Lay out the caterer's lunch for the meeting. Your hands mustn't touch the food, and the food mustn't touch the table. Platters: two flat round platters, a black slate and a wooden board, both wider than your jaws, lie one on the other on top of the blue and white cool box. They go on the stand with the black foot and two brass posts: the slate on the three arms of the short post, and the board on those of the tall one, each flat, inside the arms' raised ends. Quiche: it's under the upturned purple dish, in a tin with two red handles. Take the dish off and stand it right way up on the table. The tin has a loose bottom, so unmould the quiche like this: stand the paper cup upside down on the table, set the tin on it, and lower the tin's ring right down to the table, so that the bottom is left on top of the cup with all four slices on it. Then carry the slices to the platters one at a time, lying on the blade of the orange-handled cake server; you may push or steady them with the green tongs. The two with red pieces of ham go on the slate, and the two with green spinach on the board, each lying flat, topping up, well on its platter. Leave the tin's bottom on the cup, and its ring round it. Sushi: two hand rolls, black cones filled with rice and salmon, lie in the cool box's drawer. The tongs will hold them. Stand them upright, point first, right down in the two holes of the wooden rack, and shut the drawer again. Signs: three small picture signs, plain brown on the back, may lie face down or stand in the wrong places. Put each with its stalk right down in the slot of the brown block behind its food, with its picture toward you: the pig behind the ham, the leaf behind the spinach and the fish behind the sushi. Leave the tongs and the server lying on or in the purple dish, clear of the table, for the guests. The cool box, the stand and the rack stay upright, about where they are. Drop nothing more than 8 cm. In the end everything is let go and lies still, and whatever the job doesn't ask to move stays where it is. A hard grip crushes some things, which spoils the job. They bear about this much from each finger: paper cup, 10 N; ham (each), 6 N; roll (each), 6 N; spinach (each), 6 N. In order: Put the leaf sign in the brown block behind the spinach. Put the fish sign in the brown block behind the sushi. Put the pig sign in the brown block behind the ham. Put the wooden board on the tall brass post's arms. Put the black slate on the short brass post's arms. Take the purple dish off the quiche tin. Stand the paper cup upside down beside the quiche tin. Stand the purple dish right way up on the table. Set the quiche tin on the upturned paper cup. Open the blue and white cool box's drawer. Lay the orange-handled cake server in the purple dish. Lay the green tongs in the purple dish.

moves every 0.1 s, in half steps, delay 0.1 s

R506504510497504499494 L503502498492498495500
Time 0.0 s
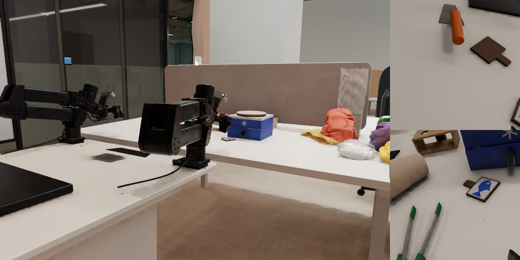C511 R515546540520530593590532470086 L408554610556541572583481447087

R512508521494508501494 L506502499487494489500
R529510541490520499482 L512500497472488477495
R541510560487528498484 L518496499462482467500
R554506577486536497471 L526496496450474460494
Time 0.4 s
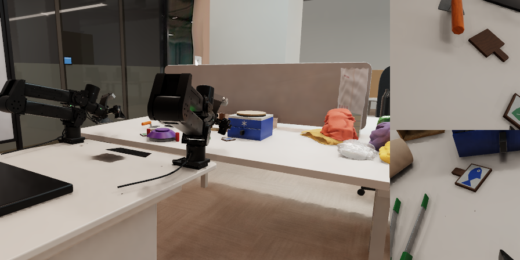C511 R519553547530544585586527456063 L410556608556549567583460460083

R561504589489540497478 L528498497444468457500
R563512593485544498471 L528498497438464455493
R565518592482544497481 L528500497438460455495
R566526591477546497480 L530500496438458458493
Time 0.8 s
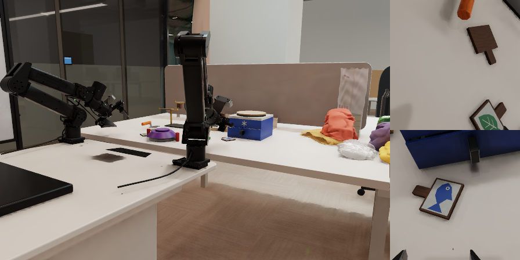C511 R531558565550555567572517432028 L415558607556561557574432500075

R565534589472548500489 L530502496438456463495
R558538573472542500493 L529502494439454464493
R550540556474536499500 L528506492438452467500
R538538533481526500500 L525508492437448473494
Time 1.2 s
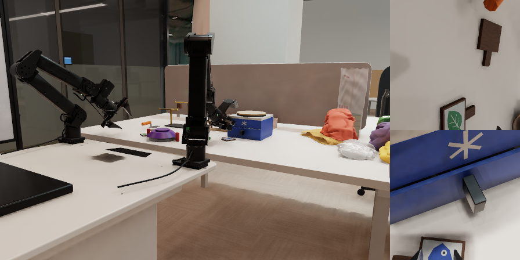C511 R540565581563564544554505416018 L421559606554570546552429547067

R529532517489518497500 L525508492436446475500
R521526504493510497500 L525508492438442479495
R515522502498506497500 L526510489439442481500
R513514502 L526510489441438484500
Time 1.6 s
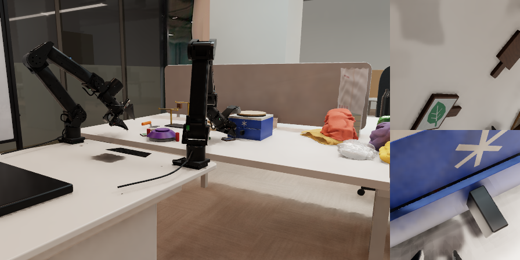C511 R543571582565566538550501413018 L426561604549579537526447581062

R509508504 L525510487442438486500
R508502502 L523510488444434489500
R507500500 L523512488444432492500
R505498497 L521510488450436495500
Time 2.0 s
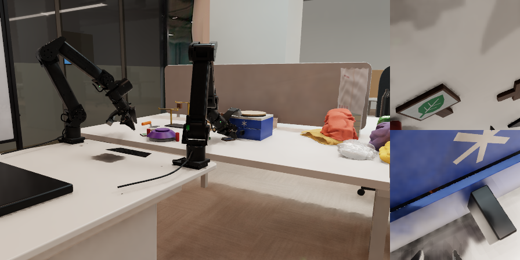C511 R544572583565565538549502413018 L432563602542587525482481597062

R503498498 L518510487456442496500
R503498498 L510508489467458499500
R502498496 L507504491477470500500
R502498496 L502502492487484501500
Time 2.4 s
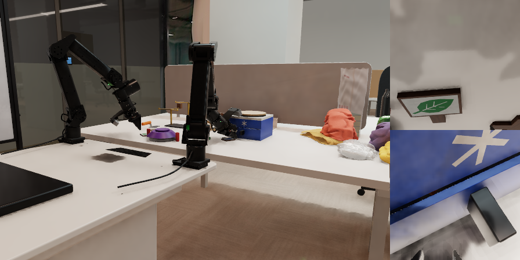C511 R544572583566565538549502413018 L434565602537591519458498591062

L500500493493494500500
L499500494
L500500496
L500500496
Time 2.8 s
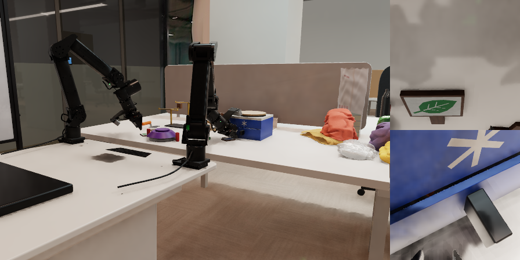C511 R545572583566565537548501412018 L434565601536591519456499590062

L500500496
hold
hold
hold
hold
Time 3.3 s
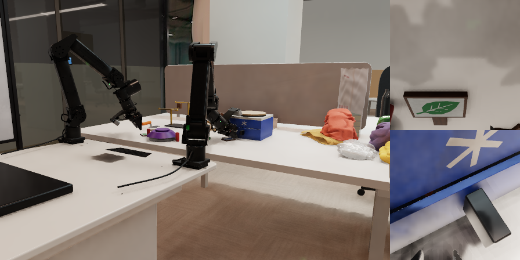C511 R544572583566565537548501413018 L434565601536592517457500590062

R497500499 L503502501
R493500497 L506506499
R487500494 L512514500
R482500490 L515520502
R476500487 L515526505
R472502484 L513530506
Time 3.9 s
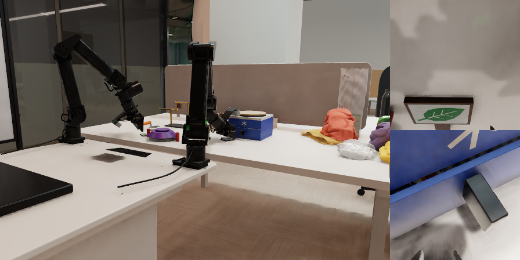C511 R542572581567564537549500413018 L436568601536592517457501590062

R472502484 L510526508
R472504484 L509520507
R478504487 L506512506
R482506490 L502508503
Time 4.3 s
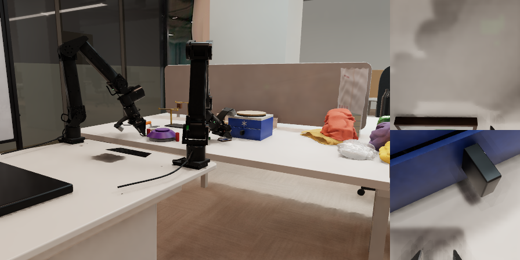C511 R537571579567564538548501412018 L438572602537591517457501590062

R489506493 L498504501
R490506495 L498504501
R492502495 L498504501
R495500496 L497504499
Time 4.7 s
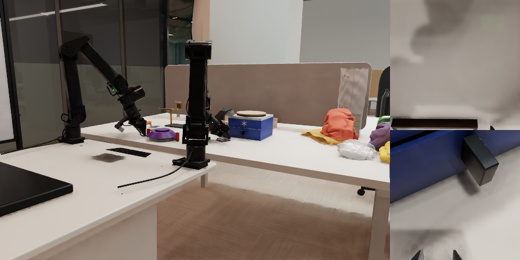C511 R536571578567564537548500412018 L439572602537591518457500590062

R497494499 L497504499
R498488501 L497504499
R499480503 L497504499
R500476504 L496504498
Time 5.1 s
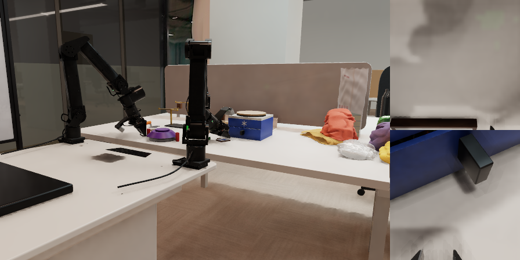C511 R536569577567564537548500412018 L439572602537591518457500590062

R501474502502506511500 L496502498
R500474500504514519500 L496502498
R495474496509528530511 L496502498
R493474488510538540511 L496502498
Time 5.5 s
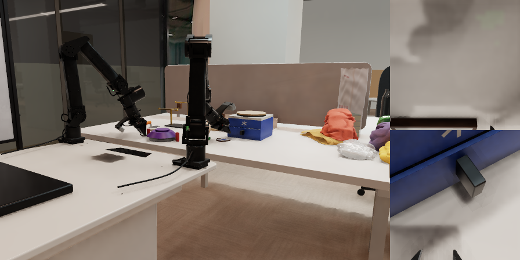C511 R536563578563571532537508408025 L439572602537591518457500590062

R490476483514548550517 L496502498
R488478479515554556512 L496502498
R485486479514558559517 L497502499
R484492477514558562512
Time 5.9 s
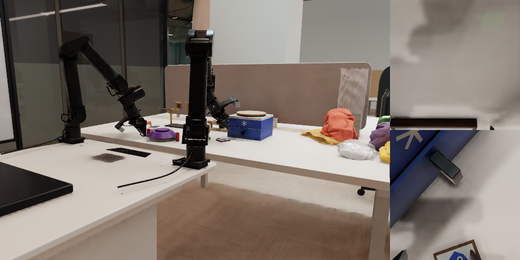C511 R535558576549584522505523403044 L439572602537591518457500590062

R482498478514558562516 L497502499
R480504479514558562511 L497502499
R480510482513558560511
R479514485513558560507
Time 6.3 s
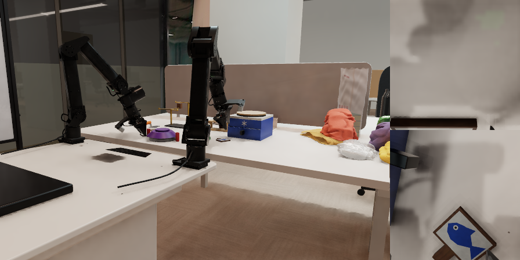C511 R533558572520596518455525414064 L439572602537591518457500590062

R480518486516558561506
R481522488516558561500
R481522492514554555500
R485518498515548549500
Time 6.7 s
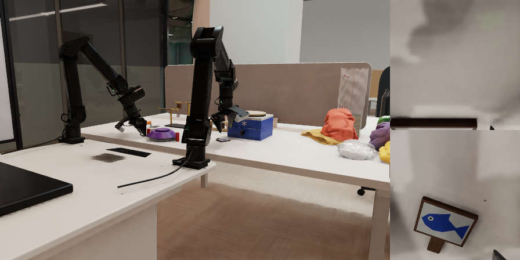C511 R531562569494597523422510439068 L439572602537591518457500590062

R485512502513534537500
R489506504509524527500
R494498506507512515500
R493496504505506509500
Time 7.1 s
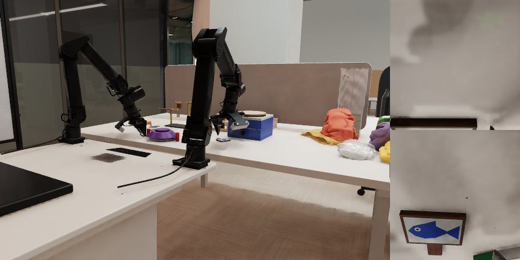C511 R531564569486595528413502450068 L439572602537591518457500590062

R494498501503502505500
R494496501
R495496503
R495496503
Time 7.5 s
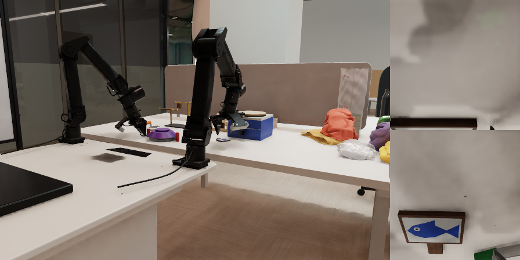C511 R530564569485595529413501451068 L439572602537591518457500590062

R497496502
hold
hold
hold
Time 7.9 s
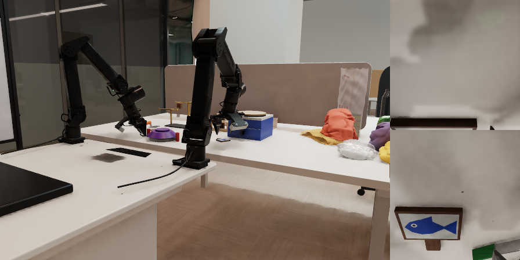C511 R530564570485594529413501451068 L439572602537591518457500590062

hold
hold
L499500498498500501460
L499500498498500501460
L500502500500500500460
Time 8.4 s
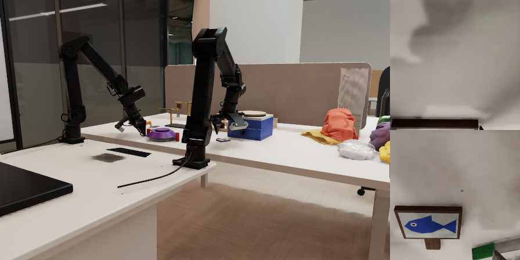C511 R530564570484594529413501451068 L439572602537591518457500590049

L500500500500500500460
L500500500500500500460
L500498500
L500494500
R506502499503500501500 L500484500
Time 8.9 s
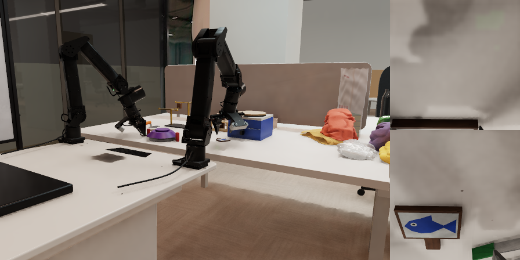C511 R530564570484594529413501451068 L438572602536592517457500590049

R511504496505500504500 L500474500
R514512496508500505500 L504464502
R511516498509500504500 L512454509505502492490
R506522506508500502500 L526444520514512492490
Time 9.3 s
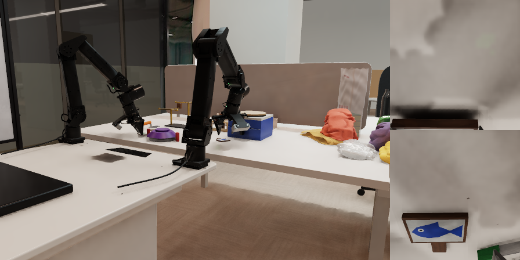C511 R532565568482593533412500453068 L436569600533593515457501590049

R502526511505498501500 L533440524522522494490
R500530512 L543432537535538495490
R496532509 L553426545545552497490
R495524508 L564418555554562500490
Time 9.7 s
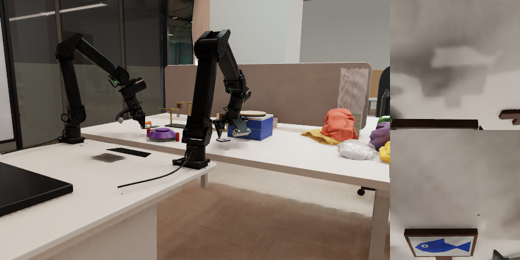C511 R532570570482592535412500453068 L442559606536590523482483597049

R492520507 L567418558559566504490
R496514505 L569418564561566508490
R497512502 L571416564562566510490
R498510501 L575414567566564512490
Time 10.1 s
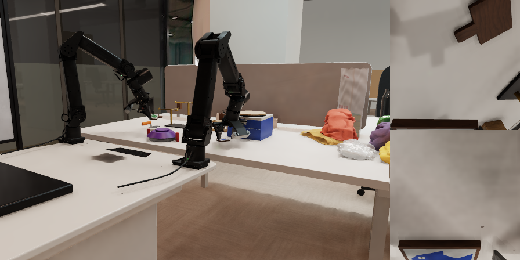C511 R532571571482592535412501452068 L451549615540585533519457588049

R497508499 L576412569567562514490
R499508498 L579412574568560515490
R499508498 L579412574569558517490
R500506500 L579414574571556520490
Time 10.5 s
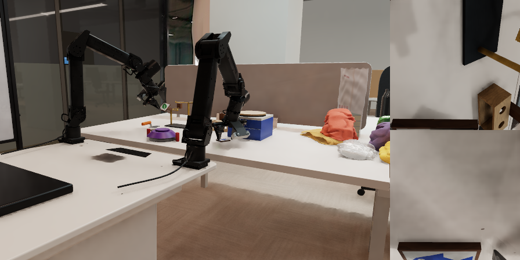C511 R532572571481592535412501452068 L464538626545577545556436554049

L579412574572554522490
L579414574571550525490
L577414573572548527490
L575420570573546528490
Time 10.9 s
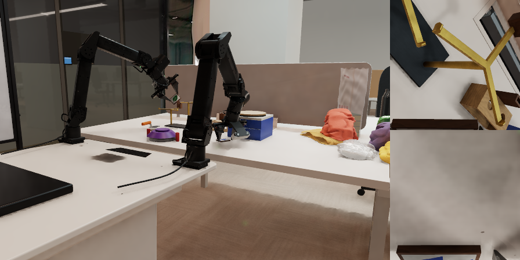C511 R532572571481592535412500452068 L477529638548567557579439506049

L573420568574544530490
L570424565573540533490
L568426562574538535490
L558432554569532533490
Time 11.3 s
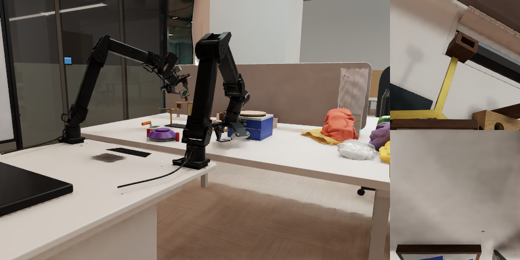C511 R531572571481592535412500452068 L489523649550556567587468462049

L552436548565528531490
L538440536552520520490
L528444527538514510490
L519446516525506499490
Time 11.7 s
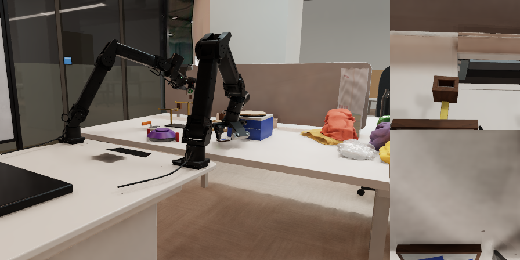C511 R531572571481592535412500452068 L495522655550547572582500443049

L513448511515502491490
L510452508512498488490
L510452508511498487490
L509452507511500487490
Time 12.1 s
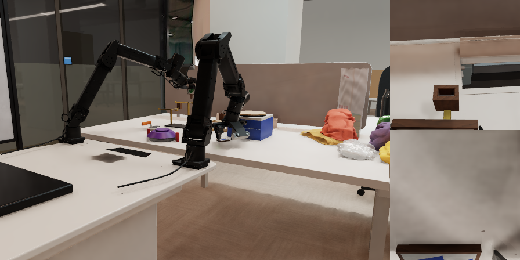C511 R531572571481592535412500452068 L496521656550546573582502443049

L510452505510500485490
L508460505507500489490
L504472502505500492490
L500482500
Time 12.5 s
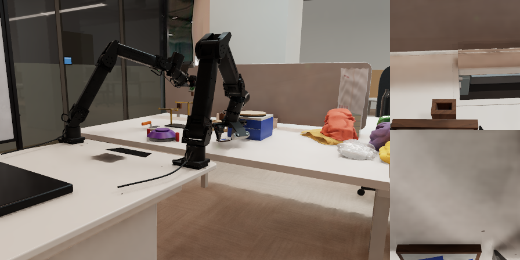C511 R531572571481592535412500452068 L497517657552541575582500443049

L500490500
hold
hold
hold
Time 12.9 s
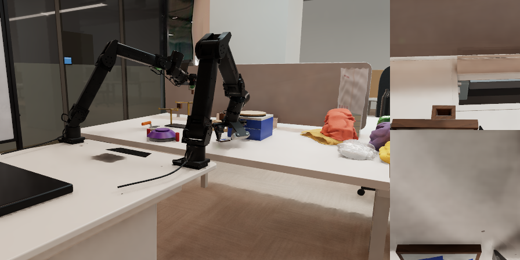C511 R531572571481592535412500452068 L497516657552540575582500443049

R499500498500500500460
R499500498500500500460
R502500499500500500460
R502500499500500500460
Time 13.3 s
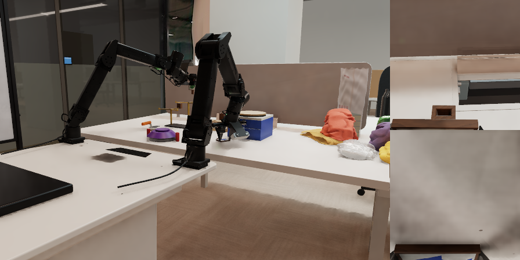C511 R531572571480591536412500452049 L497516657552540575582500443049

R502500499500502500460
R502500499500502500460
R502496499
R502492499
R502484499 L503502505
R502474499 L506502510
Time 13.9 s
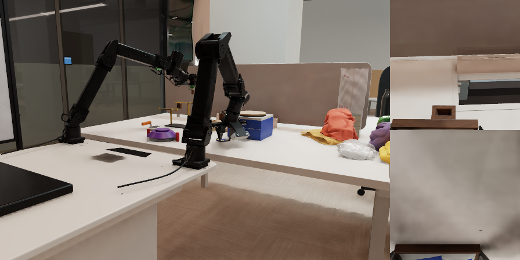C511 R531572571481592534412500452049 L497514657553540575582499443049

R502464499 L513504522
R500456504503498498490 L520512533
R498454504507490491490 L522518533
R497454502510482485490 L521520534
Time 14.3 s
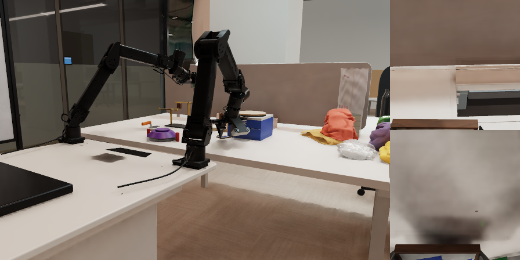C511 R532567570483592534413501451049 L501514661553538576582499443049

R492452507516468472490 L515520526
R493450511518456461490 L511522519
R492448521521446453490 L510524508
R494446529524440446490 L505526504
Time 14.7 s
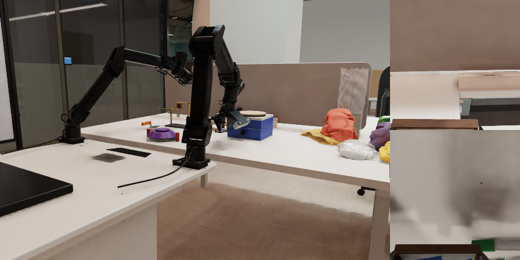C511 R529558572494592540434527430049 L503515666552539576582499443049

R495444543522440443490 L504524502
R497440553522440440490 L501524502
R498438567520442437490 L500524500
R499434575520442437490 L500522500
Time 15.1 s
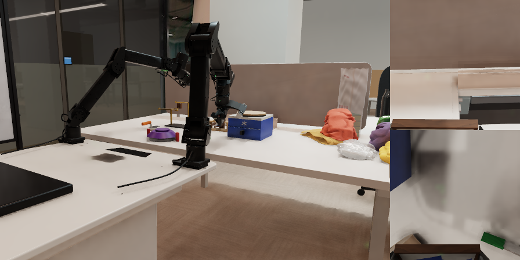C511 R528551579508587548472548417049 L503518666552540575582500443049

R498434585519444435490 L499514498
R500438589517446431490 L499510498
R500442598516450430490 L499506498
R502440604515452428490 L499504498
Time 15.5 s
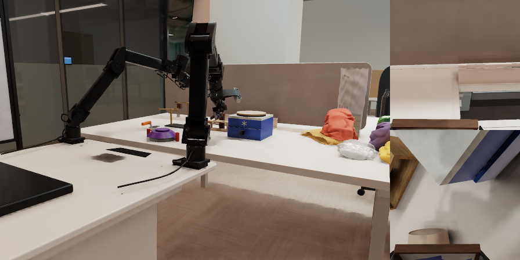C511 R527543595522577560523556420049 L502520665552540575582500443049

R504444607512454427490
R504446607511456426490
R506452606512460423490
R506458606511462421490
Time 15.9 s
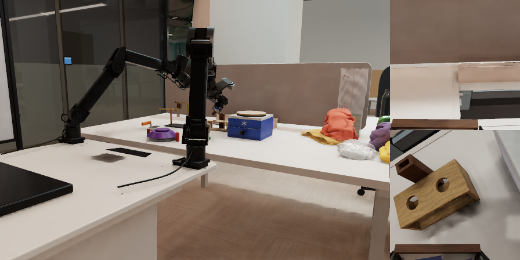C511 R527538614534562571566538435049 L502520665552540575582500443049

R507462596510468427490
R508466586510474431490
R506468564511482449490
R503468545511486463490
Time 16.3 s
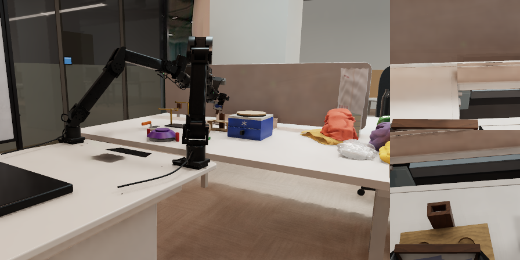C511 R528539629542546578587505451049 L502520665552540575582500443049

R502466527509492480490
R500466516508496490490
R501472509508498498490
R500474507509500499490
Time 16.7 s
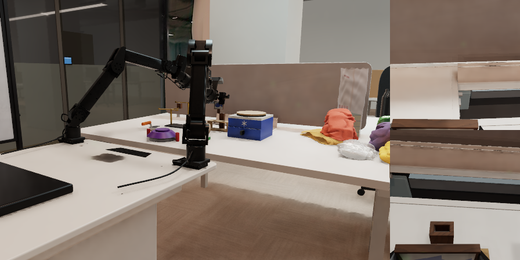C511 R529538631543543580588500453049 L502520665552541575582500443049

R498476508509500499490
R500476507509500499490
R499480505506498499490
R498486504
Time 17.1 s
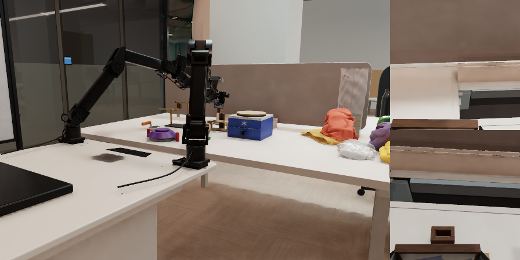C511 R529536631543541581588500453049 L502520665552541575582500443049

R498488504
R498492501
R498494501
hold
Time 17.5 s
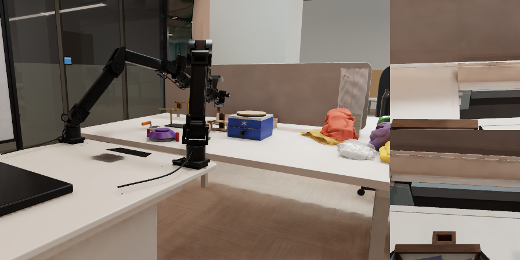C511 R528535632543540581588501453049 L502520665552541575582500443049

hold
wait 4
R503502505
R506502510
R513504522
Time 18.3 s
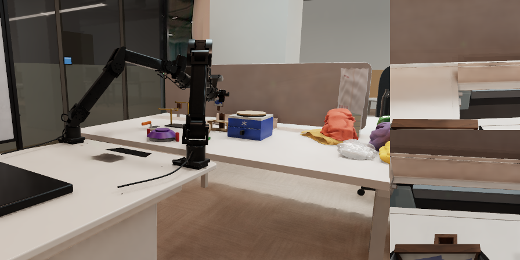C511 R529532634542538582589502454049 L502520665552541575582500443049

R520516530
R524522532494502501490
R524522532494502501490
R517522525
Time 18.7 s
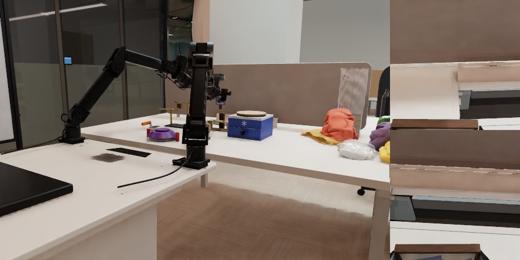C511 R533533640543539582588502453049 L502520665552541575582500443049

R510524517
R508524509
R505524504
R505524501
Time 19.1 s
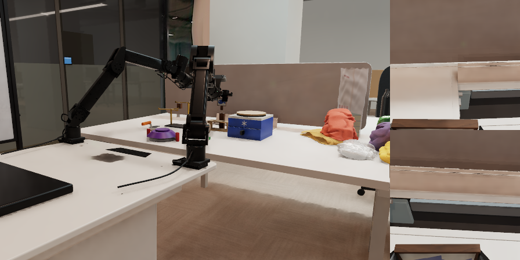C511 R533535642543540581588501453049 L502520665552541575582500443049

R503524501
R502524499
R502524496
R501520497
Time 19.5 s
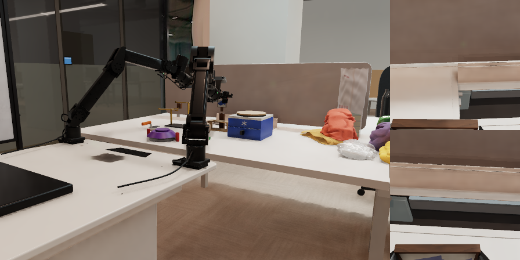C511 R533537641543540581588501453049 L502520665552540575582500443049

R501518497
R502514499
R501512497
R502510499
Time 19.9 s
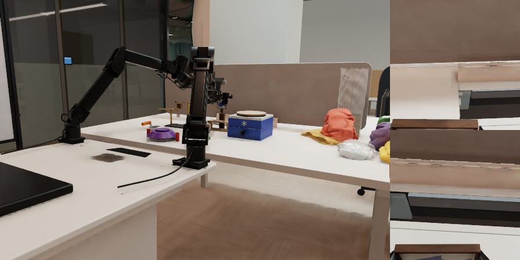C511 R533538641543540581588501453049 L502520665552540575582500443049

R502510499
R502508499
R502508499
R502508499
R502506499
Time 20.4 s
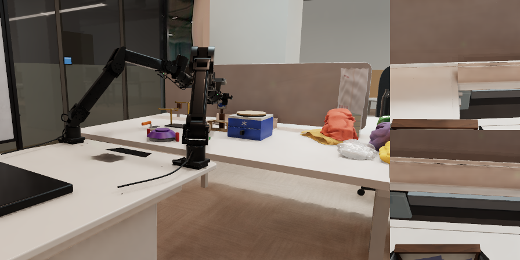C511 R533539641543540581588501453049 L502520665552540575582500443049

R500506500
R500504500
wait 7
R502504499 L500502500
R502508499 L500506500
R500512500 L500510500
R500514500 L501510502
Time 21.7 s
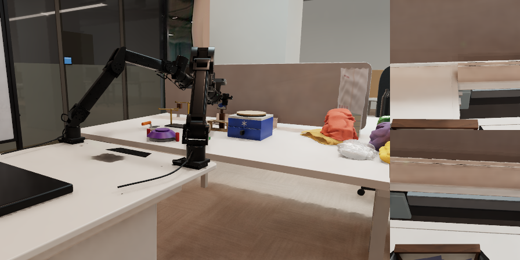C511 R533540641543540581588501453049 L502521665552541575582500443049

R500514500 L501510502
R500510500 L501510502
R500504500 L501510502
L501506502
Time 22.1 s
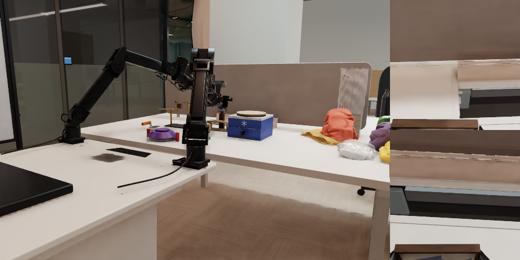C511 R533542641543541580588500453049 L502522665552540575582499443049

R500500500503500501516 L501506502500500500516
R500500500503500501516 L501506502500500500516
R501498502502500499513 L500506500500500500513
R499494503 L500506500
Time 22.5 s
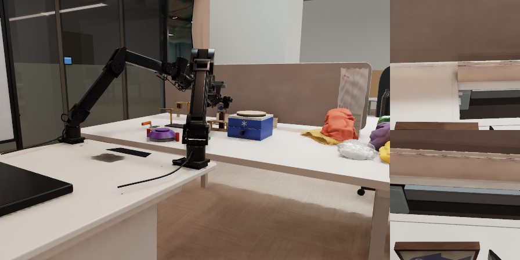C511 R533543641543541581588500453063 L502522665553540575582499443063

R499496503 L500504500
R501494502
R500496500
R497494495 L497498495
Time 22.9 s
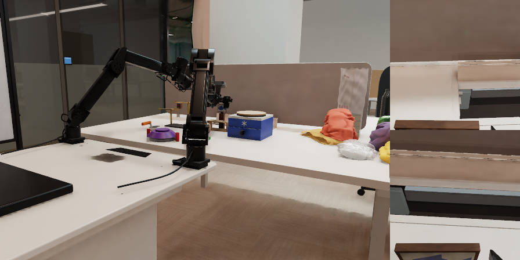C511 R534543641543540581588501453063 L502523665553540575582499443063

R494490490 L495494491
R487480478 L488484479
R480466467 L481470469
R463464454497492502500 L464464463496502493500
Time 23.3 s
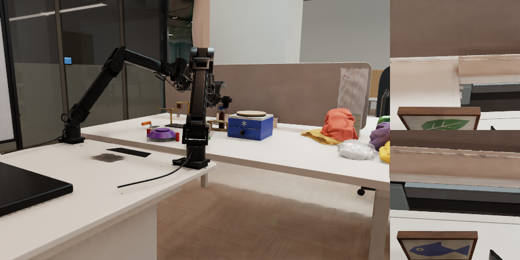C511 R531540636543541581588500453063 L499521661553541574581499442063

R449468447492486502500 L449468461493504488500
R421484442485476502500 L425476461484508477500
R400498443480468502500 L411480460479512468500
R381518450478464502500 L395484465473516463500
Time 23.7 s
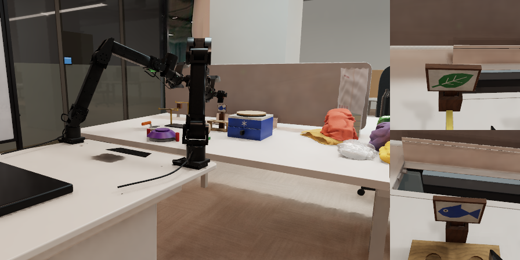C511 R516536626530548582594498466063 L484518653562542566577482439063

R375528459478466502500 L393486462471518456500
R370538466478468502500 L393488457469520456500
R370542471480470502500 L392490456469520456500
R373546479480472502500 L392490453469522456500
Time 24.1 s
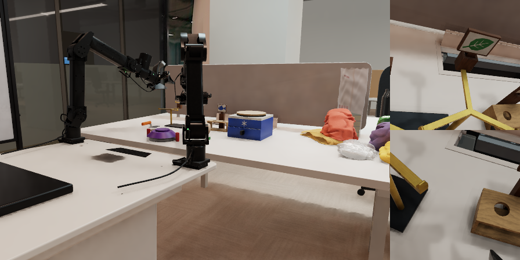C511 R494541621515557581599497484063 L463517647576536554565454439063

R374548485482474501500 L392490453467522457500
R375558491480474502505 L391490454467522457500
R378560494480474502505 L389492452468524459500
R382562506479472503500 L403492456470522462500
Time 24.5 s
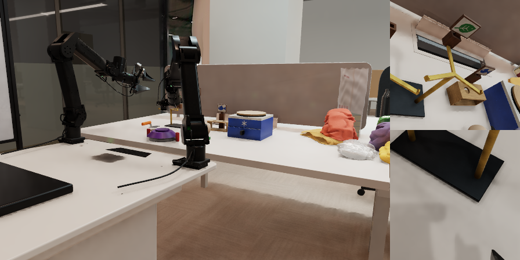C511 R468551620499566575600496504068 L437515639590520537539424447063

R386566512478470502500 L416492457475520466500
R404566518478470502500 L441494468480516475500
R419566521479472501500 L459494475487514482500
R447554520484480500500 L482496485492508491500
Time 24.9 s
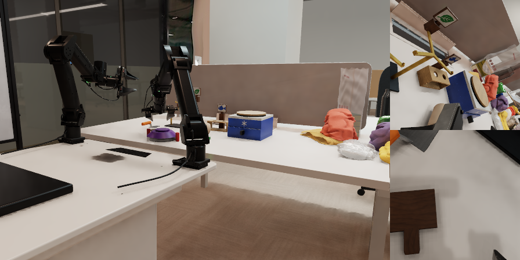C511 R451561625487573567598500519068 L426514635595510529523414454063

R465548519488484500500 L495498491498504497500
R480536517493490500500
R489530513496496500500 L502502496
R496524509 L501502497
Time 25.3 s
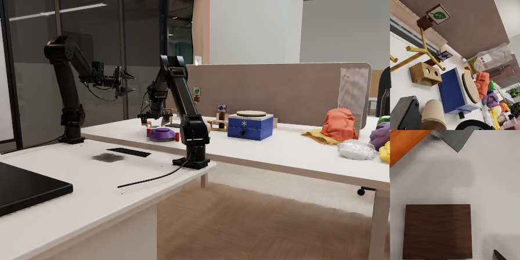C511 R446569630483575564597501525068 L425514634595509528522414454063

R498520508 L502502499
R498512504
R499508498
R500504496
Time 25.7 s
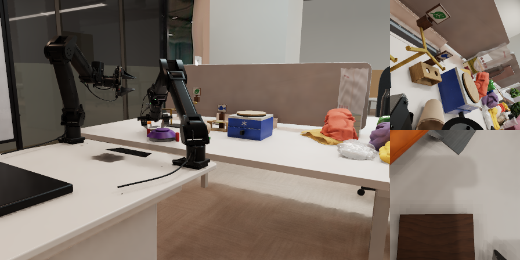C511 R446571631483575564597501525068 L425514634596509528521414454063

R500506496
R500506496
R500506496
R500504496
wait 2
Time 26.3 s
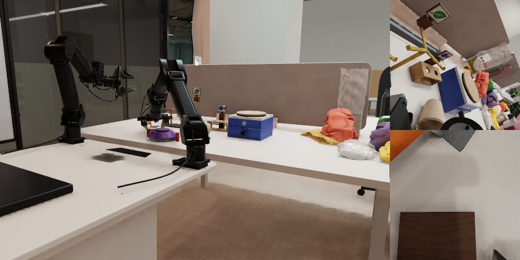C511 R446571631483576563597501525068 L425514634596509528521414454063

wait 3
R500502500
R501502497
R501504497
R501504497
hold
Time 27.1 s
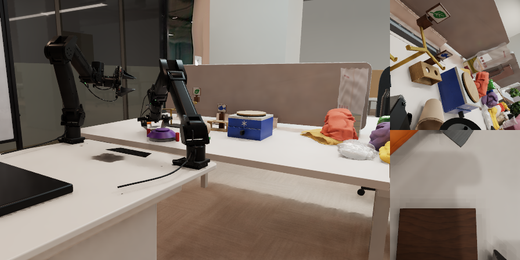C511 R446572631483576563597501525068 L425514634596509528521414454063

R501502497
R500502496
R500502496
R501502495499500498460
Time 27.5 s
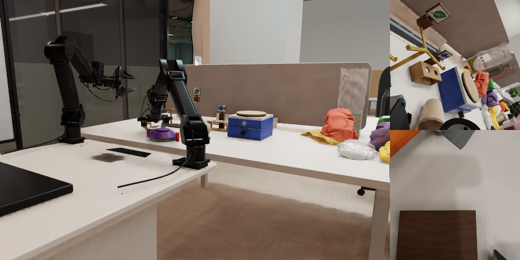C511 R446572631483576563597501525061 L425514634596509528521414454063

R500502496499498498460
R501502497499498498460
R499502498499500498460
R499502498500500500460
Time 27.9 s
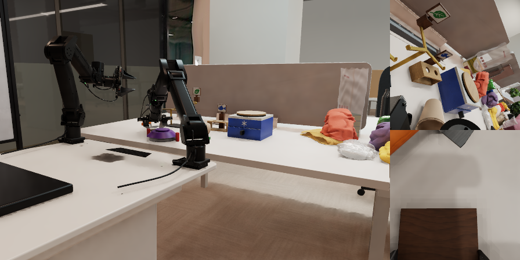C511 R446572630483576563597501525049 L425514634596509528521414454063

R499502498500500500460
R499498498
R499494498
R501484497
R500476500
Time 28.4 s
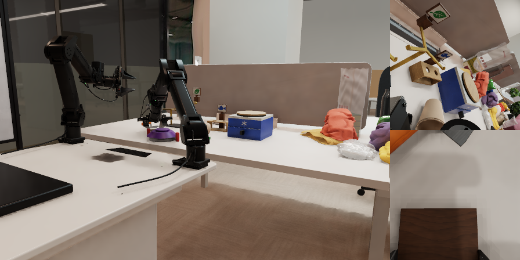C511 R446572630483576562597501525049 L425514634596509528521414454063

R501464502
R499454505
R501436497510502508490
R504428488511504514490
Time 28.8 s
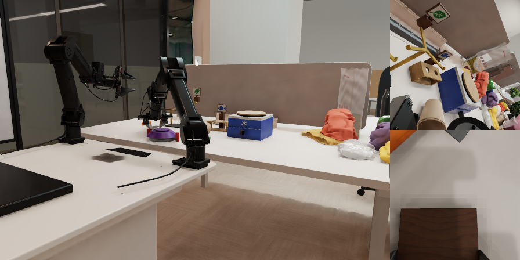C511 R447567628483578561597501526049 L425514634596509528521414454063

R510416470517506525490
R517406459522510533490
R523396456525512541490
R524392455525514546490
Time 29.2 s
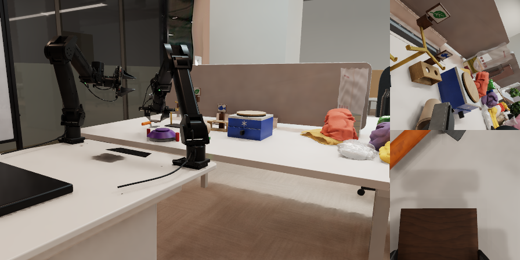C511 R452552616474568569596517521049 L425514634596509528521414454063

R534406456517512555490 L512504493496504500500
R542418461512510563490 L522508487493510500500
R555436467502506573490 L546516472485518498500
R561446470495502580490 L565518461477524497500
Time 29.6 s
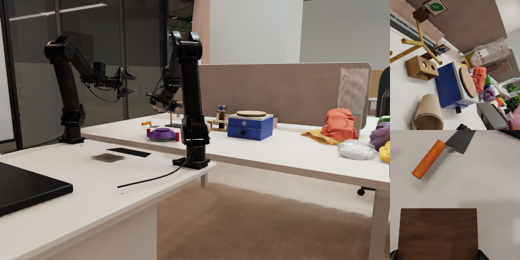C511 R461541606455553572584552514049 L432516630598510519517411459063

R562452467491498585490 L587520447473532498500
R565452468491498585490 L599524443470536497500
R564450466492498587490 L603524443470538497500
R565448465492496587490 L603522443470538497500
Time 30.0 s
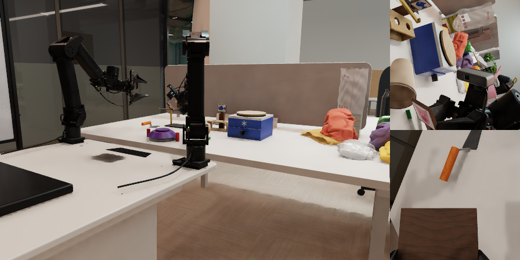C511 R474537600437533570551586505049 L449521620599510496509404472063

R561448466492496580490 L604520440469540495500
R556452469494496571490 L603520438467540496500
R540464478496496551490 L591516445472534496500
R528470485498496536490 L579512453475530497500
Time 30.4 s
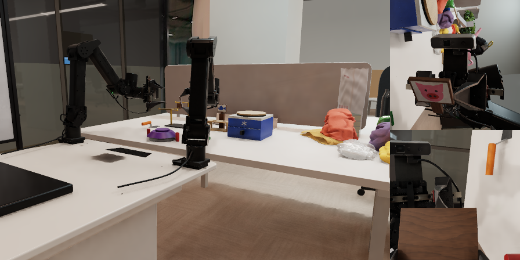C511 R486531594428505569505600498049 L471528607594504466502400493063

R512478493502498520490 L555506467482522497500
R505486497502500508490 L538502477487516498500
R502490499 L517498490495506499500
R501492502 L505498497
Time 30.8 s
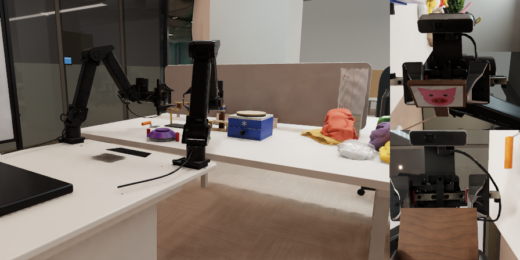C511 R486530593427501569499600497049 L477529603591500458501400500063

R501492502
R501492502
R500492500
R500494500
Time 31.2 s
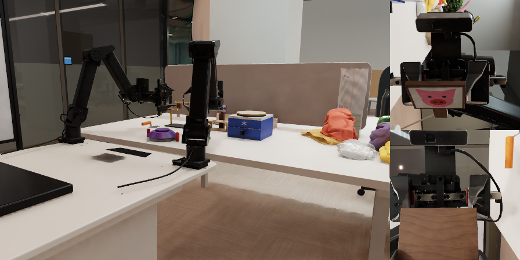C511 R486529593427501569499600497049 L477529603591500458500400500063

R501496502
hold
hold
hold
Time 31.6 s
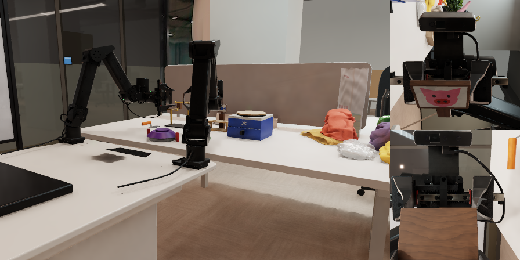C511 R487529594427500569499600498049 L477529603591500458501400501063

hold
L506498499
L511498496
L523498488
L533500485
L541504482
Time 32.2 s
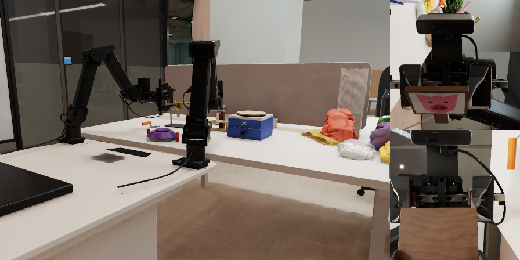C511 R487529594427500569499600498049 L482528601591500458500400500063

L544504480497500499500
L537504485
L528502488
L517500494
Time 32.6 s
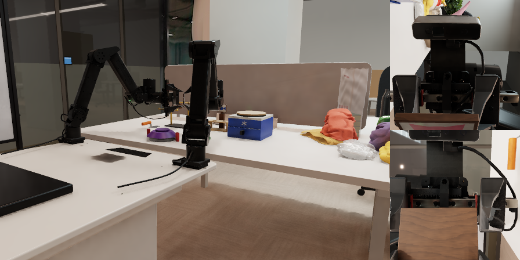C511 R487529594427500569499600498049 L487529598591500458500400501063

L510500497
L504500500
L504500500
L504500500500500500460
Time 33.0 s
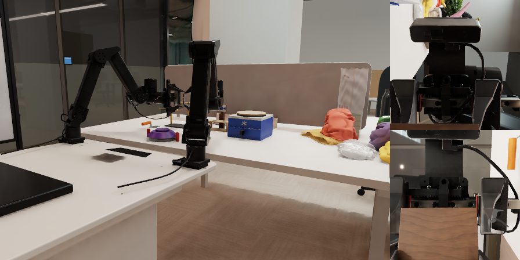C511 R487529594427500569499600498049 L488529598591500458500400501063

L502502499500500500460
L502502499500500500460
L500500500500500500460
L500500500500500500460
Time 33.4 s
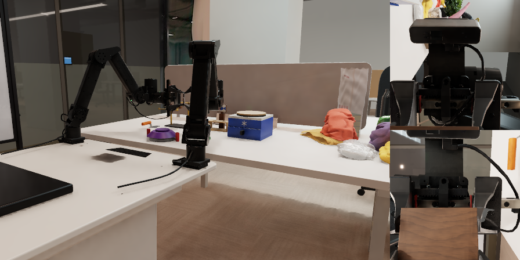C511 R487529594427500569499600498049 L489529598591500458500400501049

L500500500500500500460
R499500498500500500520
R499500498500500500520
R500500500500500500517
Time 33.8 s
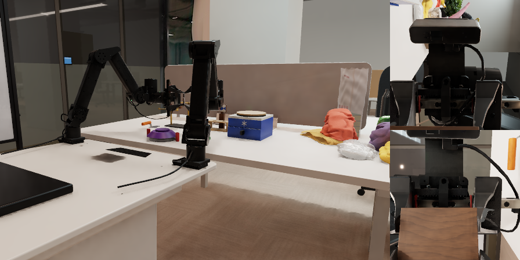C511 R487529594427500569499600499066 L489529598591500458500400501049

hold
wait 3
R506500494 L493500504
R512500488 L487500506
R525498476502498496500 L472500512504498502490
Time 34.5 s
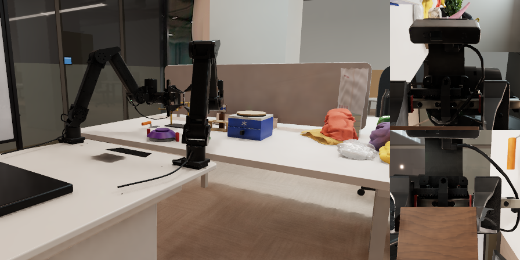C511 R487529593427501568499600498068 L488529598591500458501400502049

R535494469503500493500 L459494518508498502490
R553490464507498477500 L451484527524490509490
R566490463511498463500 L448482534535484516490
R590490471516496446500 L450480553550474526490
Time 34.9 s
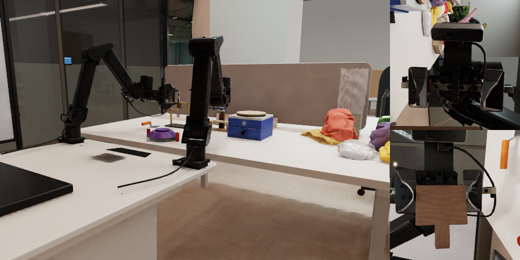C511 R497526587428506569511599503068 L480526603593509465505401489049

R606496478517496436500 L455484569559468532490
R618510487516494437500 L459490590566464535490
R621520492513492441500 L459496606567464537490
R622528501514492445500 L465500624566464535490
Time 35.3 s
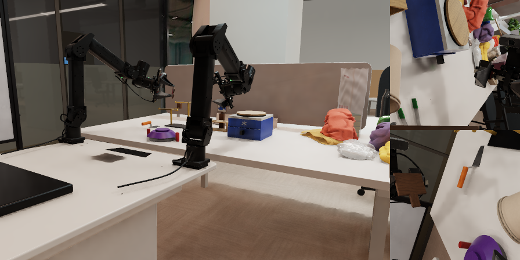C511 R525524587434528570552584515068 L472521623592538500534419453049

R623526507514492445500 L469498631566464535490
R622526517513494448500 L479504636565466534490
R621526523512494451500 L484510640563464535490
R622530532514494450500 L494514637565464534490
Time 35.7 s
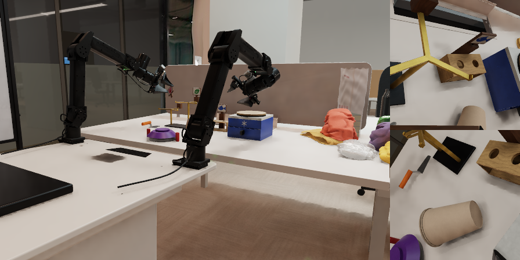C511 R550529592445543571577559524068 L469523649578550538561452437049

R619532538514494450500 L500512635569464533490
R607538543515494447500 L508510619564466529490
R600542545515496447500 L514508601560470527490
R573542540511496456500 L513502569545478520490
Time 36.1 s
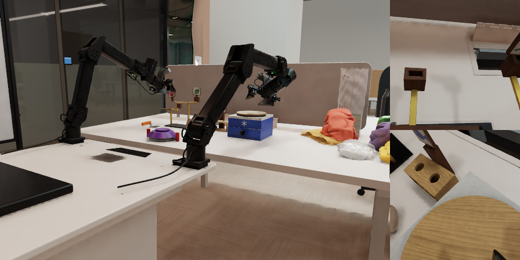C511 R571536601459552575591528531068 L471528669559543569579490439049

R555542533509498464500 L507496547533484513490
R525534515505498481500 L503488524519490505490
R505526504504498491500 L500488512510496501490
R489518497 L500488504
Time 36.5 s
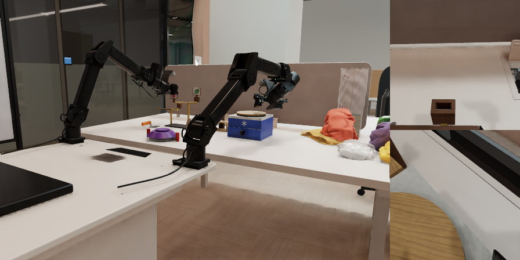C511 R576543604465555576593516532068 L472528673553538576582499443049

R485504495 L500490504
R486490497 L500492504
R488490496 L499494503
R492492495 L499496503
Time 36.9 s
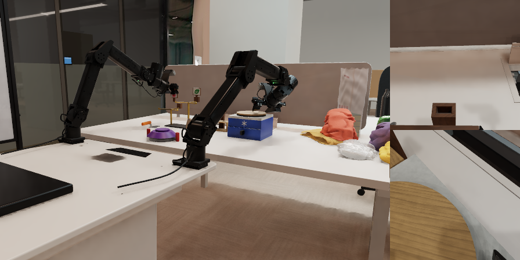C511 R574545603465555576593515533068 L472528673553538576582500443049

R495492496
R496492498
R496492498
R496492498
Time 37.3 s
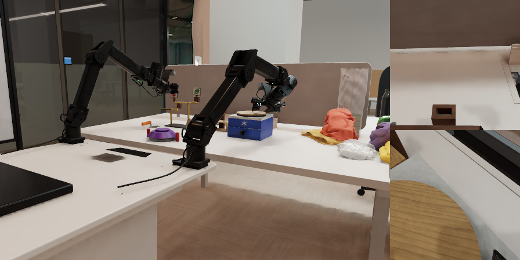C511 R574545603465555576593515533068 L472527673553537576582500443049

R496492498
R497494499
hold
hold
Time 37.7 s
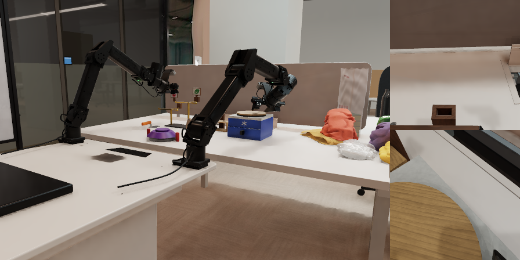C511 R573544603465555576593515533068 L472527673553537576582500443049

hold
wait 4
R497500499 L505500504
R496500498 L508500509
R492500495 L513502522
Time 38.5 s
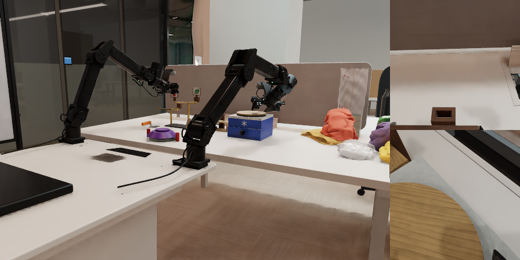C511 R573544602464555576593515533068 L473527675554536576582500443049

R491500496 L519504531
R488500496 L522506536
R485502495 L523508535
R483502491 L520510525
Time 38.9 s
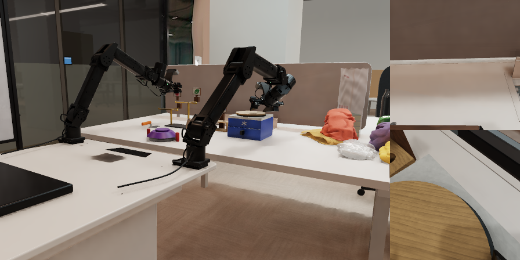C511 R570544601464554576593515533068 L477527682553536577583500444049

R481502492 L516512519
R480502491 L508514509
R479504492 L504514502
R480504491 L503514498
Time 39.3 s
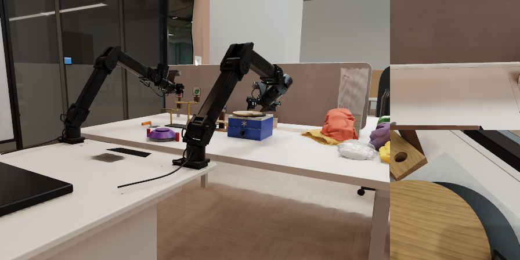C511 R566544599464554576593515533068 L478529685552537577583500444049

R480504491 L502516499
R480504491 L501514497
R480504491 L499514494
R484504493 L499510494
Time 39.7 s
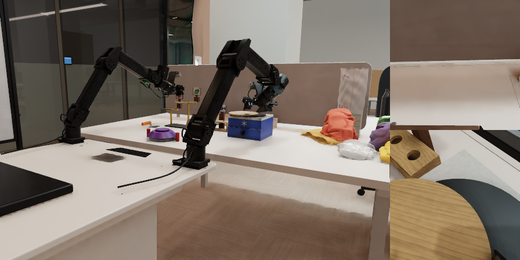C511 R562544597464554576593515534068 L478531685552537577583500444049

R490504495 L499508494
R495504496 L498508492
R498506497 L498508492
R502502499 L498510492
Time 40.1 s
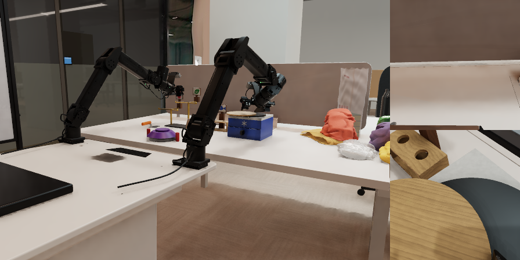C511 R560544596464554576593515534068 L478531685553535577583500444049

R503498501 L498510492
R505492501 L498508492
R507488503 L499508494
R507490500 L500508496
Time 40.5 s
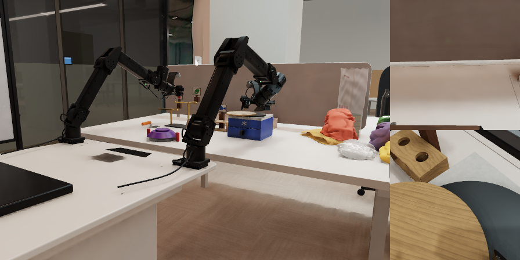C511 R561541597464554576593514534068 L478531684553536577582500443049

R506496499 L500508496
R504504500 L500508496
R504508500 L501508497
R504510500 L501506497
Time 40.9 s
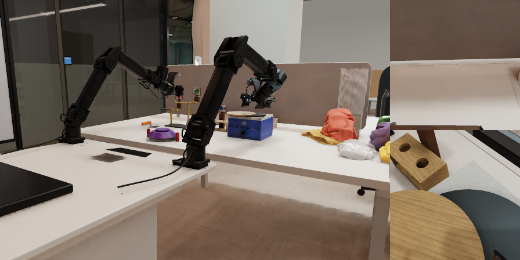C511 R561540597464554576593514534068 L478531684553536577582500443049

R504510500 L501506497
R504510500 L501506497
R503508498 L499506498
R502506499 L499506498
L502506499
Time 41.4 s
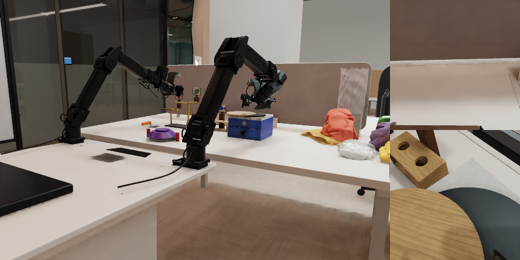C511 R561540597464554576593515533068 L478531684553536577582500443049

L500504500
L500504500
L502506499
L500504500
L500504500
L500504500
hold
L499490505
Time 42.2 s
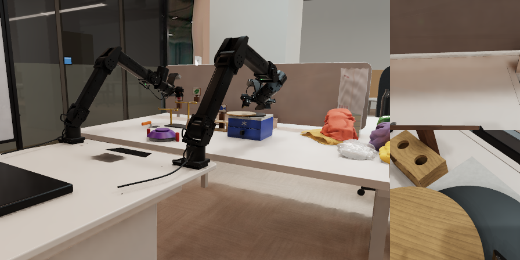C511 R561541597464554576593515533068 L478533683553539575582500442049

L499486505505496497490
L499486505
L500486504
L500486504
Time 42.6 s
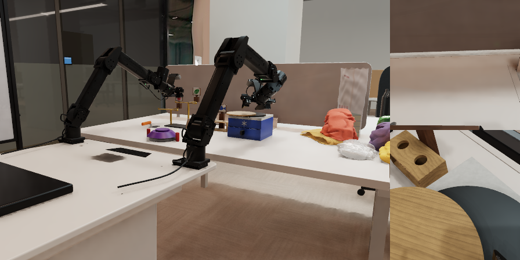C511 R561541597464554576593515533068 L478533683553539576582500443049

L500488504
L502488503
L501492502
L501492502
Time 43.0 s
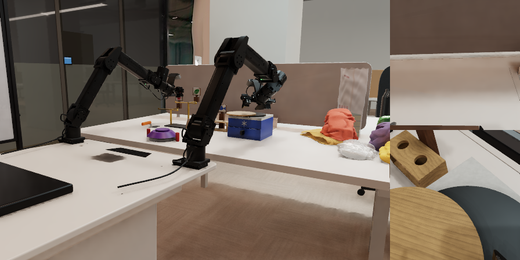C511 R561541597465555576593515533068 L478533683552538576582500443049

L501492502
R496490493500502493500 L501496502
R492480484503504482500 L501498502
R483458468509506460493 L501502502
R474440460513506441493 L501508502
R464442452516508425486 L501512502
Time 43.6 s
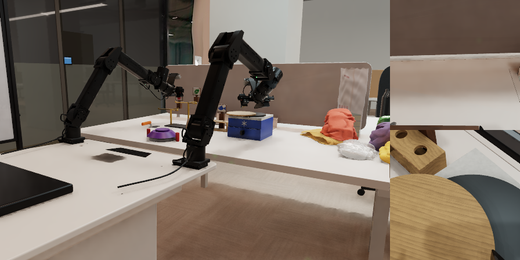C511 R557537590479559578595496530062 L478532683553537577582500443049

R460450445516510418490 L498514501
R460468445516512414486 L498516501
R462478448517512413490 L498516501
R465496458517514413488 L497514499497500502515
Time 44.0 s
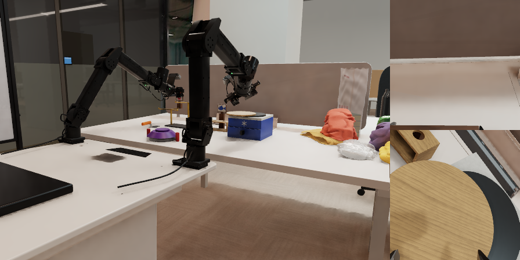C511 R545533577517553583578441522042 L479533684553535577582500443049

R469504465517514413492 L497514499497500502515
R480518479519514411493 L497514499497500502513
R488526491519516411500 L497512499
R500526504520516418500 L494504494
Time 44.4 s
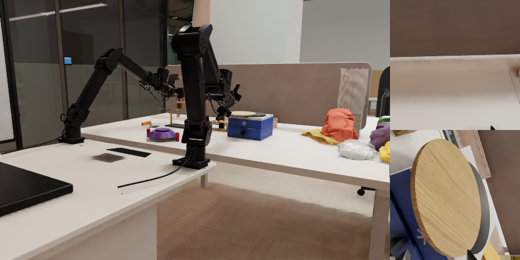C511 R539542573541535584542411516034 L479534684553536577582500443063

R508520514522514424500 L493498488
R513502518522510443500 L487484478
R511486519520506460500 L480466470500502500500
R515476521516504476500 L466460455498502501500
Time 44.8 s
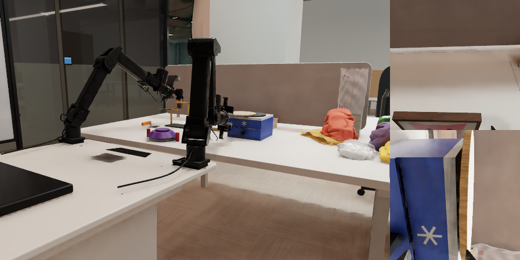C511 R541549577553510584507401508034 L475533679552538576582500443063

R516480523512502488500 L457468440496504505500
R521482527510502494500 L442478423492510510505
R523490530509502495500 L433484412487512513505
R519490528507502496500 L423490404483516515507
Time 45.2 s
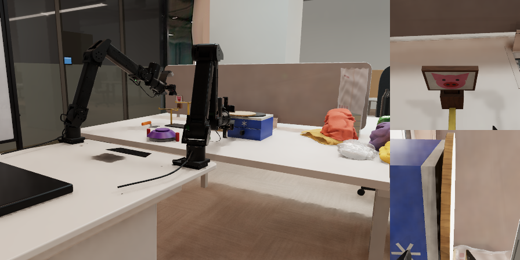C511 R544547582554504584503400503034 L465529667553544572580501440067

R516490523507500496500 L420496401483516518505
R511492514 L416500399483516518506
R505496509 L418502398481516519500
R502494503 L418502395481518519506
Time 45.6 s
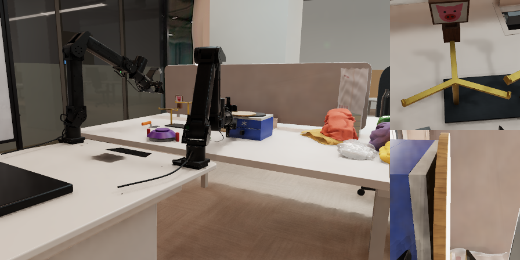C511 R546547585554502584502400501034 L447526646554558561574502433075

R500494500 L415504394481518519505
R500494500 L414506395479518520505
R500494500 L413508394479516520500
R500494500 L413508391479518520500
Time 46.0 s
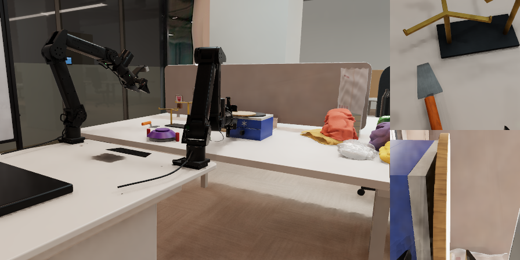C511 R546547585554501584501400501034 L430525627552569550568502426080

R500494500 L413508391477518521500
L423508399479516520500
L430508407481516519500
L450504432486512511500
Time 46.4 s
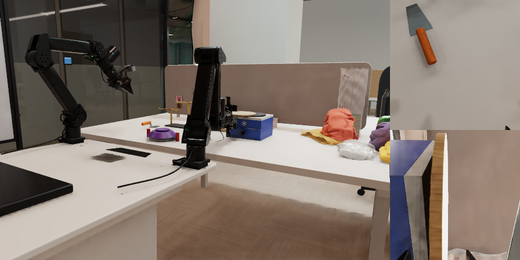C511 R546546585554501584501400500034 L416524612548579539562501422080

L466504451488510507500
L486502473493506504500
L496500486497506502500
L500500493
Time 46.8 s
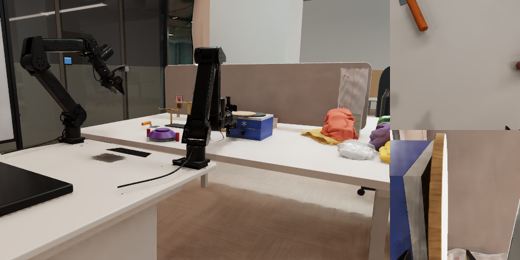C511 R546546585554501584501400500034 L412525607546582535560501420080

L500500493
L501500495
L501500495
L501500495
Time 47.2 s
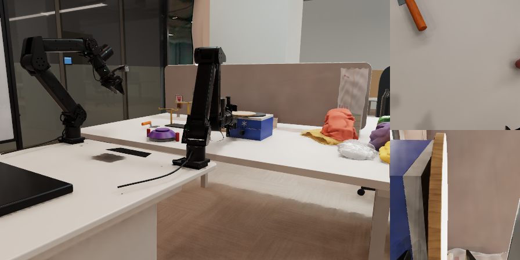C511 R546546585554501584501400500034 L412525607546582534559500419080

hold
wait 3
R501500502
hold
R502502503
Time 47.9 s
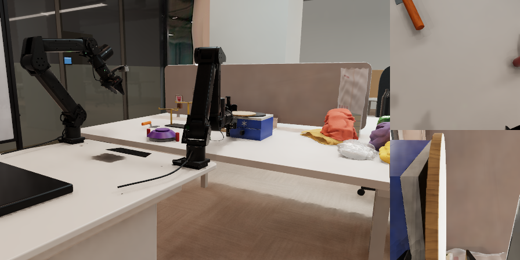C511 R546546585554500584501400500034 L412525606547582534559500419080

R502504503
R502504503
R502506503
R501508502497500499467
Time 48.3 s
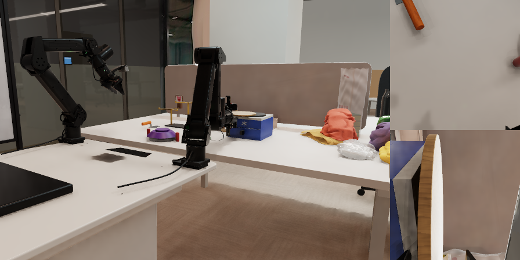C511 R547545586554499584501400499027 L412525606547582534559500419080

R503510501496500500467
R503508501497500502481
R502508499498500501495
R500502500500500500495
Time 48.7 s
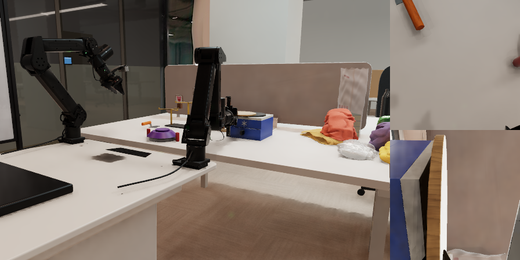C511 R547546586554501584501400501006 L412525606547582534559500419080

R500500500500500500495
R500498500
R500496500
R500490500
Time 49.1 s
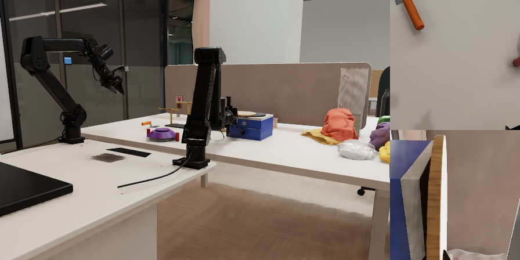C511 R547546586554501584501400501006 L412525606547582534559500419080

R500484500
R500478500
R498478501
R487464510
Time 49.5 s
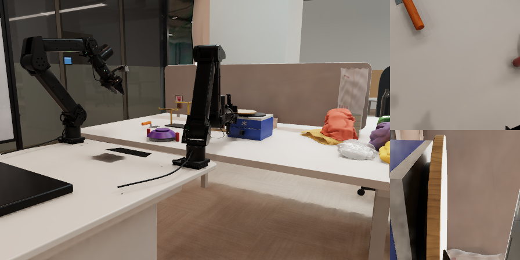C511 R547543586554501584501400501006 L412525606547582534559500419080

R476452519500496500495
R453436538500494500495
R437432550500492500495
R416436562498492501495
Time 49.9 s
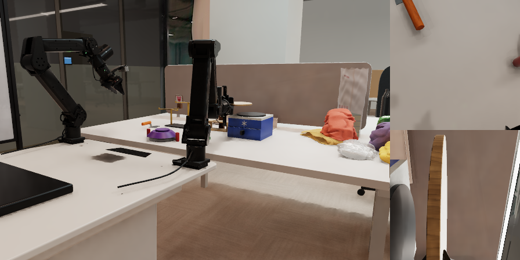C511 R539531593551500586501400500006 L412525606547582534559500419080

R410444568498494501495
R404456574497494499495
R401464576497494499495
R399482580496494500495
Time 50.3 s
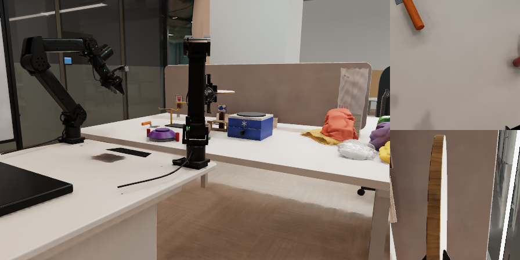C511 R517521610545500589501400499006 L412525606547582534559500419080

R397490581497494499495
R399506580497494499495
R399514577497494499495
R408530572500494500495
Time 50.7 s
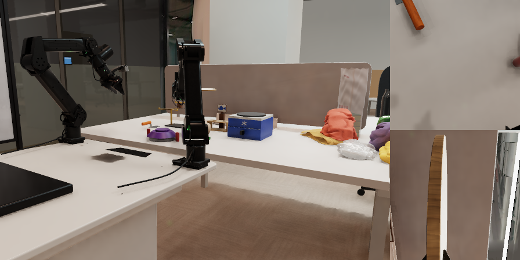C511 R497523626540501592501400500006 L412525606547582534559500419080

R417540568500492500495
R442542556
R461536544502496499495
R482524532
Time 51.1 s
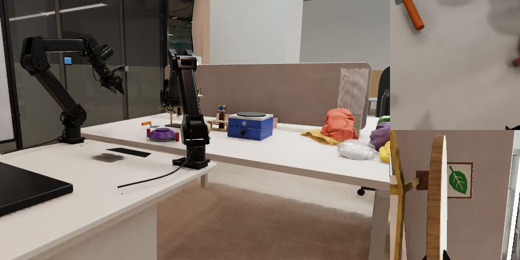C511 R487532635536502593501400502006 L412525606547582534559500419080

R492514526
R497500518
R500498512
R500494507
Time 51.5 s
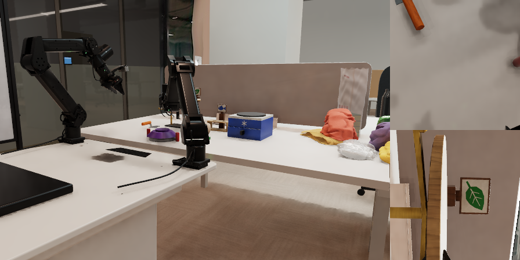C511 R486535639537502593500400502006 L412525606547582534559500419080

R498492504
R497490502
R498490501
R497490502
R497490502
R498492501
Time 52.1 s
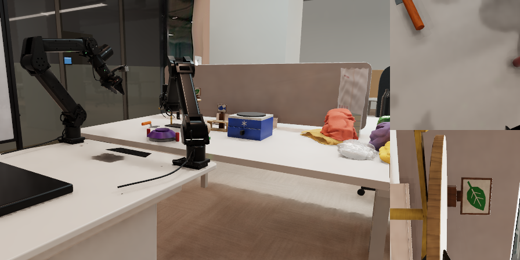C511 R486535639537501593500400501006 L412525606547582534559500419080

R498496501
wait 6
R501504502
R501508502
R501512502
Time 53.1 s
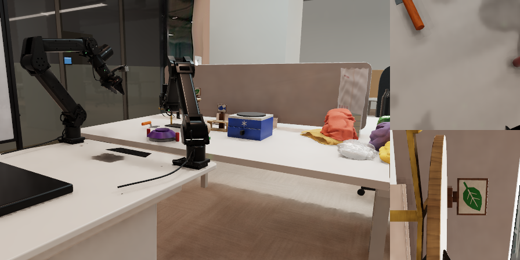C511 R486535639537501593500400501006 L412525606547582534559500419080

R501512502
R501512502
R503510501
R503508501
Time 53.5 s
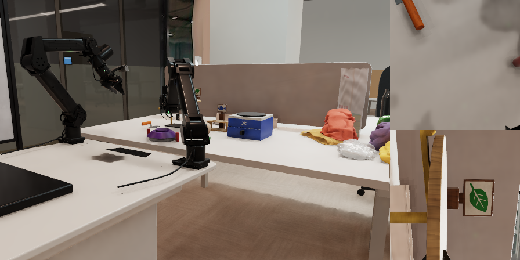C511 R486537640536500593500400500006 L412525606547582534559500419080

R503508501
R502506499
R502506499
R502504499
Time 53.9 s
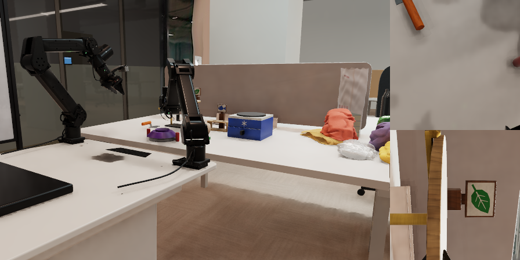C511 R486537640536500593500400500006 L412525606547582534559500419080

R502504499
R502504499
R502504499
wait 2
R502502499498502501519
R502502499498502501519
R502502499498500501514
hold
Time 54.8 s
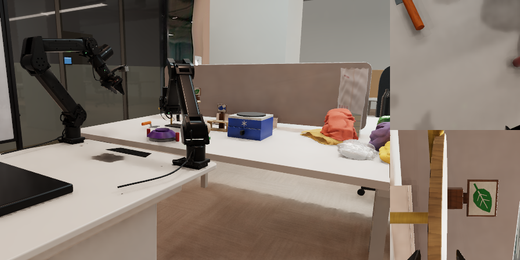C511 R486538639536501593501400501024 L412525606547582534559500419080

hold
hold
R501496502
R497496495
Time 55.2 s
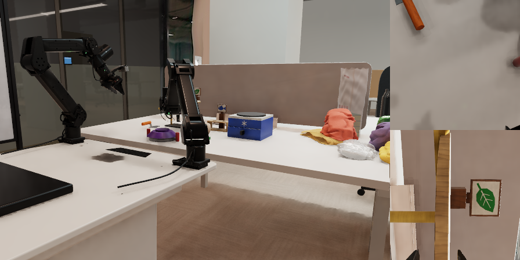C511 R486538639536502593501400501024 L412525606547582534559500419080

R494496487
R488496472
R482496462
R487490452501500509500
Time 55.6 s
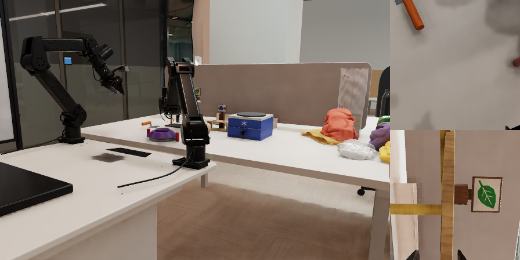C511 R484539634535503594501400503024 L412525606547582534559500419080

R497486444499500517500
R527480437493500535511
R551480434488498547511
R582484439484496559515
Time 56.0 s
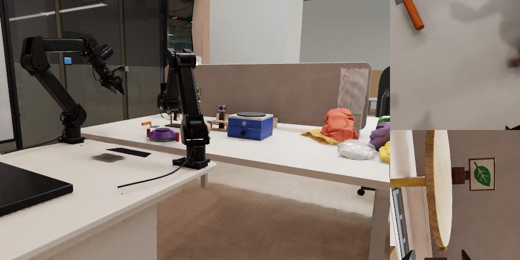C511 R488534623533512593519402506034 L412525606547582534559500419080

R603492443482496562510
R612504446479494562513
R614510450479494559509
R614516457482492555511
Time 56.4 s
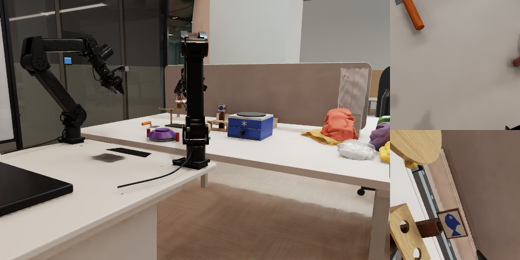C511 R515530611523535591558420516052 L412525606547582534559500419080

R613516460483492553508
R615516466483492553511
R614512469483490553507
R615516473484490554508
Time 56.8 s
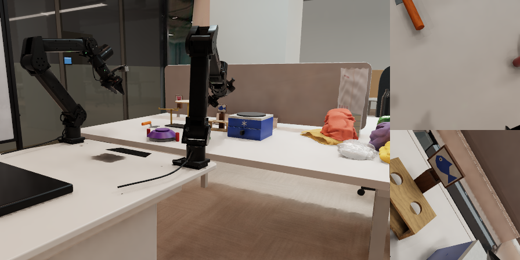C511 R537530605510546588578441522064 L412525606547582534559500419080

R612528477482490555505
R612534484481490561500
R609536488480490563500
R595542494479490566500
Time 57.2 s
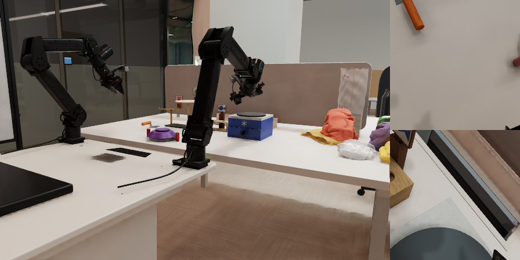C511 R562533603490554584592474528068 L412525606547582534559500419080

R580546501478490569500
R547548504483490557500
R520550502487490545500
R496538500492492526500
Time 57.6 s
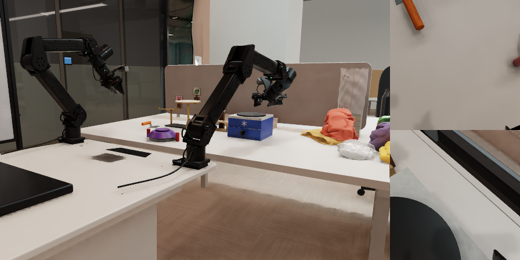C511 R577541604469555578595510531068 L412525606547582534559500419080

R485530495497494514500
R482516494500496504500
R481510495
R483496499
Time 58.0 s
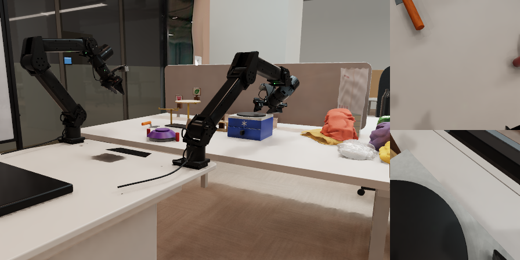C511 R575546602465555576594516531068 L412525606547582534559500419080

R484496500
R488498500
R493498500
R493496500
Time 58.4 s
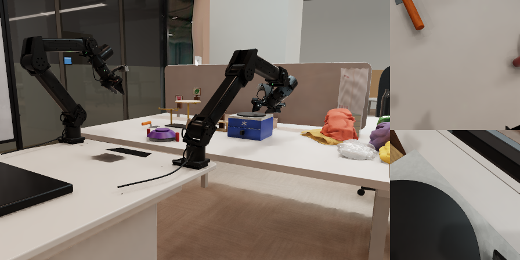C511 R574546602465555576594515532068 L412525606547582534559500419080

R493496500
R494496501
R496498500
R496498500
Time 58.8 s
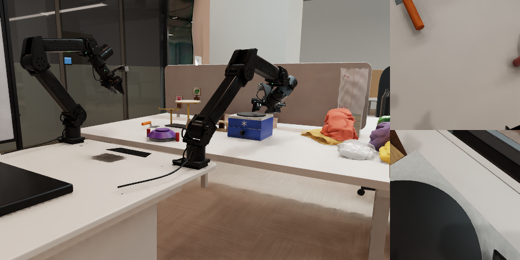C511 R574545602465555576594515532068 L412525606547582534559500419080

hold
hold
hold
L513508494
R496502498 L523514488498502501500
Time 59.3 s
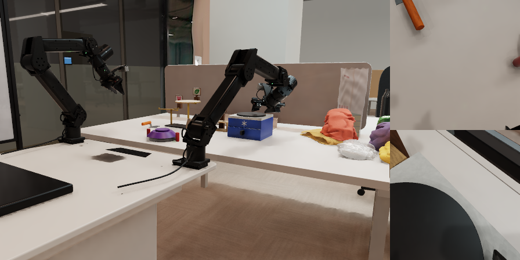C511 R573545602465554576593515533068 L413525606547582533558500418080

R492502498 L547532477496502505500
R491500496 L565544468495502508500
R488500496 L583556459495502508500
R485500495 L594560458497502507500
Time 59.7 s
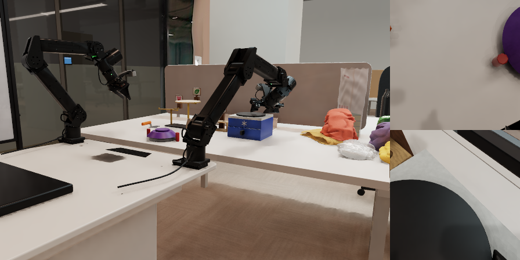C511 R571546601464554576593515533068 L425533598545585527552499415080

R482502494 L600562456497502507500
R481502492 L601560455497502507500
R481502492 L601560455499502505500
R481502492 L601560455499502505500
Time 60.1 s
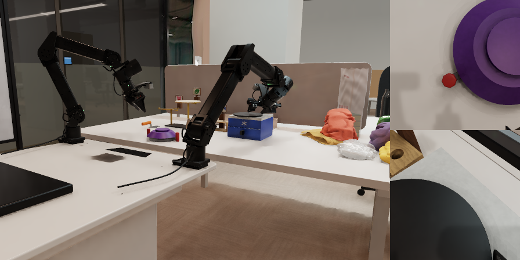C511 R567546599464554576593515533068 L444546587540589521547499412080

R481502492 L592552463499502503500
R481502492 L582548469499502503500
R483504491 L560538483
R483504491 L543534493500500500500
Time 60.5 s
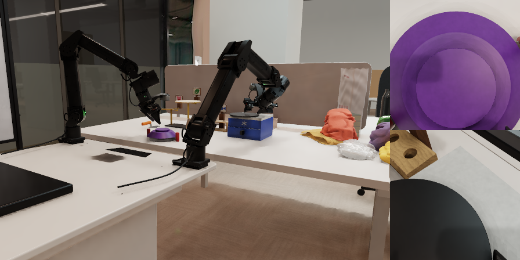C511 R563545598464553576593515534068 L460557580538591517543499410080

R489504493 L526528505
R492504495 L519524508
R497504499 L511518507
L509516507
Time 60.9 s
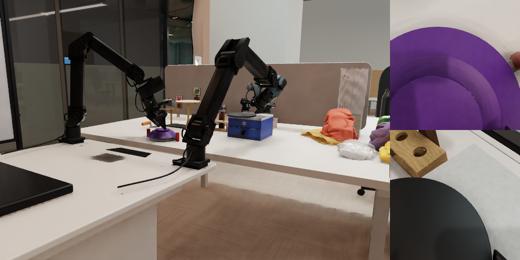C511 R560545597464553576593515534068 L464562580539591517544498410080

R503500501 L503512505
R505498501 L500508504
R508492502 L498506504
R508486502 L497504502
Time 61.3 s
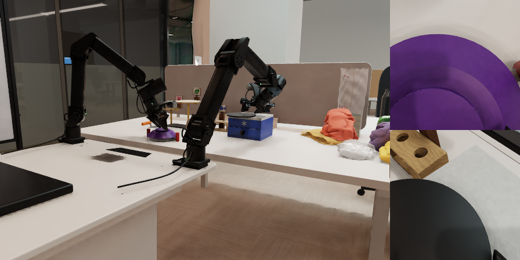C511 R560543597464553576593515534068 L465563581539591517544498410080

R508490502 L497504502
R509494499 L497504502
R507500500 L497504502
R506506499 L497502502
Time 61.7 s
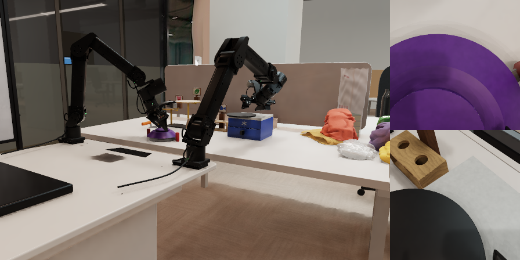C511 R561541597464553576593515534068 L465563581539590517544498410080

R506506499 L497502502
R506506499 L497502502
R506506499
R507506500
R505506501
R504506500
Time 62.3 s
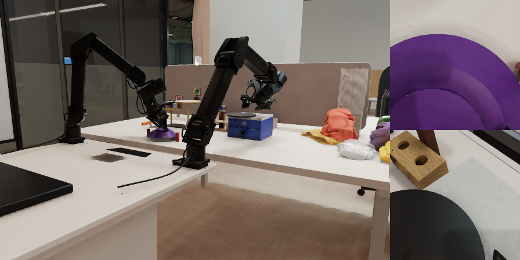C511 R561541597464554576593515533068 L465563581539590518544499410080

R502506499
hold
hold
R496492493500502493500 L497502499
R491482485503502482500 L496502498
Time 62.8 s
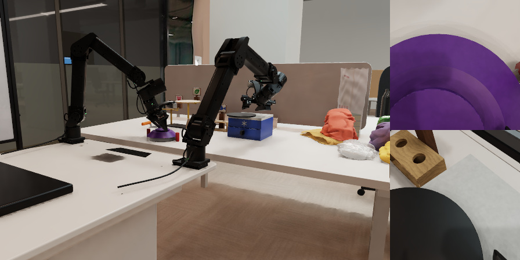C511 R561543597465555576593515532068 L465563581539590518544499410080

R481460469509506460492 L495502499
R474444460513506441492 L496502500
R464442452516508425486 L495502499
R463450446518510417490 L495502499
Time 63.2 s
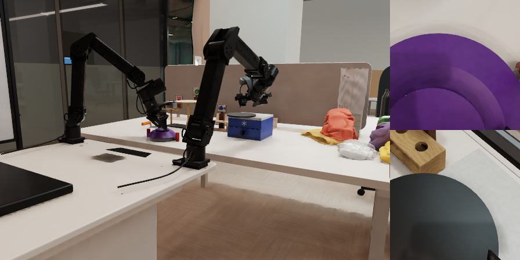C511 R555536588486560579595484529057 L464563581539590518544499410080

R461468447517512413486 L495502499501500502460
R461480451517512413490 L496502500501500502460
R464498459517514413488 L496502500501500502460
R468506466519514411493 L497502499501500502460
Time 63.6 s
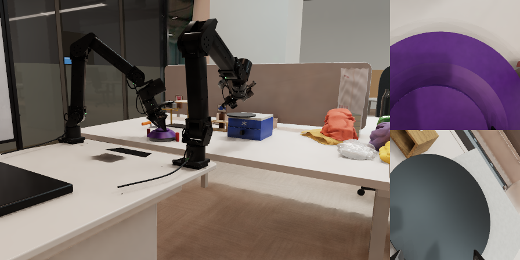C511 R543536575524549583569431521039 L464563581539590518544499410063

R479518480519514411494 L497502499501500502460
R488524491521514410500 L497502499501500502460
R500526507522514417500 L497496499
R507522515522514424500 L497492499
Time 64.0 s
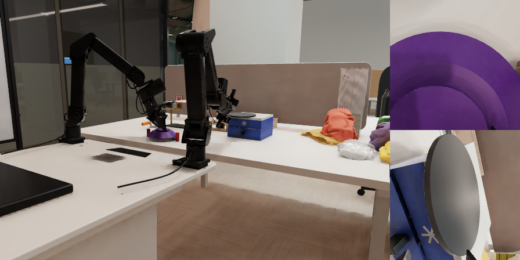C511 R539547574545529584532407515034 L464563581539590518544499410063

R511500519523510442500 L497478499
R512486516522508459500 L498464501
R514476520518504475500 L494452506501498497490
R515478521513502487500 L493444509500496493490
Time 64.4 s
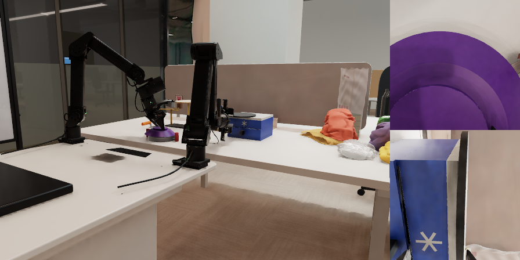C511 R541550579553507584505400506034 L461558581535592518544501410063

R520480525510502494500 L470440523502490492490
R522486529509502495500 L445442533504486491490
R518490526507500496500 L417446545504482491490
R515494521 L402450550504480491490
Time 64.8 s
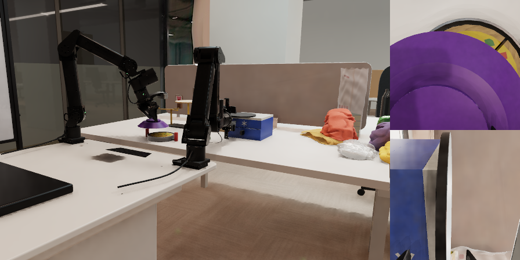C511 R546548583555503584502400502034 L449551585535591521551501414063

R508494514 L394450552504478491490
R503496505 L393450551504480491490
L394450550504480491490
L394450550504482491490
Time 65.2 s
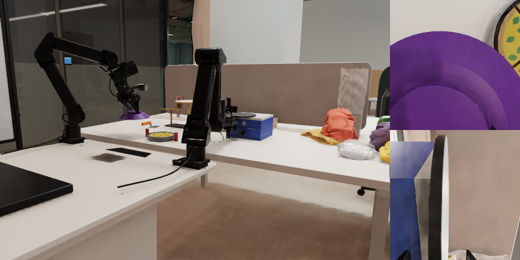C511 R546548586554502584502400501034 L422541597532590530566501425063

L392450549504484491490
L392450549507486491490
L406452545507488491490
L417452545508492490490
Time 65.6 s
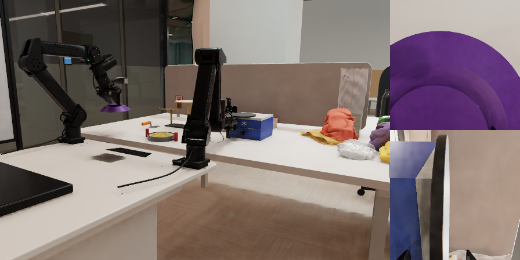C511 R546548585554502584502400501034 L399535606529589535577500437063

L445460533508498490490
L469466526509502492490
L494476518508504493490
L505480516509504495490
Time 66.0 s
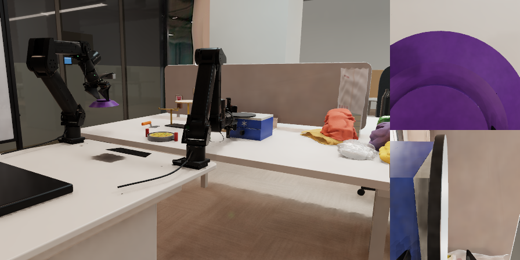C511 R546548585554502584502400501034 L391532608528589536579499439063

L511482514509504495490
L511482514509504492490
L511482514509504492490
L513482513509504492490
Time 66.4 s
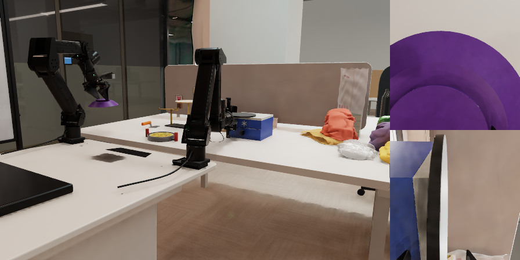C511 R546548585554502584502400501034 L392532608530589536578499438063

L509484511507502496490
L505490509
L501496506
hold
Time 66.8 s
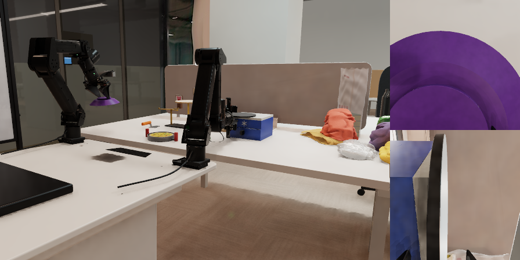C511 R546548585554502584502400501034 L393530610531587538578500437063

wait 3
R501500502
R502500503
R502500503
R502504503
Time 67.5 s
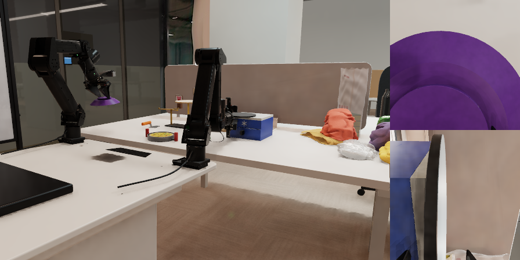C511 R547547586554501584501400500034 L393530610531587538578499437063

R503504505
R503506505
R499508503497500499466
R498508501497500499466
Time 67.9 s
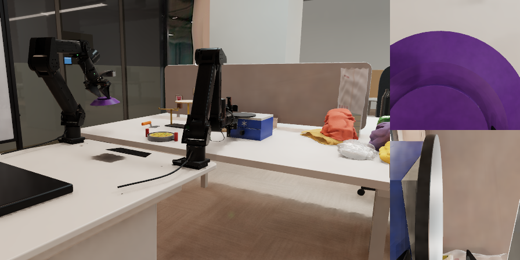C511 R547547586554500584501400500020 L393530610532587538578499437063

R498506501498500501481
R498506501500500500495
R499502503500500500495
R499500503500500500495
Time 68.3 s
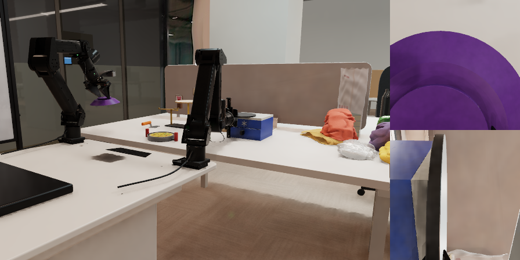C511 R547548586554501584501400500006 L393530610532587538578499437063

R498498501
R500496500
R500490500
R500486500
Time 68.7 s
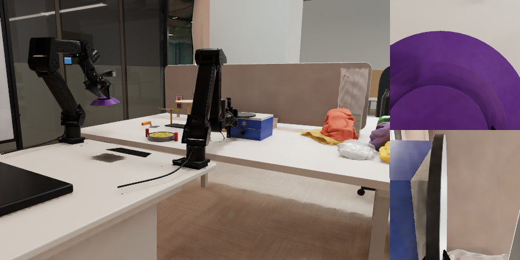C511 R547547586554502584501400501006 L393530610532587538578499437063

R498480501
R496474500
R477474504503496501495
R459476509503494501495
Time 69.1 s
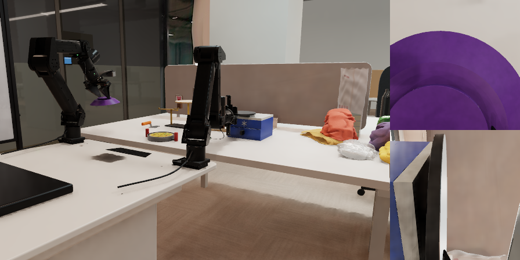C511 R544544587553502585501400502006 L393530610532587538578499437063

R424476518503488501495
R400476520503484501495
R382476524502480499495
R376478526502480499495
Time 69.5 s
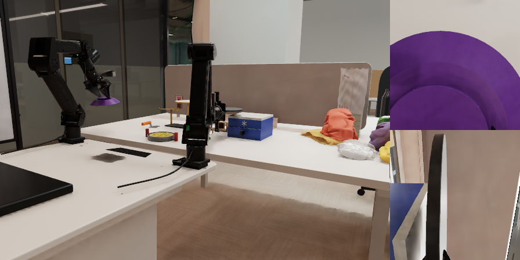C511 R524541591542502591501400502006 L393530610532587538578499437063

R374478527502482499495
R374476527503482501495
R374474527503482501495
R374474527502480499495
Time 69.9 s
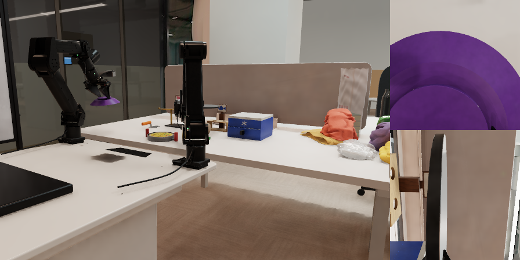C511 R501538596530502595501400501006 L393530610532587538578499437063

R374476527502480499495
R374480527502482499495
R380488533500484500495
R385490539500484500495
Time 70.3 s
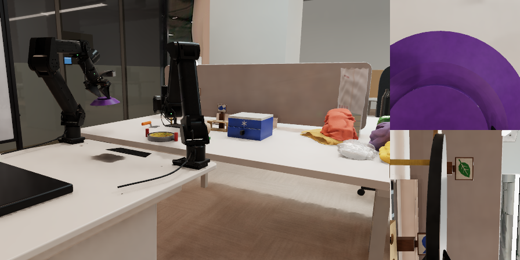C511 R476534602517501599501400500006 L393530610532587538578499437063

R403502556500490500495
R415512568500494500495
R431522579
R438524587
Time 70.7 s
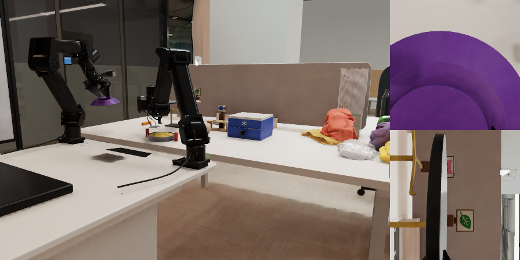C511 R458537615511501599501400501006 L393530610532587538578499437063

R449524586
R457522584
R479516578
R499510573
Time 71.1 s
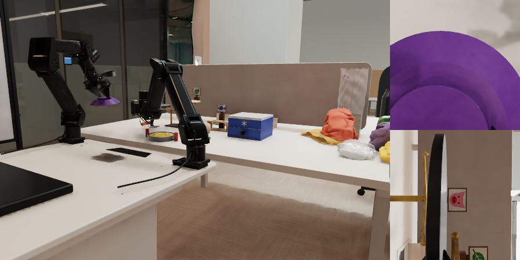C511 R449543631511501599501400501006 L393530610532587538578499437063

R522504568
R537502566
R537500557
R534498552
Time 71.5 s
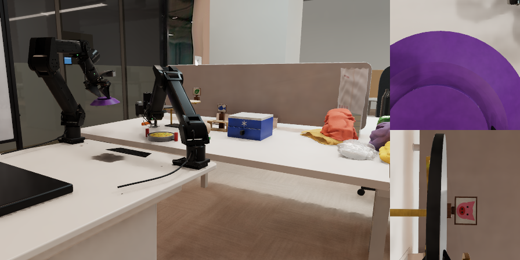C511 R456545644513502599500400502006 L393530610532587538578499437063

R523496542
R519494535
R520492530
R520490530505498501495
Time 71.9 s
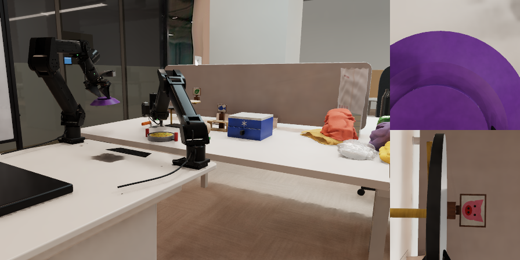C511 R461546651513502599500400502006 L393530610532587538578499437063

R519490528
R518490526
R511488519
R507488515
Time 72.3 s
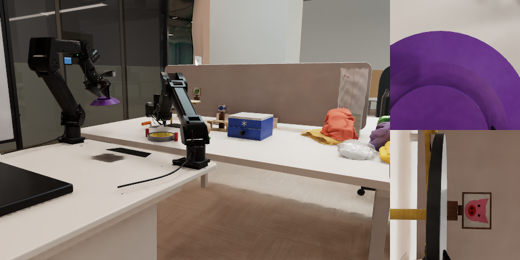C511 R464547655513501599500400501006 L393530610532587538578499437063

R502488508
R500488504
R499488503
R501486502
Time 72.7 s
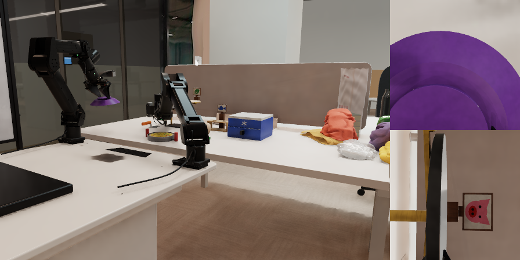C511 R464547656512502599500400502006 L393530610532587538578499437063

R501486502
R499486503
R501488502
R501490502
R501494502
R500494500
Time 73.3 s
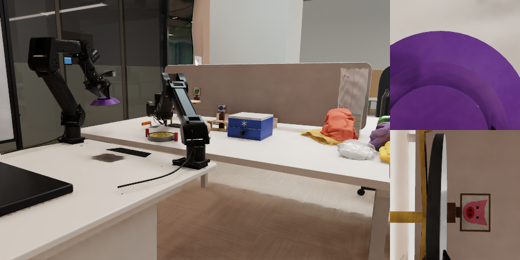C511 R464546656512501599500400501006 L393530610532587538578499437063

R500496500
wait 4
R501500502
R501502502
R502506503497500499495
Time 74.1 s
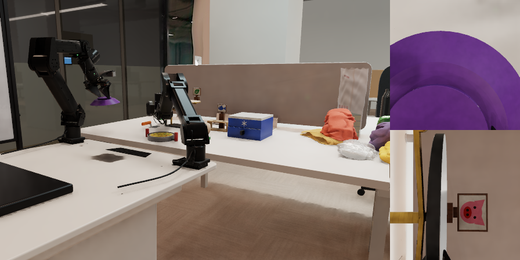C511 R464545656512500599501400500006 L393530610532587538578499437063

R502512503
R500518504
R499522503
R498522501
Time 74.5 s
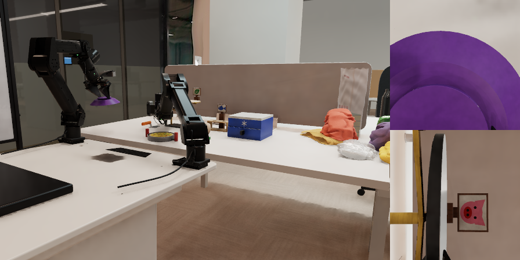C511 R464547657512501599500400501006 L393530610532587538578499437063

R500514500
R500510500
R500508500
R500508500
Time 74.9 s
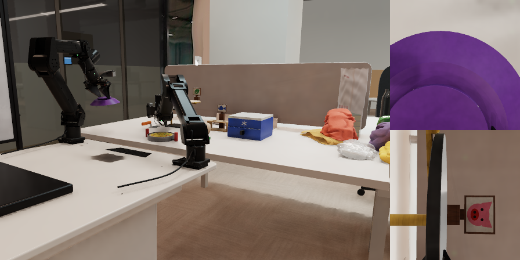C511 R464548657511501599500400501006 L393530610532587538578499437063

R501506502
R500508500
R500506500
R500506500
R500506500
R500504500
R500506500
R500504500
R500504500
R500504500
R500504500
R500504500
R500504500
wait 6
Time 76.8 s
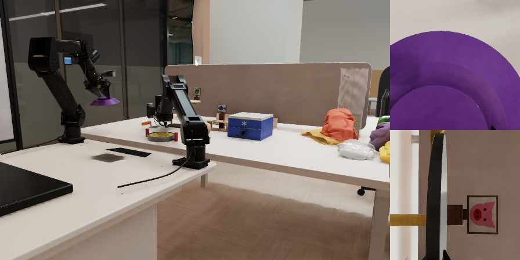C511 R464548657511501599501400501006 L393530610532587538578499437063

hold
R500500500502502499519
R500500500502502499519
R500496500502502499514
R500490500
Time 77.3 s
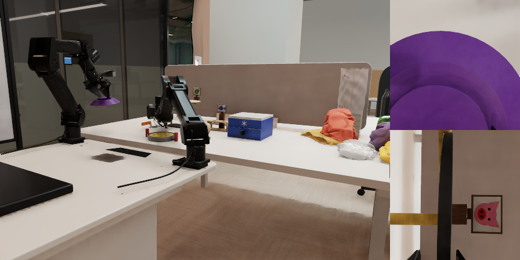C511 R464550657512502599500400502024 L393530610532587538578499437063

R500492500
R500492500
R500494500
R498496492
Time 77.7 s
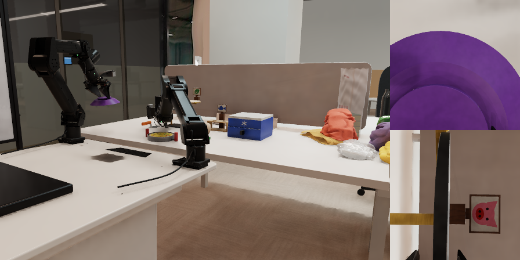C511 R464549657512501599500400501024 L393530610532587538578499437063

R498498485
R496498470499498503500
R497488460
R500484449495498515505
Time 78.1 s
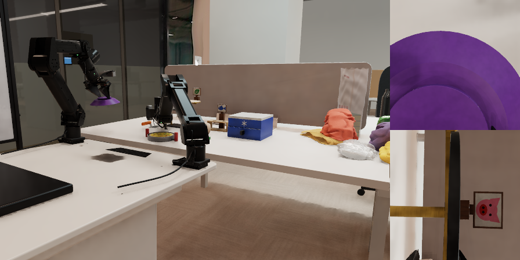C511 R464550652511502599500400502024 L393530610532587538578499437063

R504484444490498527505
R516478441481498546511
R524482439473498560509
R531490439465500570513
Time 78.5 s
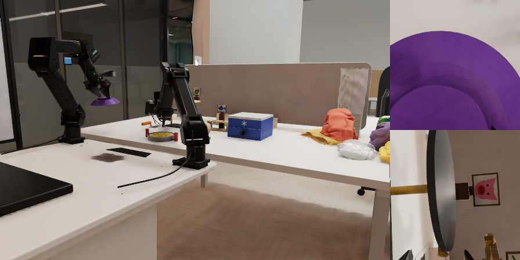C511 R466544639508518598528405515038 L393530610532587538578499437063

R537500438461504575509
R541510436458510577513
R542514435455514576510
R542518435455520576513
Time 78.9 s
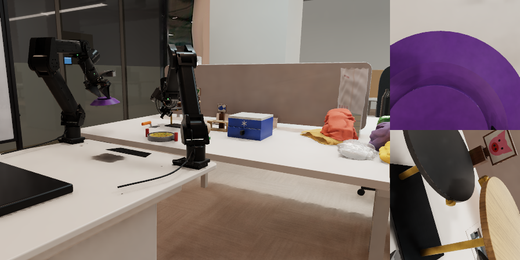C511 R474542628501542591569434530055 L393530610532587538578499437063

R544520434454524574509
R542524435454528572512
R542524438453532570508
R539524441454536567511
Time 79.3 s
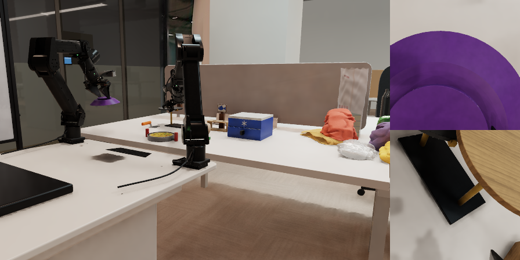C511 R483544617495563577594477525069 L393530610532587538578499437063

R540520443453538566508
R538520447454542563510
R536520448453544561506
R532522453452548559506
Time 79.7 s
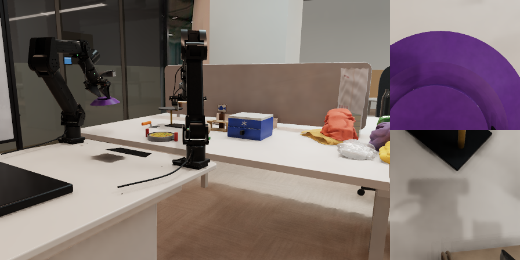C511 R490545610489577563599513502080 L393530610532587538578499437063

R530526456451550558500
R526532458450552556500
R523534461449552554500
R521530469448554553500
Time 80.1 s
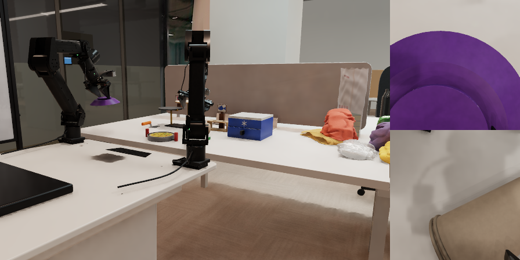C511 R497547605479586547584540464083 L393530610532587538578499437063

R517530471447554551500
R513530476446556549500
R510528478444556547500
R505532485448552541500
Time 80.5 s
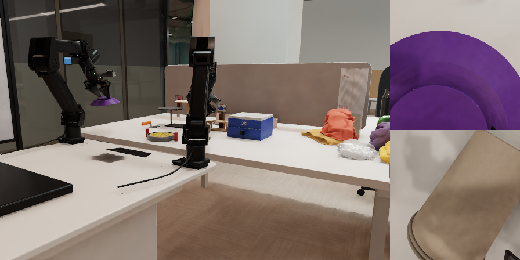C511 R501551604467589531552544427083 L393530610532587538578499437063

R503534489452548536500
R500540493464534526500
R501542497475524520500
R501546502484512512500
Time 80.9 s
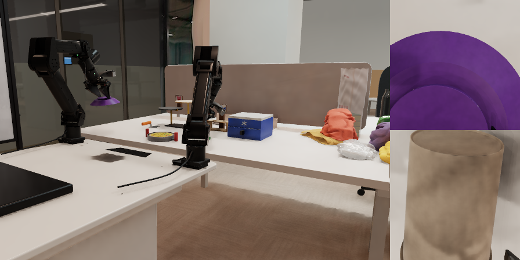C511 R502558606459589521526533409083 L393530610532587538578499437063

R500548504491506508500
R500540504493502504500
R499534503496502505500
R498522497495502503500
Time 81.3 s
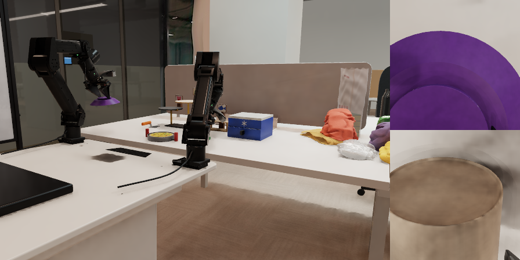C511 R503565608459589521524533409083 L393530610532587538578499437063

R499514494495502503500
R498510492493500504500
R497508490493500504500
R497506488493500504500
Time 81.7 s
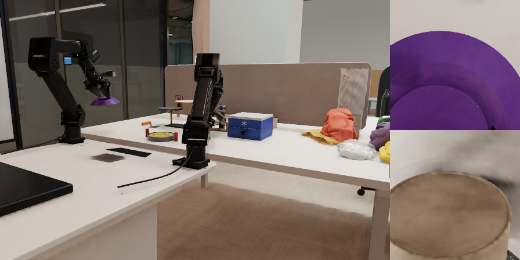C511 R503566608459589521524533409083 L393530610532587538578499437063

R497506488493500504500
R497506488493502504500
R497504490
R499502494
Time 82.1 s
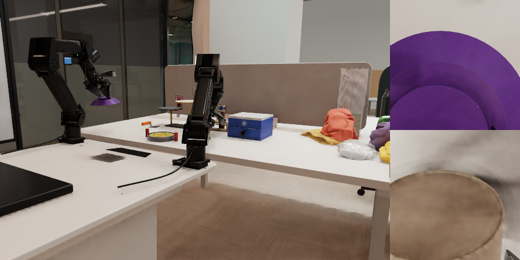C511 R503566607458589519523531408083 L393530610532587538578499437063

R500500496
hold
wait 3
R500500500500500500495
R500500500500500500495
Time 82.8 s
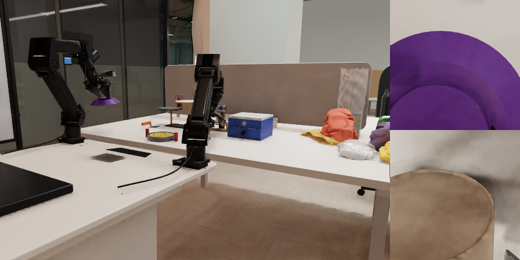C511 R503567607457589518523530408082 L393530610532587538578499437063

R500498500500500500495
R500500500500500500495
R500500500500500500495
R500500500500500500495
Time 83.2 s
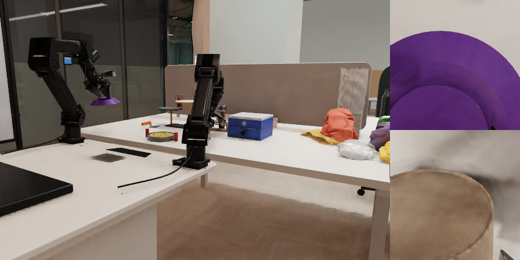C511 R503567607457589518523530407074 L393530610532587538578499437063

R500500500500500500495
R501500502
R500500500
R500500500
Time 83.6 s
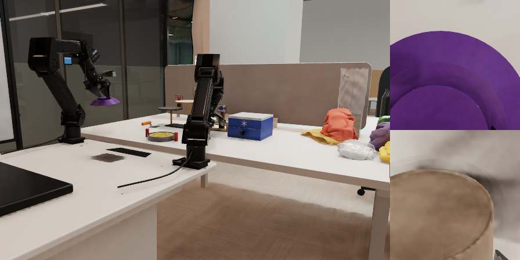C511 R503566607457589518523530407070 L393530610532587538578499437063

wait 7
R500500500500500500495
R500500500500500500495
R500500500500500500495
hold
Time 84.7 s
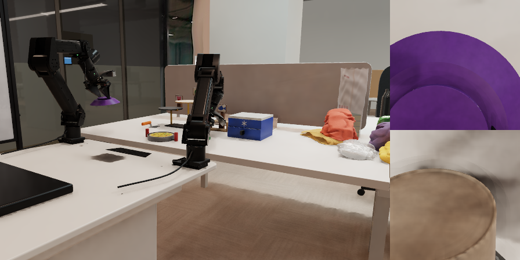C511 R503566607457588518523530407067 L393530610532587538578499437063

hold
hold
R500500500500500500508
hold
hold
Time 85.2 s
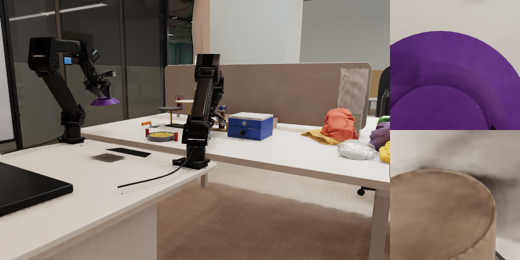C511 R503566607457588518523530407067 L393530610532587538578499437063

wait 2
R497496499
R496492500
R489482497
R485472495
R481462495
R478456495503498498500
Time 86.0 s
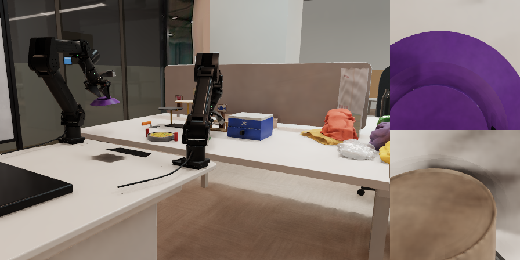C511 R501563606457588518523530407067 L393530610532587538578499437063

R477456497511494491500
R476456498520488486500
R474458507536480474500
R471458513548472464500
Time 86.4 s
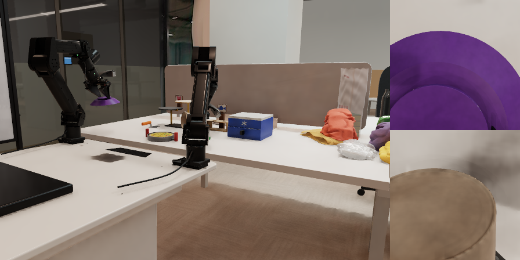C511 R496556604462590523531536412067 L393530610532587538578499437063

R466458521559466455500
R464460526566464451500
R465466528568464450500
R465466531568464450500
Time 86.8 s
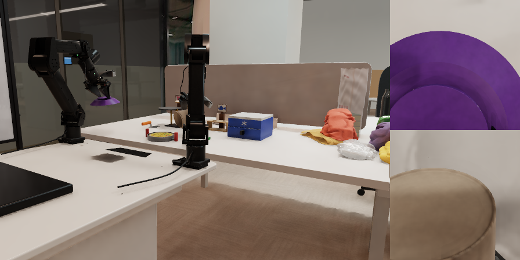C511 R486551605479583551564551443067 L393530610532587538578499437063

R463470532568464450500
R459470532570464449500
R458474530571466451500
R459476529571466451500
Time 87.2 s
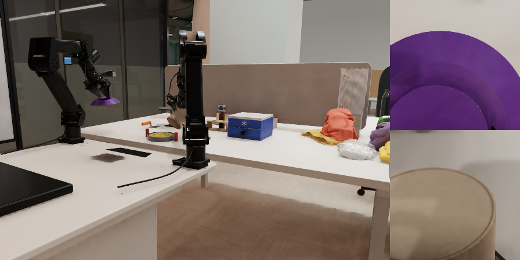C511 R479551607485567573586545476067 L393530610532587538578499437063

R461480528572466449500
R460482526572464449500
R465492523566468455500
R469496519561472458500
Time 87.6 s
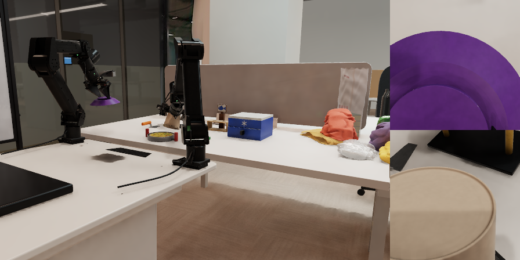C511 R471554610480537591598517514067 L393530610532587538578499437063

R476498514547478469500
R483500510536484478500
R491498508523492488500
R496498505514498496500
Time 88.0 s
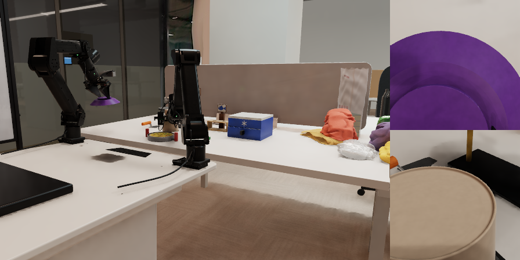C511 R468558611475525594597502525067 L393530610532587538578499437063

R500490504509500499500
R499490503507500500500
R499490503
R501492502
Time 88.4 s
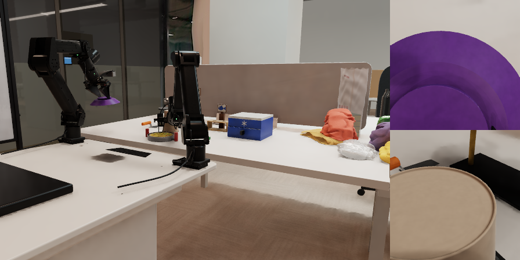C511 R468557611475523594597502525067 L393530610532587538578499437063

R501492502
R501492502
R499494503
R499496503
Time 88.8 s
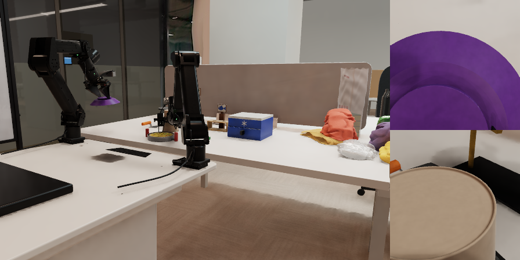C511 R468557611475522594597501525067 L393530610532587538578499437063

hold
hold
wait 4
R500500500497496499500
R499502498497492499500
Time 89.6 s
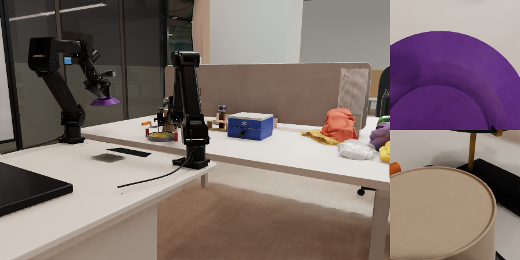C511 R468557612474522594596501526067 L393530610532587538578499437063

R501504497497484499500
R499502498497478499500
R496504498496470500500
R497504495496466500500
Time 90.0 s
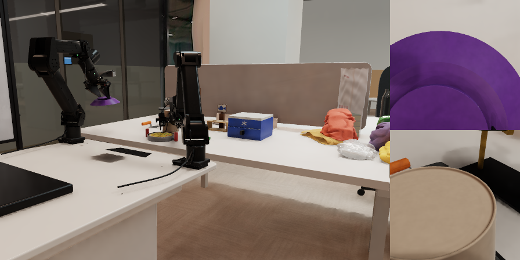C511 R468557612463523590593502537067 L393530610532587538578499437063

R494506494495464499500
R494510494493464500500
R493514492493470500500
R495518491493476500500
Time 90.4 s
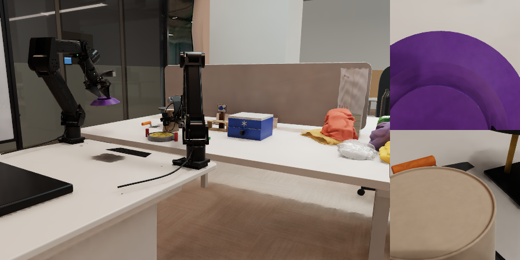C511 R468557612445524580583504556067 L393530610532587538578499437063

R496518493496484500500
R500518496497490499500
R500514496
R499510498
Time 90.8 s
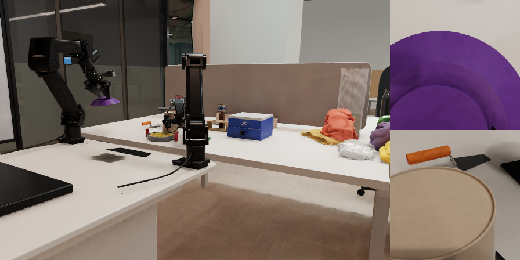C511 R468560611439525575579504562067 L393530610532587538578499437063

R499508498
R501506497
R501506497497500499516
R501506497497500499516
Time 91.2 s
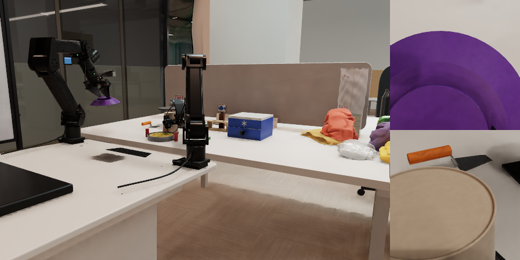C511 R468560611439525575578504562077 L393530610532587538578499437063

R501508497498500501510
R501506497
R501504497
hold
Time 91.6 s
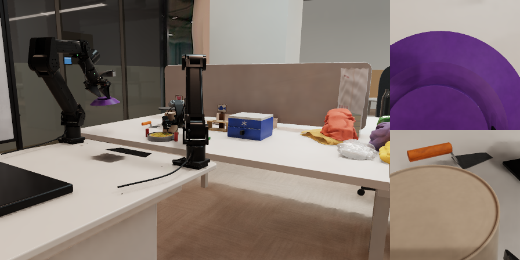C511 R468561611439525575578504562082 L393530610532587538578499437063

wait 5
R504494495 L517498497496500493490
R508490490 L534496494492498486490
R518476480 L568492489484496473490
R525466471 L597488486476494461490
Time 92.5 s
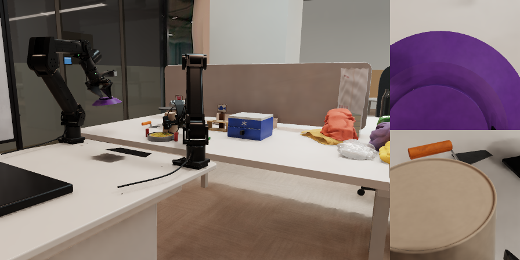C511 R470558608439525575579505562082 L401530608540586532577487438063

R531458458 L623484484469492449490
R534458447500502500500 L637480483463490443490
R533452431503506501495 L641480483461490439490
R533452419505510501495 L642480480461490439490
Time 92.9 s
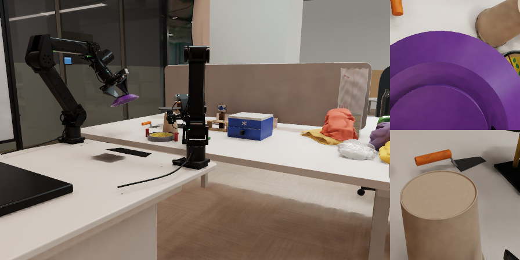C511 R476551598441524577580505560081 L423528605563575518571454446063

R533442408512514504495 L643476482461490439490
R533432403518518506495 L642472484461490439490
R535418411520524506495 L643470486461490439490
R539410421519528508495 L642466484463492438490
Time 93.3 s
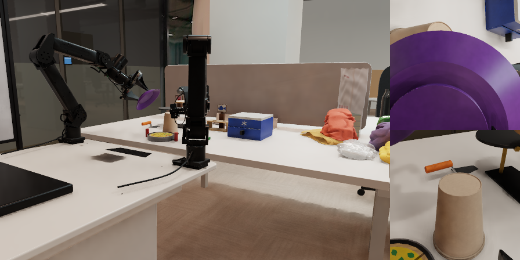C511 R482536577450513585586501551073 L453526601587549505548418468063

R537410441519530508495 L641462485464492436490
R534422459515528510495 L639458486464492436490
R525448480510524508495 L628456491466490439490
R517466494505518509495 L614454495470488443490
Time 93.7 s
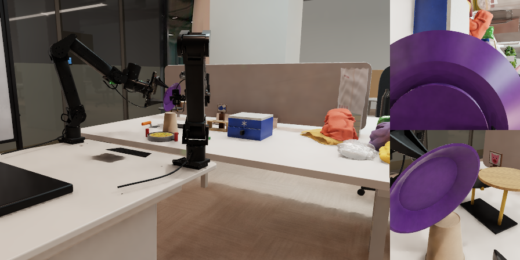C511 R487521570462500592592499538067 L476525597598522501522403489063

R510488501500512504495 L578458498479490457490
R507498503499506503495 L552460501487492466490
R504502502498502501495 L525466506494494478490
R502502503498502501495 L508478505499496487490
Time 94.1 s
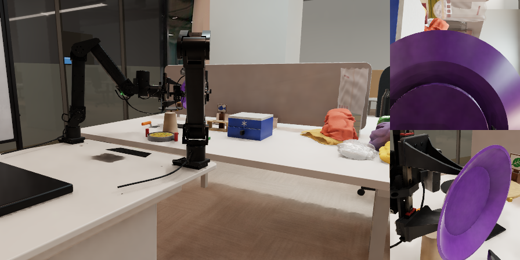C511 R488519570466499594594500534060 L488522596600503503503400501063

R501502502498502501495 L500482504500498493490
R501500502498502501495 L500486504
R501500502498502501495 L499488503
R501500502500500500495 L499490503
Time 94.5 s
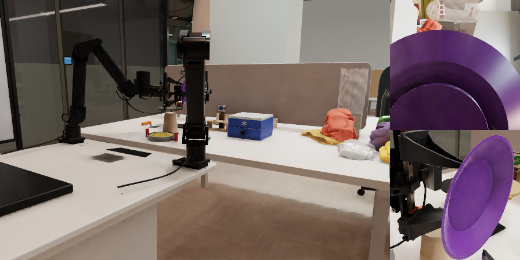C511 R488520570466500594594501534052 L488521597600502503502400501063

R501498502500500500495 L499490503
R501498502500500500495 L499492503
R500498500500500500495 L499494503
R500500500500500500495 L501496502
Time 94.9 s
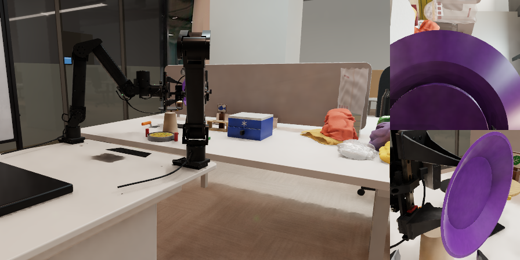C511 R488520570467500594594501533045 L488520597600501504501400501063

R500500500500500500495
R500500500500500500495
R500500500500500500495
R500500500500500500495
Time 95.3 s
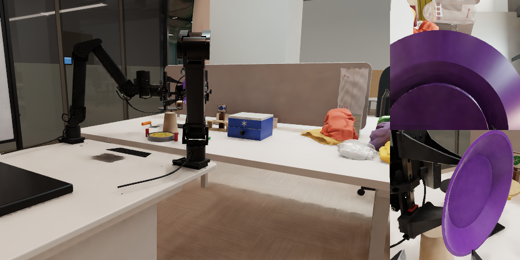C511 R488520570467500594594501533038 L488520597600500504500400501063

R500500500500500500495
R500500500500500500495
R500500500500500500495
hold
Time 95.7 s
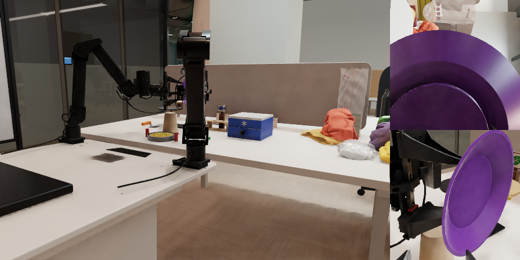C511 R488520570467500594594501533032 L488520597600500504500400501063

hold
hold
hold
R498500504
R496500509
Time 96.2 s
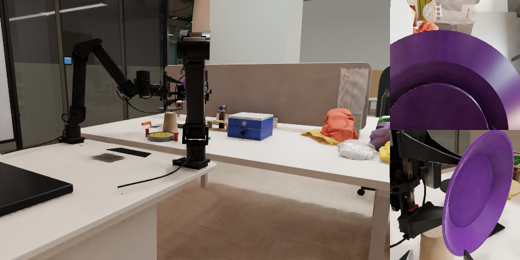C511 R488520570466500594594501534031 L488520597600500504500400501063

R495498519
R492496526
R490496534
R489494539
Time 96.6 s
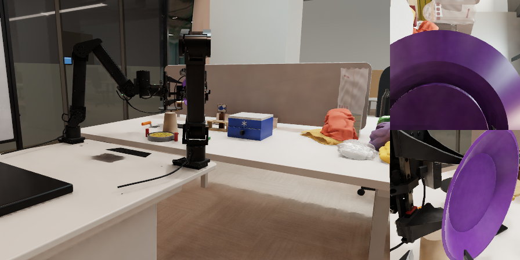C511 R486520576466501594594501534031 L488520597600500504500400501063

R490492534
R491494528
R495496519
R498496513
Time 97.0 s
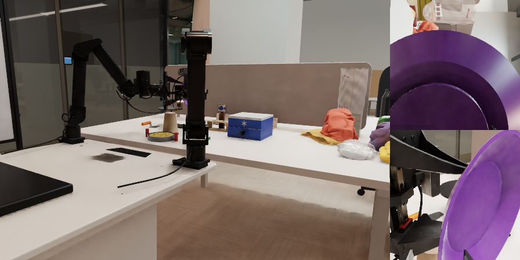C511 R484520581466501594594501534031 L488520597600500504500400501063

R499494505
R499496503
R500496500502502499469
R500496500502502499469
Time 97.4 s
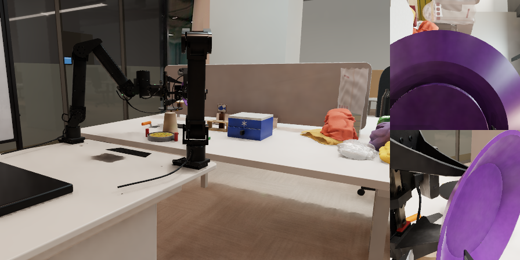C511 R484520581466501594594501534017 L488520597600500504500400501063

R500496500502500499484
hold
hold
hold
L499500498500500500517
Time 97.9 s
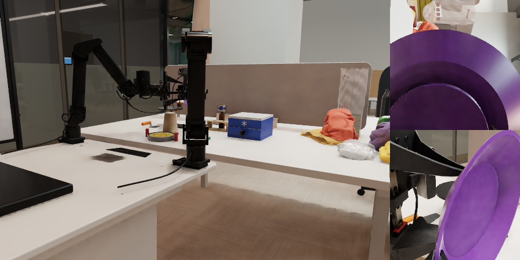C511 R485520582468501595595501532003 L488520597600500504500400501064

L499500498500500500517
L499500498500500500514
L499506498
L499506498
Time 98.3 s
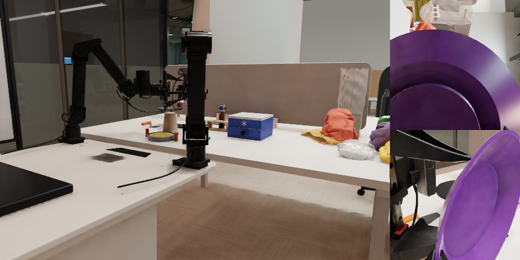C511 R485520581467501595595501533003 L488519597600499504499400500079

L499506498
L500508500
L490508499
L483506499
L464506498507504503500
R504500502 L452508498513508502500
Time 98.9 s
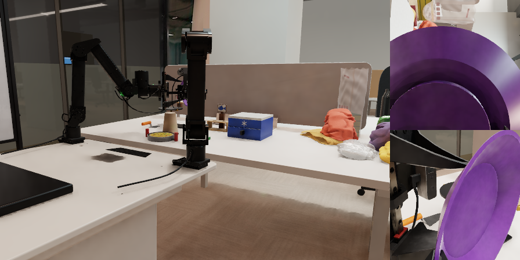C511 R484520581465500594594501535003 L483520596600501503501400499079

R514508492492506495498 L443522499529516506492
R523518479487510489498 L439532495545526508492
R541542456470516474498 L439542492560536511485
R556568438457522463498 L443552490571542513489
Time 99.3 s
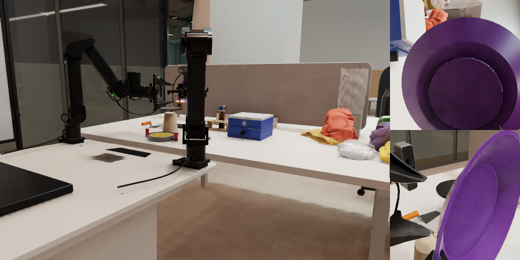C511 R488521575472511595596494529003 L472526597599508488504404471065

R570588418443528452498 L442558488574544514484
R579602406433532447498 L440558489575546513488
R581602398429532445498 L441558491575548513484
R582598395431530443498 L438562490575548513489
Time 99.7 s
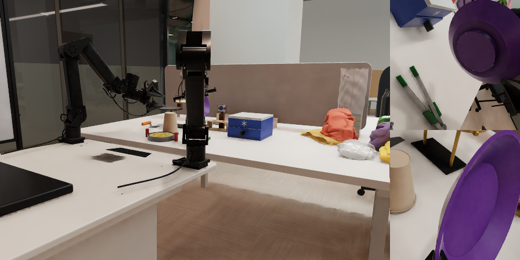C511 R502534559500549587594472516003 L461535597591527469498428431045

R584596391431530443498 L434564488574548514488
R583590389432530445498 L433564486574548514493
R585582388434530444498 L434564488574548514494
R585578386435530443498 L433564494575546516500
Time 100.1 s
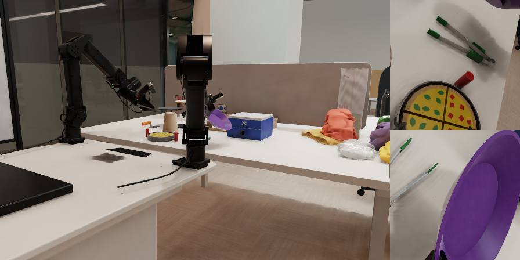C511 R514546542530571564585450516003 L451545596580548463482460410035

R580576393439528446498 L439558495568544515500
R574572397442528451498 L444550496561540512500
R555556425457520463498 L460534499545530508500
R540546443470514474498 L471526499532520506500
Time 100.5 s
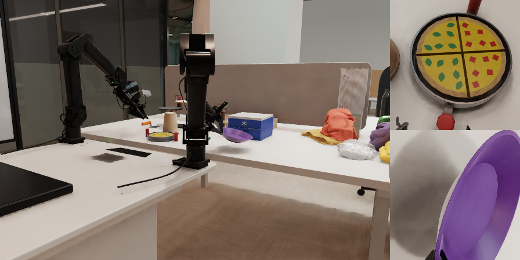C511 R527560525559574532570433525003 L441554595566568469460497408034

R524530467484508484498 L484514496514510503500
R515518482491506489498 L492506498504504502500
R510506489495504491498 L496502498
R509504488494504494498 L495502496
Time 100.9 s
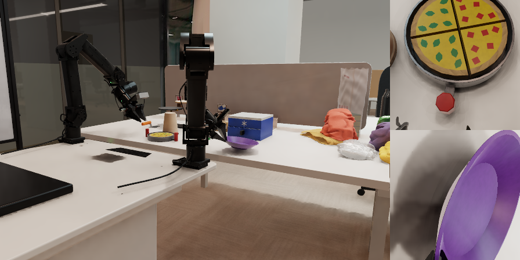C511 R528563524562573529568432525003 L440555596564570470457501410034

R510502485494504494498 L495502496
R509502483494504494498 L496502498
R507502484492504495498 L498500497
R509504483492504495498
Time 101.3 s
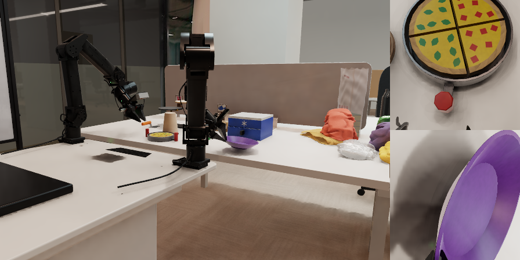C511 R528563523563572528568431525003 L439555595564571470457500410034

R506504487495502496498
R505502492
R502500496
hold
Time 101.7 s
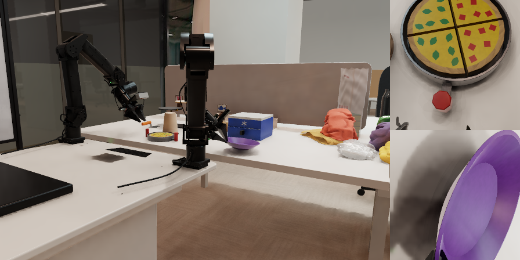C511 R529563522564572526567431526003 L439555595564571470457500410034

hold
hold
hold
R500502500 L503506498
R500504500 L507512496
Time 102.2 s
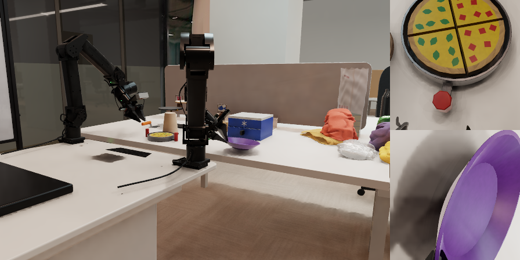C511 R529563522564572526567431526003 L439556595564571470457500410034

R500510500499502498498 L513524494
R500514500 L520532490
R501512502502504496498 L524540490
R499510503503504498498 L525544492502500499500
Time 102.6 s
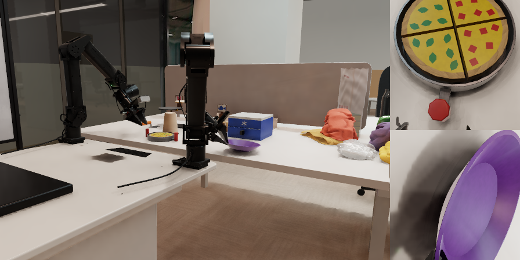C511 R529566521566571524566430527003 L443562593564570468456499410034

R499506503 L521540497
R499504503 L518532499
R498504501503500501514 L510520501
R498504501503500501508 L505512501
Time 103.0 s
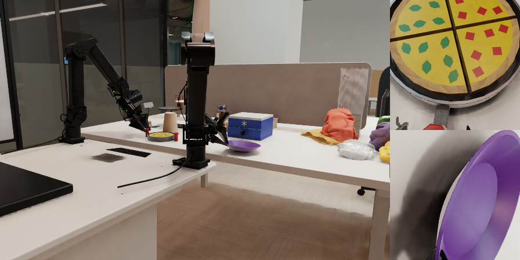C511 R530566522567570524566429525006 L446567592564569468456499410034

R498502501501500502514 L502508503
R497502502501500502509 L499508503
R497502502501500502506 L497506502
R498502501 L497504502
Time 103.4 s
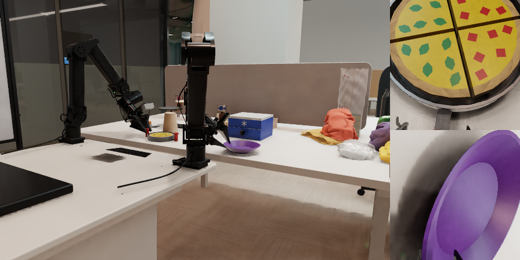C511 R530566522567570524566429525020 L446567592565569468456500410034

L497504502
L498504504
L499502503
hold
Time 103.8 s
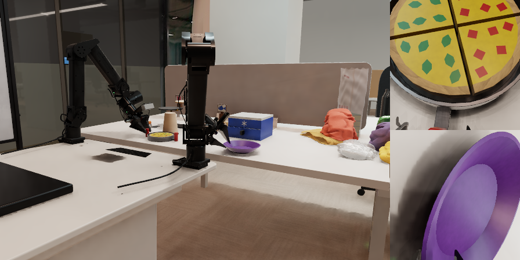C511 R530566522567570525566429524020 L446568592564570469457500410034

hold
hold
hold
R493496497
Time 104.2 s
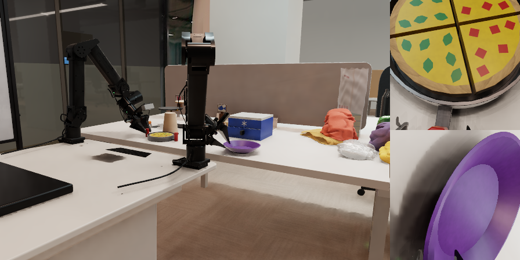C511 R529566522567570525566429525020 L446568592564570469457500410034

R488490496
R480478494500500500505
R472470491501500502505
R459468506500492512500
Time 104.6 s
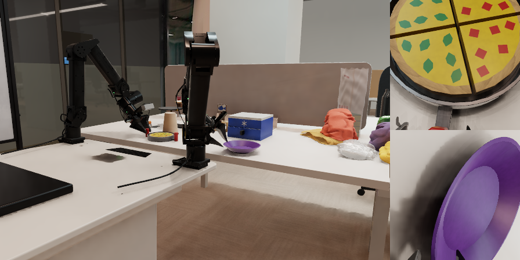C511 R524563522564572527567431527024 L446568592564570469457500410034

R451470520501484521500
R437480550502470538500
R427488569502458550500
R420490588507448559507
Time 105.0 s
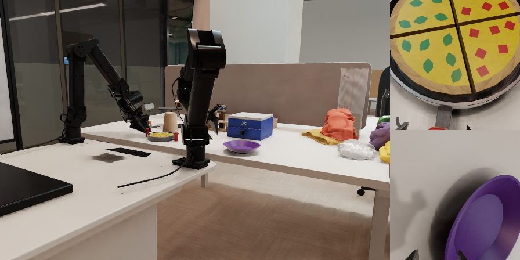C511 R515559530543583536576445535024 L446568592564570469457500410034

R416488597508444560507
R413486599509442562506
R411486600510442564500
R410484599512442563500
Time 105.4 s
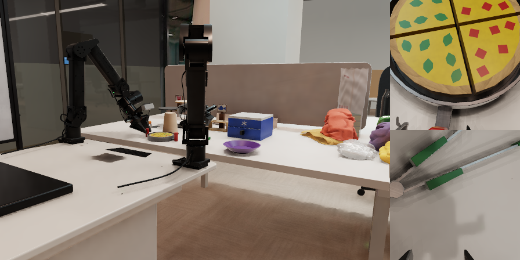C511 R501558547495589545577475558033 L446568592564570469457500410034

R411482596513442564500
R417486583512450556500
R426492570511456549500
R440508552508470533500
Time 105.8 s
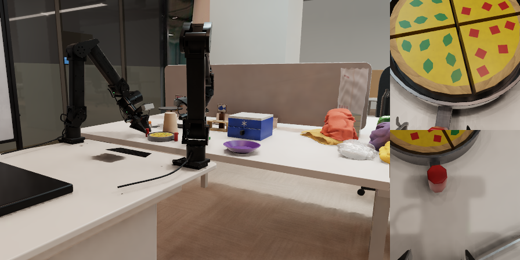C511 R486559564448576540560499580033 L446568592564570469457500410034

R453518538508482521500
R462528525506490510500
R468530521504496507500
R473528514501498506500
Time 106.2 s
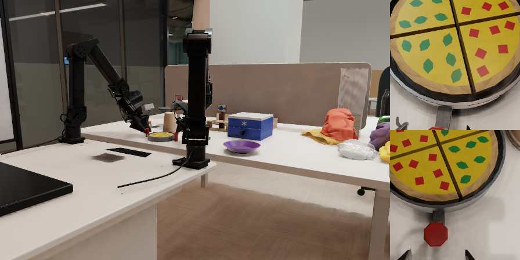C511 R480565569442572538555500583033 L446568592564570469457500410034

R479522512
R486512508
R491504505
R494500501
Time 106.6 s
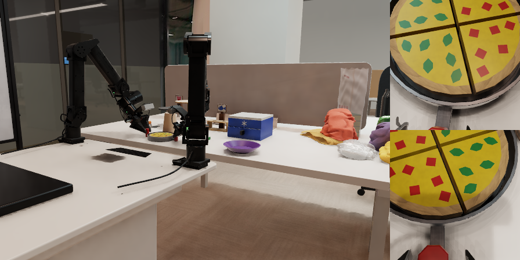C511 R478568570441571539555500583033 L446568592564570469457500410034

R496498500
R495498499
R495498499
R496498498
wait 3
R497498499501500502468 L500500500500500500466
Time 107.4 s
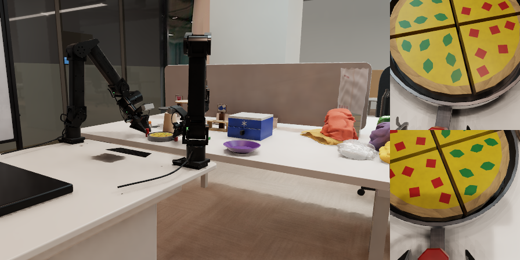C511 R478568570441571539555501583026 L446568592564570469457500410027

R498498501501500502468 L500500500500500500466
R498498501500500500482 L500500500500502500480
R498498501500500500485 L500500500500500500484
R499498503500500500485 L500500500500500500484
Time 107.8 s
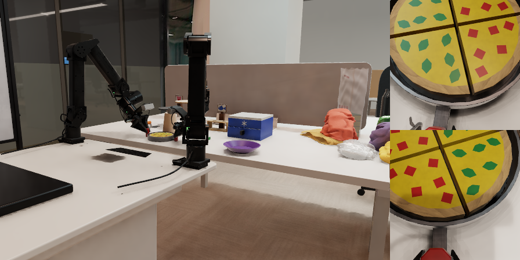C511 R478568570441571538555501583016 L446568592564570469457500410016

R499498503500500500485 L500500500500500500484
R498492501 L500496500
R498488501 L500490500
R501474502 L500474500
R502460503 L502462503
R502444503 L503444505
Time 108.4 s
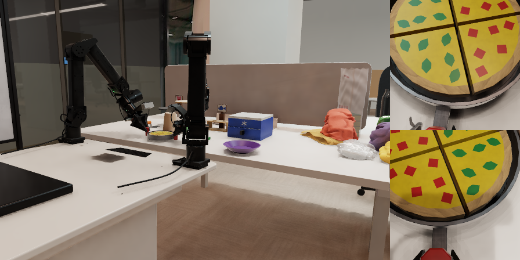C511 R478563570441571538555501583016 L446563592564571469457500410016

R502434503 L503434505
R501422506 L504422507500502500490
R501416506 L504416507
R501416506501502502490 L503418510
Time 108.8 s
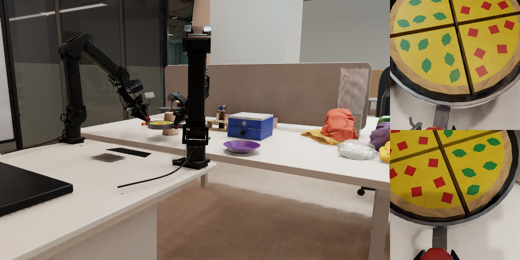C511 R478549572441571539556501583016 L447549594563571469456500410016

R501420509 L504420511499504498490
R503434524501506502490 L510434529499508498490
R505446535501508502490 L514446543499510498490
R507466547499510503490 L520468556496512498490
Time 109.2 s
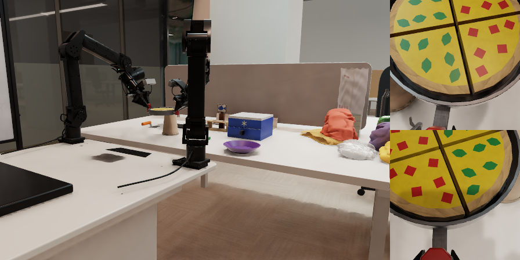C511 R479538576443571542559500581016 L449538600562571467453501412016

R509480558499510503490 L522482564497514499490
R510492559501512502490 L524494567498514497490
R510498559503512501490 L524498567498514497490
R509502558503510501490 L524502563498514497490
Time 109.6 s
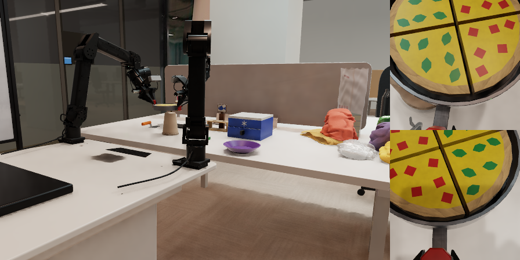C511 R482537587447571545566501575016 L453537613559571461445500416016

R507504554503510501490 L521504558500512496490
R503506540503506501490 L515506540500508496490
R502508531503504501490 L510506529499506498490
R501506518 L507504515
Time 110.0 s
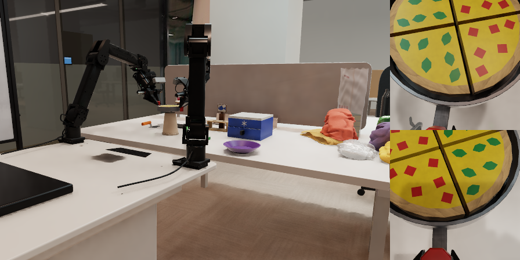C511 R483539595449572548570502571016 L456540623556571458440499420016

R499504510 L503502505
R499500505
R499498505
R499498505
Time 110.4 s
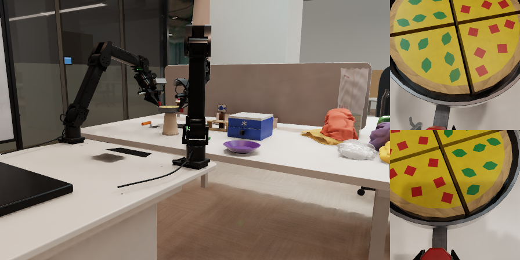C511 R483540595449572548570502571016 L456540623556571458440499420016

R499498505
R499498503 L502496499
R499496503 L502496499
R501496502 L502496496
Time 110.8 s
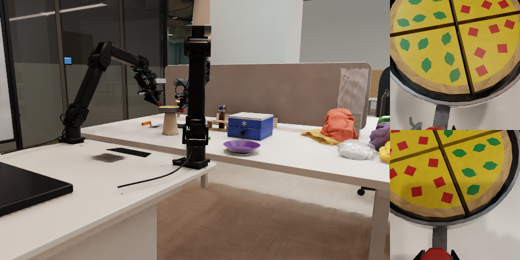C511 R483540595449571549570501571016 L456540623556571458440500420016

L502496496
L502496496
L501496497
L502496499
L503496498
L503498498
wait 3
R497502499 L501500497
R497504499501500502490 L501502497
R497510499 L499508498
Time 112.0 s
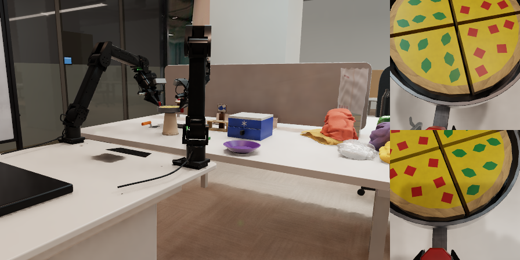C511 R483540595449571549570501571016 L456540623557571458440500420016

R497516499502500503490 L499512498501498502490
R497518499 L499514498
R497518502 L500516500
R497522502 L498520501
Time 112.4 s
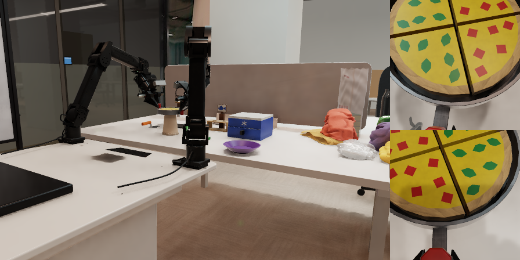C511 R483544595449570550570500572016 L456543623557571458440501420016

R498526501 L498526501
R497536502 L498536501
R497546502 L500544500
R498560501 L500558500
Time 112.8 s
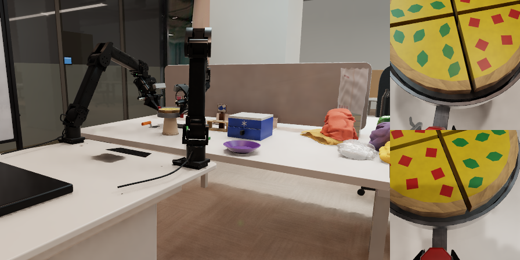C511 R483550595449570550570500572016 L456549623558570458441501420016

R498570501 L501568502
R498574501 L501572502
R498572501 L501572502
R498562501 L500562500
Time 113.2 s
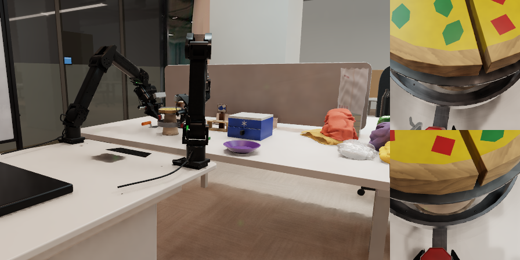C511 R483562596448569550569500572016 L456561623557570458441501419016

R498552501 L500552500
R497536499 L500536500
R499524498 L500526500
R499516498 L500516500
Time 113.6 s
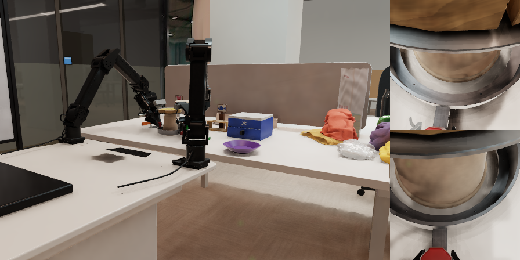C511 R483567596448569550569500572016 L456566623558570459441501419016

R497512499 L499512498
R498510497497500502521 L498510497500500504520
R498510497497500502521 L498510497500500504520
R498510497496502500517 L496512498501500506515
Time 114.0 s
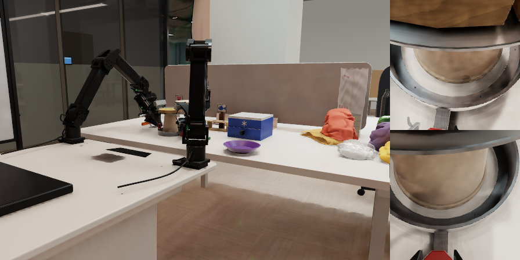C511 R482566596446567551568500573035 L457566622559568457441501419034

R505518492493504497500 L490518503503500510500
R505518492493504497500 L491516505505500509500
R505514492 L493512504504500507500
R502508496 L495506503
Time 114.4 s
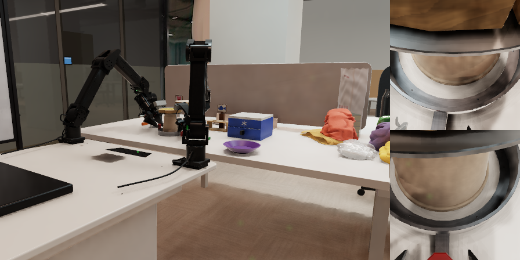C511 R483568596447569550569501572036 L456567623557571458441500419034

R501504497 L497504502
hold
hold
hold
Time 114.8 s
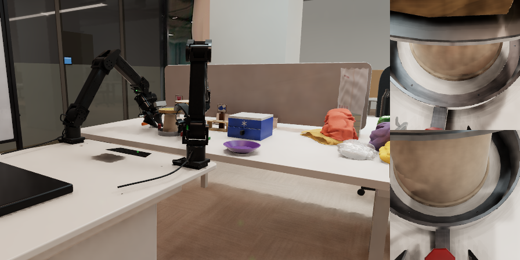C511 R483568595448569549570501572036 L456568623556571458441500419034

R504496495 L497496502
R508492493 L493492504
R513478487 L486476511
R520462483 L480464517
R524448478 L473446521
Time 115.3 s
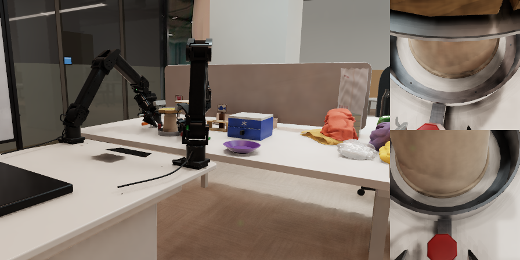C511 R486565593449570549571502571036 L454564625556571458441499419034

R525440476 L470434520
R536444474503508501500 L472432519502488496500
R547450474505520501500 L474436515501476495500
R573474475507542503500 L480448517501454490500
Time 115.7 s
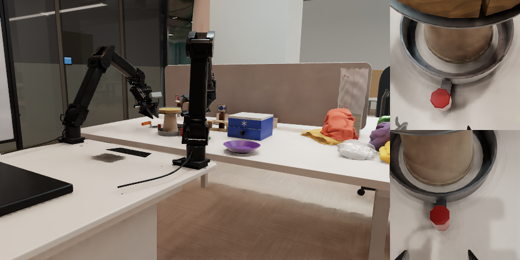C511 R492556588451569553574501567036 L448554628559572463446500416034

R596490477508560502500 L485458521502438485500
R612500481513574502500 L489468528503424482500
R621502483514580501500 L490474534504418479500
R623502484516582500500 L487486540506416480506
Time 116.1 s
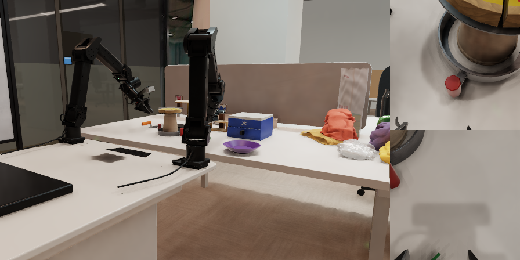C511 R511558582478567571595500530036 L444550630574567493488503401034

R625500483516582500500 L485492544506414480506
R625500483517584501500 L482498544506412480500
R628500479519584500500 L481502542508412479500
R616500484516576500500 L479508543508412479500
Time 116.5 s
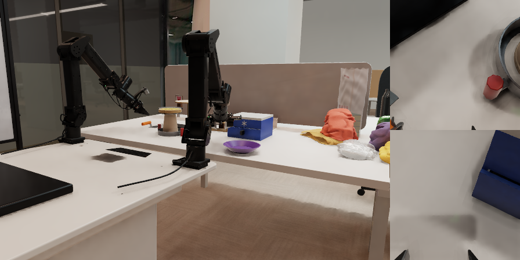C511 R535561576522561576596499472036 L439555634569560539546505411040

R604504486514566501500 L479512543510412478500
R579506499512546500500 L480514540510418478500
R559506509511532498500 L482518539508426479500
R540504520508516498500 L489516537509446483500
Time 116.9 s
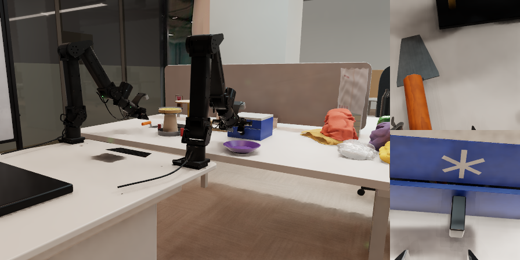C511 R548565575542559569585501448036 L436562639548555569581502442040

R529504525505508497500 L497514534508462486500
R521502523505504497500 L503510533508478490500
R519500519505502497500 L510508532508490493500
R514496512505502497500 L513500529508496493500
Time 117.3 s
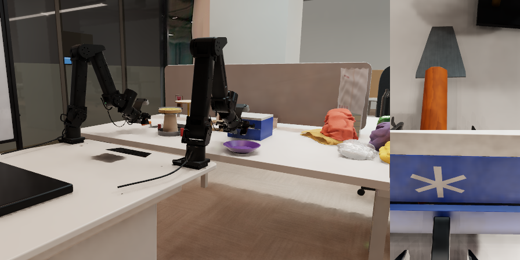C511 R550567579543559569584501446036 L436567642541553574587501451040

R511492510 L510498524506496494500
R509492507 L506492517507498496500
R508490505 L504490514505498497500
R505490504 L504488511505498497500
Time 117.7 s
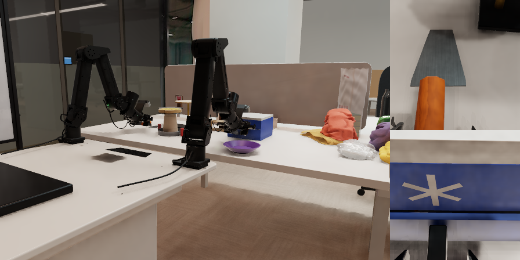C511 R551567579543558569584501446036 L437568644541552575588500452040

R505490504 L503488510505498497500
R506490506 L501490506
R505492504 L500490507
R504494502 L500492507
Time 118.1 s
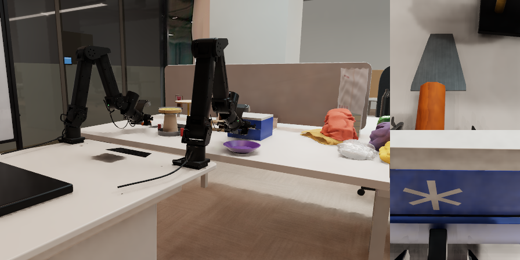C511 R551567580544557569584501446036 L438567645541551576588500452040

L500494504
hold
hold
hold
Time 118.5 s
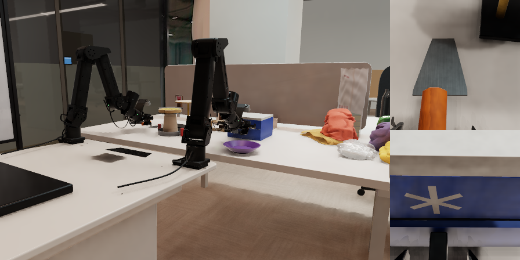C511 R551566580544557570584501446036 L437567645541550576588500453040

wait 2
L498498501
hold
L499498503
R500500500500500500464
R500500500500500500464
R500500500500500500479 L500500500500502500460
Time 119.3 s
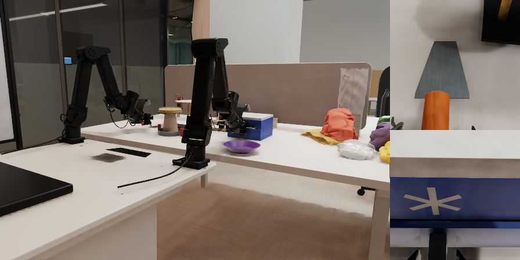C511 R551566580544557569584501446010 L437566646541550577588500453033

R500500500500500500491 L500500500500502500460
R500500500500500500491 L500500500499502498474
R500500500500500500491 L502500499499502498485
L502500499500500500485
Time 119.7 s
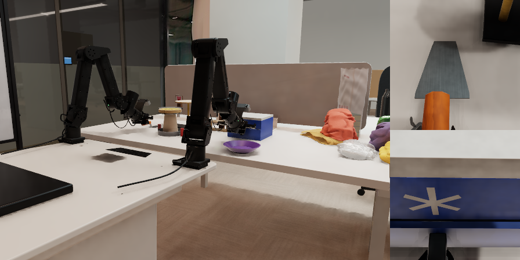C511 R551566580544557569584501446010 L437566646541550576588500453015

L499500498500500500485
R497500495 L498496501
R492500491 L500492500
R486502480 L500484500
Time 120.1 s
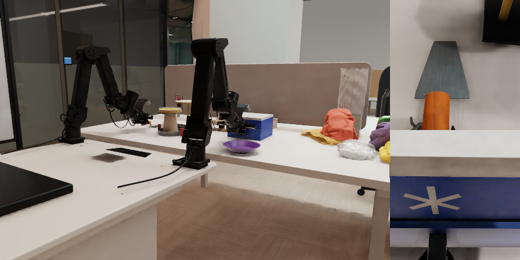C511 R551566578544557569584501446010 L437565646541550576588500453015

R482502471 L500478500
R477502462 L500470500
R475502459 L500470500
R473502458 L496470493498514501490
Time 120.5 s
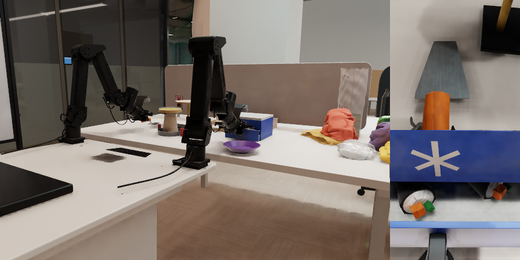C511 R546566572544557570584501446010 L437560646542549576588500452015

R473502455 L493470488499528503490
R473502455 L487472475499550503490
R471502456 L486476464500568504490
R474502460 L484478454500582504490
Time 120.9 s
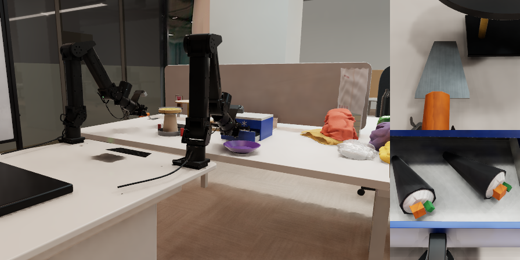C511 R541566563544557570584501446010 L433553643563550560569500427015

R476502461 L487478447500588504490
R480502467 L487474443501592502490
R485502474 L483474440500592500490
R491502485 L481476437498592501490
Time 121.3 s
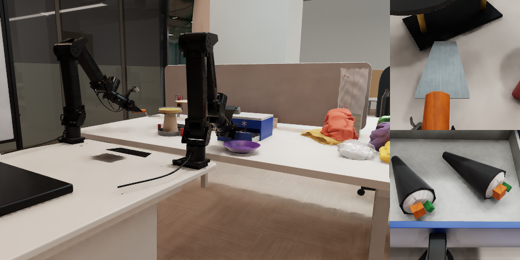C511 R537566558544557570584501446010 L429548637583550525528501404016

R495500491 L478478432496592500490
R498500497 L477478430495586499490
L477476430493578497490
L485476444494558494490
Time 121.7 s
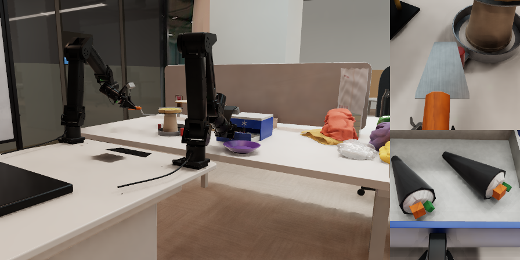C511 R537566557544557570584501446010 L424544629582552476472501404016

L489478458494540494490
L493488474495520496490
L496494481495508499490
L498496489493502500490
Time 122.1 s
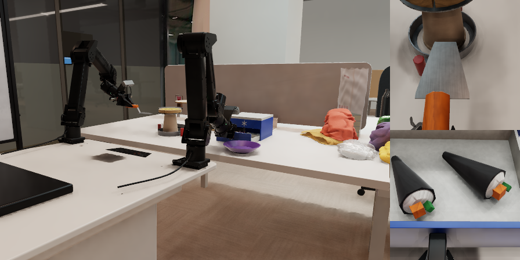C511 R537566557544557569584501446010 L423542626579551466459503409016

L499496491493500500490
L499496491492500498490
L499496491492500498490
L500496493493500500490
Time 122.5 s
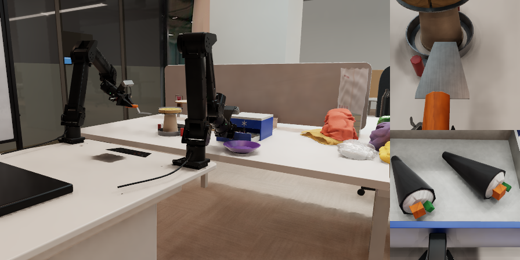C511 R537566557544557569584501446010 L423542625579550465459501409016

L502496496
L503496498
hold
hold
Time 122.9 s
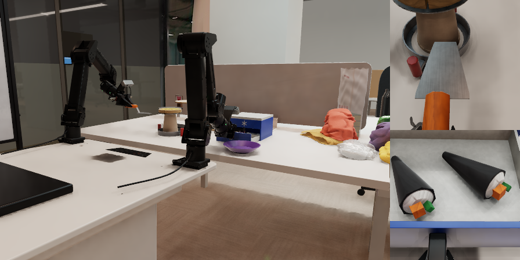C511 R537566557544557569584501446010 L423541624579550464459500409016

R500500500498500501523
R500500500498500501523
R500502500498500501517
R499506498
R499506498
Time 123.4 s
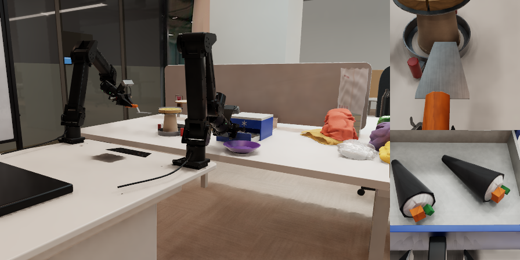C511 R537566557545556570584501445031 L423541625579550464459500409016

R499504498
hold
R495496496
R493490492
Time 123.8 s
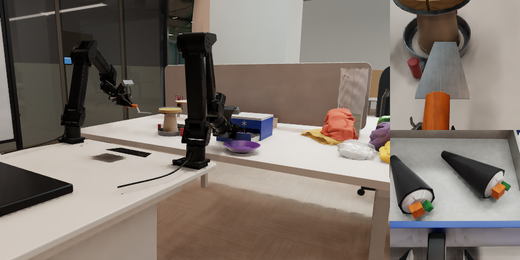C511 R537566557544557569584501445031 L423541625579550464459500409016

R485480483
R478476476
R454482478498496501507
R432492485497494502507
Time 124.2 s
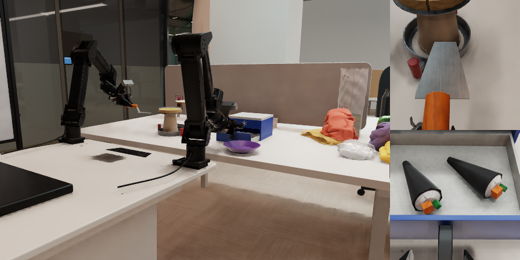C511 R532560554543556571585501447034 L423541625579550464459500409016

R404506499497492502514
R388514511497492502510
R389520518498492501510
R400520520500494500505
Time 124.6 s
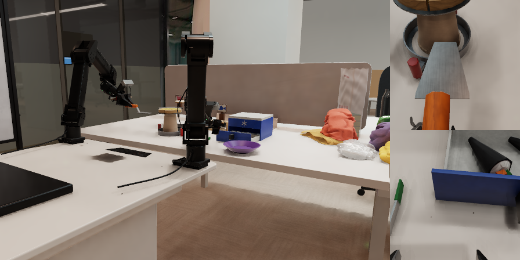C511 R511563556536558573590500456049 L423541625579550464459500409016

R432520522
R458520523505500501500
R486522520505502501500
R501524521
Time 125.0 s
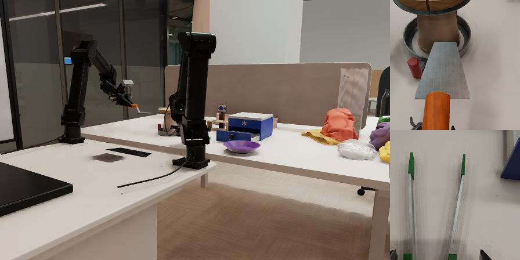C511 R500568560534559574591500458051 L423541625579550464459500409016

R507522519
R505518516
R501508509
R500502504
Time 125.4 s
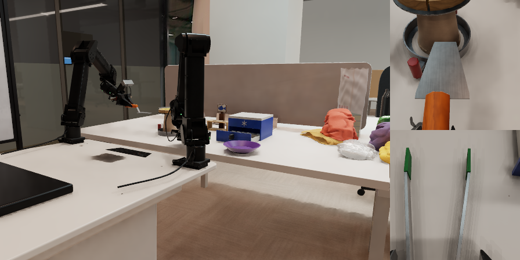C511 R502572563535557574590501457051 L423541625579550464459500409016

hold
hold
hold
hold
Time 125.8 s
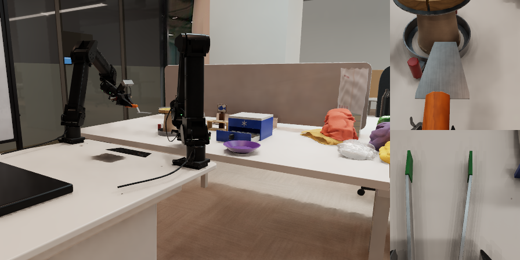C511 R502572563535557574590501457051 L423541625579550464459500409016

R500502500500498500477
R500500500500500500477
R500502500500500500487
hold
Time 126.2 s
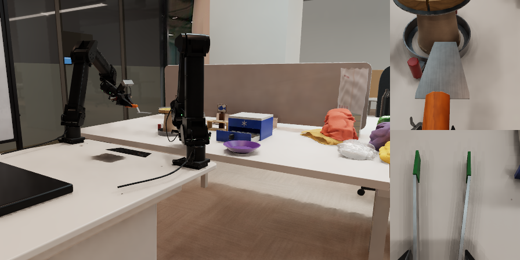C511 R502572563535557575590502457032 L423541625579550464459500409016

hold
hold
R499498498499500498506
R499494498
R501486497 L503500498
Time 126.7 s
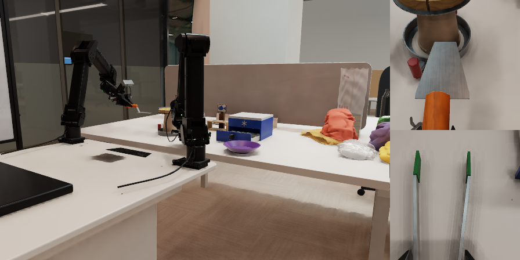C511 R501572562535557574590501457032 L423541625579550464459500409016

R503476501 L508500498
R501468502 L517500494
R501466502 L523500491
R501462506496490498490 L528496488
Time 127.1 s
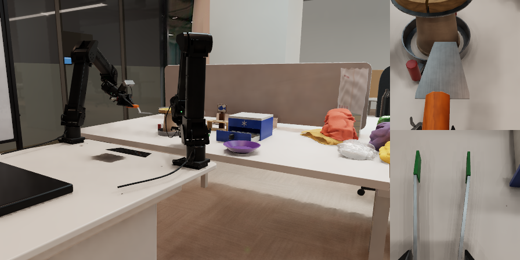C511 R501566563534557575591501458031 L426542623579550464459499409016

R500458512493478497490 L531496489
R497452525487458494471 L527496491501498497490
R492448533483442491474 L522498494
R489442539479428489484 L514498496
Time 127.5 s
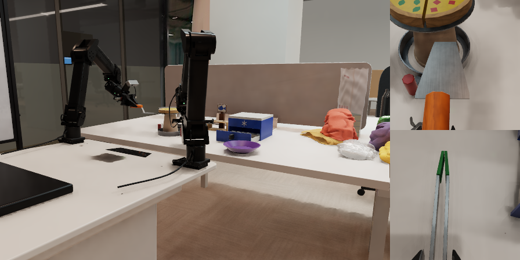C511 R502557568516563576598497483017 L431541621579549464459498409016

R487442540477420488484 L509498499
R483442538475416489484 L503496501
R483446534474416488490
R484448531475416489490
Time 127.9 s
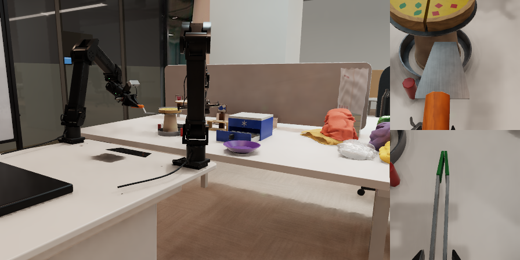C511 R502546576488573568596492526017 L431541621579549464460498408016

R484448528475414489490
R485448525476416491490
R482448520474418492490
R484464512478432495490
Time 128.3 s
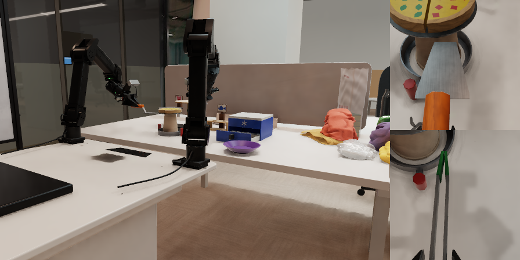C511 R501535586464583543571494570017 L431541621580549465460499408016

R485478502482444497490
R488498496487464501490
R487510494492478502490
R488512496498490504490
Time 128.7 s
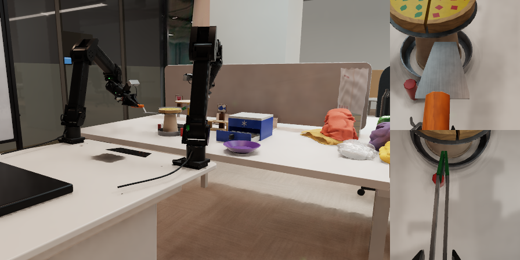C511 R500535587457587525551500586017 L431541621580549465460499408016

R488510500
R487506501
R488498503
R489494502
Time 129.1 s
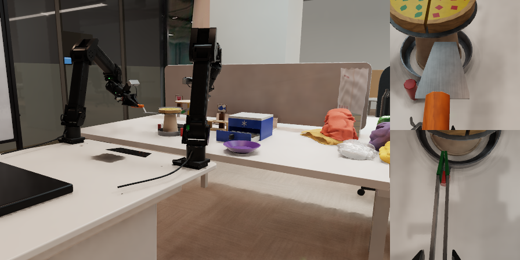C511 R499537588457587524549500587017 L431541621580549465460499408016

R491492501
R493492500
R493494500
R493492500
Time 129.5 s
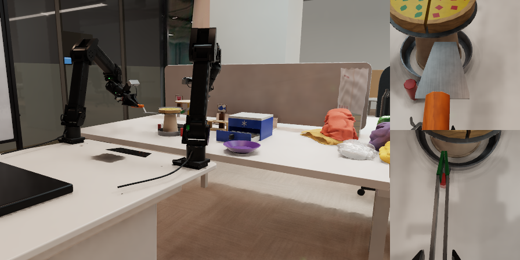C511 R498537588456587524549500587017 L431541621580549465460499408016

R495494499
R496496498
R497496499
hold
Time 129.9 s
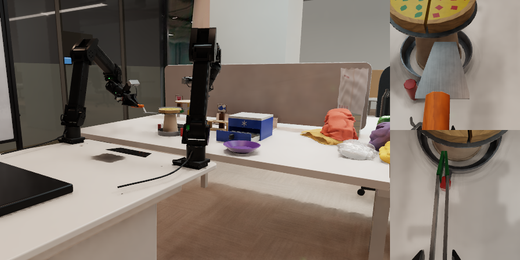C511 R498537588455586524549501587017 L431541621580549465460500408016

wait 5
L502500499
R498500501 L503500498
R495500503 L505500497
R491498505498500501490 L505500497
R490498506 L508500498
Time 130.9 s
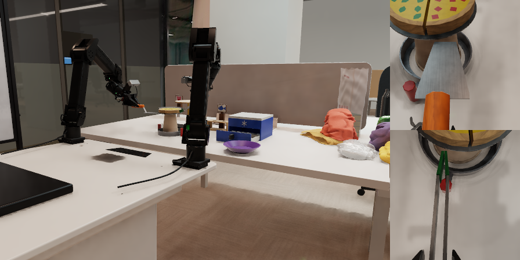C511 R497535588455586525549500587017 L432541620580549465460500409016

R489504504497498502490 L508500498
R487510506 L506500499
R485508507 L503500498
R484506508
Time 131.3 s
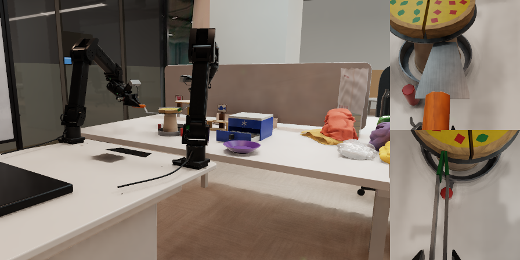C511 R494535589454586524548501588017 L433541620580549465460500409016

R484506508
R485508509
R484510512
R485508514
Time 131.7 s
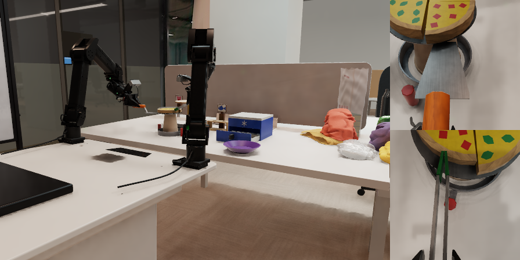C511 R491535590453585523548502588017 L433541620580549465460500408016

R487508513
R487510513
R487510513
R487510513
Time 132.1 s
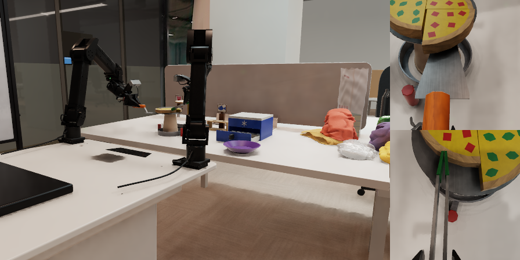C511 R487535592453585523548503588017 L433541620580549465460500408016

R487508513
R488508514
R488508514
R488510514
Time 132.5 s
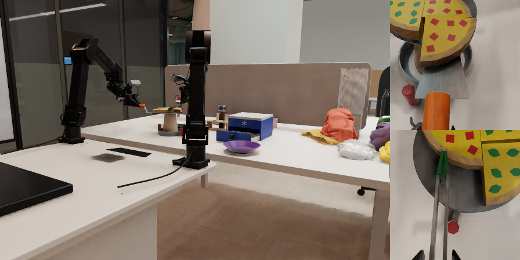C511 R484535593453585523548503588017 L433541620580549465460500408016

R487510513
R488510512
R491508512
R496508512
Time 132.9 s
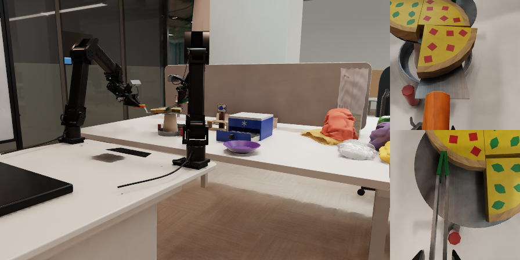C511 R480535595453585523548503588017 L433541620580549465460500408016

R499510510
R501510506
R503510505
R504508507 L498500501
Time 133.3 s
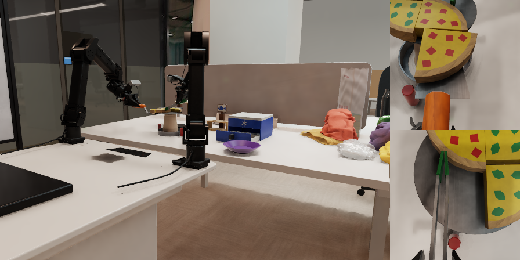C511 R480535595453585523548503588017 L433541620580549465460500408016

R502508508 L497500502
R501508506 L493500504
R500508504 L489500504
R500502504 L487502506
R500498504 L485504507
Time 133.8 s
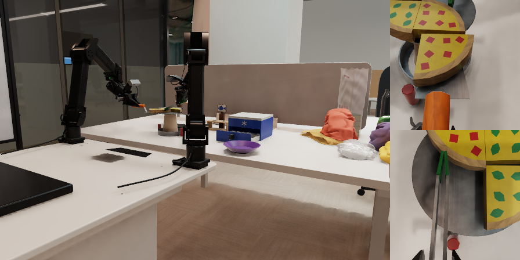C511 R479535596454586523548502588017 L432541620580549465460500408016

R502490503 L482502509
R503484501498500501490 L478500511
R509480499502500508490 L472496512
R513480499507500515490 L468494512
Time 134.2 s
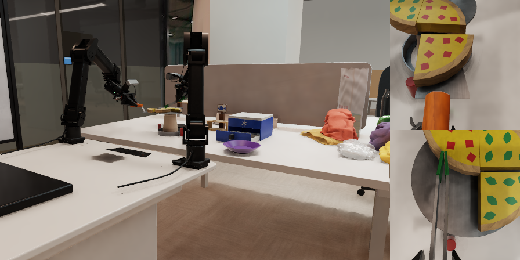C511 R479532596453585524548502588017 L429540622580548465460500408016

R519476500514500524490 L465494512
R520472506521500532490 L464496510
R520474509525500534490 L471498506498504504490
R518476510524498532490 L479500501498504504490
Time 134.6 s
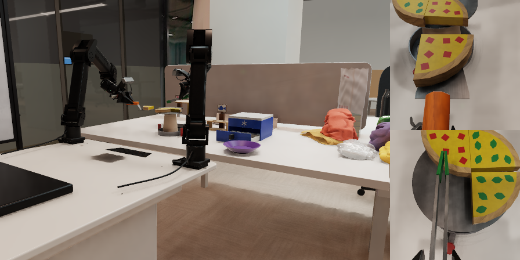C511 R485528596438571534550503586017 L423538625581547465460500408016

R510478508519498524490 L487504498498504504490
R506482506515498517490 L492506498
R501490502510498508490 L493506497
R501494502505498504490 L493506497
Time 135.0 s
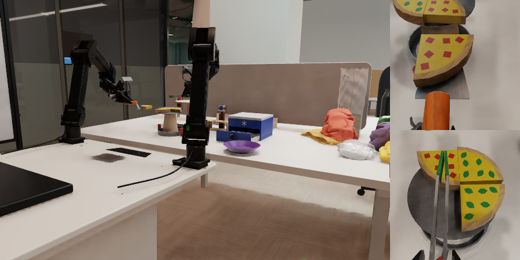C511 R486526597432562538550502587017 L423537625581547464460500409016

R499496503 L493506497
R500496500 L495504499
hold
hold
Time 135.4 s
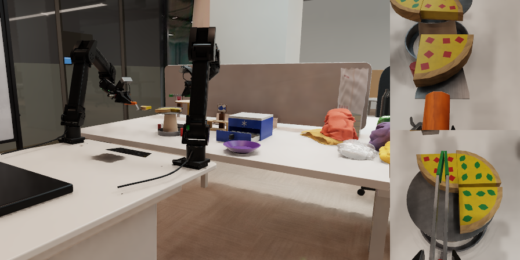C511 R486526597431562538550502587017 L422538625580548464459499409016

hold
hold
hold
L502500499500494500490
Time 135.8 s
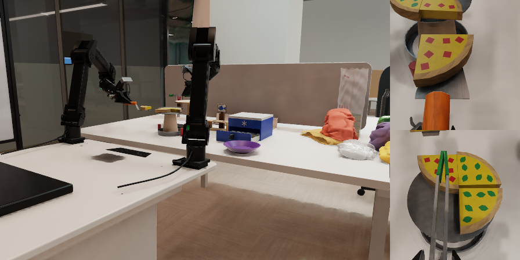C511 R486526597431561538549501587017 L422538625580548463459499409016

L501500497500488500490
L503496498502476499490
L506492499501466497490
L515488505501458495490
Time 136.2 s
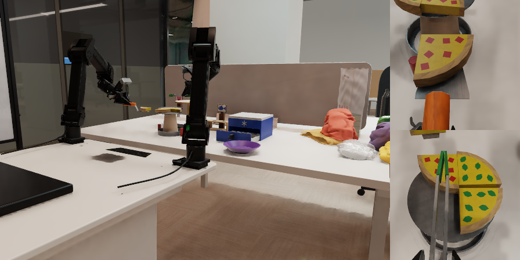C511 R486526597431561538549502587017 L421539623583550476473498404016

L520486509501452495490
L526484517501448495490
L532482523500448493490
L537484534501446495490
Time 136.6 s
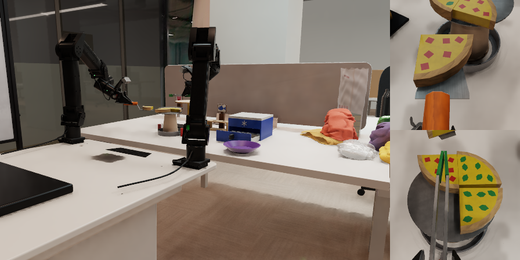C511 R486526597431561538549502587017 L425538623587550499500498400015

L538484540502446496490
L542478547502446496490
L544476550504444495490
L546476554503444493490
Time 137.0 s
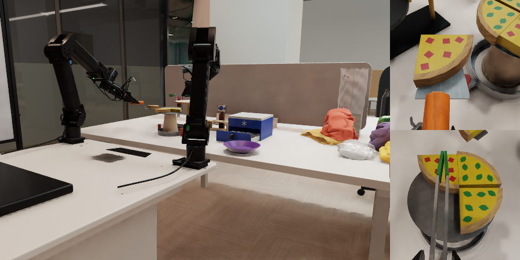C511 R486526597431561538549502587017 L432537627582551525531498405015

L548476557505442492490
L550474561508442493490
L550474563508442493490
L547470567508444493490
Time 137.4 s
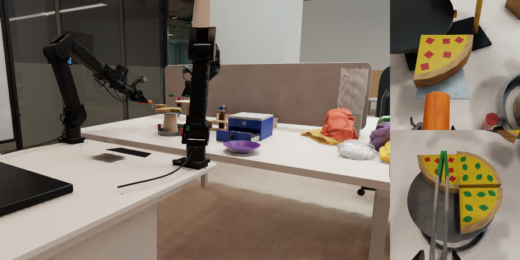C511 R486526597431561538549502587017 L442538635569553550559498420015

L547466567508446490490
L543470563507456491490
L538474559503464493490
L533476555502478496490
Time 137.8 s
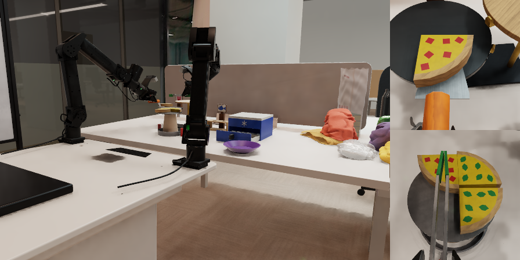C511 R486526597431561538549502587017 L452536646553554566578499438015

L527484549500486500490
L523486542498492501490
L518486538500494500490
L513484529
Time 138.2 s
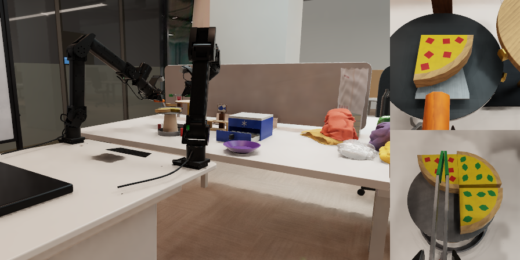C511 R486526597431561538549502587017 L456537651549559564580499440015

L512484523502496496490
L509480518504496495490
L506482513506496494490
L504482511506496494490
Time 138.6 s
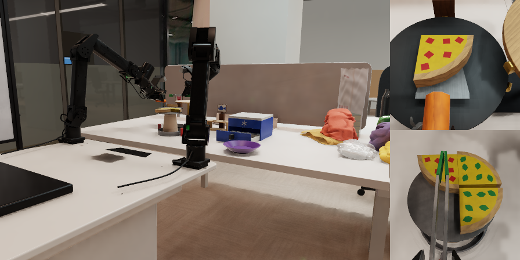C511 R486526597431561538549502587017 L457537652548560564580499440015

L504482511506496494490
L503482510506496494490
L503482510506496494490
L503484510506498494490
L502486508505498497490
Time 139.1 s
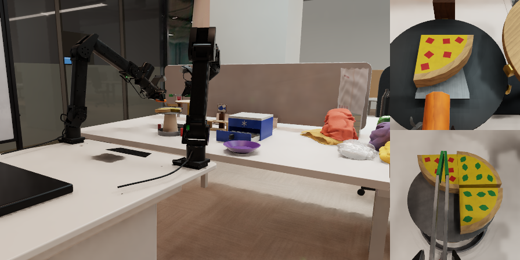C511 R486526597431561538549502587017 L457537653549559565581499441015

L501490506
L499494503
hold
hold
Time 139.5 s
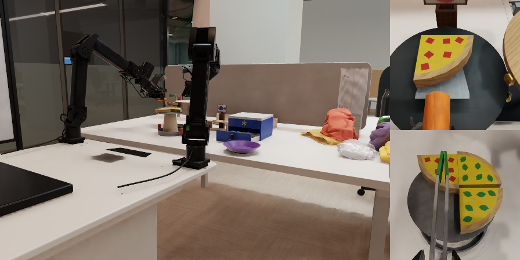C511 R486526597431561538549502587017 L457535654548558566581499441015

hold
L501498502498500501490
L501496502497500502490
L501496502491500508490
L501500502484500512490
L498502501479500515490
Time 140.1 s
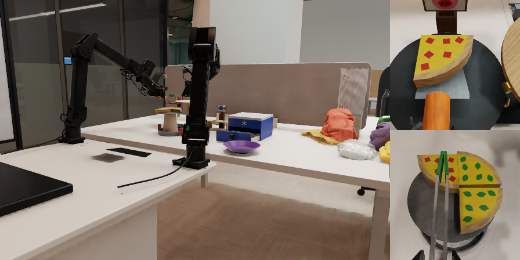C511 R486526597431561538549502587017 L458532655546562563581499442015

L497502499477502516490
L499504498477502516490
L500506496476502514490
L500506496479502512490
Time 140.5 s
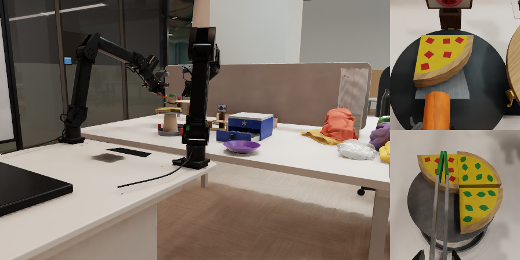C511 R486526597431561538549502587017 L458530657540572556581500442015

L499506494481502511490
L500506496485500509490
L500506496485500509490
L500504496486500508490
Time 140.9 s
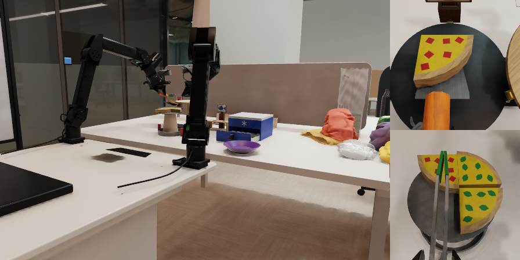C511 R486526597431561538549502587017 L459529658536578551581500442015

L500504496486502508490
L500504496488502507490
L499506494490502506490
L498508492491500505490
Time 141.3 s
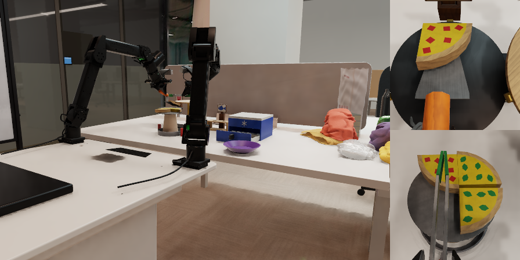C511 R486526597431561538549502587017 L459529658534581548581500442015

L498508492492500502490
L498510492494500501490
L499508494
L499508494
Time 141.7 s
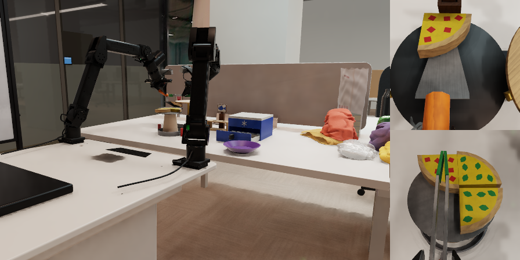C511 R486526597431561538549502587017 L459529658534582546581499442015

L499508494
L499504498
hold
hold
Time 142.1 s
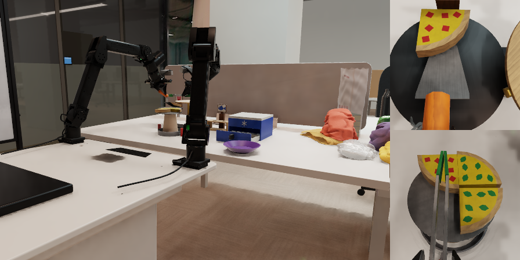C511 R486526597431561538549502587017 L459530657533583545581499442015

hold
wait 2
L501502497503500498490
L498506497507500496490
L494510494514500492490
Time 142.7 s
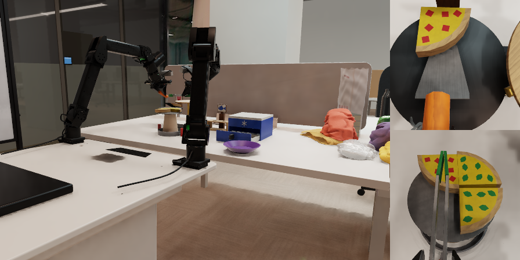C511 R486526597431561538549502587017 L459531657535581547581498442016

L493514492519500489490
L492518491524500486490
L492520491527500484490
L492520491527500484490
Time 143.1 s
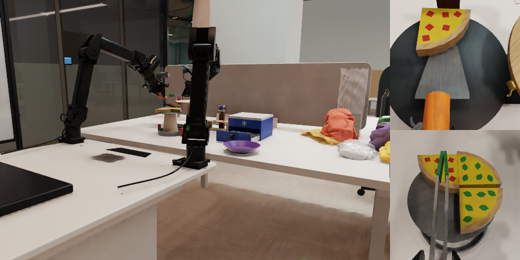C511 R486526597431561538549502587017 L457534655542571556581498442016

L493520492526500485490
L493516492522500487490
L494514494519500489490
L493510492515500493490
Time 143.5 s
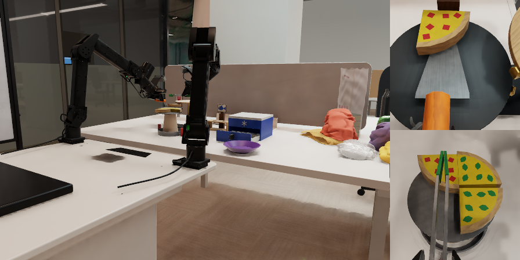C511 R486526597431561538549502587017 L456538653549557566581498441016

L493504492510498497490
L492502491
L492500491
L493498492
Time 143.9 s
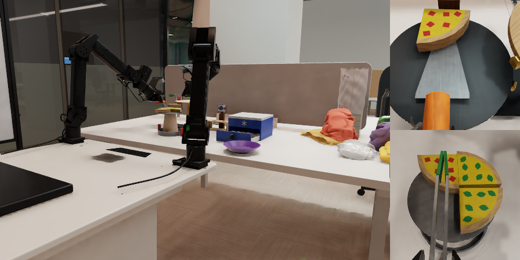C511 R486526597431561538549502587017 L455539652549555567581499442016

L494498494
L495500496
L496498498
hold
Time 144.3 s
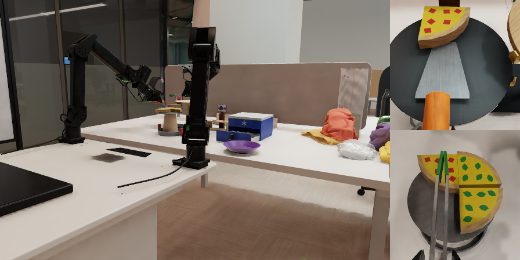C511 R486526597431561538549502587017 L454539651549555567581499442016

hold
hold
hold
hold
hold
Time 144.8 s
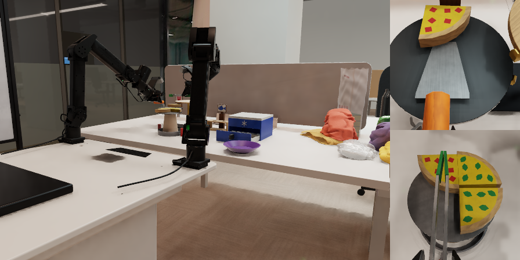C511 R486526597431561538549502587017 L454539651549555567581499442016

hold
R500502500496500493490 L498498497
R502506499492500486490 L496498493
R502518496482500471490 L493496488498500501490
R505530492475500462490 L490492483
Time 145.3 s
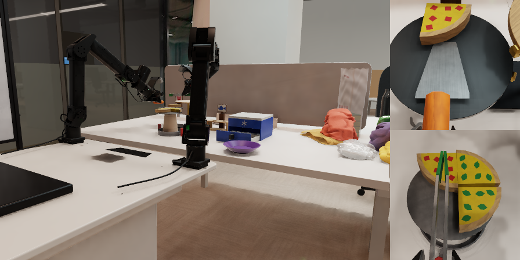C511 R486526597438570534549501587017 L453538649549555568581499442016

R505538490474500460490 L482486474495502503490
R508542486476500463490 L477482470491500505490
R507542491483500475490 L472476461491508505490
R504538495489500486490 L469472456491514505490
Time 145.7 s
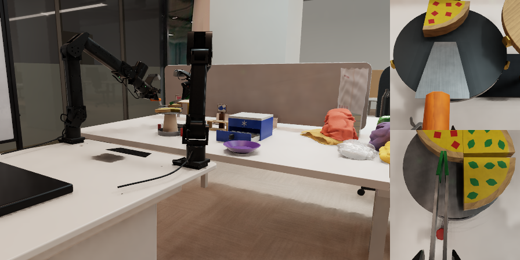C511 R486532596452584524549503587017 L448532643549558565580499440016

R502530499495500491490 L460472449495534503490
R498526504 L450480444497548502490
R496518505 L444492438499566498490
R499512505 L445498435501580497490
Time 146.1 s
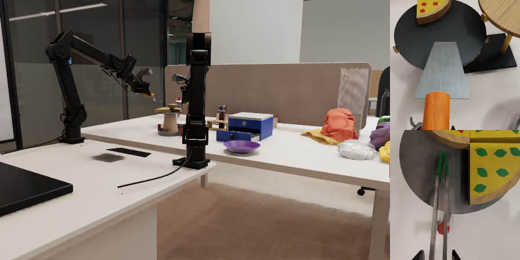C511 R485535596453585523548502588017 L439527636563558551564498423016

R501510502 L448514438502586496490
R501508502 L453522437501590495490
R501508502 L462532448501590490490
R501506502 L470536458500590488490
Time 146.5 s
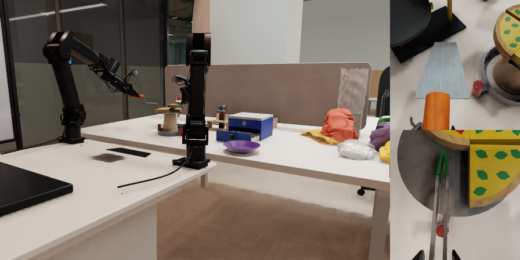C511 R485535596453585523548502588017 L428531628581556514519497402016

R503506501 L484540470502584487490
R503504501 L496538477501580486490
L510528482500562484490
L520516483498548485490
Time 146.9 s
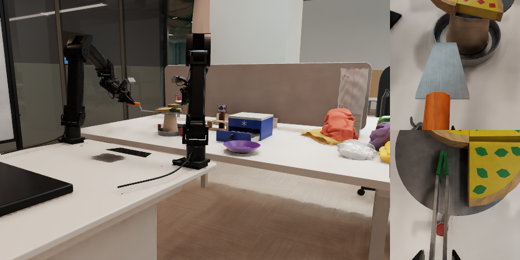C511 R485536596454586523548502588017 L425541627580554475471499404015

L529498482496526486490
L532492479494512490490
L528488481490502492490
L524488486490498492490
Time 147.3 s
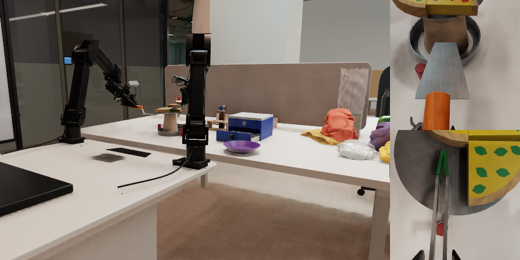C511 R485536596454586523548502588017 L430543625577553465458502409015

L516488488491496493490
L511486491491496493490
L507486491490498495490
L507488491489498493490
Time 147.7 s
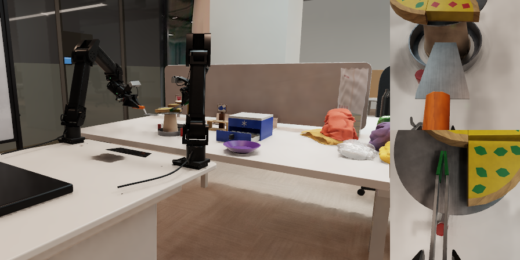C511 R485536596454586523548502588017 L431543625578553466458503409015

L505488490489498493490
L505488490489498493490
L503492493491498496490
L502496496
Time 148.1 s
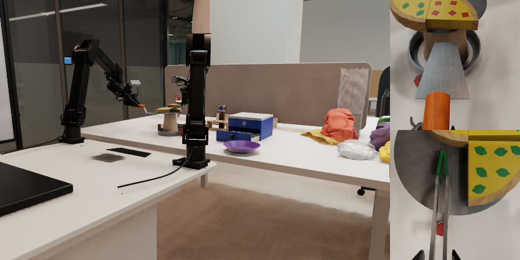C511 R485536596454586523548502588017 L432541624579550465459500409015

hold
hold
hold
hold
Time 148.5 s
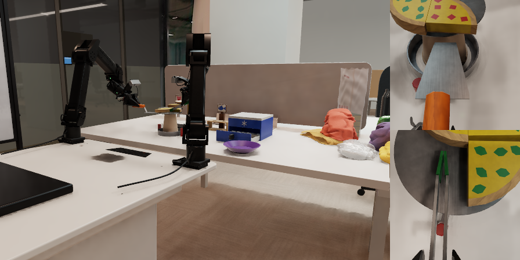C511 R485536596454586523548502588017 L432541624579549464460499409015

R497500499
R496500500 L502500499
R495500503 L503500498
R493500504 L505500497
R490500506 L505500497
R486500508 L508500498
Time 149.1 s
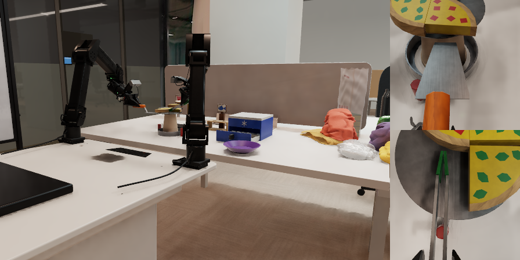C511 R484536597454586523548502588017 L433541623579549464459498409015

R486500508 L506498499
R484500508 L503496498
R484500508
R482500509
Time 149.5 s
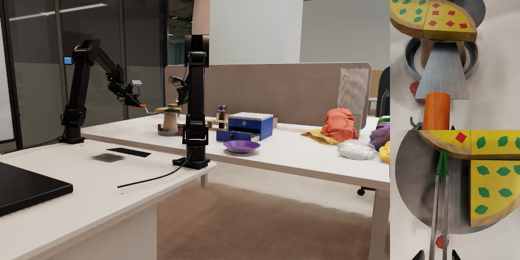C511 R481536598454586522548503588017 L434541623579549464460498409015

R483498510
R483498510
R483498510
R483500510
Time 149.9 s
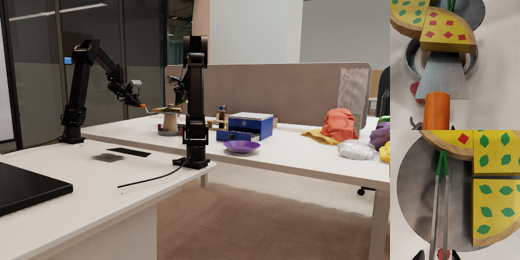C511 R477536600454586523548502588017 L434541623579549464460499409015

R483500510
R484500508
R484500508
R482498509
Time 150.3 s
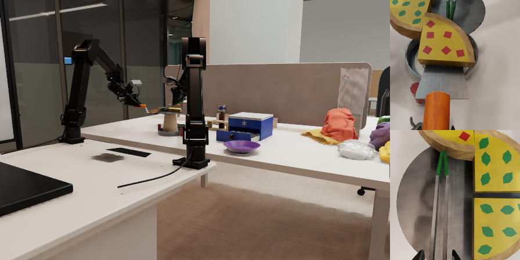C511 R474536601455586523548502588017 L434541623579549464460499409015

R484498508
R485500507
R491500505
R493500504
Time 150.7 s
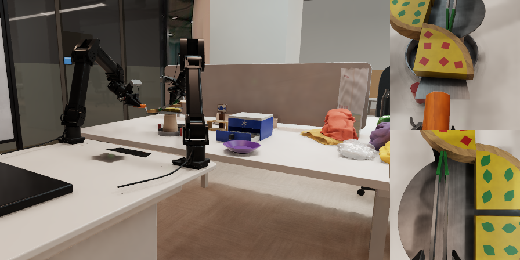C511 R471536603455586523548502588017 L434541623579549464460499409015

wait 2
L498500501
L497500502
R499500503 L493500504
R498498504 L491500505
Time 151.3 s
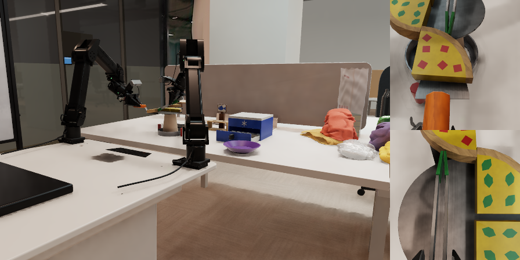C511 R471536603455586523548502588017 L434541623579549464459499409015

R497494502 L487502506
R497492499 L485504507
R501484497499500503490 L482502509
R503478498500500504490 L478500511
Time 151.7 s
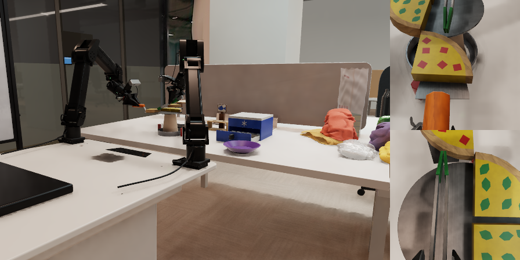C511 R470534604455586523548502588017 L431540624580549464460499408015

R515474491504500511490 L472498512
R525472487509500518490 L468496512
R542466484518500526490 L465494512
R551462483527498533490 L464496510
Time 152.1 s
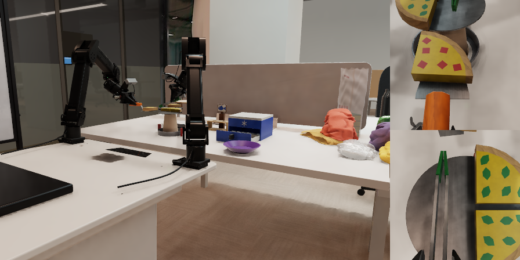C511 R475532600447581526550505587017 L426538627581548465460500408015

R550464486528498535490 L471498506
R544468488527496533490 L478502502
R527474491522496524490 L487504498
R516478492518496517490 L492506498
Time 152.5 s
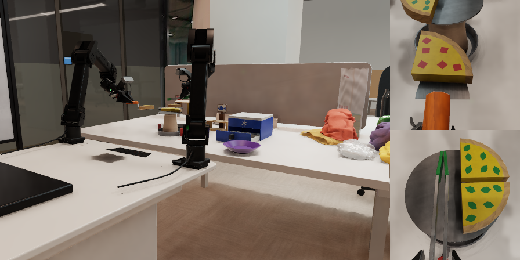C511 R485528597433565537551503586017 L423537628581548465460500408015

R505482497511496510490 L495506499
R499484498508496505490 L495506499
R497488499507496503490 L495506499
R497488499504498502490 L495508499
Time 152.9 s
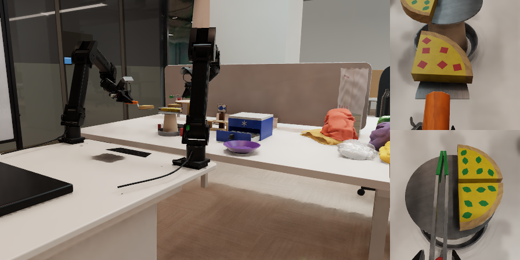C511 R486527597432562538550502587017 L423537628580548465460500408016

R497490499 L496506498
R497490499
R497490499
R499494498
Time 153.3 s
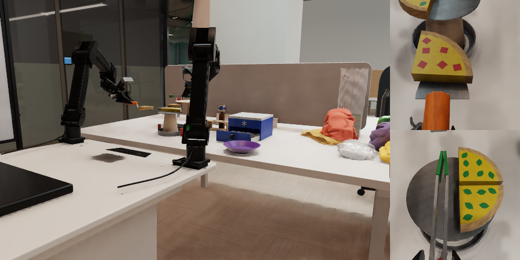C511 R486526597431562538550502587017 L422538628580549464459499409016

hold
hold
hold
hold
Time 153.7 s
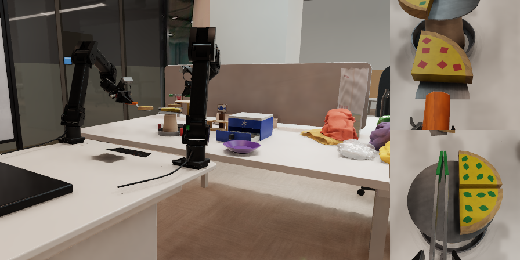C511 R486526597431561538549501587017 L422538628579549464459499409016

L503500501500496500490
L507498503500490500490
L514494508502476499490
L520490509502466496490
L528486516501456495490
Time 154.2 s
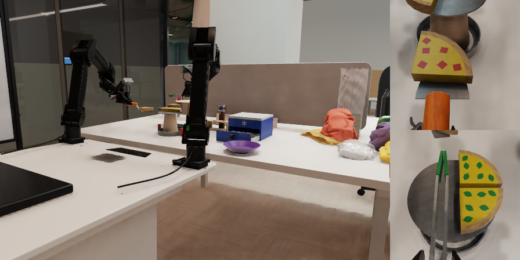C511 R486526597431561538549502587017 L423539628583551477474499404016

L535484519501452495490
L537480522500450493490
L535480523500448493490
L530484526502446496490
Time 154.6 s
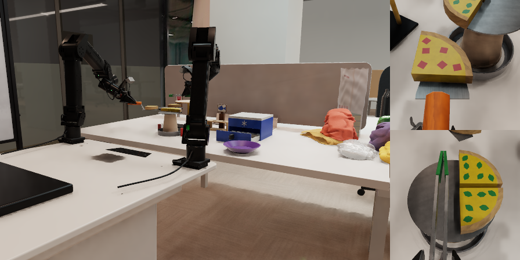C511 R486526597431561538549501587017 L428538628587550499500498400015

L528482527502446496490
L529480529504446495490
L528478527504444495490
L528476527506444494490
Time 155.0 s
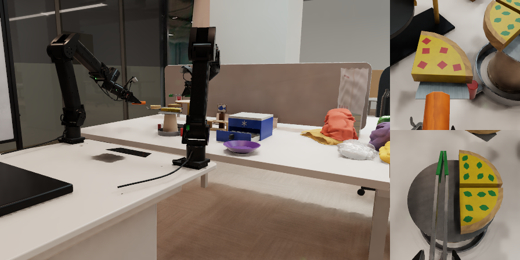C511 R486526597431561538550501587017 L433538629582551525531498405015

L526474528506444494490
L525474529506442494490
L522472529508442493490
L522472529507444491490
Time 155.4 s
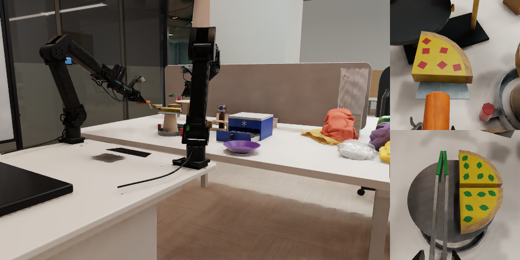C511 R486526597431561538550501587017 L439537631567553553562499422015

L522472529507446491490
L522474533506456494490
L524472539506464494490
L524476544502476496490
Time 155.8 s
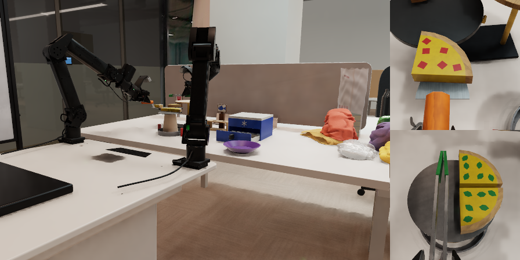C511 R486526597431561538550501587017 L444537635552554565578500438015

L524482544499486498490
L522484540499492498490
L521486539499494498490
L517484532
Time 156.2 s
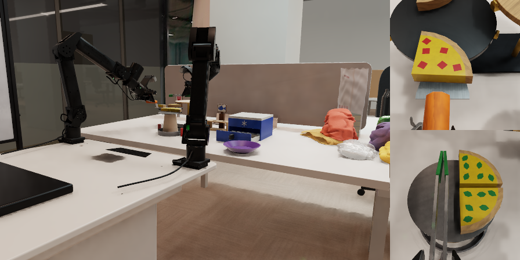C511 R486526597431561538550501587017 L447537639549559565580500440015

L514482524502496496490
L509482515504496495490
L506484513504496495490
L504484511506498494490
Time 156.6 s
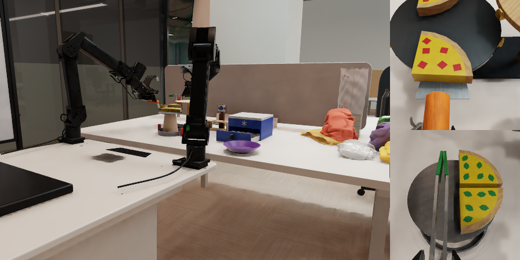C511 R486526597431561538550501587017 L448537641548560564580500440015

L504484511506498494490
L503484510506496494490
L503484510506496494490
L503486510507498496490
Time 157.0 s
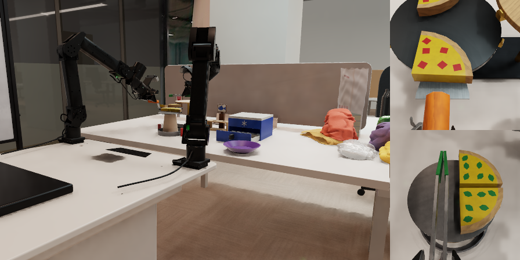C511 R486526597431561538550501587017 L448537642548559564580499440015

L502488508505498497490
L500492504
L499496503
hold
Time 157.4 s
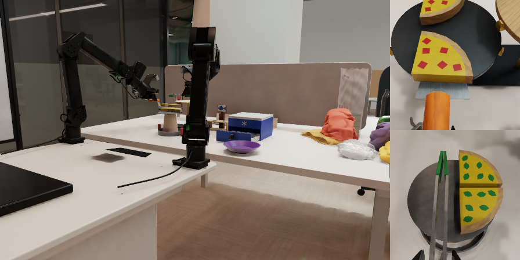C511 R486526597431561538549501587017 L449536642549558566581499441015

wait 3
L503498501498500501490
L503496501497500502490
L504498502492500507490
L504500502489500509490
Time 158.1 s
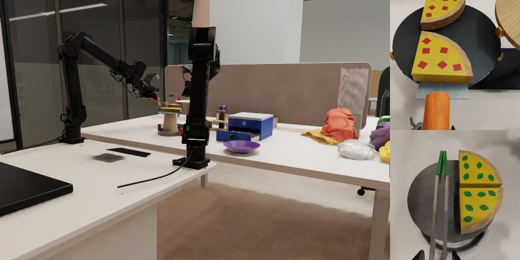C511 R486526597431561538549501587017 L449534643548558565581499441015

L504500502486500511490
L504500502484500512490
L505500501481500511490
L506502499481500511490
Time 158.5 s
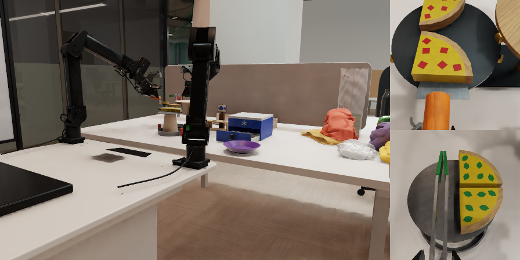C511 R486526597431561538549501587017 L451532645543567560581500442015

L505502497481502511490
L503502498483502510490
L502502496483502510490
L502502496485500509490
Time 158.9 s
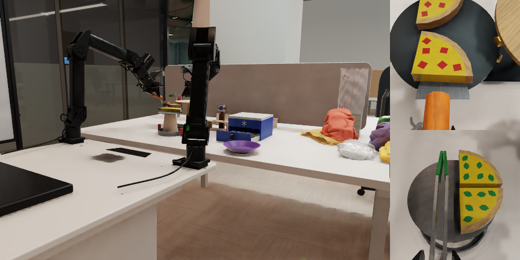C511 R486526597431561538549501587017 L453530646539574554581500442016

L501502497486500508490
L501502497486500508490
L500502496486502508490
L500504496488502507490
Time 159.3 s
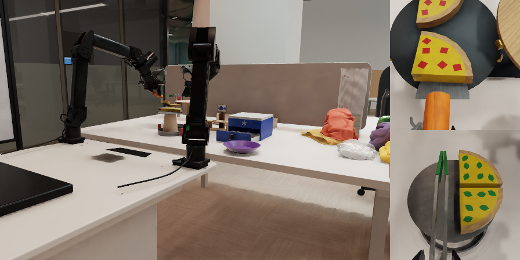C511 R486526597431561538549501587017 L453529647536579550581500442016

L500504496490502506490
L500504496490502506490
L499504494491500505490
L498506492495500503490
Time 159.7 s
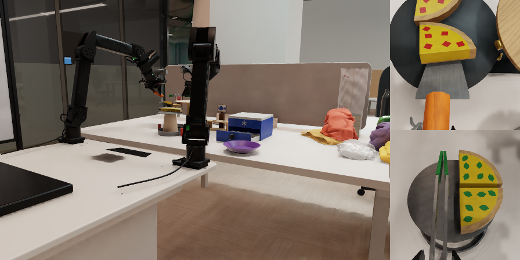C511 R486526597431561538549501587017 L454529647534581548581500442016

L496508493
L497506495
L497506495
L499506494
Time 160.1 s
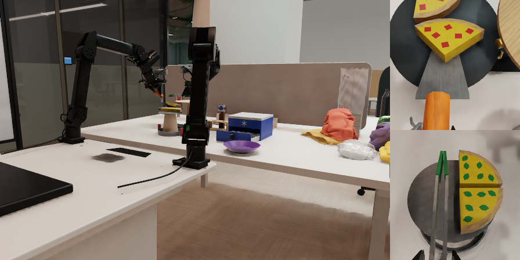C511 R486526597431561538549501587017 L453529647534581547581500442016

L500504496
hold
hold
hold
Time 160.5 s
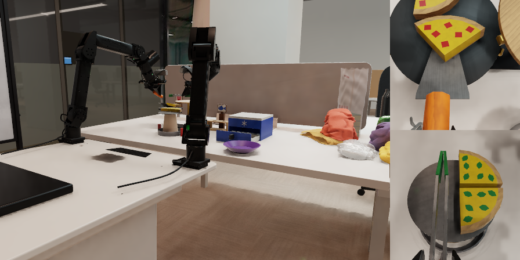C511 R486526597431561538549501587017 L453529647534582547581500442016

hold
R503502498498504497514 L498500497
R507504496493510492500 L494500494
R517510490485524483509 L490500487
R526516485477536477500 L487496482
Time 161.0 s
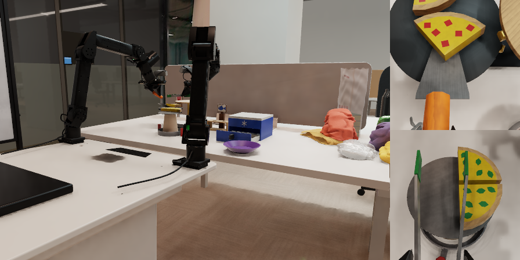C511 R487526596436565540554502584032 L452530646533582546582500442016

R534522482471544471500 L484496477
R537528480467548468500 L484496473
R531534481473540474500 L482496471
R524534486479532480500 L482496474
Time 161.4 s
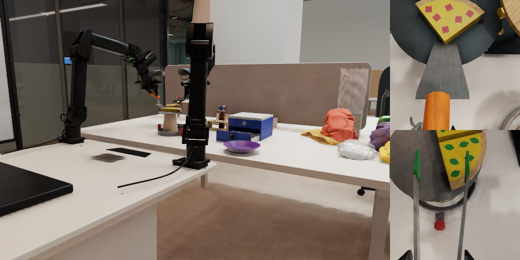C511 R492530592459581541574503568032 L448530641533582546581499442016

R516532492487520487500 L481492472503502498490
R509530499493510492500 L477488470507502496490
R503522505498506497500 L478488471506512499490
R501518509 L480488479504520502490
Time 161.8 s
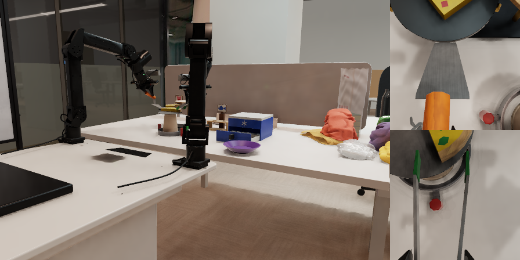C511 R493535591466585539579503562032 L444528634536581546579499439016

R501514509 L486498488497540511490
R502510508 L484510493490554518490
R503510505 L486518497485568518490
R505508504 L489524497481578516490
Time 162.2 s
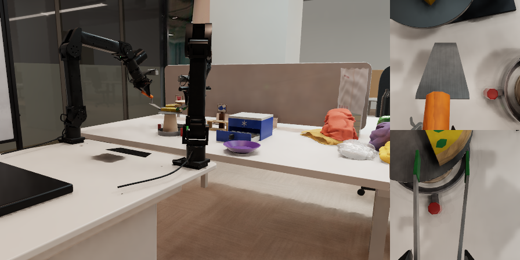C511 R492535592466585540579503562032 L441530634540586531560501420016

R505508504 L490524495481582507490
R504508502 L489524493479584496490
R504508502 L489522493481580481490
R504504502 L490522492482578471490
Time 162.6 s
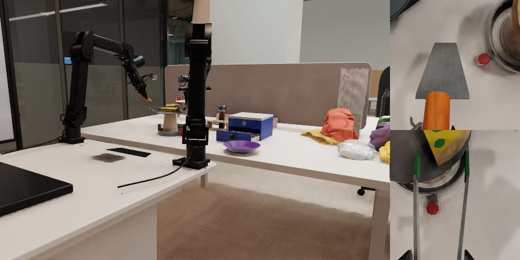C511 R492536592467585540579503561032 L438535636547588498516489402016

R503504501 L493518492488572456490
L493516492492566444490
L496512493500552437490
L499508494504542432490
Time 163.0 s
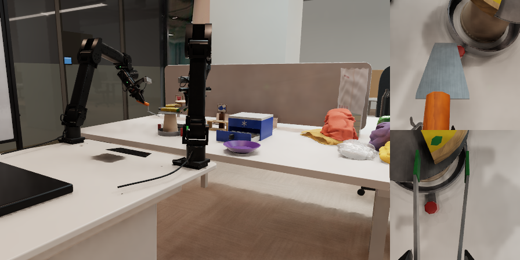C511 R493536592467586539579503561032 L434540637567568470471487405016

L508502490506528440490
L515500486505518450490
L525492483504510467490
L529490482499504479490
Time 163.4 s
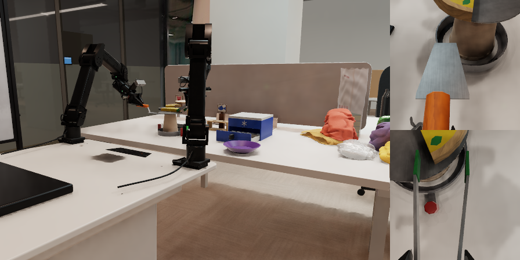C511 R493536592467586539579503561032 L435542636578552465460498408016

L527490484498502489490
L526486485498500492490
L517484490496498493490
L512486493496498493490
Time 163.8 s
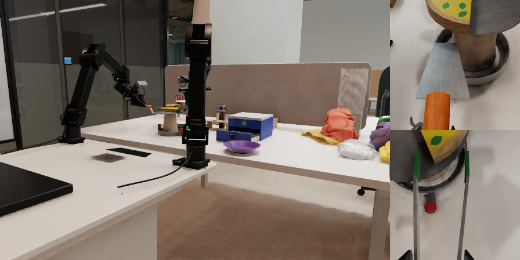C511 R493537592467586539579503561032 L439543634579551465459500409016

L508486493494498494490
L507486491494500494490
L507486491494500494490
L505486492496500493490
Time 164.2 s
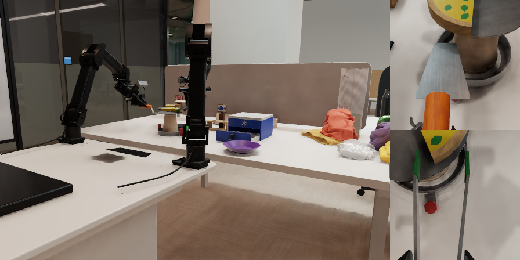C511 R493537592467586539579503561032 L440542634579549465459500409016

L504490495497500495490
L502494496
L501496497
hold
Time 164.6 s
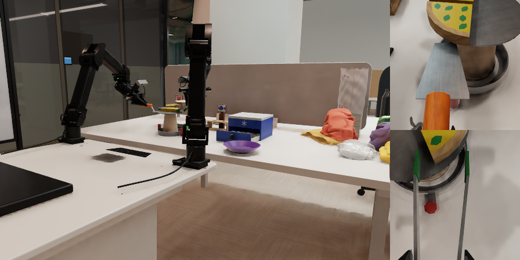C511 R493537592467586539579503561032 L440541633580548464460499409016

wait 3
R498498501 L502500499
R499498503
R496498505 L503500498
R494500506 L505502497
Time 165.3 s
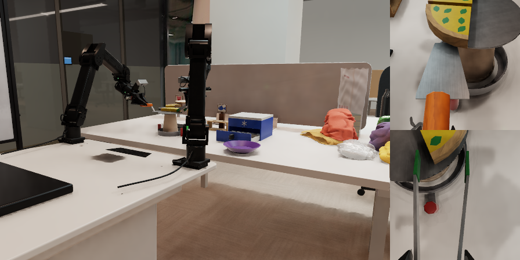C511 R493536593467586540580502561032 L440541633580548464459500409016

R491502508 L507502496501500502490
R492500510 L507500496
R491500512 L505502497
R492500510 L503504498
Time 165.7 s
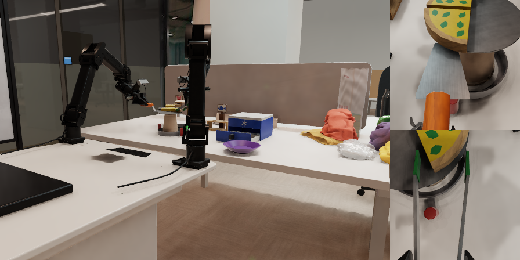C511 R491536595467586540579502561032 L442540632580548464459500409016

R489502509 L502504499
R489500509
R486500508
R484502508
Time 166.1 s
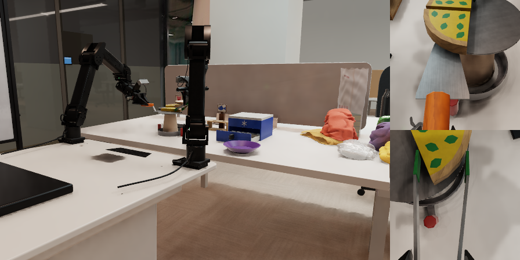C511 R489536596467586540580502561032 L442541632580548464459500409016

R482502509
R482502509
R482502509
R482500509
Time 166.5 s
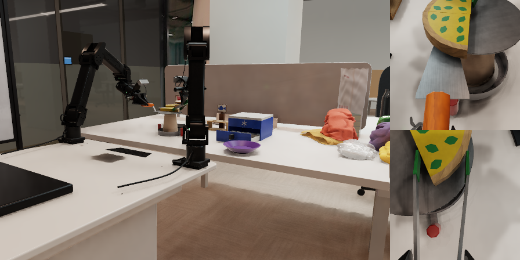C511 R486536598468586540580502561032 L442541632580548464459500409016

R482500509
R481502507
R481502507
R480502510
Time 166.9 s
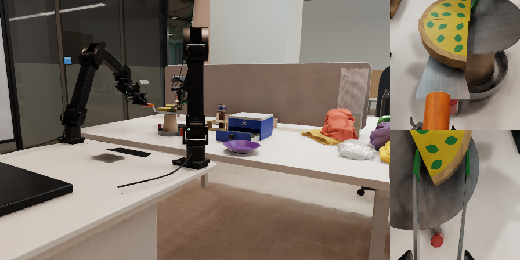C511 R484536600468586540580502561032 L442541632580548464459500409016

R482502509
R481502507
R483500506
R484502505
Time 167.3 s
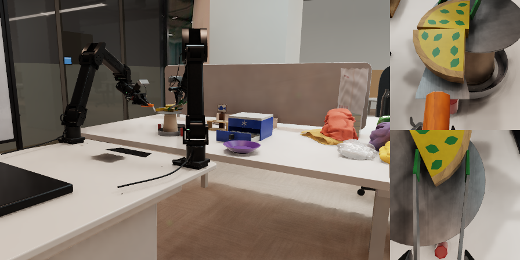C511 R480536601468586540580502561032 L442541632580549464459500409016

R489502504
R492502502
R496502500
R497502499
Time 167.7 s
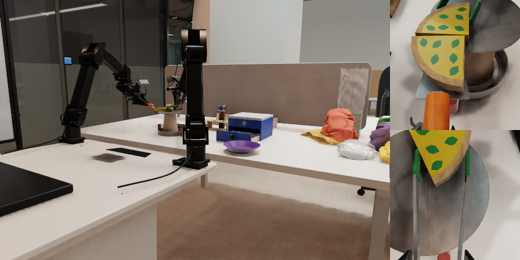C511 R479536602468586540580502560032 L442541632580549464459500409016

R497502499 L498500501
R495502499 L497498502
R495502499 L493498504
R496502500 L491500505
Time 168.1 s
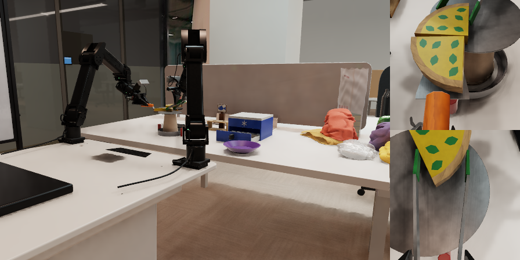C511 R479536602468586540580502561032 L441540632580549464459500409016

R496496500 L488500507
R496490500 L485502509
R497482499500500500507 L483502510
R501476497 L481502511
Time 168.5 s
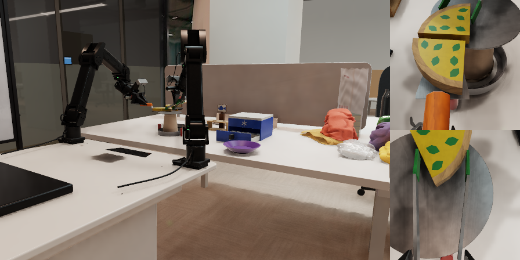C511 R478534602467586539579502561032 L439540634580548464459500409016

R503474489508500505500 L475498513
R505474481513500511500 L470496516499500503490
R505466474527500518500 L467494515
R504460472538500524500 L467494515
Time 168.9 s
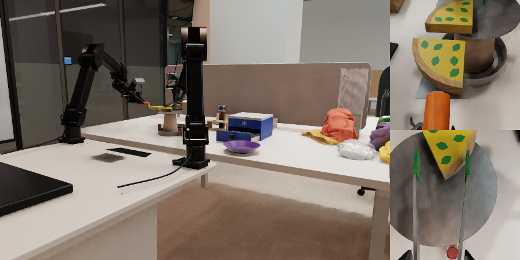C511 R479532598463582544579503561032 L434538637580549465460500408016

R503462475539500526500 L476496510
R499464479538500524500 L483498506
R499470487529500517500 L489502502
R500474493522500513500 L495504499
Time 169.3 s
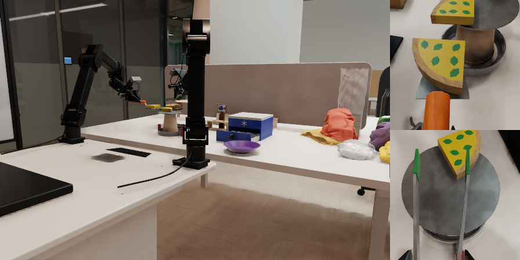C511 R479528592454566559580502560032 L431537638580549465460500408016

R500482500514500508500 L497504499
R499488503509500504500 L497504499
R499490503 L497504499
R498490501 L497506499
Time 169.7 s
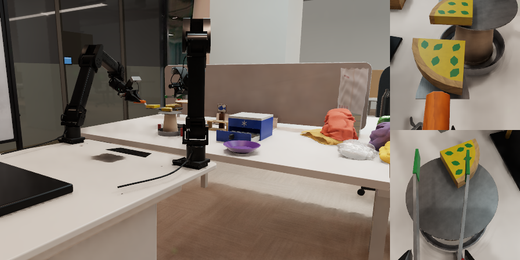C511 R480527591452562562580501560032 L431537638580549464459500409016

R500490500 L500504500
R499490503
R499492503
R500496500
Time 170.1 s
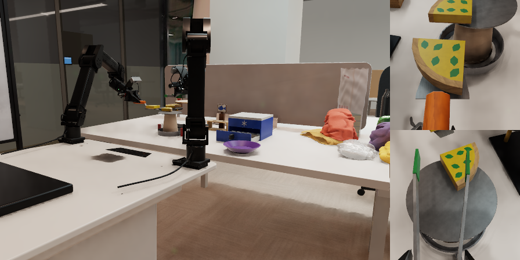C511 R479526591452561563580501560032 L431538638580549464459500409016

hold
hold
hold
hold
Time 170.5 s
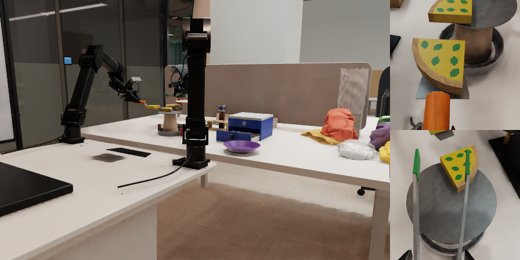C511 R479526591452561563580500560032 L431538638580549464459499409016

L499492494500494500490
L498486489500488500490
L505466481502476499490
L513452476502466496490
L532440476501454495490
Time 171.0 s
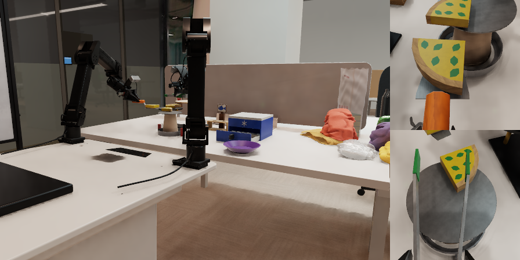C511 R479526591452561563580500560032 L431533633583551478475499403016

L551436476500450493490
L569438487500446493490
L576444499500444496490
L587456513500442496490
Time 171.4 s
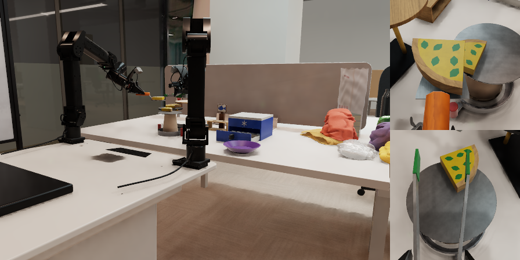C511 R479526591452561563580500560032 L441524627586550500501499400015

L591462520500440493490
L591476531502440492490
L588482541505440492490
L577490550504450495490
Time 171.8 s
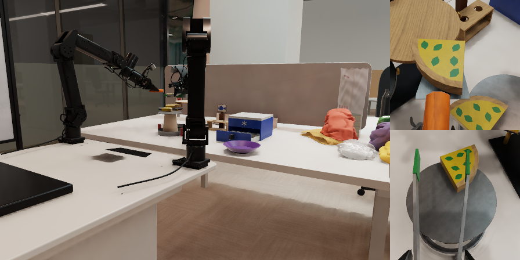C511 R479526591452561563580500560032 L461523629580552530536498407015

L566494551502458496490
L554486547503472498490
L547484544503482501490
L539484535501492502490
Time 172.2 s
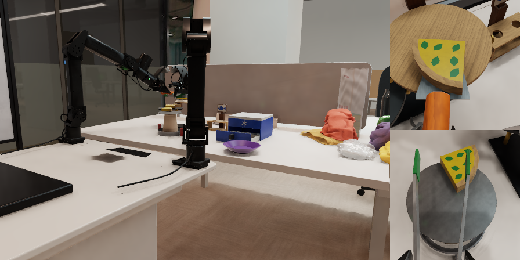C511 R479526591452561563580500560032 L471525635573556540549498413015

L534490529501494502490
L523490523503496501490
L519486519504496500490
L511482514505496497490
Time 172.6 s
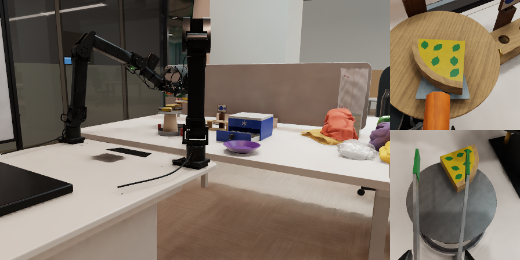C511 R479526591452561563580500560032 L474526638571559539549498413015

L506484510505496497490
L503484510507496496490
L504484511507496496490
L506484510506498494490
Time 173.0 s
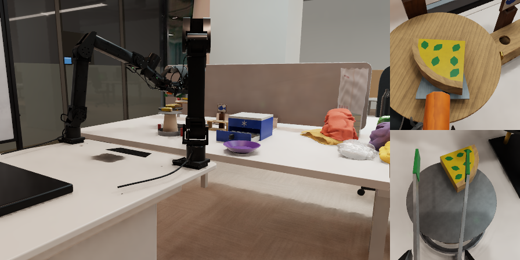C511 R479526591452561563580500560032 L475526638570560539550498413015

L504484511506498494490
L505484509506498494490
L504488507
L502492503
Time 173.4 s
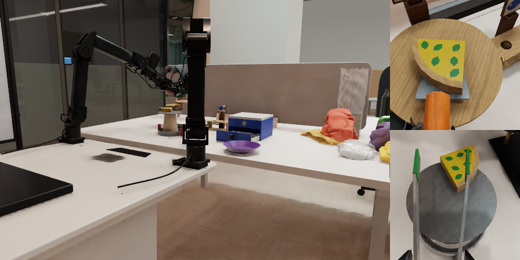C511 R479526591452561563580500560032 L475525639571557541550499414015

L501496502
hold
hold
hold
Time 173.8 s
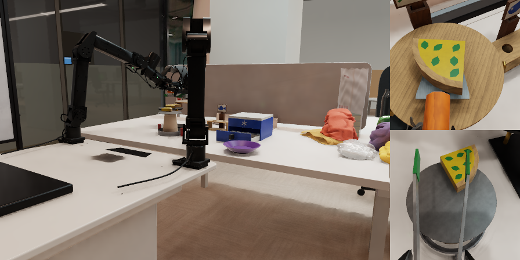C511 R479526591452561563580500560032 L475524639571557541550499414015

hold
L500498500499500503490
L500496500497500507490
L503496501495500510490
L503500498490500515490
L505502497488500519490
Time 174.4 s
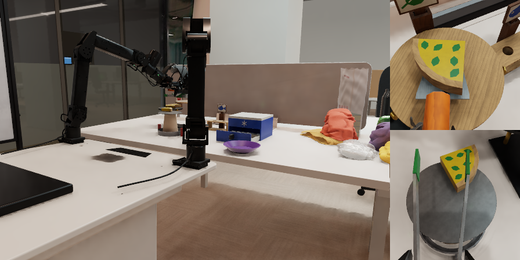C511 R479526591452561563580500560032 L477521640568561540551499414015

L504500495486500523490
L501502495487500524490
L499504494487500524490
L499506494487500522490
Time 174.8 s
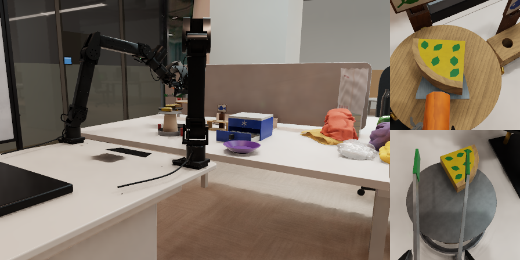C511 R479526591452561563580500560032 L478519640561570536551500414015

L497508495488500519490
L498506497490500515490
L500506496490500515490
L500504496492500514490
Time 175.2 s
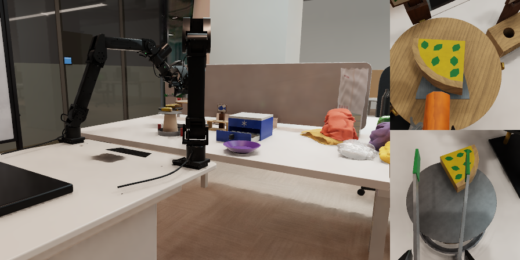C511 R479526591452561563580500560032 L479518641555577532551500414016

L499506494492502514490
L497506495493502511490
L497506495493500511490
L495508496493500509490
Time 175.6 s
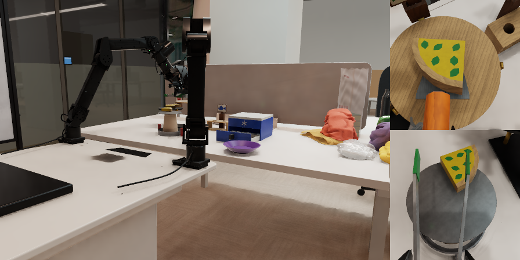C511 R479526591452561563580500560032 L480517641552580530551499414016

L494510494497500507490
L496508493
L497508495
L497506495
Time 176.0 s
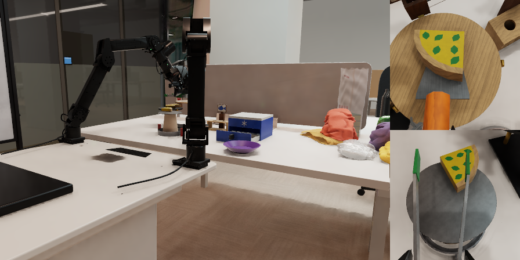C511 R479526591452561563580500560032 L480517641550581530551500414016

L496506498
L496504498
L499504498
hold
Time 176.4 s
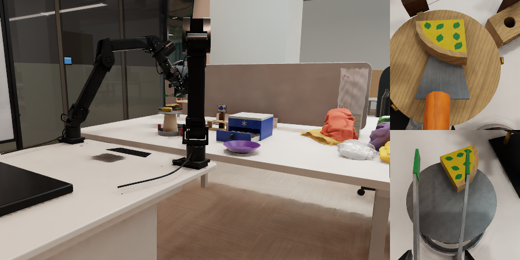C511 R479526591452561563580500560032 L479518641549582529551500414016

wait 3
L503500501
L507500503
L508500505
L509500507
L511498507
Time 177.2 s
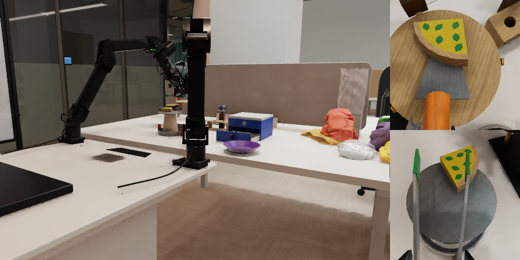C511 R479526591452561563580500560032 L480518641549582529551500414016

L509498507
L507500503
R501504506492500495500 L504500502
R504506511485498490500 L504498502
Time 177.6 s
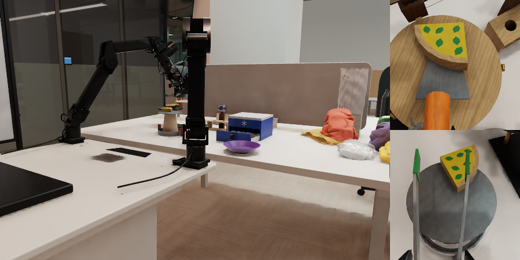C511 R479525592452561563580501560032 L482519642549582529551500414016

R510518520472498480500 L500498500
R512530523459496471500 L496498498
R512540521458496469500 L487498494
R512546512460496473500 L479498489
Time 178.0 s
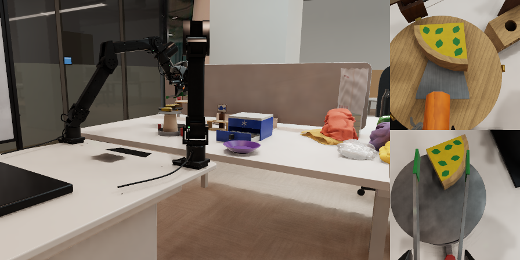C511 R481528599462580547579502561032 L481519641549582529551500414016

R508546502473498482500 L472498484
R502542496484498489500 L470498485
R499530498491498493500 L469496484
R497524502 L469496484
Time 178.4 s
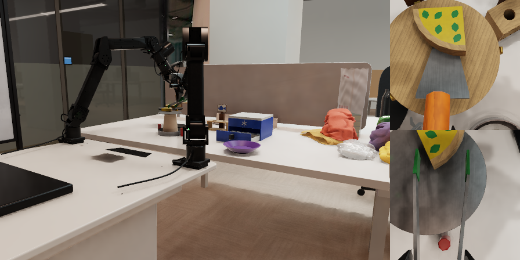C511 R482534599466586538578503562032 L475519638549582529551500414016

R498516504 L469494484501500497490
R496512505 L467492485501502495490
R497510502 L460484487503506489490
R498504501 L454478490507512484490
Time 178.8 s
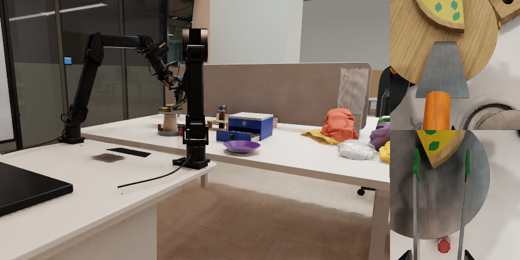C511 R481536600467586538578503562032 L469519634550582528550499414016

R500504500 L438476502507526477490
R500504500 L426480512508540474490
R500504500 L410502521508554470490
L405520520508566470490
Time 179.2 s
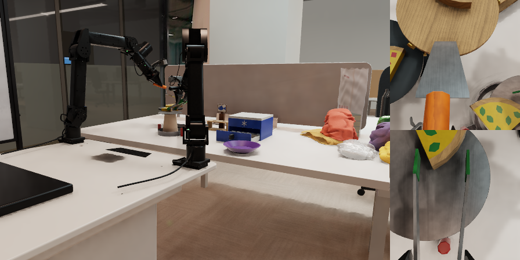C511 R481536600467586538578503562032 L450518638568571516528494404016

L410546510506574468490
L419564497505576466490
L441580479504576467490
L459578471503572466490
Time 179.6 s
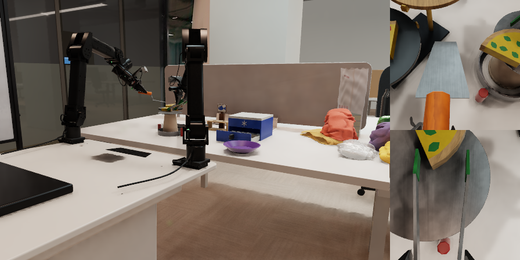C511 R481536600467587538578503562032 L434533639579559484485493401015

L489556467505558469490
L506538464502544473490
L522510470502526480490
L529496475498512485490
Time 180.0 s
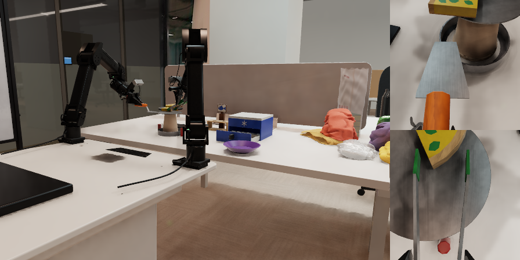C511 R481536600467587537578503562032 L434542635578551465460499408015

L529488482498504489490
L524488486495500491490
L515484491495498491490
L510484494493496492490
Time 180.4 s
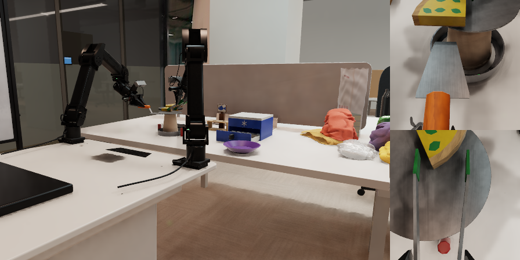C511 R481536600467587537578503562032 L438543633578551464458501409015

L506484494494496494490
L504486495494498494490
L504486495494498494490
L504486495494498494490
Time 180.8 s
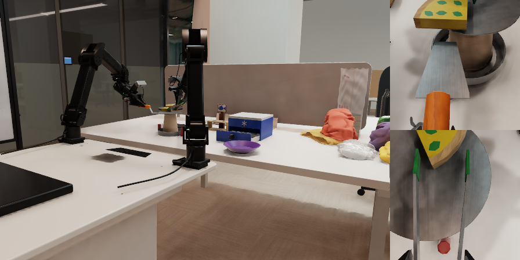C511 R481536600467587537578503562032 L438542633579550464459500409015

L502490496497500495490
L501492497
L502496499
hold
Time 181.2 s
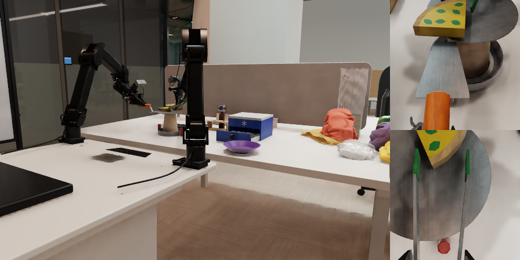C511 R481536600467587537578503562032 L438541632580548464459499409015

hold
hold
R499500503
L502500499
R496500505 L503500498
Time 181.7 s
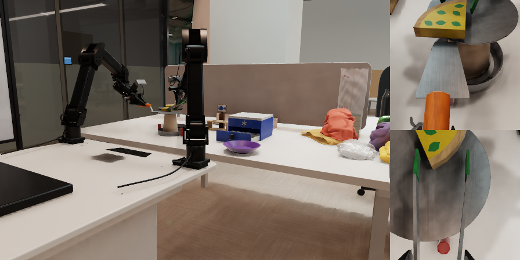C511 R481536600467587537578503562032 L438541632580548464459499409015

R494500506 L507500496501500502490
R492500507 L509500495
R492502510 L507500496500498504490
R490502511 L504502495
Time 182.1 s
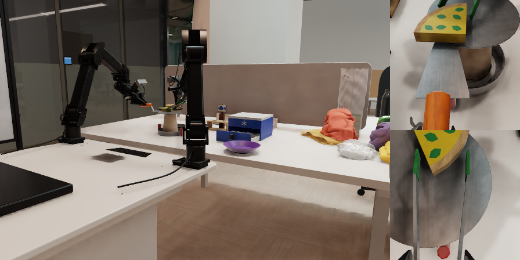C511 R480536602467587538577502563032 L440540632580548465459501409016

R487500510 L501504497
R486498508 L499504498
R484500508 L499504498
R484500508 L499504498
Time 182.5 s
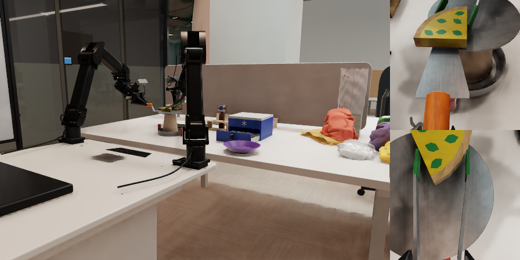C511 R477536604467587537577502563032 L440540632580549465460500409016

R482500509 L499504498
R482500509 L497504499
R482500509
R484500508
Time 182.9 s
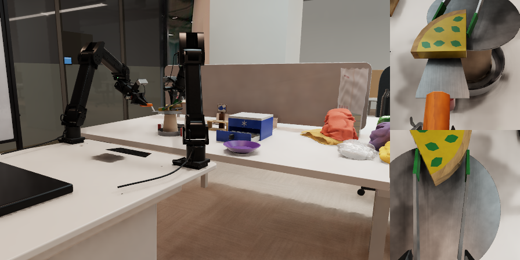C511 R473536605467587538577502563032 L440541631579549465460500409016

R485500509
R483500510
R482500509
R485500507
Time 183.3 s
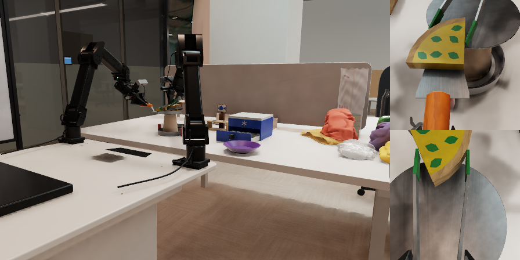C511 R471536607468587537577502563032 L440541631579550465460500409016

R487500506
R491500505
R493500504
R497500502
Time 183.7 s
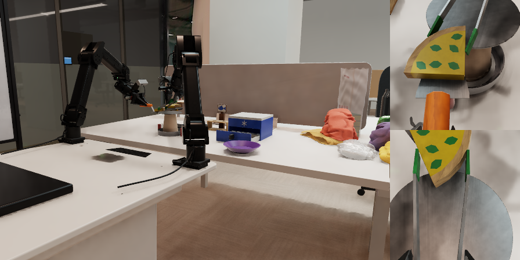C511 R469536608468587537577502563032 L440541631579550465459500409016

hold
L498500501
R498500501
R497500502 L495500503
R497500502 L491500505
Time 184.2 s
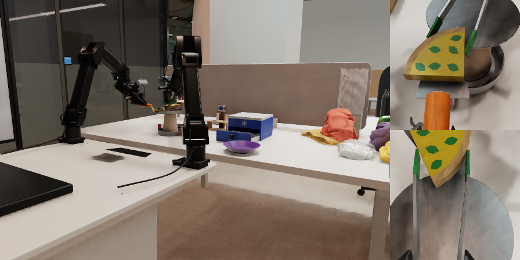C511 R468536608467587537578502563032 L440540631579550465459500409016

R497494502 L488500507
R498488501 L486502508
R502480496501502502500 L485502509
R507476491502502503500 L481500511
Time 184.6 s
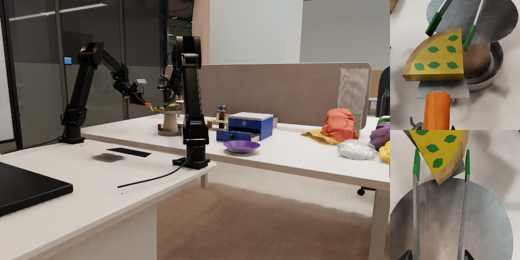C511 R468535608467587538578502563032 L437540633579550465459500409016

R515470479510500508500 L475498513
R525464468518500515500 L469496514
R533462462531498521500 L467494515
R538464458538498524500 L469494514
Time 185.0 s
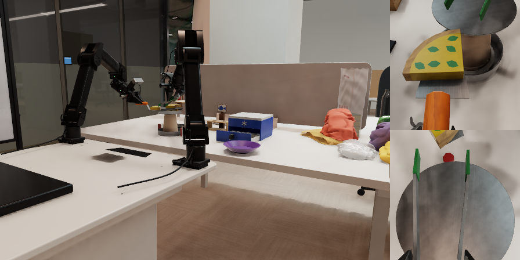C511 R474531599461580546579504561032 L432538636580549465460501408016

R535466461539498523500 L477496509
R530466465537496522500 L481498504
R521472476529496517500 L489502502
R514476485523496512500 L496504500
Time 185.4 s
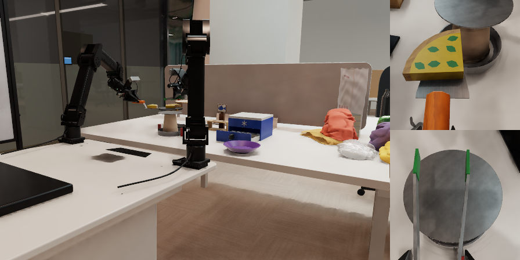C511 R480528593453566558579503561032 L429537637580549465460501409016

R503482493515496505500 L497506499
R500486500509496504500 L497506499
R499492503505498501500 L497506499
R498494501 L499506498
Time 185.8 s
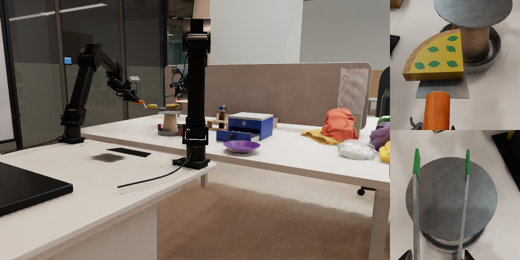C511 R480527592451562561578502562032 L429537637580549465459500409016

R498492501 L500504500
R498494501
R498494501
hold
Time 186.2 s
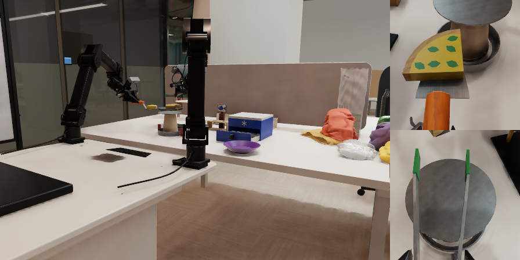C511 R480526592451561561578501562032 L429538637579549464459500409016

hold
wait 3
R503498498496506505500 L503492498498494501490
R508496498492512510500 L509484495498488501490
R517496494481528519500 L523464491502476499490
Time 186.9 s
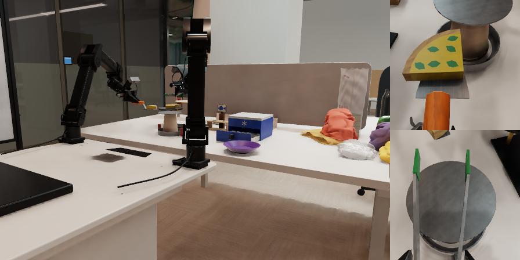C511 R481525592451561562581505559032 L429537636580551468464498407016

R526496489472540526500 L535448488503466498490
R537494485465552535500 L549438489501456495490
R544494483461560540500 L555436490500448493490
R546496484460564543500 L559440490499446494490
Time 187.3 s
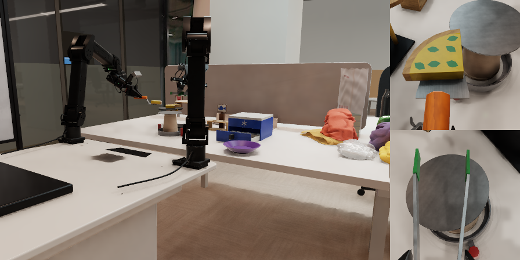C511 R486523589457563564590532529032 L437527631585551490489499401015

R548500483459566544500 L560448492500444496490
R550500482461566544500 L559460493500442496490
R551500481464566545500 L555468495501440495490
R553502480466568544500 L551476500504440495490
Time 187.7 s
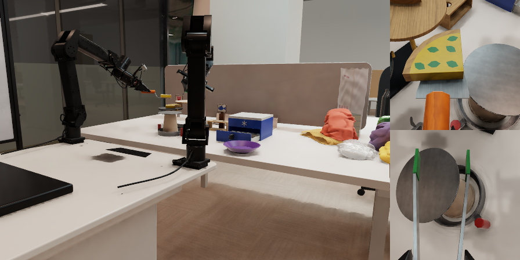C511 R494522586464567565583555489032 L447523626584552514518498402015

R554506477466568544500 L549484503504442495490
R554510477467568543500 L544490511502452496490
R556512476468570545500 L541492517502460496490
R556514476470570544500 L540492527502472499490
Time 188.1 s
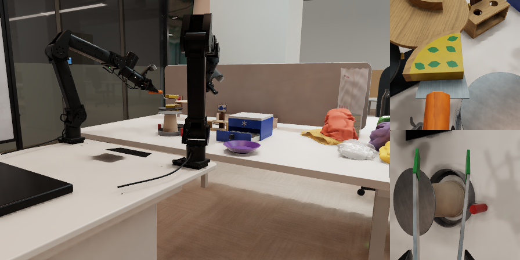C511 R503522582473570566552568449032 L455524624575555536544498410015

R555516474471570545500 L541488534503482501490
R555518474473570544500 L538484536503490501490
R556518473473572544500 L535488530502494503490
R557520475476572545500 L526488524
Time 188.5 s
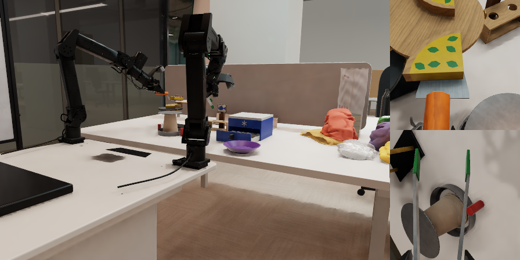C511 R512524578481574565505567426032 L462525628570560538549498413015

R555520474477572544500 L519486519504496500490
R553522475479572543500 L509484515505496497490
R553522475479572543500 L506486513505496497490
R553526475481574542500 L504486511507496496490
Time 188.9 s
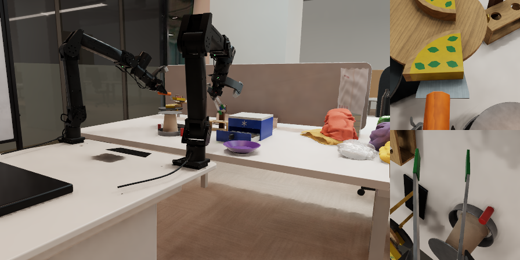C511 R522526574489577563457553427032 L464526629569561538549498413015

R552528474482574544500 L504486511507496496490
R550530475482576544500 L504486511507496496490
R547530477484576543500 L504486511507496496490
R547534477485576542500 L505486509504498495490
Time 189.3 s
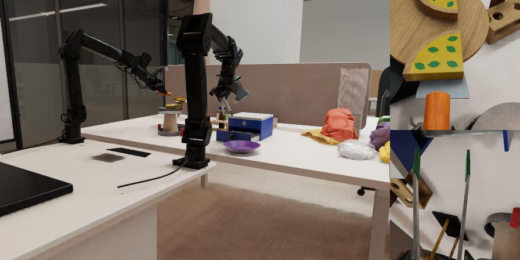C511 R531530570496580560417531453032 L464525630569561540550499414015

R545536478485576542500 L504490507
R540532481488570538500 L502492503
R536530483489564532500 L501494502
R527524486493550523500 L501496502
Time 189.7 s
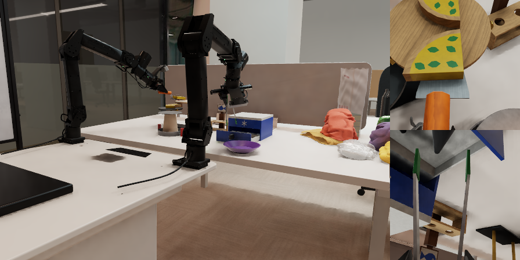C511 R537535567502584555401508491032 L465524630570559540551499414015

R520518490494536518500
R514512492495520510500
R510510494495510503500
R507506496496506500500
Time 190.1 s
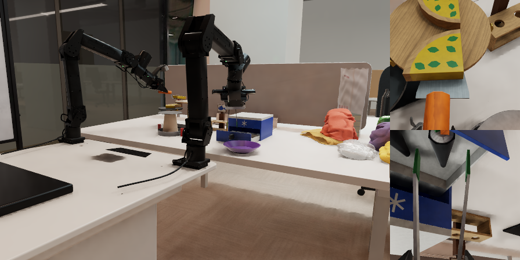C511 R539536566503584554400500505032 L465524630570559540551499414015

R506506494496504500500
R504506495
R504506495
R504506495
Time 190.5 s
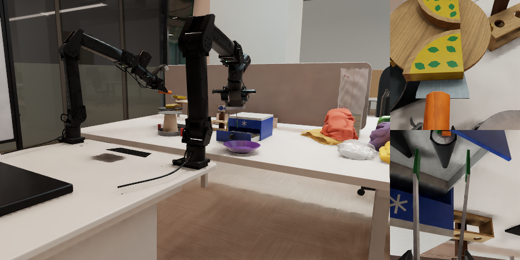C511 R539537566504585553400500506032 L465524630570559541551499414015

R502504496
hold
hold
hold
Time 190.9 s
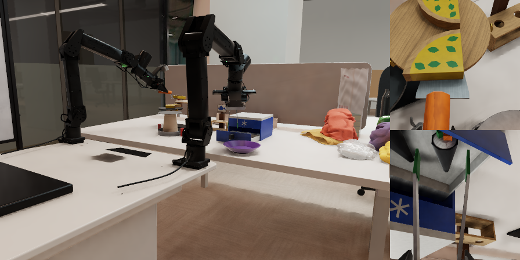C511 R539537566504585552400500506032 L465524630570559540551499414015

R501500506
R501502513
R500504523
R499506533502500499500
R502512534
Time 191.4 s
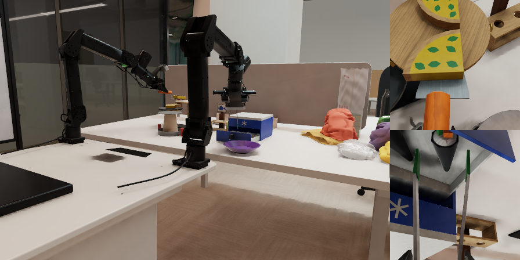C511 R539539570503586551400500507032 L465524630570559540551499414015

R501520529
R501526518
R501530509
R500532504
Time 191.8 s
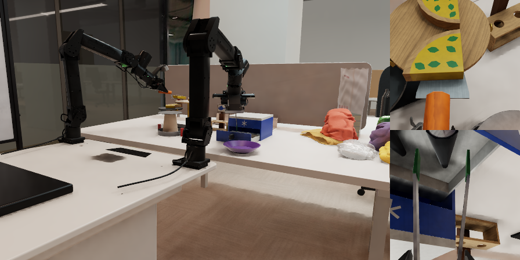C511 R540543572503585552400500507032 L465524630570559540551499414015

R500530504
R499526503
R499524503
R499516503
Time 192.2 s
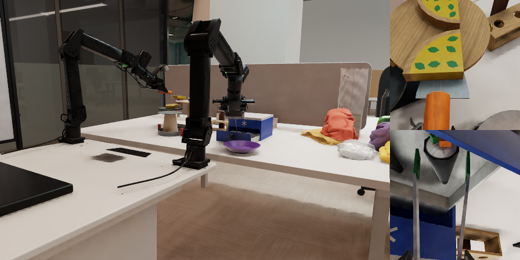C511 R540549572504585552400500507032 L465524630570559540551499414015

R499512503
R499506503
hold
R498502501502500499490
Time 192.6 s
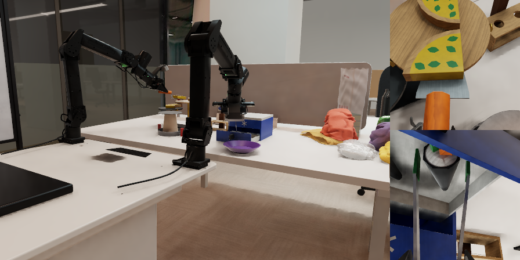C511 R540550573504585552400500507031 L465524630570559540551499414015

hold
R498500501502500499489
R498498501502500499492
R498498501502500499492
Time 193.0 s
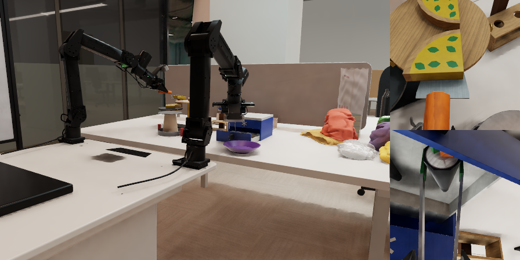C511 R540550573504585552400501507028 L465524630570559540551499414015

R500498500500500500492
hold
hold
R500496500
R500492500
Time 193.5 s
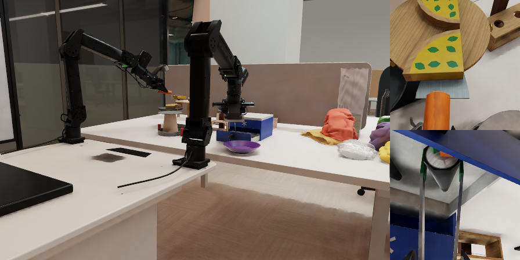C511 R540550573504585552400501507028 L465524630570559540551499414015

R500482500
R500476500
R499464498
R498456497
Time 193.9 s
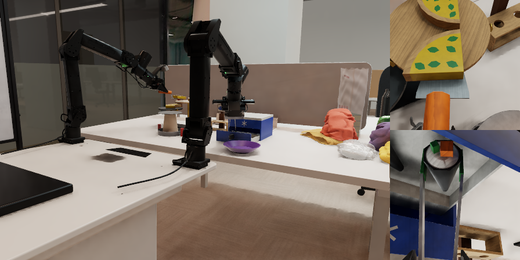C511 R540546573504585553400501507028 L465524630570559540551499414015

R498452497
R498454497
R498468497
R498478497
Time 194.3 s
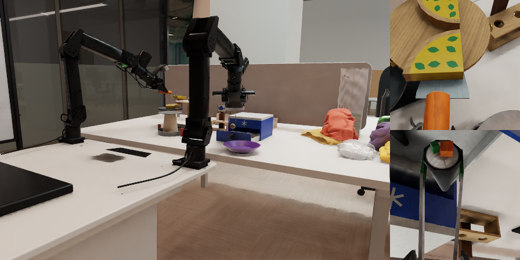C511 R540536573504585553400501507028 L465524630570559540551499414016

R498490497
R499496498
hold
hold
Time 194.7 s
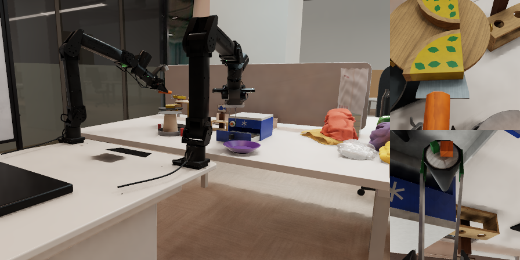C511 R540536573504585552400500507028 L465524630570559540551499414016

hold
R498492497501494495490 L501498502
R497488495500486488490 L501498502499500503490
R493478492500472477490 L504496502495500508490
R491472489498460469490 L502498503493500511490
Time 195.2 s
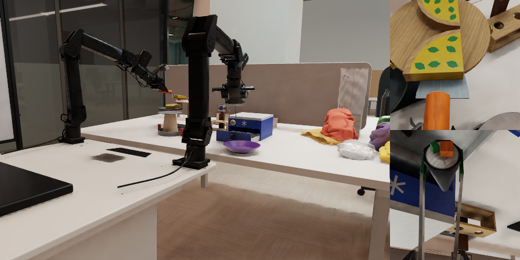C511 R539534572505585553400506500028 L465523631569560540550499414016

R487464494498448457490 L501498506492500514490
R485464498497442453490 L501498506491500517490
R479470508496440451490 L501496506491500520490
R479472515495440449490 L501498506491500520490
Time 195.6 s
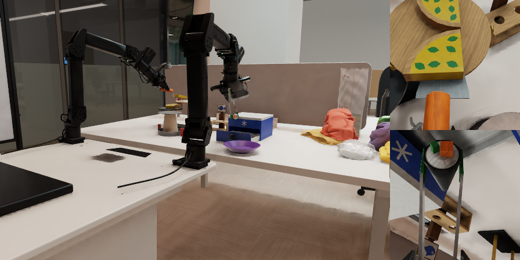C511 R535526572510583555414535463028 L467521632563569536551498414016

R478476525494440448490 L500500504492500519490
R478480530494440448490 L501500502492500519490
R477488539494442448490 L501498502493500516490
R477492547494442448490 L500500500494500513490
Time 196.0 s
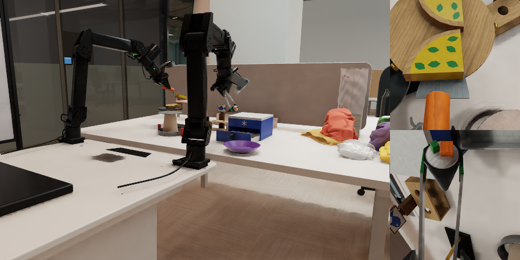C511 R530523577513581556443553437028 L468519633558575532551498414016

R476492554496442446490 L498500501494500513490
R477494558497442444490 L500500500494500513490
R478500565497444444490 L500500500494500513490
R479502566495444445490 L499500498496500512490
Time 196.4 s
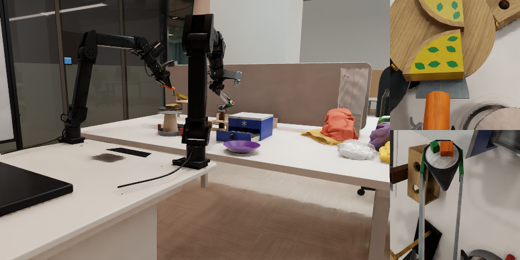C511 R524523589517578560494561421027 L469518634553580529551498414016

R481506570495446445490 L497502499497500511490
R481508570495446442490 L497502499497500511490
R484514570495446442490 L496502498498500508490
R484516570495446442490 L495504496499500505490
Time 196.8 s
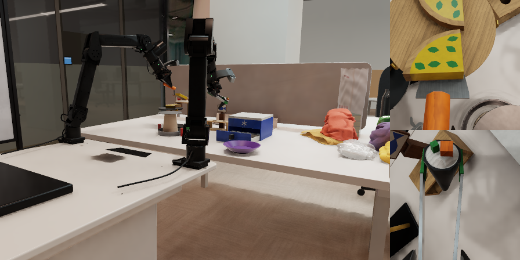C511 R519526601520575563541552425027 L470518634550582528551498414016

R488520570494446440490 L495504499
R489522567494448440490 L497502499
R496528563494448440490 L497502499
R498530562494448440490
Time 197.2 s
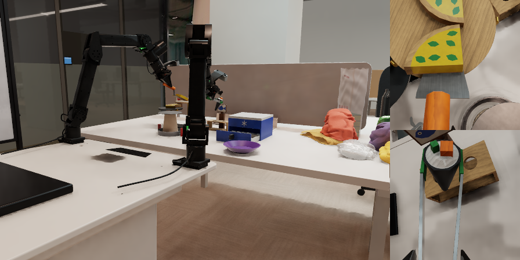C511 R517532611523572566574531440027 L469518634549583528551499414016

R501532553496456446490
R502532546497462453490
R504530530498474466490
R504532519500484477490
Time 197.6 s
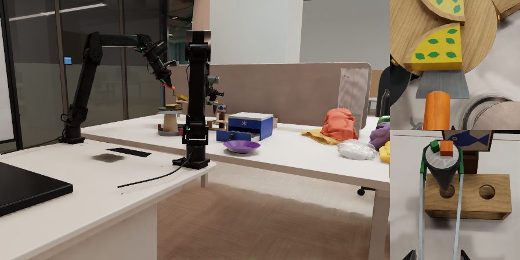C511 R517540619525568569592506461027 L469518634549583528551499414016

R502522511502492487490
R501512509503496493490
R501504506
R501502506
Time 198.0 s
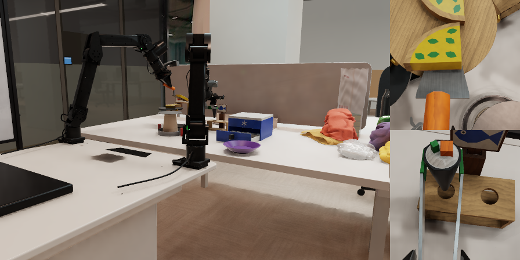C511 R517543620525567569593502465027 L469518634549583528551499414016

R501502506
R500500504
R502498503
R500498504
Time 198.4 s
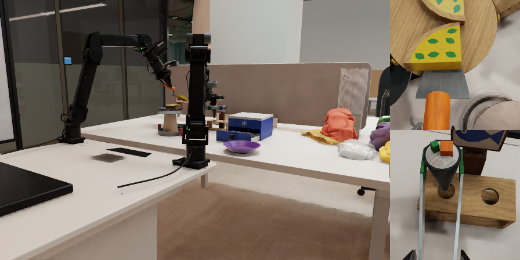C511 R517543620525567570594501465027 L469518634549583528551499414016

hold
hold
hold
hold
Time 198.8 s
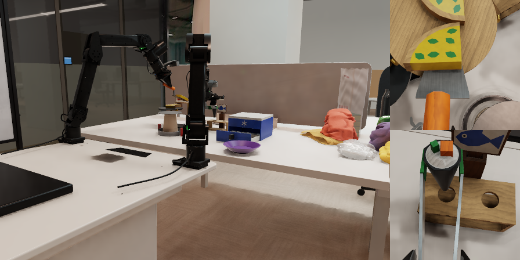C511 R517543620526567570594501465027 L469518634549583528551499414016

R500504500 L499502503500502500490
R502504499 L499500505500506500490
R502510499 L497500511500514500490
R501514502498500501490 L496500512499520498490
R501520502 L494502518500526500490
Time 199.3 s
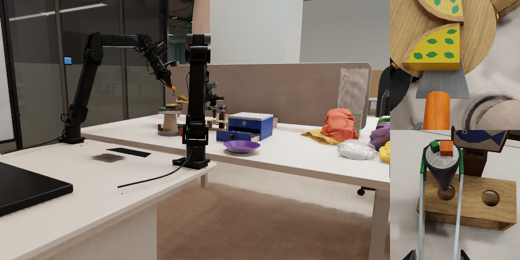C511 R517545620526567570594501465027 L469518636550583525545500411016

R503524501 L496500516500530500490
R503528501 L496500516499532498490
R501530502 L495500515499532498490
R501528502 L498500515499532498490
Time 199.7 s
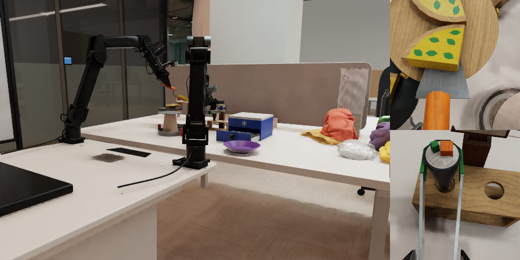C511 R517550620526568569594501465027 L468518640554583516528500404016

R501524502 L499500514499532498490
R501518502 L497502511497530499490
R501516502 L495502508497528499490
R501512502 L485500502497522499490
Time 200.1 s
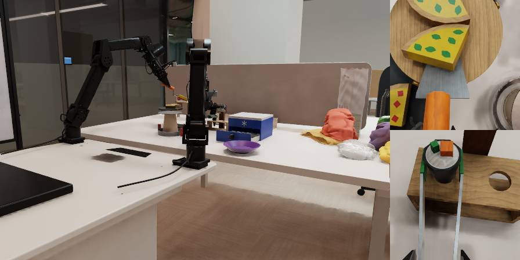C511 R517555620526567569594501465027 L467518645555583507512501401016

R501512502 L478500499497516499490
R501508502 L474500495496510498490
L470500492496506498490
R500502500499500503509 L464498491
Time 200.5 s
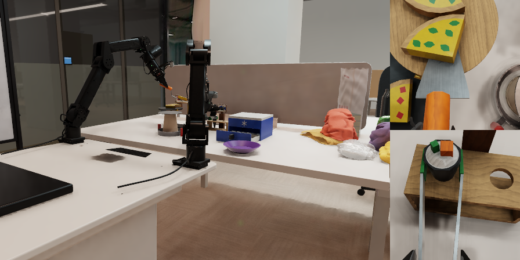C511 R517556620526567570593501464028 L462519645556583503505500400016

L461498493
L461498493
L463498492497500495490
L461496489499496487490
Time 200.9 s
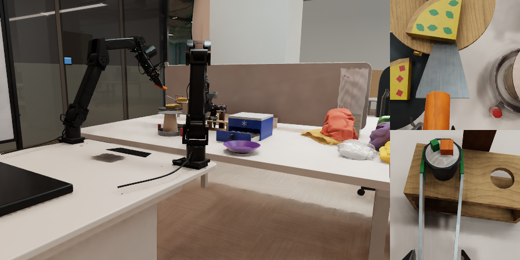C511 R517556620525567569594501465028 L455519644557582503505500400016

L460494487499492479490
L462490488502490473490
L472486489504490467490
L483484491501492471490
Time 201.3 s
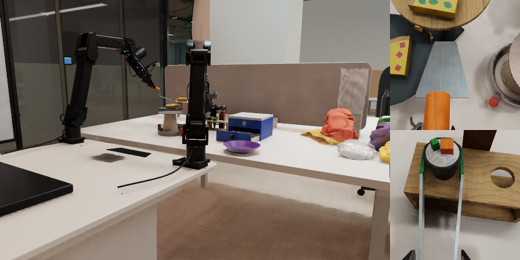C511 R517556620525568569594501465028 L447519642565575508511500401016

L491484493501494478490
L499490494499498487490
L504492495499500491490
L504492495499502494490
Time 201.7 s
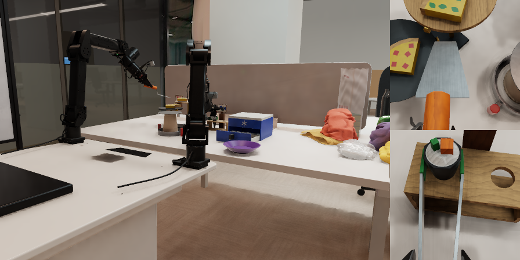C511 R517556620525568569594501465028 L445518643570570511515501401016

L503494493497502495490
L503494493497502495490
L503492493497502495490
L501494495
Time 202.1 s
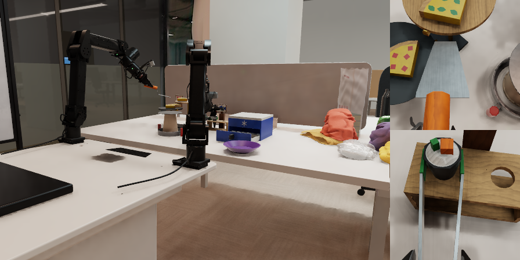C511 R517556620525568569594501465028 L446518642572569510514500401016

L501496497
hold
hold
hold
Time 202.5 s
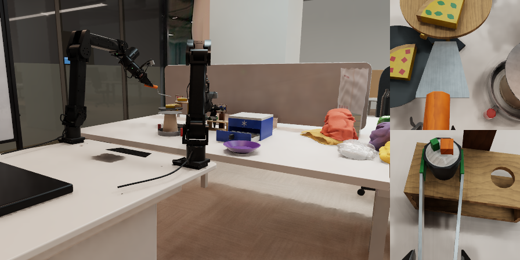C511 R517557620525568569594501465028 L446517642572568510514499401016

R500502500
R499502498
R499504494
R497504490
R493500485
R490494480
R486488473
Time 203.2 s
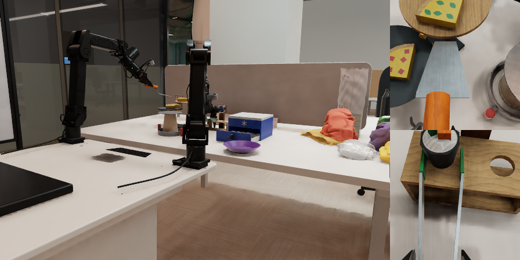C511 R516558617525569568594501465028 L446517642572568510514499401016

R487480471
R490462471504504502490
R492450472503508505490
R501434471502522520475
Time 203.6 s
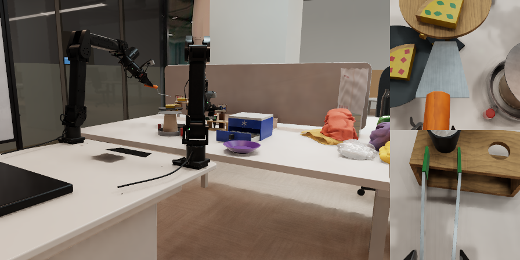C511 R514552612524568569593504464023 L446517642572568510514499401016

R508424470501532532478
R520414463500544547484
R529414455499552557484
R539426441498558562484
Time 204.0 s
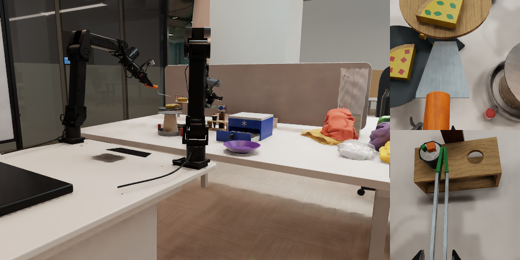C511 R517536607523573564577527442017 L446517642572568510514499401016

R544436434499560564490
R546446426498560562514
R550452423499560561500
R554464419498560559509
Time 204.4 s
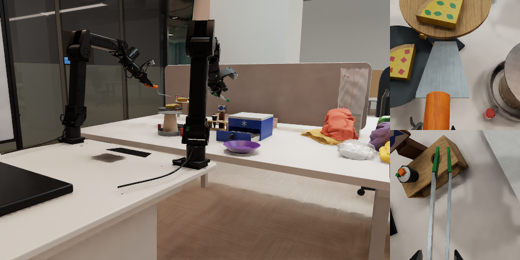C511 R529522593517581556527551418032 L446517642572568510514499401016

R554472419500562558500
R555484420500562558500
R553490421500562558500
R549500426500562558500
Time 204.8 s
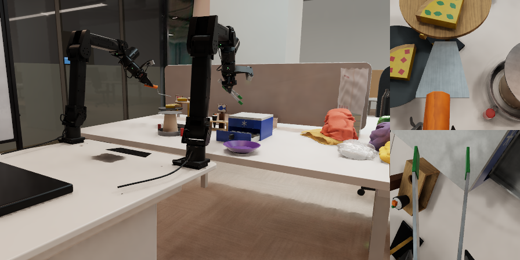C511 R540519581510585552480553417032 L446517642572568510514499401016

R547508430499562557500
R542522438501562556500
R537534441499562557500
R528546453499564557500
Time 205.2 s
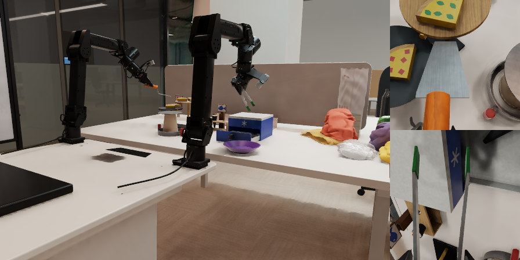C511 R552523567501587549428534440032 L446517642572568510514499401016

R523554461501564556500
R515560475501558553500
R513556483503554547500
R507544491502540534500
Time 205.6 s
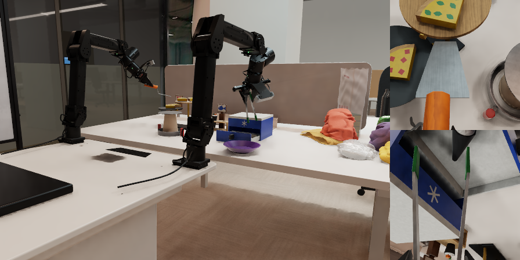C511 R555533561494586550406511469032 L446517642572568510514499401016

R502532496501528525500
R498516501501514513500
R496508500500504507500
R495504499
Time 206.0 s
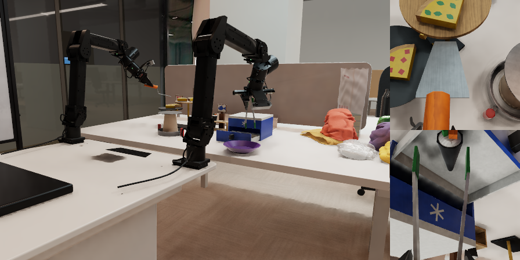C511 R556537561492586551402502481032 L446517642572568510514499401016

R495504499
R495502499
R495502499
R496502498
hold
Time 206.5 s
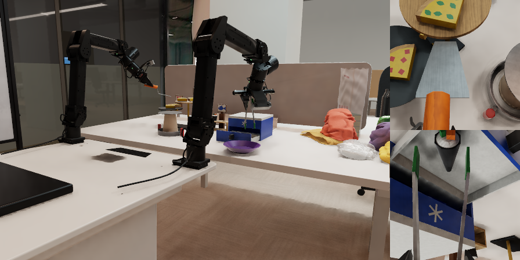C511 R555537561491586551402501481032 L446517642572568510514499401016

hold
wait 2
R499502505503500501500 L497498514501500497490
R497502511 L496494528
R496506524504500500500 L490494562503498493490
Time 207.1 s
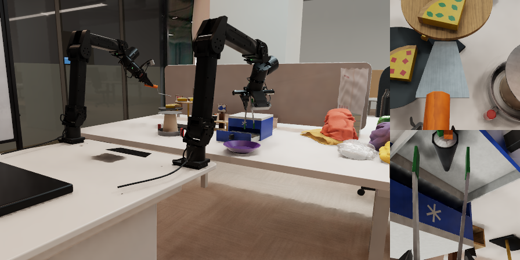C511 R555537562490585552402501481032 L446517644573567510515499401016

R494510532505498501500 L487496583503498489490
R494518532505498501500 L481510605502498487490
R495524526505500501500 L483522615503500486490
R499530517 L484542613504502488490
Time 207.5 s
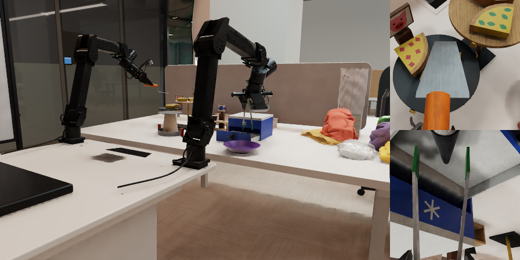C511 R554540567489584554402500480032 L443518664578562513517499402016

R502532511 L485554607504502488490
R503532505 L493554589504502488490
R502530503 L499552573504502488490
R501526502 L511538545505502492490
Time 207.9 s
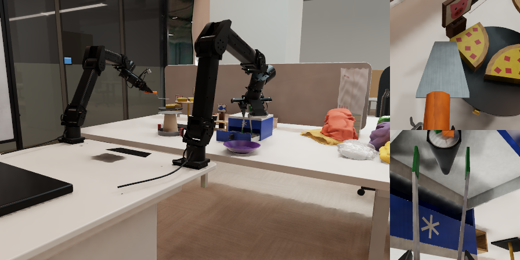C511 R554547567489583554402500480032 L440532684582556514518498402016

R501522502 L520528525506502494490
R501516502 L527518510504502495490
R501512502 L530516503
R501506502 L525518499
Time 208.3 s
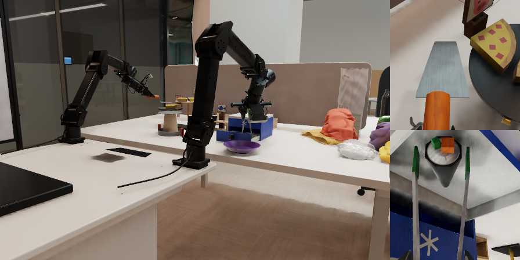C511 R554549567489583554402500480032 L443535686583554514517500401016

L521514499
R501502502500500500492 L513508502
R501502502500500500492 L505506501
R501500502502500499489 L501506502
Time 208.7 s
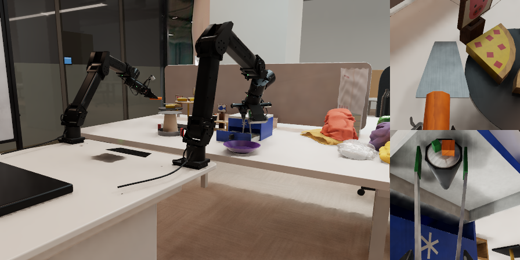C511 R554550567489583554402500480028 L446537685584553514517499401016

R501500502502500499491 L499504503
R500500500500500500492 L499504503
R500500500500500500492 L499504503
hold
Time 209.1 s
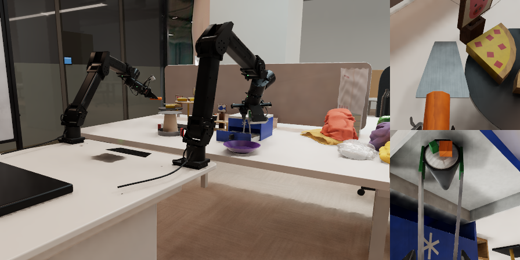C511 R554550567489583555402501480028 L446537685584553514517499401016

hold
R499496498
R499492498
R499482498
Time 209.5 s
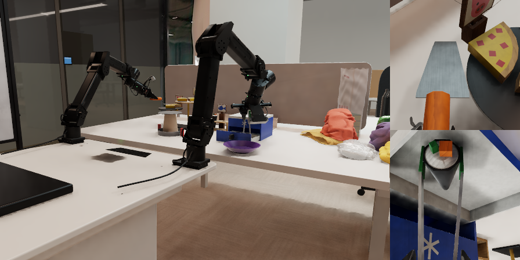C511 R554550567489583554402500480028 L446537686583554514517500401016

R500472500
R498460501
R497454499
R498450497
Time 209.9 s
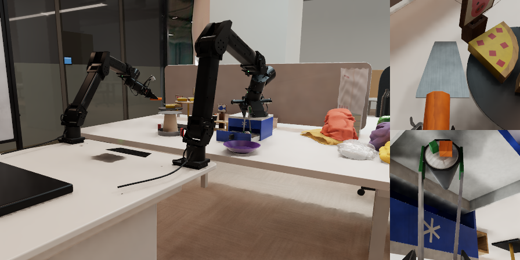C511 R554544568489583555402501480028 L446537686583554514517500401016

R498450497
R496462498
R496474498
R498486497
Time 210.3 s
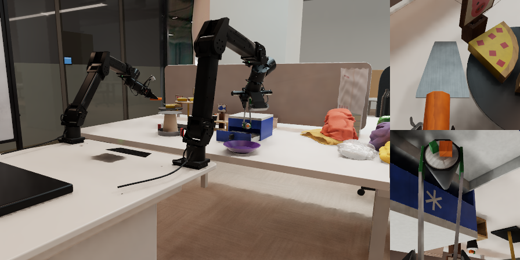C511 R554537568489583555402500480028 L446537686583554514517500401016

R498492497
R499496498
R499496498
R499496498
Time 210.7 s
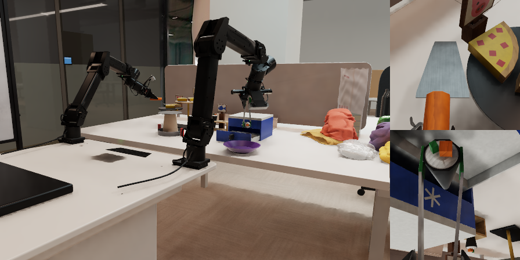C511 R554536567489583554402500480028 L446537686583554514517500401016

R498496501
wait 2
R499488498499494494490 L501500497
R495480496500488488490 L501500495
R491466493499478475490 L502500492
R486454492497468467490 L501494490
R479444496496456458490 L502488487
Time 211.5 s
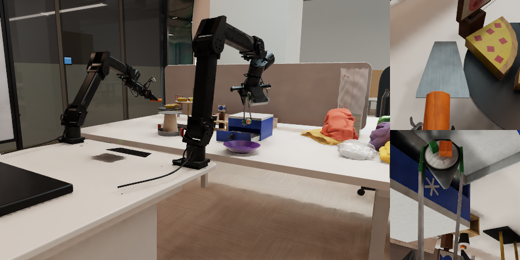C511 R552528567494584553407515465028 L447539684583554513517498401016

R476442498494450452490 L502486487
R470448509492448449490 L502490487
R470454516492448449490 L500490488
R467464527492448449490 L498490489
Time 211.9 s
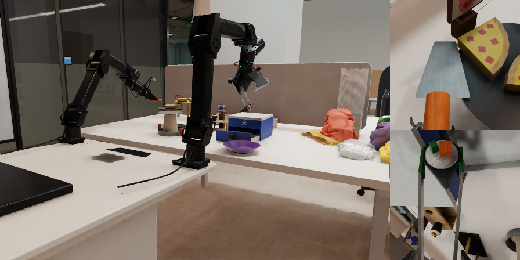C511 R546518569501586551428536440028 L447539682583554514517499401016

R467470534492448449490 L499490491
R467478546491450447490 L502490492
R468488552491450447490 L500490493
R469500561491450447490 L501490495
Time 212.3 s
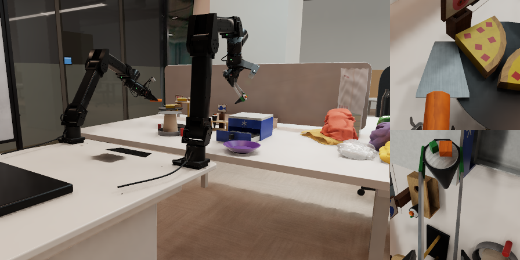C511 R537512579511586549471550419028 L447539681583554514517499401016

R470502567493450446490 L501488497
R473508575492452444490 L498488501
R474514577492452444490 L498488504
R477524579492452444490 L492484510
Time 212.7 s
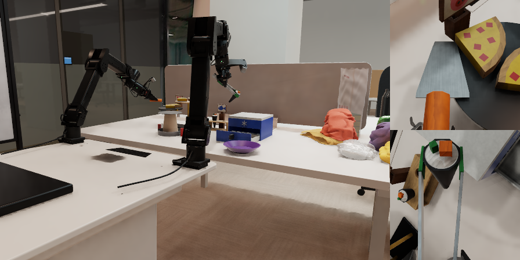C511 R529515592521584550516548414028 L447538681583554514517499401016

R480532580494452443490 L488484514
R485540579493454441490 L479482512
R489548579493454441490 L471476510
R495560573492456440490 L469468502
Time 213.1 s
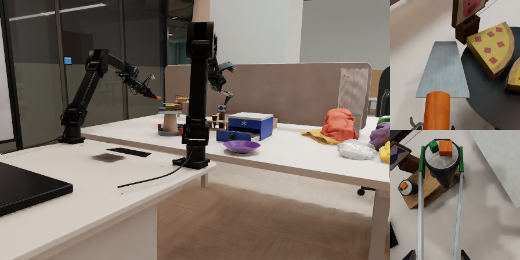C511 R525525605531578554556531423028 L443534684582554515518500402016

R498566571492456440490 L470466497
R504564561494464448490 L478474495
R507560550497470455490 L484478493
R509544534499482468490 L493490492
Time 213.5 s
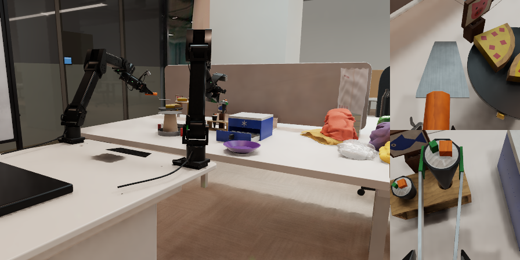C511 R524539614538572558578508438028 L439529685582555515518500402016

R506534525501488478490 L499494494
R505520516503496489490 L501496495
R505512509503500493490 L501496495
R506504506502502496490 L501496495
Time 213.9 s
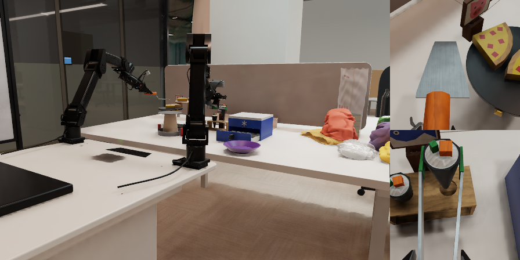C511 R524543616539570559581504441028 L439529685582555515518500402016

R505500504 L500496496
R505498504 L500496496
R505498504
R505500504
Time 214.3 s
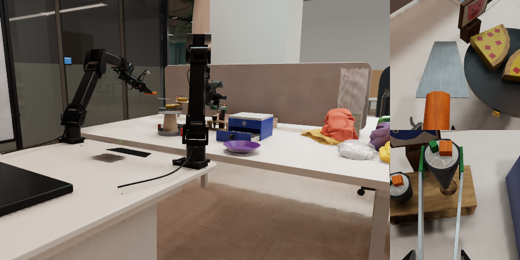C511 R524543616539570559581504441028 L439529684583554514517499401016

R505500504
R505498504
R502498503
hold
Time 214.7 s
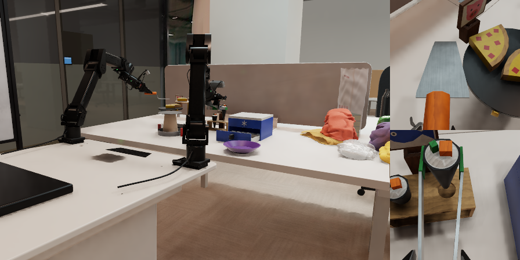C511 R525543616540570559581504441028 L439529684583554514517499401016

hold
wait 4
R500502500 L499500487
R500504500 L499502471500498500490
R499508498501500497490 L497502441502494499490
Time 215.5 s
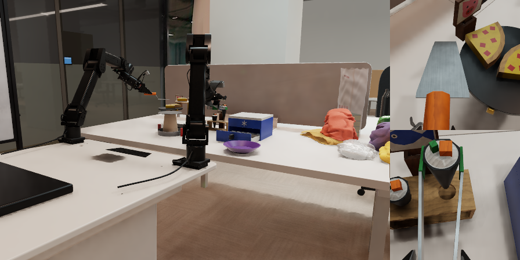C511 R525543617541569560580504441028 L438530679583554513517497402016

R499514498 L495502419503492498490
R498524497 L495502398506490499490
R501528497 L494506389506488499490
R501534497 L492506386504486500490
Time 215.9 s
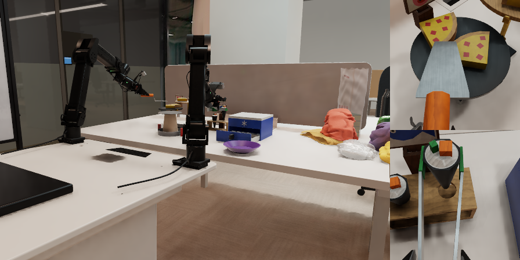C511 R524546616541568560581503441028 L436531659583553516521497402016

R500536500 L491506389504486500490
R500534500 L490508387504486500490
R500530500 L490510387503486498490
R502524499 L492510386503484498490
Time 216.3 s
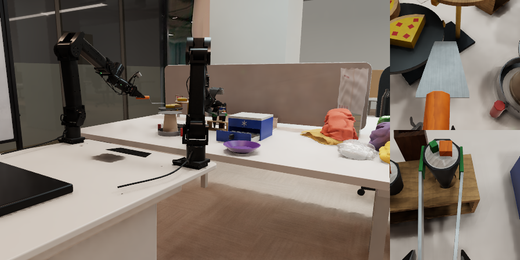C511 R524553616541569560581503441028 L435532630583551522527499404016

R502522499 L492508386502484499490
R501520497 L490508398502484499490
R501516497 L490508410500484500490
R499512498 L492508440500486500490
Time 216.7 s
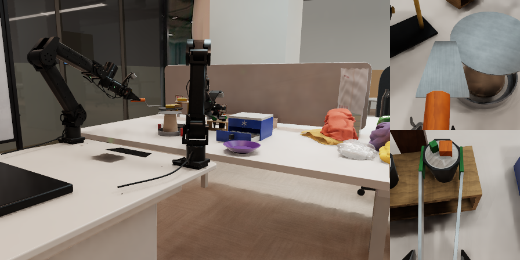C511 R524555616542568560580503441028 L434533609583549527531500405016

R500508500 L493508465498488501490
R499506498500500500509 L494508490498490504490
R499506498 L498506504499492503490
R499504498 L497506511499492503490
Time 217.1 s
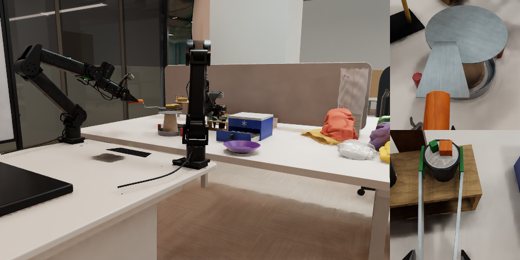C511 R524556617542568560580503441028 L433533603582549529534499406016

R498504497 L498502513501494502490
R500504496 L500500512503494501490
R499504498 L499500510
L501500509
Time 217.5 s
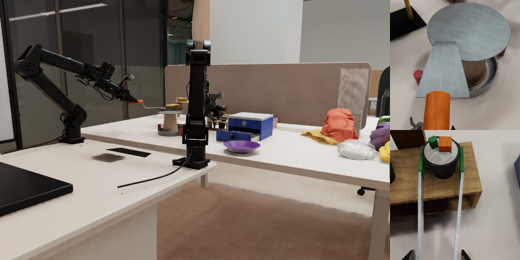C511 R524556616542568560580503441028 L433534604581550530535499406016

L500500504
hold
hold
hold
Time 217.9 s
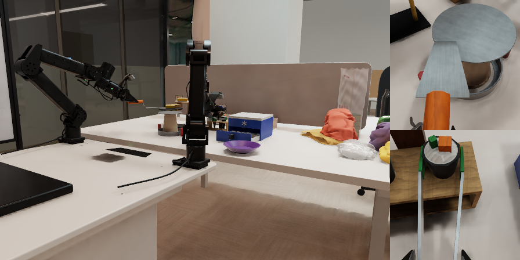C511 R524556616542568560580503441028 L433534605581550531536500407016

hold
R500502500
R498504497
R497504495
R491504489
R489498486
R485490479
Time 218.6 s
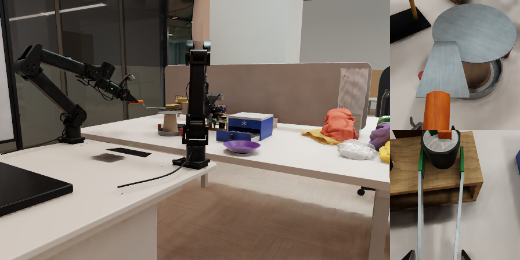C511 R523558614542569560581502441028 L433534605581550531536500407016

R484486477
R484476473
R484466470
R487458452499502503490
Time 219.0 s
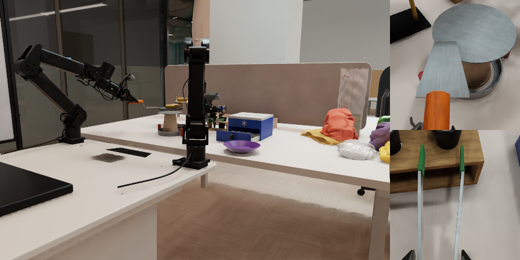C511 R519554609541568560581503442028 L433534605581550531536500407016

R490456433495502503490
R494464405490500506474
R494472385488498507477
R494484370485498509484
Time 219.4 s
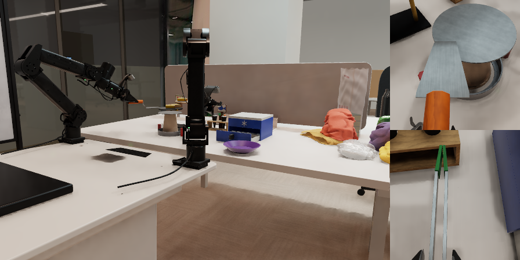C511 R517547594539572558582503442017 L433534605581550531536500407016

R498492366485498509484
R502502363485498509484
R504510362484498508490
R505520364484498508490
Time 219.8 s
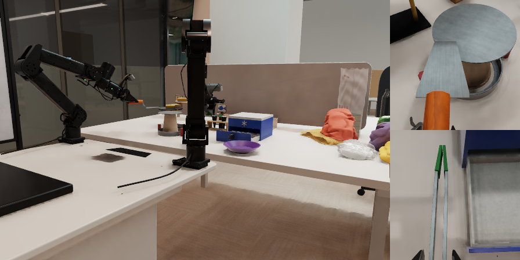C511 R517545568534578553582503443017 L433534605581550531536500407016

R506530366482496509490
R511544391480494510490
R515552412478494511490
R518552452482494509490
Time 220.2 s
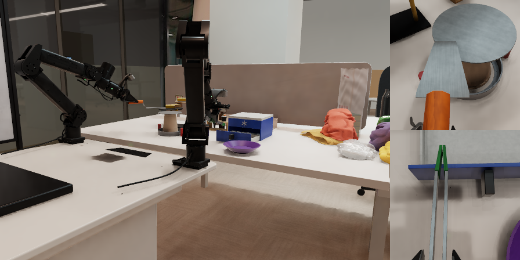C511 R520552546528585544582502443017 L433534605581550531536500407016

R517546482486494508490
R519530512493496504490
R518514526
R521504534
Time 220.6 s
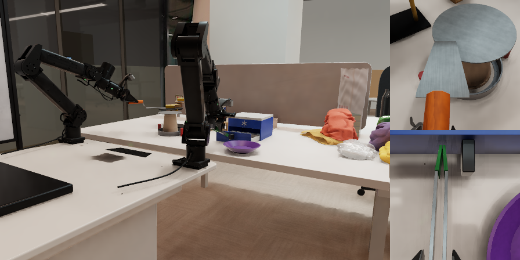C511 R524558547525589539583501445017 L433534605581550531536500407016

R524498539
R529494548
R531494551
R533494555
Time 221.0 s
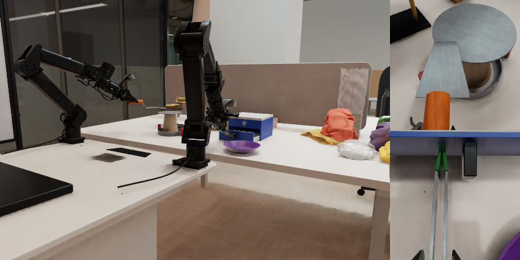C511 R529558555525589539583501445017 L433534605581550531536500407016

R533494555
R531494551
R529494548
R523494542
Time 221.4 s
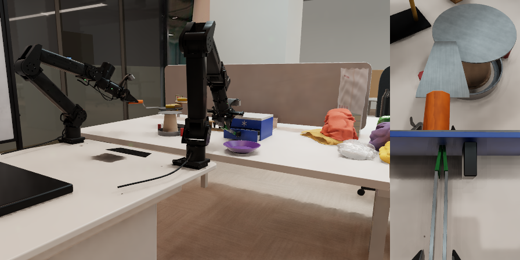C511 R534558562525589539583501445017 L433534605581550531536500407016

R520494537
R518494529
R515494526
R512494521
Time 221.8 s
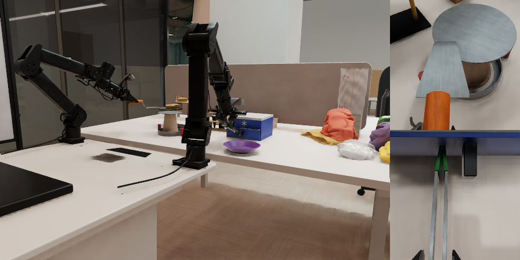C511 R537558568525589539583501445017 L433534605581550531536500407016

R510494517
R507494512
R503494510
R502494508
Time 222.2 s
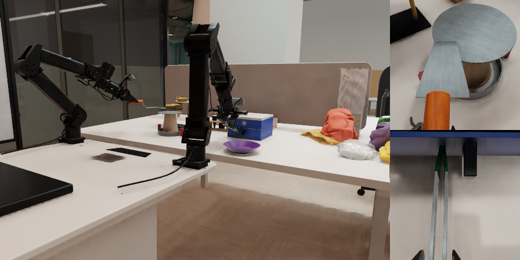C511 R538558568525589539583501445017 L433534605581550531536500407016

R504494507
R502494503
R498492501
R494492494
R489490486
R486494480
R485498474
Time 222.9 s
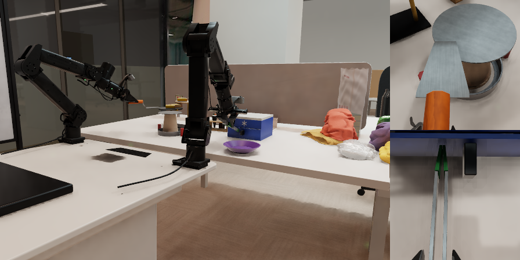C511 R536556567525588541584502446017 L433534605581550531536500407016

R487500478
R490500480
R494502487
R497504490
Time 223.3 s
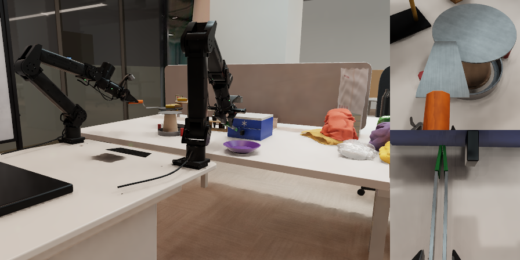C511 R535556565525587542584502446017 L433534605581550531536500407016

R497504490
R497504490
R499504491
R499504494
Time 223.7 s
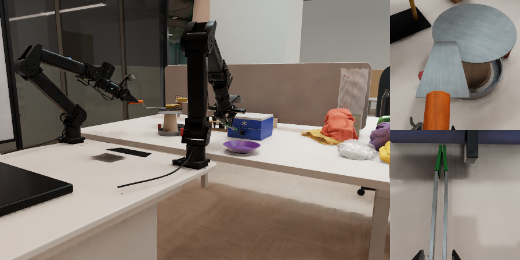C511 R535556565525588541584502446017 L433534605581550531536500407016

R500502496
hold
hold
hold
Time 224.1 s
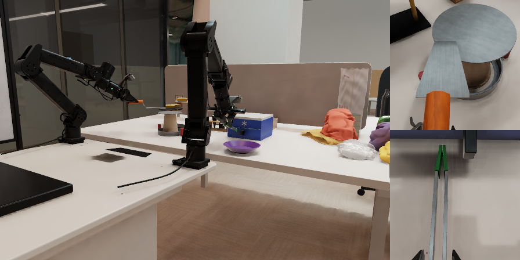C511 R535556564525588540584501445017 L433534605581550531536500407016

hold
R503492493503500498490 L511498491
R505482485509500495490 L522496482498502501490
R514462473514500489490 L547492462498504501490
R521446464521500485490 L567488448499504498490
R529432452526500482490 L585486435501502497490
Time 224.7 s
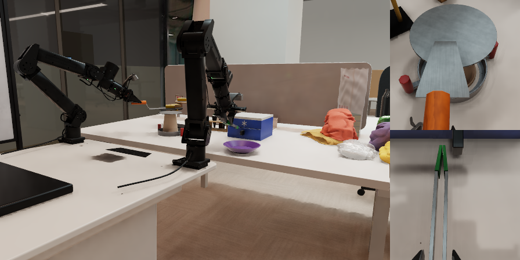C511 R536550558530583547583502444017 L441534596582551526531500405016

R535426446530500480490 L594486432501500497490
R552434443526500482490 L599490429500500496490
R564444443523500484490 L599492429
R580458443519500484490 L600494426500498496490
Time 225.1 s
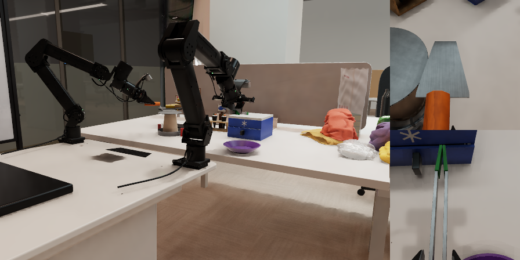C511 R546538546541570558580502441017 L460534580582552523526500404016

R590466444517500485490 L601496428500500496490
R585472451515500486490 L601500428
R576474459514498485490 L602504425500500496490
R553480475511496487490 L601506423500502496490
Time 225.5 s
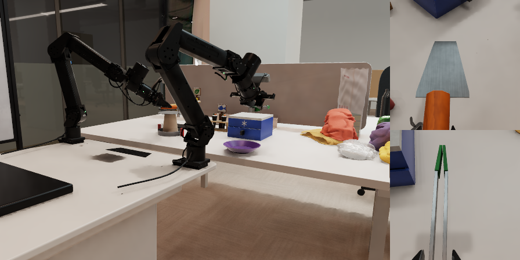C511 R563533534549562561577502436017 L479536564583552520523500403016

R536484486507496489490 L599508424500502496490
R518490499505494492490 L599512424500502496490
R508494505504494495490 L597514425500502496490
R501494506502494496490 L597518425498502497490
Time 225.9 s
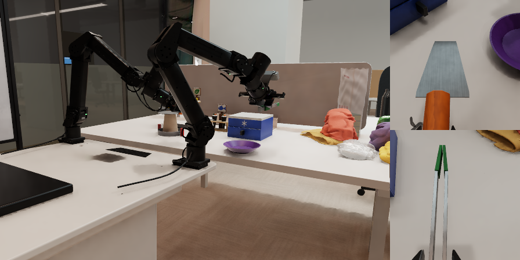C511 R568532531552558563577501436017 L499541548584551516519500402016

R501494506 L597520425499502498490
R501496506 L596526426499502498490
R501496506 L591534426502504499490
R500496504 L578540439
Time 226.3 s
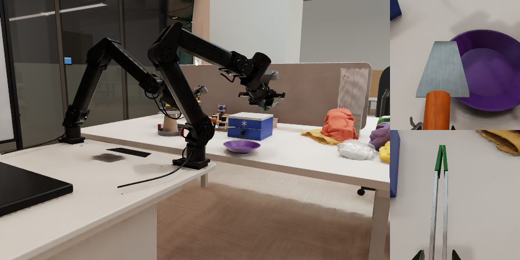C511 R568532532551557564578501438017 L520548531586550512515499401016

R501496502 L565540449501502502490
L542536470
L526534485500500500490
L511524496
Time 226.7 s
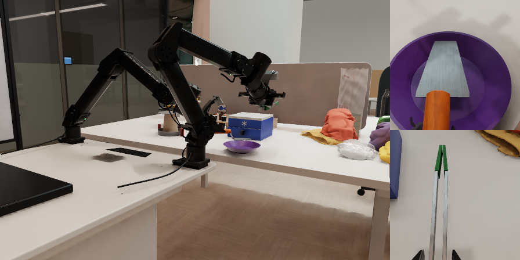C511 R568532532550557565579501438017 L527556525585552511514499401016

L506512499
L504498500
L503496501
hold
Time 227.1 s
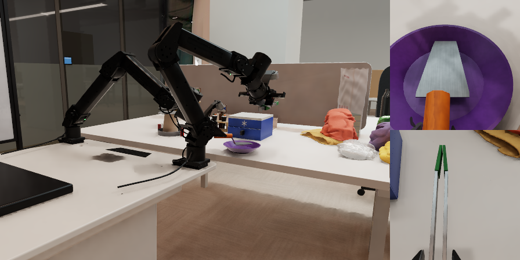C511 R568531532551557565579501438017 L528557524585551511514499401016

L501496502
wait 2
L501500502
L501504502
L501512502
L498518501
L497522502
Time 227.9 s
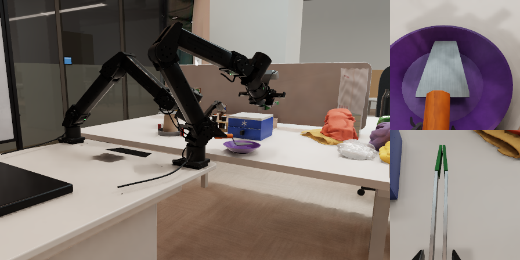C511 R568531532551557565579501438017 L528559524586551511514498401016

L498522501
L499516503
L499514503
L499508503
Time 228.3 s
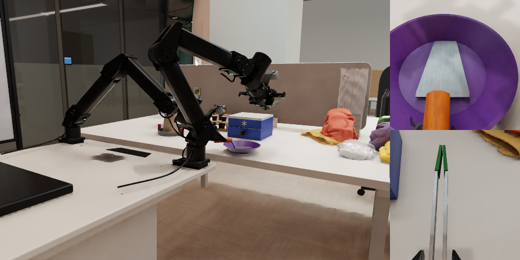C511 R568531532551557565579501438017 L528562524586550511514498401016

L499506503
L499502503503500501517
L499502503503500501517
L499504503503500501513
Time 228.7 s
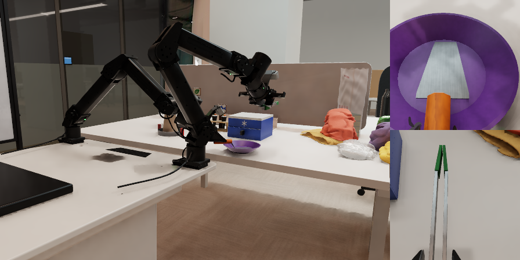C511 R568531532551557565579501438017 L528562524586550511514498401030

L498504501
L498504501
hold
hold
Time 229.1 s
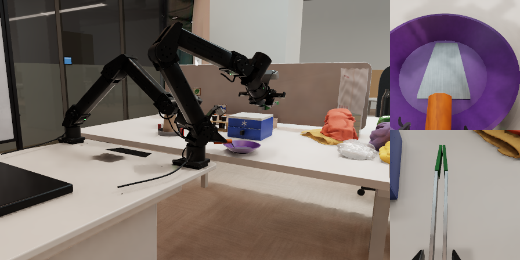C511 R568531532550557565579501439017 L528562524586550512514499401031

R495506499500492500490 L498500501
R489512497498484501490 L497496499
R474526495496466500490 L496486500
R462540490496450500490 L493480500
R449552489494432501490 L490468499
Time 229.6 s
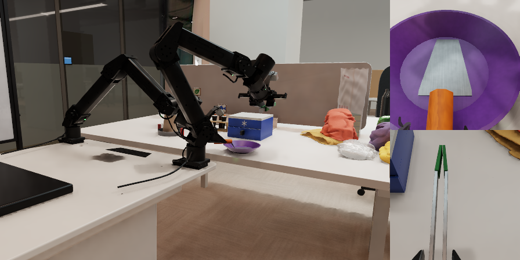C511 R565534530539557572588500453017 L527562525585551512514500401031

R440558489494422501490 L491460496
R434556488496418500490 L483458510499498498500
R433552486497418499490 L475460524497496499500
R431550486499418498490 L462456553497490499500
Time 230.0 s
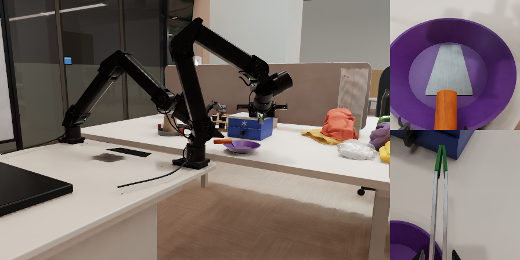C511 R557545528501561579600500499017 L524556526585551512514500401031

R428550485499418498490 L453454577497488499500
R435548485500428500490 L446452596499486498500
R444548485498440501490 L440450606499484498500
R458542488498460504490 L438450607498484497500
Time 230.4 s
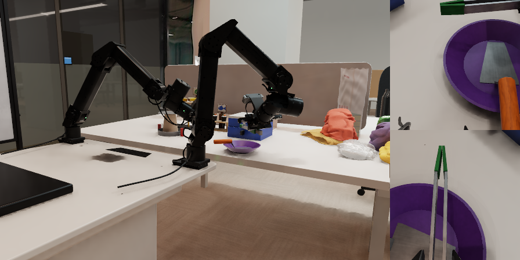C511 R549555525467562572590498543017 L513549544583552520523500403031

R467536492498476504490 L438450603498486497500
R478522495499488505490 L440452602499486498500
R482516497499494505490 L437454601498486501500
R484508496500498507490 L434456600498488501500
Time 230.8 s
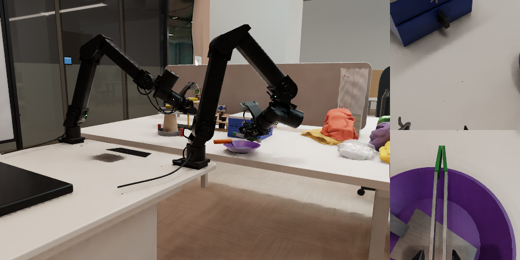C511 R547560524461562568585497552017 L501540565581551530535500406031

R484504496498500508490 L434460600498488501500
R485500498498500508490 L436460599498488501500
R485498498498500508490 L434460600499488503500
R485498498498500508490 L434460600499488503500
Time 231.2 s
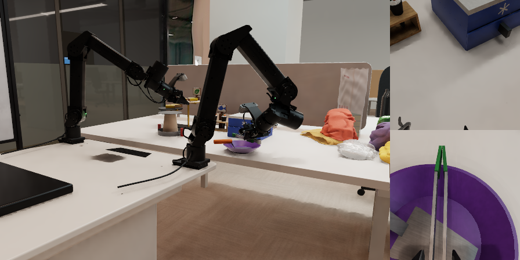C511 R547560524460562568585497553017 L487530588577551539546499411031

R485498498498500508490 L434462600499490503500
R486498497498500508490 L433464599499490503500
R490500499 L434464596499490503500
R495500499 L435462597498490501500
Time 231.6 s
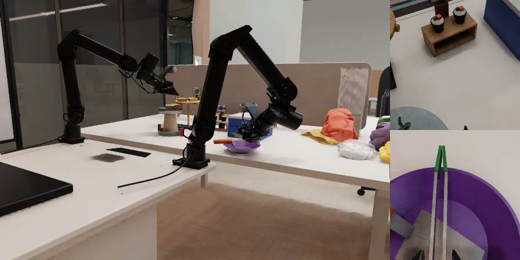C511 R545560524459561567585500553017 L475524606572552546554500416031

L437456596498490501500
L438454598500490500500
L437454596500490500500
L444460585498492501500
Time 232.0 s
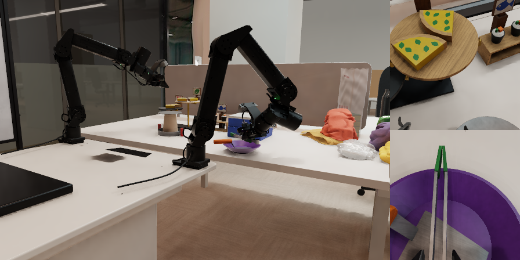C511 R545560524458561567585500553017 L462516627567552553562500422031

L450462577498494501500
L466476553498496501500
L479486531
L495494510
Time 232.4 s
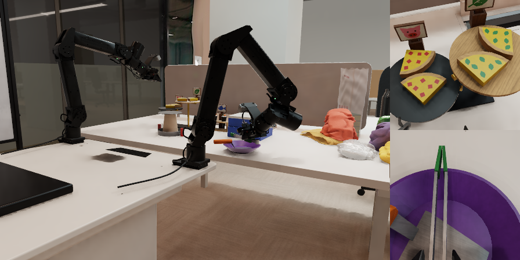C511 R545560524458561567585500553017 L454511640563553557567501425031

L502496499
L503496498
L503496498
L505496497
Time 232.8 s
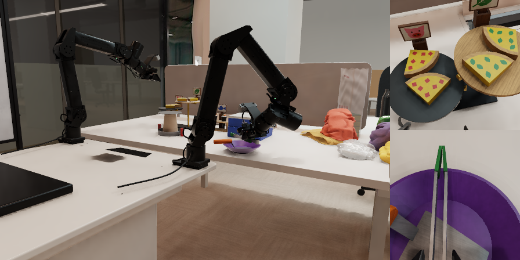C511 R545560524458561567585500553017 L454511641563553557566501425031

L504496495
L503496498
hold
hold
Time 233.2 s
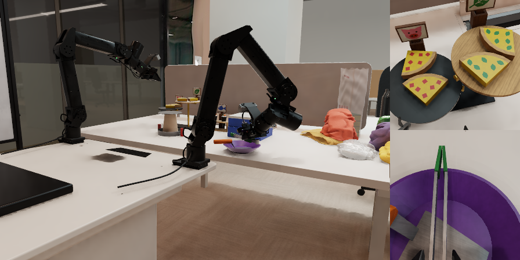C511 R545560524458561567585500553017 L454510640564553556566500424031

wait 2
R500504500
R500506500
R501512502
R501518502499500498490
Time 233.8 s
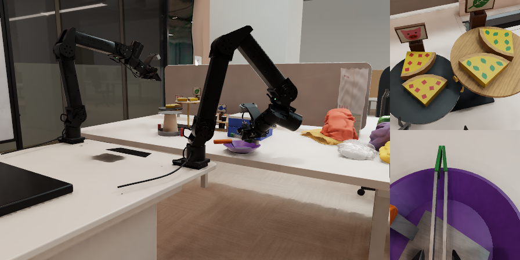C511 R545562524458561567585501553017 L454510640564553556565500424031

R503520501
R503522501
R503518501
R503512501
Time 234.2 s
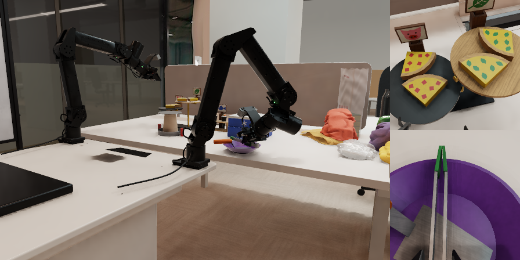C511 R545565524458562567585501553017 L454510640564553556565500424031

R501506502
R500504500
R500504500499500498532
R500502500499500498532
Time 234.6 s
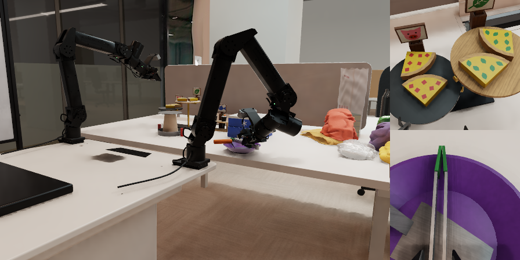C511 R545565524458562567585500553034 L454510640564553556565500424031

R500502500499500498524
R500500500501500497505
hold
hold
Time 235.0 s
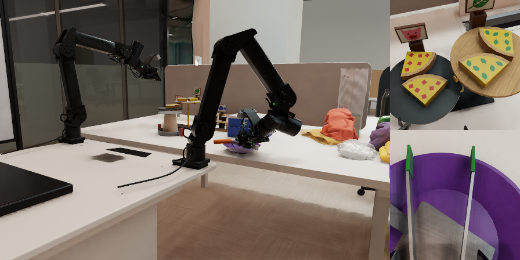C511 R545566524459562567585500553048 L454510640564553556565500424031

hold
R502496499
R502494499
R501486497
R501478495
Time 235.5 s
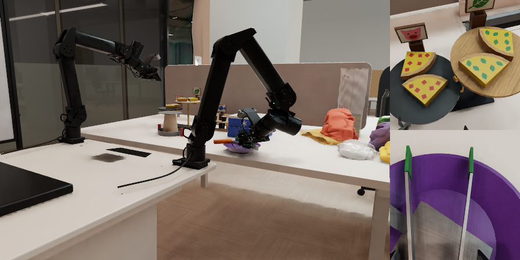C511 R545564524459562567585499553048 L454510640564553556565500424031

R502472492
R502470492
R503460489
R502450487
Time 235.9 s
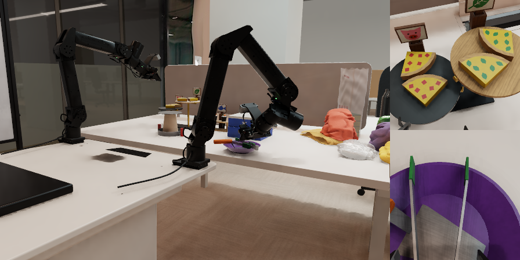C511 R546559523459562567585499553048 L454510640564553556565500424031

R502432485
R500420481
R499418482
R496422481
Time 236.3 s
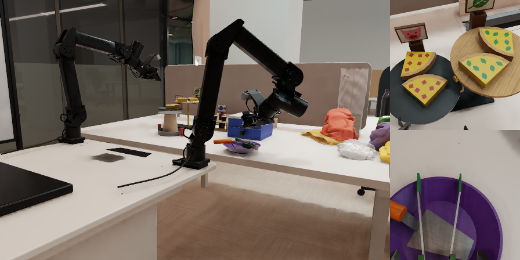C511 R548543519460562567585498553048 L454510640564553556565500424031

R496442486
R494460490
R495480496
R496490498
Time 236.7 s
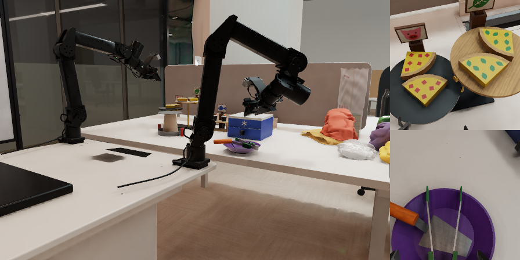C511 R548536518459562567585499553048 L454510640564553556565500424031

R499498498
R499498498
hold
hold
hold
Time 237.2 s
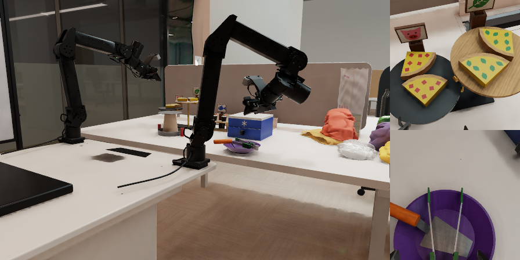C511 R548536518459562567585499553048 L454510640564553556565500424031

hold
hold
hold
hold
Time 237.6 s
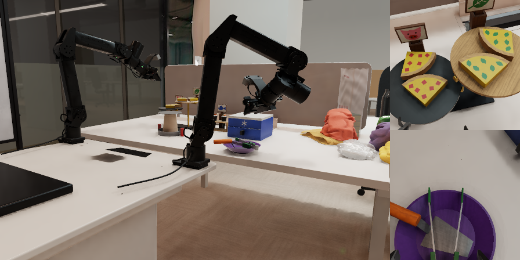C511 R548536518459562567585499553048 L454510640564553556565500424031

hold
hold
hold
hold
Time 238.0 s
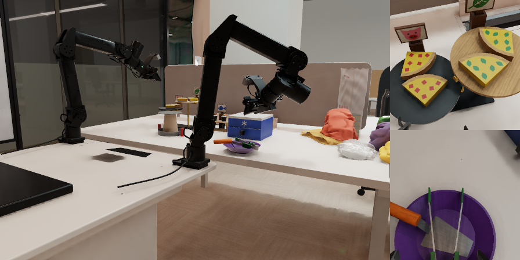C511 R548536518459562567585499553048 L454510640564553556565500424031

hold
hold
hold
hold
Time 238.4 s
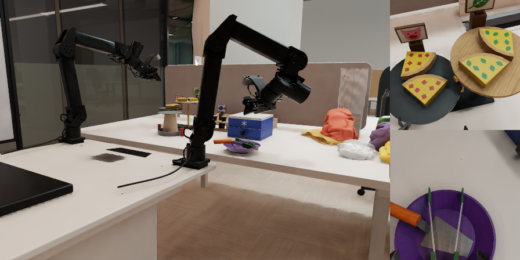C511 R548536518459562567585499553048 L454510640564553556565500424031

done
